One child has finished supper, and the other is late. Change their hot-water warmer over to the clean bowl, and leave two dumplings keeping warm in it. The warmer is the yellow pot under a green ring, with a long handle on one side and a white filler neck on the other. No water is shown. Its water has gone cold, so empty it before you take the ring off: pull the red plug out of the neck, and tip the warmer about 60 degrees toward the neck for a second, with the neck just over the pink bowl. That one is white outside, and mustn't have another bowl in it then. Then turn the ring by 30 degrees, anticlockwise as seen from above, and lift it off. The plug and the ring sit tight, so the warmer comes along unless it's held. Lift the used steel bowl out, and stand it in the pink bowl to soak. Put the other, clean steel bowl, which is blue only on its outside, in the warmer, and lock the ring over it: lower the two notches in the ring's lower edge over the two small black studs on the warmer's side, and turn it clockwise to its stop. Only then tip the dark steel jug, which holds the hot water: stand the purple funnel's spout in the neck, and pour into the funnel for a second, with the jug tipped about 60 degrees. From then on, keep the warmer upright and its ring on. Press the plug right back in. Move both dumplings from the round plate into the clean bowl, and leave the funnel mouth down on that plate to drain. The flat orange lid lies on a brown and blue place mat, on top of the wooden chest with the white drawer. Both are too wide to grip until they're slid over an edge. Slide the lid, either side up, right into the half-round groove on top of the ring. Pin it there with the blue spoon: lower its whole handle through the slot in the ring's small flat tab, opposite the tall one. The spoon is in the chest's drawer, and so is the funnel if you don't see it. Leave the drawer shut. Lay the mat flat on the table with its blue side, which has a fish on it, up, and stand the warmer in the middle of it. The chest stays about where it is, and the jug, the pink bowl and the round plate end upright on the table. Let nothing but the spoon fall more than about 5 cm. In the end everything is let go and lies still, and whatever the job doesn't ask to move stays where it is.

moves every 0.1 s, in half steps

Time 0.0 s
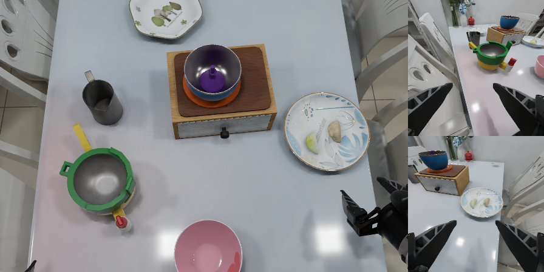C568 R578703307473560575594501534083e573690189 L407701273528559576594498467083e441677165

R494494506502498500500e504500504
R474480524508494503500e513504513
R446458548516486503500e526506530
R421440563522480504500e537506545
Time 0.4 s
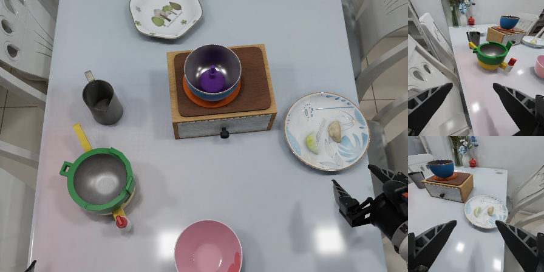C568 R570697313467553578592499540083e576690193 L407701273528559576594498467083e441677165

R397424569526476506500e546506555
R379416564526472508500e553502566
R368416553523468510500e559494574
R363424538520468507500e562486581
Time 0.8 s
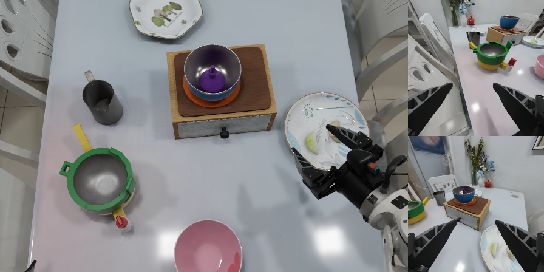C568 R545680325448536577582497557083e587689206 L407701273528559576594498467083e441677165

R366440523514472505500e564478581
R373460505506474502500e565468579
R390484494500476500500e563460575
R413508488494480496500e561452569
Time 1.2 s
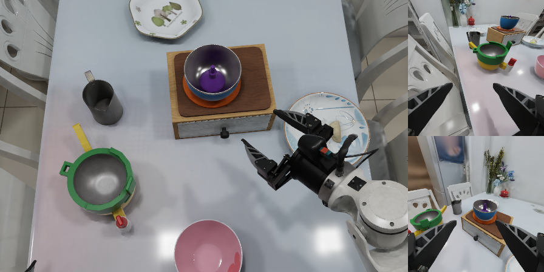C568 R521673326434533568571497570083e600683222 L407701273528559576594498467083e441677165

R439530486489488491500e556448560
R461546485485494487500e550446552
R483554485485498485500e543448541
R501554488485500485500e536452529
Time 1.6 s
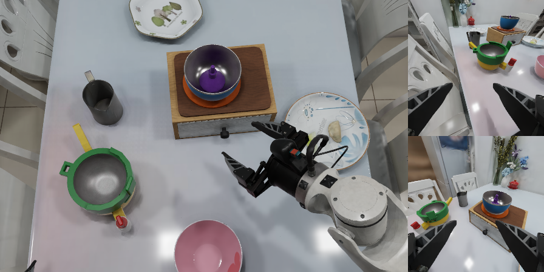C568 R514680323435543562569499573083e610673231 L407701273528559576594498467083e441677165

R511550491487502487500e529460522
R514540495491504489500e521468514
R512526497494504494500e513480509
R506510500e506492504
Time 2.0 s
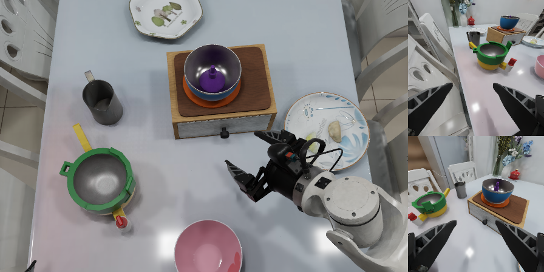C568 R517688322440552560570499571083e614667234 L407701273528559576594498467083e441677165

hold
hold
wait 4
R494498500e498502504
R476492502497500508500e489508513
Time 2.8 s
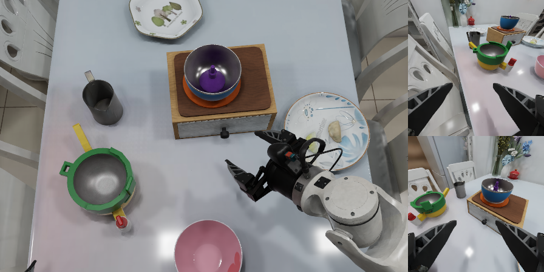C568 R516688322440552560571500571083e614667235 L407701273528559576594498467083e441677165

R446484502495500518500e478516525
R422476502494500526500e467520540
R398468499492498529500e456522553
R378464491488498529500e443520566
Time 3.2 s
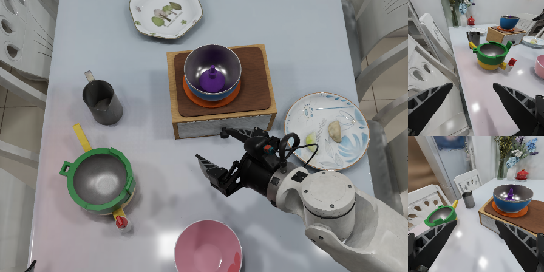C568 R499683322431544558569518570083e606670244 L407701273528559576594498467083e441677165

R363462480484496529500e432512577
R352466465480492525500e426502587
R349476451477490514500e417488592
R352488433476488504500e409474594
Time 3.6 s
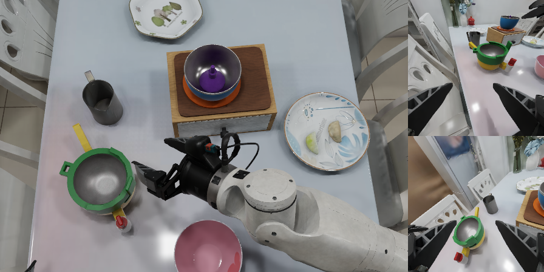C568 R473678316423541549563538567083e593671259 L407701273528559576594498467083e441677165

R365506420478488494500e407460590
R384528410481490483500e406446584
R412548406484490471500e404434575
R444564414489492461500e407424564
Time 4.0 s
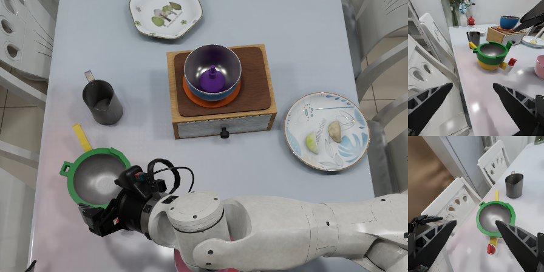C568 R448686296428560535565541564083e571659277 L407701273528559576594498467083e441677165

R477574430497498456500e412420552
R506578448503502452500e419420538
R528572468507504452500e428426527
R541560487511506457500e441434518
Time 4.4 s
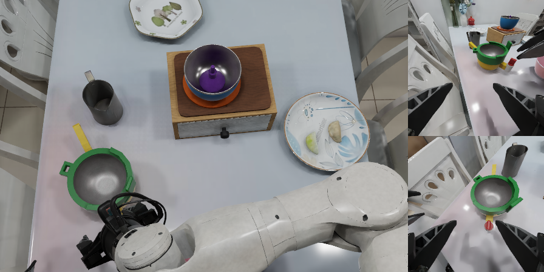C568 R449700286450579536576520562083e557645284 L407701273528559576594498467083e441677165

R544546499511506465500e451444511
R538530505510504473500e466458506
R524514506507504484500e478476502
R506504500502500494500e490490499
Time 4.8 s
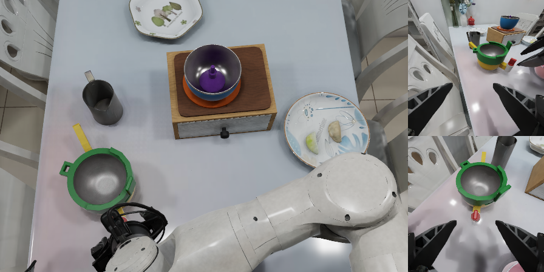C568 R457708286468585543580500560083e549637286 L407701273528559576594498467083e441677165

hold
hold
R496500496
R496500496
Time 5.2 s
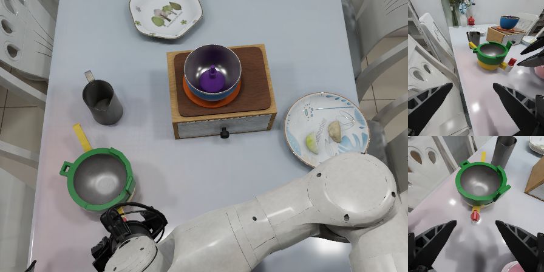C568 R457708287469585543580499560083e549636286 L407701273528559576594498467083e441677165

hold
hold
R494514504500500500460
R489530511500500500460
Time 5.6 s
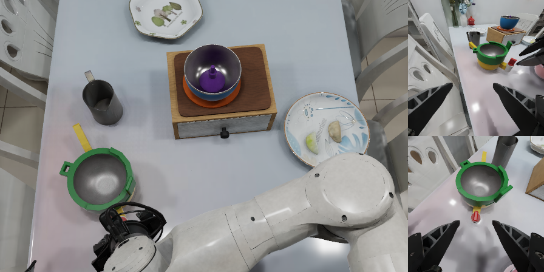C568 R457708287469585543580499560070e548637285 L407701273528559576594498467083e441677165

R491542513500500500473
R491540513500500500492
R493530508e488498499
R496524506e490494499
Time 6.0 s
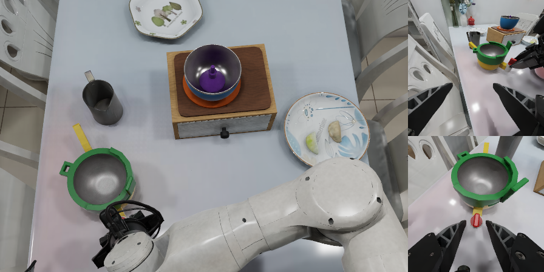C568 R455716289468585543580500560043e546639285 L407701273528559576594498467083e441677165

R497520508
R498520506
R496518502
R498512500
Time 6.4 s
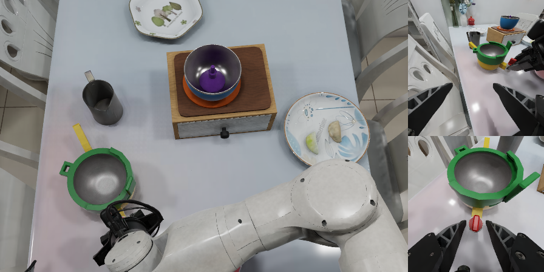C568 R454720290469585543580499560043e545640284 L407701273528559576594498467083e441677165

R498508500
R498508500
R498510502
R498510502
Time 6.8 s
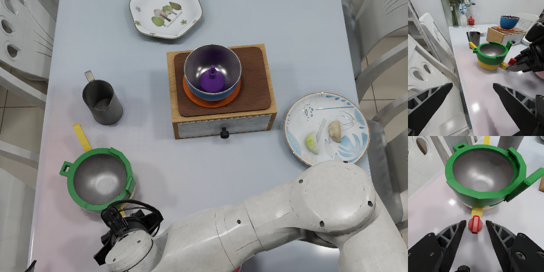C568 R454721291469585543580499560043e545640284 L407701273528559576594498467083e441677165

R496510502
R498508500
R500504498
hold
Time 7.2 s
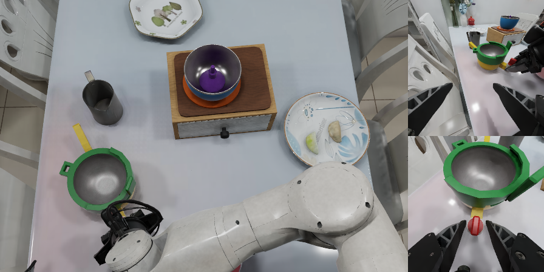C568 R454723291469585543580499560043e544641284 L407701273528559576594498467083e441677165

hold
hold
R498500498500500502460
R498500500500500500460
R500502500500500500472
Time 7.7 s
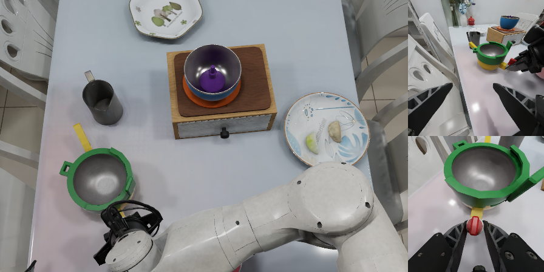C568 R454723291468584543580499560029e545641284 L407701273528559576594498467083e441677165

R500502500500500500473
R500500498500500500472
R500500500
R518498505500490500490
R535494509500478500490
R553494518500470498490
R556494524500468498490
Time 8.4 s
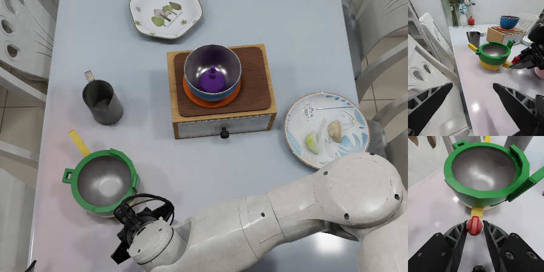C568 R460722292461585536568500573029e555636286 L407701273528559576594498467083e441677165

R558494528502466500490
R558494528502466500490
R556496530502466500490
R554496532502466500490
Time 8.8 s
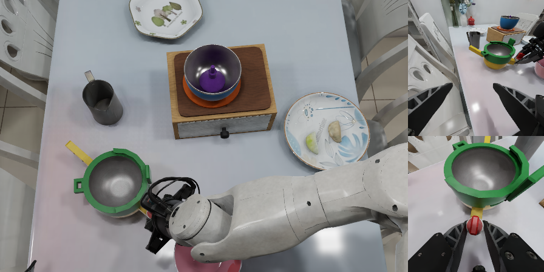C568 R472722297452585524546500589029e569629287 L407701273528559576594498467083e441677165

R552496534502466498490
R552496536502468498490
R549496540502468500490
R547496541502468500490
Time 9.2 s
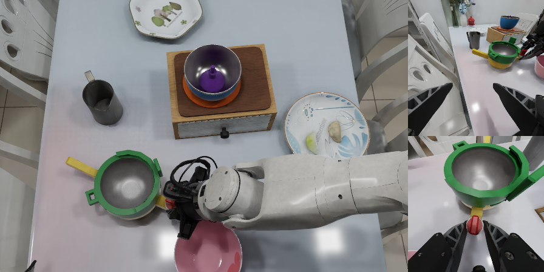C568 R481722302448585511521500598029e577622285 L407701273528559576594498467083e441677165

R545496543502468500490
R543496543502468500490
R541496545502468498490
R539496545502468498490
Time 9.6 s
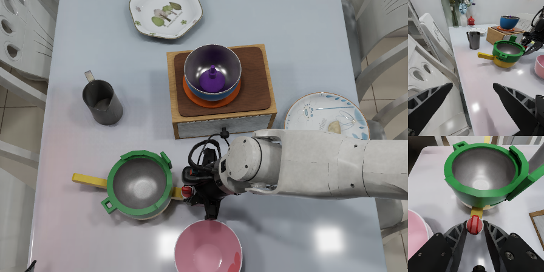C568 R490722309447585497495501600029e578618285 L407701273528559576594498467083e441677165

R533498544502466500490
R529498540502468500490
R518498529502482500490
R512498523502486500490
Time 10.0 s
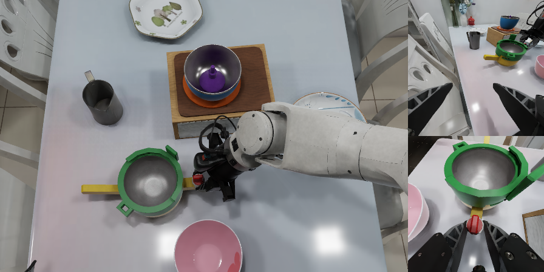C568 R495722315448585487475500597029e576617285 L407701273528559576594498467083e441677165

R513498521500482500490
R513498521500484500490
R509500519502488500490
R505500512502492500490
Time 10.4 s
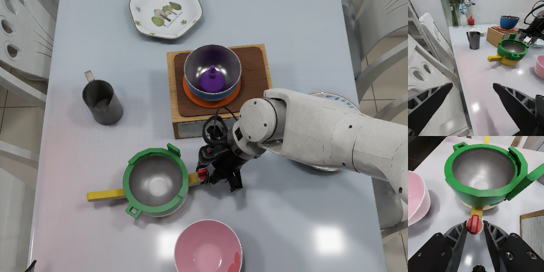C568 R497721318450585481465500594029e573619286 L407701273528559576594498467083e441677165

R503502508500494500490
R505504508500492500490
R505506508500492500490
R505506508500492500490
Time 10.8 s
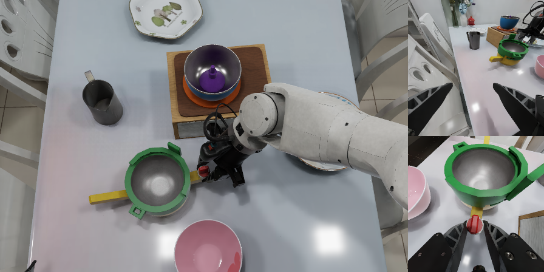C568 R498722319451584479460500592029e571620286 L407701273528559576594498467083e441677165

R507506509500492500490
R508506505
R504504502500498498514
R502502500500498498510
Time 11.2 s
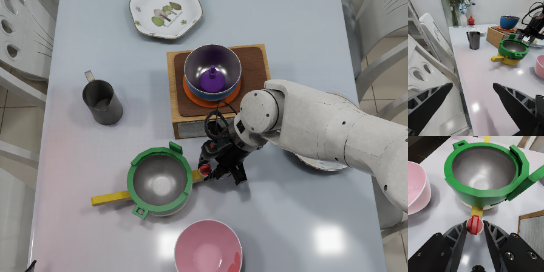C568 R498722320451584477457500590034e570621286 L407701273528559576594498467083e441677165

R502502500500500500508
hold
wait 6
L504498506502502500500e494500502
L515494521504510500500e479498507
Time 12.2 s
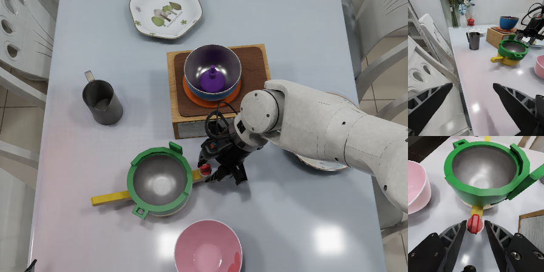C568 R499723320451584477457500590038e570621286 L407701274529558576594499465083e439677166

L527488540508520501500e459496515
L540480555510530499500e440492524
L554478564512536499500e426484531
L563480567512540499500e417476538
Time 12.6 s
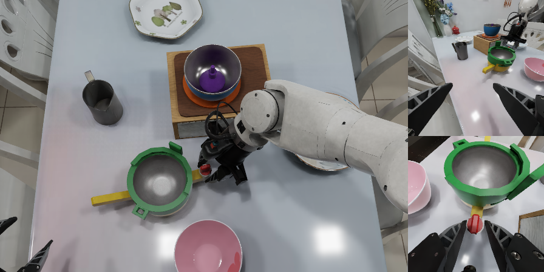C568 R499723320451584477457500590038e570621286 L417696286547552572583502444083e426674171

L570482561510542499500e413468546
L570484555508542499500e410460554
L567490545506542500500e412450560
L558498536502538500500e417440562
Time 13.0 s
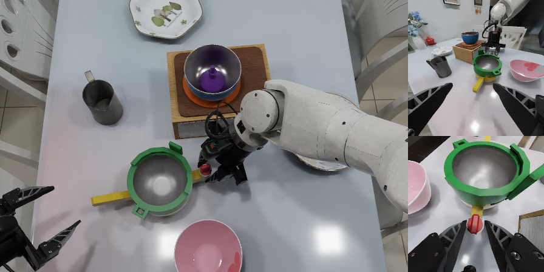C568 R499723320451584477457500590038e570621286 L432693296568547556561506421083e408665182

L548504527498534500500e425434565
L535508521496528502500e435430564
L519508517496522504500e448428558
L507510513494518506500e458430555
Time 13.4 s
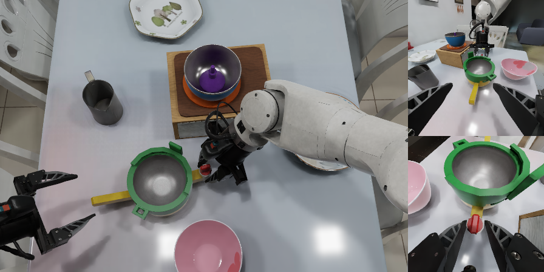C568 R499723320451584477457500590038e570621286 L440694300577549540544504410083e395651195

L497510510494512506500e469436548
L493508510496508506500e479446537
L491508507496504506500e486460527
L492504505e493476516
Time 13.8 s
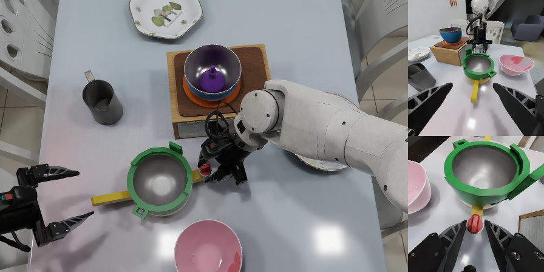C568 R499723320451584477457500590038e570621286 L439695302577553534539503408083e390640202

L496502502e498492506
hold
hold
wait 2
Le500498502
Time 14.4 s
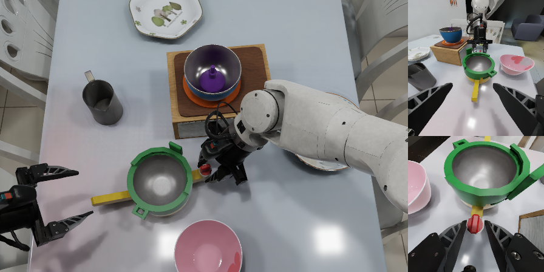C568 R499723320451584477457500590038e570621286 L438695302577554534539503408083e390639203

L502502502500502498500e500500504
L508504503e499502508
L510504505502502498500e499502508
L514506505502502496500e499504510
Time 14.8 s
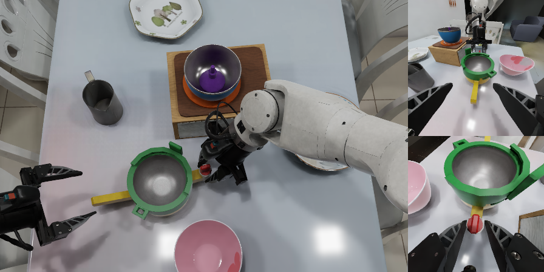C568 R499723320451584477457500590038e570621286 L440697302578552534538502407083e390640204

L516508505500502494500e501506512
L518508505500504494500e501506516
L520510507502504496500e501506518
L520512507502504496500e501504518
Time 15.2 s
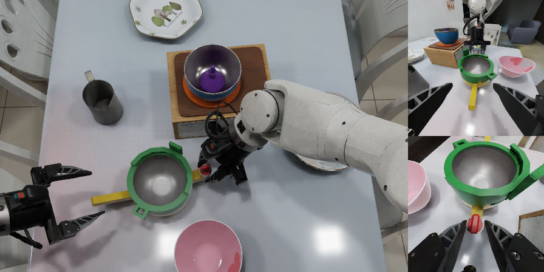C568 R499723320451584477457500590038e570621286 L444700303581549532535501406083e390641207

L522512508500504496500e501504520
L520512507500504496500e500502522
L518512507502504496500e500500522
L516514507502504498500e500498522
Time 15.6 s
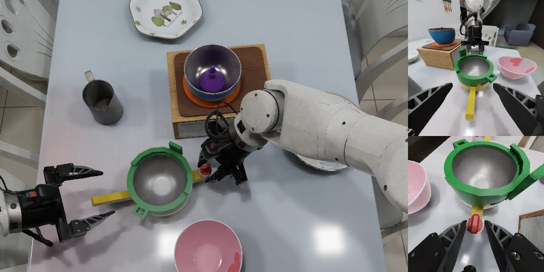C568 R499723320451584477457500590038e570621286 L449703304584546529532501405083e390641212

L514512507502504498500e500496522
L510512507502504500500e500494522
L506512506e501492520
L504510506500504500500e501492520
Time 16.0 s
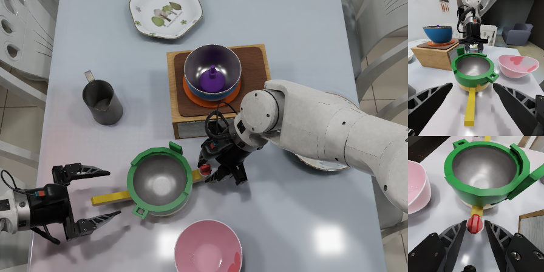C568 R499723320451584477457500590038e570621286 L451706305585546527530501405083e390640216

L500512504e501492520
L498510504502502502500e499490516
L496510504e499488514
L492508503502502502500e499488514
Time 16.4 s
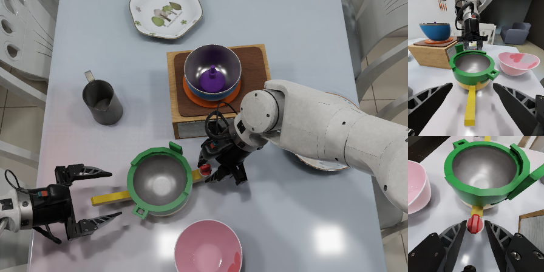C568 R499723320451584477457500590038e570621286 L451709305585547526528502404083e390638219

L490508503500502504500e499490512
L490506505e499490508
L492504503502500502500e499490508
L492504501e500492504
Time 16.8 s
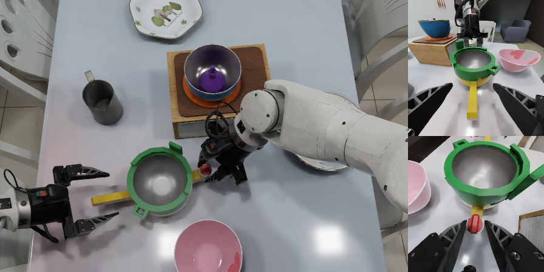C568 R499723320451584477457500590038e570621286 L449710305584548525527502404083e390637221

L494502502e500494502
L496500504e500496502
L498498504e500498500
hold
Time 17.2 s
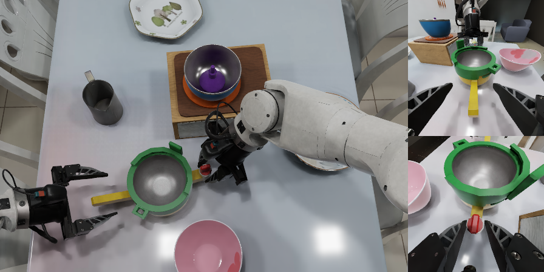C568 R499723320451584477457500590038e570621286 L448711305584548525528503404083e390636222

hold
hold
hold
L504508500500500502460
L506516500500498502460
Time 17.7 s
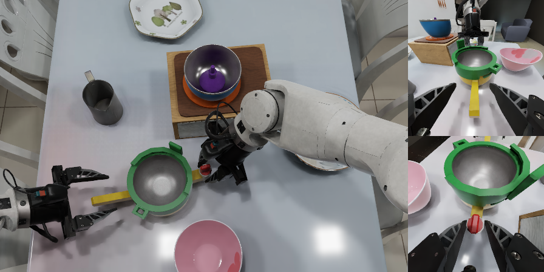C568 R499723320451584477457500590038e570621286 L448711306583549526528503404059e390636222

L508520501500500500468
L510520497498500500487
L504514498
L504512498
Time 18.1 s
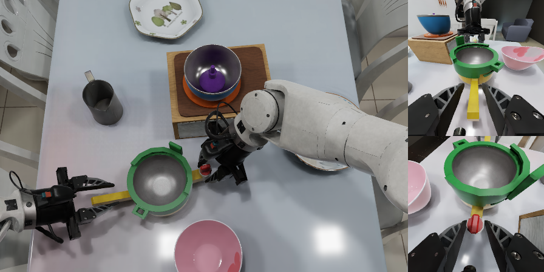C568 R499723320451584477457500590038e570621286 L450714306583549526529503404037e390638223

L506512500
L506514500
L504512500
L504512498
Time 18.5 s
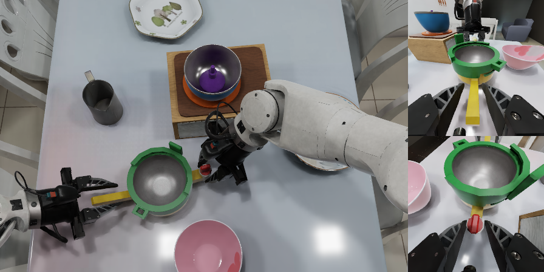C568 R499723320451584477457500590038e570621286 L451716306583549526529503404037e391639224

L502510498
L504510498
L504510500
L502510498
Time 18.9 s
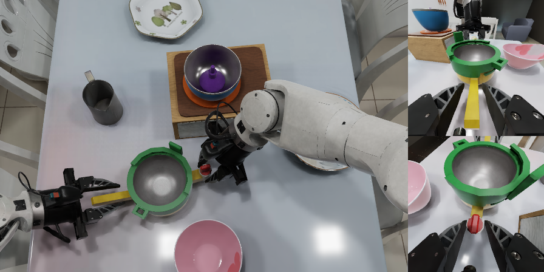C568 R499723320451584477457500590038e570621286 L452718307583549526529503404037e391640225

L500506498
L502506498
L504508500
L504510498
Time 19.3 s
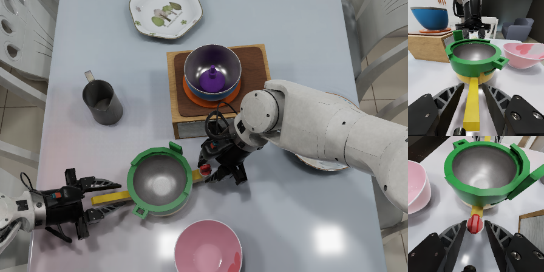C568 R499723320451584477457500590038e570621286 L453719307583549526529503404037e391640225

L502510500
L502508500
L502508498
L502510498
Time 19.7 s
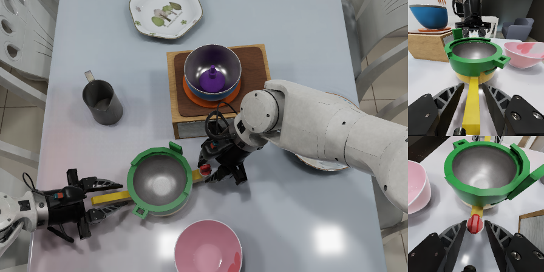C568 R499723320451584477457500590038e570621286 L453720307583549526529503404037e392641226

L502508498
L500504498
hold
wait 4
L500500500500500500464
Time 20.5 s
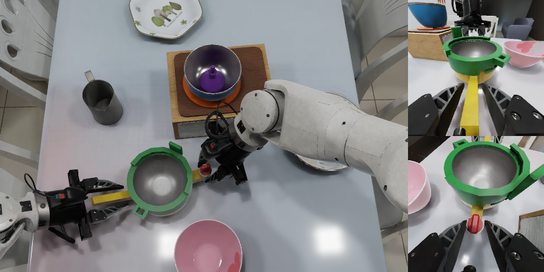C568 R499723320451584477457500590038e570621286 L454721307583549526529503404037e392641226

L500500500500500500464
L500500500500500500479
L500500502500500500485
L500500502500500500485
L500500502500500500485
R500486500502504498500
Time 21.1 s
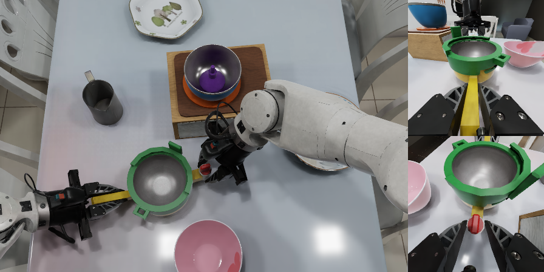C568 R499723320451584477457500590038e570621286 L454721307583549526528503404016e392641226

R500472500502508496500
R498462502502508496500
R498460502502510496500
R498464500502508498500
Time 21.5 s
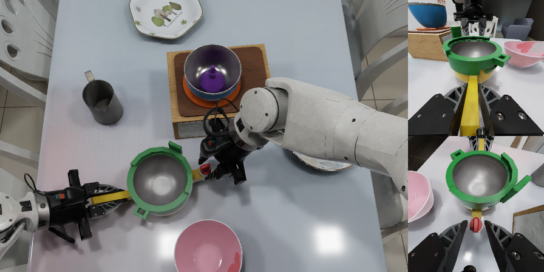C568 R499716320453586482464500593038e573615285 L454721307583549526528503404016e392641226

R498470500502506498500
R498484500502504498462
R498492502502500500462
R500498502500500500477
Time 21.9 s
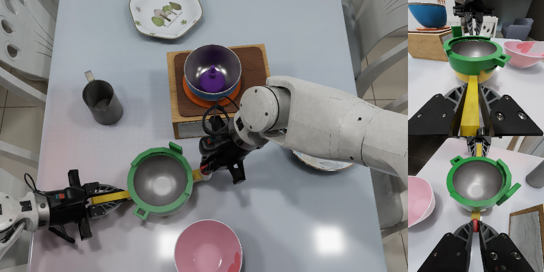C568 R498713320453587484466499594008e574612285 L454721307583549526528503404016e392641226

R500500500500500500493
R500500500500500500493
R500500500500500500493
R500488500
R500478500
R506464498500502500493
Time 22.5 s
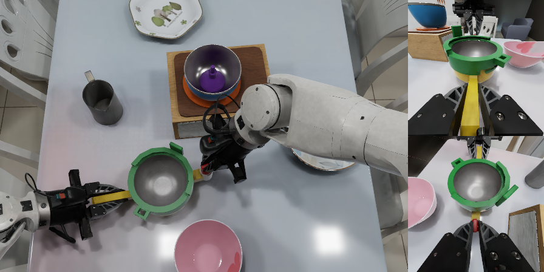C568 R499711320453587484466499594009e575611284 L454721307583549526528503404016e392641227

R510458499500504500493
R508474499
R502490500
hold
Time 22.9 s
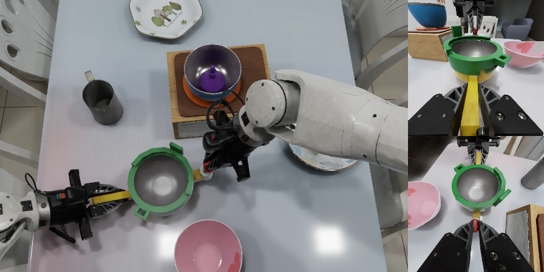C568 R500707320453587484467499594009e578607283 L454721307583549526528503404016e392641227

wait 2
R512498505500504500493e508496497
R547498519502512496493e527490490
R596500537507520490493e554484478
R639498544509530489493e577478463
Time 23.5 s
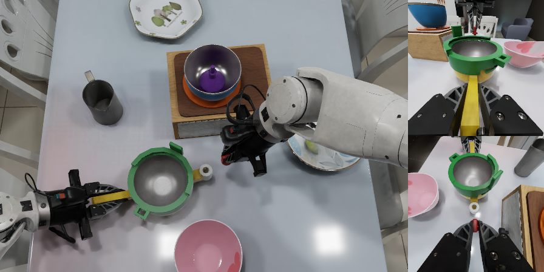C568 R514706325455589492478497597009e585606279 L454721307583549526528503404016e392641226

R668496536509538489493e596476447
R685498521507542488493e605480431
R685502497505546490493e608490417
R672510474504548494493e607502403
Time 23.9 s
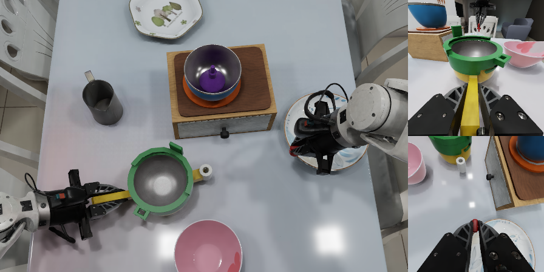C568 R551707328462592510510493599009e606603265 L454721307583549526528503404016e392641226

R644518452502544500493e600518395
R611524438500540506493e588532392
R571528431499536510493e574544395
R537530430499532514493e557554404
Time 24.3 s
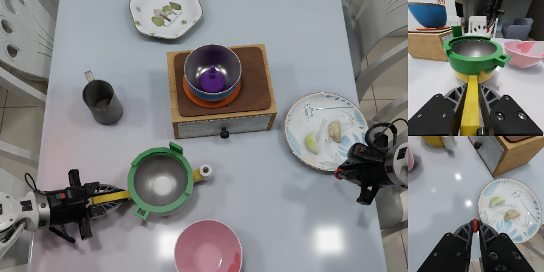C568 R573712315462590521538494592009e623610244 L454721307583549526528503404016e392641226

R507528436497526516493e542556417
R490522449497518514493e527552434
R482516465499512512493e515542453
R487508481501506508493e508526472
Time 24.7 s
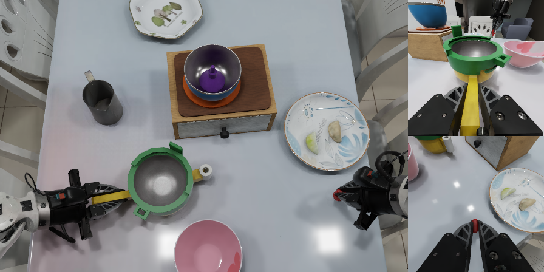C568 R571716306457587525550500587009e629620231 L454721307583549526528503404016e392641226

R494502494e503510490
hold
hold
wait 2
R508504499500504498492
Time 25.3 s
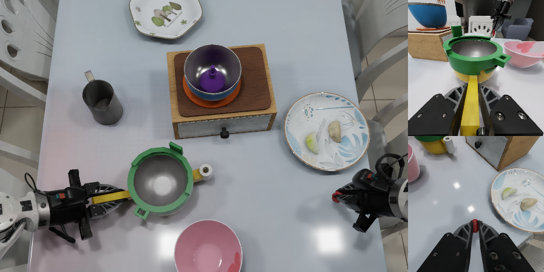C568 R571717306457586526550499586009e630621230 L454721307583549526528503404016e392641226

R516508497500506498492
R510518497
R502522498
R504524496
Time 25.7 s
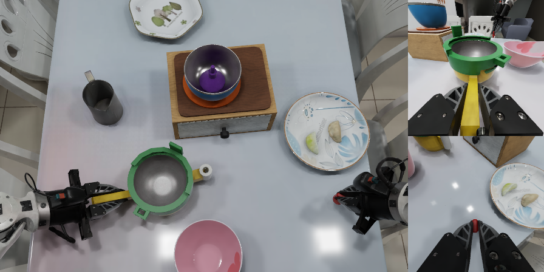C568 R572720305457586527552499585009e629621230 L454721307583549526528503404016e392641226

R504520498
R504516500
R504512500
R504510500
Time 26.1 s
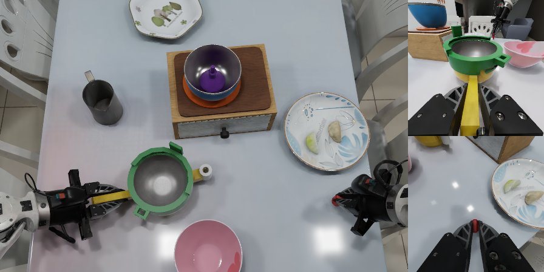C568 R572723305458587527552499585009e629619233 L454721307583549526528503404016e392641226

R502510502
R502510502
R504510500
R504506500
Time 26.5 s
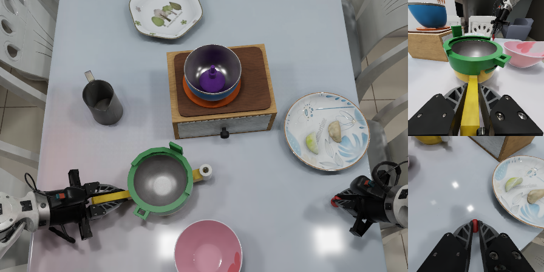C568 R572725305458587527552499585009e628618235 L454721307583549526528503404016e392641226

hold
R502500504500500500518
R502500504500500500518
R502500500500500500514
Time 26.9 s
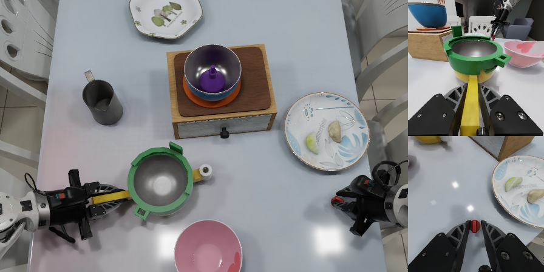C568 R573725305458587527552499585024e628618235 L454721307583549526528503404016e392641226

hold
hold
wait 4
L500488500
L500476500
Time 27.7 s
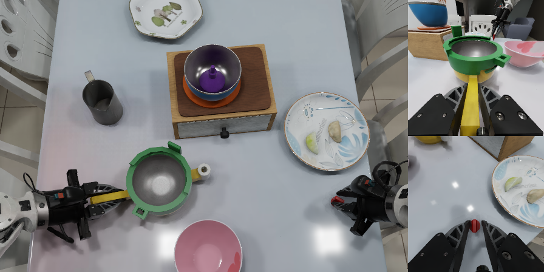C568 R573725305457586527552499585026e628618235 L453721307583550526529502404016e392641226

L506468498
L514460499
L516458501502504496490
L514458503
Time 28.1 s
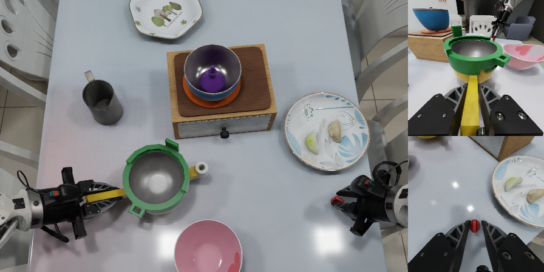C568 R573725305457586527552499585026e628618235 L452716307582551526529502404016e390638224

L514458501502502496490
L512468499
L514468501502504494490
L514464501502504496490
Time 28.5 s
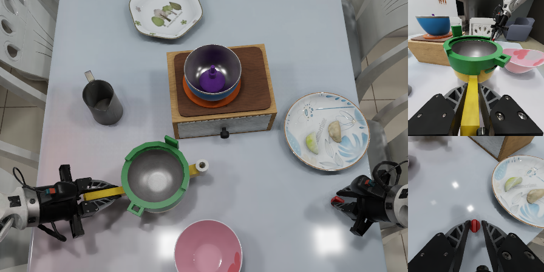C568 R573725305457586527552499585026e628618235 L452712306582551526529502404016e390636222

L512458503
L514462499
L516464499502502494490
L514462499502502494490
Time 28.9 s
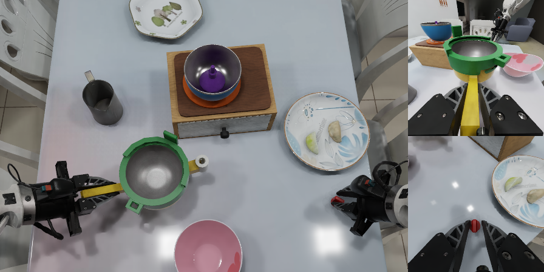C568 R573725305457586527552499585026e628618235 L452706307582550527530502405016e389634220

L512472501
L512482501
L514488499
L514488499
L512488499
L512488499
L512488499
L512488499
L512488501
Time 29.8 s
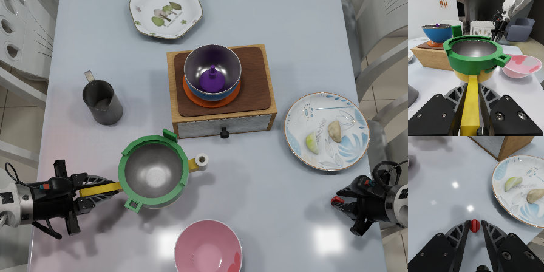C568 R573725305457586527552499585026e628618235 L452704307582550527530502405016e389634219

L512488501
L510492501
L510492501
L508492501
L508492501
L508492501
L508492501
L508492501
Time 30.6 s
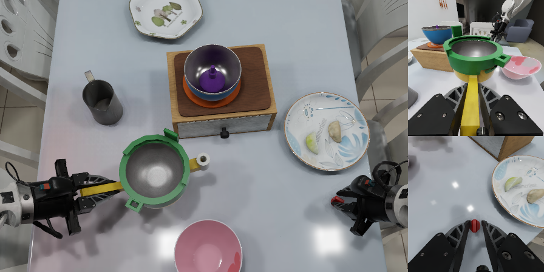C568 R573725305457586527552499585026e628618235 L453703307583549527529503404016e389634219

L506494498
L504496498
hold
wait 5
L504500500500502500490e500500502
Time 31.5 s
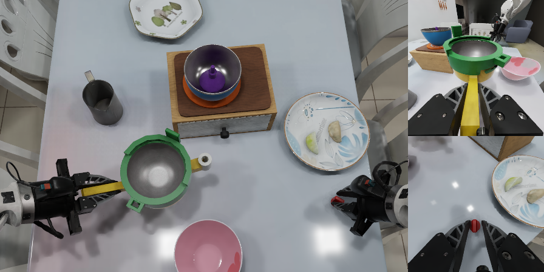C568 R573725305457586527552499585026e628618235 L453703307583549526529503404016e389634219

L510496495500508500490e501500508
L519492489500514500490e501498514
L525490486502518500490e503494520
L527486482502524500490e504490524
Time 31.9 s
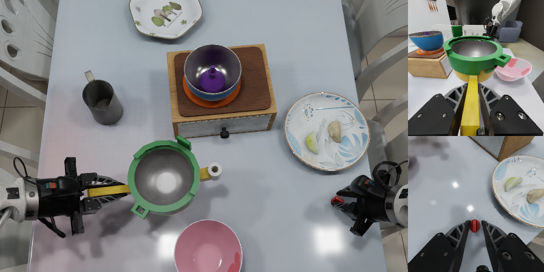C568 R573725305457586527552499585026e628618235 L458700304586548517517503402016e390633223

L526484476502528502490e504486528
L520482475502530504490e504480530
L510482473501530508490e506474530
L500480474501530510490e506468528
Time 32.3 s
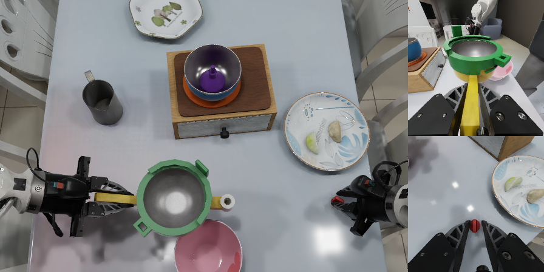C568 R573725305457586527552499585026e628618235 L462696298586551497494505400016e391628229

L490482473501530512490e506464525
L480484475501526514490e507460521
L469484478501522514490e505460514
L465484481501518514490e505462510
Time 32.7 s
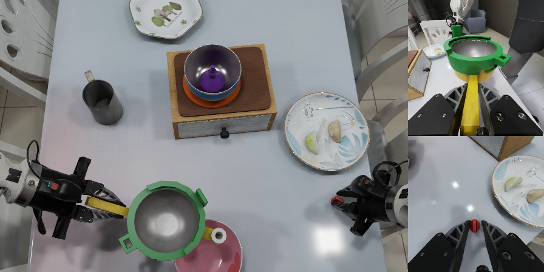C568 R573725305457586527552499585026e628618235 L459692292580558483476504403016e392621232

L467488486499514514490e506468506
L473492490499510510490e504476504
L482496495500504506490e502486502
L490500499e500494500
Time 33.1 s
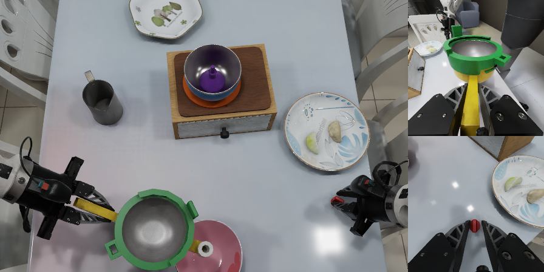C568 R573725305458587527552499585026e628618235 L454690290574563477468503405016e392616233

L496502500
L498504500
L498504500
L498504500
L498504500
L498504500
L498504500
L498504500
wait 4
L504490498503500510490
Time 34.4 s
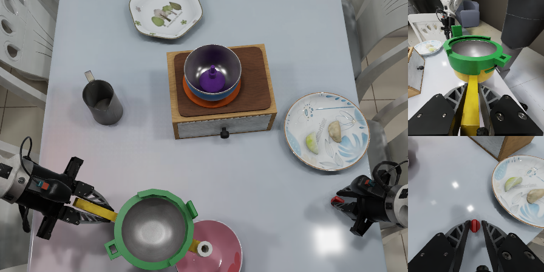C568 R573725305458587527552499585026e628618235 L453690290573565477468501405016e392615233

L508480497507500521490
L514472497509502521490
L514472495507502521490
L514472497508502523490
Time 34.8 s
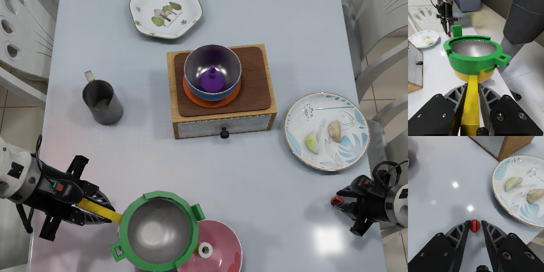C568 R573725305458587527552499585026e628618235 L455686289561577480469500405016e392613230

L514472497508502523490
L514472495509502521490
L514472495508504523490
L516472495508504523490e512460505
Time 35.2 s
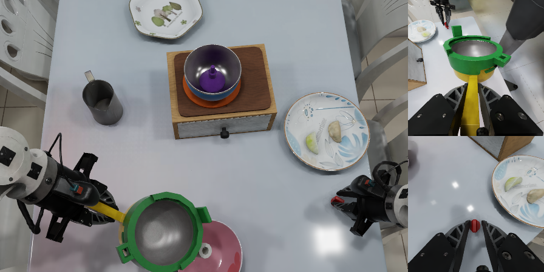C568 R573725305458587527552499585026e628618235 L457681289547587484468500405016e393609229

L518474495508502523490e514456505
L517478493508500523490
L517480493508502523490
L512484497505502514490
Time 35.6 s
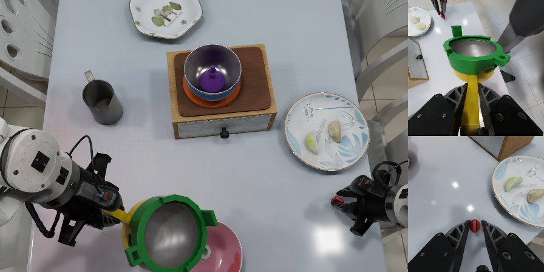C568 R573725305458587527552499585026e628618235 L461677287533594488468499405016e395601231

L514484497505502512490
L519484493507502517490
L523480494509502521490
L516484495507502517490e525458510
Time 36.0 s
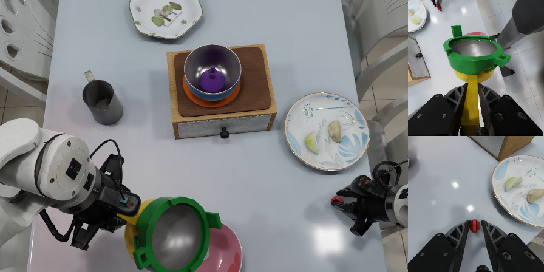C568 R573725305458587527552499585026e628618235 L464674286522597492468499405016e399595233

L516484495507502515490e527458510
L517484493507500519490
L521482491507502521490
L518484495507502515490
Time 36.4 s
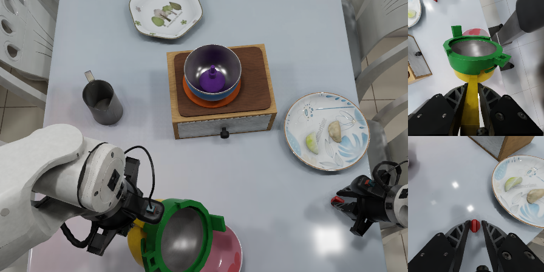C568 R573725305458587527552499585026e628618235 L468671285509599495468499405016e406586236

L518486495507502515490
L518484495509502519490
L514486497507502513490
L506494500
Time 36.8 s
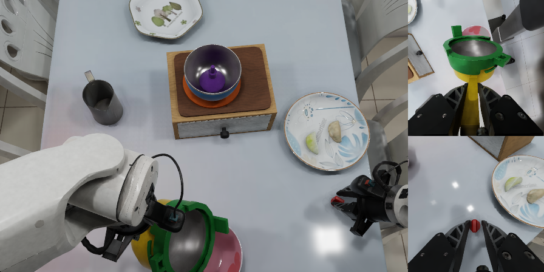C568 R573725305458587527552499585026e628618235 L471669284500600499468499405016e411581238

hold
hold
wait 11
L490506503497500492490
L481512507493500483490
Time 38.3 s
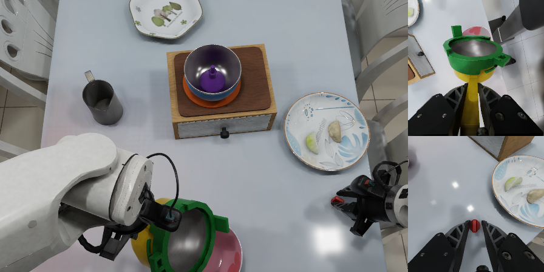C568 R573725305458587527552499585026e628618235 L470669285504600499467500406016e409583237

L477516506491498481490
L484512503493498487490
L484512503493498485490
L479516507493500481490
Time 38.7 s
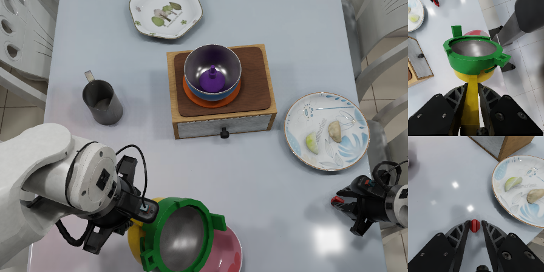C568 R573725305458587527552499585026e628618235 L466672286515599495467500406016e402590234

L475518506491498479490
L480516505491498483490
L481516507493498481490
L480518505491500479490
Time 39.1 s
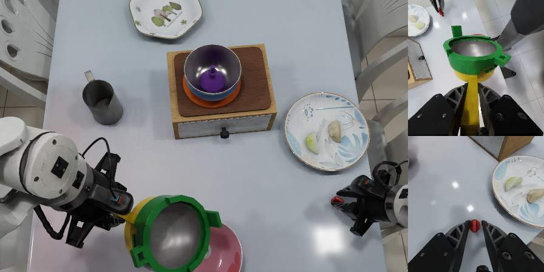C568 R573725305458587527552499585026e628618235 L462674287529595490467501406016e397597231

L478520504489498479490e487524489
L484516505493498483490e492514493
L486514505495498484490
L488514505493498481490
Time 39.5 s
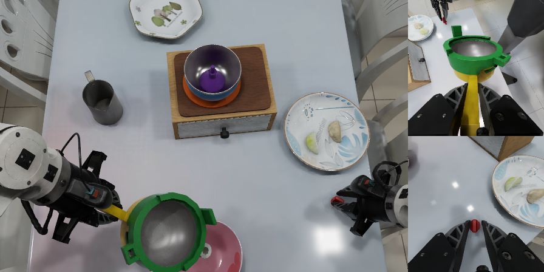C568 R573725305458587527552499585026e628618235 L459677288539591487467501406016e395601229

L486520501491498481490
L488518501491500483490
L492512501493500489490
L492510501495498490490
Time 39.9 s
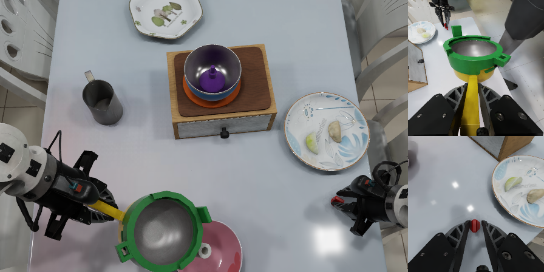C568 R573725305458587527552499585026e628618235 L457680289549586483467500406016e394604230

L494512500495498488490
L494514500495498488490
L494512500495500488490e504498506
L494510498495500490490e503494508
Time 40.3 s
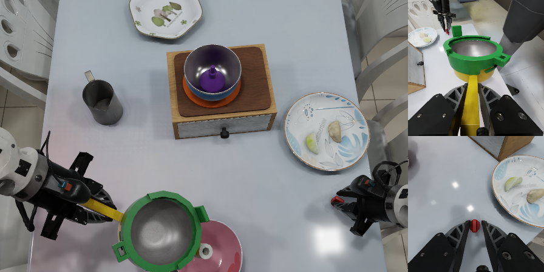C568 R573725305458587527552499585026e628618235 L456683289556580480467500406016e394606230

L494508502497498492490
L498506502497498492490
L496510500497500492490
L498506500
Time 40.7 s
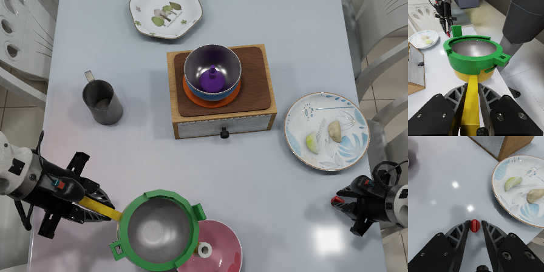C568 R573725305458587527552499585026e628618235 L455684290560577479467500406016e394606231

L498504500496500496490
L500504498496500494490
L498508498496500494490
L498506500497500492490
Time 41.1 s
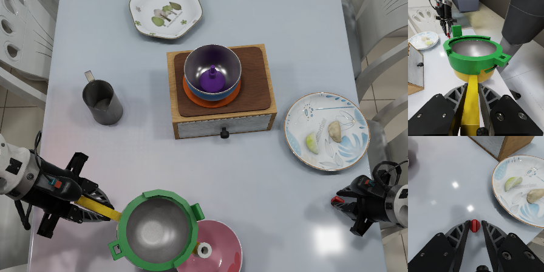C568 R573725305458587527552499585026e628618235 L454685290562575478467500406016e394607232

L498506500497498492490
L498506500496498494490e505492508
L498506500496500494490e507490511
L496506502498500494490
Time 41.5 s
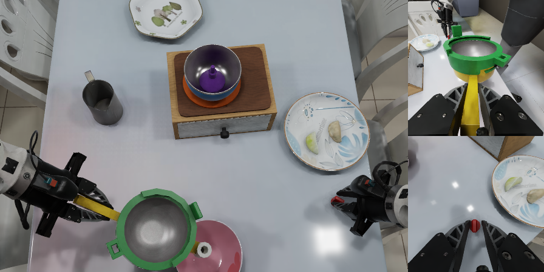C568 R573725305458587527552499585026e628618235 L454686290566572477467500406016e395606234

L496506500497498492490
L498506498496500494490
hold
hold
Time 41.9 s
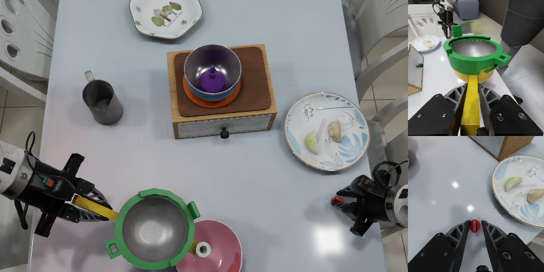C568 R573725305458587527552499585026e628618235 L453687290568570476467500406016e395607235

hold
hold
hold
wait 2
L508500505500498500490e502500504
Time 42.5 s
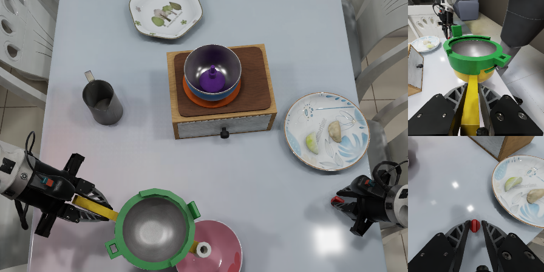C568 R573725305458587527552499585026e628618235 L453687290568569476467500406016e395607236

L529504522500494498490e505504516
L557512542502488494490e512510533
L582520556503484490490e517518547
L602524563501482488490e522528558
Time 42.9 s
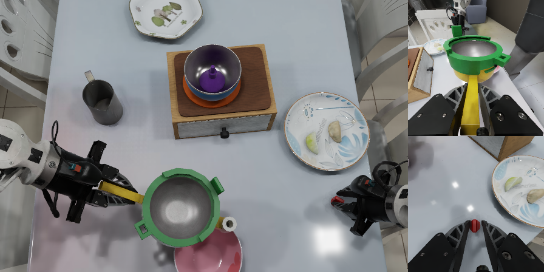C568 R573725305458587527552499585026e628618235 L464689298573567483475502403016e397609241

L618528565499480486490e528538562
L626532559499478484490e530548560
L627532551497478482490e530556554
L619528541493478481490e531560548
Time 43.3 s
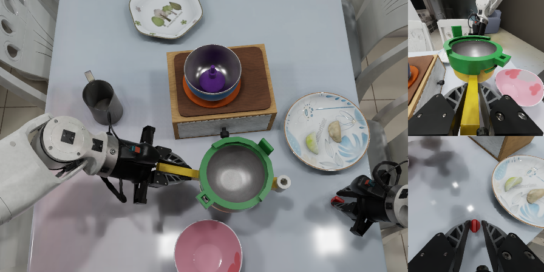C568 R573725305458587527552499585026e628618235 L493696312583556496493503400016e404620255

L602524531493480483490e528556536
L577518521495484488490e520546524
L545510511496490494490e513528513
L516502505e506510504
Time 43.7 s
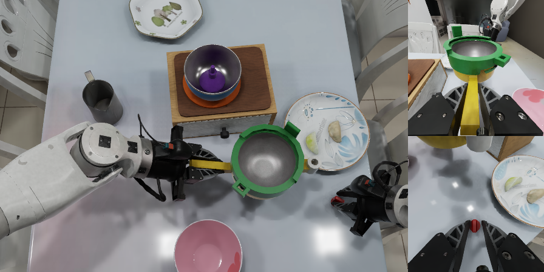C568 R573725305458587527552499585026e628618235 L507699316586550503503499400016e408628260

L504498502
hold
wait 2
L500534506e508522507
L500602504e525562516
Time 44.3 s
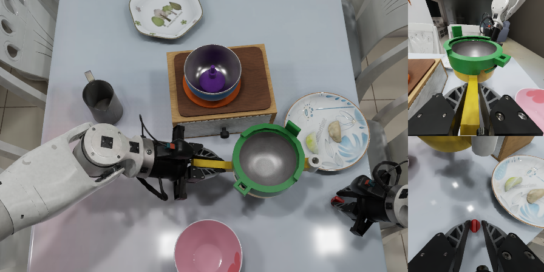C568 R573725305458587527552499585026e628618235 L508704317587549503503500400016e409631260

L496624496e527574514
L496570496e514540505
L500510506
L502492506
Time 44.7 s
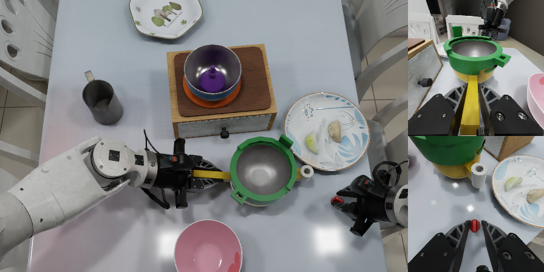C568 R573725305458587527552499585026e628618235 L507717316586550503504499400016e412639262

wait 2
L500502502
L500506502
L500508500
L500510498
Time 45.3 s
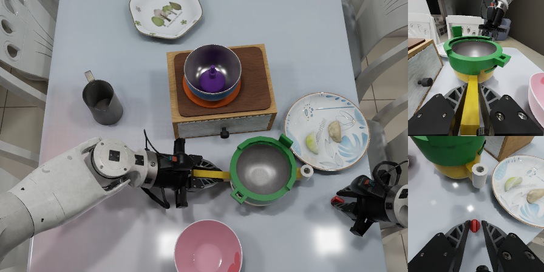C568 R573725305458587527552499585026e628618235 L507718317587550503504500400016e412639262

L500510498
L498510498
L498508498
L500508498
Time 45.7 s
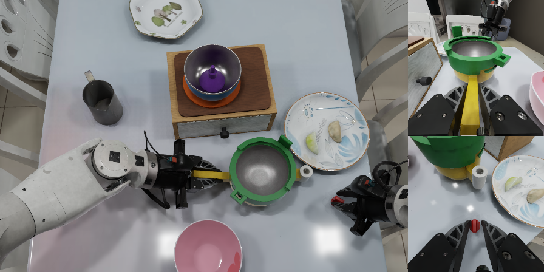C568 R573725305458587527552499585026e628618235 L507719317587550503504500400016e413640262

L500510498
L500510498
L498510500
L500510498
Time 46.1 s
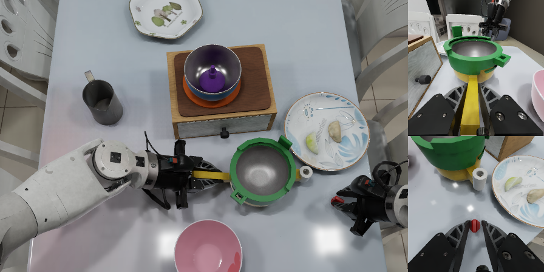C568 R573725305458587527552499585026e628618235 L507720317587550503504500400016e413640262

L498512498
L500510498
L498506498
L498506498
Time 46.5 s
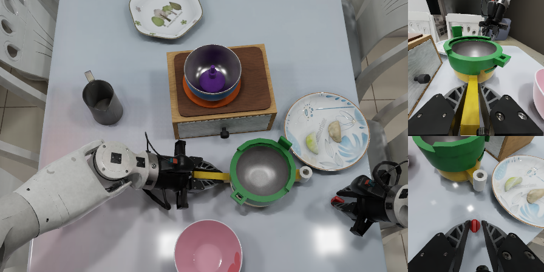C568 R573725305458587527552499585026e628619234 L507721317587550503504500400016e414641263

L498506498
L498506498
L498504496
L498504496
L498504498
L498506496
L498504498
L498504498
L498504496
L498504496
L498504498
R500476500 L498504498
R500452500 L498504498
R494462506 L498504496
R493484508 L498504496
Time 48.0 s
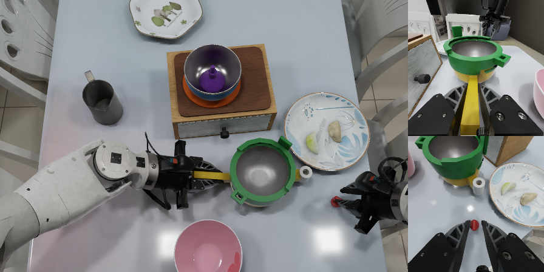C568 R573719305458587527552499585026e630622229 L507721317587550503504500400016e414641263

L498504498
L498504498
L498504498
L498504498
L498504498
L498504498
L498504498
L498504498
L498504498
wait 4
R500496506e497492508
R500484522500506498500e495480518
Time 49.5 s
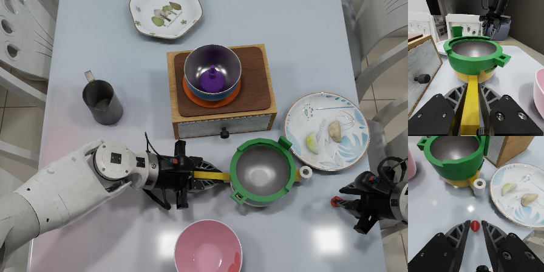C568 R572718306458586527553500585026e629620230 L507721317587549503504500400016e414641263

R503468546502510496500e490466533
R495454564504512494500e485456547
R483446575505514492500e476450558
R463444576502514494500e467448568
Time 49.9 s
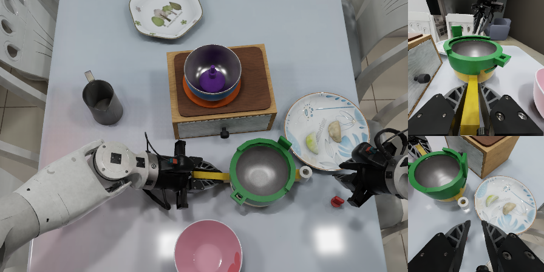C568 R571710317462587532560497580026e627613238 L507721317587550503504500400016e414641263

R443444570502512496500e459448573
R425450561500508498500e451454575
R413458546496506500500e447462572
R408468532496504500500e447472564
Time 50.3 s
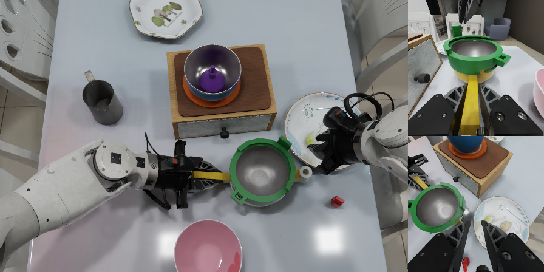C568 R554699329466588534567498574026e616603253 L507721317587550503504500400016e414641263

R411476518496502500500e452480555
R427486507494500500500e461488541
R456492503e474494526
R482498503e489498511
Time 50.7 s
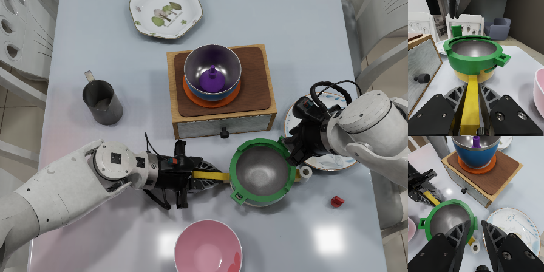C568 R541696331466589531567500574026e609600261 L507721317587550503504500400016e414641263

R496500502
hold
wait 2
R500514504
R500528504
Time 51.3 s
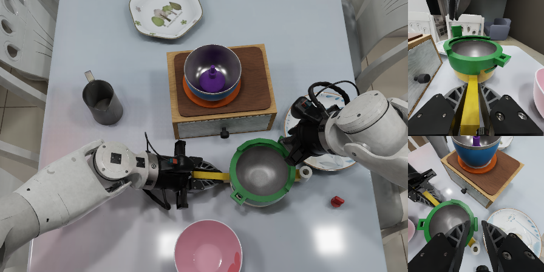C568 R541697331466589531567500574026e609601262 L507721317587550503504500400016e414641263

R500522502
R500520500
R500520502
R500522500
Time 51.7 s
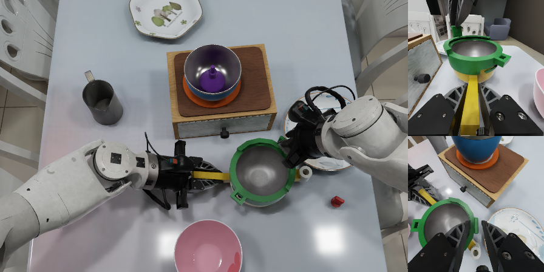C568 R541701331466589531567500574026e608602263 L507721317587550503504500400016e414641263

R502518500
R502514500
R502512500
R500510502
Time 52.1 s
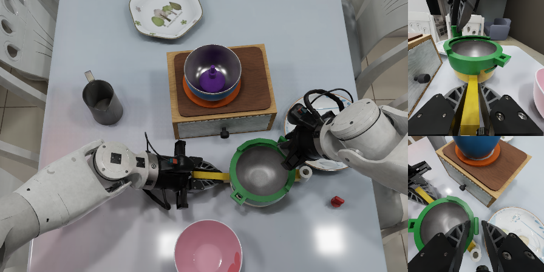C568 R541704331466589531567500574026e608603264 L507721317587550503504500400016e414641263

R502512500
R502512500
R502510500
R500506502500500500474
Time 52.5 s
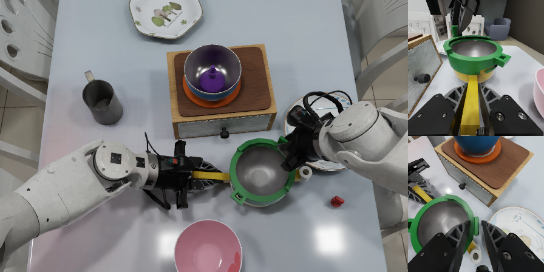C568 R541705331466589531567500574019e607604265 L507721317587550503504500400016e414641263

R500504502500500500474
R500502502500500500488
R500502498500498502493
R500502498500500502493
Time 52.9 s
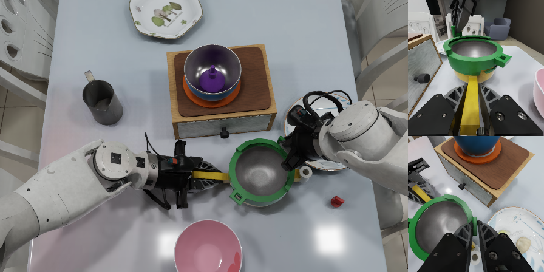C568 R541706332466589531567500574008e607604265 L507721317587550503504500400016e414641263

R500502498498500500493
hold
hold
hold
R492502505500484500493
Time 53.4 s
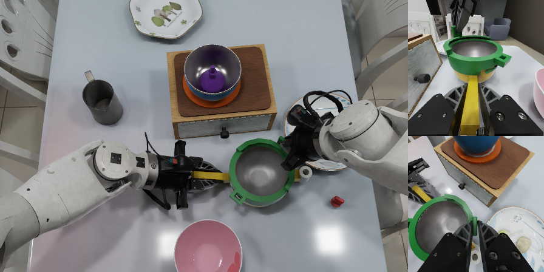C568 R541706332465589530565500576008e607604266 L507721317587550503504500400016e414641263

R485502511500470500493
R481502513500466500493
R481502513500464500493
R481502511500464500493
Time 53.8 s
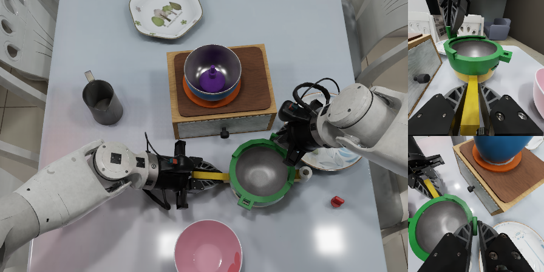C568 R537706334458589520543500590008e601604270 L507721317587550503504500400016e414641263

R481502511500466500493
R481502509500468500493
R483502507500472500493
R490500503500484500493
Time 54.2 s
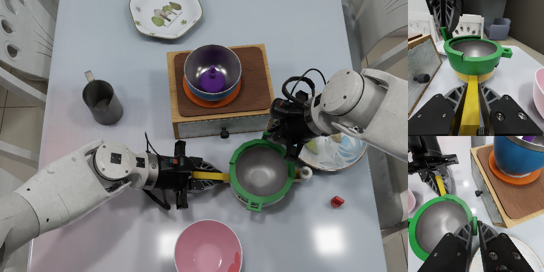C568 R533706336455589511523500597008e596604274 L507721317587550503503500400016e414641263

R496496502500492500493
R498484502
R500474502
R500456500
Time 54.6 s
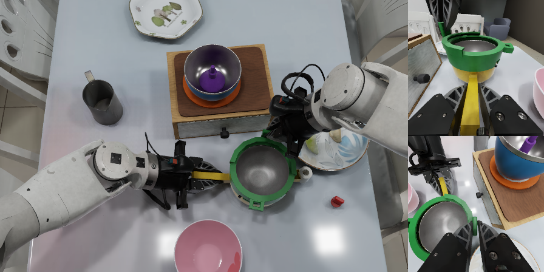C568 R533702336455589509520500598008e595602274 L507721317587550503503500400016e414641263

R500444500
R500448502
R498458504
R498478502
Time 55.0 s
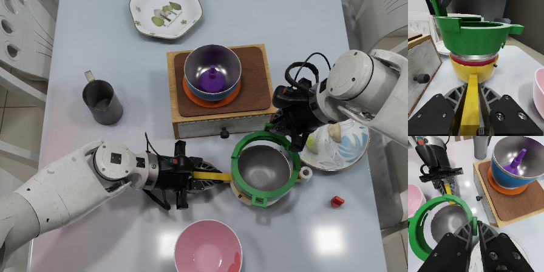C568 R533694336455589509520500598008e596598271 L507721317587550503503500400016e414641263

R498490502
hold
hold
R517496493500502500493e513496489
R558494478500508494493e536488467
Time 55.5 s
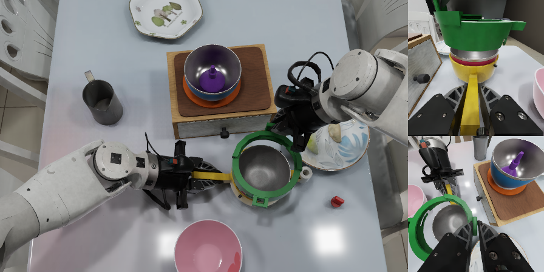C568 R535693334456589510521500598008e599597268 L507721317587550503503500400016e414641263

R602496453499516490493e567484435
R614496426499518492493e587488408
R593500402498516496493e592502392
R554502390498512504493e584522390
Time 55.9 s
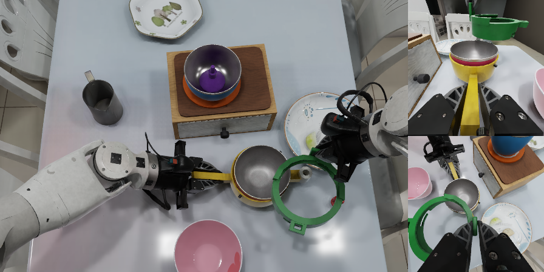C568 R556693318462591514533500594008e615597251 L507721317587550503503500400016e414641263

R512502393499506510493e569536401
R484502413501502510493e550540423
R478500446501498508493e527530456
R487498479e511514483
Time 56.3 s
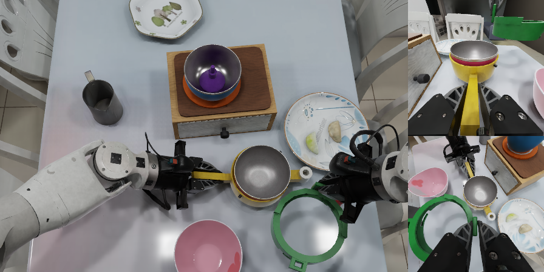C568 R555693304457589514535502594008e624603238 L507721317587550503503500400016e414641263

R498498496
hold
hold
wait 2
R504528498e499506508
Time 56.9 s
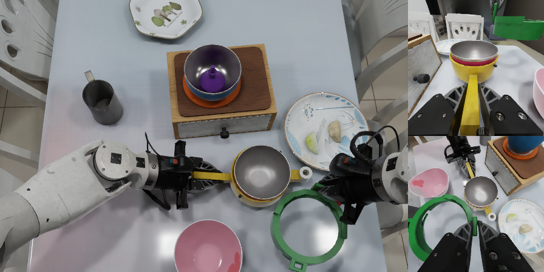C568 R554694303457589515534501594008e624604238 L507721317587550503503500400016e414641263

R511588491500502498493e498520524
R518636475e498534534
R515618465496504500493e498532528
R510556477e499514512
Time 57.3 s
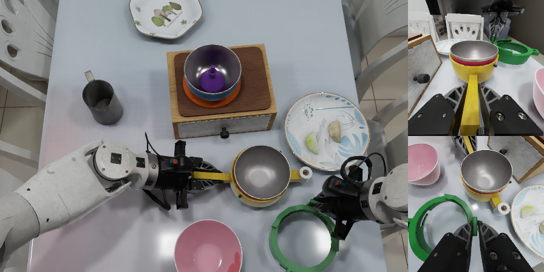C568 R557714299457589515536501593008e624609242 L507721317587550503503500400016e414641263

R504514494
hold
hold
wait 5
R500506500
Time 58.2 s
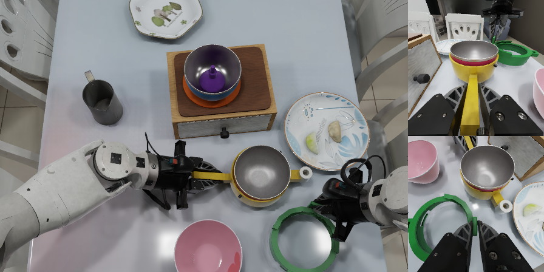C568 R557715299457589515536501593008e624609242 L507721317587550503503500400016e414641263

R500512500
R500514498
R500512498
R500510500
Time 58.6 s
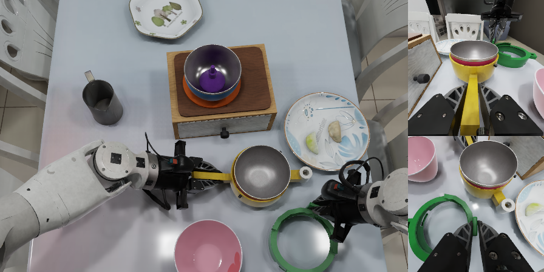C568 R557718299457589515536501593008e623609244 L507721317587550503503500400016e414641263

R500510500
R500510500
R500510498
R500506500500500500521
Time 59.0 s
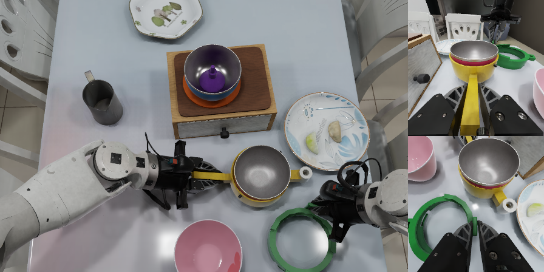C568 R557719299457589516536501593010e623610245 L507721317587550503503500400016e414641263

R502504498498500500521
R502502498498500500515
hold
hold
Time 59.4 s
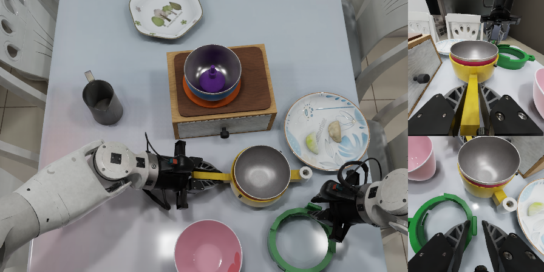C568 R557719299457589515536502593027e623610245 L507721317587550503503500400016e414641263

hold
R500482498
R500462500
R500446502500500498500
R500442500498500494500
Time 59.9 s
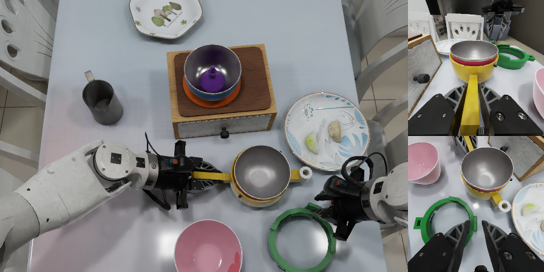C568 R558712299459590514536502593027e624608242 L507721317587550503503500400016e414641263

R498464502
R496488502
hold
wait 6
R508500505498502498500e498496504
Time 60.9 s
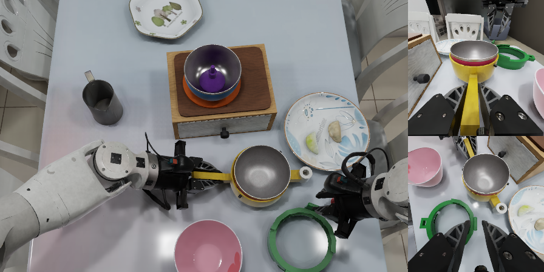C568 R557709299460590514536502593027e624607240 L507721317587550503503500400016e414641263

R527500522497504490500e486482521
R547498549494508477500e469466546
R549492572490508471500e449458569
R530484586490508471500e430456585
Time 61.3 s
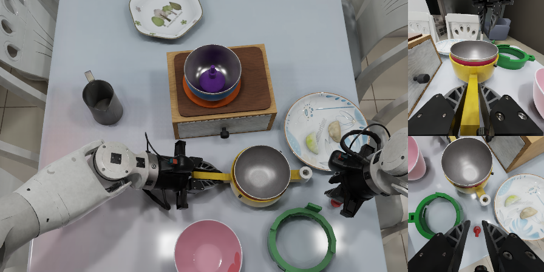C568 R565708309476597509542502591027e615600252 L507721317587550503503500400016e414641263

R499478594492508473500e413464592
R457474591494504477500e401476593
R416478580493502485500e393490589
R389486562492500493500e394504577
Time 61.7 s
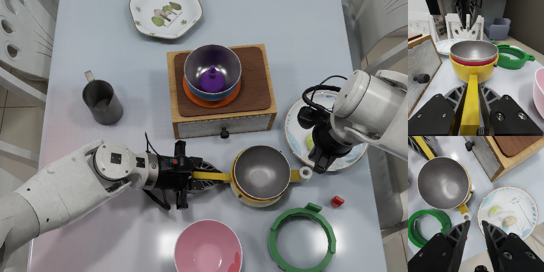C568 R554703326489599504545502589027e596595269 L507721317587550503503500400016e414641263

R383492542492500497500e405514561
R396496523492498501500e425516545
R433500509494498504500e454512525
R476502504e483506509
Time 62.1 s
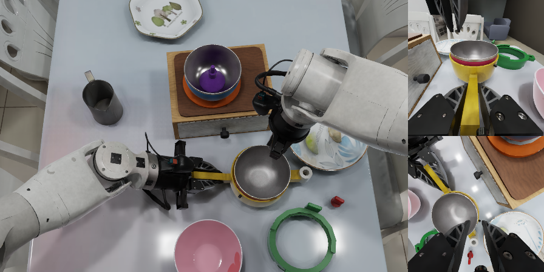C568 R537702330489599499544506590027e582597278 L507721317587550503503500400016e414641263

R498500504
hold
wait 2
R500516502
R500532502
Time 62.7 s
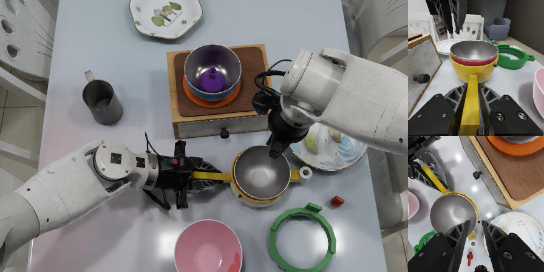C568 R536704330489599498544506589027e582598278 L507721317587550503503500400016e414641263

R498524500
R498520500e482498505
R500522504e480496505
R508522503
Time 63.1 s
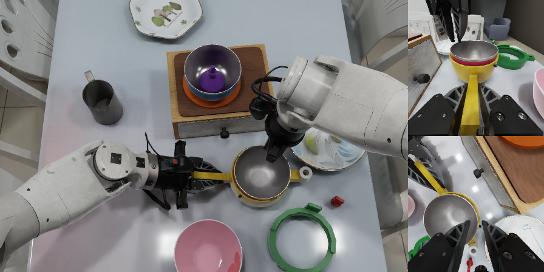C568 R536709330489599498544507589027e579599280 L507721317587550503503500400016e414641263

R504518502
R500512500
R502510502
R502510502
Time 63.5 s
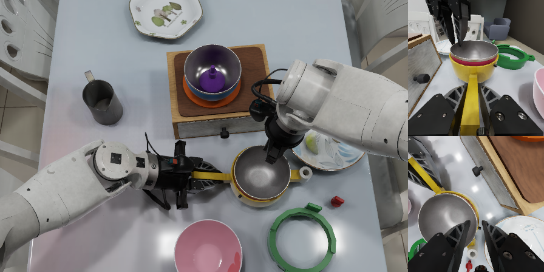C568 R536711330489599498544507589027e578600280 L507721317587550503503500400016e414641263

R502512502e488496503
R502510500e486496503
R504508502
R502506504
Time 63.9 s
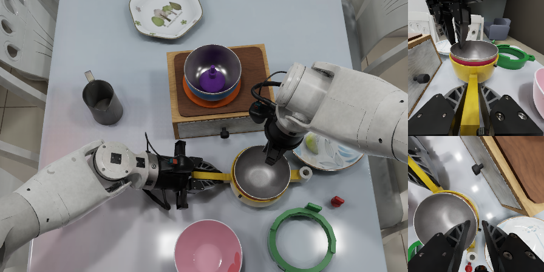C568 R536713330489599498544507589027e577600281 L507721317587550503503500400016e414641263

R502504502502500500473
R502502502502500500473
R500502498500500500486
R498502496498500500495
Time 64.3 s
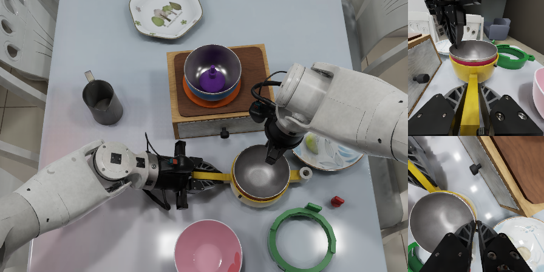C568 R536713331490599500544505590006e577601281 L507721317587550503503500400016e414641263

R498502496498500500495
R498502496498500502495
R498502496
R498502496
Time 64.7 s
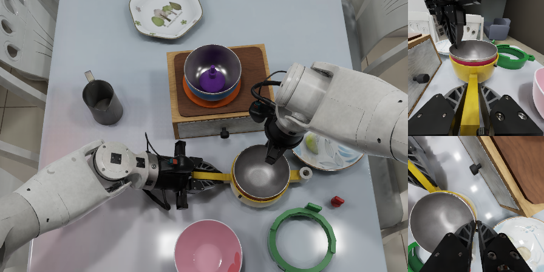C568 R536713331489599499544505589006e577600281 L507721317587550503503500400016e414641263

R498502496
R498502494
R498502496
R498502496
R498502496
R498502496
R498502496
R498480496
R498460496
R502426502
R503404508
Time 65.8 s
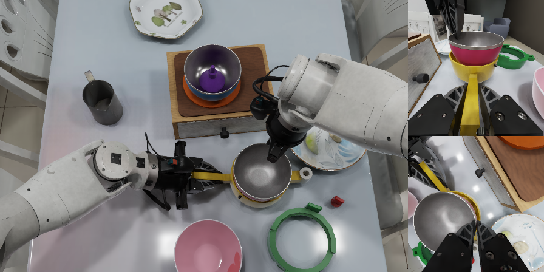C568 R536704329488599497544508589003e577596279 L507721317587550503503500400016e414641263

R503434510
R503474512e493480491
R506496506e492492497
R505494508
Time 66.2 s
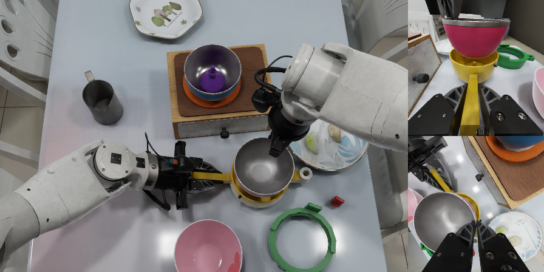C568 R536699329488599497544508589003e577591277 L507721317587550503503500400016e414641263

R505494508
R503494508
R503494508
R503494508
R503494508
R503494508
R503494508
R504498506
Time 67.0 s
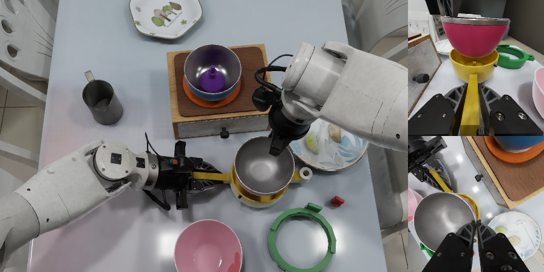C568 R536698330488599498544507589003e577591276 L507721317587550503503500400016e414641263

R504498504
R502498502
R502498502
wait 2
R485482487500494500498e496486494
R449444452500482500498e492456475
R425418421500470500498e489436459
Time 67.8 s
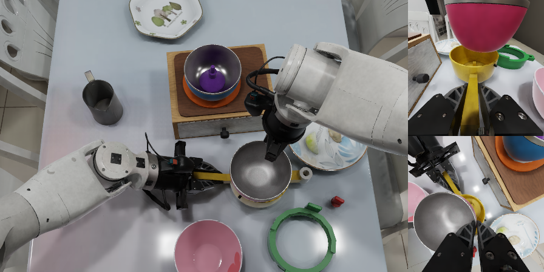C568 R530691324489599497537507593003e576587274 L507721317587550503503500400016e414641263

R439430427502474500498e493444461
R474468464502488500498e497474480
R495492492
hold
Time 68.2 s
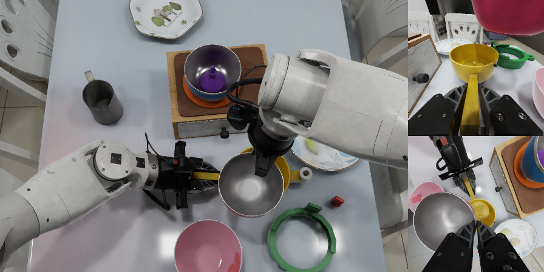C568 R525685317489599497529506596003e574580270 L507721317587550503503500400016e414641263

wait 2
R462512469500486500498e482500505
R389540398500458498498e445502514
R342562322498438500498e416506520
R380554329496446502498e429508515
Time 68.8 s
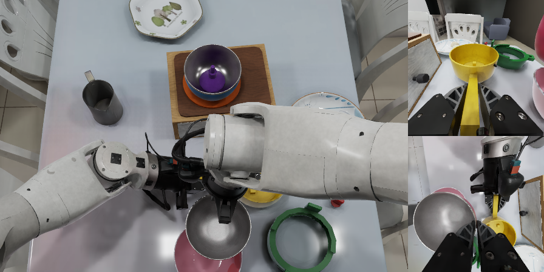C568 R504693295491599495500505600003e565581272 L507721317587550503503500400016e414641263

R452524414496474500498e470504506
R489504481
hold
hold
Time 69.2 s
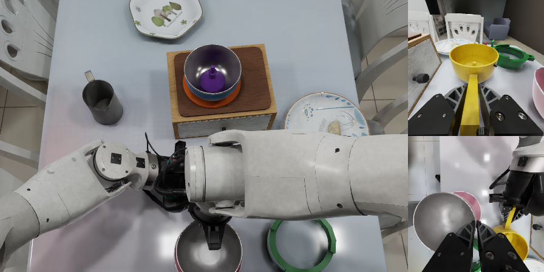C568 R500695289492599494493506600003e561581273 L507721317587550503503500400016e414641263

hold
R500518498
R500534498496500500498
R500546496
R502548500
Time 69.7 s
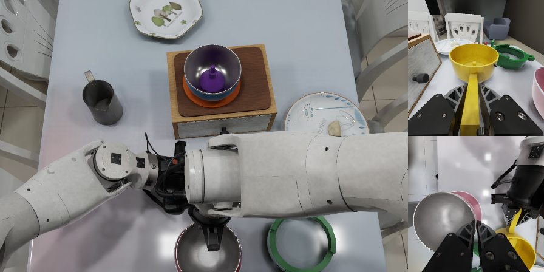C568 R500701288492599492493507600003e560585275 L507721317587550503503500400016e414641263

R502546498
R502540498
R500528498
R500522500e488508505
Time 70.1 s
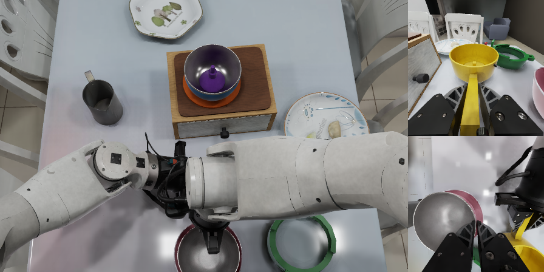C568 R500708288492599492493508599003e558589278 L507721317587550503503500400016e414641263

R500520502
R502518500
R502516500
R500512500
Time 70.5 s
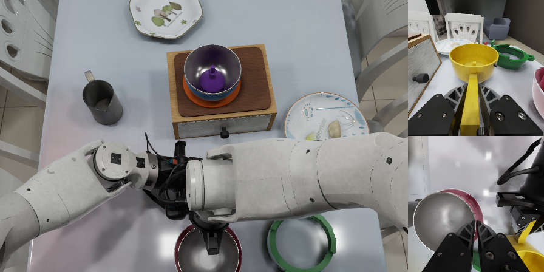C568 R500711288492599492493508599003e557591279 L507721317587550503503500400016e414641263

R500510502
R500510502
R502512500
R502512498
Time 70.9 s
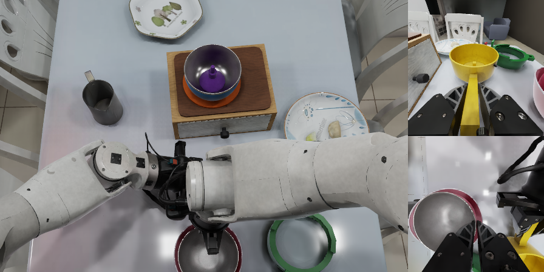C568 R500713288492599492494507600003e556592279 L507721317587550503503500400016e414641263

R500508498
R500504500498500500514
R502502500498500500514
R502502500500500500510
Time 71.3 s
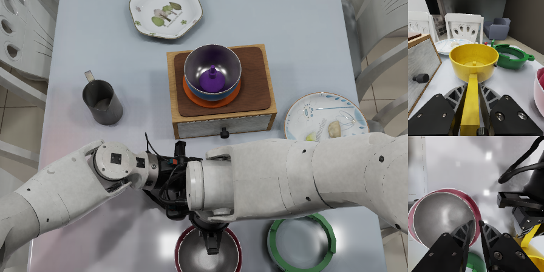C568 R500714288492599491493508599015e556592280 L507721317587550503503500400016e414641263

hold
hold
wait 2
R502484500
R500466500
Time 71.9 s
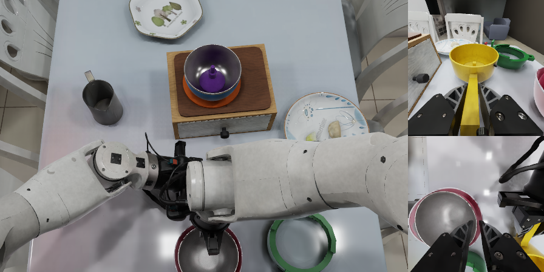C568 R500712288492599491493508599015e556592279 L507721317587550503503500400016e414641263

R500468502500502500511
R498482502500502500511
R500492500500500500506
R500496500
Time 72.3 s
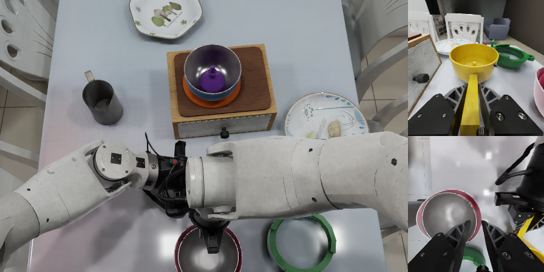C568 R500709288492599491494508599025e557589278 L507721317587550503503500400016e414641263

hold
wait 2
R498484526502510504500e512496497
R500450584507536509500e535484490
R510408647515562515500e557474482
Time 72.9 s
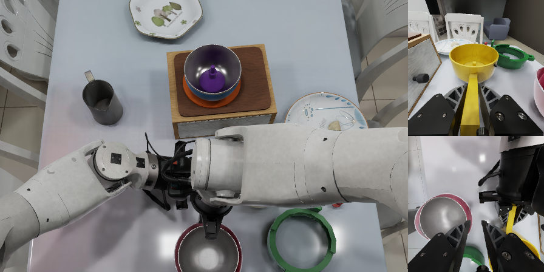C568 R500702298486599496511506599025e562588277 L507721317587550503503500400016e414641263

R526380676519572521500e572470475
R535378657514566523500e568474473
R531412604509544517500e546484479
R515462545503516508500e519492491
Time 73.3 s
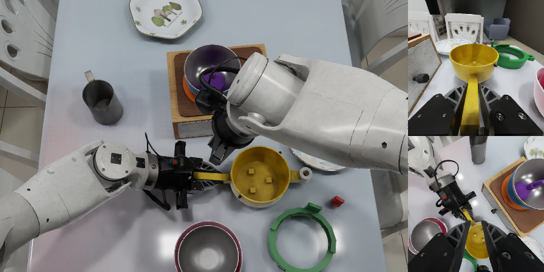C568 R505683324475596511547502588025e573583273 L507721317587550503503500400016e414641263

R505494508
hold
hold
hold
R501498510502504500500e498500502
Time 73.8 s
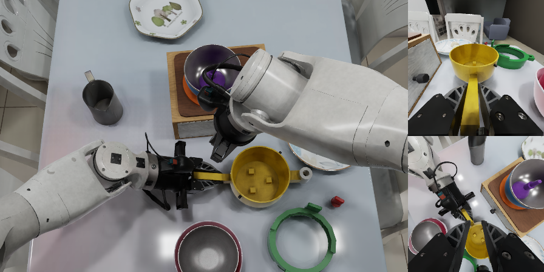C568 R506682325474596511547502588025e573583273 L507721317587550503503500400016e414641263

R500498532502510502500e493508508
R502496560502516504500e487518515
R504500584502522504500e480528523
R507498601504526506500e478536527
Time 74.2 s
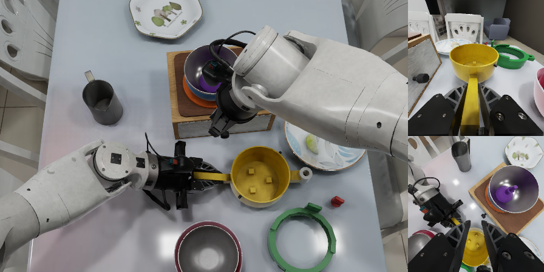C568 R506681339473595517558502581025e570587276 L507721317587550503503500400016e414641263

R512498609505530508500e476540528
R518496614505532508500e474544528
R522496610505530508500e472548528
R523496602505530508500e474548524
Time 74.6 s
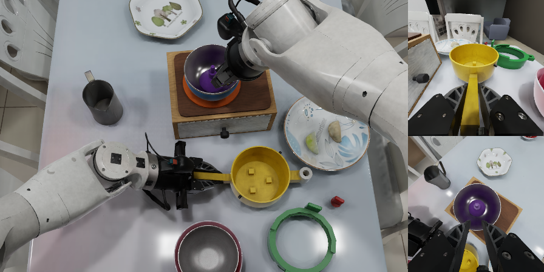C568 R510679361471592527574504567025e566595281 L507721317587550503503500400016e414641263

R526496588505526508500e476546520
R521496572506522506500e479538517
R518498553504516504500e483530511
R508500531502510504500e487520507
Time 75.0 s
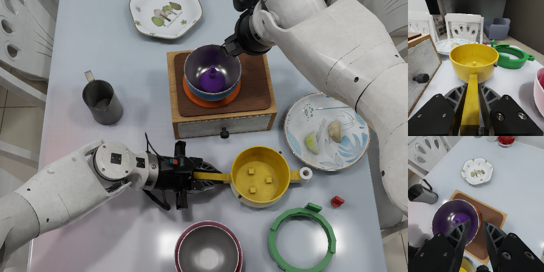C568 R514678375471590534583506556025e562602284 L507721317587550503503500400016e414641263

R503502510e496508504
hold
hold
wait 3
R498518500
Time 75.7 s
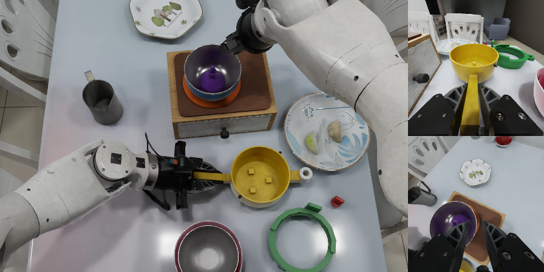C568 R514679375471589534583506555025e562603284 L507721317587550503503500400016e414641263

R498532500
R498524500
R500518500
R500520502
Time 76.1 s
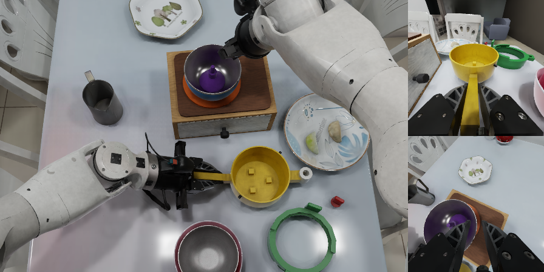C568 R514684375471589534583506555025e562605285 L507721317587550503503500400016e414641263

R500524500
R500518500e486502501
R502508502e486496499
R506506504
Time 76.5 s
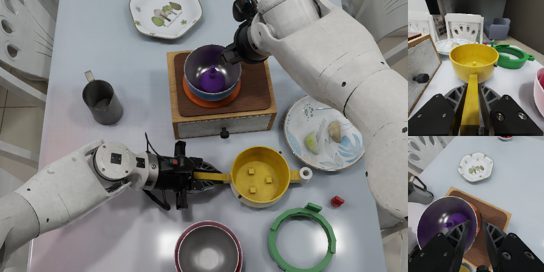C568 R514687375471590534583506555025e560606285 L507721317587550503503500400016e414641263

R502506502
R500508502
R500510502
R500512502
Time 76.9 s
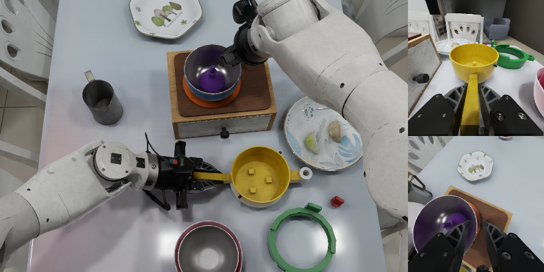C568 R514689375471590534583506555025e560607285 L507721317587550503503500400016e414641263

R500506502
hold
hold
hold
hold
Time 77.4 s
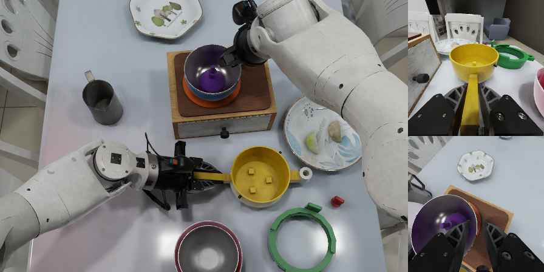C568 R514690375471590534583506555025e560607285 L507721317587550503503500400016e414641263

R502500502500500500475
R502500502500500500475
R500500500500500500488
hold
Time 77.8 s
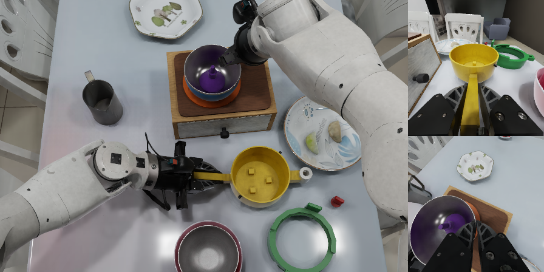C568 R514690376471589534583506555004e560607285 L507721317587550503503500400016e414641263

hold
hold
R502480496
R503460492
R504464498
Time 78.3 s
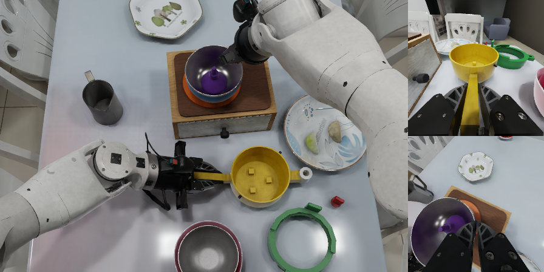C568 R514686375472590534583506555003e560605285 L507721317587550503503500400016e414641263

R502482502
hold
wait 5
R504500498e502496498
R513500491500500498498e512488495
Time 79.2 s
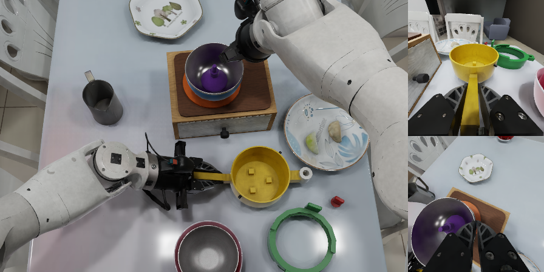C568 R514685374471590534583506555003e561603284 L507721317587550503503500400016e414641263

R527500482e527476490
R534500470500500496498e539466485
R539500459e548460479
R538498447e554456474
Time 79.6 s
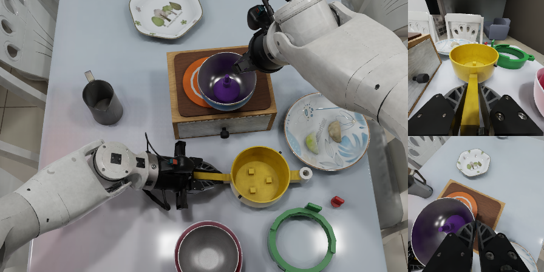C568 R522685367473590534584504555003e570596281 L507721317587550503503500400016e414641263

R534498438e554454468
R529498434e553458466
R521498431500498502498e549464465
R514498439e542472469
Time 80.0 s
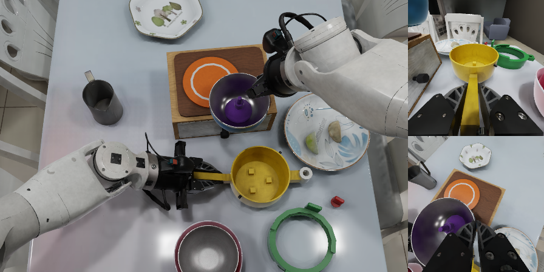C568 R527684354472590534583505555003e580589274 L507721317587550503503500400016e414641263

R510498451e532480474
R502498468e519488485
R501500488e509494493
hold
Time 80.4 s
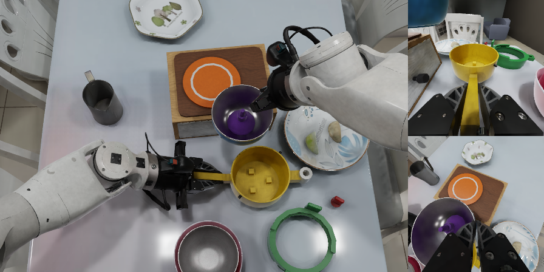C568 R528684349472590534583505555003e584587271 L507721317587550503503500400016e414641263

hold
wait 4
R511508491e510500495
R532524468e529498484
R554542440500502498498e548496471
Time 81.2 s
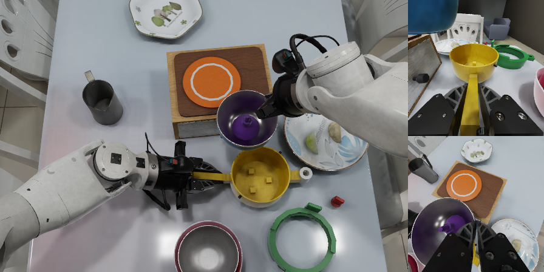C568 R532687345472589535583505555003e588587269 L507721317587550503503500400016e414641263

R558552412e559498464
R545552397e561502460
R525540406498498502498e551504465
R509524434e532502476
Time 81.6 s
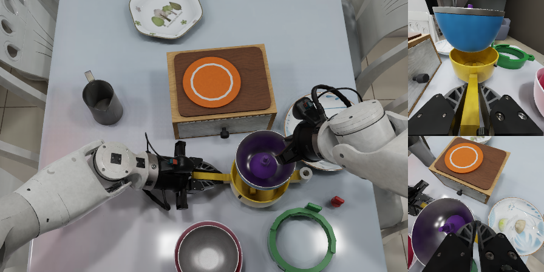C568 R540696327472590535584505555003e598587263 L507721317587550503503500400016e414641263

R502508472e513500489
R500500494
hold
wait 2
R500520504498500504498
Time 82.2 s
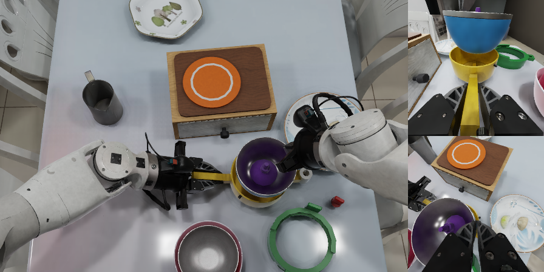C568 R540697325471589534583506555003e599587262 L507721317587550503503500400016e414641263

R497540508496500506498
R500552506
R498546502
R496530500
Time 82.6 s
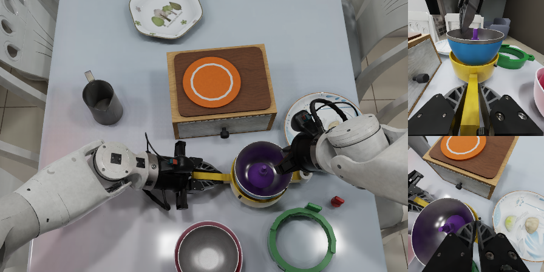C568 R540706326470590533583508555003e599592266 L507721317587550503503500400016e414641263

R498524500
R498522502
R498522500
R498518502
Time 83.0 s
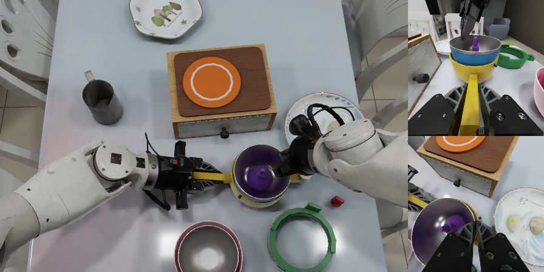C568 R540710326470590533583508555003e598594268 L507721317587550503503500400016e414641263

R498512502
R498510502
R498510502
R498510502
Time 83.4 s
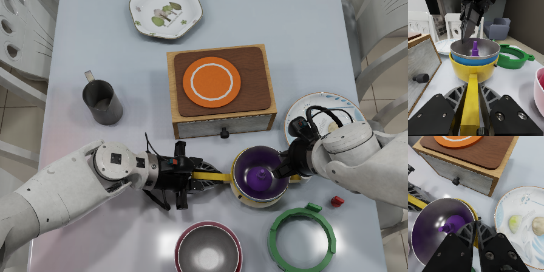C568 R540712326470590533583508554003e597596269 L507721317587550503503500400016e414641263

R498510502
R498510502
R498506500500500502514
R498504500500500500514
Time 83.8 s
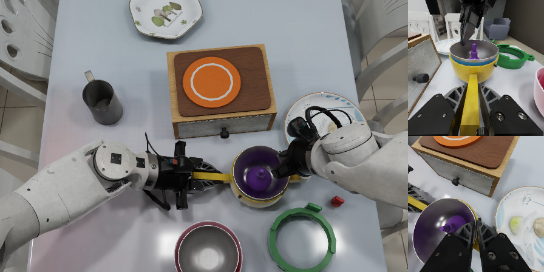C568 R540713326469589533583509555006e597596270 L507721317587550503503500400016e414641263

R500504498500500500510
R500504498
R500504498
R500504496
R500502498
hold
R500502498
R500504498
R500504498
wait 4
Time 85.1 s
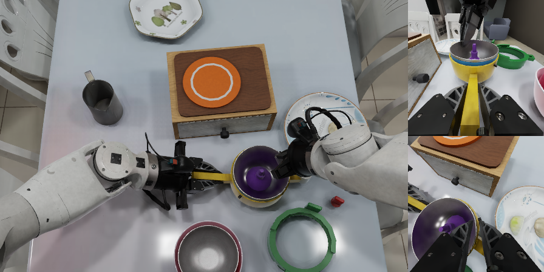C568 R540713326469589533583509555016e597596270 L507721317587550503503500400016e414641263

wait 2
R500484498
R500466498
R498468502500500500512
R500482502500500500512
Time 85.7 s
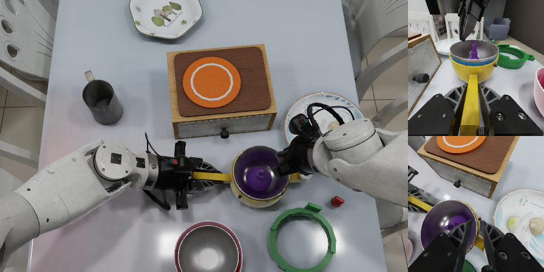C568 R540709326469589533583508555024e598594268 L507721317587550503503500400016e414641263

R500494500500500500507
hold
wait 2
R504496498500498500500e504498496
R512494499504494500500e509496491
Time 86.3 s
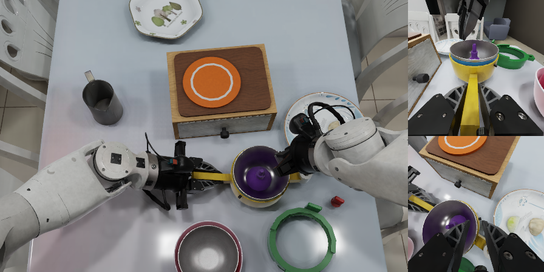C568 R540708326469589533583509555027e598594268 L507721317587550503503500400016e414641263

R524492496508488499500e515492483
R533490490508484499500e522488475
R537488483508480499500e526488468
R540488475510476497500e531488462
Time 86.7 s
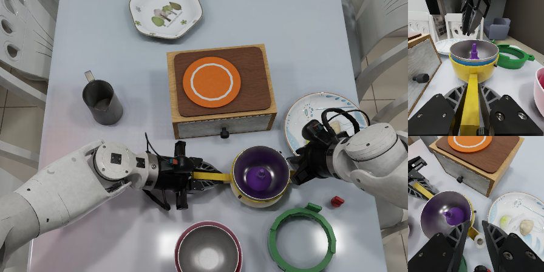C568 R547706323465588534574503568027e603592262 L507721317587550503503500400016e414641263

R541492463508472499500e533488458
R535494452506470498500e533490456
R534498446504470498500e533494456
R524498440502470500500e531496456
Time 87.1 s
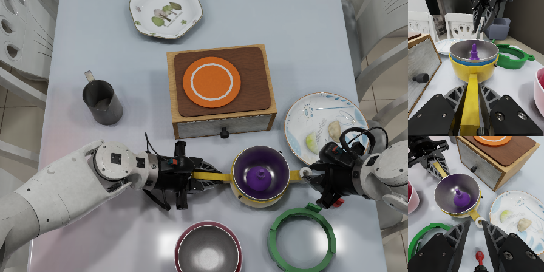C568 R554706313459587528556499583027e610590253 L507721317587550503503500400016e414641263

R520502437502472500500e527498460
R514504439500474502500e525500464
R510504447498476502500e520504469
R507502460500482500500e516504477
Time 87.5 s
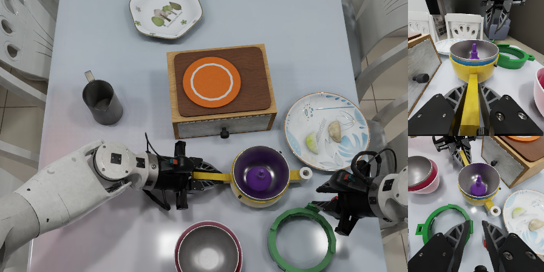C568 R557707301454587520539499592027e614591247 L507721317587550503503500400016e414641263

R504500476500490500500e509500487
R501500490e502500494
hold
hold
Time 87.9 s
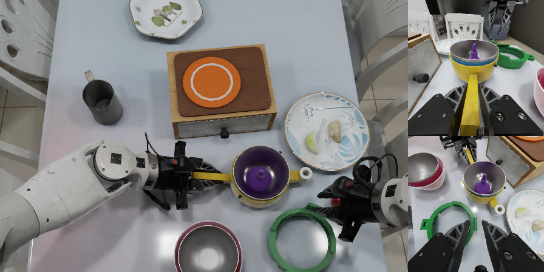C568 R557707299454587518537500593027e615591245 L507721317587550503503500400016e414641263

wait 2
R498516502
R496532502
R498526502
R498522500
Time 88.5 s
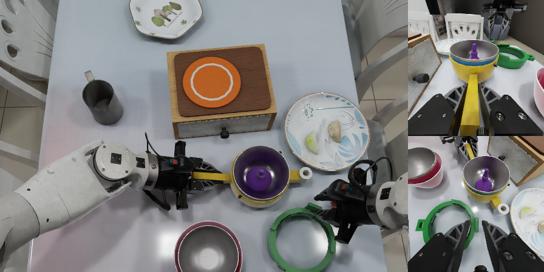C568 R557712299453587518536500593027e615594248 L507721317587550503503500400016e414641263

R500524504
R500524502
R500518502
R500512502
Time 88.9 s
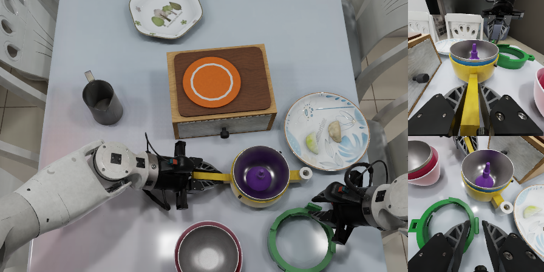C568 R557715299453587518536500593027e615596251 L507721317587550503503500400016e414641263

R500510502
R500510504
R500510504
R502510504
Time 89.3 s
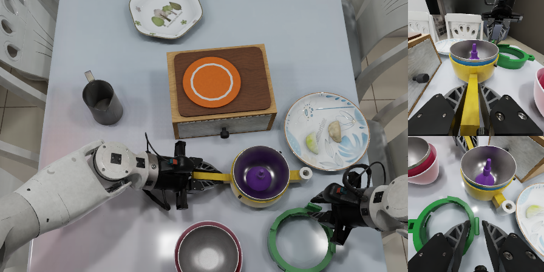C568 R556718299453587518536500593027e615597252 L507721317587550503503500400016e414641263

R502510502
R500508502
R500504504
R500500504
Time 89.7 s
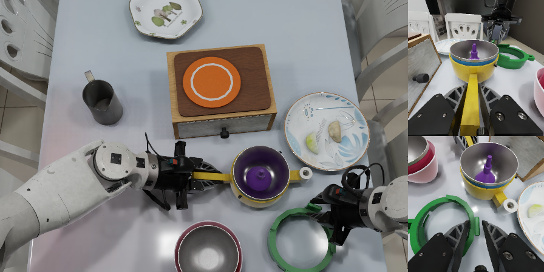C568 R557719299453587518536500593027e615598253 L507721317587550503503500400016e414641263

hold
hold
hold
R500500502502498500473
R500500502502498500473
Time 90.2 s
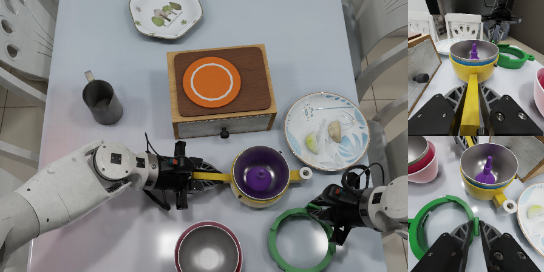C568 R556719299453586518536499593011e615598253 L507721317587550503503500400016e414641263

R502500502500500500486
R502500502500502500493
R502500500500500500493
R500502500500500500493
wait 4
R502486500
R502474500
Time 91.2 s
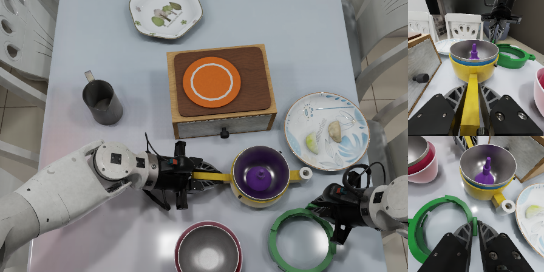C568 R557717299453586519536499593008e615598252 L507721317587550503503500400016e414641263

R500478500
R498492500
hold
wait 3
R498486502e498492496
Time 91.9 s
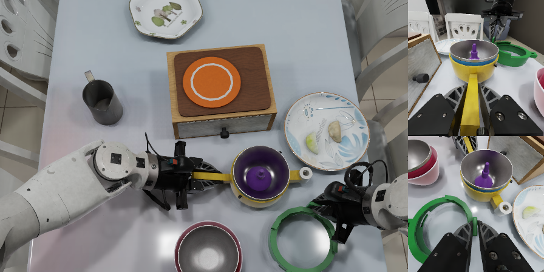C568 R556715299453586519536499593008e615595250 L507721317587550503503500400016e414641263

R495450514500496500493e493472485
R492408526e488448469
R490378531502494498493e483434455
R488370523502494498493e482436447
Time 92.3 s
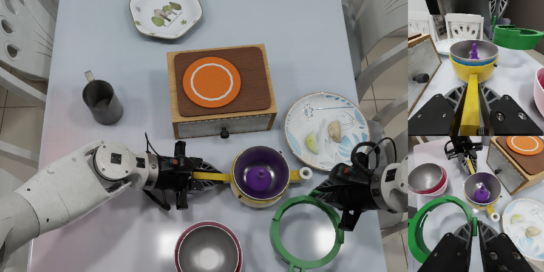C568 R554697303453587515533501594008e613587244 L507721317587550503503500400016e414641263

R491386515e486446447
R496424506504498500493e491466461
R500468502e495486482
R502494502
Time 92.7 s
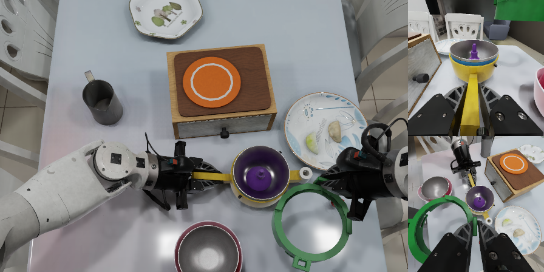C568 R553684304452586516532500595008e611580238 L507721317587550503503500400016e414641263

hold
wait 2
R503500508e495498508
R508504533500500496493e484496527
R506508563501498492493e468496554
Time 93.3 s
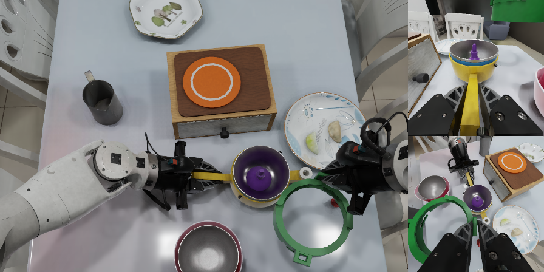C568 R554684308454587516531499595008e608580242 L507721317587550503503500400016e414641263

R492512584503496490493e456502577
R469520594502494494493e447514592
R441528594500490498493e441530600
R422536585500488502493e441542596
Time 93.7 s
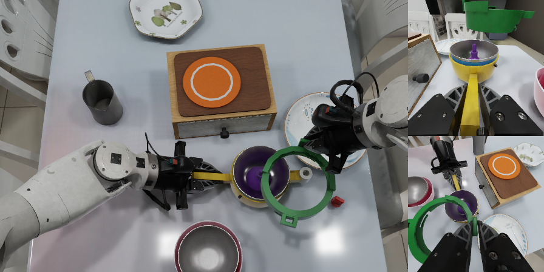C568 R546688327456589515526497596008e598583259 L507721317587550503503500400016e414641263

R411536566499490508493e446548582
R421532544497492508493e457544563
R448522526498494506493e471532538
R477508512e489514515
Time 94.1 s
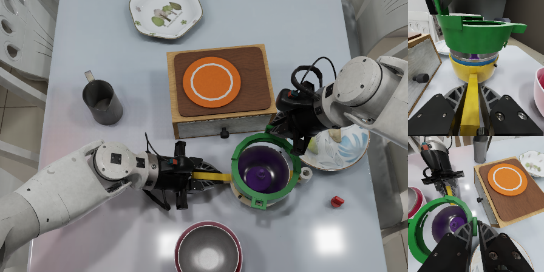C568 R533694335451587511521500598008e590591271 L507721317587550503503500400016e414641263

R496500504
hold
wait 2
R502512504
R502524506
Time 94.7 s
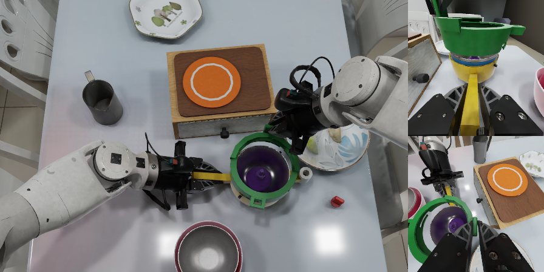C568 R532695335451586511521500598008e590592272 L507721317587550503503500400016e414641263

R502528504
R500524502
R500522502
R500524502
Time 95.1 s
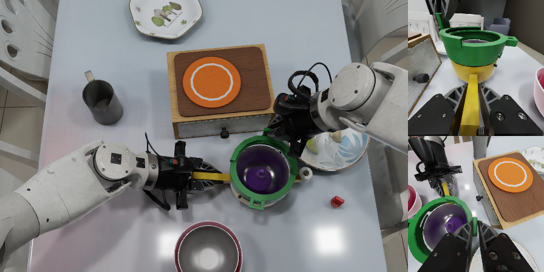C568 R532700335451586511521500598008e589594273 L507721317587550503503500400016e414641263

R498514502
R498512502
R500512502
R500514500
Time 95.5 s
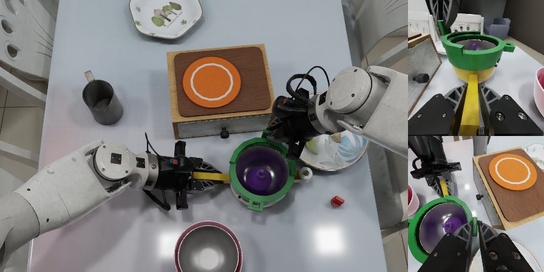C568 R532703335451586511521500598008e589596274 L507721317587550503503500400016e414641263

R500510502
R500508502
R500510502
R500510502
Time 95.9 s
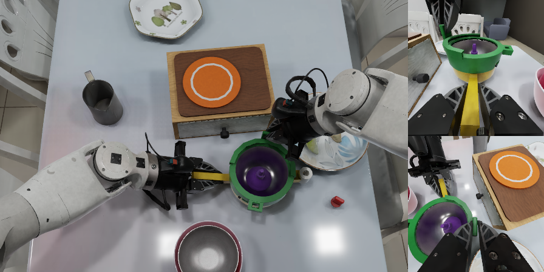C568 R532705335451586511521500598008e589597275 L507721317587550503503500400016e414641263

R500510500
R500508500
R500504502
R500504500
R500504500
R500504500
R500504500
R500504500
R500504500
R500504500
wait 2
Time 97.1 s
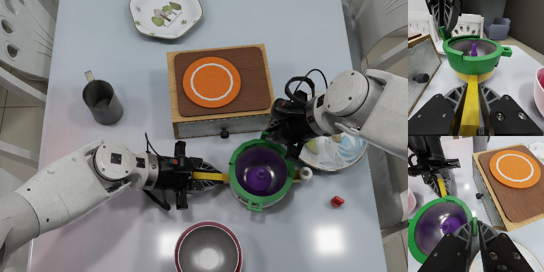C568 R532705336451586511521500598008e589597275 L507721317587550503503500400016e414641263

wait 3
R510504497500516498493
R519504493500530498493
R525502488498534500492
R525502488498534500492
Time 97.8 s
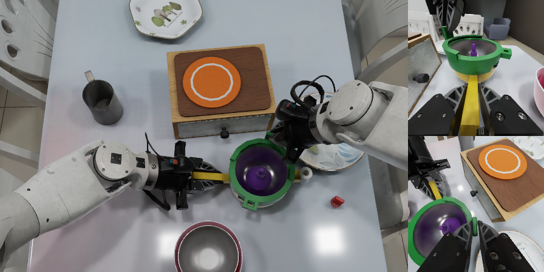C568 R535706335454586521540499591009e592596272 L507721317587550503503500400016e414641263

R523502486498534500492
R521502485500532500492
R515504489500518500492
R513504489498516500492
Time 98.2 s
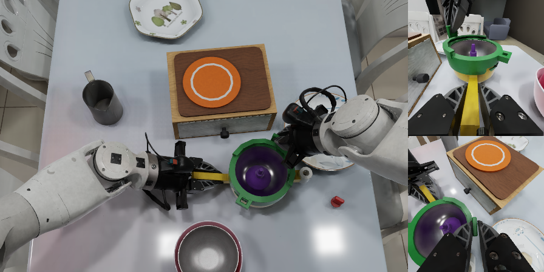C568 R538705334459586529557499582009e597595269 L507721317587550503503500400016e414641263

R515504487498518500492
R515504487498518498492
R513504489498516498492
R511504489498514500492
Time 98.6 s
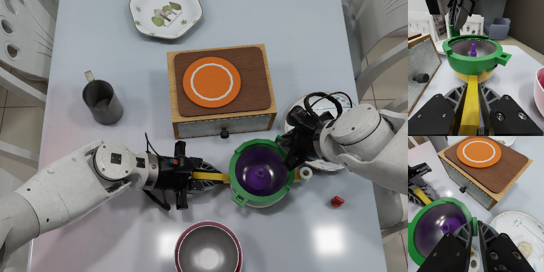C568 R540705332463586534566499575009e599594268 L507721317587550503503500400016e414641263

R513504489498514500492
R511504489498512500492
R507504490498506500492
R505504492
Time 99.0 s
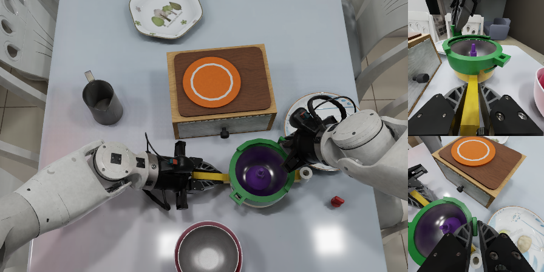C568 R541705332464586536571499570009e600594267 L507721317587550503503500400016e414641263

R504504494498502498521
R504504494498502498521
R500502496500500500515
hold
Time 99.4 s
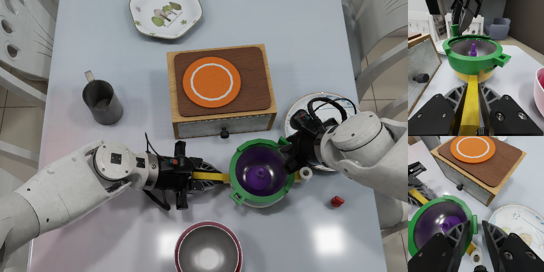C568 R541706331466587536572499570028e600594266 L507721317587550503503500400016e414641263

hold
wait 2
R500480502
R500460502
R500456504
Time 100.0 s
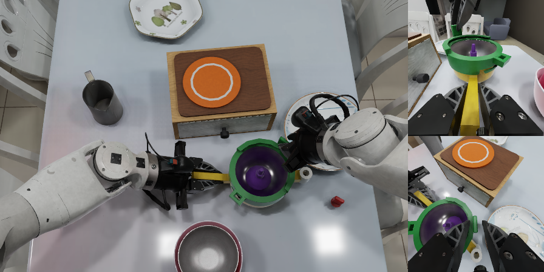C568 R541702331465587536571499570028e601592265 L507721317587550503503500400016e414641263

R500462502
R500480500
R500492500
hold
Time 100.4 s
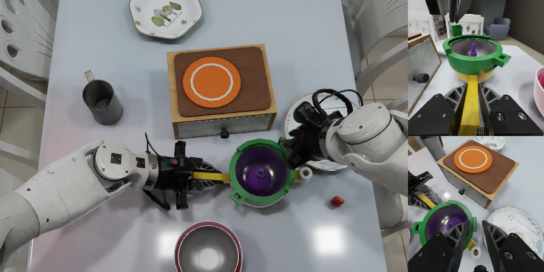C568 R541698331465586536571499570028e602591263 L507721317587550503503500400016e414641263

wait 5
R496496502500498504500e502502500
R485488509501494512500e512510497
R476476520509490521500e525524492
R472466526512486531500e537534487
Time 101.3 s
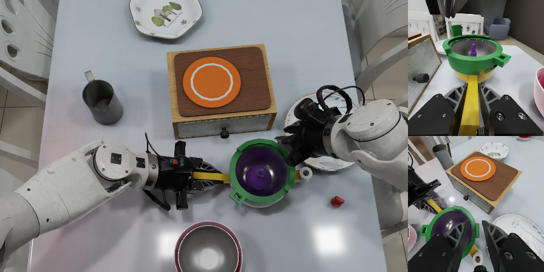C568 R537695332453581536566505575028e605594261 L507721317587550503503500400016e414641263

R476458522514480535500e545544481
R491452519516478535500e550550473
R507450511518476535500e550554467
R528454500520474529500e551556460
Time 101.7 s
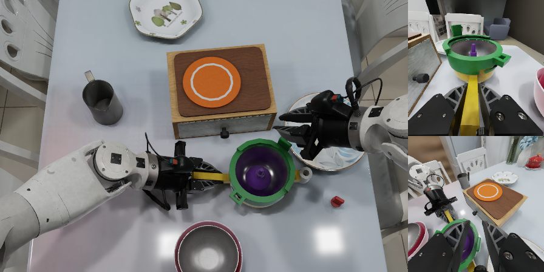C568 R536685334428562532549511587028e615604255 L507721317587550503503500400016e414641263

R549466487520472524500e547556455
R562480476519472517500e541552453
R575496467515476509500e535548452
R577506461514480503500e529540452
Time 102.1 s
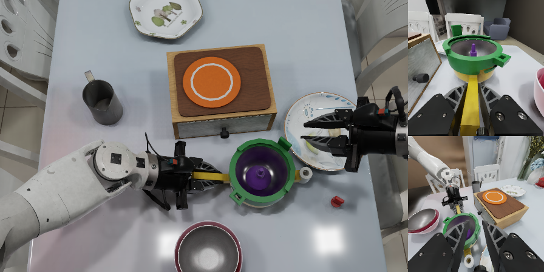C568 R547681328417550524530505595028e623613246 L507721317587550503503500400016e414641263

R571512461510484501500e523532460
R554514468506488498500e514524471
R535510482504492498500e507516482
R514504495e502506494
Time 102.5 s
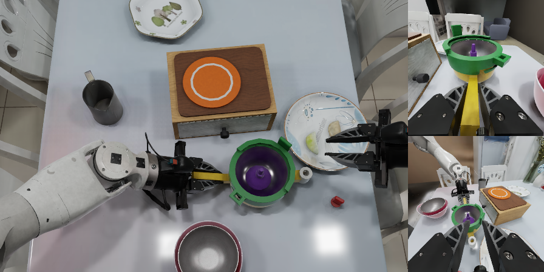C568 R558684321415550517520500598028e627618239 L507721317587550503503500400016e414641263

R504500502
hold
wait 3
L502498502500500500521
L500498502500500500521
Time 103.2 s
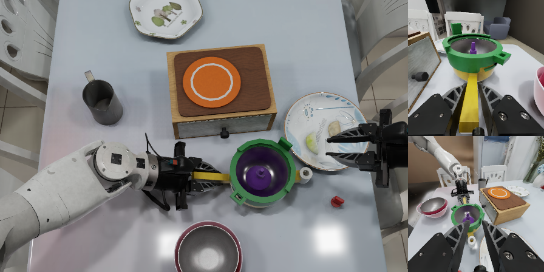C568 R559684321415550518520500598028e627619239 L507723316586551502503499400027e414641263

L502494502500500498516
L506486506
L505486508
L505486508
L505486508
L507486509
L507486509
L506488506
L506488506
L506488506
L506488506
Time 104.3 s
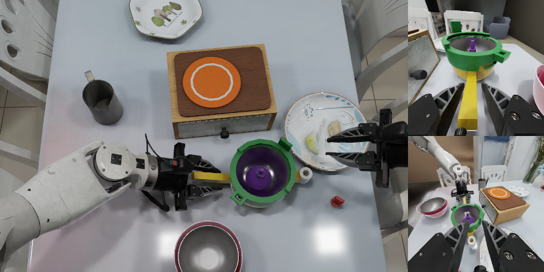C568 R559684321415550518520499598028e627618239 L507723316586551502503499400036e414641263

L506488506
L504492502
L502494502
L502496502
L502496502
L500496502
L500496502
L502496502
L502496502
L500496502
L500496502
L502496502
L498484502
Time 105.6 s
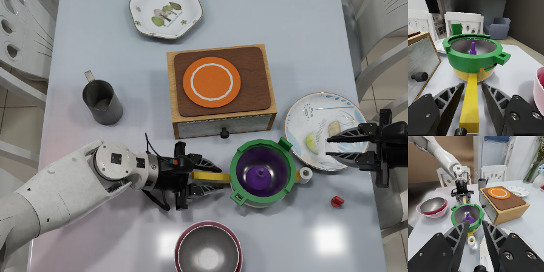C568 R559684321415550518520499598028e627618239 L507722316586550502503499400036e414641263

L496474502
L496468504
L498472500
L496472502
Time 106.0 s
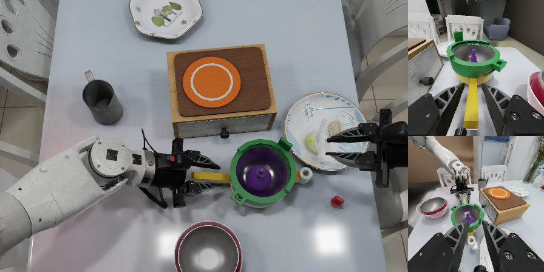C568 R559684321415550518520499598028e627618239 L506717317586550502503499400036e412639262

L496470500502498502500
L498468502
L500466500500500504500
L498468500
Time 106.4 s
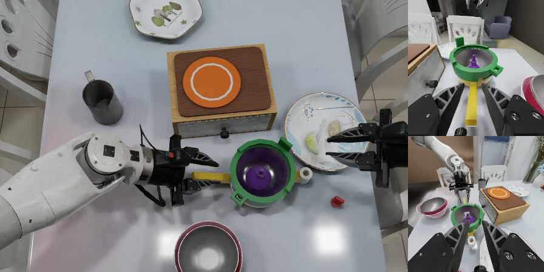C568 R559684321415550518520499598028e627618239 L505712316585552503504499400036e409635260

L498466502502500502500
L496472500500498504500
L502470500499498508494
L506468502501496512494
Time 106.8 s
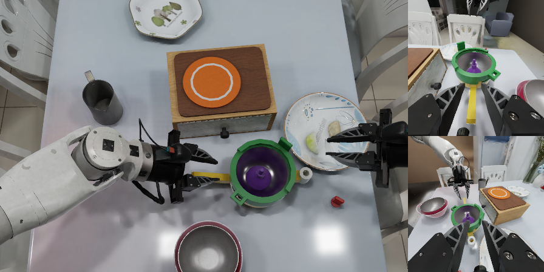C568 R559684321415550518520499598028e627618239 L505705316582557504506499400032e408631259

L506474502501496510500
L504486500
L502496500
hold
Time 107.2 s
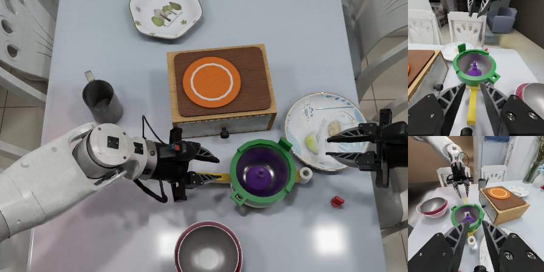C568 R559684321415550518520499598028e627618239 L505703316580559505507499400030e408628259

hold
L506498504e504498504
L519496511498496506500e515496515
L539496521495492514500e530492530
L556492526497490518500e543486541
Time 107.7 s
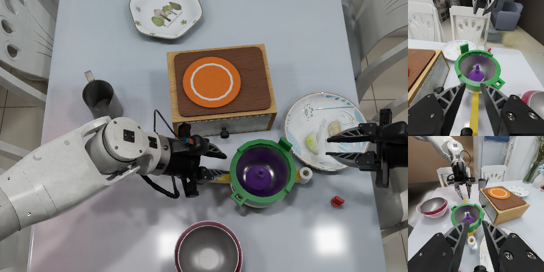C568 R559684321415550518520499598028e627618239 L511703319576565507511497401030e412627263

L562492524496490524500e555482546
L563494515496490530500e563480547
L562492506498492532500e567478545
L555492494498494532500e569476539
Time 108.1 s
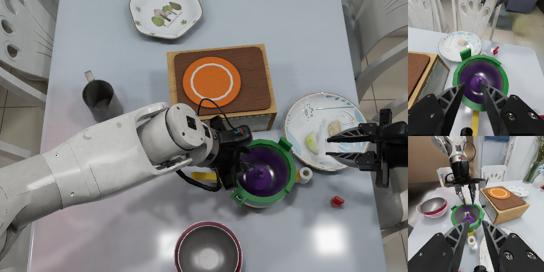C568 R559684321415550518520499598028e627618239 L522702321561579509518497402030e423624272

L543492489500496532500e566476533
L533492484502498530500e558480524
L523492486502500522500e545486517
L513494491501500514500e526492508
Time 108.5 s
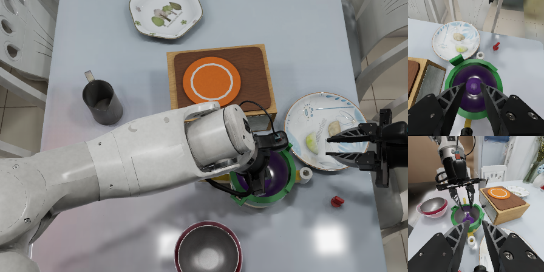C568 R559684321415550518520499598028e627618239 L530701318542590510520502402030e435619277

L504498498e510496503
hold
hold
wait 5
L500508500
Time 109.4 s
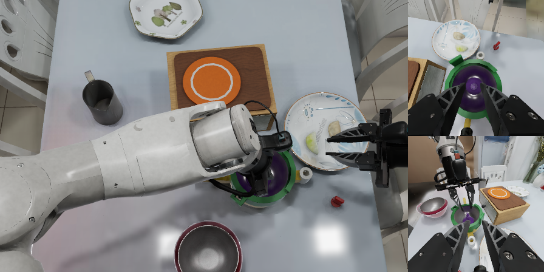C568 R559684321415550518520499598028e627618239 L530701318540591511521502402030e437619278

L500516502
L498522500
L498522500e510486503
L500514500e512478501
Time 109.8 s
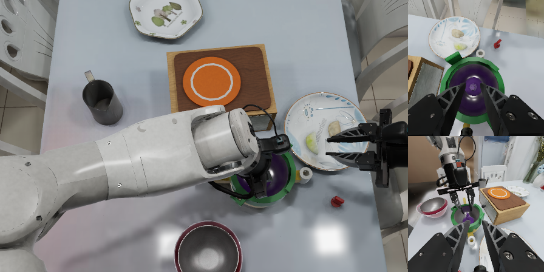C568 R559684321415550518520499598028e627618239 L530704318541591510521501402030e438619278

L498508504
L498512502
L500514498
L500514498
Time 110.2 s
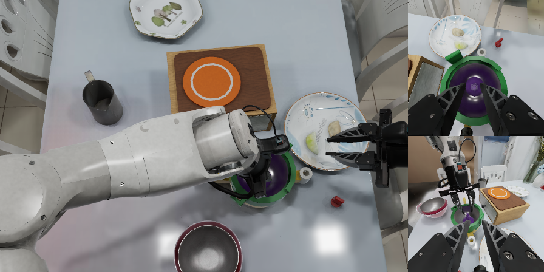C568 R559684321415550518520499598028e627618239 L530706318540591511521502402030e439618278

L500512498e508490501
L498512498e508488501
L498508502
L500508500
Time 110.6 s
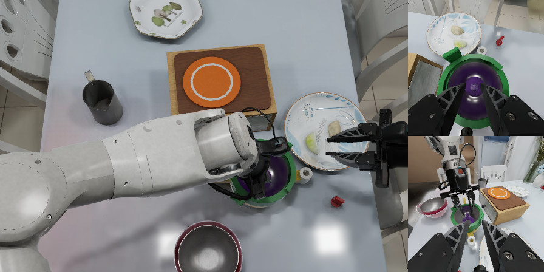C568 R559684321415550518520499598028e627618239 L530708318540591511521502402030e440617278

L500506500
L500508498
L500510498
L500512498
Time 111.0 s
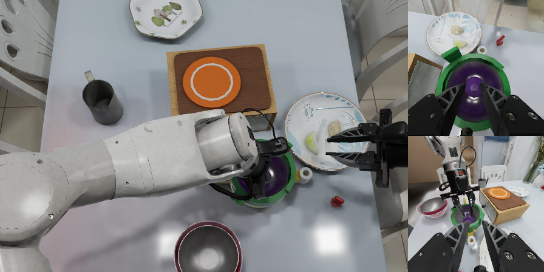C568 R559684321415550518520499598028e627618239 L530709318540591511521502402030e441617279

L498510498e506494500
L500510498e506494500
L500506500
L500508500
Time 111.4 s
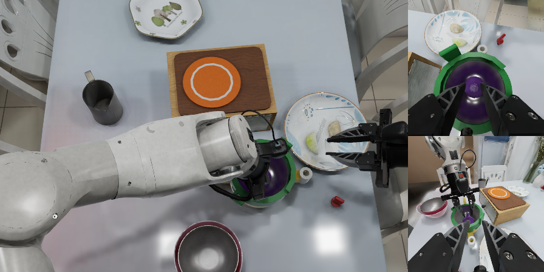C568 R559684321415550518520499598028e627618239 L530711318540591511521502402030e442617279

L498510500
L500508498
L500504498
hold
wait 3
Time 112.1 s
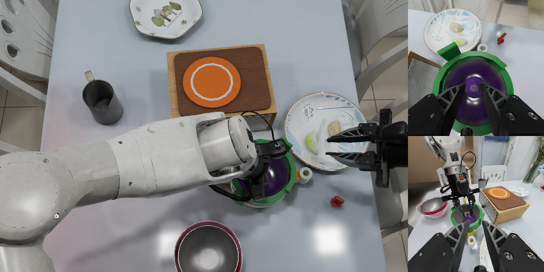C568 R559684321415550518520499598028e627618239 L530711318540591511521502402030e442617279

L500502498500500500470
L500502498500500500470
L500500498500500500484
L500500498500502500490
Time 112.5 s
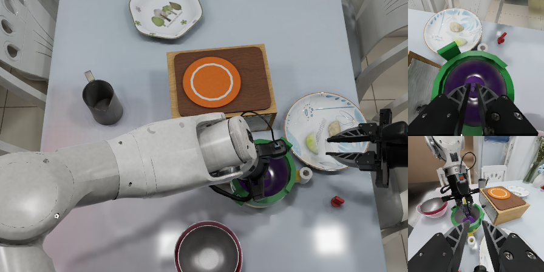C568 R559684321415550518520499598028e627618239 L530712318540591511521503402011e442617279

L500500498500502500490
L500500498500500500490
L500488498
L500476498
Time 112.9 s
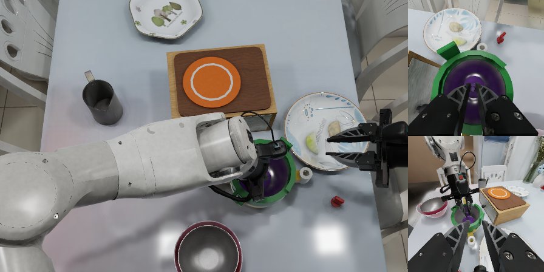C568 R559684321415550518520499598028e627618239 L530711318540591511521503402011e441617279

L502468500
L502474500
L502474498
L500470498
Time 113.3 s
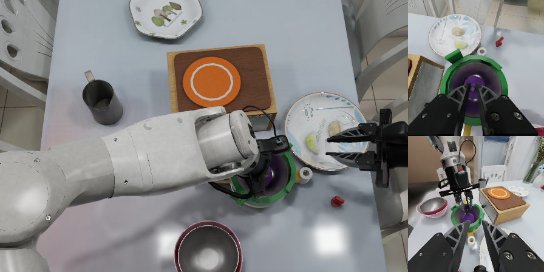C568 R559684321415550518520499598028e627618239 L530706318540591511521503402011e441614278

L502466498
L502468498
L502468498e502468494
L500468498e503466492
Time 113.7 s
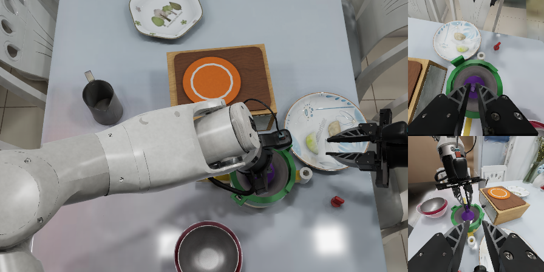C568 R559684321415550518520499598028e627618239 L530699318540591511521503402011e440610277

L500470500
L500474496498500496490
L498470498498500494490
L498468500500500494490
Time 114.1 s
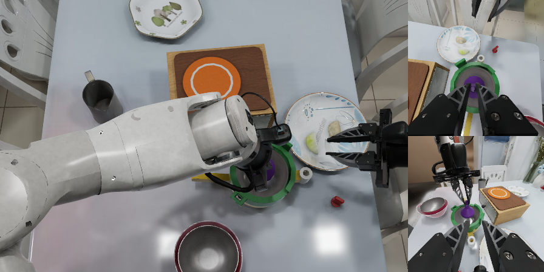C568 R559684321415550518520499598028e627618239 L529694319542590511521502402011e439606276

L500468498500502494490e491476489
L500468496498502494490e493474489
L498478500
L494480500499500486490
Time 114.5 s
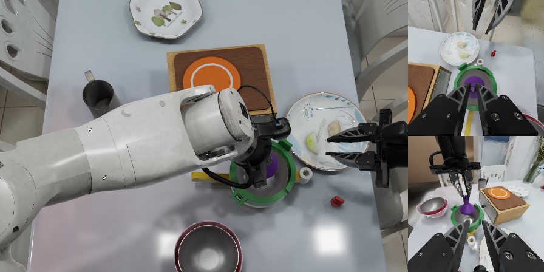C568 R559684321415550518520499598028e627618239 L529688319547588510520500402011e436603274

L488476499500500476490
L486478501500500478490
L490484493498500474490
L486484497498500466490
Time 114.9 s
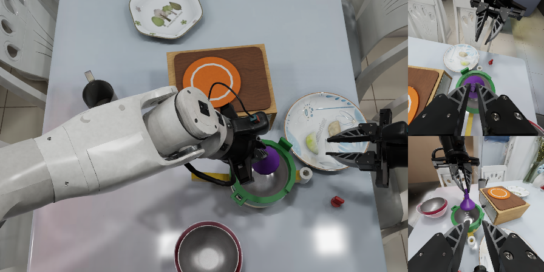C568 R559684321415550518520499598028e627618239 L526683319563577511521497402011e425606270

L480488497497500464490
L482490497496500466490
L482490497498500466490
L482488499499500464490
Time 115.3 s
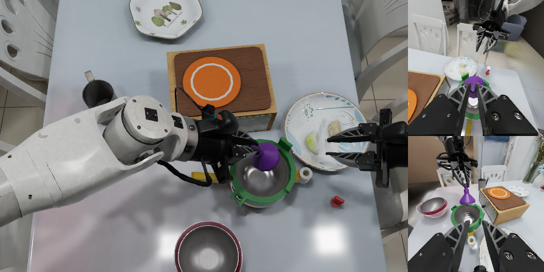C568 R559684321415550518520499598028e627618239 L523680320582557510519490402011e415614265

L480488499497500464490
L480488501499500464490
R488496499500498506540 L484490503500500470490
R476492498501496512540 L486492503498500478490
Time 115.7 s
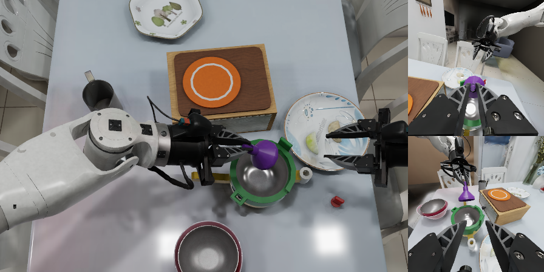C568 R557683321413547517519499598051e626618240 L519678319593536509515485402011e409622261

R472494498501494514538 L488488503500500478490
R482498499499496510520 L492492503499500484490
R482498497499496510508 L492496501499500488490
R476492496501496514500 L494490502499500484490
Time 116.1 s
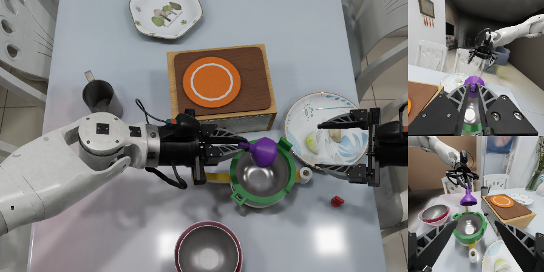C568 R552681321409539515516500599080e625618244 L517676320597525509513483402011e408625260

R472492498501496516500 L490494501499498484490
R474492498501496516500 L490494503499498484490
R482498497501496510500 L494492502499500488490
R480496497501496510500 L494494502499500488490
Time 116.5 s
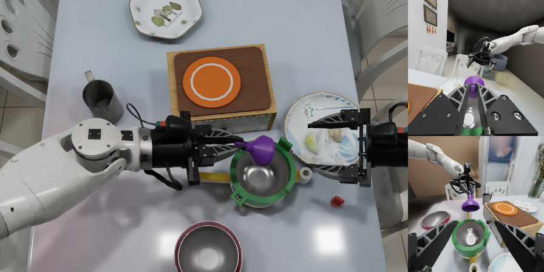C568 R547680320405529513513500599080e624619247 L516675320599515509512481402011e407629259

R476492498501494514500 L492490503499500484490
R474494498499494514500 L490494503499500484490
R478496498499496510500 L492494503499500486490
R480496497501496510500 L492494501499498488490
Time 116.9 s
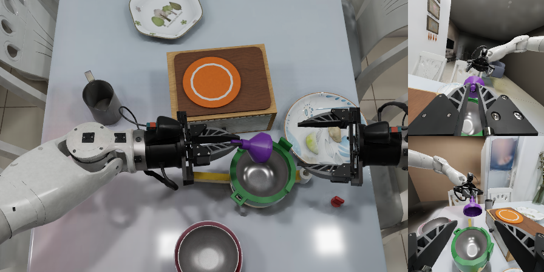C568 R542678320402520509510501600080e622620251 L514674320600504509510479403011e407632259

R488496499501498508500 L496496502501500492490
R488498499500498506500 L496496500501500492490
R486496499499498508500 L496494502501500490490
R484496497501496508500 L496494500499500490490
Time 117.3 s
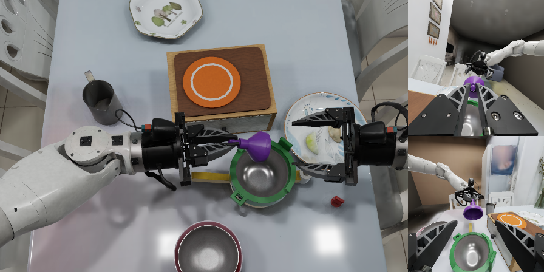C568 R540677320401515508508501600080e621621253 L513673320600499509508479403011e407634258

R488498497502498506500 L496494502499500492490
R488496499500498506500 L496494502501500492490
R488496499499498508500 L496496502501500492490
R490498499500498506500 L498496500499500492490
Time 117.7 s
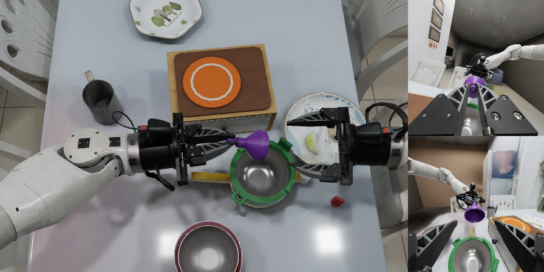C568 R537676320401510506506501600080e619622255 L512672321599492509507478403011e408636258

R492500499500498504500 L498496500498500494490
R492496499502498504500 L498496500500500494490
R492496499500498504500 L498494502
R494498500
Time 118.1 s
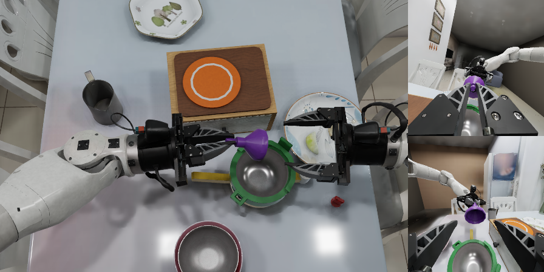C568 R536676320400507505505501600080e619623256 L512672321599489509507478403011e408637258

R494500500500500504500 L498496502500500494490
R494498500 L496494502499500492490
R494498498500498504500 L496498500499500492490
R492496499 L498494500501500492490
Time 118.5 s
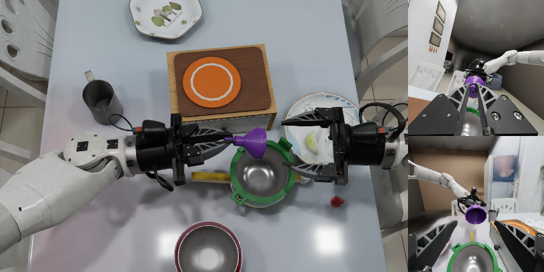C568 R534675320400505504504501600080e618624257 L511671321598484509506478403011e409639258

R492500499502498504500 L498496500501500492490
R492498499 L496494502501500492490
R494498500500498504500 L496496502498500494490
R492496499 L496496502498500494490
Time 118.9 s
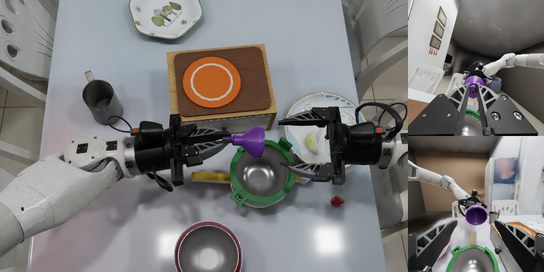C568 R533674320400502503503500600080e617624258 L510671321597480509505477403011e409641258

R496500500500500504500 L498496500
hold
L500496500
hold
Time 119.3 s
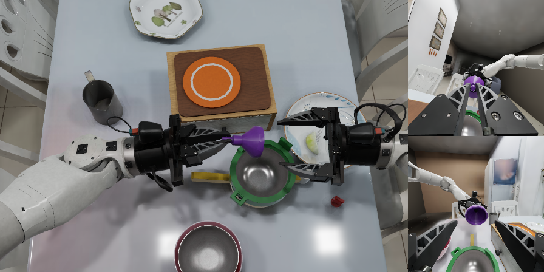C568 R533675320400501503503500600080e617625259 L510670321597479509504477403011e409641258

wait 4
R482500503500496498500
R466500506500494498500
R472498504
R480502503
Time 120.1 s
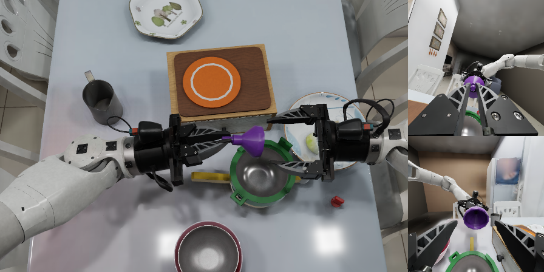C568 R528674321400501501501500600080e615625262 L510670321597479509504477403011e409641258

R478502502
R474502498
R480500497
R488500497
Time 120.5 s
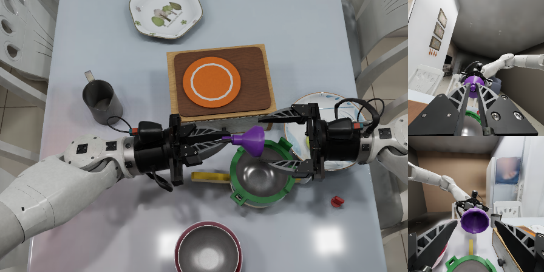C568 R524674321400501501501500600080e613625263 L510670321597479509504477403011e409641258

R490500497
R488500499
R488500497
R488500497
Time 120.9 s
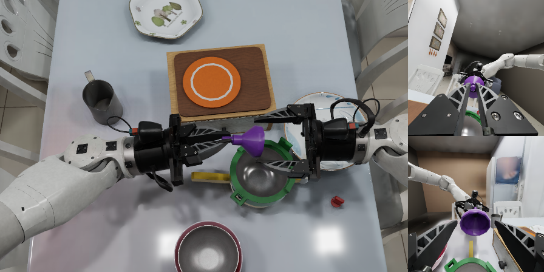C568 R522675321400501501501500600080e613625264 L510670321597479509504477403011e409641258

R488500499
R490500499
R494500498500498500460
R496500498500498500460
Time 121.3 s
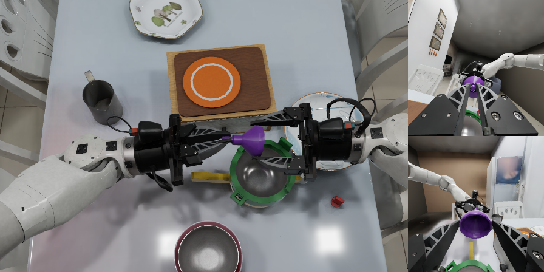C568 R520674321400501500500500600063e612625264 L510670321597478509504477403011e409641258

R498500500500498500474
R500500498500500500483
R500500498500500500483
R500500498500500500483
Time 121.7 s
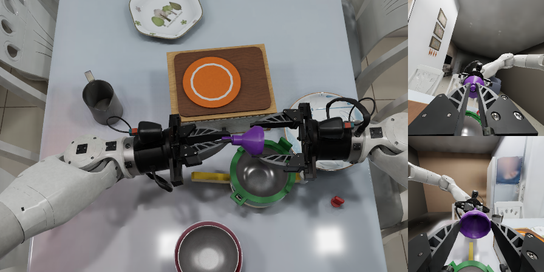C568 R520674321400501500500500600058e612625264 L510670321597478509504477403011e409641258

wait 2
L502500502500500498520
L500500502500500498520
L500502500500500500515
hold
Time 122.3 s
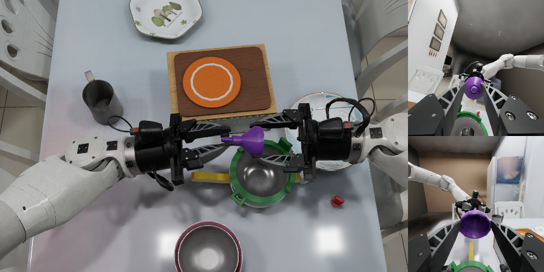C568 R520674321400501500500500600058e612625264 L510670321597478509504477403029e409641259

hold
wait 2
L488500497
L476496498
L470494498
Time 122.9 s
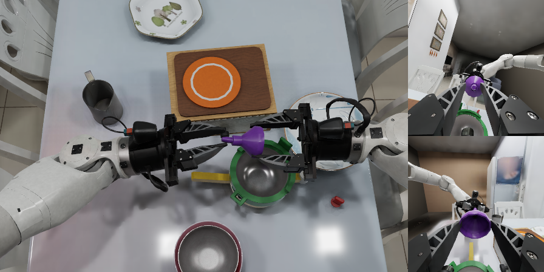C568 R520674321400501500500500600058e612624264 L507670321597478510504477403030e408641257

L476494500
R510504501500500494490 L480496501501498510500
R522508500501500488490 L478496502501496520500
R528508502499500488490 L478492500501496520500
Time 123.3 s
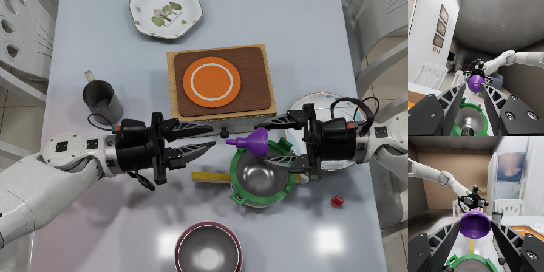C568 R523676320400506500500500600058e613623263 L502669321598487512509477403030e404636254

R526508502500500478490 L492496497502496526540
R526512502501502464490 L502502498502494532540
R524504502501502462490 L506498496502494534538
R522504500501500462490 L508502495499494536519
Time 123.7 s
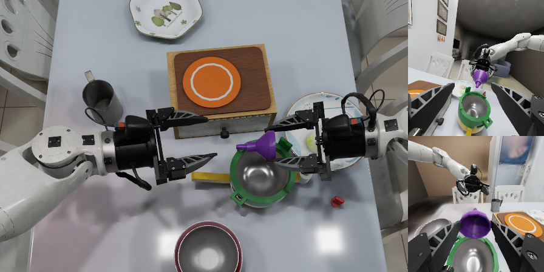C568 R528678320404528500500501600058e616617259 L501671321598508516518480404075e400629250

R524506502503500462490 L510498495502494534507
R524504502503500464490 L510500495502496534500
R524504500501500464490 L508502495501496536500
R524506500501500462490 L508500497501494536500
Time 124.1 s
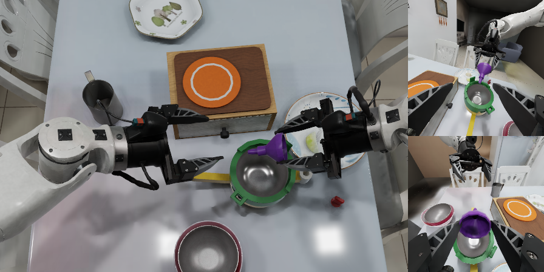C568 R534681320417557500500500600058e616608256 L502672321590537522528488405082e399621248

R522506500501500462490 L508500497502494534500
R522506500501500462490 L508502497502494534500
R522506500501500462490 L508502497501494536500
R522506500503498462490 L510500495501496536500
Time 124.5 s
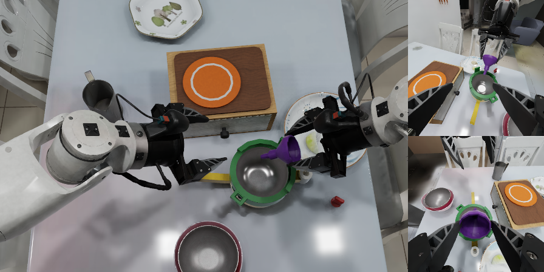C568 R540683319437577500500500600058e614601256 L503674321576560527536497407082e401614249

R522506500503498460490 L510498495502496532500
R524508500501500460490 L508498499502496528500
R524506500501500462490 L506498498501498514500
R524508500501500462490 L504496498
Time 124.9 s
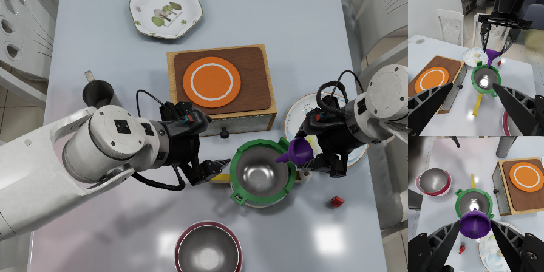C568 R545685319461592500500500600058e607593258 L505674321565571529538503407082e404610253

R524508500501498460490
R524508500501498460490
R524506500501500460490
R526506498499500460490
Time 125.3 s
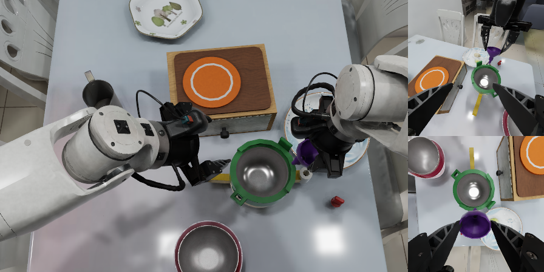C568 R551687319490599500500500600058e598586263 L505673321565571529538503407082e404610253

R524510498499498464490
R522512502500500468490
R516510501502500476490
R510512501501500484490
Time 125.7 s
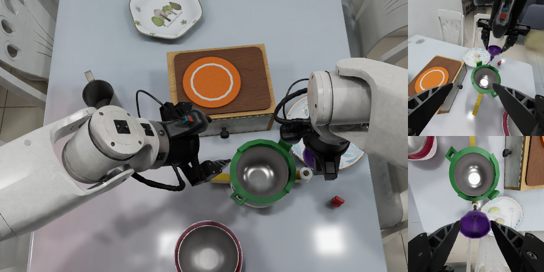C568 R555688319510600500500500600058e589583266 L505673321565570529538503407082e404610253

R506516500501500490490
R504518498499500492490
R506516500499500492490
R506514502501500492490
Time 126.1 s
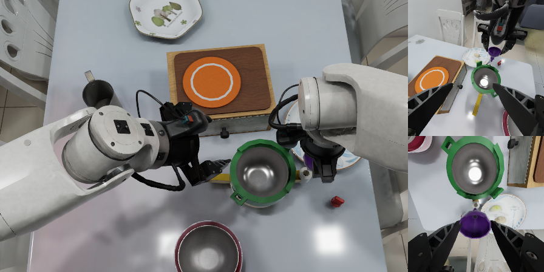C568 R556691318515599500500500600058e586584268 L505673321565570529538503407082e404610253

R504512502500500494490
R504512500500500494490
R504510502
R504510502500500496490
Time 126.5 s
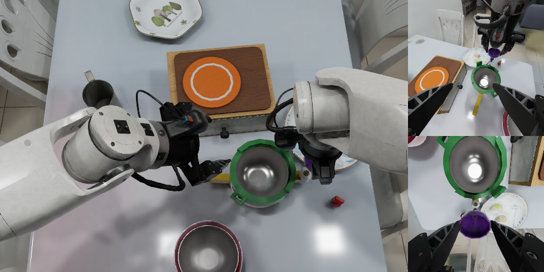C568 R556693318518598500499500600058e584584270 L505673321565570529538503407082e404610253

R502510502
R502508502
R500508502e484496503
R500508502e484496503
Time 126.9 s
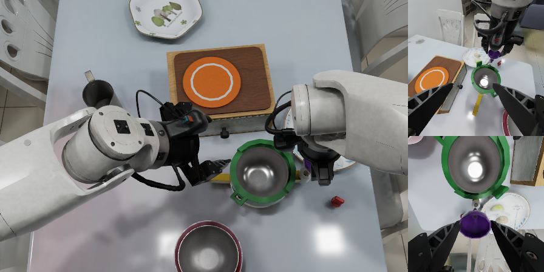C568 R556695318519598500500500600058e583585270 L505673321565570529538503407082e404610253

R502506504
R500506504
R500508502
R500508500
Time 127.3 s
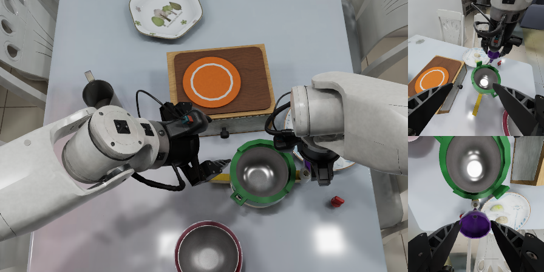C568 R557696318519598500499500600058e582585271 L505673321565570529538503407082e404610253

R500508500
R498508500
R498506500e488498503
Re488496503
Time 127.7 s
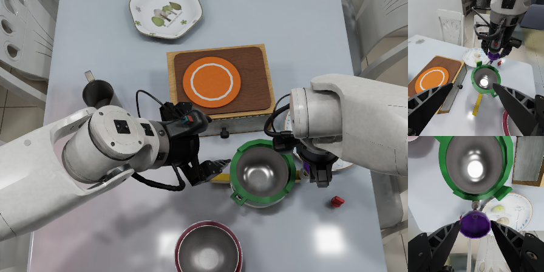C568 R556698318519598500500500600058e582585271 L505673321565570529538503407082e404610253

R502500504
hold
hold
hold
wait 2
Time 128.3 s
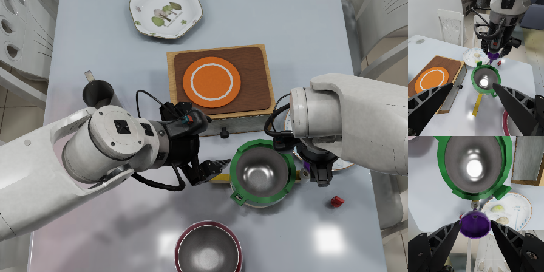C568 R557698318519598500500500600058e581585271 L505673321565570529538503407082e404610253

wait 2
R498506502
R496514502498500500490
R496512500
R496510498
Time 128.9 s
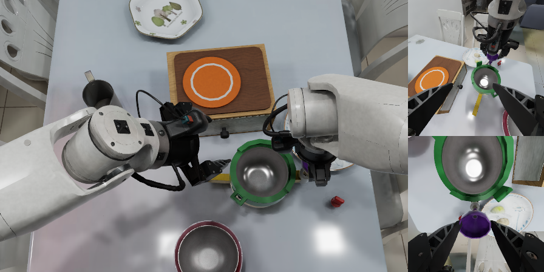C568 R556699319520598500500500600058e580586272 L505673321565570529538503407082e404610253

R496508500
R496510500498500502490
R498510500
R498510498
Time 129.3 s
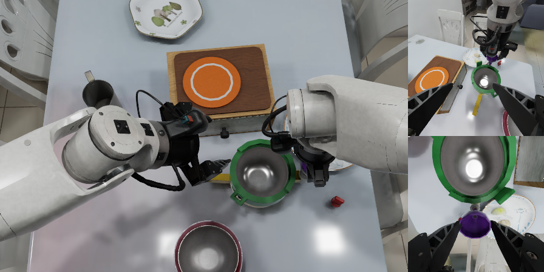C568 R556701319519598499500501600058e580587273 L505673321565570529538503407082e404610253

R498510500
R498506500
hold
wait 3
R500506500
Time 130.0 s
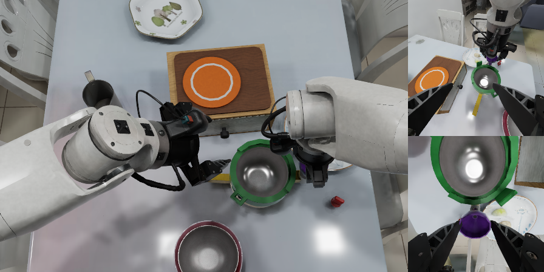C568 R556703319519598499500501600058e580588274 L505673321565570529538503407082e404610253

R500510500
R500510500
R500508500
R500510500
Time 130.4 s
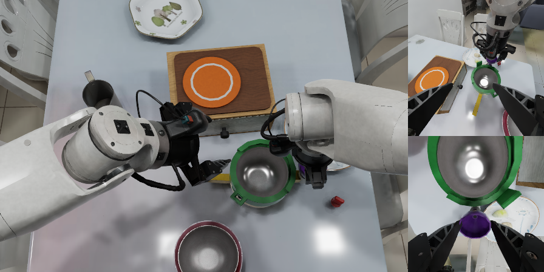C568 R556705319519598499500501600058e580589275 L505673321565570529538503407082e404610253

R500510500
R500506500500500500519
R500502500500500500519
R500500500500500500514
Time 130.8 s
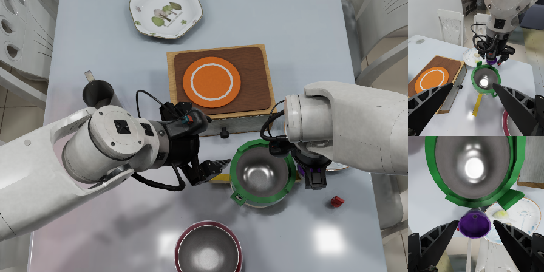C568 R556706319519598499499501600075e580590275 L505673321565570529538503407082e404610253

hold
hold
hold
R500482500
R500464500
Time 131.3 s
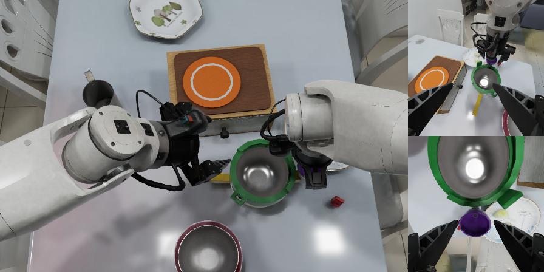C568 R556704319519598498500502600075e580589274 L505673321565570529538503407082e404610253

R500460502
R502466502
R502482500
R502494500
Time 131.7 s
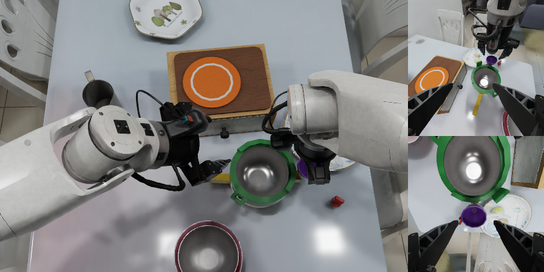C568 R555698319518598499500501600075e580586272 L505673321565570529538503407082e404610253

R502500496
hold
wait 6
R510498505502504500500e508498497
R535490513506514506500e531496484
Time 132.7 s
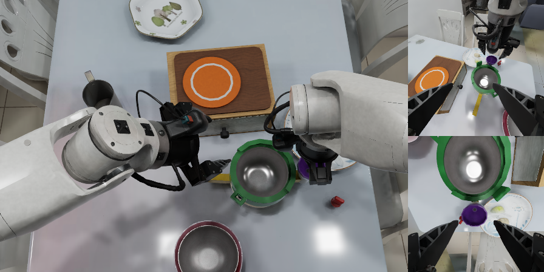C568 R556698319518598499500501600075e581585272 L505673321565570529538503407082e404610253

R567482521511530513500e561494466
R593478523515542519500e586496450
R607480518518548525500e599502433
R608488510520552531500e606514421
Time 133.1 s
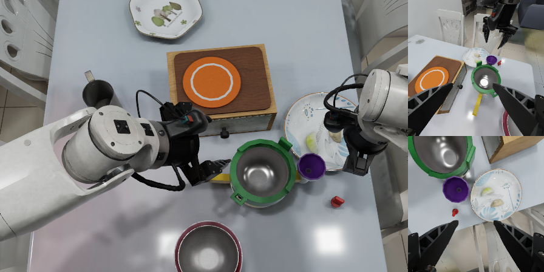C568 R576694323502600508533492594075e599586260 L505673321565570529538503407082e404610253

R598500497518552533500e602530417
R581512490516550535500e594542416
R557522484514546535500e578550423
R537526485510538531500e561552436
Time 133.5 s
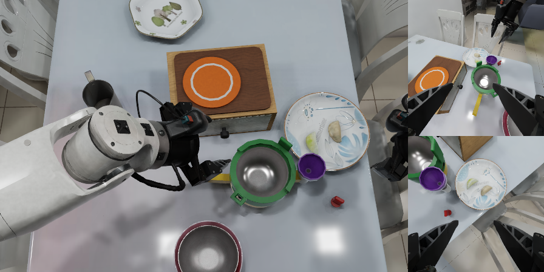C568 R591697321483596521565495576075e617594244 L505673321565570529538503407082e404610253

R519522487506528525500e541546453
R508514495503518514500e524528472
R502504498502506506500e509510489
hold
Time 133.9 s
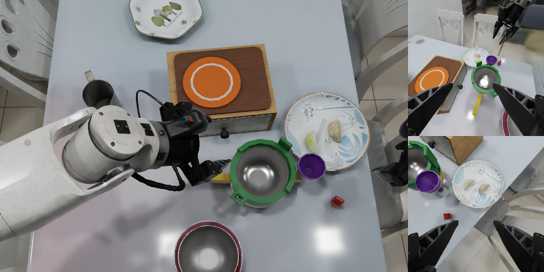C568 R593700320476594525572500569075e622599239 L505673321565570529538503407082e404610253

hold
hold
hold
L497500508500498500500e502500502
L492498528498490500500e506500506
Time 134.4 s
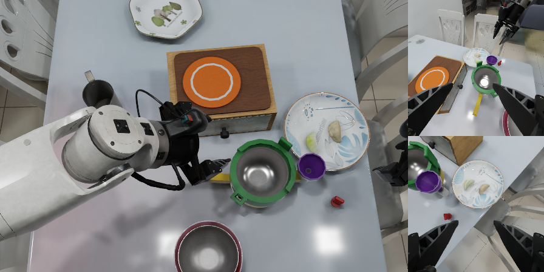C568 R593700320476594525572500569075e622599238 L504673322564571530539503408082e404610253

L484498555498478498500e509502511
L474498578500468496500e511506515
L461500595498460496500e513508519
L448500609496452496500e518510523
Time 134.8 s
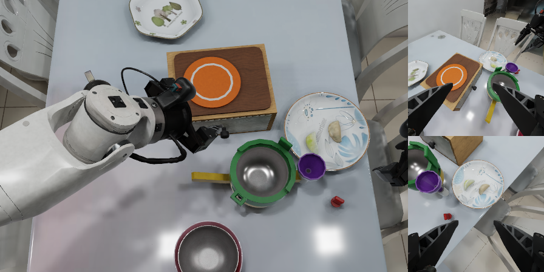C568 R593700320476594525572500569075e622599238 L498673339557569544562500421082e407611256

L432506617494446498500e520512525
L418512614492442499500e524516528
L406520608490438499500e524518528
L397528593486436499500e526520530
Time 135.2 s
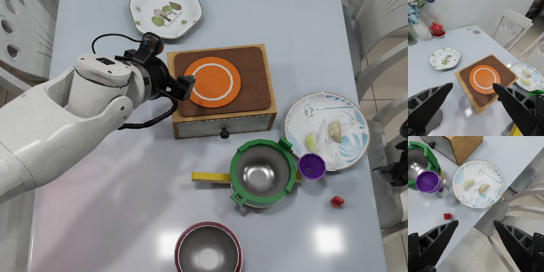C568 R593700320476594525572500569075e622599238 L480676362534573560589495455082e412614262

L390536576482436501500e528522528
L390542556480438501500e530522528
L393548535476440502500e530524526
L401552513472444502500e530526526
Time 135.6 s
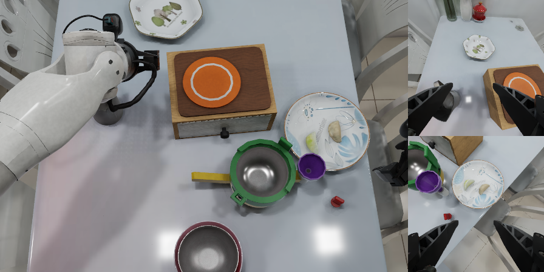C568 R593700320476594525572500569075e622599238 L458685371506583555600493500082e418618268

L416552496472450500500e529526522
L427552481472454500500e527524520
L442548472470460500500e527524518
L454542467472466500500e527522516
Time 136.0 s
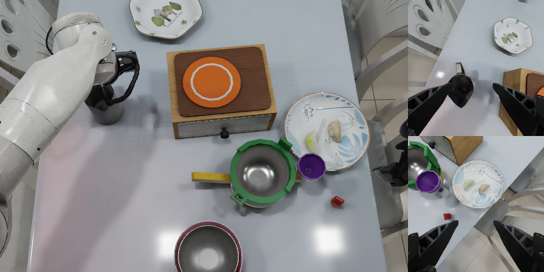C568 R593700320476594525572500569075e622599238 L444695366491593535595497532082e423623272

L464536467476472500500e521518512
L474530470480478499500e517516509
L486522477484484499500e512512507
L491514485492492499500e508508505
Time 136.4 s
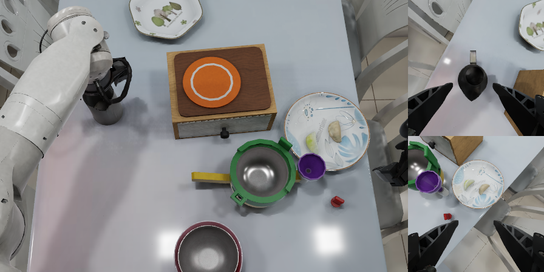C568 R593700320476594525572500569075e622599238 L439700360487597521589502546082e427626274

L498506494e500504500
hold
hold
hold
hold
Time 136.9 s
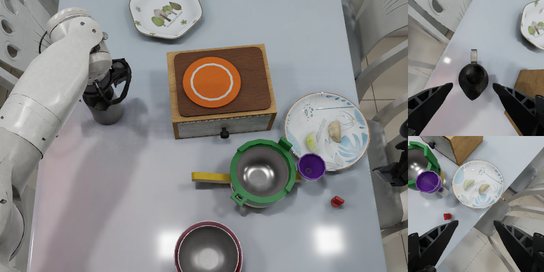C568 R593700320476594525572500569075e622599238 L439700360488597521589501546082e427626274

hold
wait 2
L498512504
L498522506
L496524504
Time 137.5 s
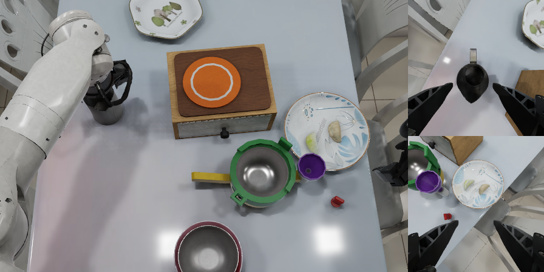C568 R593700320476594525572500569075e622599238 L439702360488597521589501546082e427627274

L496514502
L496514502
L498516504
L496518502
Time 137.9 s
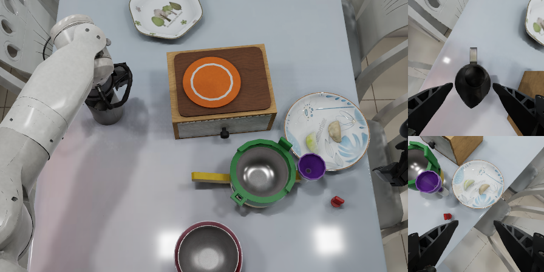C568 R593700320476594525572500569075e622599238 L439706361488597521589501546082e428629274

L496516504500502500500
L496514504
L496514502
L498512502
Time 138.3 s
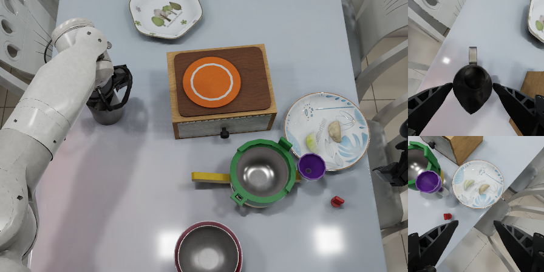C568 R593700320476594525572500569075e622599238 L438709361488597521589501545082e429630275

L498512500
L498510500
L498510502
L498508502
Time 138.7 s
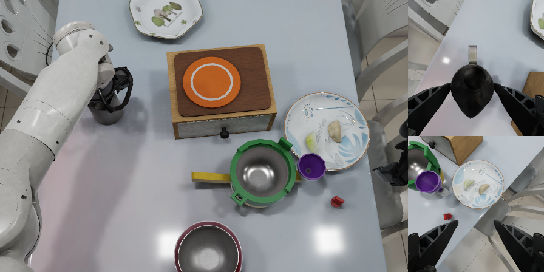C568 R593700320476594525572500569075e622599238 L438711362488597521589501545082e430631275

L498508500
L496508502
L498508502
L498508502
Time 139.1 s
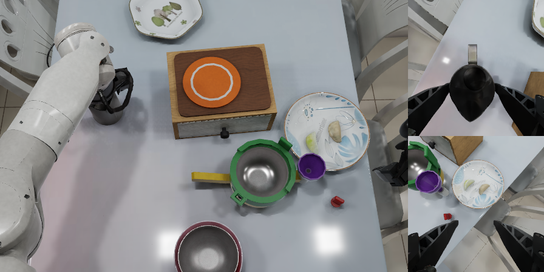C568 R593700320476594525572500569075e622599238 L438712362488597521589501545082e431632275

L498508500
L498508500
L498508502
L498508502
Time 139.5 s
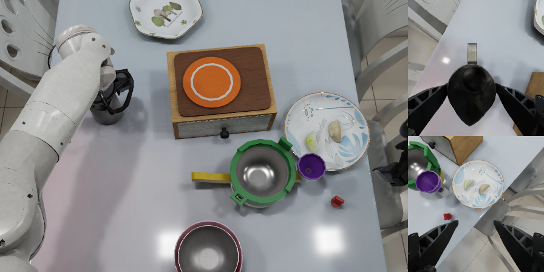C568 R593700320476594525572500569075e622599238 L438714362488597521589501545082e431632275

L498508500
L498506500
hold
hold
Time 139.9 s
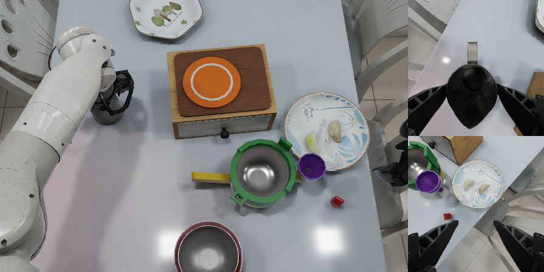C568 R593700320476594525572500569075e622599238 L438715362488597521589501545082e431633275

hold
hold
L498500500500500500460
L500500500500500500460
L500500500500500500460
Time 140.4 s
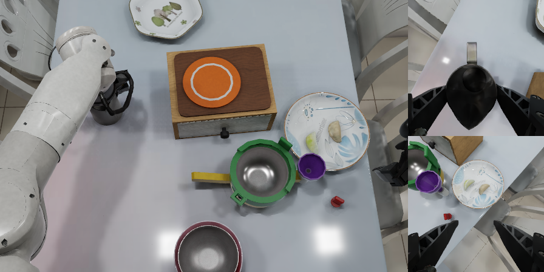C568 R593700320476594525572500569075e622599238 L438715362488597521589501545072e431633275

L500500500500500500460
L500500500500500500460
hold
L500488500
L500476500
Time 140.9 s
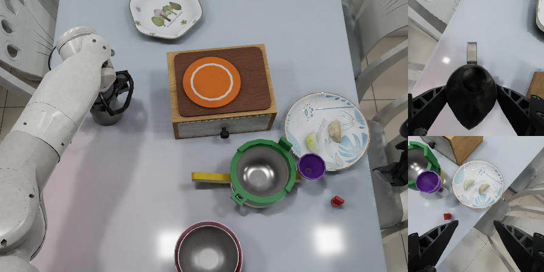C568 R593700320476594525572500569075e622599238 L438714361488597520589502545072e431633275

L500472502
L502470504
L502472502
L502480504
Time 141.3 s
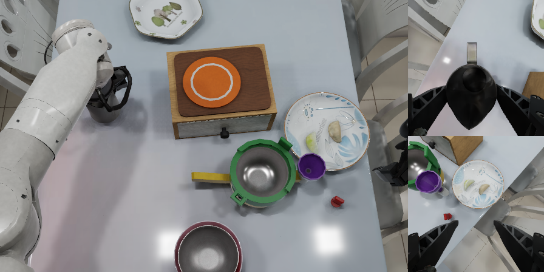C568 R593700320476594525572500569075e622599238 L438710361488597520589502545072e430631275

L502488504
L500494502
L500494502
L502494502
L502494502
L500494502
L500494502
L500494502
L502494502
L502494502
L502494502
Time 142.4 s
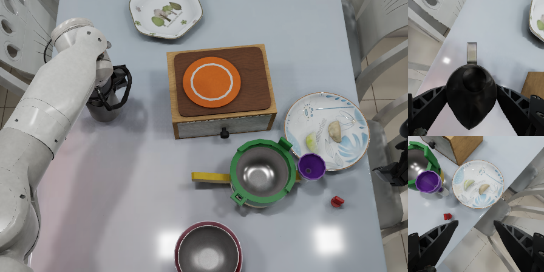C568 R593700320476594525572500569075e622599238 L438709362488597521589502545072e430630275

hold
hold
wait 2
L506490502500504500490e500494500
L522466502502512498490e492476497
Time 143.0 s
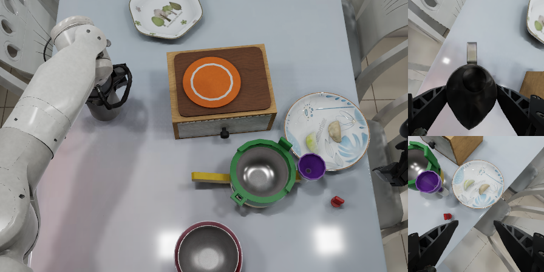C568 R593700320476594525572500569075e622599238 L439707362489597521590501543072e429628275

L544438497504522498490e480454493
L559418486506530500490e475438486
L566414469504536500490e469428478
L564422448500536500490e468426472
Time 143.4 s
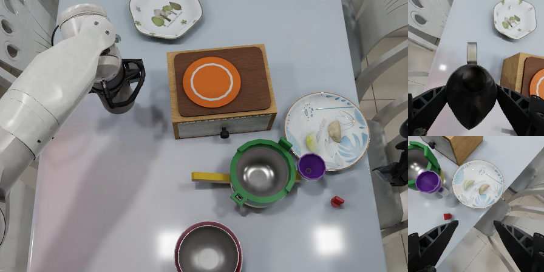C568 R593700320476594525572500569075e622599238 L450690357494596526597499524072e424616271

L555436432498534502490e470432468
L543452427496530504490e472442466
L533470434496524504490e480456473
L517486457496514502490e487472481
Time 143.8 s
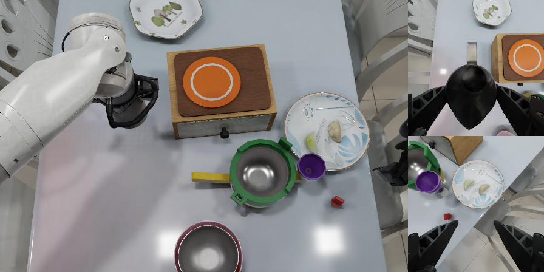C568 R593700320476594525572500569075e622599238 L458681346497597525600501506072e419605266

L507496480498506500490e495490492
L500500496
hold
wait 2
L512500507502504500490e508500505
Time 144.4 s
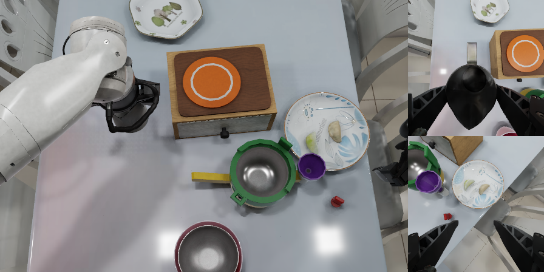C568 R593700320476594525572500569075e622599238 L459681343498597524600501503072e420604266

L547496521506514500490e527498518
L598492535510526501490e554498534
L646490540514536501490e579500546
L686490533516546501490e599504549
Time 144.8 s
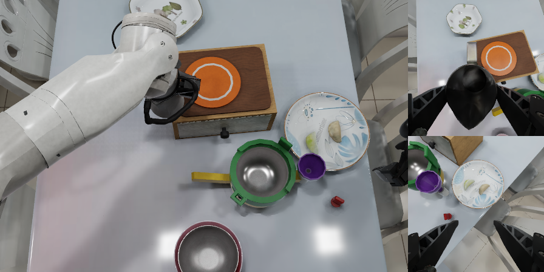C568 R593700320476594525572500569075e622599238 L478679350502595531599503486072e429604271

L719494516514554499490e615508544
L739500489512558497490e626512537
L741504461510556495490e627518525
L733508436506554494490e623522513
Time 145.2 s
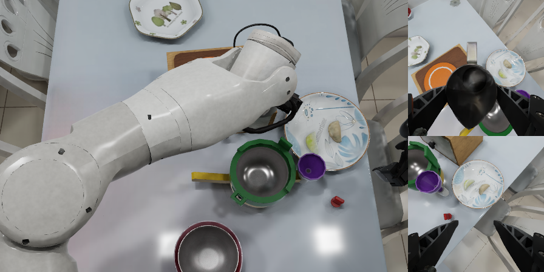C568 R593700320476594525572500569075e622599238 L533678346521591537582504443071e457606279

L710510421504550494490e614522502
L672510416502542494490e595520495
L625508429500532496490e571516491
L571506457500518498490e543512493
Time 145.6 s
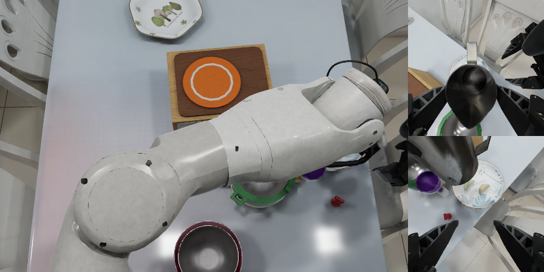C568 R593700320476594525572500569075e622599238 L566680330533589530562503422071e475609278

L525504486e516506497
hold
hold
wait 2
L500512500507500488490
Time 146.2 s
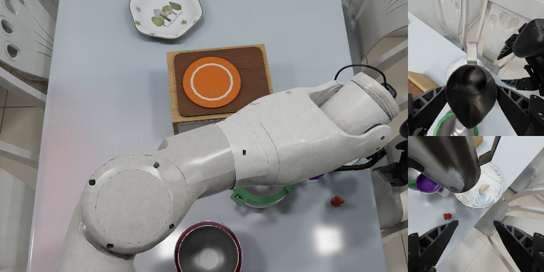C568 R593700320476594525572500569075e622599238 L568680330536588531562503421071e475610278

L500522498516502479490
L497522492509502487490
L501520486507504486490
L502518496513502483490
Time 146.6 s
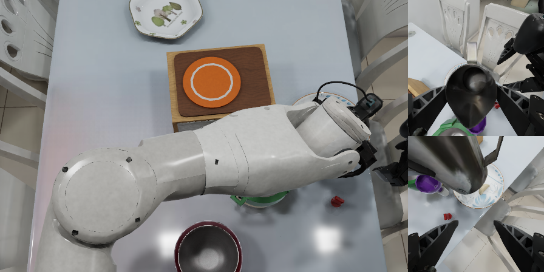C568 R593700320476594525572500569075e622599238 L568682330546580538561502421071e468613280

L497524492511502485490
L501520486511504485490
L499518492511502485490
L499520492509502485490
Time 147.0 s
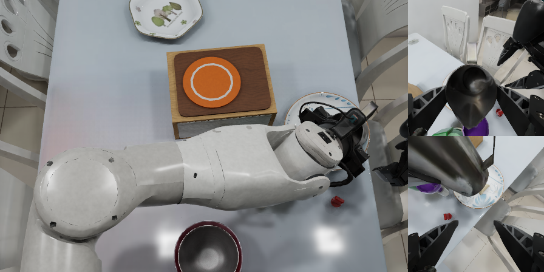C568 R593700320476594525572500569075e622599238 L568687330556569545561502421071e460618281

L500514494507502490490
L498512494507500490490e488508501
L502508494509500487490
L496514494509502489490
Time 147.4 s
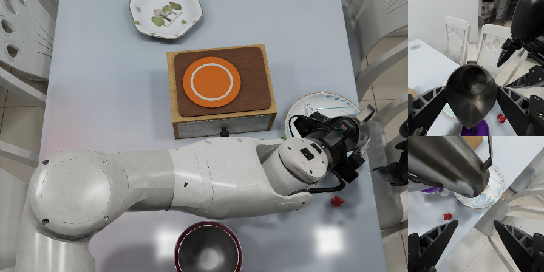C568 R593700320476594525572500569075e622599238 L568689329562561549561502421071e457620281

L498512494509502489490
L498508496505500492490
L498506494505500492490
L500504498509500489490
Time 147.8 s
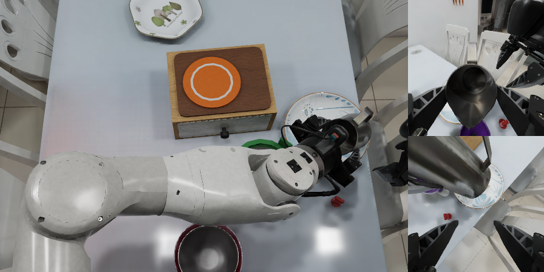C568 R593700320476594525572500569075e622599238 L568689329567553552561502420071e455623281

L498512496507500488490
L498510494507500490490
L498506496507500492490
L498506496509502489490
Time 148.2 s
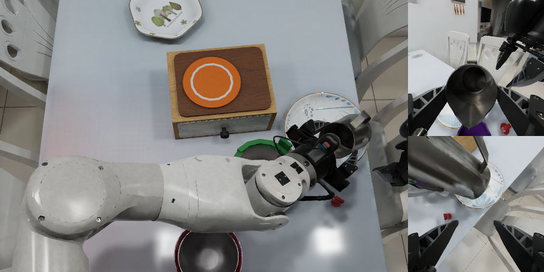C568 R593700320476594525572500569075e622599238 L568691328570546554561502420071e453627281

L496506498511500485490
L496510494511500485490
L498508494509500489490
L496508496509500489490
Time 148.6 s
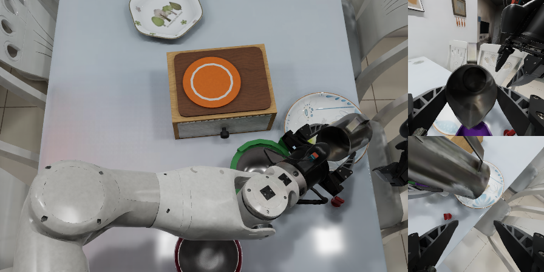C568 R593700320476594525572500569075e622599238 L567692328575532558560502420071e452632281

L496504496511500485490
L496508498509500487490
L496506502504498494490
L498502502
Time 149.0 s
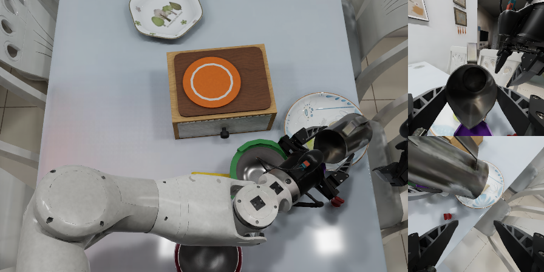C568 R593700320476594525572500569075e622599238 L567693328577524559561502421071e451636280

hold
hold
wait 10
L502494502491500511490
L504490502482500523490
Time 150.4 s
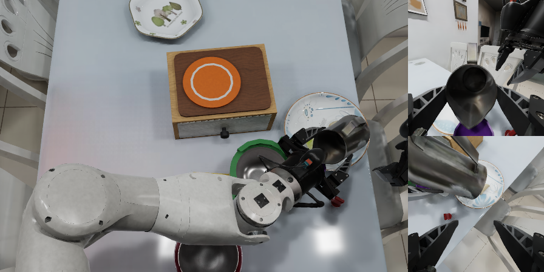C568 R593700320476594525572500569075e622599238 L566694328575529559561502421071e451634281

L508474505480502525490
L506478504480502525490
L504478506482500525490
L503478508482498527490
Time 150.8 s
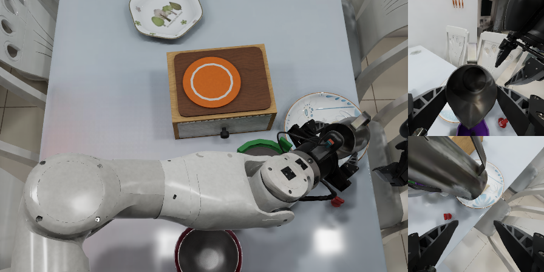C568 R593700320476594525572500569075e622599238 L567690328566555551560502420071e455623281

L503474508482498527490
L503472510482498525490
L501472512480498525490
L499472510480498525490
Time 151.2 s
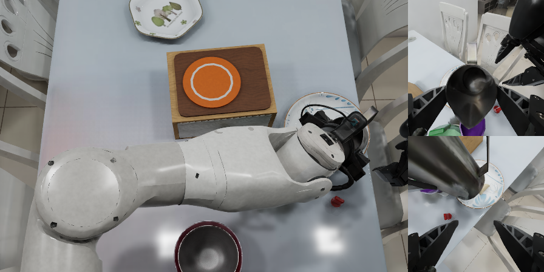C568 R593700320476594525572500569075e622599238 L568687328555572543560502420071e461616281

L499470512482498525490
L499470512482496527490
L499470512484496525490
L499472514486496521490
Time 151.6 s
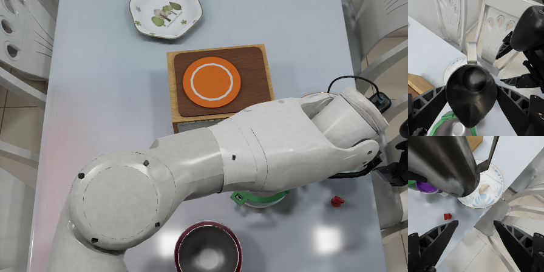C568 R593700320476594525572500569075e622599238 L568682328537588531560503420071e473610278

L497482512493496512490
L499490510e510488495
L498498506
hold
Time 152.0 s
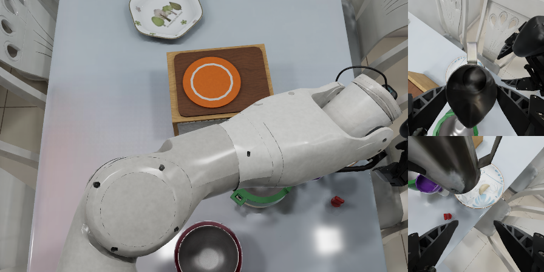C568 R593700320476594525572500569075e622599238 L568680329533589530561504421071e477609277

hold
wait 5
L485498509500496500490e490498503
L445496534500486500490e468494506
L391492566500472502490e437488510
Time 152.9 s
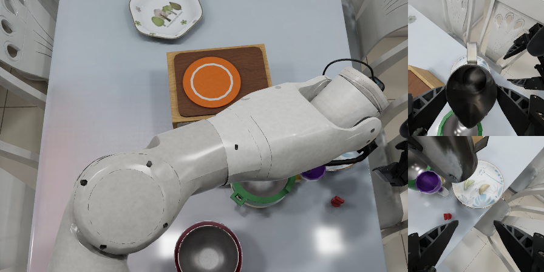C568 R593700320476594525572500569075e622599238 L563680332533589531565503424071e474608278

L340490585498460504490e413486508
L302492584496452506490e394484502
L274494570494446506490e380484493
L260498547490442505490e373486481
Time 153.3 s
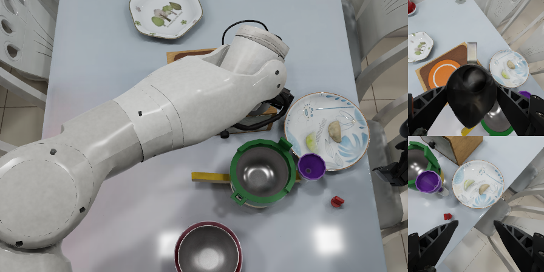C568 R593700320476594525572500569075e622599238 L516678351515592537590503456071e449604277

L258504519488442505490e372490469
L274510488486448503490e379496459
L304514466484454501490e393500454
L343514455484460499490e415504456
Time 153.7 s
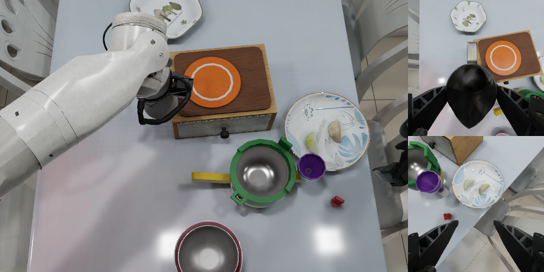C568 R593700320476594525572500569075e622599238 L471680348501596529600502493071e426604269

L389512458486472499490e438504464
L438508472492484499490e466504477
L479502486e489502491
L498500496
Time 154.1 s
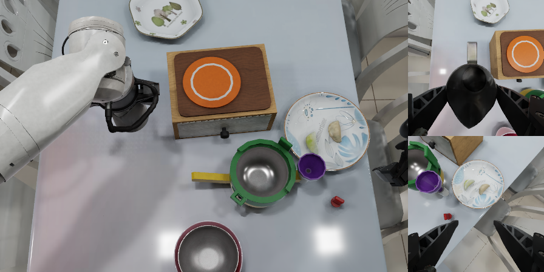C568 R593700320476594525572500569075e622599238 L459681343498597524600501504071e419604265

hold
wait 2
L497504508e504504504
L490514529502492500490e511518515
L476528554504482498490e518538525
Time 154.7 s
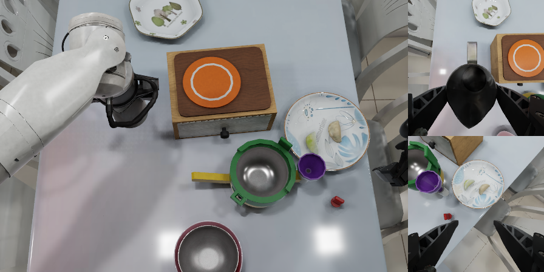C568 R593700320476594525572500569075e622599238 L458683347498597525600501508071e420607267

L461544567504474498490e524556532
L449560569502466498490e530568534
L440578558500464498490e534574532
L433588541498464500490e532576524
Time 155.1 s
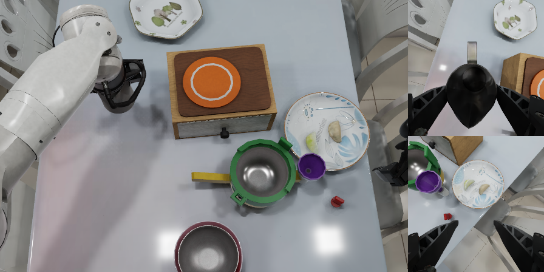C568 R593700320476594525572500569075e622599238 L447695360492596526595500530071e426620273

L434588521494466500490e531570518
L447576506494472502490e525556512
L462550499496482502490e516536505
L486520499498494500490e506514502
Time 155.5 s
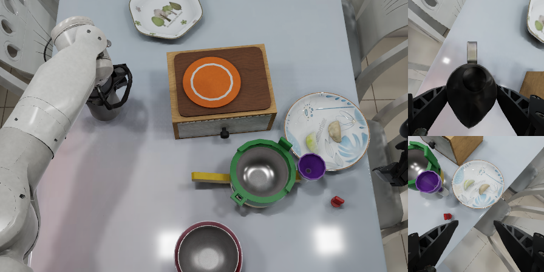C568 R593700320476594525572500569075e622599238 L438708362488597521589501545071e430630275

L496504500
hold
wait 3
L500506500
L500510500
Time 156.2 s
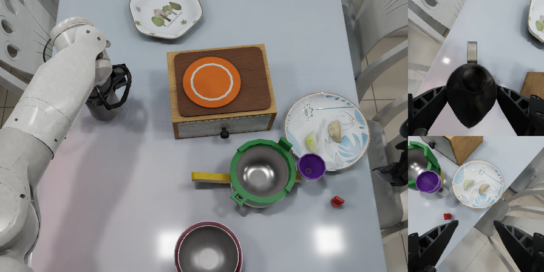C568 R593700320476594525572500569075e622599238 L438709362488597521589501545071e430630275

L500512500
L500510500
L498510500
L498510498
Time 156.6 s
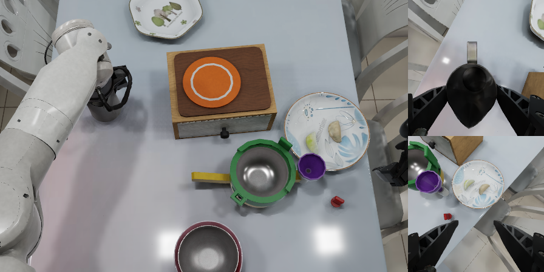C568 R593700320476594525572500569075e622599238 L438711362488597521589501545071e431631275

L500510498
L500510500
L500510500
L498508498
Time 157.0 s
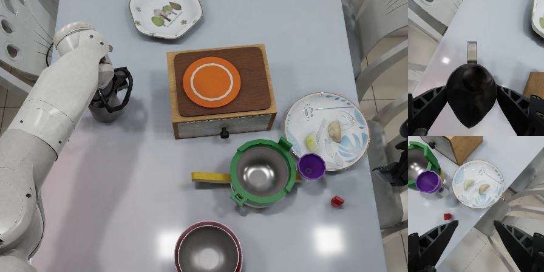C568 R593700320476594525572500569075e622599238 L438712362488597521589501545071e431632275

L498508498
L498508500
L500510500
L500510498
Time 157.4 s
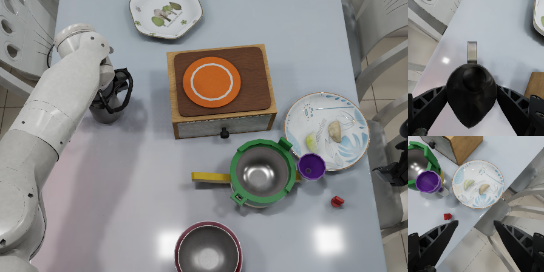C568 R593700320476594525572500569075e622599238 L438713362488597521589501545071e431632275

L500510498
L498508500
L498504500500498500514
L498502498500500500512
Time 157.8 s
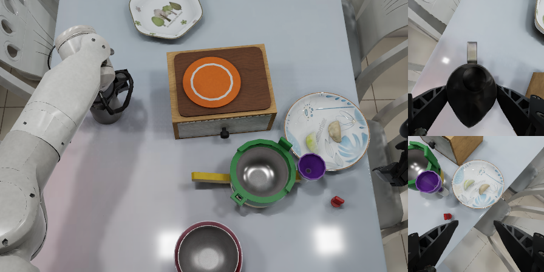C568 R593700320476594525572500569075e622599238 L438714362488597521589501545076e432633275

L500502498500500500510
hold
hold
hold
L502490496
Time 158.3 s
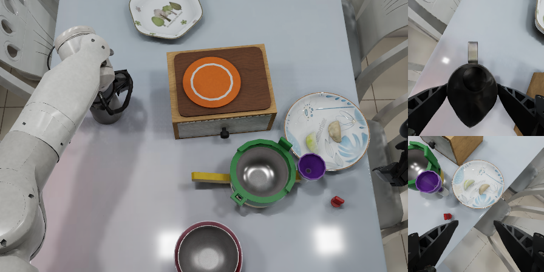C568 R593700320476594525572500569075e622599238 L438714362488597521589501545082e431633275

L502478494
L502470496
L504476496
L504478496
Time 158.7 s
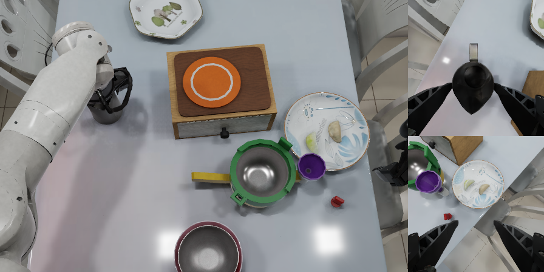C568 R593700320476594525572500569075e622599238 L438710361488597521589501545082e429630274

L504474494
L504470494
L504470494
L504476496
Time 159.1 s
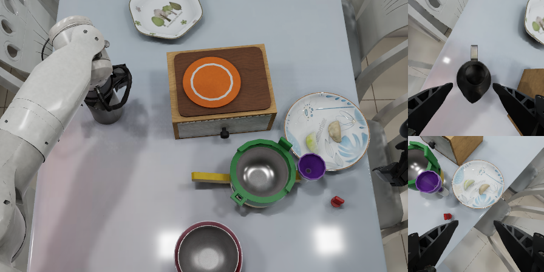C568 R593700320476594525572500569075e622599238 L439704359488597521589501545082e426628273

L504476496
L504474494
L502480498e494502498
L502492500e498508500
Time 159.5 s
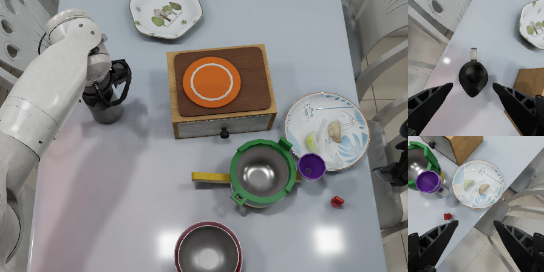C568 R593700320476594525572500569075e622599238 L439700359488597522589501545082e425626273

L500504496
L498504498
hold
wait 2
R500500504500502500500e500500502
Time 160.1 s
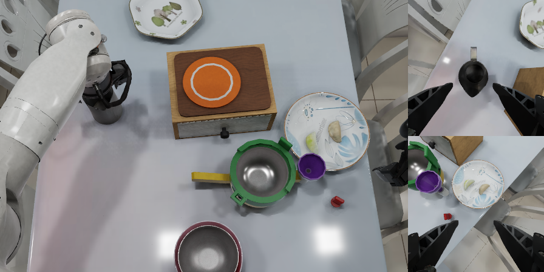C568 R593700320476594525572500569075e622599238 L440700359488597521589501545082e425627273

R497498514502506500500e497498508
R494498528506510502500e493496514
R491496539508514503500e488494521
R490496551508520503500e486494529
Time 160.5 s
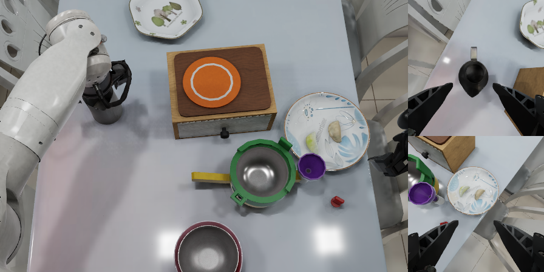C568 R591699327477592531579499562075e621599242 L440700359488597521589501545082e425627273

R486498559510524505500e481494537
R483502563510526505500e479496541
R482508561508528505500e477502544
R480512561506532504500e475506548
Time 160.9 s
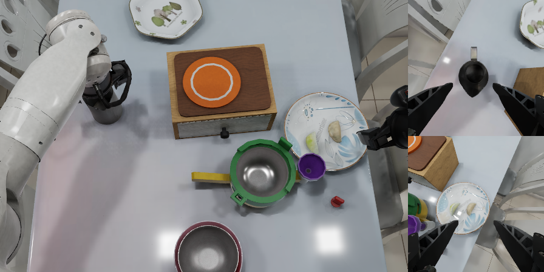C568 R588699340481589542590499543075e616599250 L440700359488597521589501545082e425627273

R478520555504534504500e472510550
R475526546502534504500e470514550
R474534534496534506500e471518548
R472540524494534506500e471522546
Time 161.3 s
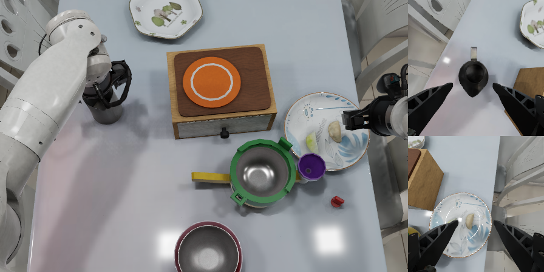C568 R583705348489588546598503517075e611601260 L440700359488597521589501545082e425627273

R473544514492532503500e473524542
R472546502490528503500e473524538
R474542496490526503500e478524532
R476536492490520501500e482522525
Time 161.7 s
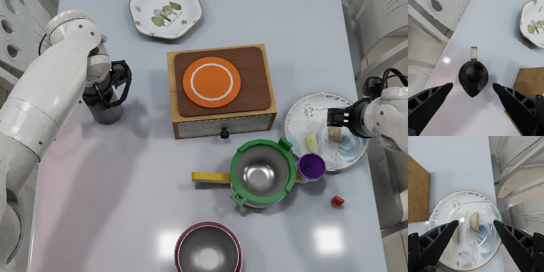C568 R579713349496591541600506498075e606605266 L440700359488597521589501545082e425627273

R480528493492514501500e485516519
R486516497496508502500e489510511
R496506500e496504506
hold
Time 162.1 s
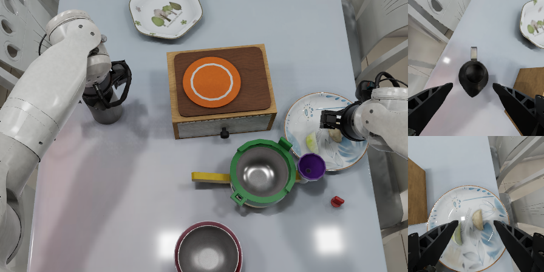C568 R576716348498592538599506491075e604608269 L440700359488597521589501545082e425627273

hold
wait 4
R504518502500490494478
R506534502501480490478
R504528496498486494488
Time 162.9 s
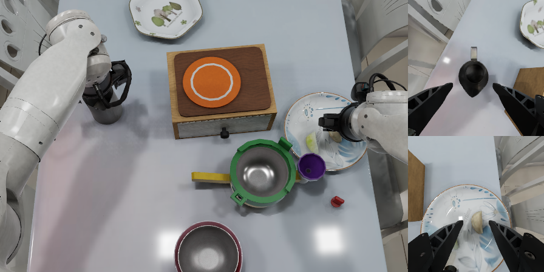C568 R577720348498592538600503499055e603609271 L440700359488597521589501545082e425627273

R504524498498494498500
R502524502498496498500
R502526500498496498500
R500520502
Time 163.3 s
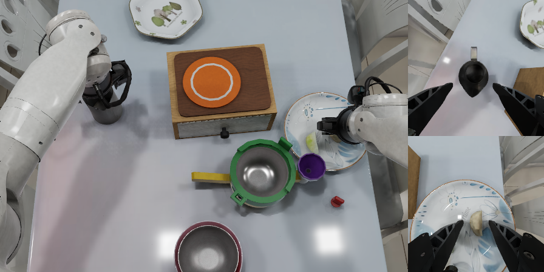C568 R577724349498593538600501502055e601611272 L440700359488597521589501545082e425627273

R502516502500498498500
R500512500
R500510500
R500512502
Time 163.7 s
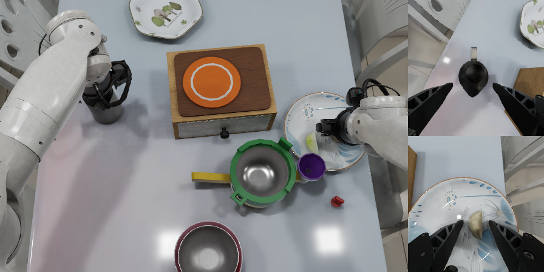C568 R577727349498593538600501502055e600613273 L440700359488597521589501545082e425627273

R500512502
R500510502
R498508502
R498504502
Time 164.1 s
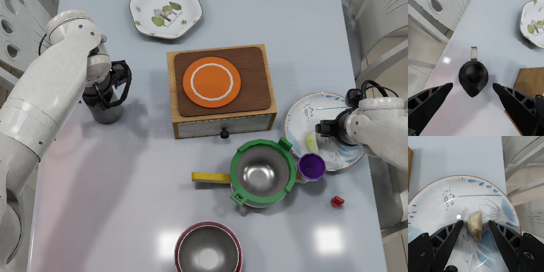C568 R577729349499593538600500502055e600614274 L440700359488597521589501545082e425627273

hold
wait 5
R500500500500500500494
R500500500500500500494
R500500500500500500488
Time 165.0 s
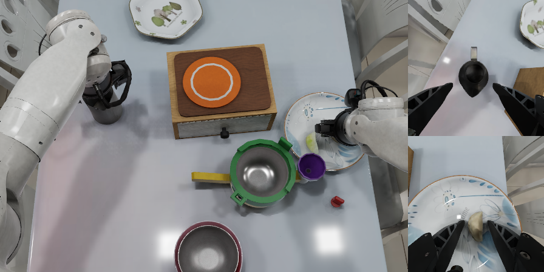C568 R577729349498593538600501503050e600614274 L440700359488597521589501545082e425627273

R500500498500500500488
R500500500500500500488
R500500500500500500488
R500500498500500500488
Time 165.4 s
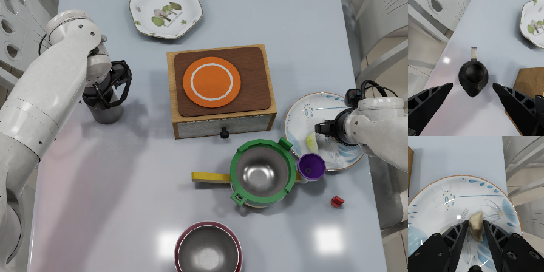C568 R577729349498593538600501503030e600614274 L440700359488597521589501545082e425627273

R500500498500500500488
R500500500500500500488
R500500500500500500494
R500476498500500500494
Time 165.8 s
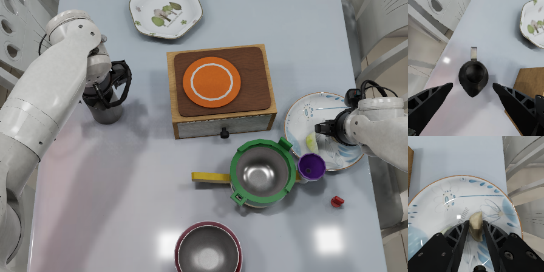C568 R577728349498593538600500503028e600613274 L440700359488597521589501545082e425627273

R500454498500498502494
R502448502500498502504
R502458500
R502478498
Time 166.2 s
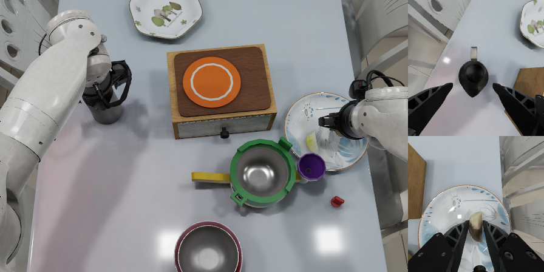C568 R576719350497593538600501504028e602609271 L440700359488597521589501545082e425627273

R502494498
R504502494
R502502496
R504500496
R504500496
R502500496
R502500496
hold
hold
R504502498
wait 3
R474482492498496502500e496488500
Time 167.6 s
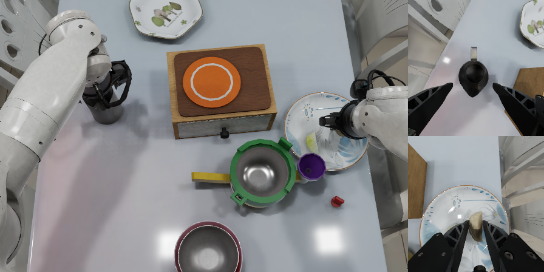C568 R576719349497593537600502504028e602607271 L440700359488597521589501545082e425627273

R412438472492488505500e488458493
R348388439487478509500e481426485
R326362409487468507500e476408474
R361376396490466499500e478412468
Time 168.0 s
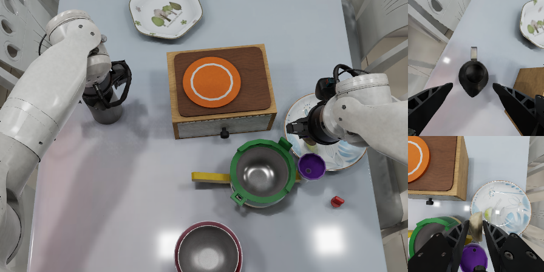C568 R553701337489596527598507516028e599596268 L440700359488597521589501545082e425627273

R415418422494474496500e484440473
R466466466498488498500e493474487
R493492491
hold
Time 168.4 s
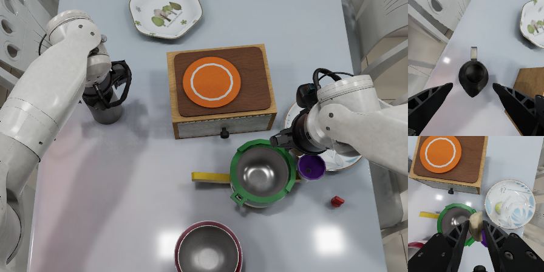C568 R542691327488596524596506527028e596589266 L440700359488597521589501545082e425627273

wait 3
R465522481498492500500e481504517
R402562441492482501500e445514546
R385574420488478501500e434522553
R438544447490486501500e464516530
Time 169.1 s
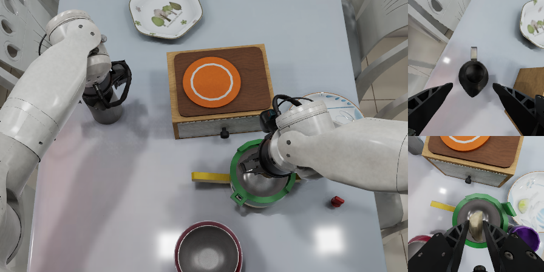C568 R527701317485597517593508536028e589591272 L440700359488597521589501545082e425627273

R485512487
hold
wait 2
R500518502
R498536500
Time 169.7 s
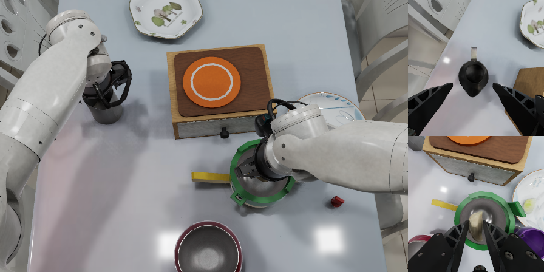C568 R525704316484597517593509537028e587593273 L440700359488597521589501545082e425627273

R500552498
R502554498
R502544498
R500536500
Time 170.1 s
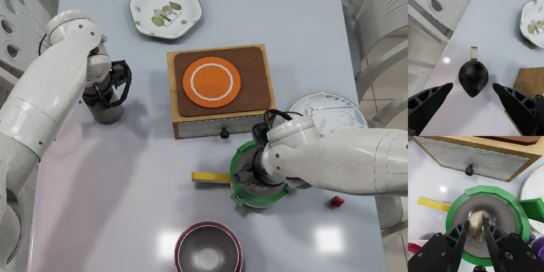C568 R525713316484597516593509537028e586598277 L440700359488597521589501545082e425627273

R500530500
R502526500
R502522500
R502518500
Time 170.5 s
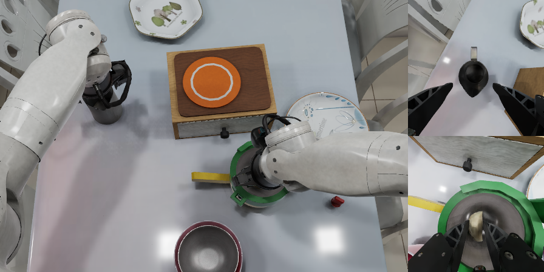C568 R526718316484597516593509537028e585600278 L440700359488597521589501545082e425627273

R500510500
R500508502
R500510502
R500512500
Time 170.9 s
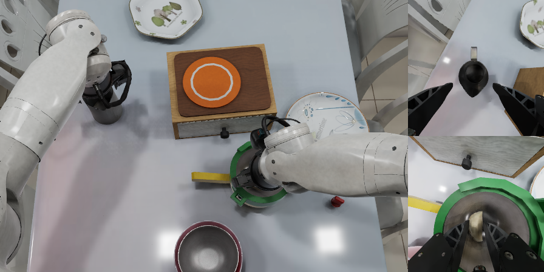C568 R525720316484597516593509537028e584602279 L440700359488597521589501545082e425627273

R500512500
R502510502
R502506502
R500504500502500500514
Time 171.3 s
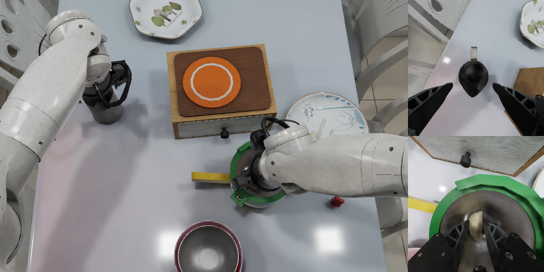C568 R525721316484597516593509537030e584603279 L440700359488597521589501545082e425627273

R500502500502500500510
R500502498500500500505
hold
hold
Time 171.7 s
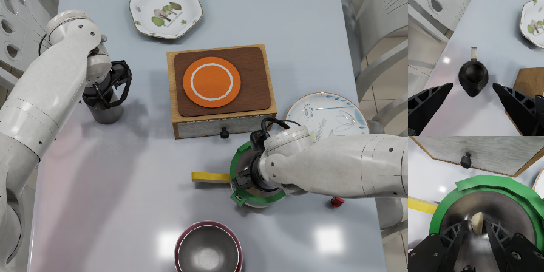C568 R525721316484597517593509537038e584602279 L440700359488597521589501545082e425627273

hold
R502478500
R502456500
R500420502
R498398502
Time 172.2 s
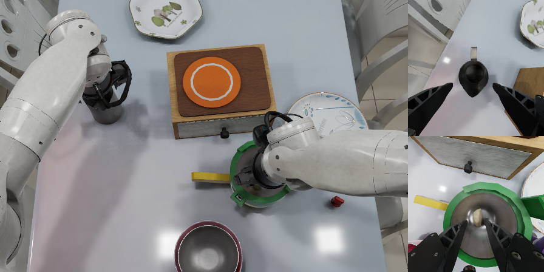C568 R526711315485598516593509536038e586597276 L440700359488597521589501545082e425627273

R496422506502500500517
R498460506502502500517
R500486500500500500509
R500494500
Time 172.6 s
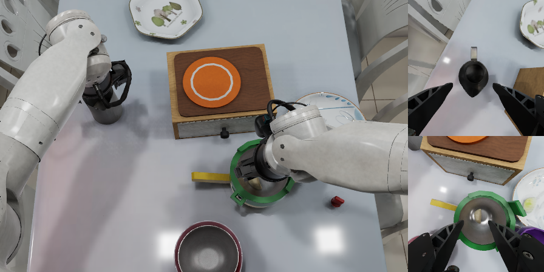C568 R526703316485597516593508536053e587592273 L440700359488597521589501545082e425627273

hold
hold
R525480520500506498500e509492491
R580440560496520494500e524478474
R622404589495532492500e537470461
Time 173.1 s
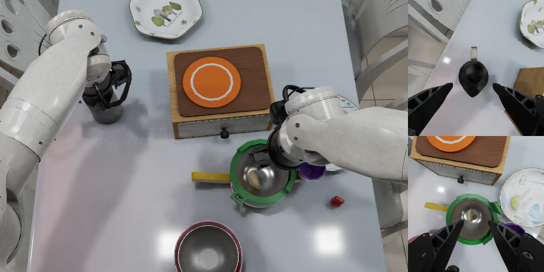C568 R536696322489598514596507528053e590590270 L440700359488597521589501545082e425627273

R603412577498528496500e531476464
R545456539502514500500e515488483
R511490509
hold
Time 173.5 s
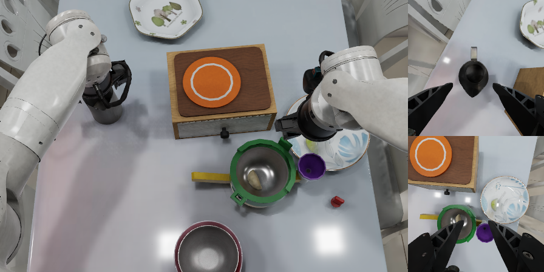C568 R545687329491599515598506519053e593588267 L440700359488597521589501545082e425627273

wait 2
R509514509500504500500e500508506
R530556530496516500500e492532528
R557606548492528495500e482562549
R575636547491532491500e476580556
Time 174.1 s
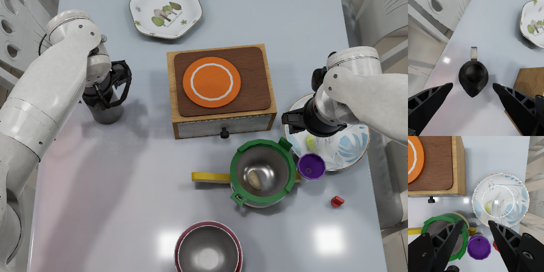C568 R551698335494599514599505509053e592593271 L440700359488597521589501545082e425627273

R574630535493528491500e479580547
R553592520496518494500e486558529
R522540508498506498500e493526514
R504508504
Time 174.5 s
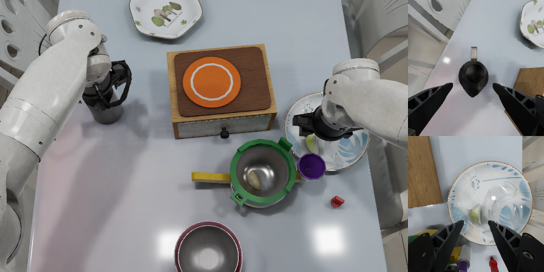C568 R562716340499599511600502495053e589605278 L440700359488597521589501545082e425627273

hold
hold
hold
R496518502
R496534502
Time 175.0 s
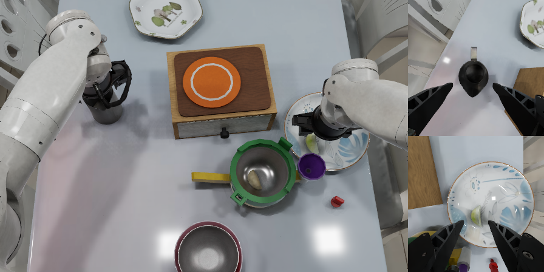C568 R562717340499599511600502495053e589605278 L440700359488597521589501545082e425627273

R498528500
R498522504
R498522506e508530505
R498524502e512532503
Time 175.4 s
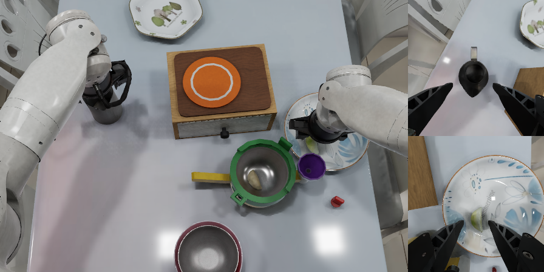C568 R561723341500599511600501496053e588610280 L440700359488597521589501545082e425627273

R498520502
R498514502
R498510502
R496510504
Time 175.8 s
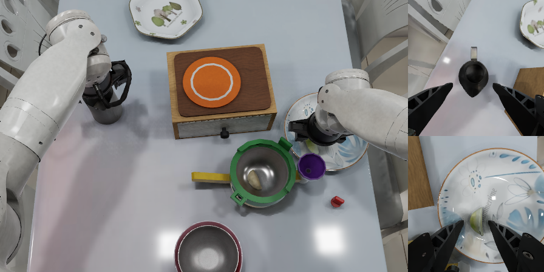C568 R561726340499599510600501495053e589613280 L440700359488597521589501545082e425627273

R498510504e506518500
R498510504e510520499
R500510500
R500506500
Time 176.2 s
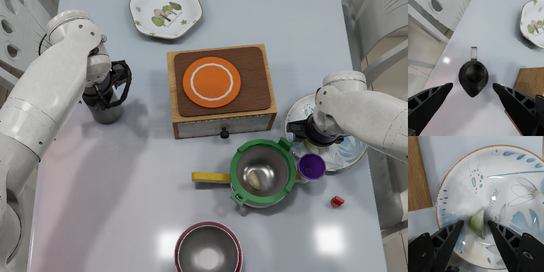C568 R561728341499599511600501496053e590616280 L440700359488597521589501545082e425627273

hold
hold
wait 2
R500500502500500500494
R500502502500500500494
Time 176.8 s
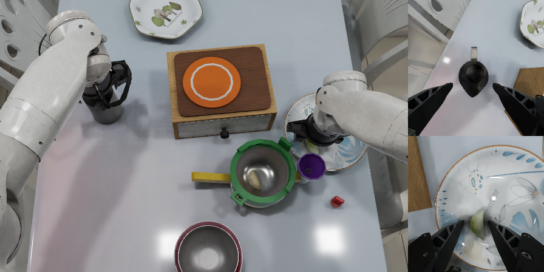C568 R561728341499599511600501495050e590616280 L440700359488597521589501545082e425627273

R500502500500500500488
R498500498500500500488
R498500500500500500488
R498500500500500500488
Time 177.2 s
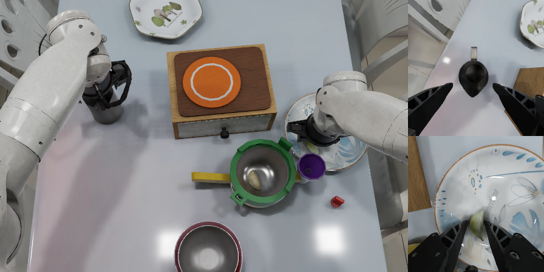C568 R561729341499599511600501495034e590616280 L440700359488597521589501545082e425627273

R498498500500500500488
R500498500500500500488
R498500500500500500488
R498500500500500500488
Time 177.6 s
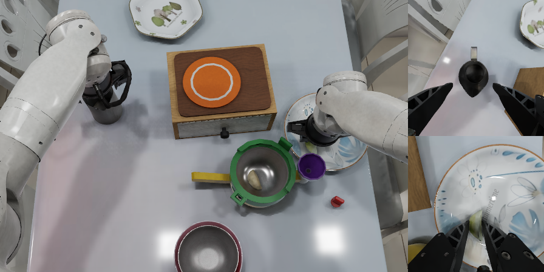C568 R561729341499599511600501495025e590616280 L440700359488597521589501545082e425627273

R498498500500500500494
R498476500500498500494
R498452500500498500494
R500432502502496498504
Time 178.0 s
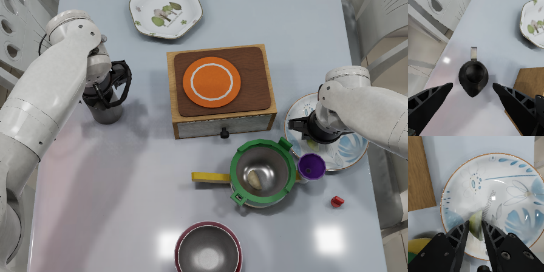C568 R561723341500599511600501496025e591613279 L440700359488597521589501545082e425627273

R498426502504492498500
R498452500502494500500
R500484500
hold
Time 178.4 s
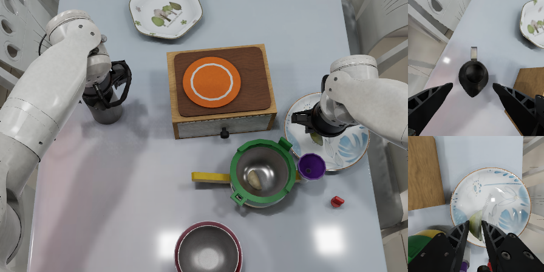C568 R561715341500599512600501499025e593607277 L440700359488597521589501545082e425627273

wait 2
R486480493500496498500e498486496
R453428481502486498500e499452484
R422368464508474499500e500416468
R413342450512466495500e501400452
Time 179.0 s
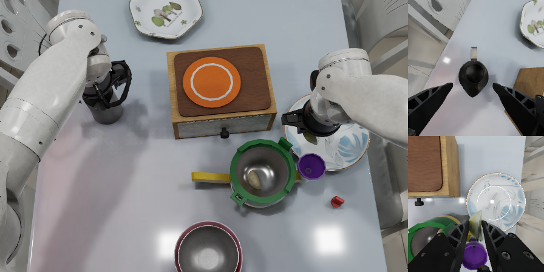C568 R551698335501599515599498511025e593598273 L440700359488597521589501545082e425627273

R432358439513468491500e502412448
R461408453509478491500e503442462
R483460479504490496500e501476482
R496490496
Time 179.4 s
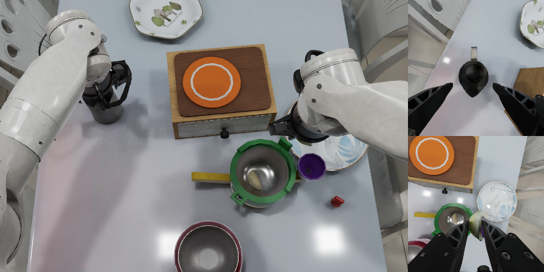C568 R544682328503598520597493523025e593587267 L440700359488597521589501545082e425627273

hold
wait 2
R487524491502496496500e489504509
R454580467505486492500e468520534
R424622436505474492500e450536551
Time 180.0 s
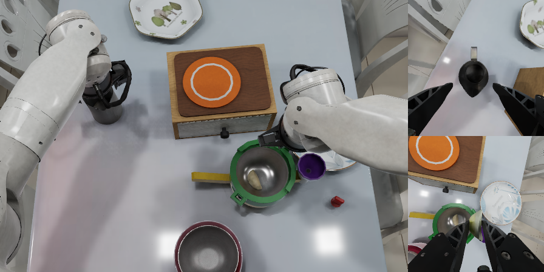C568 R539692325505597524595488529025e590589270 L440700359488597521589501545082e425627273

R431604431500476496500e459534541
R467550460498488500500e480518521
R491512491
hold
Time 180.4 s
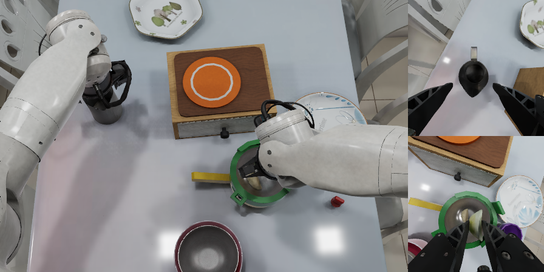C568 R532701318503597524592488536025e585593275 L440700359488597521589501545082e425627273

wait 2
R500520500
R500538500
R502554496
R500554498
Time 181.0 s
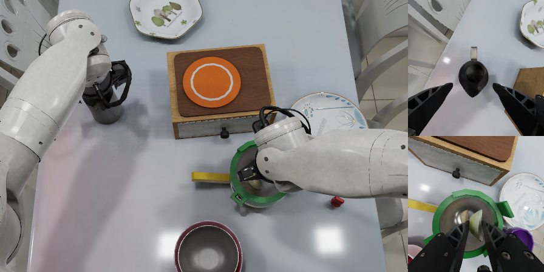C568 R532708319503597525592488536025e584596276 L440700359488597521589501545082e425627273

R500544498
R500536498
R500530500
R502528498
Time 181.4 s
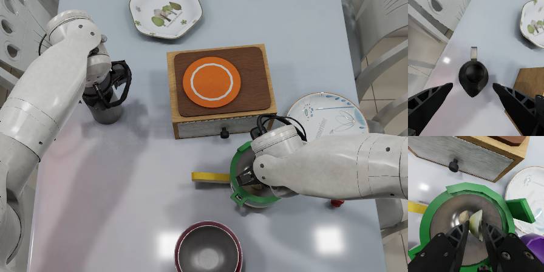C568 R532715318503597524592488536025e583600279 L440700359488597521589501545082e425627273

R502522500
R500518500
R500510500
R500508500
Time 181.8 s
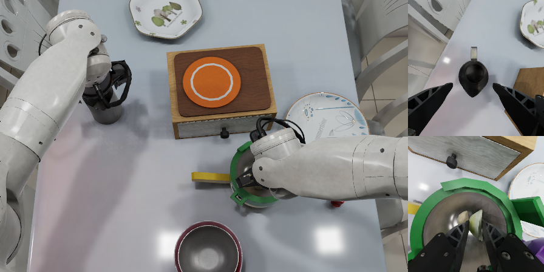C568 R532719318503597524592488536025e582603280 L440700359488597521589501545082e425627273

R500510500
R500512500
R500512500
R500512500
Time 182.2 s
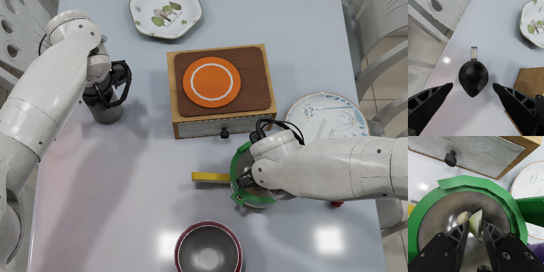C568 R532721318503597524592488536025e581604281 L440700359488597521589501545082e425627273

R500508500
R500504500500500498514
R500502500500500498510
R500502500500500500505
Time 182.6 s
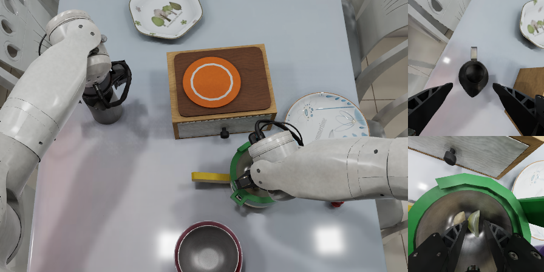C568 R532721318504597524592487537034e581604281 L440700359488597521589501545082e425627273

hold
hold
hold
R500482500
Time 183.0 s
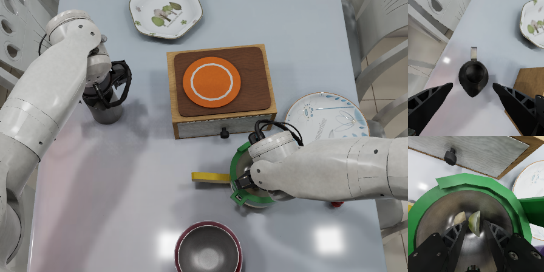C568 R532722318503597524592488537034e581604281 L440700359488597521589501545082e425627273

R500462500
R500434502
R498418502
R496420504
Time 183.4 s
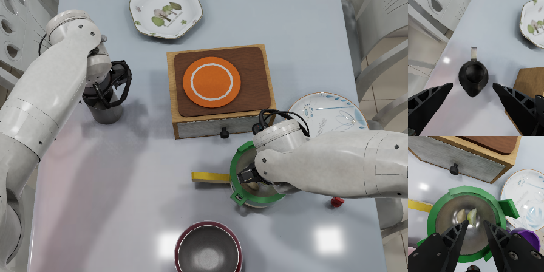C568 R533711318504597524592488536034e583598278 L440700359488597521589501545082e425627273

R496430502
R498450500
R498464502
R500482498
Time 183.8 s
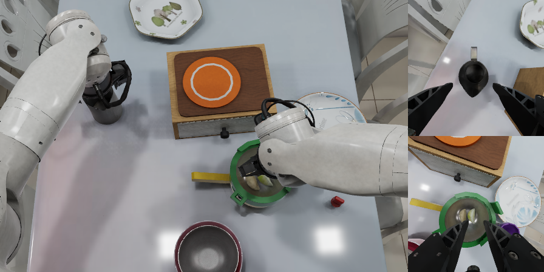C568 R532700319504597524592488536034e585592274 L440700359488597521589501545082e425627273

R498492500
hold
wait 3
R506496506502500500500e504498496
R520492529510504505500e515494491
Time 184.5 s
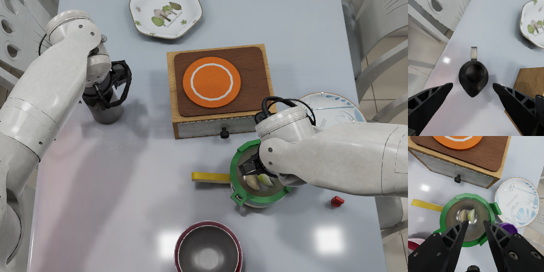C568 R533699320503597526593488536034e587591273 L440700359488597521589501545082e425627273

R542484561517510511500e529490480
R564474585525514514500e542488469
R587462604533514516500e553488460
R603454608539510519500e562490450
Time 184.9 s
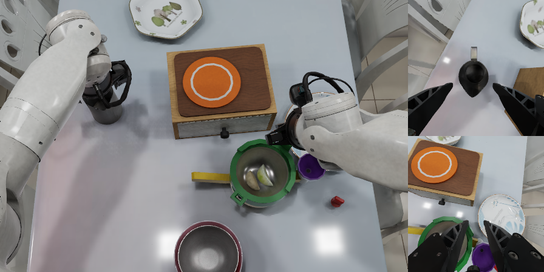C568 R546693338494589545596493528034e595589266 L440700359488597521589501545082e425627273

R617446601541506519500e566494443
R622444583541500519500e569498437
R622446563539496519500e567506433
R614454534535490517500e565516430
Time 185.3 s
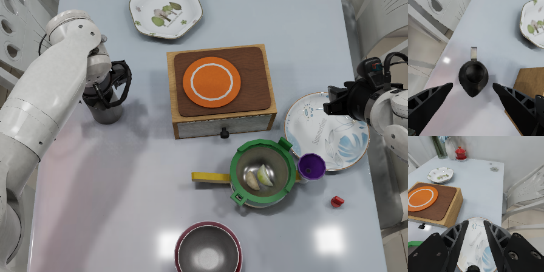C568 R568681354480570568595498530034e609590254 L440700359488597521589501545082e425627273

R600468509531482512500e561524430
R579486484527476512500e555530434
R559502462519474509500e548534441
R540516449514474507500e540536447
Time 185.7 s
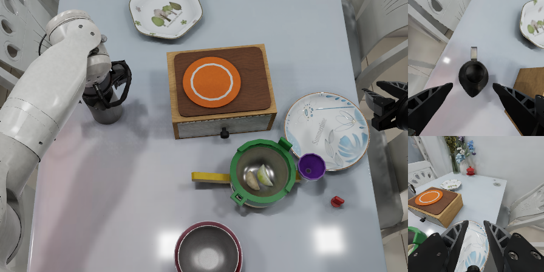C568 R581679351463556574589499545034e619595242 L440700359488597521589501545082e425627273

R522522445511474509500e533536456
R510526447508476507500e524532466
R505522458504482504500e518526475
R502512474502490502500e509516487
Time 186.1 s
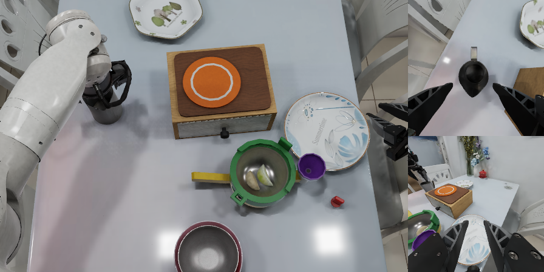C568 R583684340447550569579499561034e625602234 L440700359488597521589501545082e425627273

R503506490e504506494
hold
hold
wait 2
L504498502e502500502
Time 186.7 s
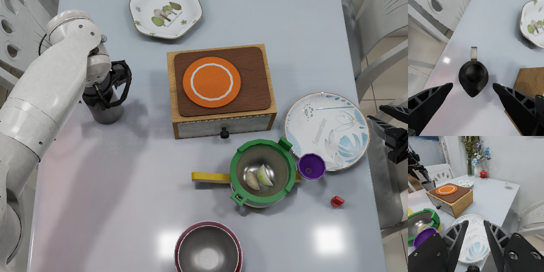C568 R583684339447550569579499562034e625602234 L440700359488597521589501545082e425627273

L515496511504506500500e506498502
L531492522510512501500e508496505
L546488531514518501500e512496507
L565484541516524499500e517494509
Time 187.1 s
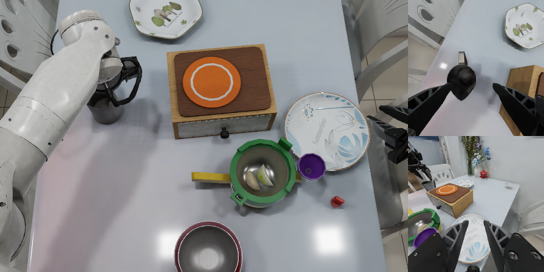C568 R583684339447550569579499562034e625602234 L447699364491595530593498536082e427627274

L581480544518530497500e521492512
L597474545522536500500e523492512
L611472540522542500500e525490512
L630470531522548498500e529490512
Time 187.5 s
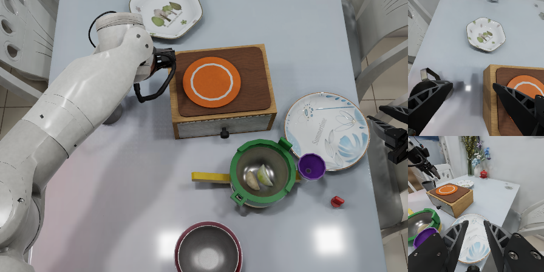C568 R583684339447550568579499562034e625602234 L468693374503589546599493508082e432625276

L639468522522550498500e529488512
L652470505518554497500e533488512
L657472489516558499500e535488513
L658476471516562501500e535488511
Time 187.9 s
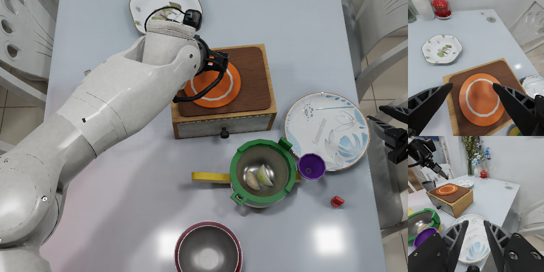C568 R583684339447550568579499562034e625602234 L500687374525582552594493466082e439623279

L656482451512564503500e535486509
L649488432508564505500e537486509
L636494421506562504500e536486507
L623502408504560506500e536488507
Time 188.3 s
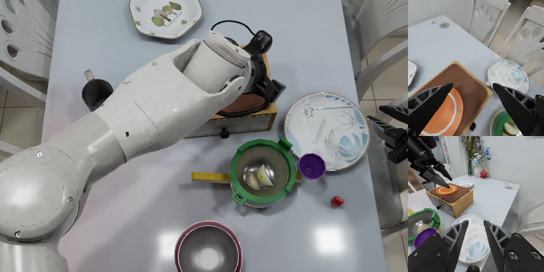C568 R583684339447550568579499562034e625602234 L531685360545580541568499427082e447620280

L605510401501558510500e536488505
L590514396499556512500e536488505
L569518399499552514500e532488502
L553520402497546516500e530490502
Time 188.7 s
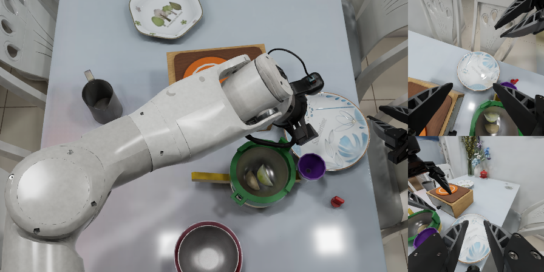C568 R583684339447550568579499562034e625602234 L548688341550583523538503408082e453618281

L539520409497542516500e528490500
L526518422497536514500e522490500
L515516435497530514500e518492499
L508514446497524512500e516494499
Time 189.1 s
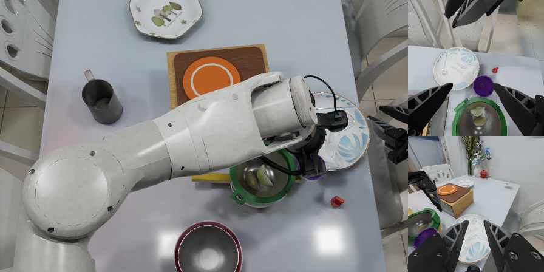C568 R583684339447550568579499562034e625602234 L554692323544589507509503400082e458616281

L505510462497516508500e510496499
L501506480500508504500e506498500
L501502492e502498500
hold
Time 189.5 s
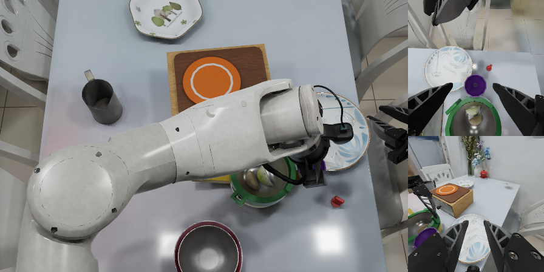C568 R583684339447550568579499562034e625602234 L554693319542591504504502400082e460616281

hold
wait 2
L500510498
L500518498
L500524496
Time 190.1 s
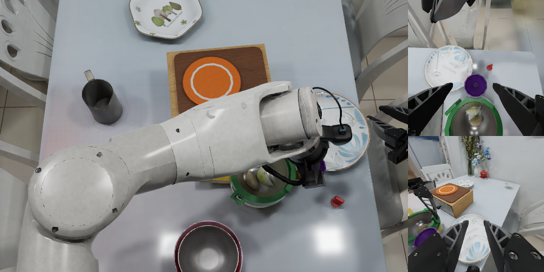C568 R583684339447550568579499562034e625602234 L554695319542591504504503400082e460616281

L500522496e510496499
L500516498e512488499
L498510502
L500512502
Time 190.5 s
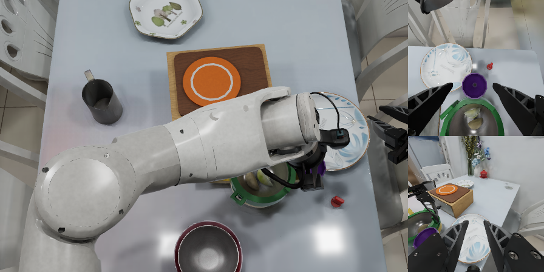C568 R583684339447550568579499562034e625602234 L554698318542591504504503400082e461616281

L502514500
L500514500
L500512500
L500512502e510496499
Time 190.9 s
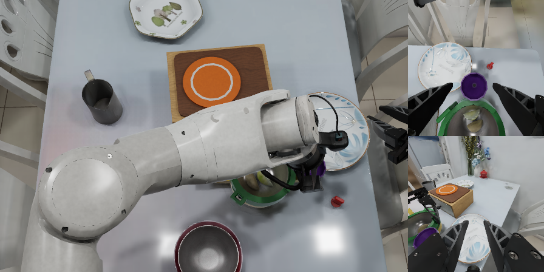C568 R583684339447550568579499562034e625602234 L555701318542591503504502400082e461617281

L500512500e510494499
L498506504
L500506502
L500506502
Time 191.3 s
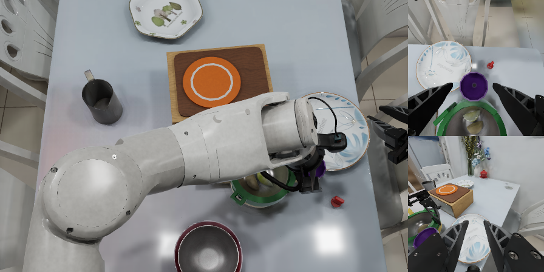C568 R583684339447550568579499562034e625602234 L554702318542591504503503400082e462616281

L500508500
L500510500
L500510500
L500510502
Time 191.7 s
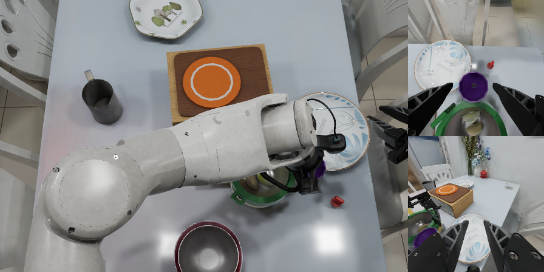C568 R583684339447550568579499562034e625602234 L554704318542591504504502400082e462617281

L500510502
L500510500
L500510500e508496499
L500508500e508496499
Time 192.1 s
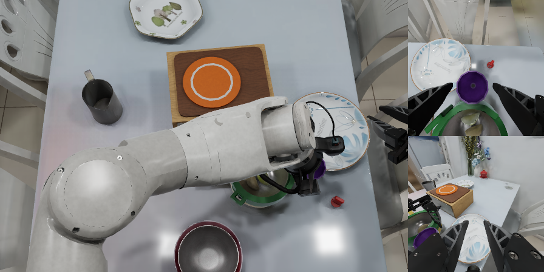C568 R583684339447550568579499562034e625602234 L555706318542591503503502400082e463617281

L500500504
L500498504
hold
hold
hold
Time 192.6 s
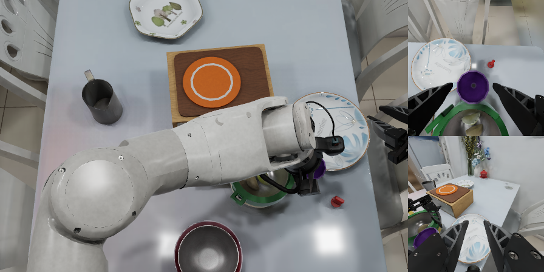C568 R583684339447550568579499562034e625602234 L554706318542591504504502400082e463617281

L500500502500500500460
L500500502500500500460
L500500500500500500472
L500500500500502500483
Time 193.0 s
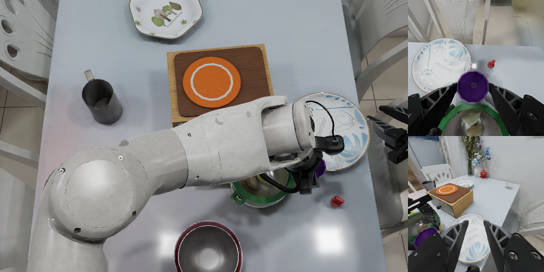C568 R583684339447550568579499562034e625602234 L554706318542591503503502400058e463617281

L500500500500502500483
L502500500500500500483
hold
hold
L500488500
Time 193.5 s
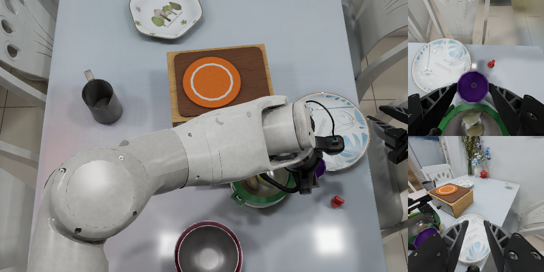C568 R583684339447550568579499562034e625602234 L554705318542591503503502400058e463616281

L500476500
L502468500
L500478498
L500478498
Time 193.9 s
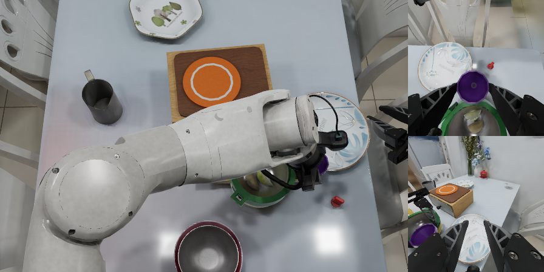C568 R583684339447550568579499562034e625602234 L554700319542591504503503400058e463614281

L498474498
L500470498498500498490
L498470498
L498470498500500496490
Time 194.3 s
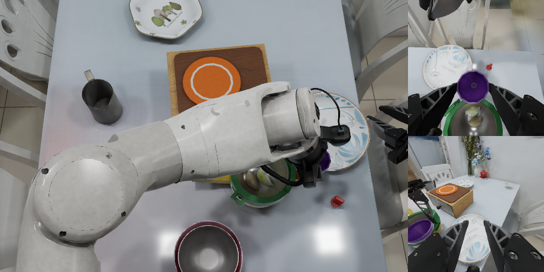C568 R583684339447550568579499562034e625602234 L554695319543590503504502400058e462611280

L500474498
L494478500499498488490e470488498
L488478499496496478490e446498498
L480482503498496476490
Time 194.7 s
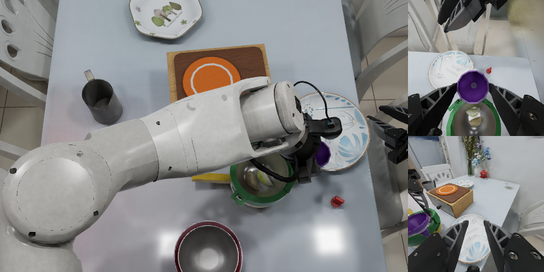C568 R583684339447550568579499562034e625602234 L553690320551586504506501400058e455609280

R488498495497498512500 L484488497498498476490
R477496488494496522500 L486492495496498474490
R481496491494498522500 L486494497496496476490
R481496491492498524500 L484494497496496476490
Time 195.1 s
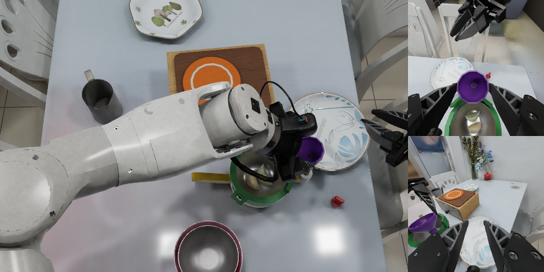C568 R579683336438544565576513564034e627606233 L549687320568573504509498400058e442614278

R479496490492498526500 L486492497498496474490
R481496491492498524500 L484496499498496476490
R479496488492498524500 L486494495496498476490
R479494490492498524500 L484492497496498474490
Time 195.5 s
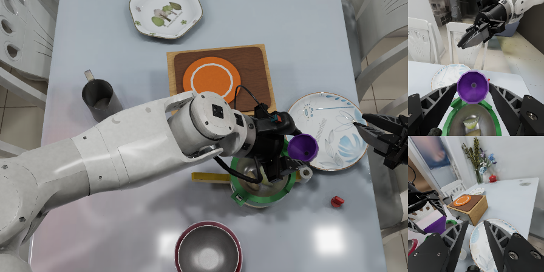C568 R573682334429535561571530564034e628612232 L546685321580559506511495401058e432619276

R479496490492496524500 L484492499498496474490
R479496490494496524500 L484494497498496476490
R479498488492498526500 L484492497496498474490
R479498488492498524500 L484492499496498474490
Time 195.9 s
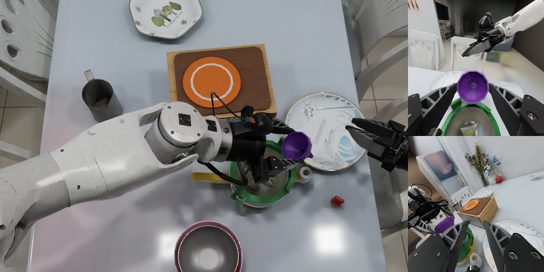C568 R568681331422525558562546564034e628616233 L542682321590543507512491401058e425626272

R479498488492498524500 L482494503498496476490
R477500488492496526500 L482492503498496476490
R477500488492496524500 L484494501496496476490
R477502488492496522500 L484494503496496474490
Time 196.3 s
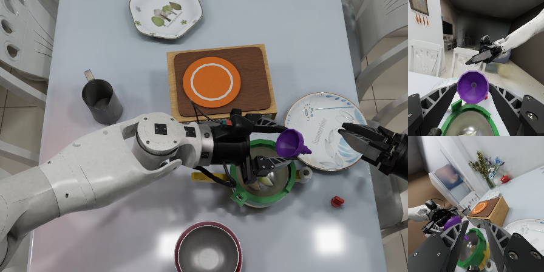C568 R564680329418514555552558563034e628618236 L539681321596528509513487402058e420631270

R477498486492496524500 L482492503498496474490
R477500488492496522500 L480492503498494476490
R477500488492496522500 L482492503496494476490
R475498488492496524500 L482492503496496474490
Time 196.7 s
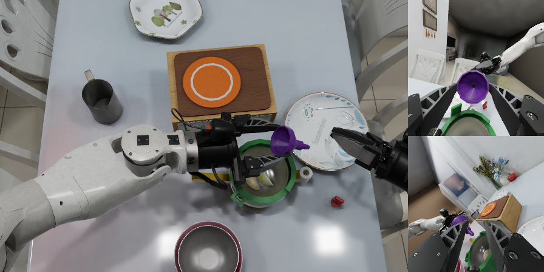C568 R558678326415500552537571560034e626619242 L535678322599507512513483402058e418638267

R477500488492498524500 L482494505498496474490
R486504493495498512500 L488498503499498486490
R486502493495498512500 L490498501497498488490
R484496495495498516500 L488492503497496482490
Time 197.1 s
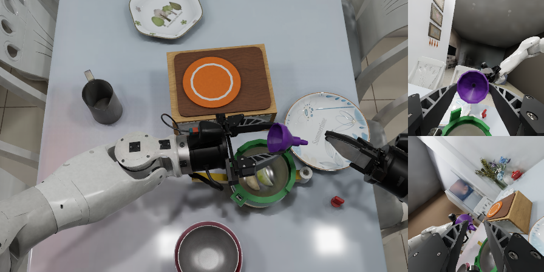C568 R555678324415491551527577558034e625621245 L533676323599494514512480403058e417643265

R481500491495496516500 L486498503497496482490
R482498493495496516500 L488496503499498484490
R490500497497498510500 L492498503499498490490
R490500497497498508500 L492498501499498492490
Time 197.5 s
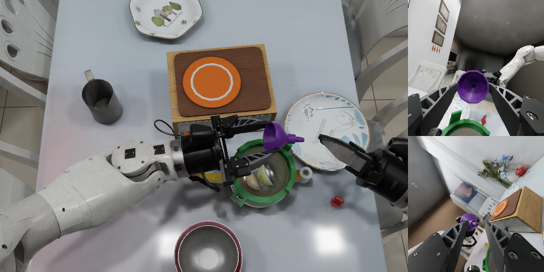C568 R552677322415484550518581556034e623623248 L531675323597484516512478403058e418647264

R488498495497498512500 L492494499499498488490
R486500495495498512500 L490498501499498488490
R488502495495498510500 L492500501499498490490
R490498495497498510500 L494496502499498490490
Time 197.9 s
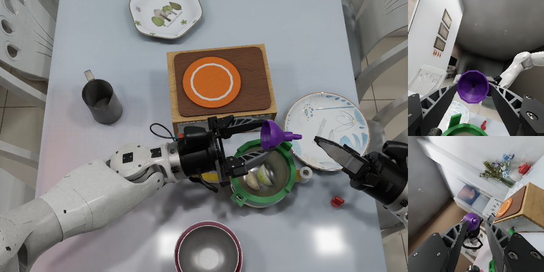C568 R550677321416479550511583554034e622624250 L529675324596477517512476404058e418650263

R490500497497498508500 L494496500499500490490
R490500499498498506500 L494498500499500492490
R492498499498498506500e502514496 L494500502498498494490
R492498497498498506500e502516494 L496498500499498492490
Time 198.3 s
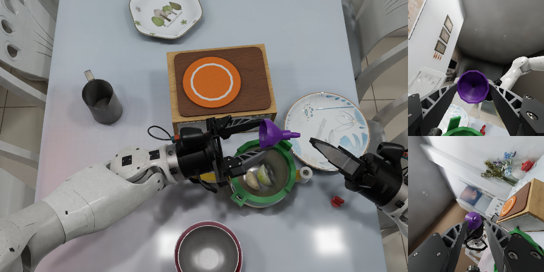C568 R548676320416475549506585553034e622626251 L528674324594471518511475404058e419652262

R496500498497500508500 L496498500499500492490
R494500498497500508500 L496500500500500494490
R492500497498500506500 L494498502500498494490
R492498497500498506500 L494498500499498492490
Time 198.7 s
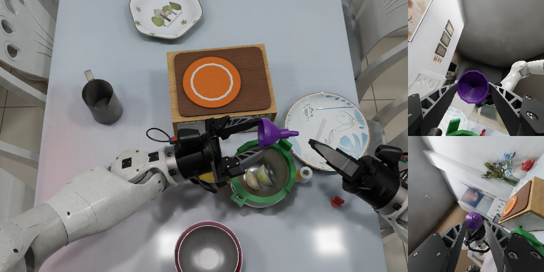C568 R548676320418472549502586552034e622628251 L527673324592467519510474404058e419654262

R490498497499498508500 L496498500499498492490
R492500499498498506500e500516496 L496498500499500492490
R492500497498498506500e503516492 L494498500499500492490
R498498500498500506500 L494500502500498494490
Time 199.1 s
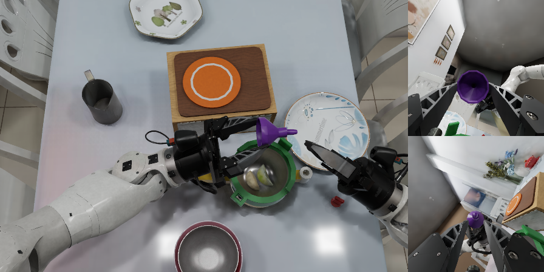C568 R546676319418469548497586551034e621630251 L526673324590462520510473404058e420656261

hold
hold
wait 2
R487492513500504502500
R478486525500508504500
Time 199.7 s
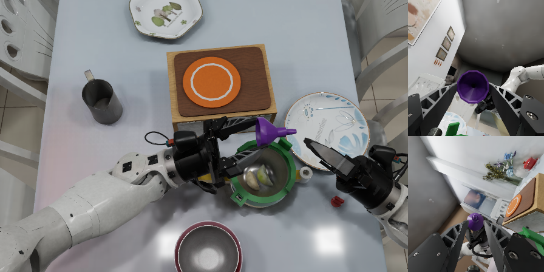C568 R545675321420468551497586550034e621631252 L526673324590461520510473404058e420656261

R479488517
R481492511
R481492513
R481490513
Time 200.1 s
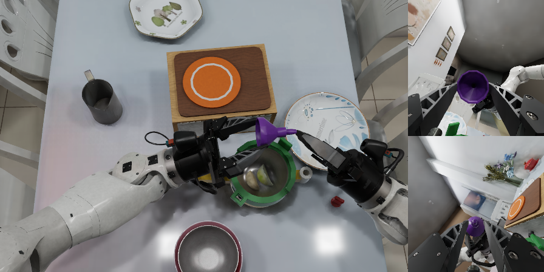C568 R542674324421467552496587550034e620631253 L526673324590461520510473404058e420657261

R485490511502502502500e500508500
R489494507e502510494
R494496504
R494496504
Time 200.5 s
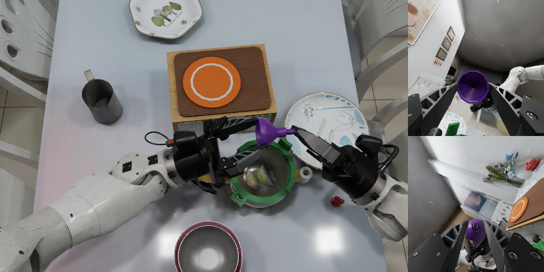C568 R539672325422466552496586550034e620632254 L526673324590461520510473404058e420657261

R492496503
R492496505
R490494505
R492494505
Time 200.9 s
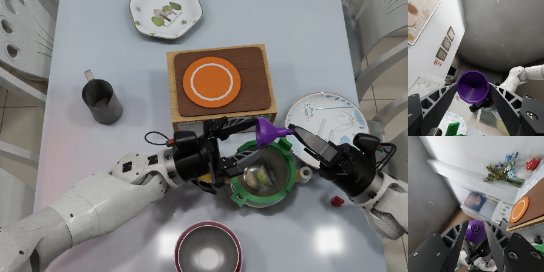C568 R538672326422466552496586550034e619632254 L526673324590461520510473404058e420657261

R494496504500500500466
R496498502500500500466
R498498502500500500481
R498498500500500500491
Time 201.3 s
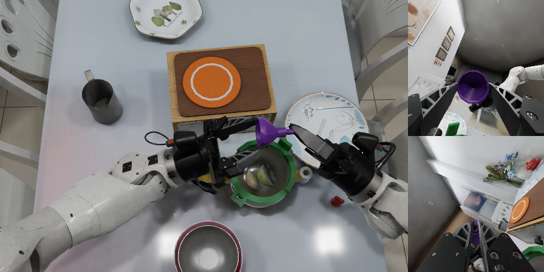C568 R538672327422466552496587550010e619632254 L526672324590461520510473404058e420657261

R498498500500500500491
R498498500500500500491
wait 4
L500500500498500500523
L500500500500500500523
L500500500500500500516
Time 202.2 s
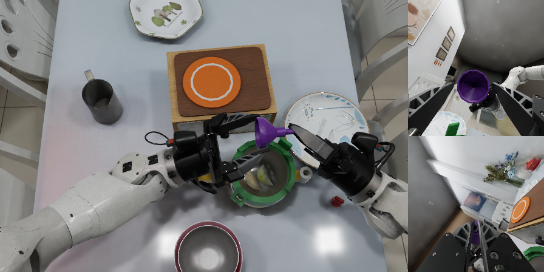C568 R537671326422466552496587550010e619632254 L526672324590461520510473404078e420657261

hold
hold
hold
R522502504500500496492
R546504507501500492492
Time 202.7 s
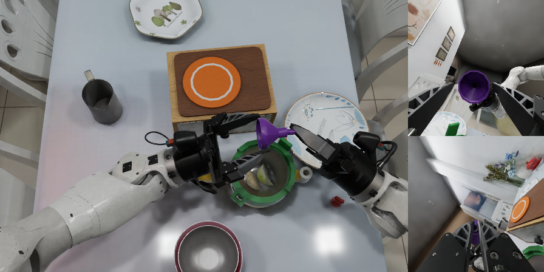C568 R539671327421468552497587550010e620631253 L526672324590461520510473404079e420657261

R553514518500504478492
R545524521496506466492
R538520525497506464492
R532518522499506464492
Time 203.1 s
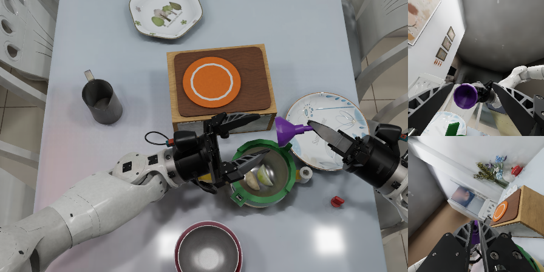C568 R547676330417486554517586548010e624627248 L526672324590461520510473404079e420657261

R529518522499506462492
R529520522497506464492
R529518522497506464492
R529518520497506464492
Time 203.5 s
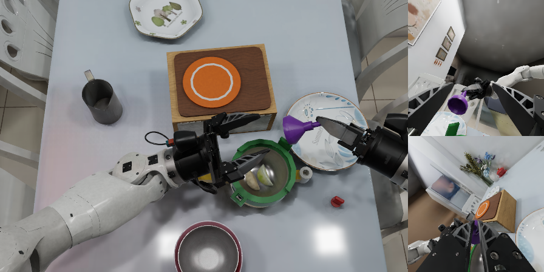C568 R554682335420514558546577545010e626623241 L526672324590461520510473404079e420657261

R529516520499506464492
R529518522499506464492
R527518522497506464492
R527518520497504464492
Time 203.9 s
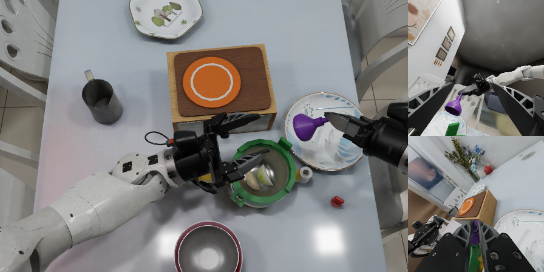C568 R560687340429537561567562541010e627621239 L526672324590461520510473404079e420657261

R527518520499504464492
R529520520497506462492
R523522518497504462492
R521520518497504464492
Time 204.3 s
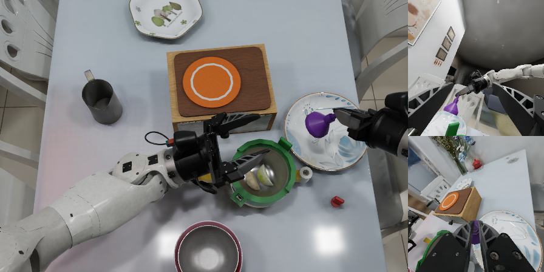C568 R567692344445556562584541536010e627618240 L526672324590461520510473404079e420657261

R519526513497504464492
R515528509497504462492
R506518502498502478492
R500516500497500484492e488480521
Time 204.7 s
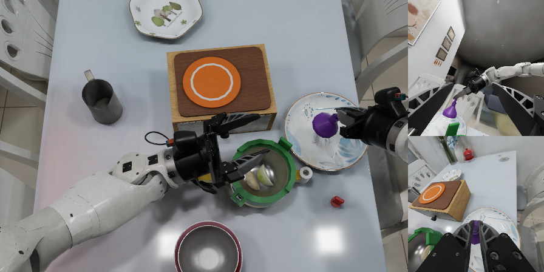C568 R570696346461567563592523533010e624615244 L526672324590461520510473404079e420657261

R506524500498502478492e484478527
R502520500498502478492
R500516498497502486492
R498514498499500490492
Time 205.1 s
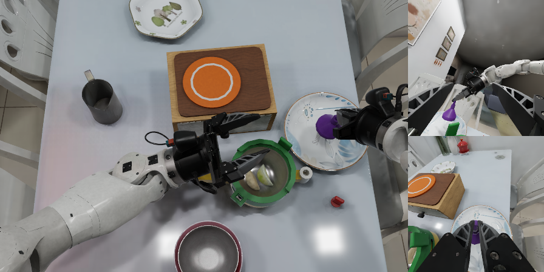C568 R570699347471572563594511532010e622612248 L526672324590461520510473404079e420657261

R500516496499500490492
R500516496497500490492
R498514498497502490492
R500514496499502490492
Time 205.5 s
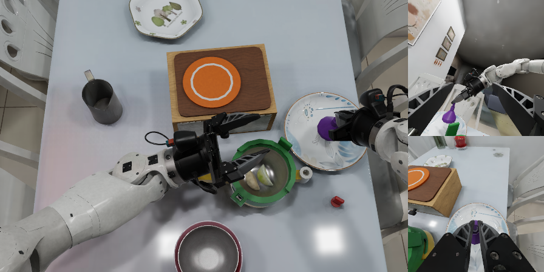C568 R571702347477575562595504530010e620611251 L526672324590461520510473404079e420657261

R498514496499500490492
R498510498498500494492
R498506498
R500504498
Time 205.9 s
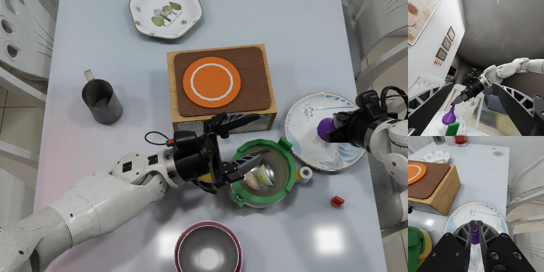C568 R571703347480576562595501531010e619610252 L526672324590461520510473404079e420657261

R500504498
R500504498
hold
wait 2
R500516500
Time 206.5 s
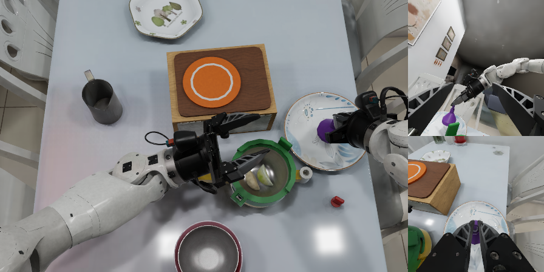C568 R571704346480576562595501530010e619611253 L526672324590461520510473404079e420657261

R500530500502500498492
R502526498
R502522496
R502522500
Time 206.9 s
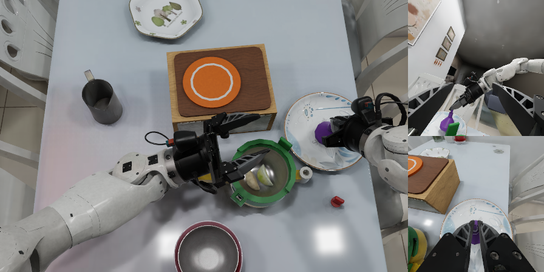C568 R570708346480575563595500530010e618612255 L526672324590461520510473404079e420657261

R502522498502500498492
R502518498
R502516498
R502510500
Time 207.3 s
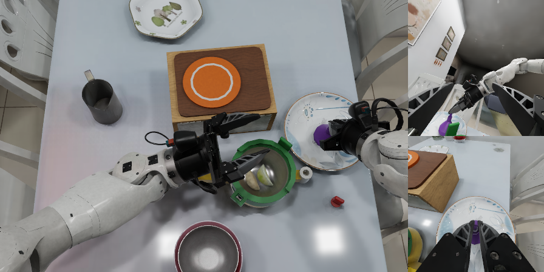C568 R571712346481575563595499530010e617613256 L526672324590461520510473404079e420657261

R502508500
R500508500
R500510500
R500510500
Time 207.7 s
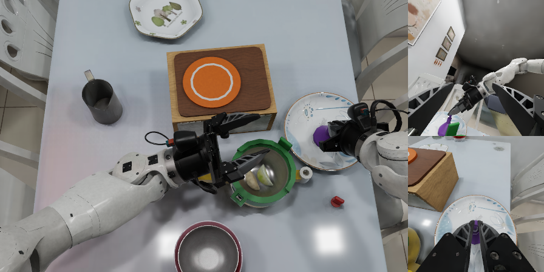C568 R571714346481575563595499530010e617614257 L526672324590461520510473404079e420657261

R500506500500500500516
R500504500500500500516
R500502500500500500512
hold
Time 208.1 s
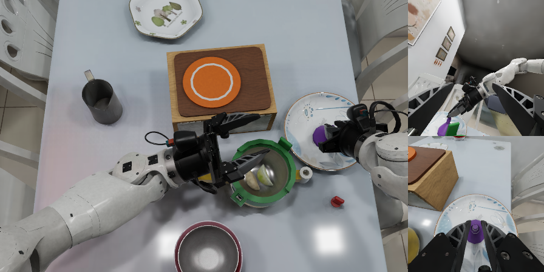C568 R571715346481575563595499530024e617614257 L526672324590461520510473404079e420656261

hold
hold
L494512498501502510460
L488522495503504520460
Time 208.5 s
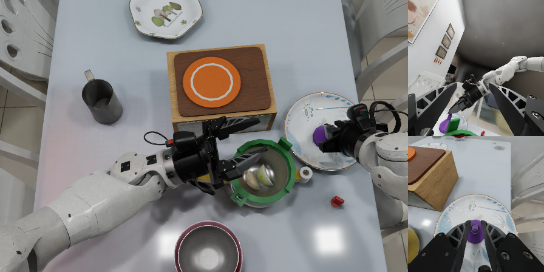C568 R571715346481575563595499530024e617614257 L525675324592465519510473404056e419655261

L486520497504504522469
L490520495504504522488
L488522493502504524500
L486522493502504524500
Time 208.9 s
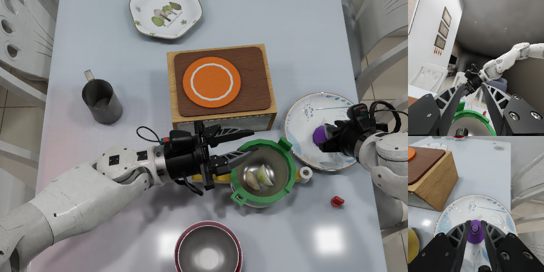C568 R571714346481575563595499530024e617614257 L522680323597482516512477403035e415649261

L488522495504504522500
L488524495504504522500
L486522495504504524500
L486522495504506524500
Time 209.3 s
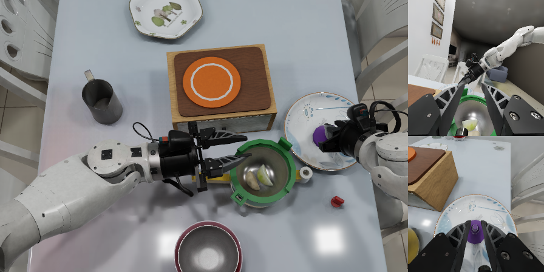C568 R571714346481575563595499530024e617614257 L519685322599497513512482402034e412645260

L486522495504506524500
L486524495504504524500
L486522495504504522500
L486522493502504522500
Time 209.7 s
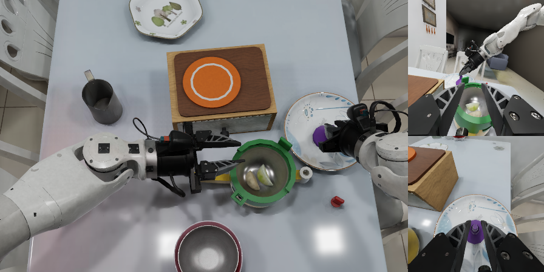C568 R571714346481575563595499530024e617614257 L516691321598516509512487402034e410639260

L486522495502504524500
L486522495504504524500
L486522495504504524500
L486522495504504524500
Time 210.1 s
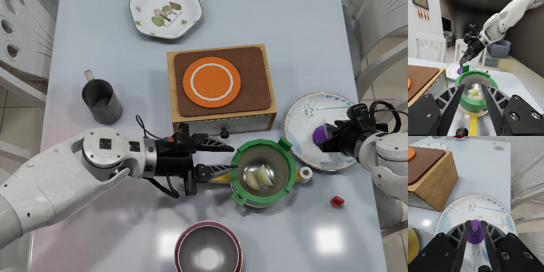C568 R571714346481575563595499530024e617614257 L513696320594534507511491401034e409634260

L488522495504504522500
L486522495504504522500
L486522495502506522500
L494510498503504514500
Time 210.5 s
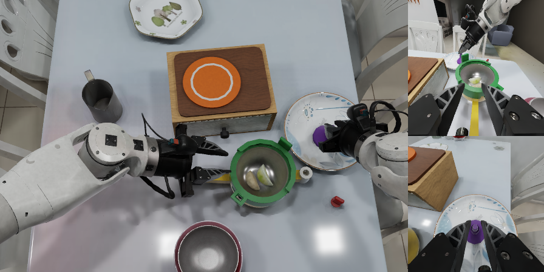C568 R571714346481575563595499530024e617614257 L510701319588548506509495401034e410630261

L494512496503502512500
L490518495503502516500
L490516497503504516500
L494512498503504516500
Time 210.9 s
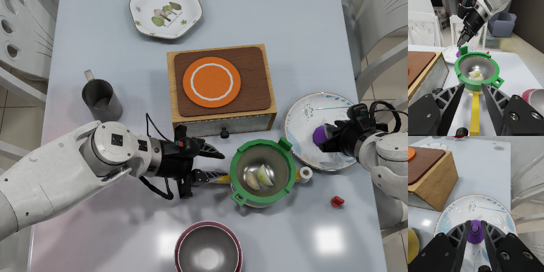C568 R571714346481575563595499530024e617614257 L508704318582558505508498400034e410628262

L496510496501502510500
L496508496501502508500
L492512497501502512500
L496508500503504512500
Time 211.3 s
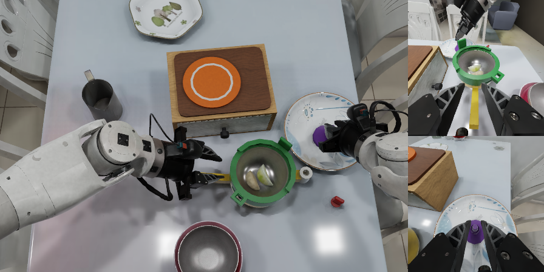C568 R571714346481575563595499530024e617614257 L507706318577564504507499400034e411626262

L496508498503504510500
L496508498501502508500
L496508498501502508500
L496506498501502508500
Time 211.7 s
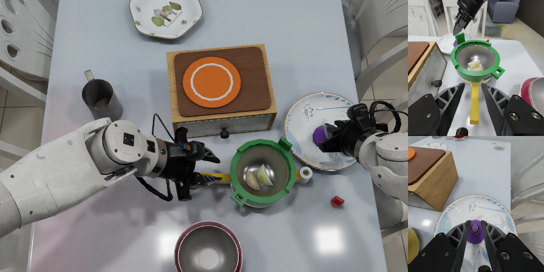C568 R571714346481575563595499530024e617614257 L505708317573569504505500400034e412625263

L496506498502502506500
hold
L498504500502500504500
L498504500502500506500
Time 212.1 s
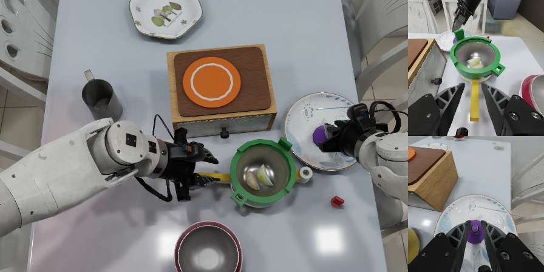C568 R571714346481575563595499530024e617614257 L505709317570571504505501400034e412625264

L498504498502502506500
L498506498502502506500
L498506498501502508500
L498506498502502506500
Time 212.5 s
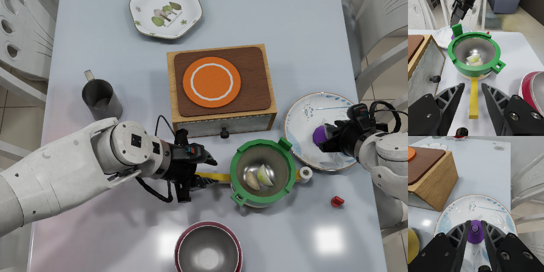C568 R571714346481575563595499530024e617614257 L504711317567574504504502400034e413624264

L498504500502502506500
L496506498500502506500
L498504500502502504500
L498504500
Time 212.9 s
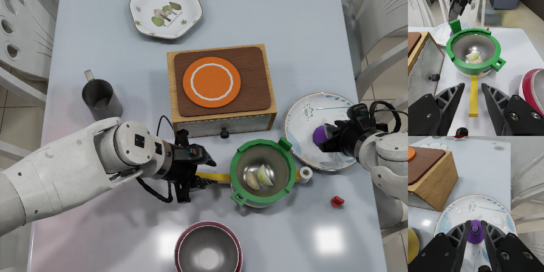C568 R571714346481575563595499530024e617614257 L503712317564576504503502400034e413623265

hold
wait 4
L502508498
L506514498
L506518498
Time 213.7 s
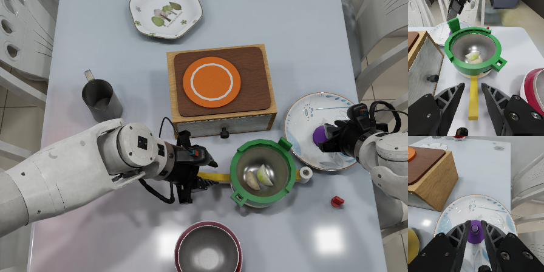C568 R571714346481575563595499530024e617614257 L504713316564577504502503400034e414624265

L504518500
L502512500
L502512498
L502512500
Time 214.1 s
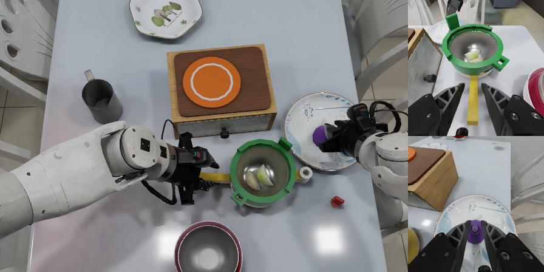C568 R571714346481575563595499530024e617614257 L505715316564577504502503400034e415625266

L504514500
L504512500
L502512500
L500510500
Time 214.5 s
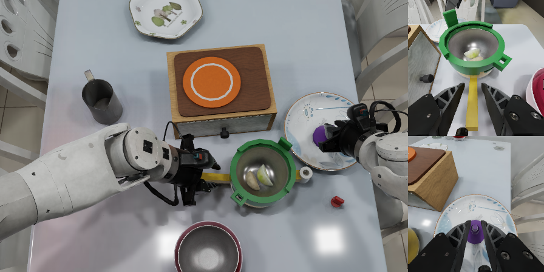C568 R571714346481575563595499530024e617614257 L506717316564577504502503400034e416626267

L502510500
L502510500
L502510500
L500508500
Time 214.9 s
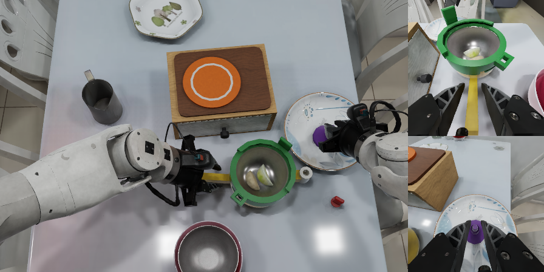C568 R571714346481575563595499530024e617614257 L506719316564577504503503400034e417627267

L502508500
L502510500
L502510500
L500510500
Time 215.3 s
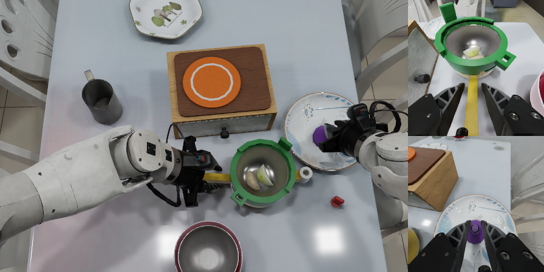C568 R571714346481575563595499530024e617614257 L507720316564577504502503400034e417627268

L500510500
L502510500
L502506500
hold
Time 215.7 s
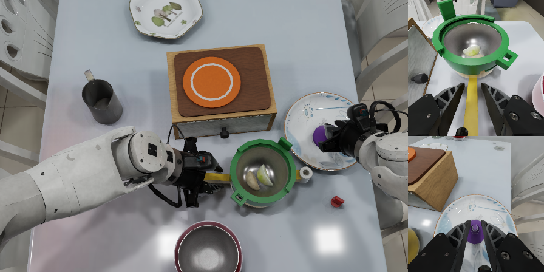C568 R571714346481575563595499530024e617614257 L507721316564577504502503400034e418628268

hold
hold
L498502500500500500466
L500500500500500500466
L500500500500500500481
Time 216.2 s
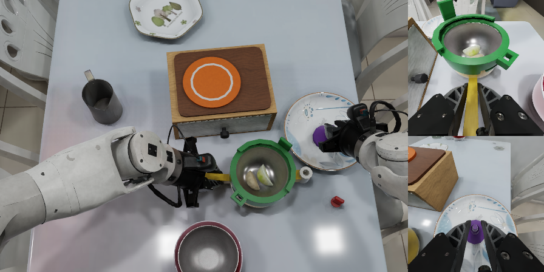C568 R571714346481575563595499530024e617614257 L507721316564577504502503400016e418628268

L500500500500500500485
L500500500500500500485
L500500500500500500485
R500478496498498500500
R501456490498496498500
R501464490498496498500
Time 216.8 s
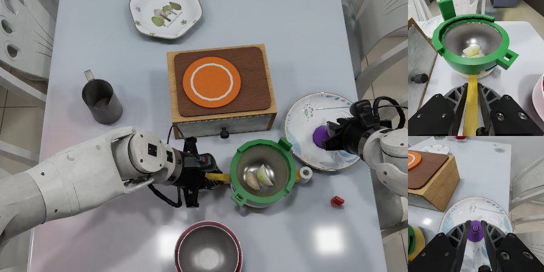C568 R571709345480576562595498532024e618612255 L507721316564577504502503400016e418628268

R501488488498496498500
R503502488496496498500
R501504488496496500500
R500500494
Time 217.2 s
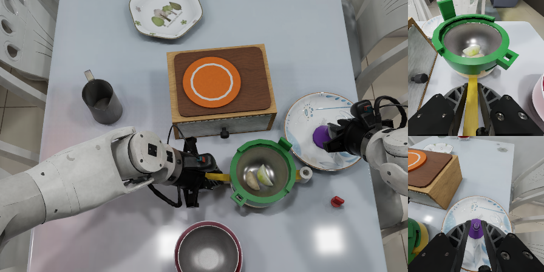C568 R571708344479577561594498535024e619611253 L507721316564577504502503400016e418628268

R502502496
R502502496
R502502496
R502502496
R500502496
R500504496
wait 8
R495500492498494498500e500498498
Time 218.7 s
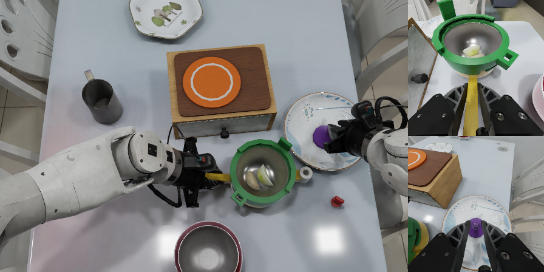C568 R571709343479577560593498536024e619611253 L507721316564577504502503400016e418628268

R484502469494476494500e503490492
R474504436487458489500e505480484
R481508406479448482500e508476476
R496510387473446478500e508474472
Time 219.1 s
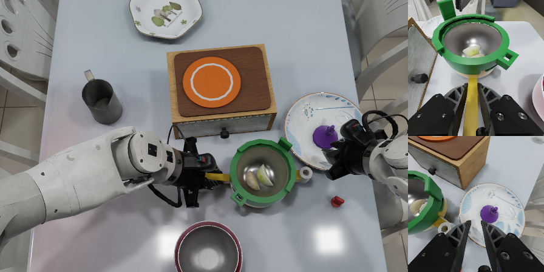C568 R567711327471586541577495564024e620608250 L507721316564577504502503400016e418628268

R514512381472450476500e508474471
R528508390471458478500e506478472
R532504410475472480500e506482476
R524500448487484487500e503490484
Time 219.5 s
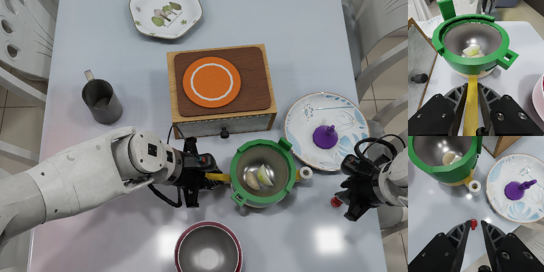C568 R572714306477596516556499583024e621604245 L507721316564577504502503400016e418628268

R507498480494494496500e503496492
R502498498
hold
hold
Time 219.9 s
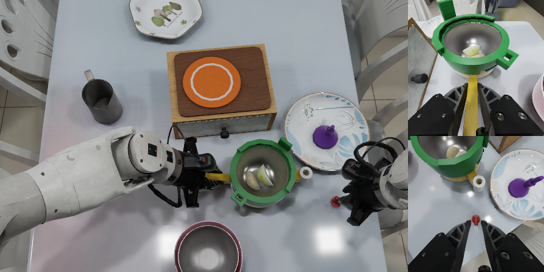C568 R573713304478597514555500584024e621604245 L507721316564577504502503400016e418628268

hold
R500514502502502500500
R500528500500504500500
R500522498
R500520502
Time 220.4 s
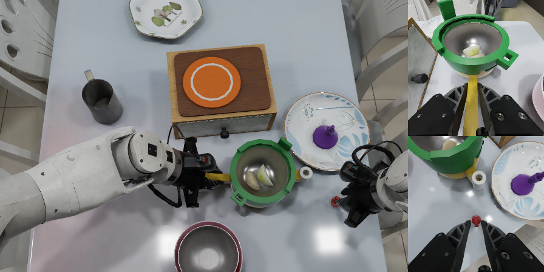C568 R573718304479597514556500583024e621605246 L507721316564577504502503400016e418628268

R500520504502502500500
R500522500
R500516500
R500510502
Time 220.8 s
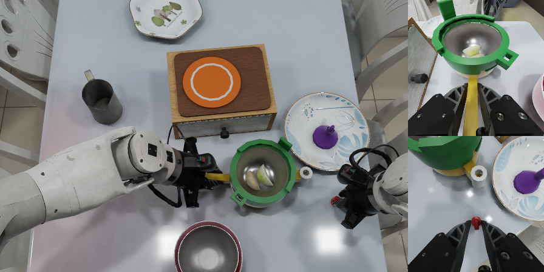C568 R573721304479597515557500582024e621607248 L507721316564577504502503400016e418628268

R500508504
R500508504
R500510502
R500508502
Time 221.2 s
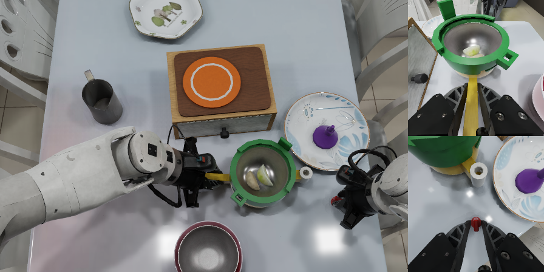C568 R573723304479597515557500582024e620607249 L507721316564577504502503400016e418628268

R500508502
R500506502
hold
hold
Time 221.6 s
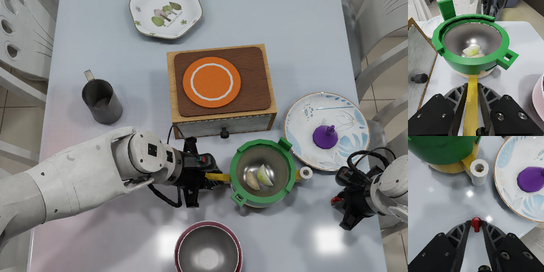C568 R573725304479597515557500582024e620608250 L507721316564577504502503400016e418628268

R500500504
R500500504
hold
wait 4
R498500500500500500476
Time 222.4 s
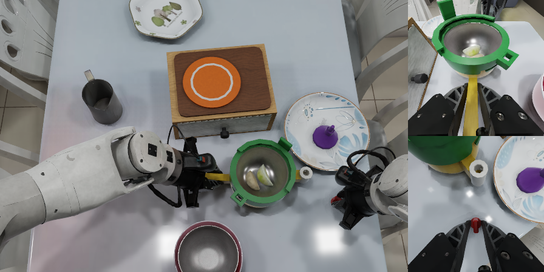C568 R573725304479597515557500582018e620608250 L507721316564577504502503400016e418628268

R498500500500500500476
R500500500500500500489
R500500500500500500493
R500500500500500500493
R500500500500500500493
R500492500
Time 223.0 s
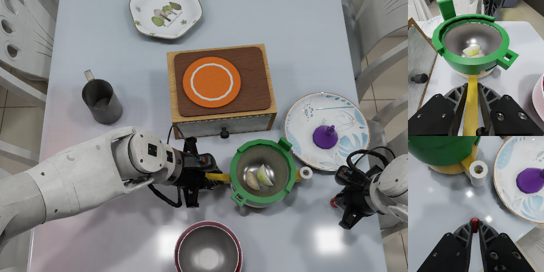C568 R573724305479596515557500582009e620608250 L507721316564577504502503400016e418628268

R500486500
R500488498
R500496496
R500500494
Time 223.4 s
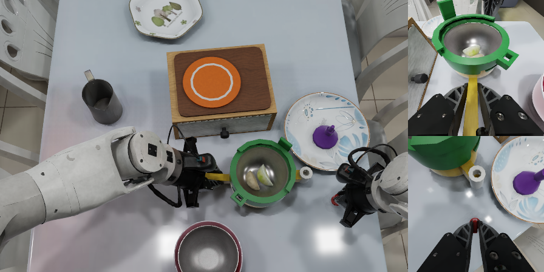C568 R573722305479596516557499582009e620607249 L507721316564577504502503400016e418628268

R500502494
R500502496
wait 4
R476450524500498500493e490478505
R429352561500494500493e469434512
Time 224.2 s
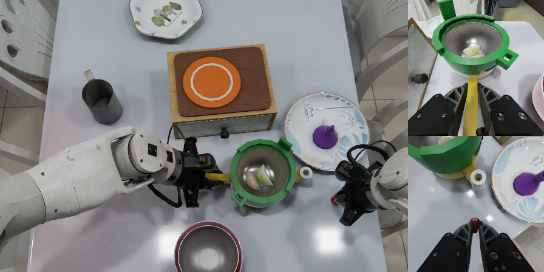C568 R569716306479597513557502582009e619605250 L507721316564577504502503400016e418628268

R411318570504490500493e461420509
R449392542508494501493e480454501
R491472511
hold
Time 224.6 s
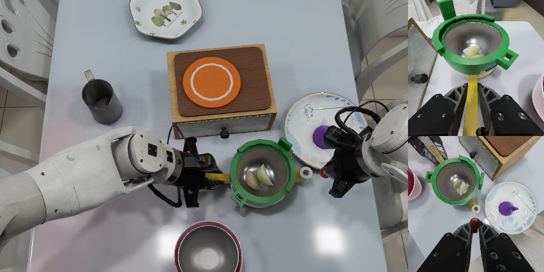C568 R560697314478596515554499584009e615596251 L507721316564577504502503400016e418628268

hold
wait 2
R489518509e489504519
R468550526e468514556
R460560527500496500492e461518565
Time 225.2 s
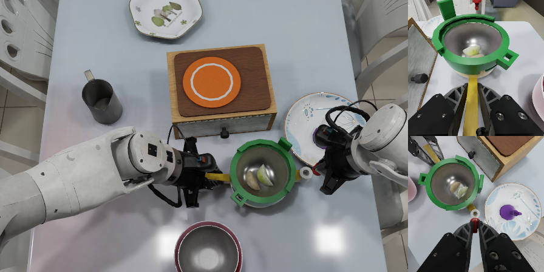C568 R557703317478596515554499584009e612597256 L507721316564577504502503400016e418628268

R477536512e477514536
R494510504
R498500504
R498500504
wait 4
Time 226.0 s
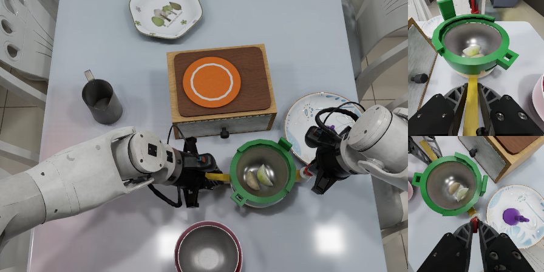C568 R555706318478596514553500585009e610599260 L507721316564577504502503400016e418628268

hold
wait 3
R500508502
R500518504500500502492
R500522502
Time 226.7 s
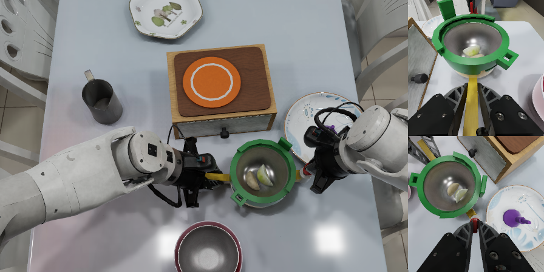C568 R555707318477596515553500585009e609599261 L507721316564577504502503400016e418628268

R502520500
R502512500
R502510500
R500512498
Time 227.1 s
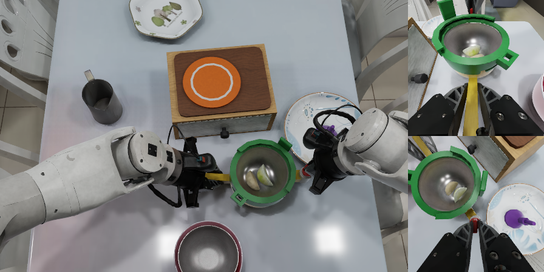C568 R555711319477596515553500585009e609601262 L507721316564577504502503400016e418628268

R500512498
R500508498
R502508498
R502510498
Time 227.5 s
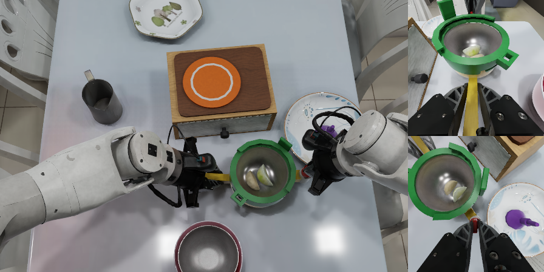C568 R555712319477596515553500585009e608601262 L507721316564577504502503400016e418628268

R500512498
R500512498
R500506498
R502506496
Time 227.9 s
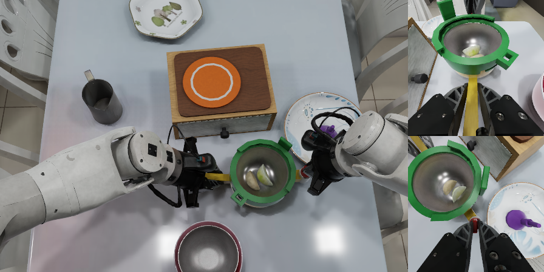C568 R555713319477596515553500585009e608602263 L507721316564577504502503400016e418628268

R502506496
R500506496
R500506496
R502506496
R502506496
R502506496
R502506496
R502506496
R502506496
R502506496
R502506496
R502506496500500500515
R502506496500500500515
R502504496498500500511
R500502496
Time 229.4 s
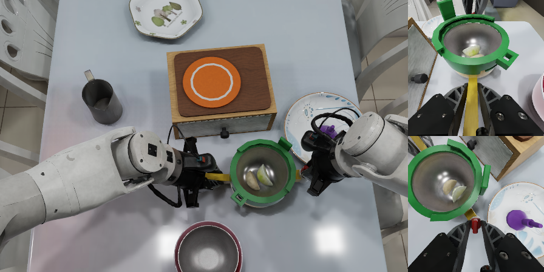C568 R555714319476596515553500585022e608602263 L507721316564577504502503400016e418628268

hold
hold
R502482498
R502464498
R506456504504498504500
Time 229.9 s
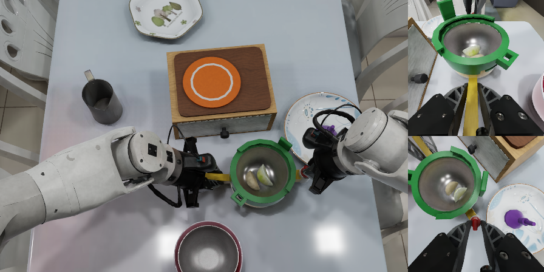C568 R555709319476596515553500585022e609600261 L507721316564577504502503400016e418628268

R509460509505498508500
R508478505
R504494500
R502500496
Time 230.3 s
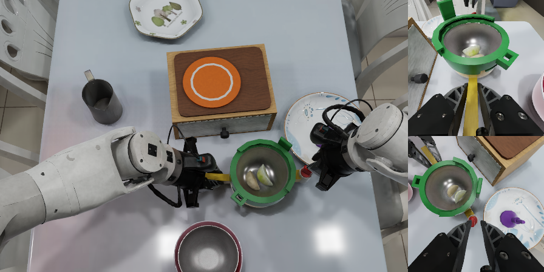C568 R556705320473595516552500585022e611600258 L507721316564577504502503400016e418628268

R500500498
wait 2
R496494504500498506500e506508496
R487478519505494518500e527530482
R491458539512490529500e549556463
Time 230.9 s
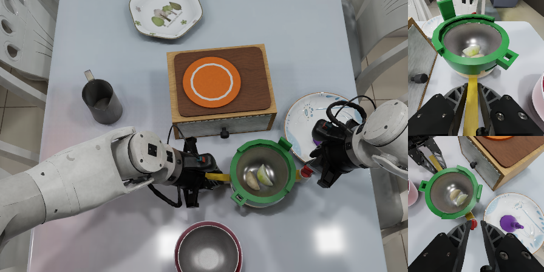C568 R554703321467593517550502587022e613602257 L507721316564577504502503400016e418628268

R517446545518492533500e558570446
R551446540518496527500e555568434
R572458527515498517500e543556437
R557474516509500509500e525536458
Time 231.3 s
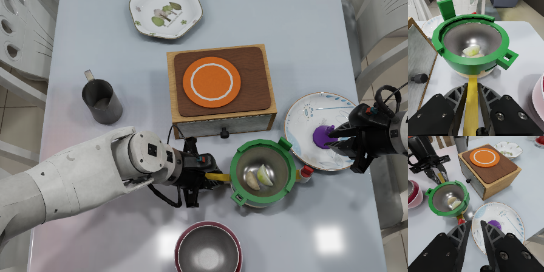C568 R564693328449583525544500590022e624615245 L507721316564577504502503400016e418628268

R528490506e509514481
R506498500
hold
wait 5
L498500500500500500521
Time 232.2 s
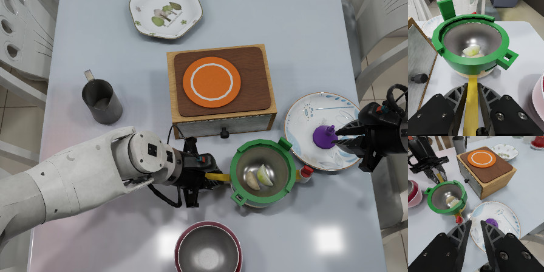C568 R566692329449582526544499590022e625617243 L507721316564577504502503400018e418628268

L498500500500500500521
L500500500498500500515
hold
hold
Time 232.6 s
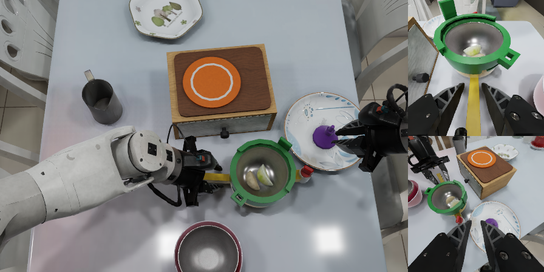C568 R566692329449582526544499590022e625617243 L507721317564577504503503400035e418628268

L500500496
L500500496
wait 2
L500488498500500500494
L498476498500500500494
L498468500
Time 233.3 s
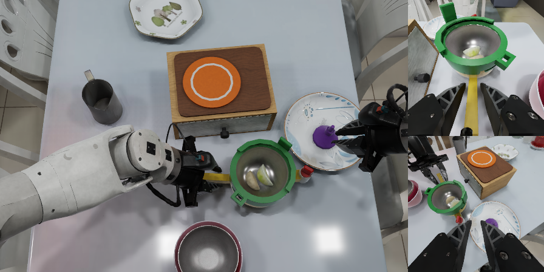C568 R566692329449582526544499590022e625617243 L507719316564577504503502400030e417627268

L500476500
L500476500
L500472500
L500466502
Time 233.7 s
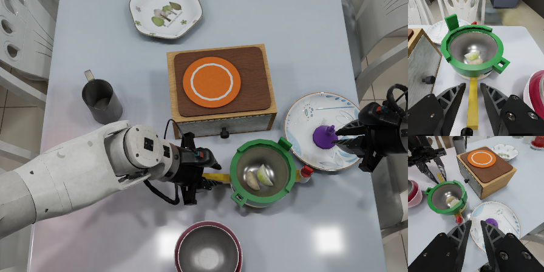C568 R566692329449582526544499590022e625617243 L506714316564577504503502400030e416624266

L500466500
L500466500
L500468500
L498468500
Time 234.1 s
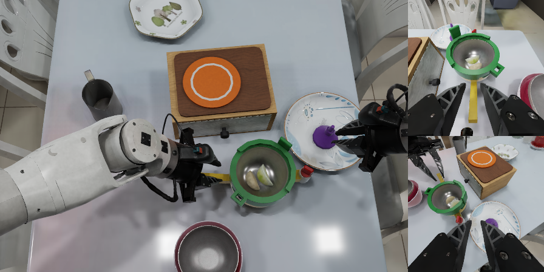C568 R566692329449582526544499590022e625617243 L506709316564577504503502400030e414622265

L498468500
L500468502
L500468500
L500476500
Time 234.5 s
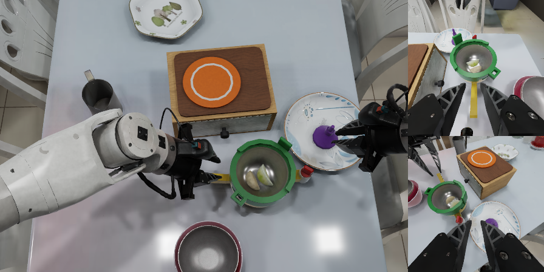C568 R566692329449582526544499590022e625617243 L505703316564577504503502400030e413619264

L500476500
L498472500
L500480502
L502492500
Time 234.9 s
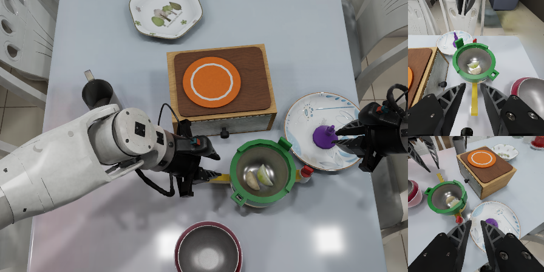C568 R566692329449582526544499590022e625617243 L505699317564577504503503400030e412617263

hold
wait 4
L501498510500498500500e504498502
L504498534502490500500e511500511
L505498571504478502500e523504520
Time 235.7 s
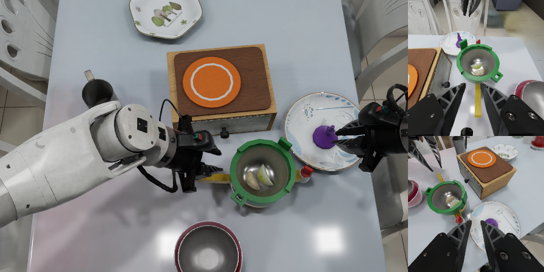C568 R566692329449582526544499590022e625617243 L506698321564577508508503400030e414617265

L509498601506470500500e534508528
L509498621508462501500e544510533
L506496637508456501500e553514538
L506492645506452500500e561518538
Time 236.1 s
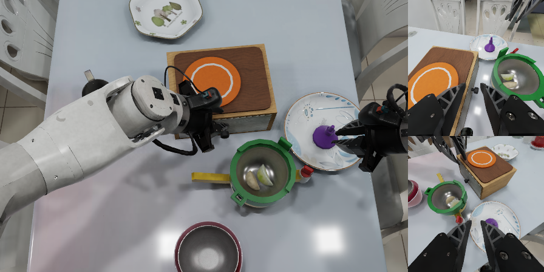C568 R566692329449582526544499590022e625617243 L509697347558576529536508407030e424619272

L502492644506448500500e569520539
L498492636504446498500e574522535
L495494622502448498500e576524529
L494496606500450498500e578526526
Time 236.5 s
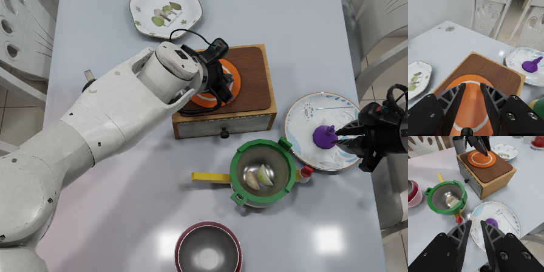C568 R566692329449582526544499590022e625617243 L510695373544575550568509427030e439623278

L494500586496452498500e577526519
L491504564494454500500e573526513
L491508545494458500500e566524509
L494512528492466497500e558520504
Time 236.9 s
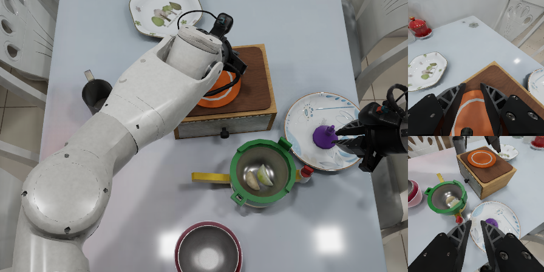C568 R566692329449582526544499590022e625617243 L509696385527577558587505452030e454628281

L495514516492474497500e548516501
L495512510494480498500e536512501
L496508506496488500500e522510500
L496504502e510506499
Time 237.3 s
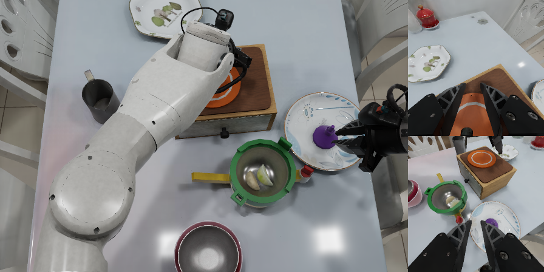C568 R566692329449582526544499590022e625617243 L509697386522579558592503462030e460630281

L496504502
L498504500
L498504500
L498504500
L498504500
L498504500
L498504500
hold
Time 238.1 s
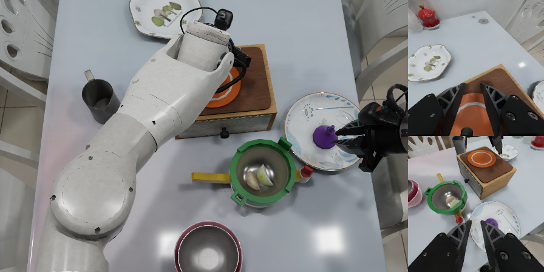C568 R566692329449582526544499590022e625617243 L509698387521579558593503462030e461630281

hold
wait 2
L500512498
L502524496
L502530494
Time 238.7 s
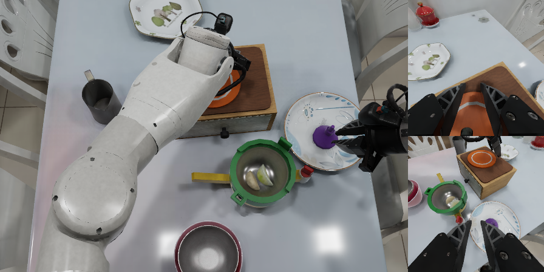C568 R566692329449582526544499590022e625617243 L509701386521579558593503463030e461632281

L502518496
L500514500
L500516502
L495514490496500502500
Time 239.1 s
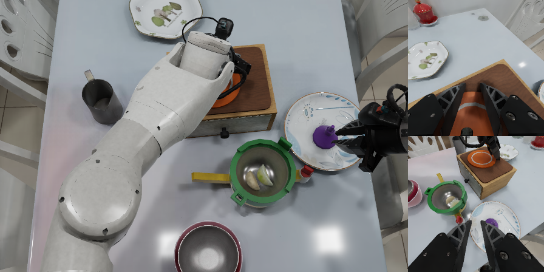C568 R566692329449582526544499590022e625617243 L510703386521579558593503462030e462633281

L489508481492500503500
L488508471490500503500
L490508469488500503500
L492508469488502505500
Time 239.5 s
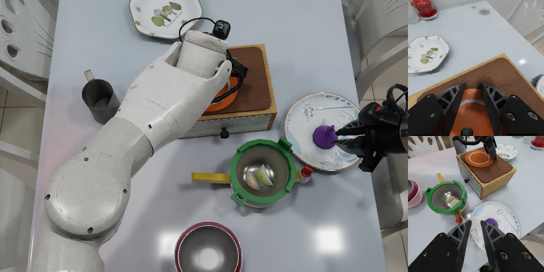C568 R566692329449582526544499590022e625617243 L507703383520582554593502463030e459632281

L492508471490502505500
L492508473492500503500
L494508475492500503500
L496508476492502503500
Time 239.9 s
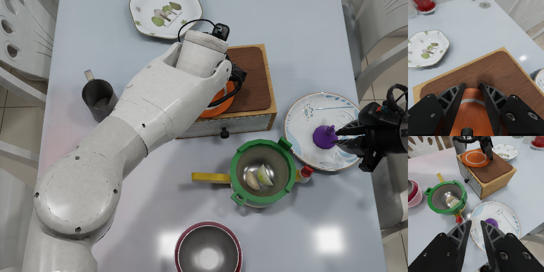C568 R566692329449582526544499590022e625617243 L506703378518585550593503463030e456630281

L497508482492502501500e496486500
L495506482494500502500e498484500
L493506481494500504500
L495506482494502504500
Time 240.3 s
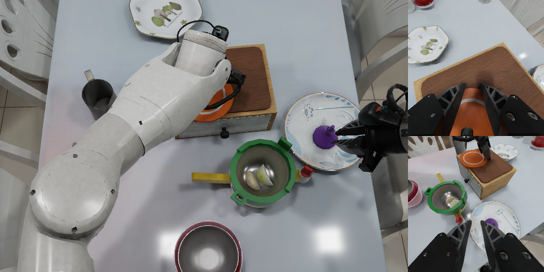C568 R566692329449582526544499590022e625617243 L505703376517587547593502462030e455628281

L495506484494502504500
L495506486494500502500
L495506486
L495506486496500502500
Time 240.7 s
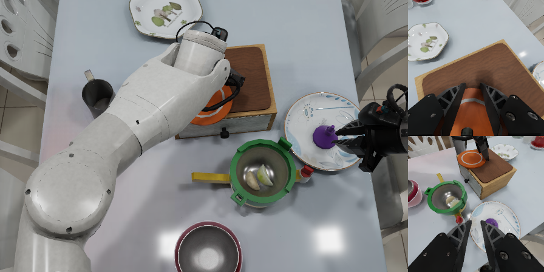C568 R566692329449582526544499590022e625617243 L504703374516588545593502463030e454627281

L497506488e504486500
L497506488496502504500e506484500
L495506488496502504500
L497506486494502502500
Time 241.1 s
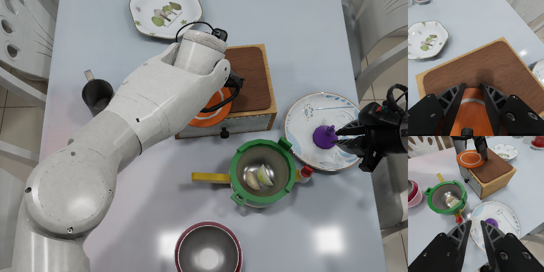C568 R566692329449582526544499590022e625617243 L504703373516588544593502462030e454625281

L497506486494502502500
L497506488
L497506488496500502500
L495506486e504486500
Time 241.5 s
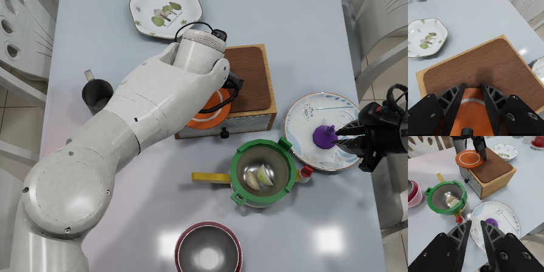C568 R566692329449582526544499590022e625617243 L503703371516589542593502462030e453624281

L495506486494500504500e504484500
L497506488496502504500
L499506492
L499506492
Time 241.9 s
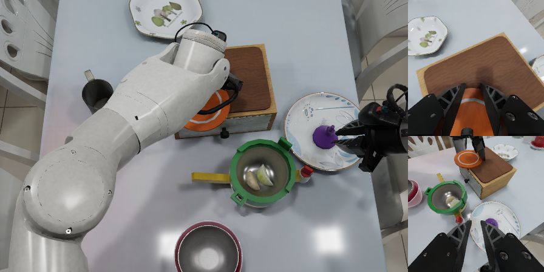C568 R566692329449582526544499590022e625617243 L503703370515590541593502462030e454623281

L499506492
L498506494
L498506494
L498506494
L498506494
L498506494
L498506494
L500506494
L500506494
L498506496
L498506496
L498494494
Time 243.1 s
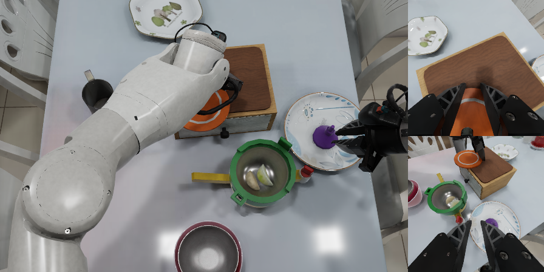C568 R566692329449582526544499590022e625617243 L503703370515590540592502462030e453622281

L498482494
L500470496
L500468502502498498500
L496474494503494490500
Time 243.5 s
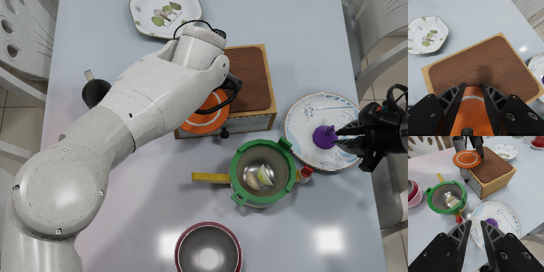C568 R566692329449582526544499590022e625617242 L502700368515591539593501463030e451620281

L493482483503492484500e455474491
L493484479503494482500e449472488
L496484478503494484500
L497490486503496490500
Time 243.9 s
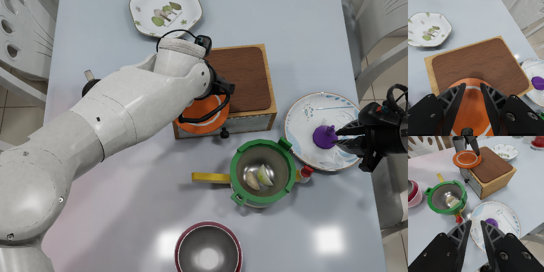C568 R566692329449582526544499590022e625617242 L500699364523588541594491468030e441616278

L499490486503496490500
L495490482503494484500
L489490479503492482500
L496490476503494482500
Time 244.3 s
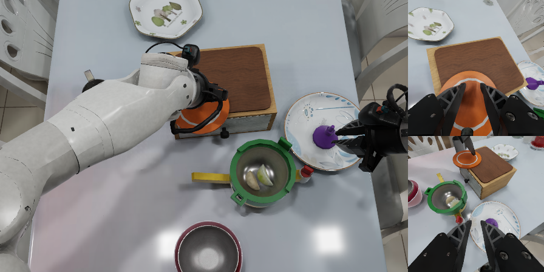C568 R566692329449582526544499590022e625617242 L498699360529585543594483472030e433616276

L498490476503494482500
L496490476503492482500
L496490476503492482500
L494494475503492482500
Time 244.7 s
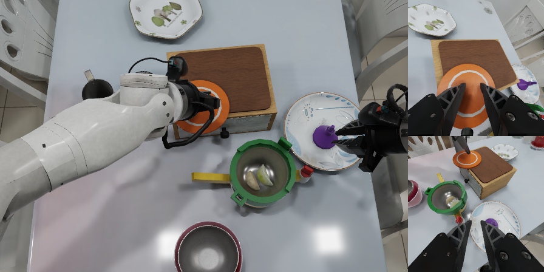C568 R566692329449582526544499590022e625617242 L496698354537580547593470478030e423617271

L494494475503492482500
L496494474503494482500
L496492476503494482500
L494494475503492482500
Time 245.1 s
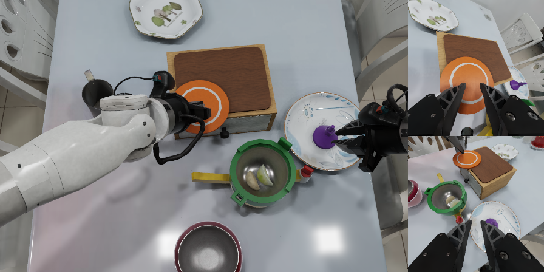C568 R566692329449582526544499590022e625617242 L494697349544574551589459482030e414619265

L494492477503492482500
L494494475503492482500
L494492477503492482500
L494494475503494484500
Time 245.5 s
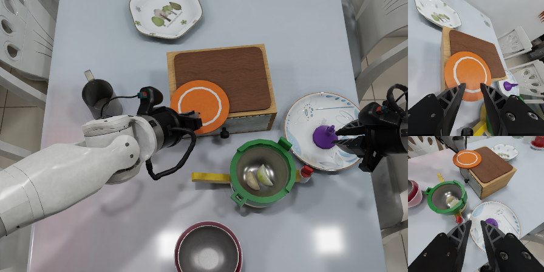C568 R566692329449582526544499590022e625617242 L492697343550567555585448487030e407622259

L492494477503492482500
L492494477504490478500
L492496477503490480500
L495496484503494486500
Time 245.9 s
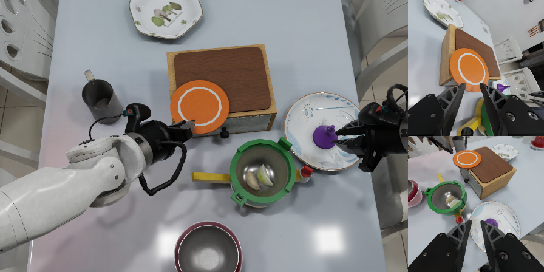C568 R566692329449582526544499590022e625617242 L490697339554560559578438491030e402625253

L495498488503492482500
L493498487506490476500
L493502487503490480500
L495504490504488476500
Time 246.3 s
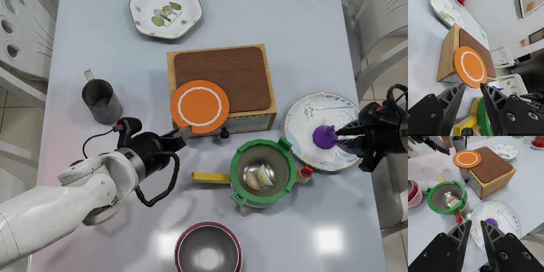C568 R566692329449582526544499590022e625617242 L489698336558551564569428494030e399628248

L497502492504486470500
L496504496501490480500
L498502500503490480500
L498500504506486472500
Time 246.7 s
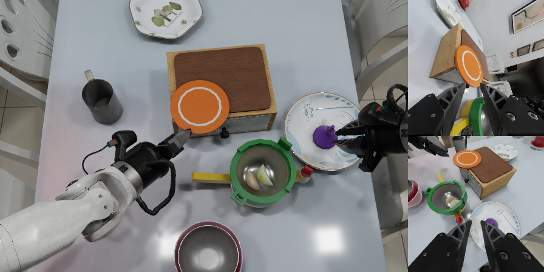C568 R566692329449582526544499590022e625617242 L489698334561538569555417497030e398633245

L494508502503490482500
L494502506503490484500
L495498508504488478500
L496508502503488480500
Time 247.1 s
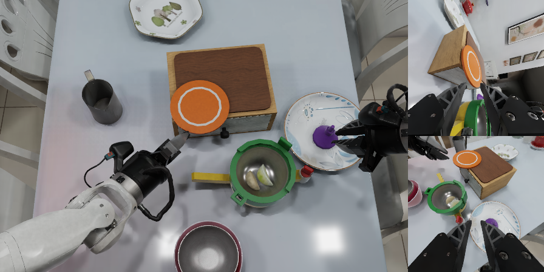C568 R566692329449582526544499590022e625617242 L488700333560526575540408500030e398638244

L496504504503490482500
L496502504503490482500
L494502506505490482500
L496502504503492484500
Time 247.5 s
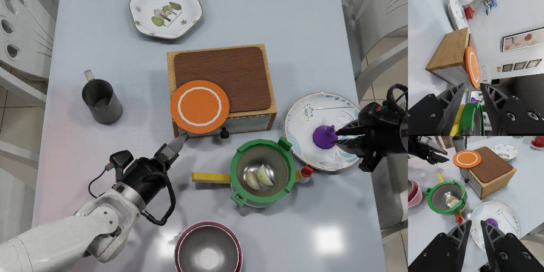C568 R566692329449582526544499590022e625617242 L488702333559517579527404501030e399642244

L494502506503492484500
L496500506503490484500
L496506504503490484500
L498502504503492484500
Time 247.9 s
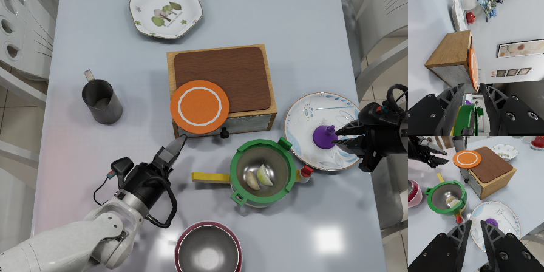C568 R566692329449582526544499590022e625617242 L488703333556509583515401501030e400647244

L494504506503490484500
L494500506503490484500
L496504504503492484500
L496500506503494492500e505524490
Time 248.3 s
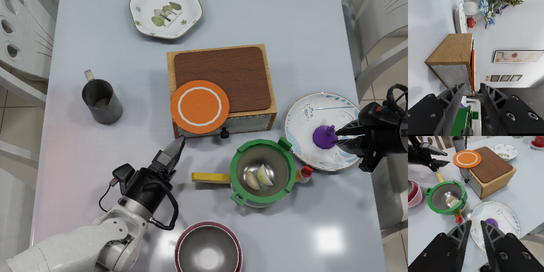C568 R566692329449582526544499590022e625617242 L488704333551502586503400500030e402651244

L496500504e501514490
L496496506
L500496504
L498494504
L498494506
L498494506
L498494506
L498494506
L498494506
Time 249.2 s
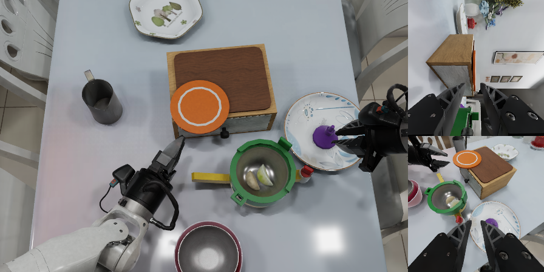C568 R566692329449582526544499590022e625617242 L487704333551502586503400500030e402653243

L498496504
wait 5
L506502506
L509502511
L511500513
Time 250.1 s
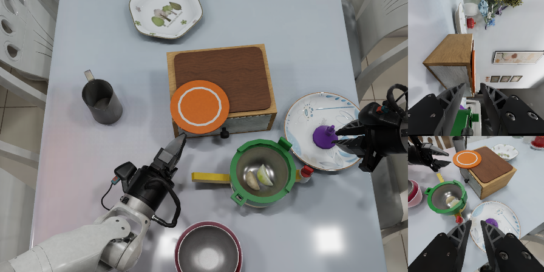C568 R566692329449582526544499590022e625617242 L488703335551501586504400500030e403653243

L507500513
L505500508
L506502506e504514494
L508502507e505516492
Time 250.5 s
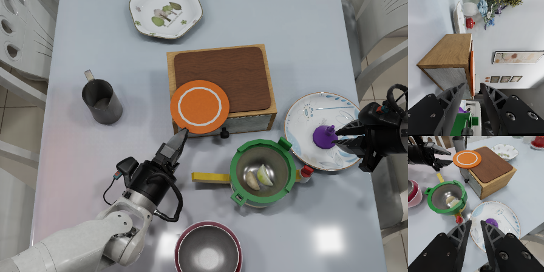C568 R566692329449582526544499590022e625617242 L489703337550501586504400499030e404654244

L508506505
L508504505
L506502504
L506502504
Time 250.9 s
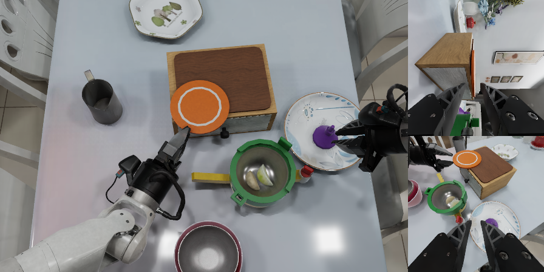C568 R566692329449582526544499590022e625617242 L490703338550501586504400499030e405656244

L506502504
L506500504
L504500504e502512494
L504500504e502512494
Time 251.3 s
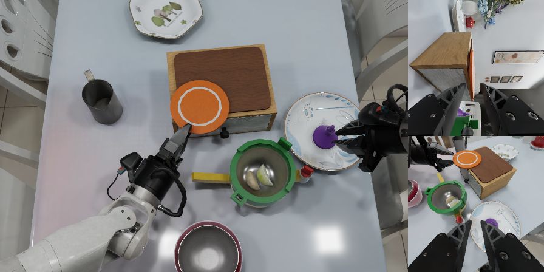C568 R566692329449582526544499590022e625617242 L491703339550501586504400499030e405657244

L504506502
L508504503
L508502503
L506502504
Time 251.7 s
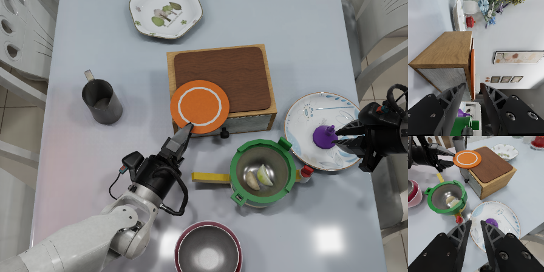C568 R566692329449582526544499590022e625617242 L492703340550501586504400499030e406658244

L506502506
L504502504
hold
hold
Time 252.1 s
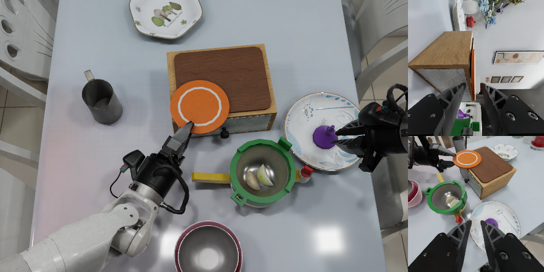C568 R566692329449582526544499590022e625617242 L492704341550501586504400499030e406658245

hold
hold
L502500500500500498470
L502500500500500498470
L500500498500500500485
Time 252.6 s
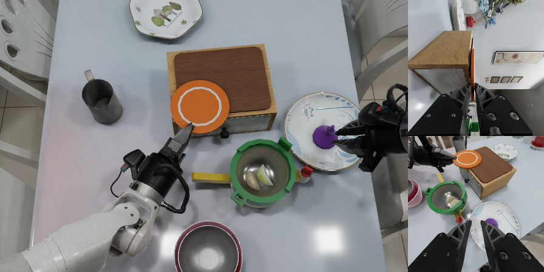C568 R566692329449582526544499590022e625617242 L492703341550501586503400499005e406658245

hold
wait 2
L502490494500504500496
L505480490500506500496
L507470490500508500496
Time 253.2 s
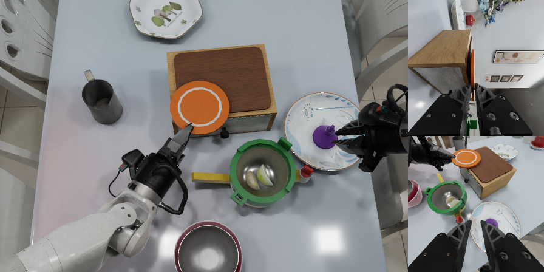C568 R566692329449582526544499590022e625617242 L492701340553502585503400500005e405657244

L506478494
L509490489502510500496
L516496477502518500496
L514496473500520500496
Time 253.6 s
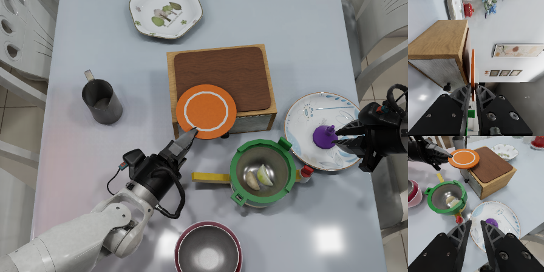C568 R566692329449582526544499590022e625617242 L495700336561502579503400500005e403654244

L510494479500516500496
L512496479502516500496
L516496475502520498496
L512498477500520500496
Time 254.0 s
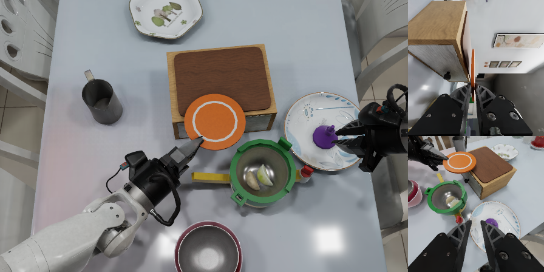C568 R566692329449582526544499590022e625617242 L498699331570501572503400499005e402653243

L507498482500516500496
L509496481502516500496
L510498477502518500496
L510498477500518500496
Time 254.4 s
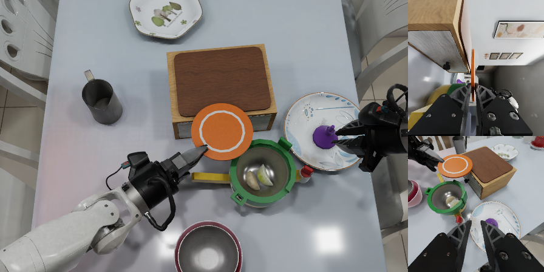C568 R566692329449582526544499590022e625617242 L500699326580501560503400499005e402651243

L509498481500516500496
L509496481502516500496
L512498479502518500496
L512498477500520500496
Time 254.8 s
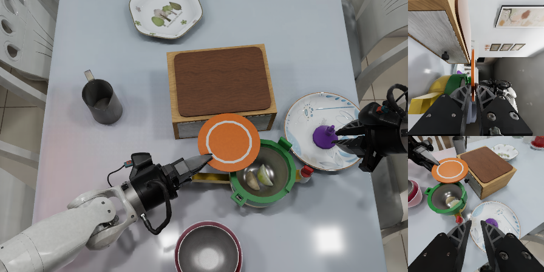C568 R566692329449582526544499590022e625617242 L503699321587501549503400498005e402650244

L509498481500516500496
L509496481502516500496
L514498475502520500496
L514496477500520498496
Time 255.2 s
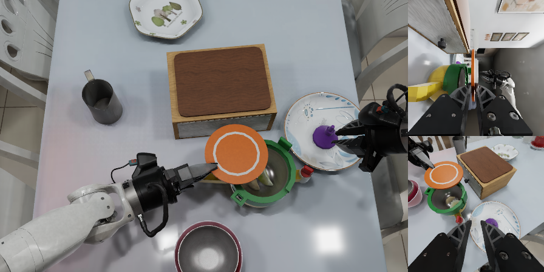C568 R566692329449582526544499590022e625617242 L505699316593501537502400498005e402649245

L509498481500516498496
L509498483502514500496
L509498481500516500496
L511496481500516500496
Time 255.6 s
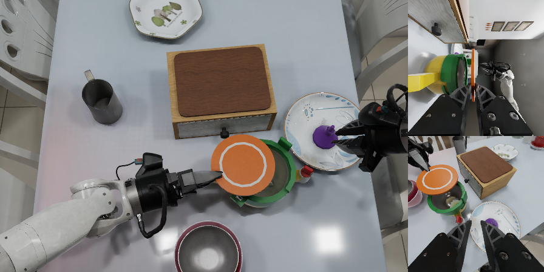C568 R566692329449582526544499590022e625617242 L507698311597501526502400498005e403649247

L509498485500514500496
L507498486500512500496
L505504488502510500496
L505506490502508500496
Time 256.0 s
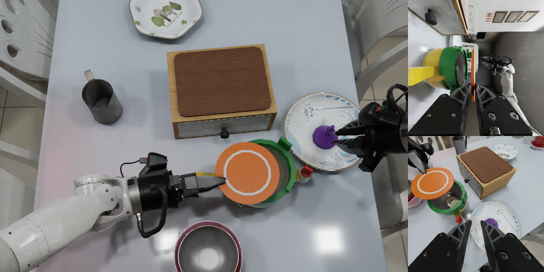C568 R566692329449582526544499590022e625617242 L509699308598501518502400497005e405649249

L505508492500506500496
L505506492500506500496
L505506492500506498496
L505506492500506498496
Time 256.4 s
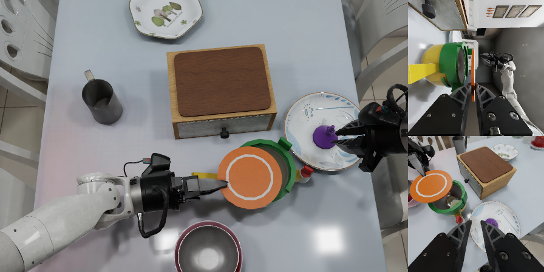C568 R566692329449582526544499590022e625617242 L510700307599501513501400497005e406650250

L503506492498506500496
L503506492
L502504494500504500496
L502502496
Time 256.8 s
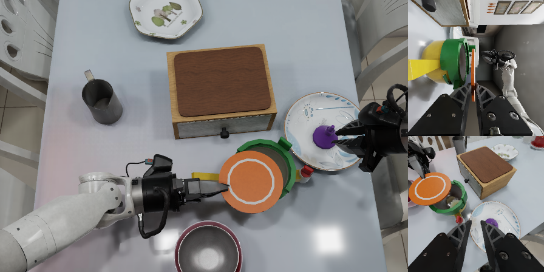C568 R566692329449582526544499590022e625617242 L510701305599501510501400497005e407651251

L500504498
L500506500
L502508500
L502510498
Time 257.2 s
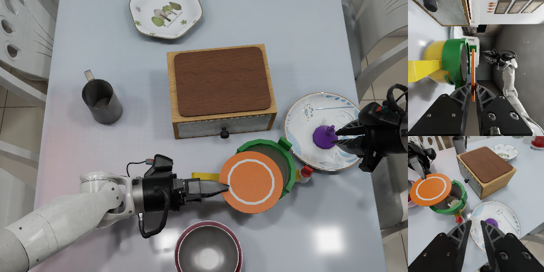C568 R566692329449582526544499590022e625617242 L510702305599501510501400497005e407651252

L500508498
L500508498
L500508498
L500508498
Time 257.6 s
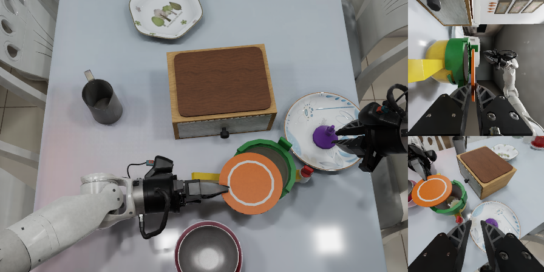C568 R566692329449582526544499590022e625617242 L510704305599501510501400497005e408652252

L500504500
hold
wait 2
L500504498
L500508498
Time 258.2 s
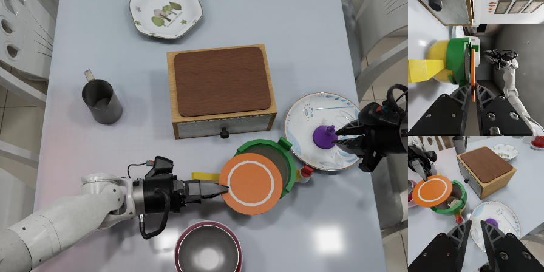C568 R566692329449582526544499590022e625617242 L510704305600501510501400497005e408652252

L500508500
L500508502
L500508500
L500508500
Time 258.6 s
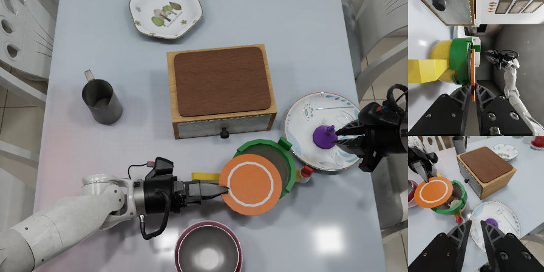C568 R566692329449582526544499590022e625617242 L510706305600501510501400497005e409653252

L500506500
L500506500
L500506500
L500508500
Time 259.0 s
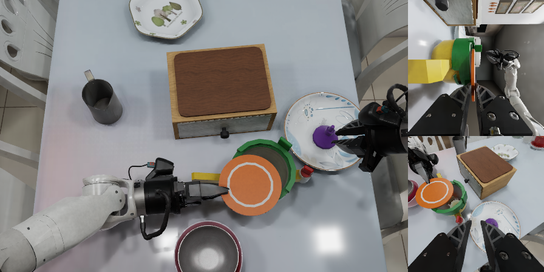C568 R566692329449582526544499590022e625617242 L510707305600501510501400497005e409654253

L500508500
L500508500
hold
hold
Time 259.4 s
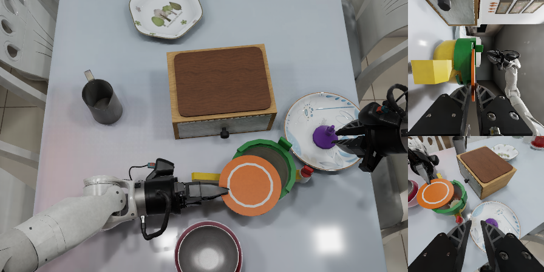C568 R566692329449582526544499590022e625617242 L510708305600501510501400497005e410654253

L498500500500500498516
L500500500500500498516
L500502500500500500511
hold
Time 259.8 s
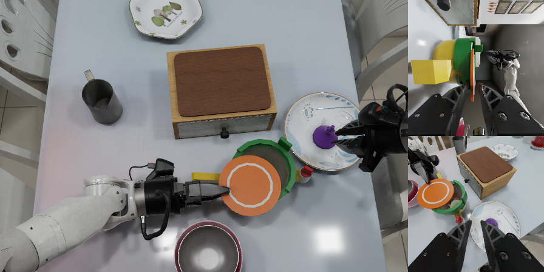C568 R566692329449582526544499590022e625617242 L510708305600500510500400497019e410654253

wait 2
L488502499
L476502496
L470502498
L480500499
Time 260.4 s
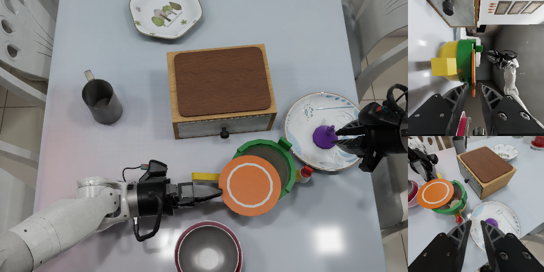C568 R566692329449582526544499590022e625617242 L506708305600500510500400497019e408653251

L486498493499500510486
L487498485499502520486
L495492490499502512495
L507490488499502514500
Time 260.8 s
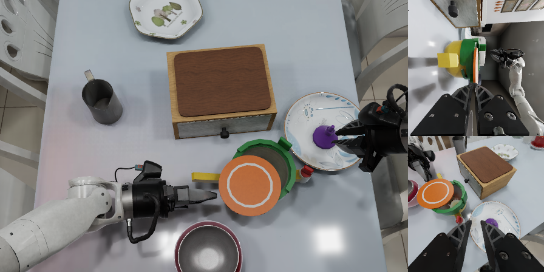C568 R566692329449582526544499590022e625617242 L504709303599511509512401498001e405649249

L509496485498502522500
L509488485501504520500
L509492483499504518500
L509492487499502516500
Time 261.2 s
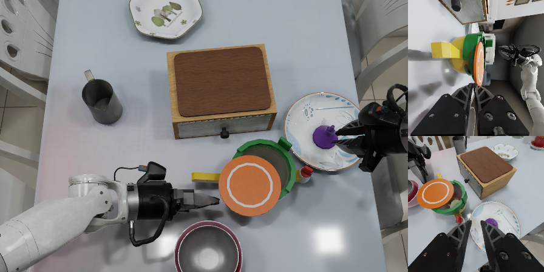C568 R566692329449582526544499590022e625617242 L505709300596527508527404499001e402644248

L509492487499502514500
L507494488499502514500
L505494492499502508500
L504494494500502506500
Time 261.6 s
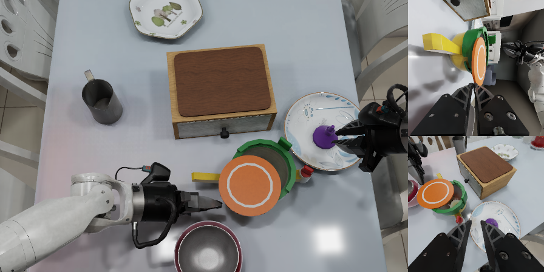C568 R566692329449582526544499590022e625617242 L506709298594535507535406499001e401642247

L504498494499502510500
L505494492499502510500
L505494492499502510500
L505496492499502510500
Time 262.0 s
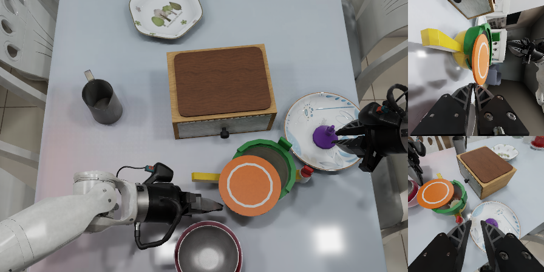C568 R566692329449582526544499590022e625617242 L507709297591542505542409499001e400640247

L505494492499502508500
L504496494499500508500
L504496494501500508500
L505496492501502508500
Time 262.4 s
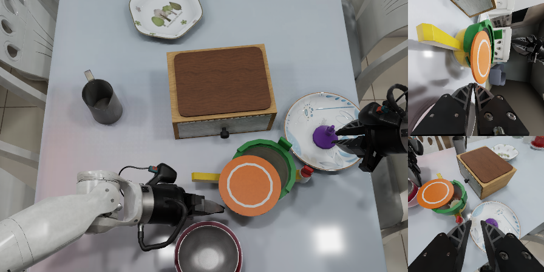C568 R566692329449582526544499590022e625617242 L508708295588548505548412499001e400638247

L505496492499502508500
L505496492499502508500
L505496492499502510500
L504494494499500508500
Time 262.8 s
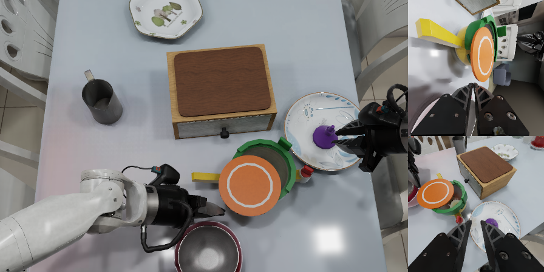C568 R566692329449582526544499590022e625617242 L508709294584553504553415499001e400637248

L504494496
L502496498
hold
hold
L506498506
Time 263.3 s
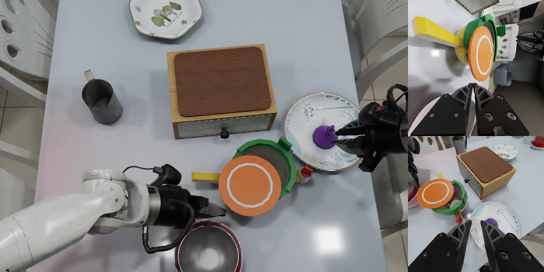C568 R566692329449582526544499590022e625617242 L509708294584554504554416499001e400637248

L513496515
L517498519
L515496521
L511498517
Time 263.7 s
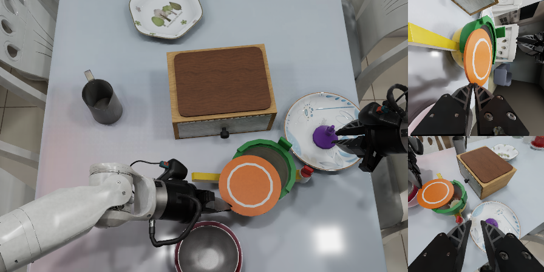C568 R566692329449582526544499590022e625617242 L512708297584554504554416499001e402637252

L509498517
L511498517
L511498515
L507498511
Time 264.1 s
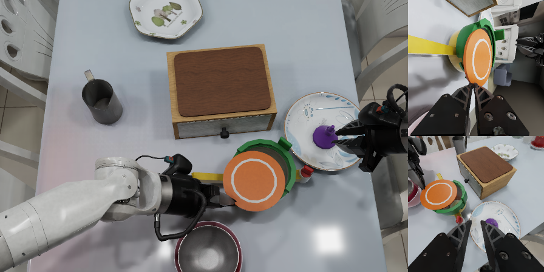C568 R566692329449582526544499590022e625617242 L514708299584554504554416499001e404638254

L507498513
L507498513
L507498513
L507498511
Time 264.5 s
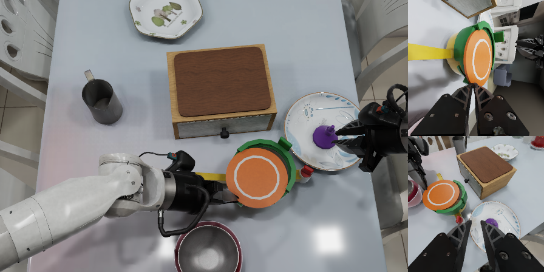C568 R566692329449582526544499590022e625617242 L515708301584554504554416499001e406638255

L505498510
L503498508
L503498508
L506498506
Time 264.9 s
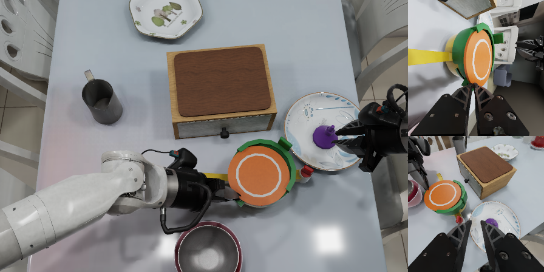C568 R566692329449582526544499590022e625617242 L516708302584554504554416499001e407638257

L505498508
L503498508
L503498508
L505498508
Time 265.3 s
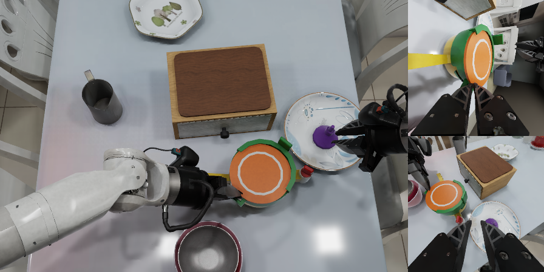C568 R566692329449582526544499590022e625617242 L517708303584554504554416499001e408638257

L504498506
L504498506
L504498506
L505498508
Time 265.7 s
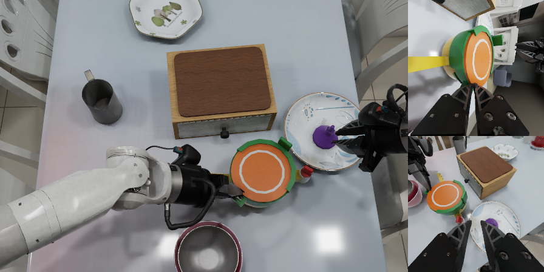C568 R566692329449582526544499590022e625617242 L518708304584554504554416499001e408638258

L505498508
L504498506
hold
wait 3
L490490503
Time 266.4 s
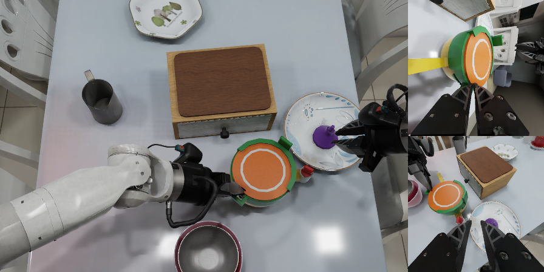C568 R566692329449582526544499590022e625617242 L518708305584554504555416499001e409638259

L482482503
L480478501500498498500
L486482497
L486488505502494494525
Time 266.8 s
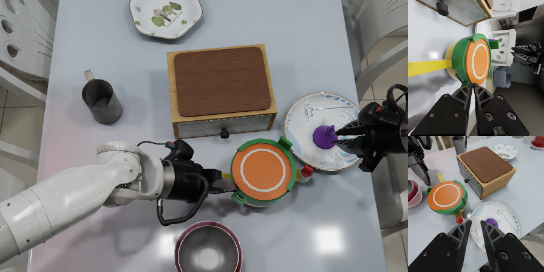C568 R566692329449582526544499590022e625617242 L514704306584553506554416500007e406637256

L483488513505488492525
L479494513505486492513
L483492511505488490500
L490496505500492494500
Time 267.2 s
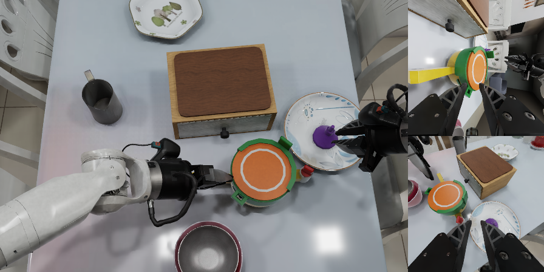C568 R566692329449582526544499590022e625617242 L510702310586549516549413502026e402637252

L489498507503490492500
L487496515505486490500
L481500515503484490500
L487498513505488490500
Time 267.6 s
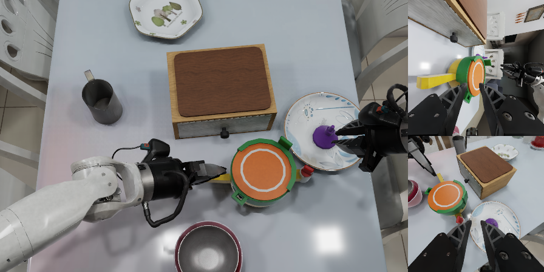C568 R566692329449582526544499590022e625617242 L507701313587543525544410504026e401638249

L485500511505488492500
L485498517505484490500
L483498517505484488500
L487500511503488490500
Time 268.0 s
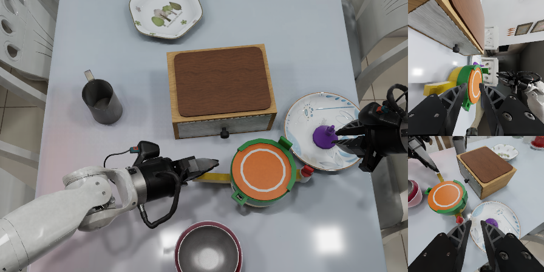C568 R566692329449582526544499590022e625617242 L504701318586536537537407504026e399640246

L485500513503488492500
L483498517505484490500
L481500519505482490500
L487500513503488490500
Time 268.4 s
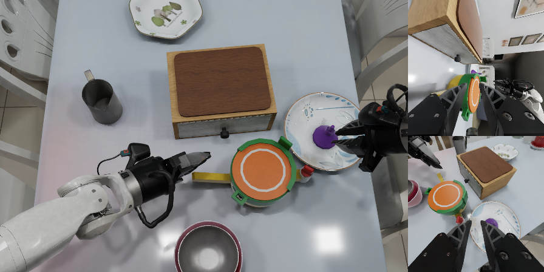C568 R566692329449582526544499590022e625617242 L500700322583528548530405505026e398641243

L487496513503488490500
L481498519505484490500
L481500519505484490500
L485502515503486492500
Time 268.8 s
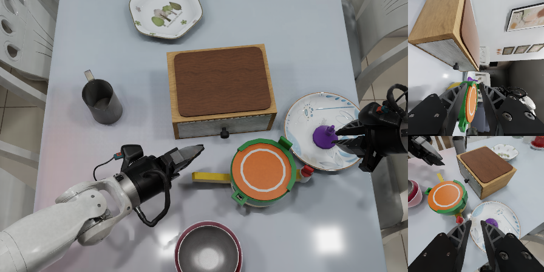C568 R566692329449582526544499590022e625617242 L496700326579521558523403504026e398643242

L487500513503486492500
L487500513503488490500
L487500511503490492500
L487502511504488494500
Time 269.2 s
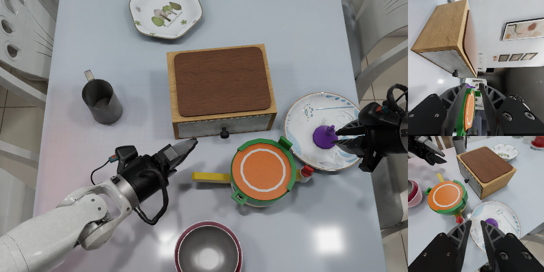C568 R566692329449582526544499590022e625617242 L494699329575516564517402504026e398645241

L491500509502490494500
L496502504500494494500
L494502506502492494500
L494510504502490494500
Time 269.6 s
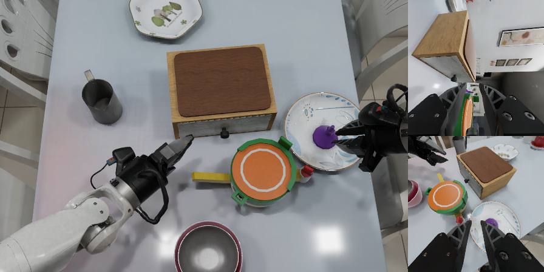C568 R566692329449582526544499590022e625617242 L492699331570511570513401503026e399646241

L496510504502492494500
L498508504502492494500
L496506504502492494500
L498508502502494494500
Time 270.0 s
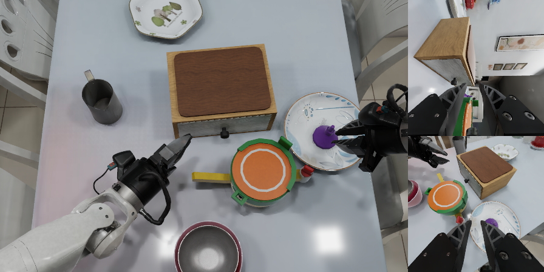C568 R566692329449582526544499590022e625617242 L491701333566507575509400501026e400649242

L496508502502494496500
L498506500
L500506500500496496500
L500506500500494496500
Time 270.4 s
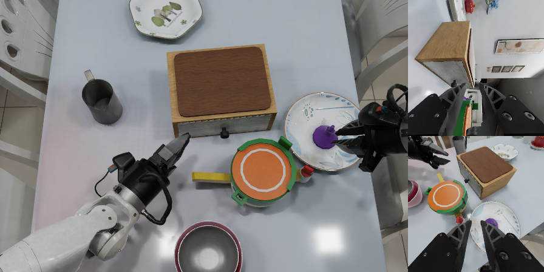C568 R566692329449582526544499590022e625617242 L490701333564504577507400500026e401650242

L500510496500496498500
L500506498500496496500
L500508498500496496500
L500510498502496496500
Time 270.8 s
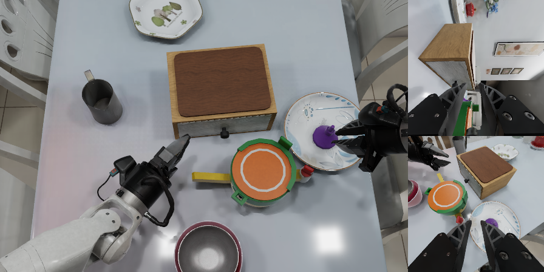C568 R566692329449582526544499590022e625617242 L490703333561502579505400500026e402652242

L500508498502496496500
L500510498500496498500
L500506498
L502502498
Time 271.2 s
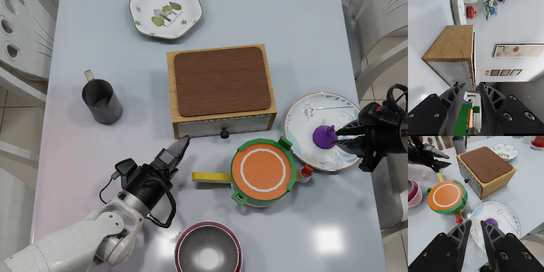C568 R566692329449582526544499590022e625617242 L490705333559502580504400499026e402654242

hold
hold
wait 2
R500492500500500500540
R500484500500500500540
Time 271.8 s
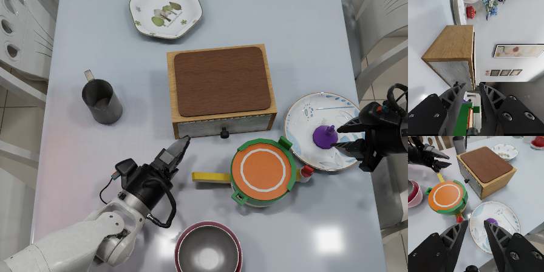C568 R566691329449582526544500590045e625617242 L490705333559501580504400499026e402654242

R500486502500500500534
R498494502500500500515
R498498500500500500506
hold
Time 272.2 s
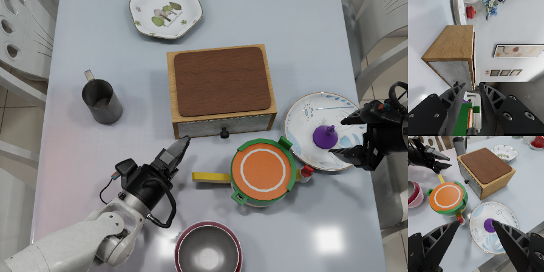C568 R566690329449582526544500590069e625617242 L490705333559501580504400499026e402654242

hold
hold
R499498508502502500500e500500502
R500498526502506500500e493494516
R500500552502512498500e483488535
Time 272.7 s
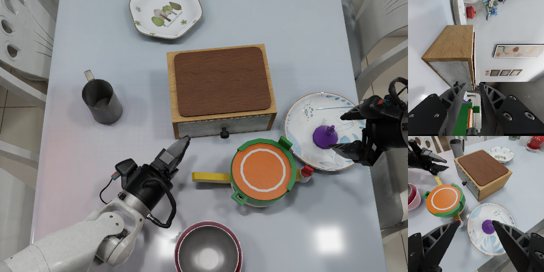C568 R566690333449581528547499588070e624616245 L490705333559501580504400499026e402654242

R500500580504518496500e472484552
R497500600506524496500e463484564
R490498618508528497500e451486575
R481498629510530495500e438490582
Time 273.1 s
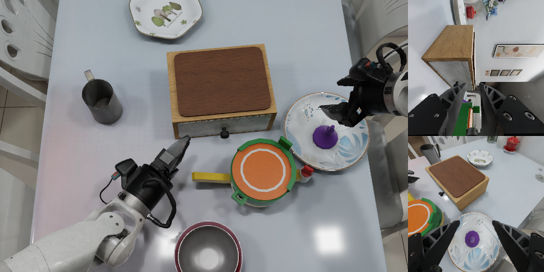C568 R564689355458580542563493577070e615613258 L490705333559501580504400499026e402654242

R468498634512532495500e424496587
R452500633512534499500e412506588
R439504628510534501500e400516585
R424508615510534501500e390524578
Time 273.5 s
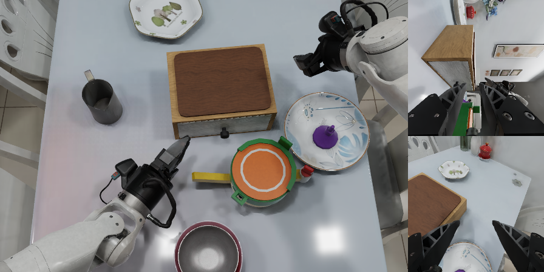C568 R552688382471576558580487558070e597614275 L490705333559501580504400499026e402654242

R413512598508536503500e383532566
R400518575504534506500e380538554
R396524555501532508500e381542540
R395530533499532508500e386544526
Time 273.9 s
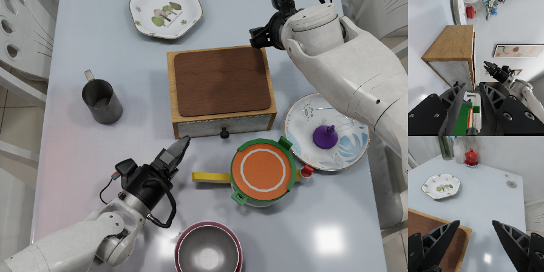C568 R532691397483573566593490535070e573621286 L490705333559501580503400499026e402654242

R399534513497530510500e393542514
R406536497495524510500e403540505
R419534488493520508500e416536498
R433530483493518508500e430530493
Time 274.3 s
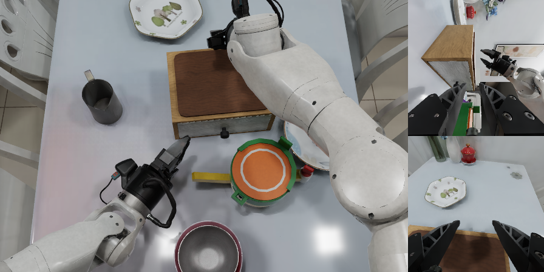C568 R513698396490575565598497519070e554628287 L490705333559501580503400499026e402654242

R451522482494512506500e450520492
R473514490496508504500e472512496
R492506497e488506497
hold
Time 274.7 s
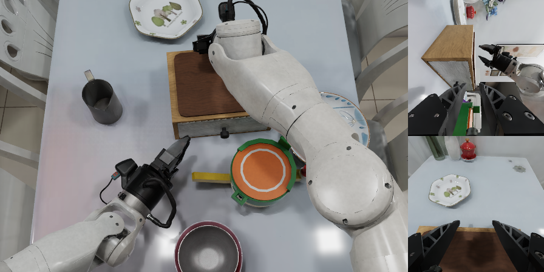C568 R507700394491576564599500514070e547631286 L490705333559501580503400499026e402654242

hold
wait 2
R502518500
R502536500
R498540500
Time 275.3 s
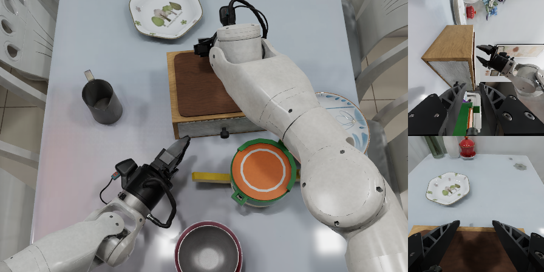C568 R508704394491576564599500514070e546633286 L490705333559501580503400499026e402654242

R498530500
R501514492498500498500
R501510480492500497500
R499510464484498499500
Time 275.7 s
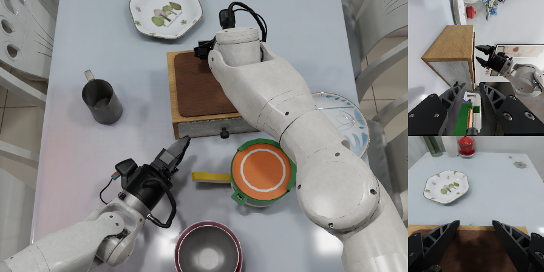C568 R508705393492578563599500513070e545634285 L490705333559501580503400499026e402654242

R495512456480498499500
R494512468486498499500
R492512469488496497500
R492512465486496497500
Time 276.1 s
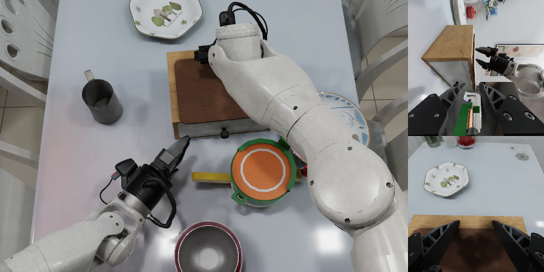C568 R509705389493582557599499513070e548632286 L490705333559501580503400499026e402654242

R492512465484498499500
R494514472488498499500
R494514475490498499500
R494514475490496499500
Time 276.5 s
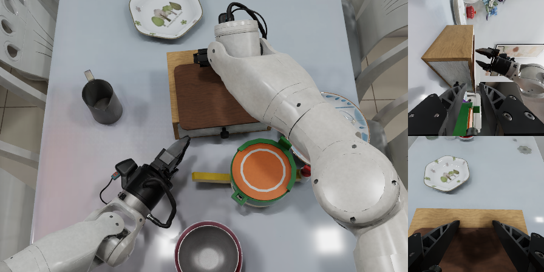C568 R509705385494586551599500513070e549630286 L490705333559501580503400499026e402654242

R494514477490496499500
R496512478490498499500
R496512478492498499500
R493512479492498499500
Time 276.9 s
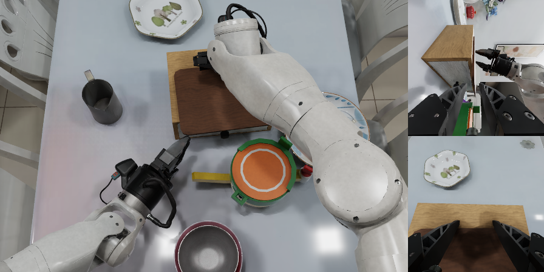C568 R508705383494587548599500513070e550630287 L490705333559501580503400499026e402654242

R495510484494498500500
R495510488
R495510490
R495510492
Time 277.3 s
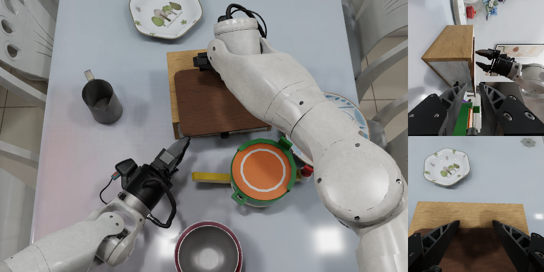C568 R509705382494588547599500513070e550629287 L490705333559501580503400499026e402654242

R495510492
R495510492
R495510492
R495510492
R495510492
R495510492
R495510492
R495510492
R495510492
R495510492
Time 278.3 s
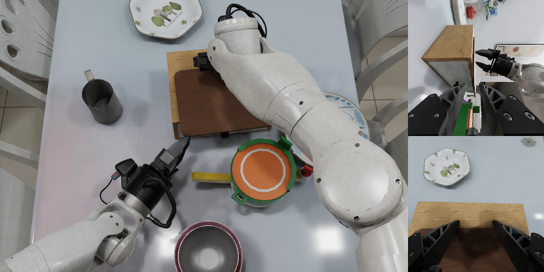C568 R509705382494588547599500513070e550629287 L490705333559501580503400499026e402654242

R495498492498498500470
R495484492498498500470
R500476496498500500482
R504470504
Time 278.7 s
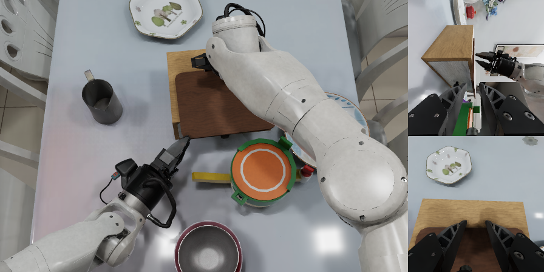C568 R508704380494589545599500514042e550628287 L490705333559501580503400499026e402654242

R502480504
R502490504
R502494502
R502494502
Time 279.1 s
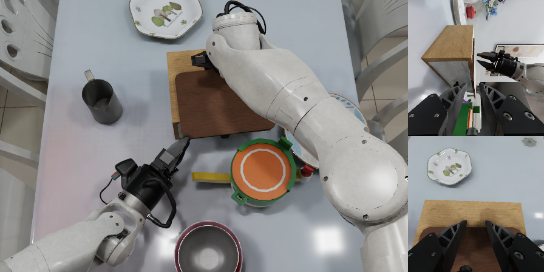C568 R508702380494589545599500514041e551627287 L490705333559501580503400499026e402654242

R502494504
R502494506
R502494504
R500494502
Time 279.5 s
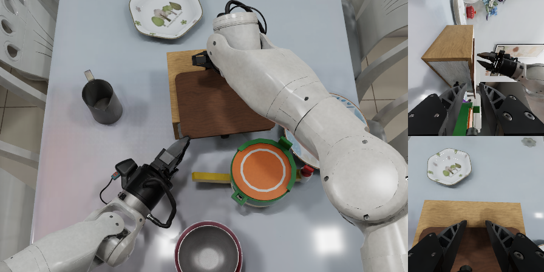C568 R508702380494589545599500514041e551627287 L490705333559501580503400499026e402654242

R500494504
R502492506
R500494504
R498494502
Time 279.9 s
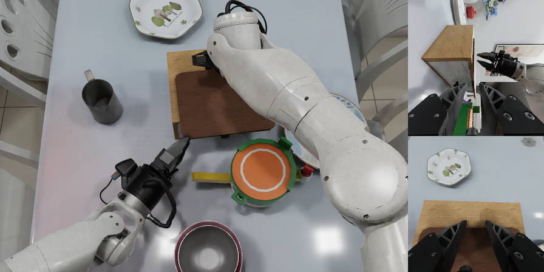C568 R508702380494589545599500514041e551627287 L490705333559501580503400499026e402654242

R498494502
R500494504
R500494504
R500494504
R506492506e504496500
R523484510504500498500e520486501
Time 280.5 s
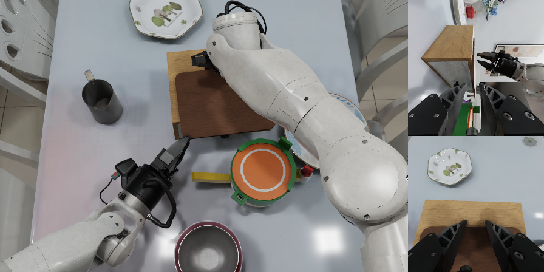C568 R508702380494589545599500515041e553626287 L490705333559501580503400499026e402654242

R549472512504498496500e544474503
R573464513506498494500e564464503
R586458506506498494500e578458498
R594456497506498494500e591452490
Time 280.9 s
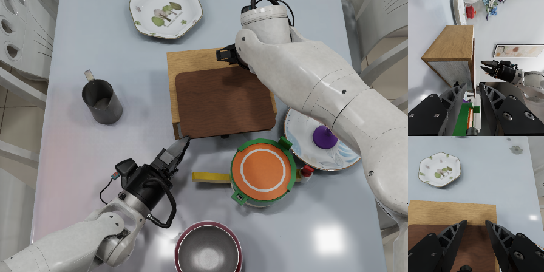C568 R523696381496588547599496516041e566620287 L490705333559501580503400499026e402654242

R597456487506498496500e598450481
R596460473e600450471
R589464458502496500500e601454461
R578466449502496502500e595460455
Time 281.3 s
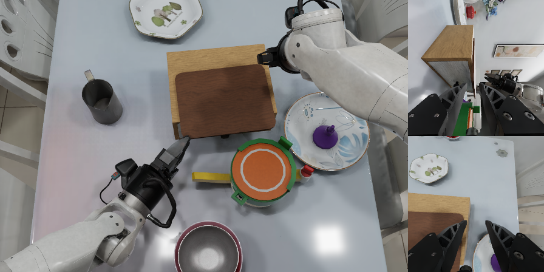C568 R541690376497587549598494517041e584611282 L490705333559501580503400499026e402654242

R562472444502496504500e588466450
R548478445502496506500e576474451
R534482450502496506500e561482454
R521486461502498506500e545488465
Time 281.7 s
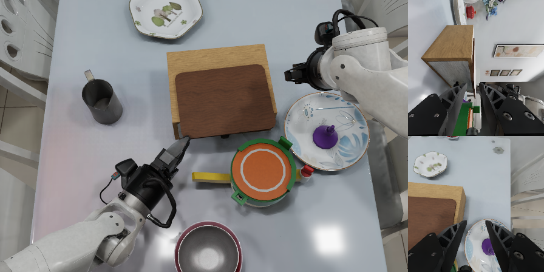C568 R552686363492587549598498519041e600606272 L490705333559501580503400499026e402654242

R508488476e528492478
R505492492e511496489
R500494500
R502496502
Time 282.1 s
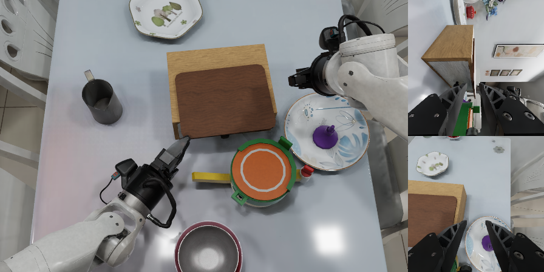C568 R553685361491587548598499520041e602606270 L490705333559501580503400499026e402654242

R502496502
R502496502
R500494502
R502494502
R502496502
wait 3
L508500503500498500500
L514502507
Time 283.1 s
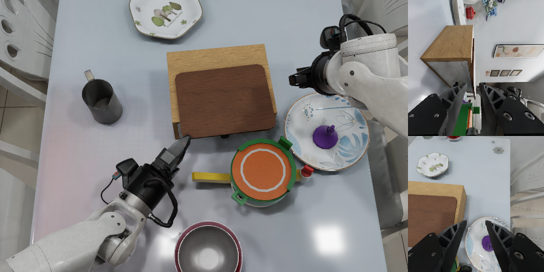C568 R553685361491587549598500520041e602605270 L491704334559501581503400499026e403654243

L516502507500498500500
L511504509
L508504507498498500500
L505502508
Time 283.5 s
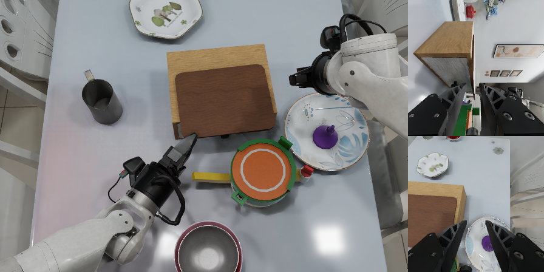C568 R553685361491587549598500520041e602605270 L494704335558501581503400499026e405656244

L505502508
L505502508
L503502510500498500500
L503502510
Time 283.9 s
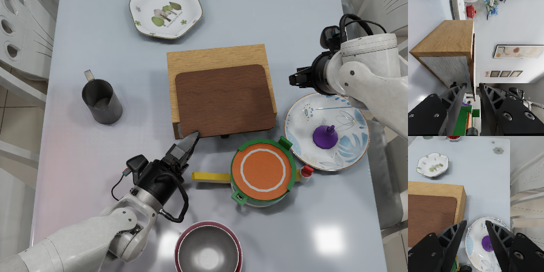C568 R553685361491587549598500520041e602605270 L495705336558501582503400499026e406657245

L503502508
L501502508
L501500508
L500500506
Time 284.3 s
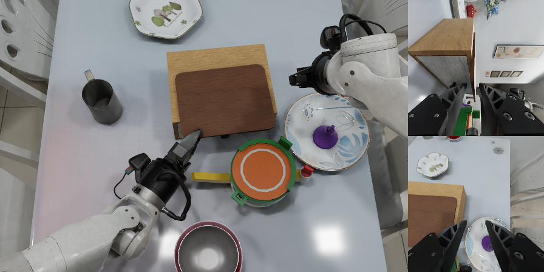C568 R553685361491587549598500520041e602605270 L496705337558501582503400500026e407657246

L500500506e502508496
L501500508e504510496
L504504506
L504502506
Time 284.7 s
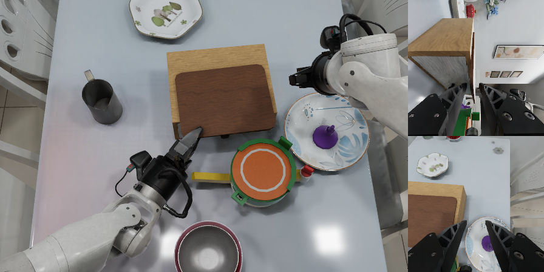C568 R553685361491587549598500520041e602605270 L497705339557501582503400499026e407658246

L502502506
L501502508
L501502508
L502500506
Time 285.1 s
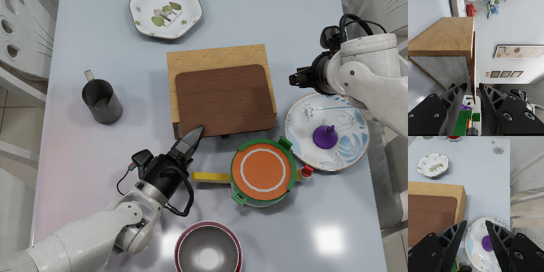C568 R553685361491587549598500520041e602605270 L498705339558501582503400500026e408659247

L500500504
L498498504
L498498504
L498498504
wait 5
L500502500500498500474
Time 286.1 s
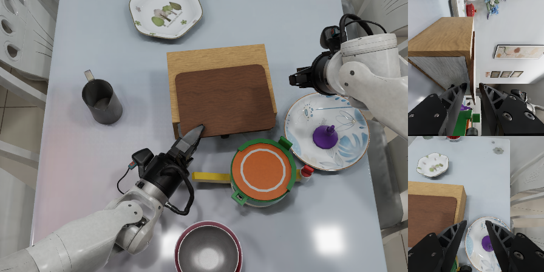C568 R553685361491587549598500520041e602605270 L498705340557501582503400499019e408659247

L500502500500498500474
L502500498500500500488
L502504498
L502504498
L502504498
L502504498
L502504496
L500504496
L500502498
L500502498
L500504496
L500504496
L500502498
L500502498
L500492496
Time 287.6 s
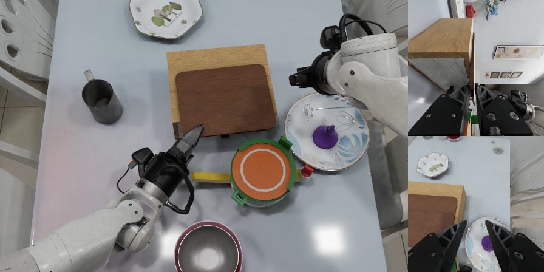C568 R553685361491587549598500520041e602605270 L498704340557501582503400499005e408659247

L500480496
L502476498
L502472500
L502466502
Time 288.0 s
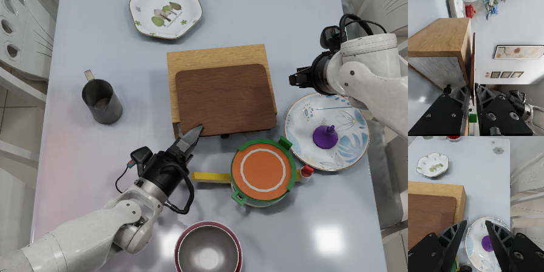C568 R553685361491587549598500520041e602605270 L498701340557502582504400500005e407657246

L502476502
L502486500
L502494500
L502494500
L500494500
L500494500
L502494500
L502494500
L502494500
L502494500
L502494500
L500494500
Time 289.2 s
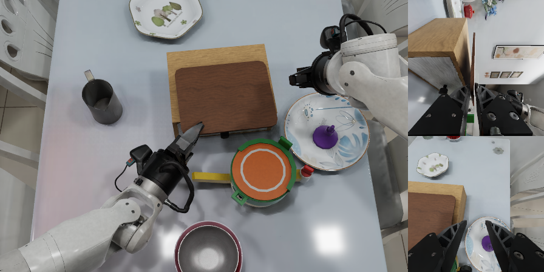C568 R553685361491587549598500520041e602605270 L498699340557502582503400500005e406656246

L500496500
hold
hold
Le503478520
Le507456541
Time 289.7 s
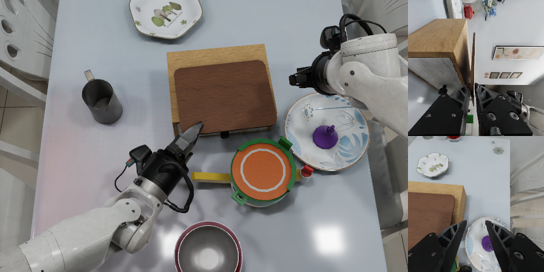C568 R553685361491587549598500520041e602605270 L497699340556501583502400500005e407653249

Le513448549
Le517448547
Le521450546
Le520462535
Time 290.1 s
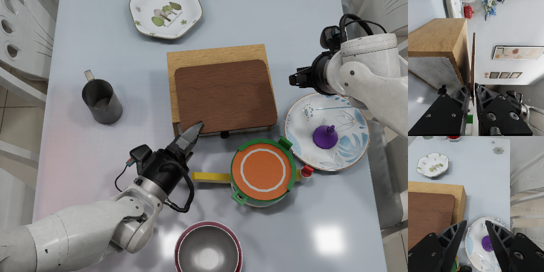C568 R553685361491587549598500520041e602605270 L498698340557501582502400500005e410643258

hold
hold
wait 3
L500498500e500498500
L496498502502500504496e498492502
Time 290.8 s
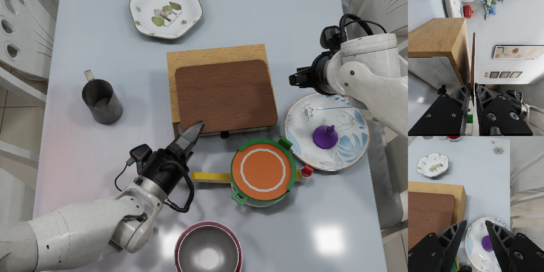C568 R553685361491587549598500520041e602605270 L498698340557501582503400499005e410641260

L490496501502502506496e496482502
L486494501499504508496e492474499
L480490503499504510496e490466497
L474488502501504514496e488458497
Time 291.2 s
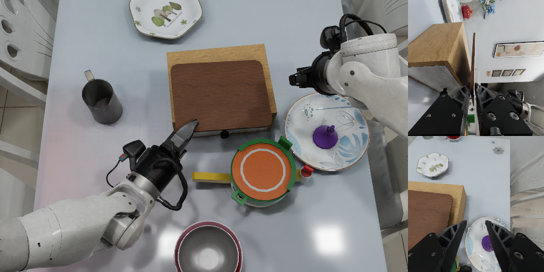C568 R553685361491587549598500520041e602605270 L495697340558504581509400499005e409636260

L466486502501506516496e486452495
L458484501501504518496e485446491
L450484502501502518496e485444487
L442482500499502520496e485440481
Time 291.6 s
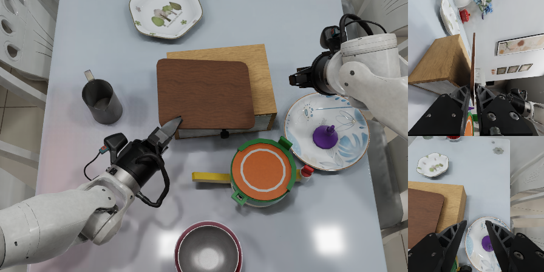C568 R553685361491587549598500520041e602605270 L486694341559511580521402498005e407626258

L432480499499500520496e482436475
L426474499499498520496e482436469
L420476494497496520496e483438463
L416470492499492518496e483440455
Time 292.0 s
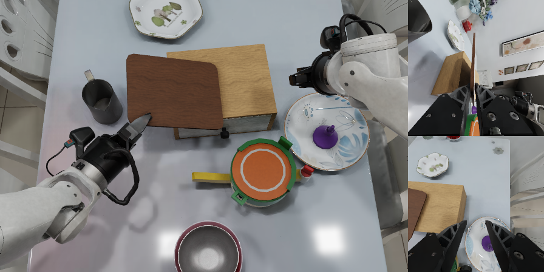C568 R553685361491587549598500520041e602605270 L468689340555522581537407501005e403611250

L413470488497490516496e484444449
L413470482495490514496e482448443
L415470478495488512496e482454437
L420472474495488510496e485460435
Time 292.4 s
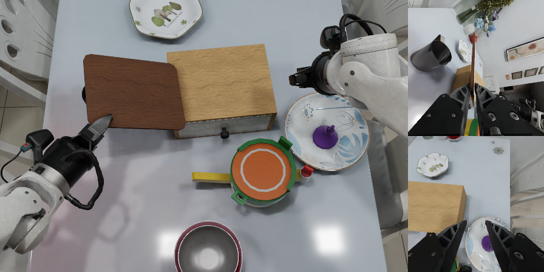C568 R553685361491587549598500520041e602605270 L450683336545530584546411507005e399600238

L426474469494488506496e485468431
L432476465494486502496e485476427
L445478462494486500496e485484427
L459484459494488498496e487492429
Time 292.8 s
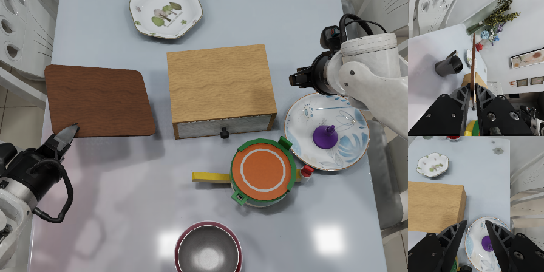C568 R553685361491587549598500520041e602605270 L436678329536535586546412516005e396596224

L471486460494490494496e489502433
L483490461495492490496e489508435
L497492464495494488496e490516439
L509496465495496488496e490520445
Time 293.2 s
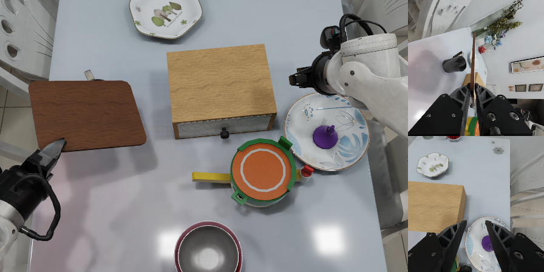C568 R553685361491587549598500520041e602605270 L433676321534536587538410522005e394598211

L518494467495498488496e491524451
L528496470495502486496e493526457
L536496474497504486496e493530463
L540496477497504486496e492532469
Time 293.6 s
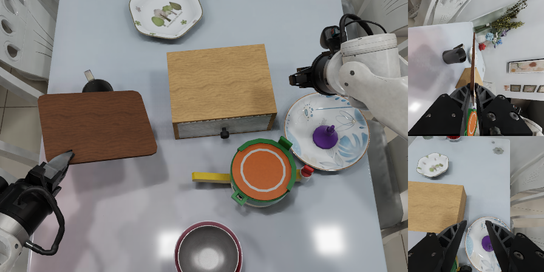C568 R553685361491587549598500520041e602605270 L439676315538535586529408525005e392603202

L546494479499506486496e494530475
L547494481499508488496e495528482
L545496481497508490496e495526484
L543492485499508490496e497524488
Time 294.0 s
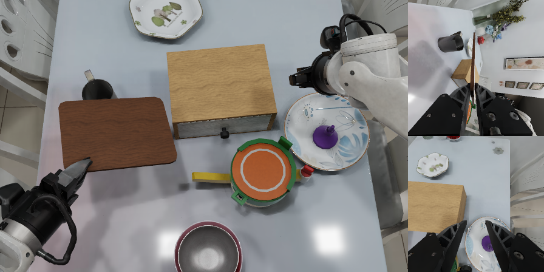C568 R553685361491587549598500520041e602605270 L448674311545532583522406525005e391609198

L541492487499506492496e497522492
L535494488498506494496e496518494
L531496490500506494496e498514498
L523498494500504496496e498510500
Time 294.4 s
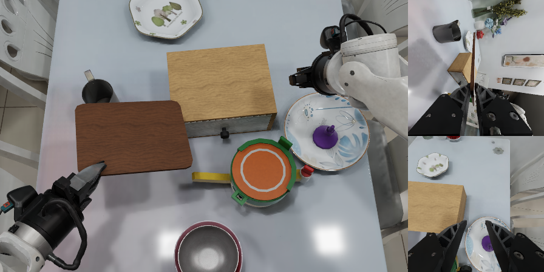C568 R553685361491587549598500520041e602605270 L454673309549530581519405524005e391612197

L514498495e498506500
L506500498e500502500
hold
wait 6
L500500500511508519496
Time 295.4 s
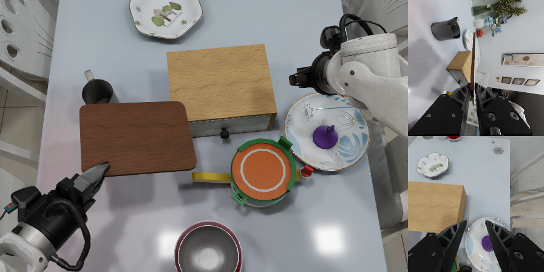C568 R553685361491587549598500520041e602605270 L455673309550530581522405522005e390613197

L500500500524514536496
L498500500538522559496
L500500498547530578496
L500498500550530582496
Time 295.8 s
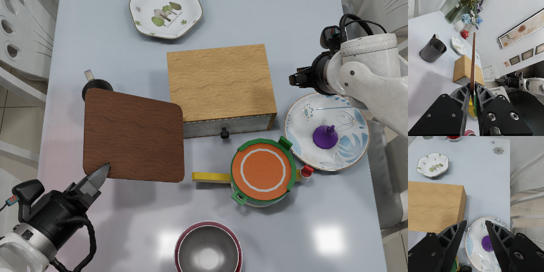C568 R553685361491587549598500520041e602605270 L455673309551530581559420493005e391612197

L500498500552530580496e501482510
L500500498550530580496e501482510
L500504498548530582496
L500500500550530582496
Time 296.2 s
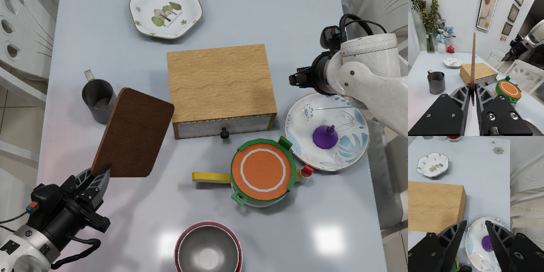C568 R553685361491587549598500520041e602605270 L455673309551530581586489450005e391609199

L500500500552530582496
L500500498552530582496
L500500498550530580496
L498500500550530582496
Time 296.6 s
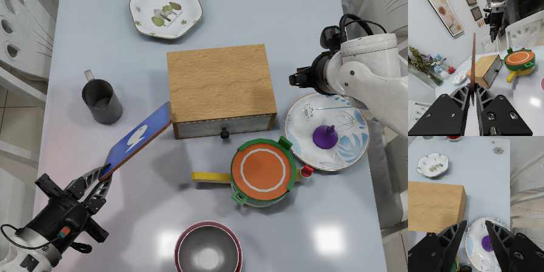C568 R553685361491587549598500520041e602605270 L456673308551530580556559442005e391608200

L496500502550530582496
L496500502550528582496
L496500502552528582496
L498498502542524563496
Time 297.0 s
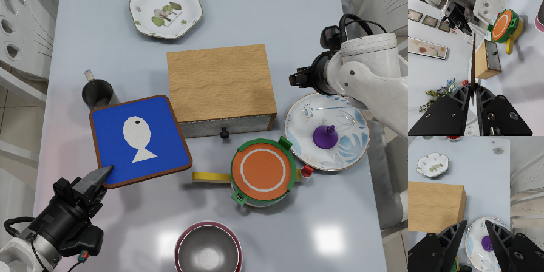C568 R553685361491587549598500520041e602605270 L456673308551531580497594466005e391608201

L496500502529516544496
L494500502514506523496
L496500502
hold
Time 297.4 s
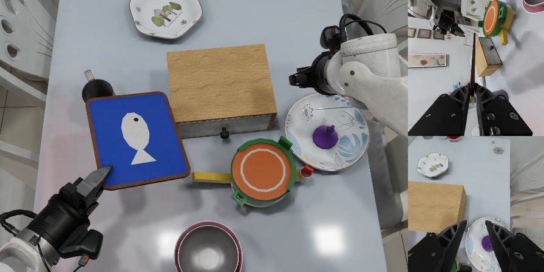C568 R553685361491587549598500520041e602605270 L455673309550531581481595476005e391608202

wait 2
L494508504e498504502
L482532505503500508496e495518510
L466566506507500517496e491534517
L456596501506500523496e488548523
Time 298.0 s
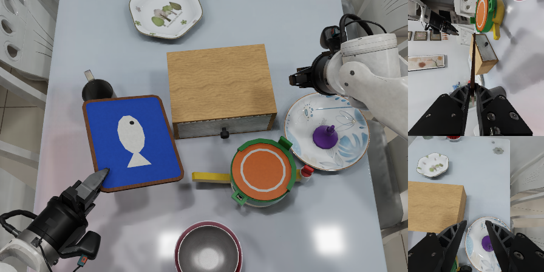C568 R553685361491587549598500520041e602605270 L451682309549532581473594480005e390613204

L457614491506502525496e490556523
L463620479506506525496e493560520
L474616470504508524496e495556516
L482592471503506518496e499546510
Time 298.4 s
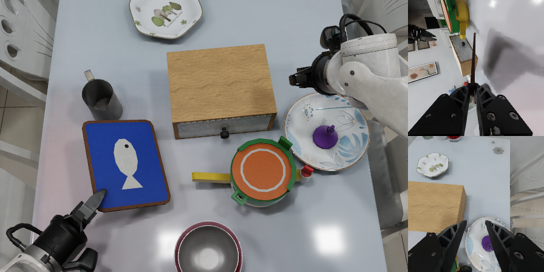C568 R553685361491587549598500520041e602605270 L446705305547536581456589486005e388624208

L492558477501504510496e500528506
L495522492e500510502
L496504500
hold
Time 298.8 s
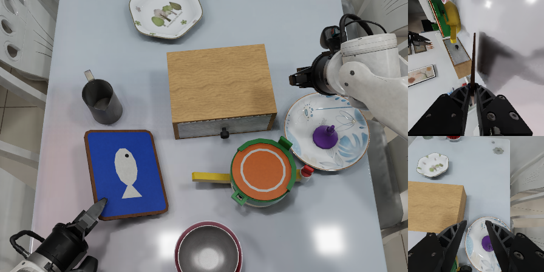C568 R553685361491587549598500520041e602605270 L445710303547537580453587487005e388627208

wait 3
L500502500
L500506500
L500508500
L498508498
L498508498
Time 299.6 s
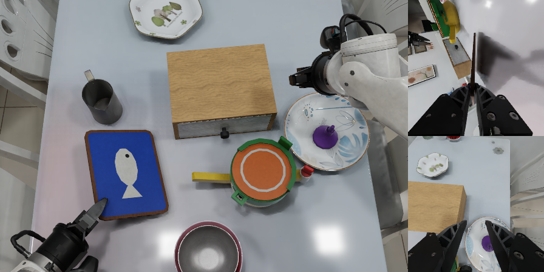C568 R553685361491587549598500520041e602605270 L445711303547537580453587487005e388628208

L500508498
L500508500
L498506500
L498504498
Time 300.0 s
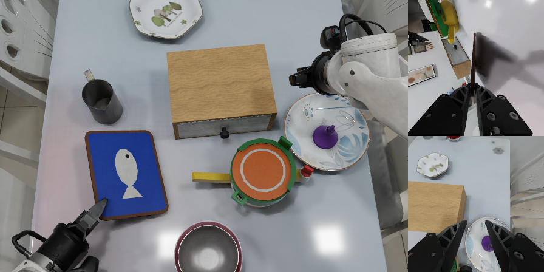C568 R553685361491587549598500520041e602605270 L445712303547537580453587487005e388629209

hold
hold
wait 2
L496512498494500504530
L490524497487500507530
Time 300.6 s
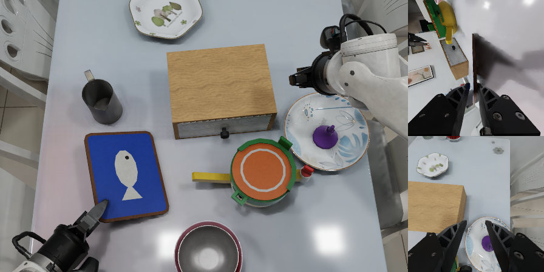C568 R553685361491587549598500520041e602605270 L445715302546541579452586484022e388629209

L492516499492500505521
L492514501491500507500
L488522499487500509500
L492512501492500505500
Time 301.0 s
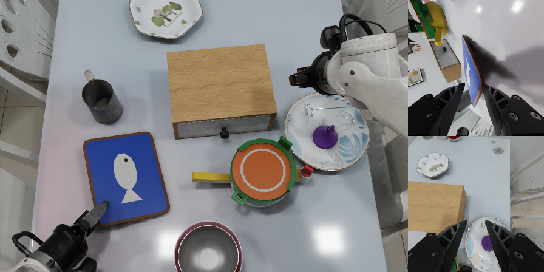C568 R553685361491587549598500520041e602605270 L443719302544548576448582478034e388629209

L494512502494500506500
L492516501492500505500
L492516501490500505500
L490514503492500505500
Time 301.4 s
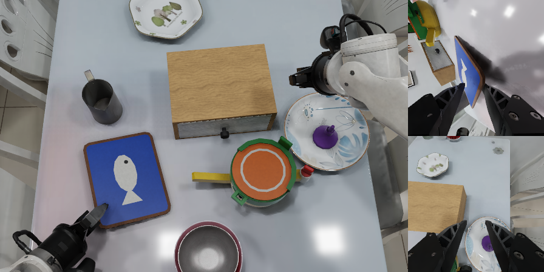C568 R553685361491587549598500520041e602605270 L441723301542556572444578472034e388629209

L490510503494500504500
L490510501494500504500
L490508501496500504500
L488502501
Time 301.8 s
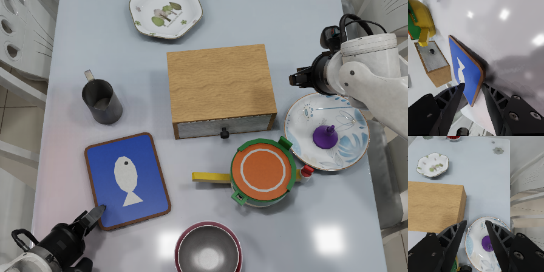C568 R553685361491587549598500520041e602605270 L440725301541559569442576469034e388629209

L488500501
L488498501
L488500499
L488500499
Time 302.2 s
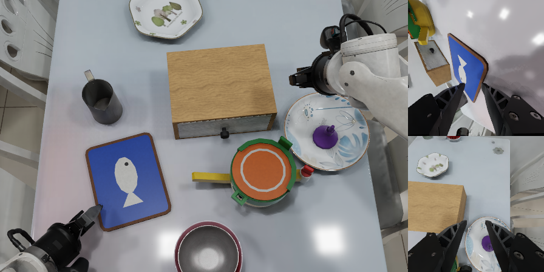C568 R553685361491587549598500520041e602605270 L438725301541559569442576470034e388628209

L490502499
L492502497
L492502497
L490502495
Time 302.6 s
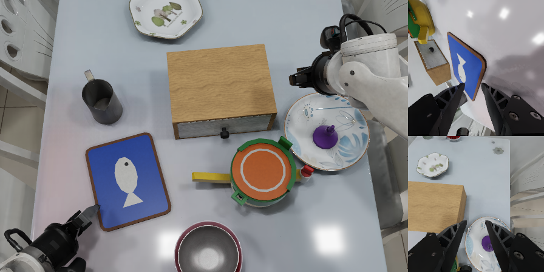C568 R553685361491587549598500520041e602605270 L436724301541559570442576470034e388628209

L490502495
L490502495
L490502497
L490504497
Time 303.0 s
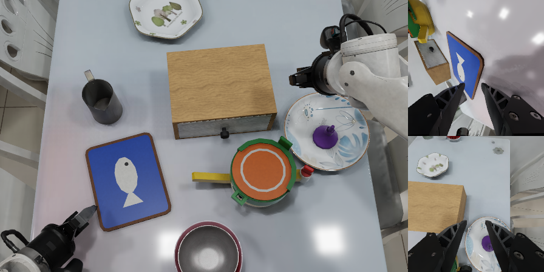C568 R553685361491587549598500520041e602605270 L435724300541559570442576470034e388627208

L490504497
L490502495
L494502498
L498502498
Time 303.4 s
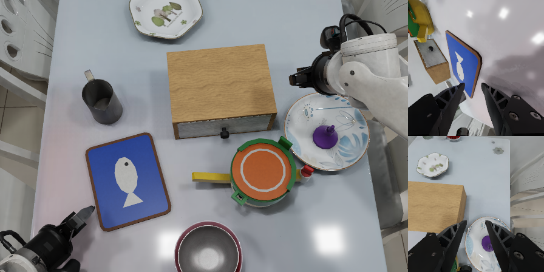C568 R553685361491587549598500520041e602605270 L434725300541559570442576470034e388626208

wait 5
L498490498
L498478500
L502470502
L504472504
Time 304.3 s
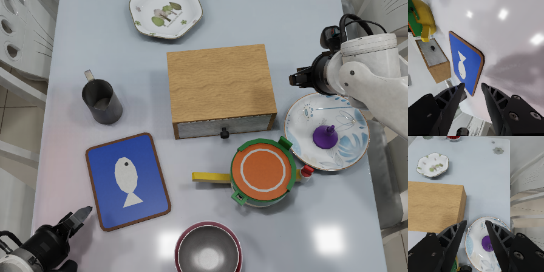C568 R553685361491587549598500520041e602605270 L433721299541560569442575469034e388623207

L504472504
L502470504
L502466504
L502468504
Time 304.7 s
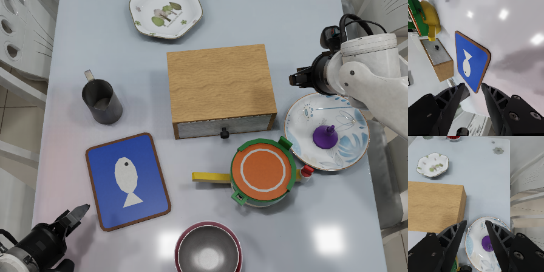C568 R553685361491587549598500520041e602605270 L433716299541560569442575469034e389618206

L502472504
L502472504
L504470504
L504478504
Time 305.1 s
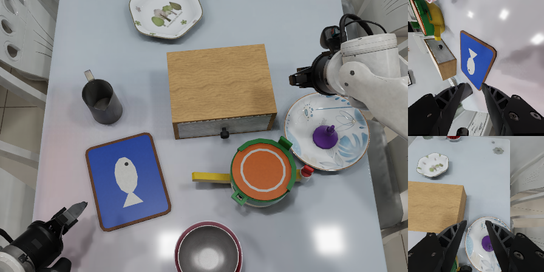C568 R553685361491587549598500520041e602605270 L433711299541560569442575469034e389614205

L502490504
L502496502
L500496504
L500496504
L500496504
L500494504
L500494504
L500496502
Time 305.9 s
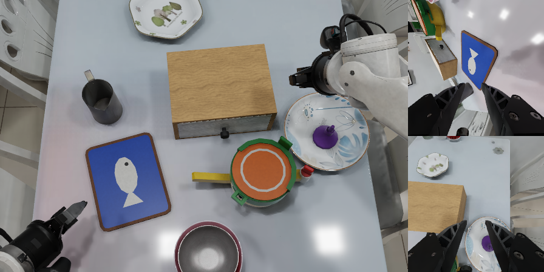C568 R553685361491587549598500520041e602605270 L433710299541560569442575469034e389614205

hold
hold
L502498502
L502498502
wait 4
L498498502498498500500e500498500
L490498505498494502500e502494502
L475498508496490502500e502488504
L463500509492488501500e504484506
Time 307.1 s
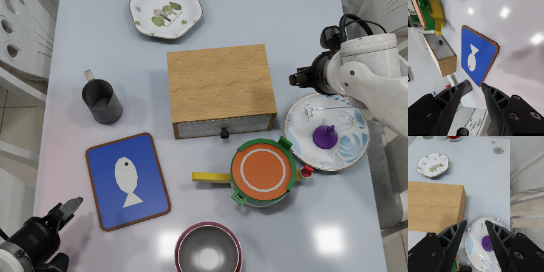C568 R553685361491587549598500520041e602605270 L431709301538560570443575466034e389613205

L453498515488484503500e503478510
L447496518488480503500e505474514
L446494520488480501500e507472519
L448494522484478501500e508470525
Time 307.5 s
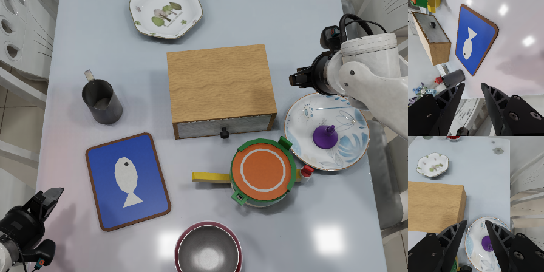C568 R553685361491587549598500520041e602605270 L420707306527567569450571450034e391607209

L458490525484480499500e510468531
L472488528484482497500e511468537
L486492531482482495500e511472543
L506494532480484493500e513476549
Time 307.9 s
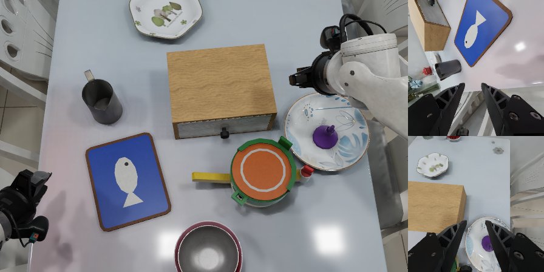C568 R553685361491587549598500520041e602605270 L416705313520575564461565435034e393601217

L526498530479486488500e516478555
L548500529479488486500e518482559
L570504527477492482500e518490563
L591508522475494478500e520498564
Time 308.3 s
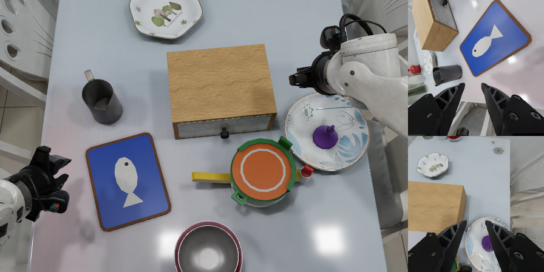C568 R553685361491587549598500520041e602605270 L428704319525581553475558422034e397597229

L605510517476496476500e519504566
L620510509476500474500e522510564
L628510499474502472500e522516562
L633508491474502470500e520520558
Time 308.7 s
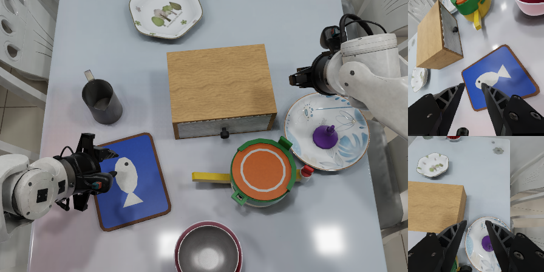C568 R553685361491587549598500520041e602605270 L454705320541583538487546412034e401600242

L631504485476502470500e520524552
L624500479476504472500e519526545
L612496476478504474500e517526539
L598494477480504476500e516524533
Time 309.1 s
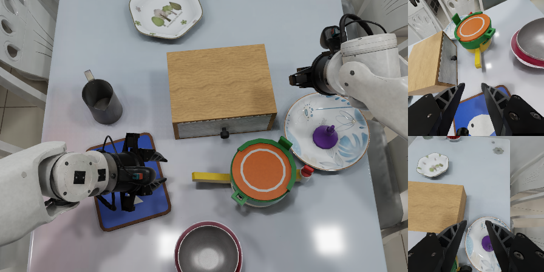C568 R553685361491587549598500520041e602605270 L477704317557578525493535406034e404604250

L580492480483504481500e512522527
L555494486489502487500e509516519
L531498490492502493500e505510510
L510502495e502504504
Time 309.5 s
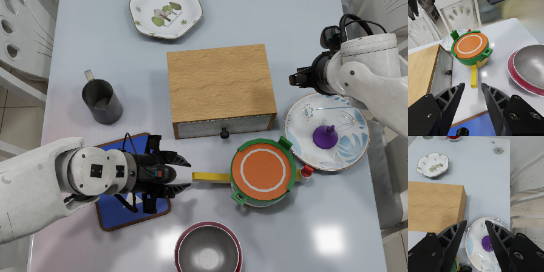C568 R553685361491587549598500520041e602605270 L490703313565574517494527404034e406607254

hold
hold
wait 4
L514512505490496495500e511508517
L547534515473490488500e538530551
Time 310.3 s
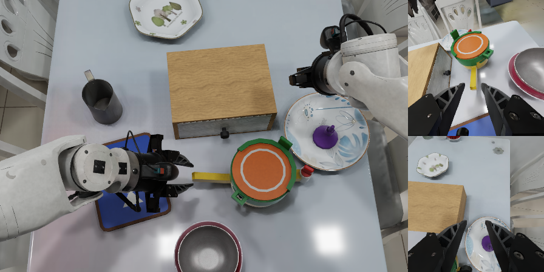C568 R553685361491587549598500520041e602605270 L493705314567573513497520402034e408609257

L581546522461488479500e559552572
L577534519469490480500e552552558
L533516512489494491500e522526524
L504502506
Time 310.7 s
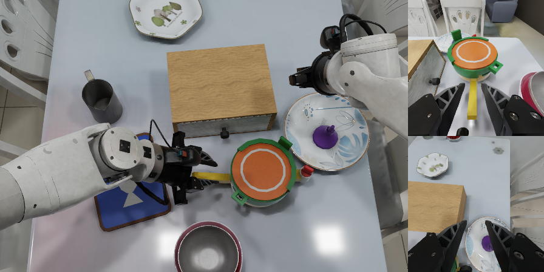C568 R553685361491587549598500520041e602605270 L504710316574567504503503400034e416616266

L498498504
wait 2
L502508502
L504516502
L504522500
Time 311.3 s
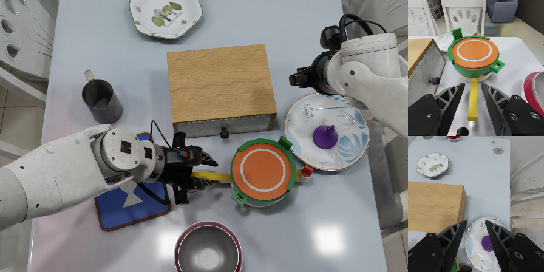C568 R553685361491587549598500520041e602605270 L505712317574567505504503400034e417617267

L502520500
L500512500
L502512500
L504514500
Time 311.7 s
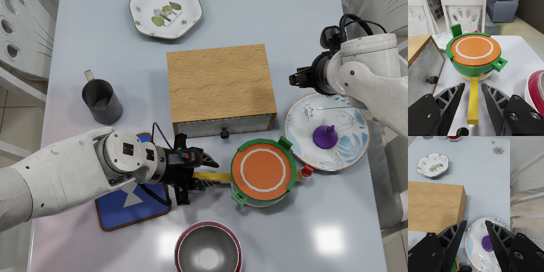C568 R553685361491587549598500520041e602605270 L505715317574567505504503400034e418619268

L504514498
L502512500
L502510500
L502510500
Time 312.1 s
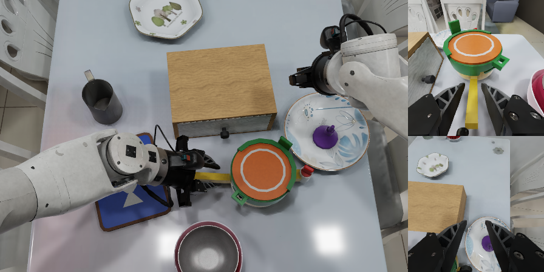C568 R553685361491587549598500520041e602605270 L506717317574567505504503400034e419620269

L502510500
L502508500
L502508500
L502508500
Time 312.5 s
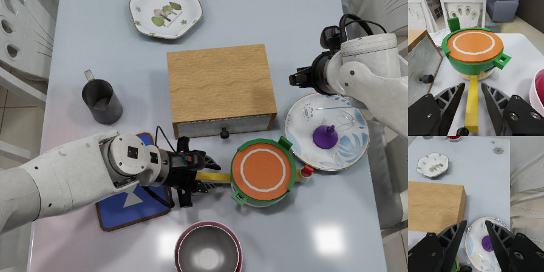C568 R553685361491587549598500520041e602605270 L506719317574567505504503400034e419621269

L502508500
L504508500
L504508500
L504506500
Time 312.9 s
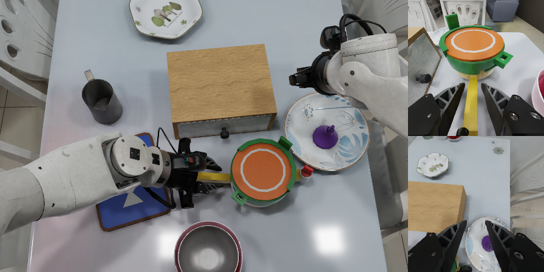C568 R553685361491587549598500520041e602605270 L507720317574567505504503400034e420622270

L502506502
L504506502
L504506500
L502504500
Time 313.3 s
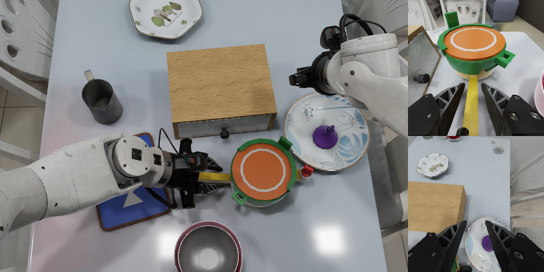C568 R553685361491587549598500520041e602605270 L507721317574567505504503400034e421623270

hold
hold
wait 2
L502500500500500500466
L502500500500500500466
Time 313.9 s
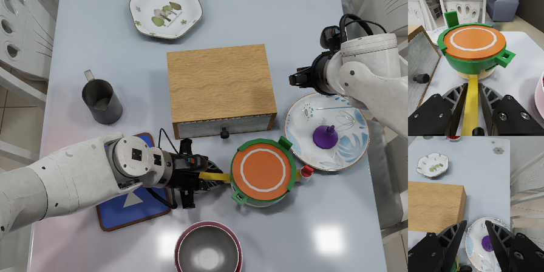C568 R553685361491587549598500520041e602605270 L508721317574567505504503400018e421623270

L500500500500500500481
L500500500500500500485
L500500500500500500485
L500500500500500500485
L498488500
L498476500
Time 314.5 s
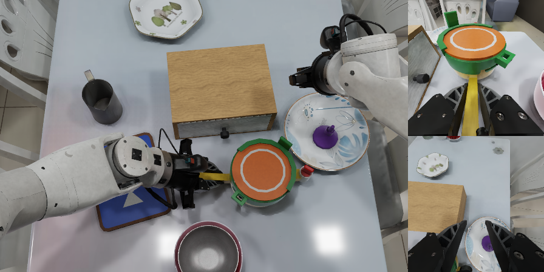C568 R553685361491587549598500520041e602605270 L507721316573568505504503400016e421623270

L498468502
L504470502
L504480502
L506486500
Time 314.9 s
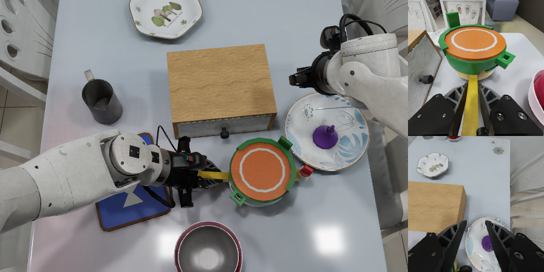C568 R553685361491587549598500520041e602605270 L506718316573568505504503400016e419620269

L506488502
L506490502
L506490504
L506490504
L504490504
L504490504
L506490502
L506490502
L506490504
L506490504
L506490504
L482488505500496498490e487492489
L429484505502488500490e454484465
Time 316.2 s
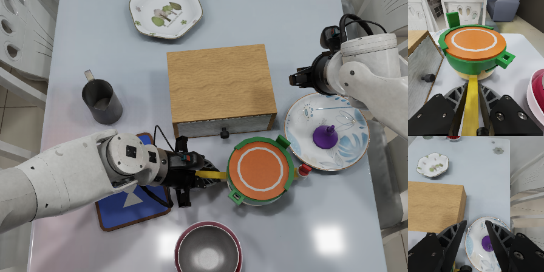C568 R553685361491587549598500520041e602605270 L505717316573568505505503400016e419620269

L374484499502478502490e423478432
L363482484500474500490e414480412
L392480474500476496490e426488413
L439484478500486496490e454496439
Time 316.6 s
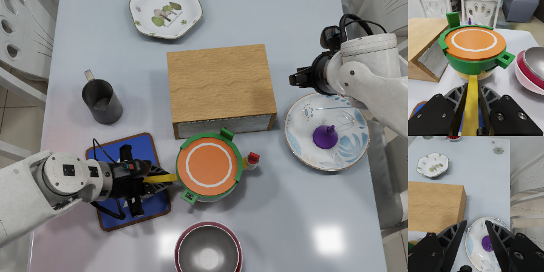C568 R553685361491587549598500520041e602605270 L477715314571568519523503403016e402617252

L483490489e484498475
L502492498
L504494500
L504494500
L502494500
L502494500
L504494500
L504494500
L504494500
L502494500
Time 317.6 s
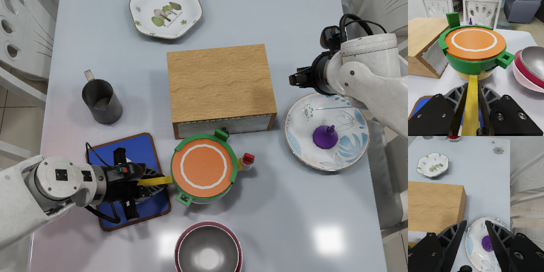C568 R553685361491587549598500520041e602605270 L476714313571568520524503403016e400616249

L502494500
L502498500
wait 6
L478498504500496500490e491500485
L419494508502486502490e471502452
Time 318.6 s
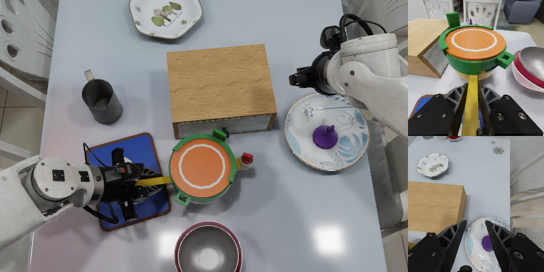C568 R553685361491587549598500520041e602605270 L475714313571568520525503403016e400617248

L353492510504474504490e452506410
L324496497502466502490e448518384
L337504476500466500490e458532379
L374510467498472496490e473536396
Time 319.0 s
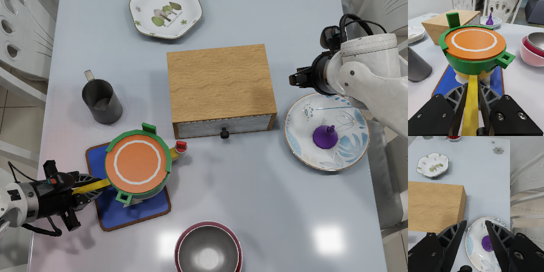C568 R553685361491587549598500520041e602605270 L440714310564568536546504411016e390621225

L430508475498484496490e489526435
L472502492500494498490e496510476
L494496502
L498498502
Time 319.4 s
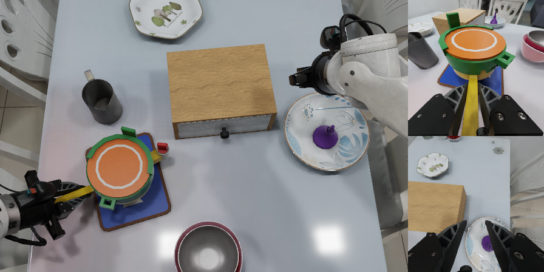C568 R553685361491587549598500520041e602605270 L434714307563567539550503414016e389624218

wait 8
L500504502
L500508502
L500512500
L498512498
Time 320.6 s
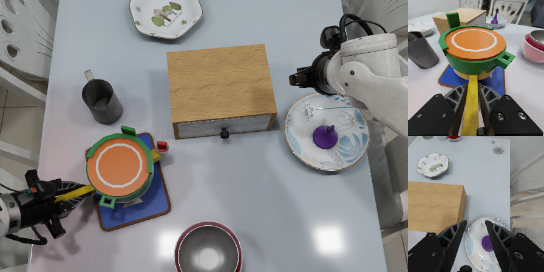C568 R553685361491587549598500520041e602605270 L434715308563567539550503414016e389623220

L498510498
L500512498
L500512498
L500510498
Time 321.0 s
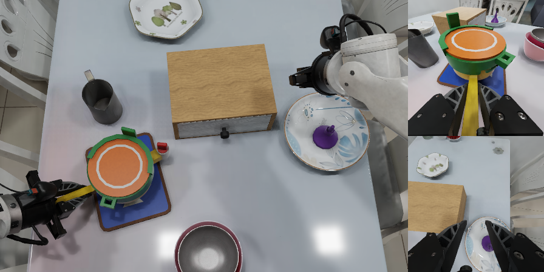C568 R553685361491587549598500520041e602605270 L434717308563567539550503414016e389623221

L500510498
L500510498
L500510498
L500510498
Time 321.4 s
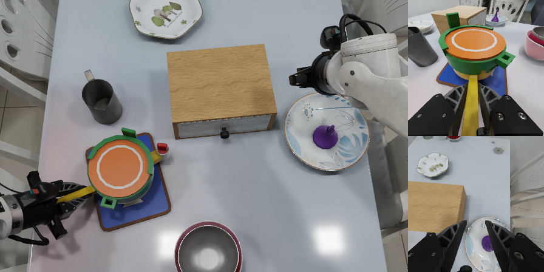C568 R553685361491587549598500520041e602605270 L434718308563567539550503414016e389622223

L500510498
L500510498
L500508498
L498508496
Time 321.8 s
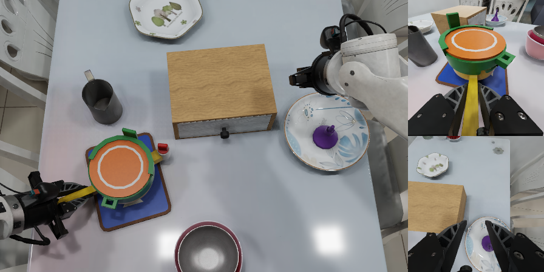C568 R553685361491587549598500520041e602605270 L434719308563567539550503414016e389622224

L498506496
L498506496498500502521
L498506496498500502521
L498506496498500502516
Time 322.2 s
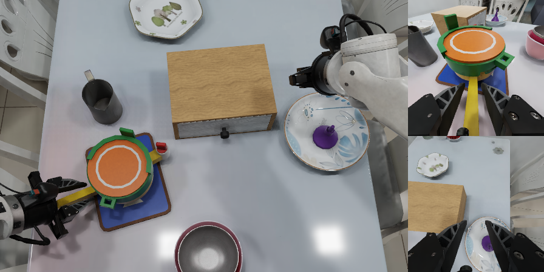C568 R553685361491587549598500520041e602605270 L434719308563567539550503414035e389622224

L498506496
L498506496
L498506496
L498506496
L500506496
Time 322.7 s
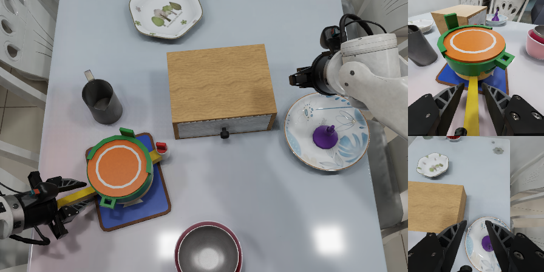C568 R553685361491587549598500520041e602605270 L434720308563567539551503414036e389622224

L500504496
L500504496
L500504496
L500504496
L500504496
L500504496
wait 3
R480510497e491502507
R431534483e470508526
R375566455496502500500e443516544
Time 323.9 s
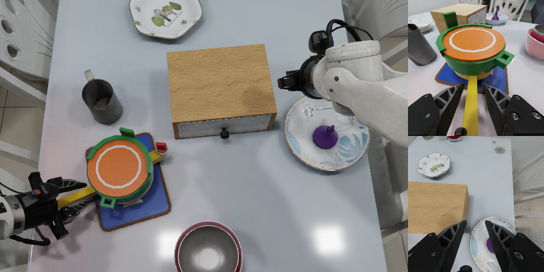C568 R545689360492586550599499517041e599606273 L434720308563567539550503414036e389622224

R355588426490504499500e426522553
R374586413486506499500e429526545
R421560432488504497500e452520529
R466524470e479510511
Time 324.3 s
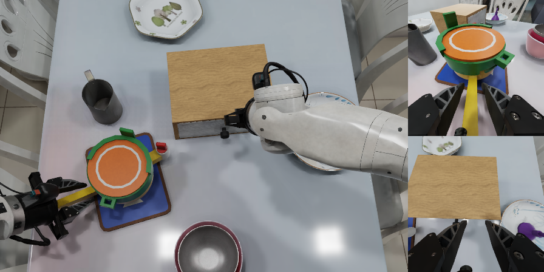C568 R524703346495590544599499514041e587610280 L434720308563567539550503414036e389622224

R492504493
hold
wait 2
R471518488e479510511
R419550460496504500500e438528528
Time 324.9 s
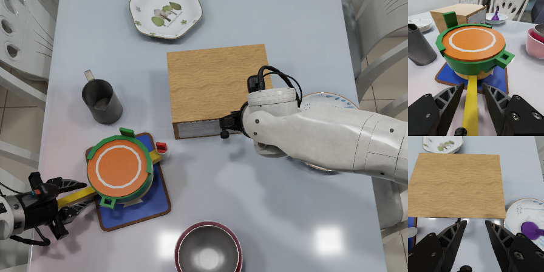C568 R519705344495590544599499512041e584612282 L434720308563567539550503414036e389622224

R404560445492504499500e424536529
R444534466e459522515
R490508495
R502498504
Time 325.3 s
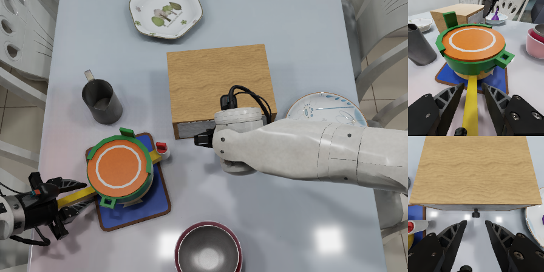C568 R510711338496591541599500511041e576616285 L434720308563567539550503414036e389622224

hold
hold
R501516510
R501530518
R499526510
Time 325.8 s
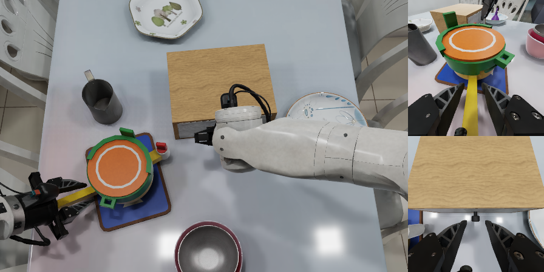C568 R510714340496591541599500511041e575617285 L434720308563567539550503414036e389622224

R500524506
R497524508
R500526506
R500520506
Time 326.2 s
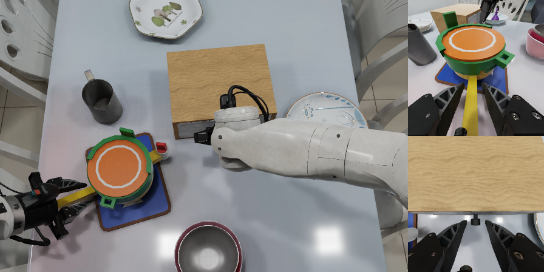C568 R510718342496591541599500511041e573620286 L434720308563567539550503414036e389622224

R500514504
R500512502
R500512502
R500514502
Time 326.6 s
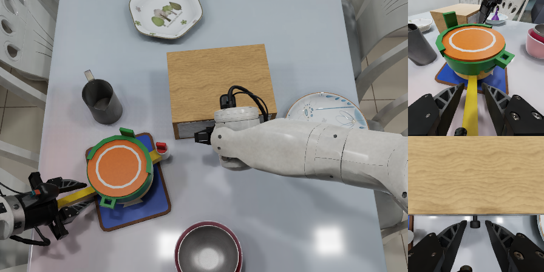C568 R510720343496591541599500511041e572622286 L434720308563567539550503414036e389622224

R498512502
R498512502
R498510502
R500508500
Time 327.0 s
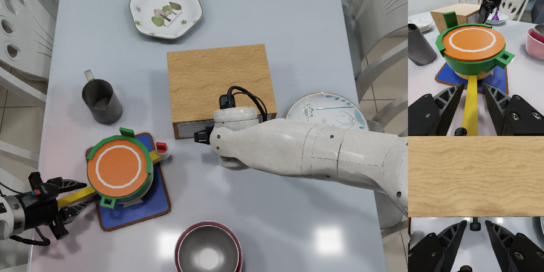C568 R509722344496591541599500510041e571623286 L434720308563567539550503414036e389622224

R500504500
hold
hold
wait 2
R498502498500500500460
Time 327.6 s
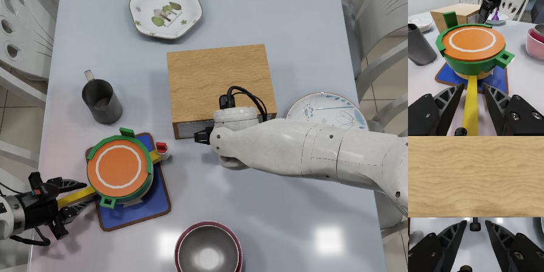C568 R510722344496591541599500511041e571623286 L434720308563567539550503414036e389622224

R500502498500500500460
R500502500500500500474
R498500500500500500481
R498500500500500500481
R498502500500500500481
R501502482
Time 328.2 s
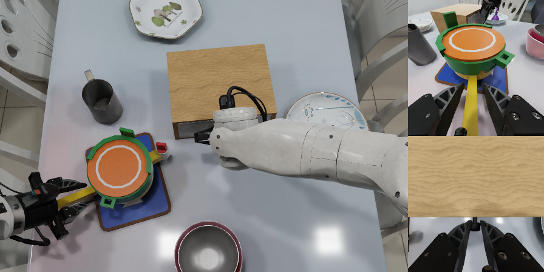C568 R510722343496591541599499511020e572623286 L434720308563567539550503414036e389622224

R503500464
R504500440
R505502430
R505502426
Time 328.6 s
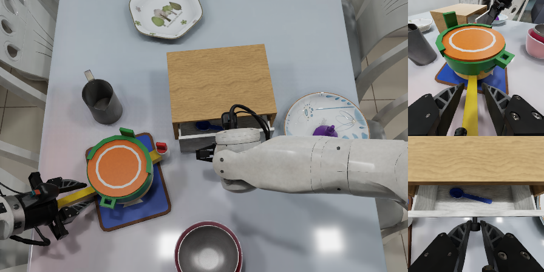C568 R511722334496591542599499510020e575621286 L434720308563567539550503414036e389622224

R505502424
R505502428
R505502436
R504502450
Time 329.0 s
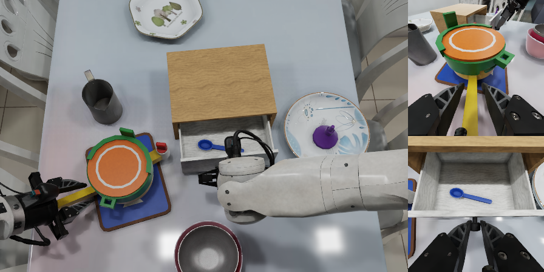C568 R512722320496591542599499510020e579620285 L434720308563567539550503414036e389622224

R503502458
R503502464
R502502468
R502502472
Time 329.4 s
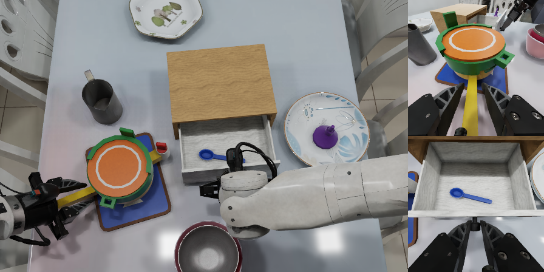C568 R513722315496591542599499510020e580620284 L434720308563567539550503414036e389622224

R502502476
R499502484
R499502486
R501502484
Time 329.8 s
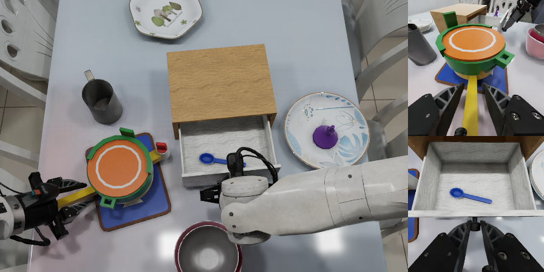C568 R513722312496591542599499510020e580620284 L434720308563567539550503414036e389622224

R501502484
R501500484
R501500482
R501502486
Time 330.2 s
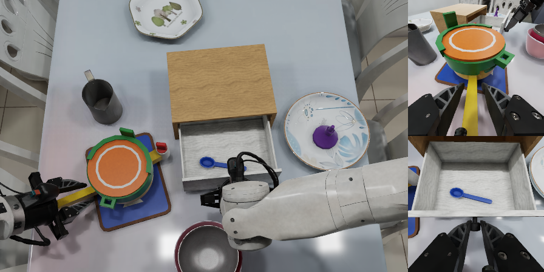C568 R513722310496591542599499510020e581620284 L434720308563567539550503414036e389622224

R499502492498500500517
R498502494498500500517
R500500496498500500514
hold
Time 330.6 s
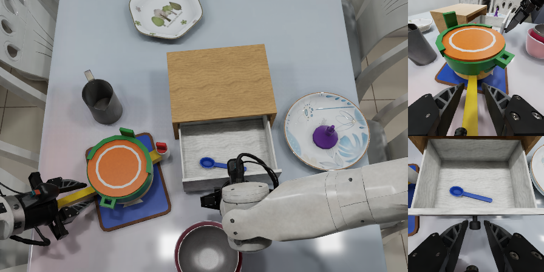C568 R513723309496591541599499511036e581620284 L434720308563567539550503414036e389622224

hold
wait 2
R501480492
R501460486502498502500
R513462489508484505486
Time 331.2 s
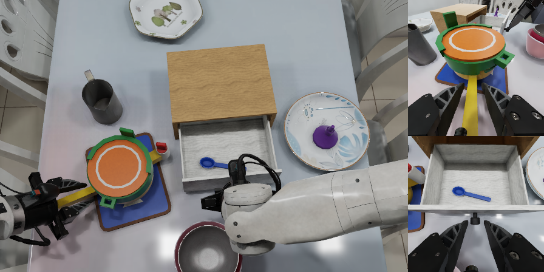C568 R513718308494591542599500513033e584617283 L434720308563567539550503414036e389622224

R527476492514472505486
R539492491514468505492
R539496491512466505500
R541498493514468505500
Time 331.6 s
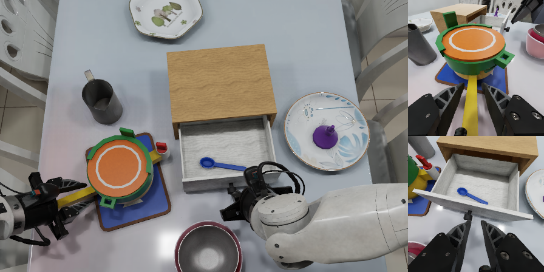C568 R519715307479585548593502537023e595613277 L434720308563567539550503414036e389622224

R539496493514470505500
R527500492506482500500
R522500496506486500500
R518498497508480505500
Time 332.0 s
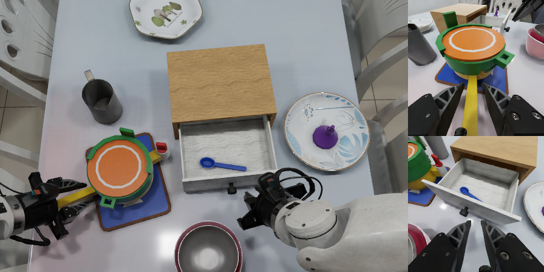C568 R524714306468581550585501552023e603611271 L434720308563567539550503414036e389622224

R525500494506484502500
R518500497506488502500
R512500497504490502500
R514500497504492500500
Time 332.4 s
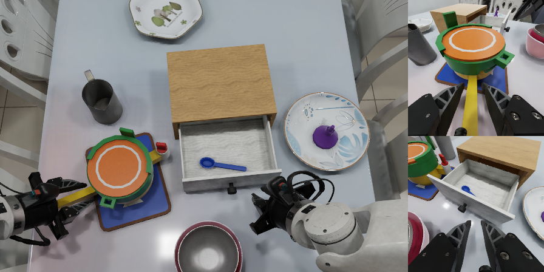C568 R527714306462578550580500560023e608610266 L434720308563567539550503414036e389622224

R512498497504490500500
R510500497504490502500
R512500499504492502500
R510500499502494500500
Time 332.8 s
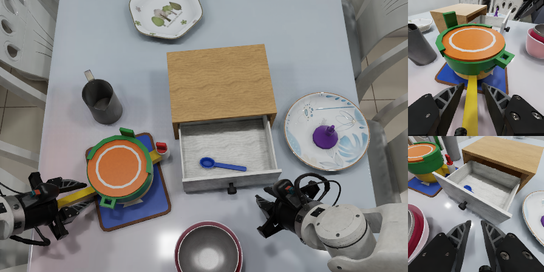C568 R529714305458576549576500565023e611609263 L434720308563567539550503414036e389622224

R506500502
hold
hold
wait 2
L498488500
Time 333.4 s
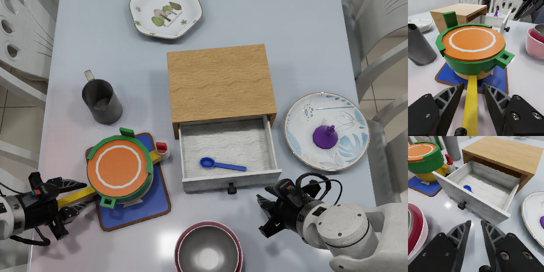C568 R530714306458576549575499566023e611609263 L434720308563567539550503414036e389622224

L498476500
L498470502
L500470500
L500468500
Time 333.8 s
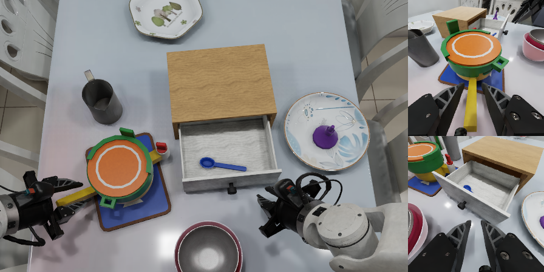C568 R530714306458576549575499566023e611609263 L433715307563568538551502414036e389624218

L500466502
L500466502
L498468502
L500478502
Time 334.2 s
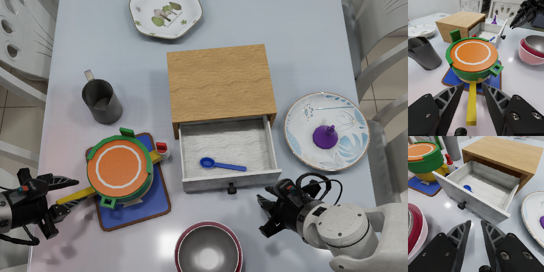C568 R530714306458576549575499566023e611609263 L433710307563568538551502414036e388626213

L500478502
L500474500
L500466504
L500472502
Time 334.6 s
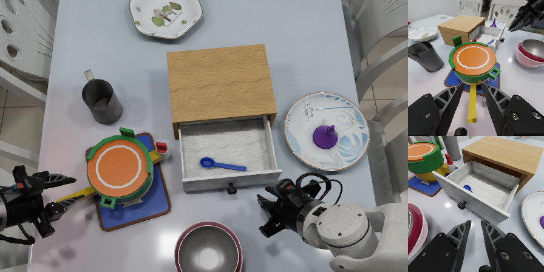C568 R530714306458576549575499566023e611609263 L432704307563568538551502414036e388628209

L498474502502500500484
L498474500502500500484
L500482502502500498491
L502492502
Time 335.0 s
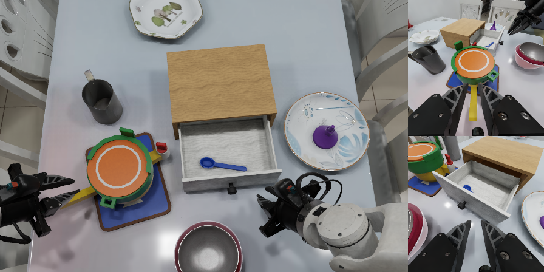C568 R530714306458576549575499566023e611609263 L432701307563567539551503414020e388630206

L502496502
hold
hold
L502496504500502504500e499494508
L513488517497506512500e498476530
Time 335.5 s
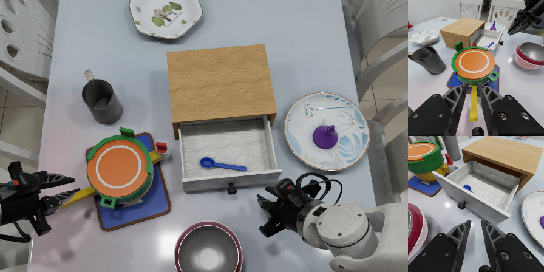C568 R530714306458576549575499566023e611609263 L432700307563568539550503414020e388630207

L532480530495512520500e500454560
L557478538494520526500e506442585
L579476542494524530500e517436601
L604484533494526530500e530440610
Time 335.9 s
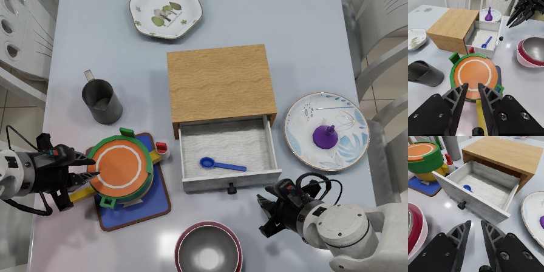C568 R530714306458576549575499566023e611609263 L443696315553580528538507408020e390618224

L619494520494528526500e541452607
L618500506494528522500e545466597
L598504497497522516500e541478575
L563504494499514508500e525490544
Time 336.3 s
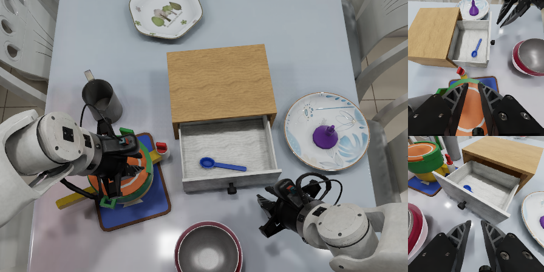C568 R530714306458576549575499566023e611609263 L466695318543589517519509402020e398610244

L524504496500506502500e511498517
L504502498
hold
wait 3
L502502504498502504500e505498508
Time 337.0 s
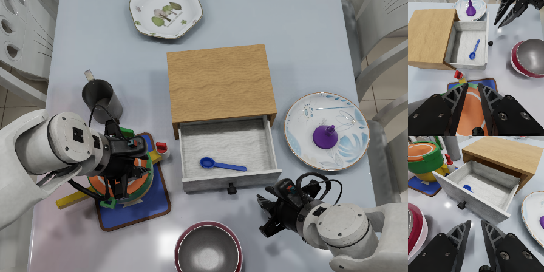C568 R530714306458576549575499566023e611609263 L469696317542589515516509402020e400610247

L505510512497506510500e520496529
L512520527497512520500e538494553
L524528536496516526500e557500572
L543530543496520528500e574506583
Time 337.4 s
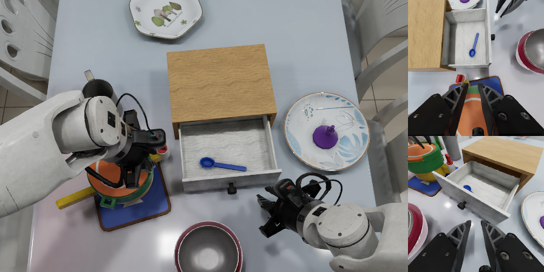C568 R530714306458576549575499566023e611609263 L472700321532594510507508401020e407609256

L561532542496522528500e590516587
L584532536496522524500e600526581
L598534525495520520500e605534572
L603532513495516516500e604538558
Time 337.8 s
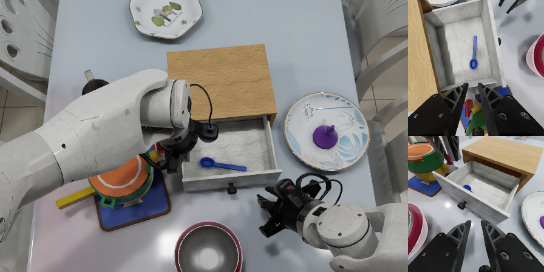C568 R530714306458576549575499566023e611609263 L491707328513599502487504401020e430614274

L598526503497512512500e591536541
L579520496497510508500e570530525
L548512495498506504500e543518513
L516504501e516508505
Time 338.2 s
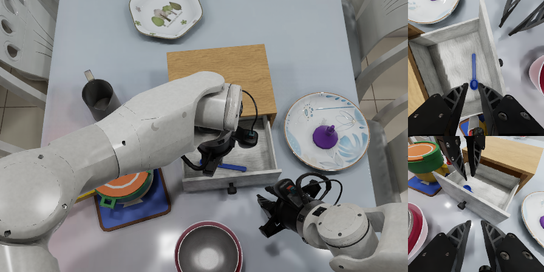C568 R530714306458576549575499566023e611609263 L505711327508600500480501402020e443619279

hold
hold
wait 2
L500512500
L500524498
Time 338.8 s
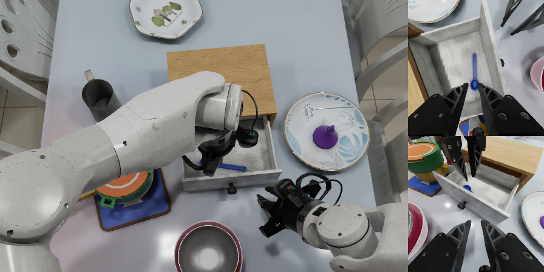C568 R530714306458576549575499566023e611609263 L505712327508600500481501402020e443620280

L500530498
L500520500
L500518500
L500520502
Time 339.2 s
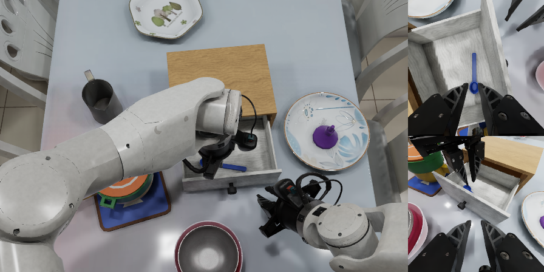C568 R530714306458576549575499566023e611609263 L505717327508600500481501402020e444623280

L500522498
L500520500500502500500
L500516500
L500516500
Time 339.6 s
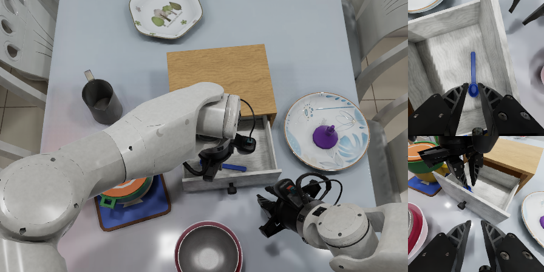C568 R530714306458576549575499566023e611609263 L505720327509600499480501402020e444625280

L502514500
L500514500
L500512502
L500512502
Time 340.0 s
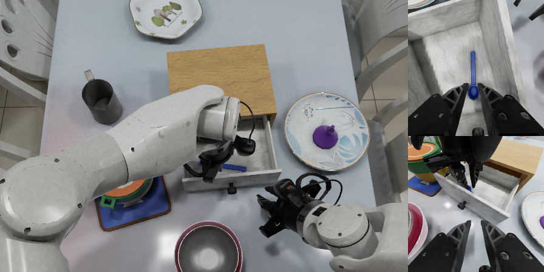C568 R530714306458576549575499566023e611609263 L505723327509600499480501402020e445627280

L502512500
L500510500
L500508500
L500508502
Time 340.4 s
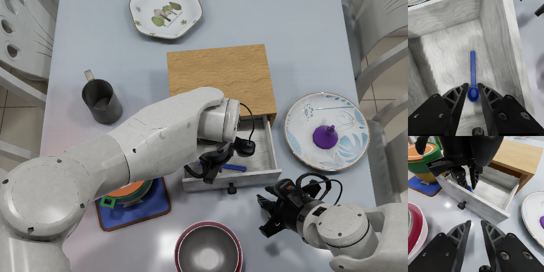C568 R530714306458576549575499566023e611609263 L505724327509600499480501402020e445628280

L502508500
L500508500
L500510500
L500510500
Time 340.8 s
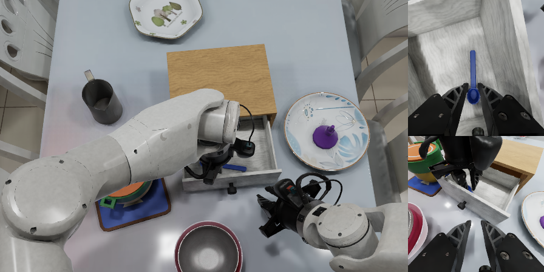C568 R530714306458576549575499566023e611609263 L505726327509600499480501402020e446629280

L502508500
L500508502
L500508500
L500508500
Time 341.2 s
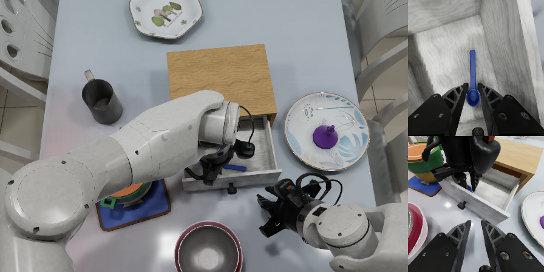C568 R530714306458576549575499566023e611609263 L505727327509600499480501402020e446629280

L500506500
hold
hold
hold
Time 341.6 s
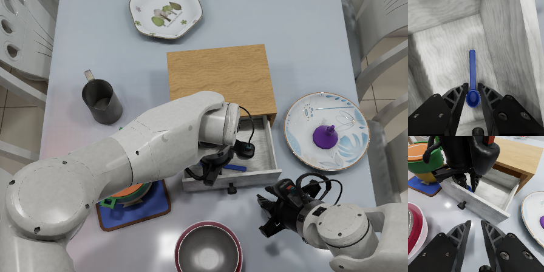C568 R530714306458576549575499566023e611609263 L505728327509600499480501402020e446630280

L500500502500502500480
L500500500500502500480
L500500500500500500490
L500500500500500500491
L500500500500500500491
hold
L500488500
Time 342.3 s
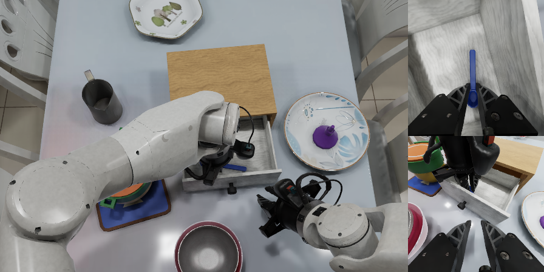C568 R530714306458576549575499566023e611609263 L506728327509600499480501402010e446630280

L500476500
L502468500
L504466500
L502468498
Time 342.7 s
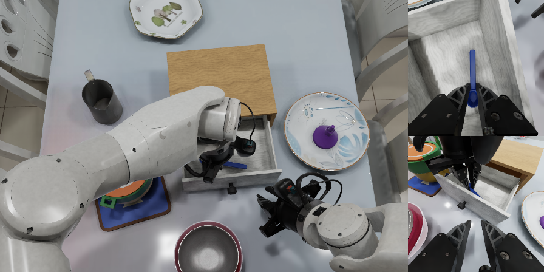C568 R530714306458576549575499566023e611609263 L505722327508600499480501402010e445626280

L502468500
L502468500
L502466500
L502466500
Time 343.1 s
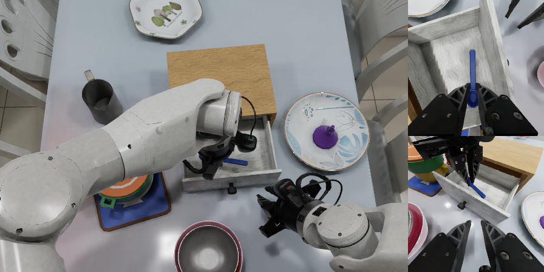C568 R530714306458576549575499566023e611609263 L505717327508600499480501402010e444623280

L502466498
L502468498
L502474500
L502474500
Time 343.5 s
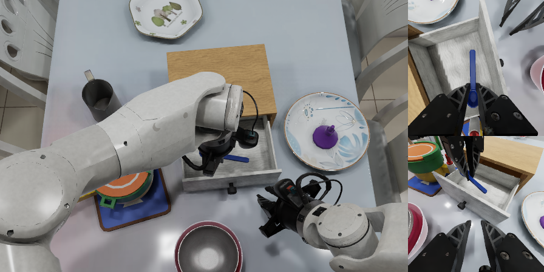C568 R530714306458576549575499566023e611609263 L505711327508600499480501402010e443620279

L502470500
L502466500
L502466498
L502466498
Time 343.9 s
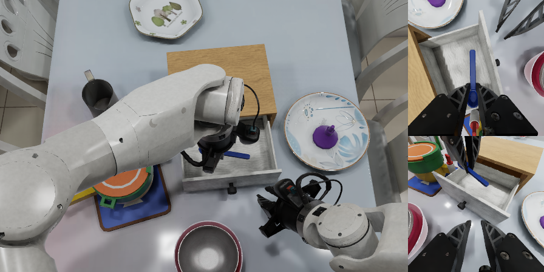C568 R530714306458576549575499566023e611609263 L505706327508600499480501402010e443617279

L502474498
L502476500
L502472498
L502474500
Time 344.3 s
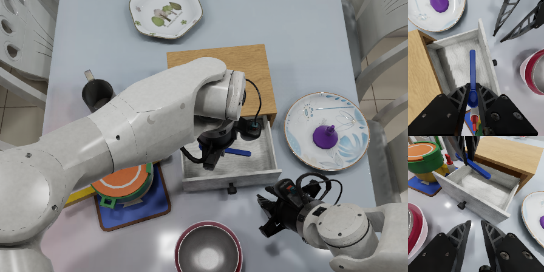C568 R530714306458576549575499566023e611609263 L505700327508600499480501402010e442614279

L502486500
L502494498
L502496498
L502496498
L502496498
hold
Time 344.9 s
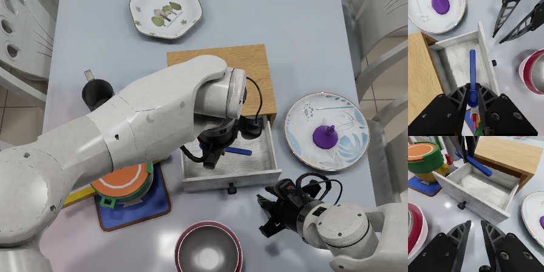C568 R530714306458576549575499566023e611609263 L506699327508600499480501402010e442613278

hold
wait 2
L494502500502500502491e498500500
L480504501506504506491e492498497
L462508503511510513491e484496495
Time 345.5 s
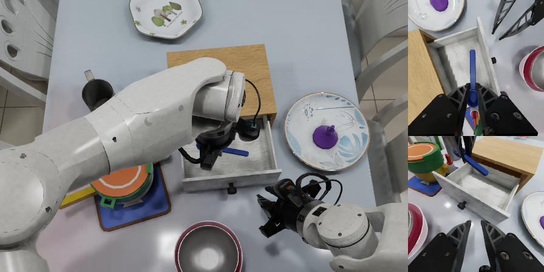C568 R530714306458576549575499566023e611609263 L503700327505600502478503403010e440613278

L446510502515516519491e476496492
L436510499516520523491e469496490
L430508499520522525491e463494485
L428502499524526526491e457494483
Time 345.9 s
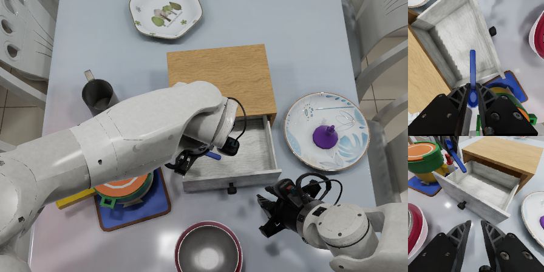C568 R530714306458576549575499566023e611609263 L489701329489598517462512408010e434612275

L434496497524528526491e453494479
L442490496526530524491e456494477
L452484495529532522491e454494475
L465478491529532518491e454496473
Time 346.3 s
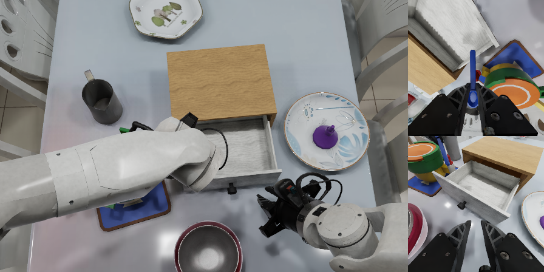C568 R530714306458576549575499566023e611609263 L477698329480590538443521420010e425611271

L477474488527530516491e458498473
L487470485525528512491e462498473
L499470484524526508491e466498474
L505470484522524506491e471500478
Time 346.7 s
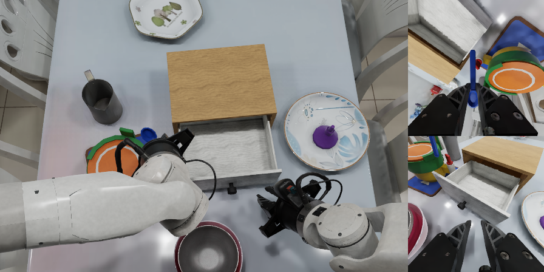C568 R530714306458576549575499566023e611609263 L474690327483577561425530441010e416610265

L507474482518520505491e477500480
L507480484512514503491e483500487
L505490490506508500491e491500491
L500496496e496500498
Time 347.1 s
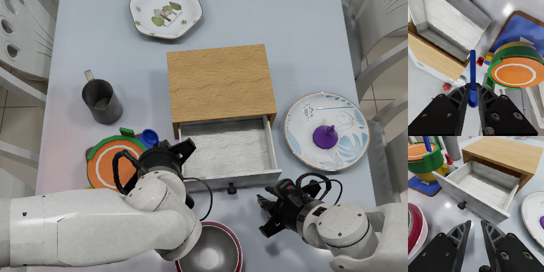C568 R530714306458576549575499566023e611609263 L475687325487572568420533450010e413610262

hold
hold
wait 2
L498500504502502502491e500500500
L491496511506502500491e494502496
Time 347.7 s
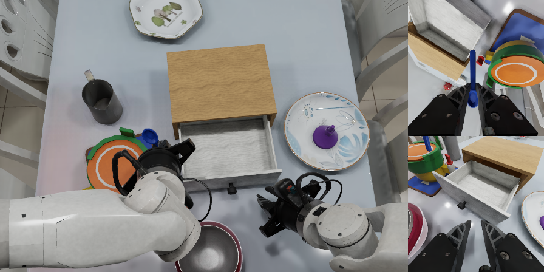C568 R530714306458576549575499566023e611609263 L475686326487571570419534451010e412610262

L481492519510502501491e485506487
L468488526514502501491e477508480
L460484531518504501491e470510472
L451480535522504504491e464514465
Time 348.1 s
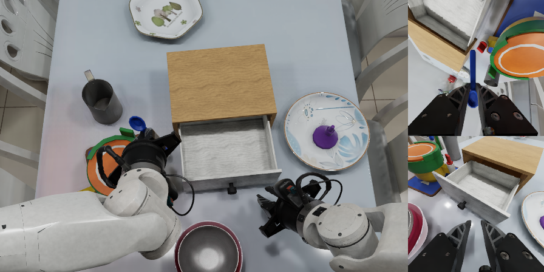C568 R530714306458576549575499566023e611609263 L468683332489561578418539458010e407612256

L446478532524504506491e463516459
L440480526526506508491e459520451
L437480518525508510491e456522441
L435480509525510510491e457524435
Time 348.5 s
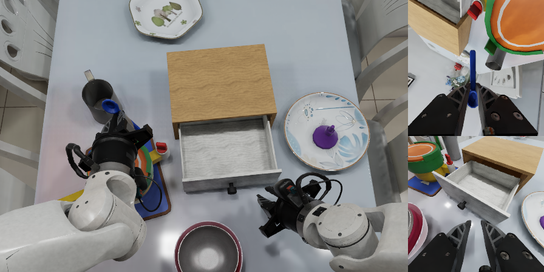C568 R530714306458576549575499566023e611609263 L455676338490543590413541471010e398616245

L438482500525512512491e459524429
L443484490525512516491e463526425
L449488480523512516491e469528422
L456498469519514517491e474530416
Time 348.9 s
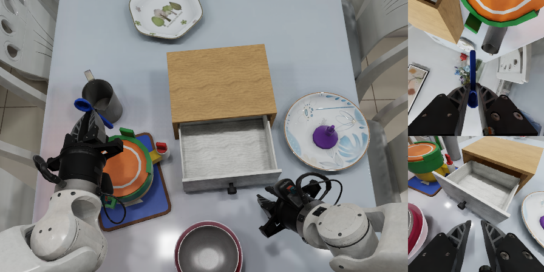C568 R530714306458576549575499566023e611609263 L445672336495526597408536486010e391621231

L465504459517514519491e480530414
L475506452515514519491e486530413
L486514445513516519491e492530413
L494522441511516519491e498530416
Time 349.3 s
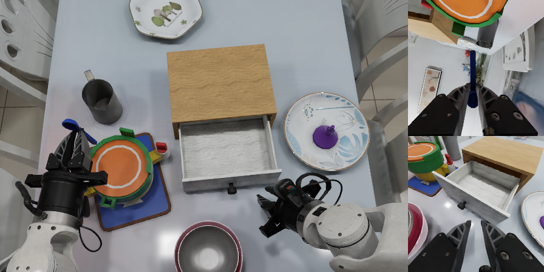C568 R530714306458576549575499566023e611609263 L439673325505512599402520503010e388628210

L500526440507516519491e506526420
L510526439505516516491e510528420
L514524443507514515491e513528427
L520526445505512514491e517524435
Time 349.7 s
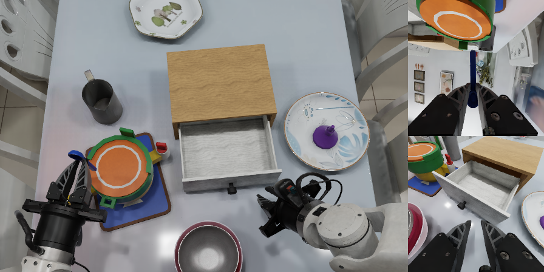C568 R530714306458576549575499566023e611609263 L441677314515508599401508514010e390633196

L520526449501510514491e518520441
L521522455501510510491e518516449
L521522461499510508491e517514457
L516520467499508508491e515510465
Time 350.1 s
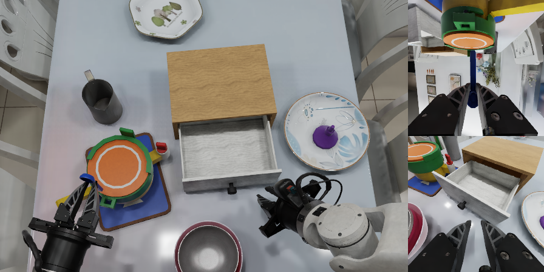C568 R530714306458576549575499566023e611609263 L446682304522508597403498522010e394637185

L514514477500504506491e512508477
L509512487e507504486
L504502494e502502496
hold
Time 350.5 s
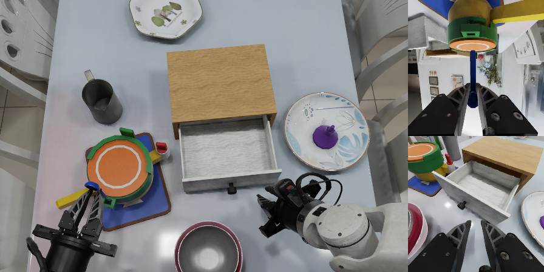C568 R530714306458576549575499566023e611609263 L448683301523509597403497524010e395638182

hold
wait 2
L500508500
L500514500
L498516500500502500491
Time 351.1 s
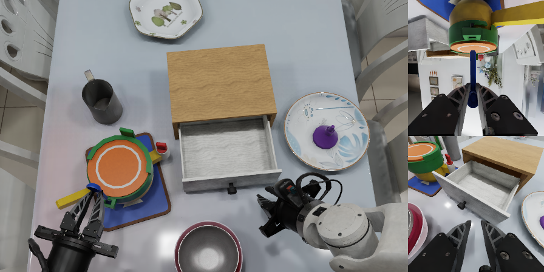C568 R530714306458576549575499566023e611609263 L448685301523509597403497524010e395638183

L498512500
L500512500
L500512500
L500510500
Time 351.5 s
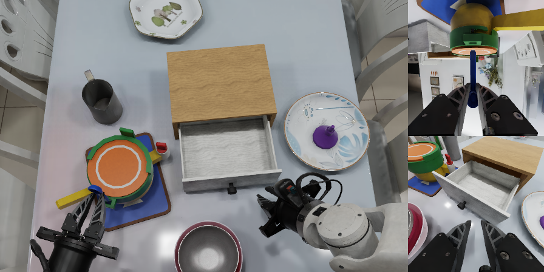C568 R530714306458576549575499566023e611609263 L448687301524509597403497525010e394639184

L498508500
L498506502
L498508502
L500508502
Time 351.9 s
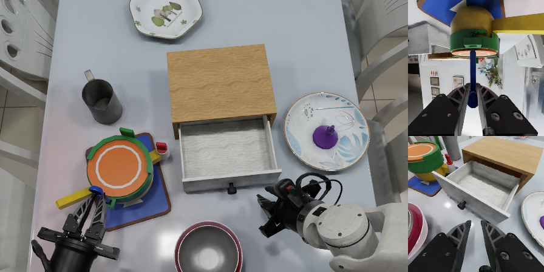C568 R530714306458576549575499566023e611609263 L448689301524509597403497525010e394639185

L498508500
L498508500
L498506502
L498506502
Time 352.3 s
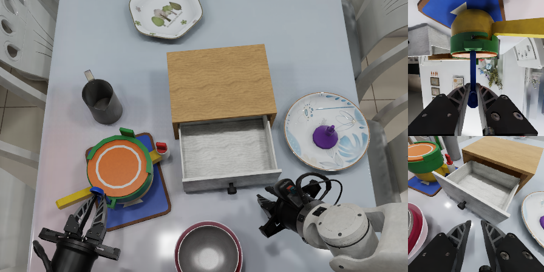C568 R530714306458576549575499566023e611609263 L448690301524509597403497525010e394640186

L498506502
L498508500
L498508502
L498508502
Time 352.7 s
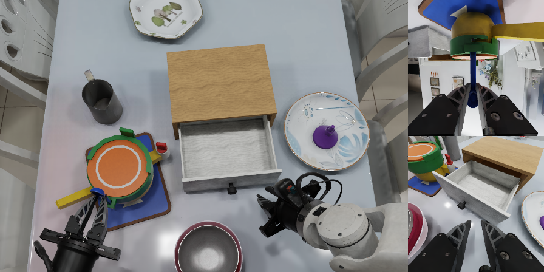C568 R530714306458576549575499566023e611609263 L448691301524509597403497525010e394640187

L498504502
hold
hold
hold
L498510500
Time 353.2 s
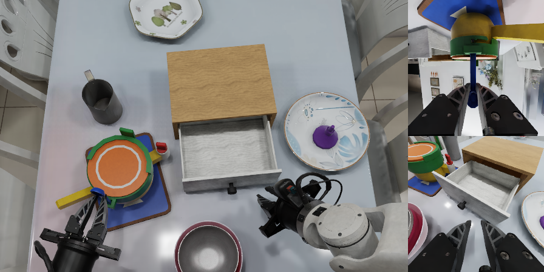C568 R530714306458576549575499566023e611609263 L448692301524509597403497525010e394641187

L500520500
L498522502498502500491
L498518502
L498518500
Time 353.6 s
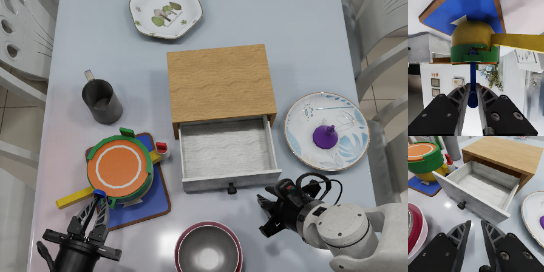C568 R530714306458576549575499566023e611609263 L448696301525510596403497525010e394643188

L500518500
L500516500
L500510500
L500508500
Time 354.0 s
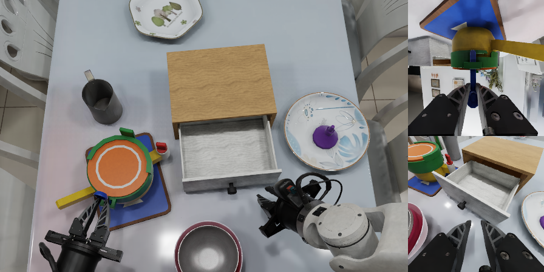C568 R530714306458576549575499566023e611609263 L448698301525510596403497525010e395645188

L500510500
L500512500
L500510500
L500508500
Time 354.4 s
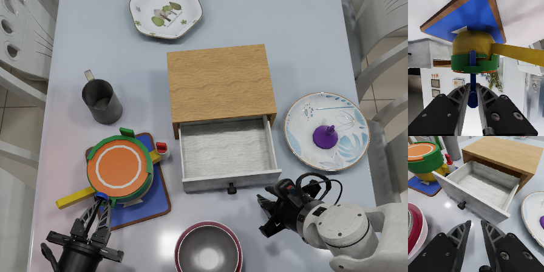C568 R530714306458576549575499566023e611609263 L448700301525510596403497525010e396647187

L500508500
L500508500
L500508500
L500508500
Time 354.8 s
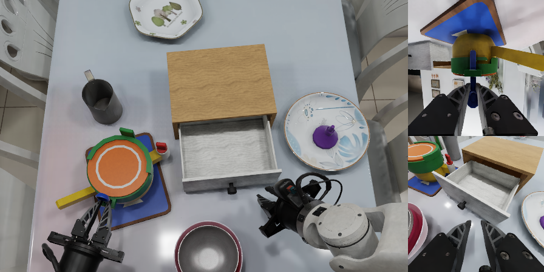C568 R530714306458576549575499566023e611609263 L448702301525510596403497525010e396649187

L500506500
L500506500
L500508500
L500508500
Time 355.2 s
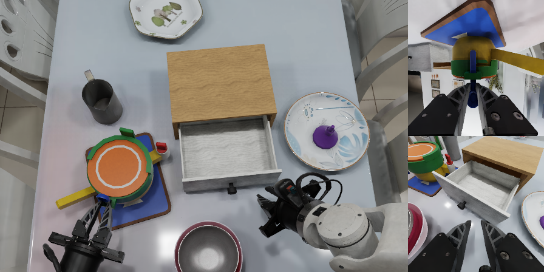C568 R530714306458576549575499566023e611609263 L448703301525510596403497525010e397650187

L500508500
L500506500
L500504500500500500527
L500502500500500500527
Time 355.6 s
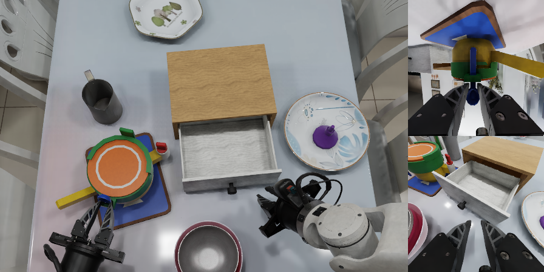C568 R530714306458576549575499566023e611609263 L448704301525510596403497525025e397651186

L500500500500500500519
hold
hold
hold
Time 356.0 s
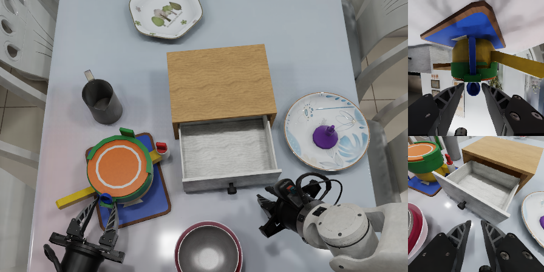C568 R530714306458576549575499566023e611609263 L448704301525510596403497525035e397650186

hold
L497500490
L495498480
L496498476
L496498478
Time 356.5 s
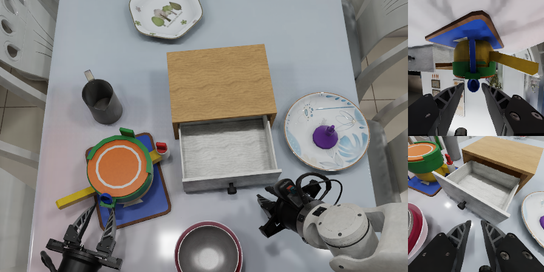C568 R530714306458576549575499566023e611609263 L447704297525509596403497525035e396647186

L497500488
L497494486
L495484480
L498484476
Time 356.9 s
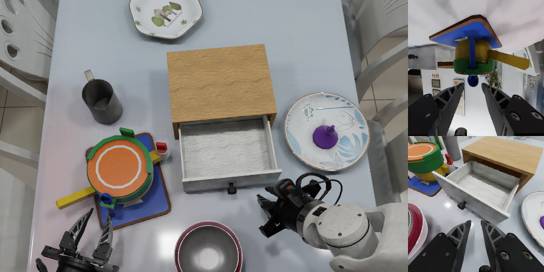C568 R530714306458576549575499566023e611609263 L446702294525509596403497525035e395643185

L498484476
L497490484
L497488484
L495484482
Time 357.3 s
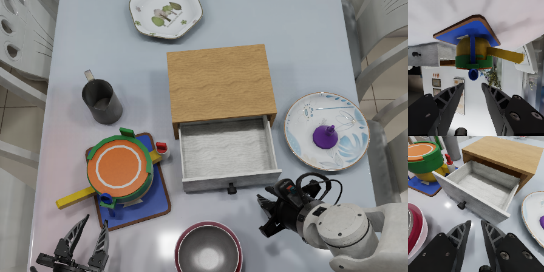C568 R530714306458576549575499566023e611609263 L445699290525509596403497525035e394638184

L499490486
L502496494
hold
hold
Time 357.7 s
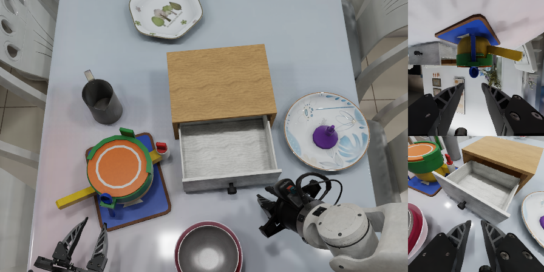C568 R530714306458576549575499566023e611609263 L445698289525509596403497525035e394637183

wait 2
R479502511
R460504521
R457502539
R468502550
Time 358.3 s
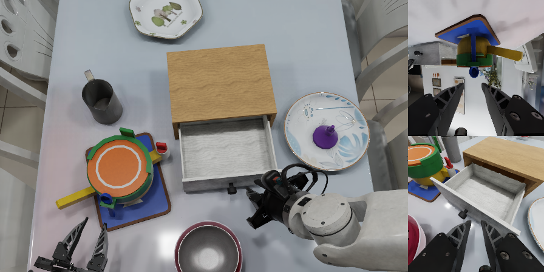C568 R523714311458577549575500566023e605610269 L445698289525509596403497525035e394637183

R480502563
R487502569
R494498556
R496498556
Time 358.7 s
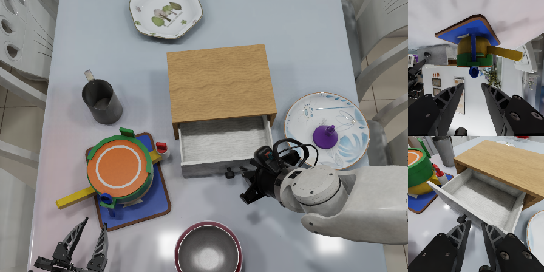C568 R521715323458577548575500566023e601610273 L445698289525509596403497525035e394637183

R493500566
R496498556
R494498550
R494502552
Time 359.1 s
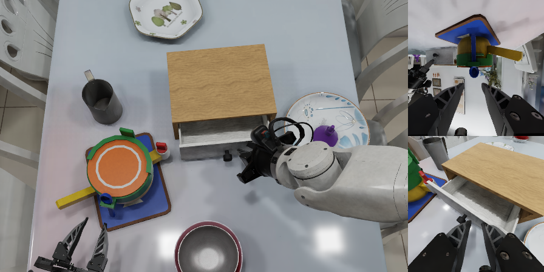C568 R520715333458577548575500566023e597611275 L445698289525509596403497525035e394637183

R494500552
R498500532
R498500526
R496500526
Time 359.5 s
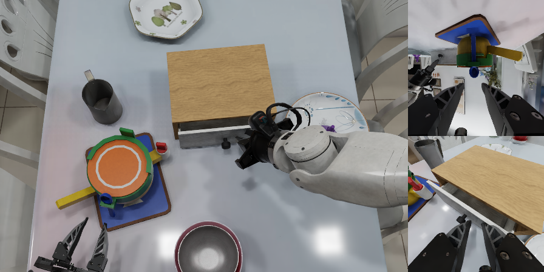C568 R519715340458577549575499566023e594612277 L445698289525509596403497525035e394637183

R496498526
R496498522
R497498518
R497498514
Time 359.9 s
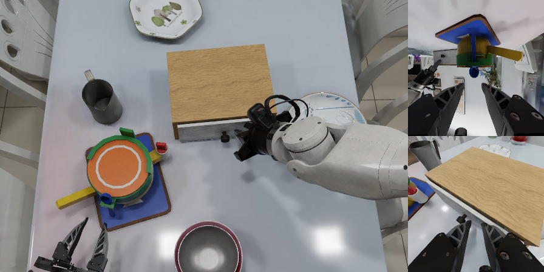C568 R519715344458577549575499566023e592612278 L445698289525509596403497525035e394637183

R497500512
R497500512
R497500512
R497500510
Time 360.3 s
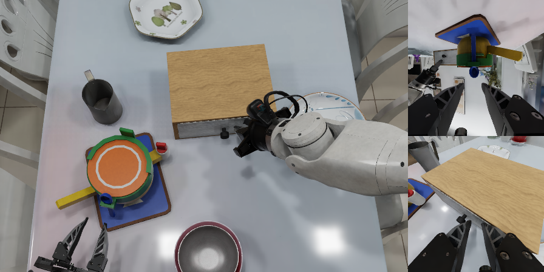C568 R518715346458577549575499566023e591613279 L445698289525509596403497525035e394637183

R497498508
R500498506
R500498504
R500498504
R500498504
R500498504
R500498504
R500498504
R500498504
R500498504
R500496504
R500498504
R500498504
R500496502
R500496502
hold
R501496486
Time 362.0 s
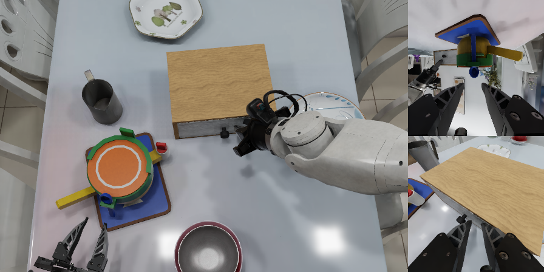C568 R518715346458577549575499566022e591613279 L445698289525509596403497525035e394637183

R502496468
R512494449500498502514
R518494443498498500514
R518492451496500500508
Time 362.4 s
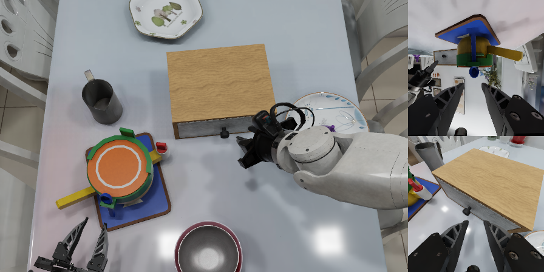C568 R521713339458576550575499566035e596611276 L445698289525509596403497525035e394637183

R513490461
R514494469
R512496473
R510496475
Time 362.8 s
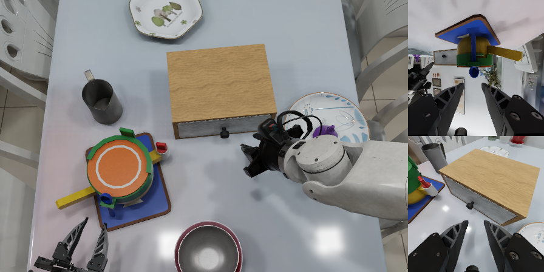C568 R523711334458576550575499566035e600609273 L445698289525509596403497525035e394637183

R508496478
R503500486
R503502486
R505502484
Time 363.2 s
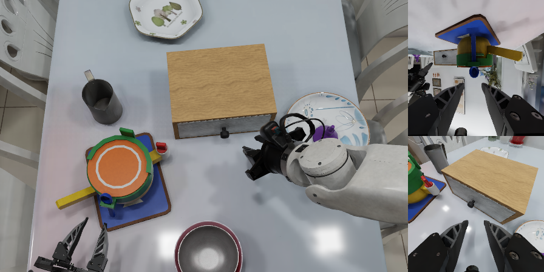C568 R524710332458576550575499566035e601608272 L445698289525509596403497525035e394637183

R507500484
R507500484
R505500482
R503502486
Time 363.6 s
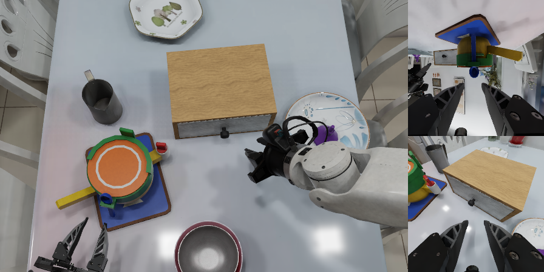C568 R525710331458576550575499566035e603608270 L445698289525509596403497525035e394637183

R503502490
R503504490
R501504490
R501504490
R501504492
R501504492
R501504492
R501504492
R501504492
R501504492
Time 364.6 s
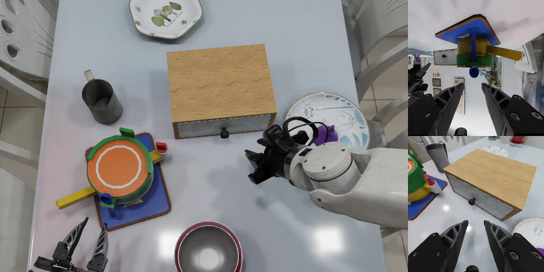C568 R525710330458576549575499566035e603608270 L445698289525509596403497525035e394637183

R500502496
hold
hold
hold
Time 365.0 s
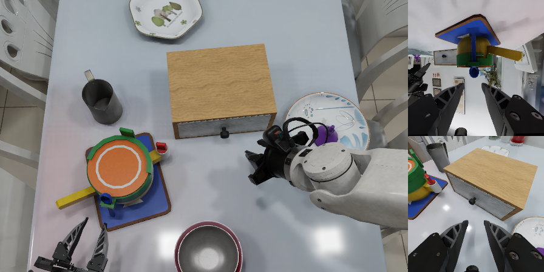C568 R525710330458576549575499566035e603608270 L445698289525509596403497525035e394637183

hold
hold
hold
hold
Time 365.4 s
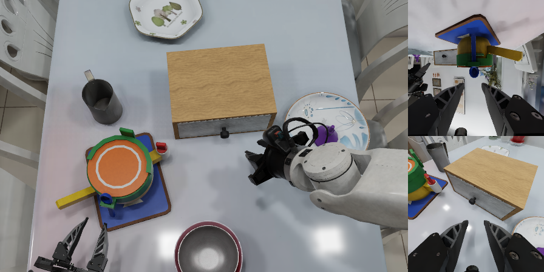C568 R525710330458576549575500566035e603608270 L445698289525509596403497525035e394637183

hold
hold
hold
hold
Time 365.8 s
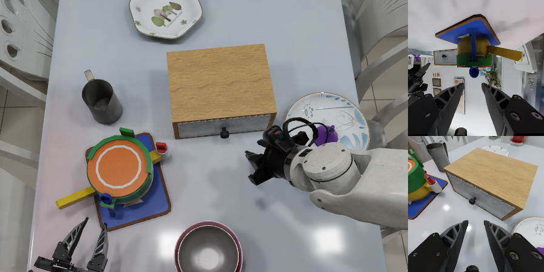C568 R525710330458576549575500566035e603608270 L445698289525509596403497525035e394637183

done
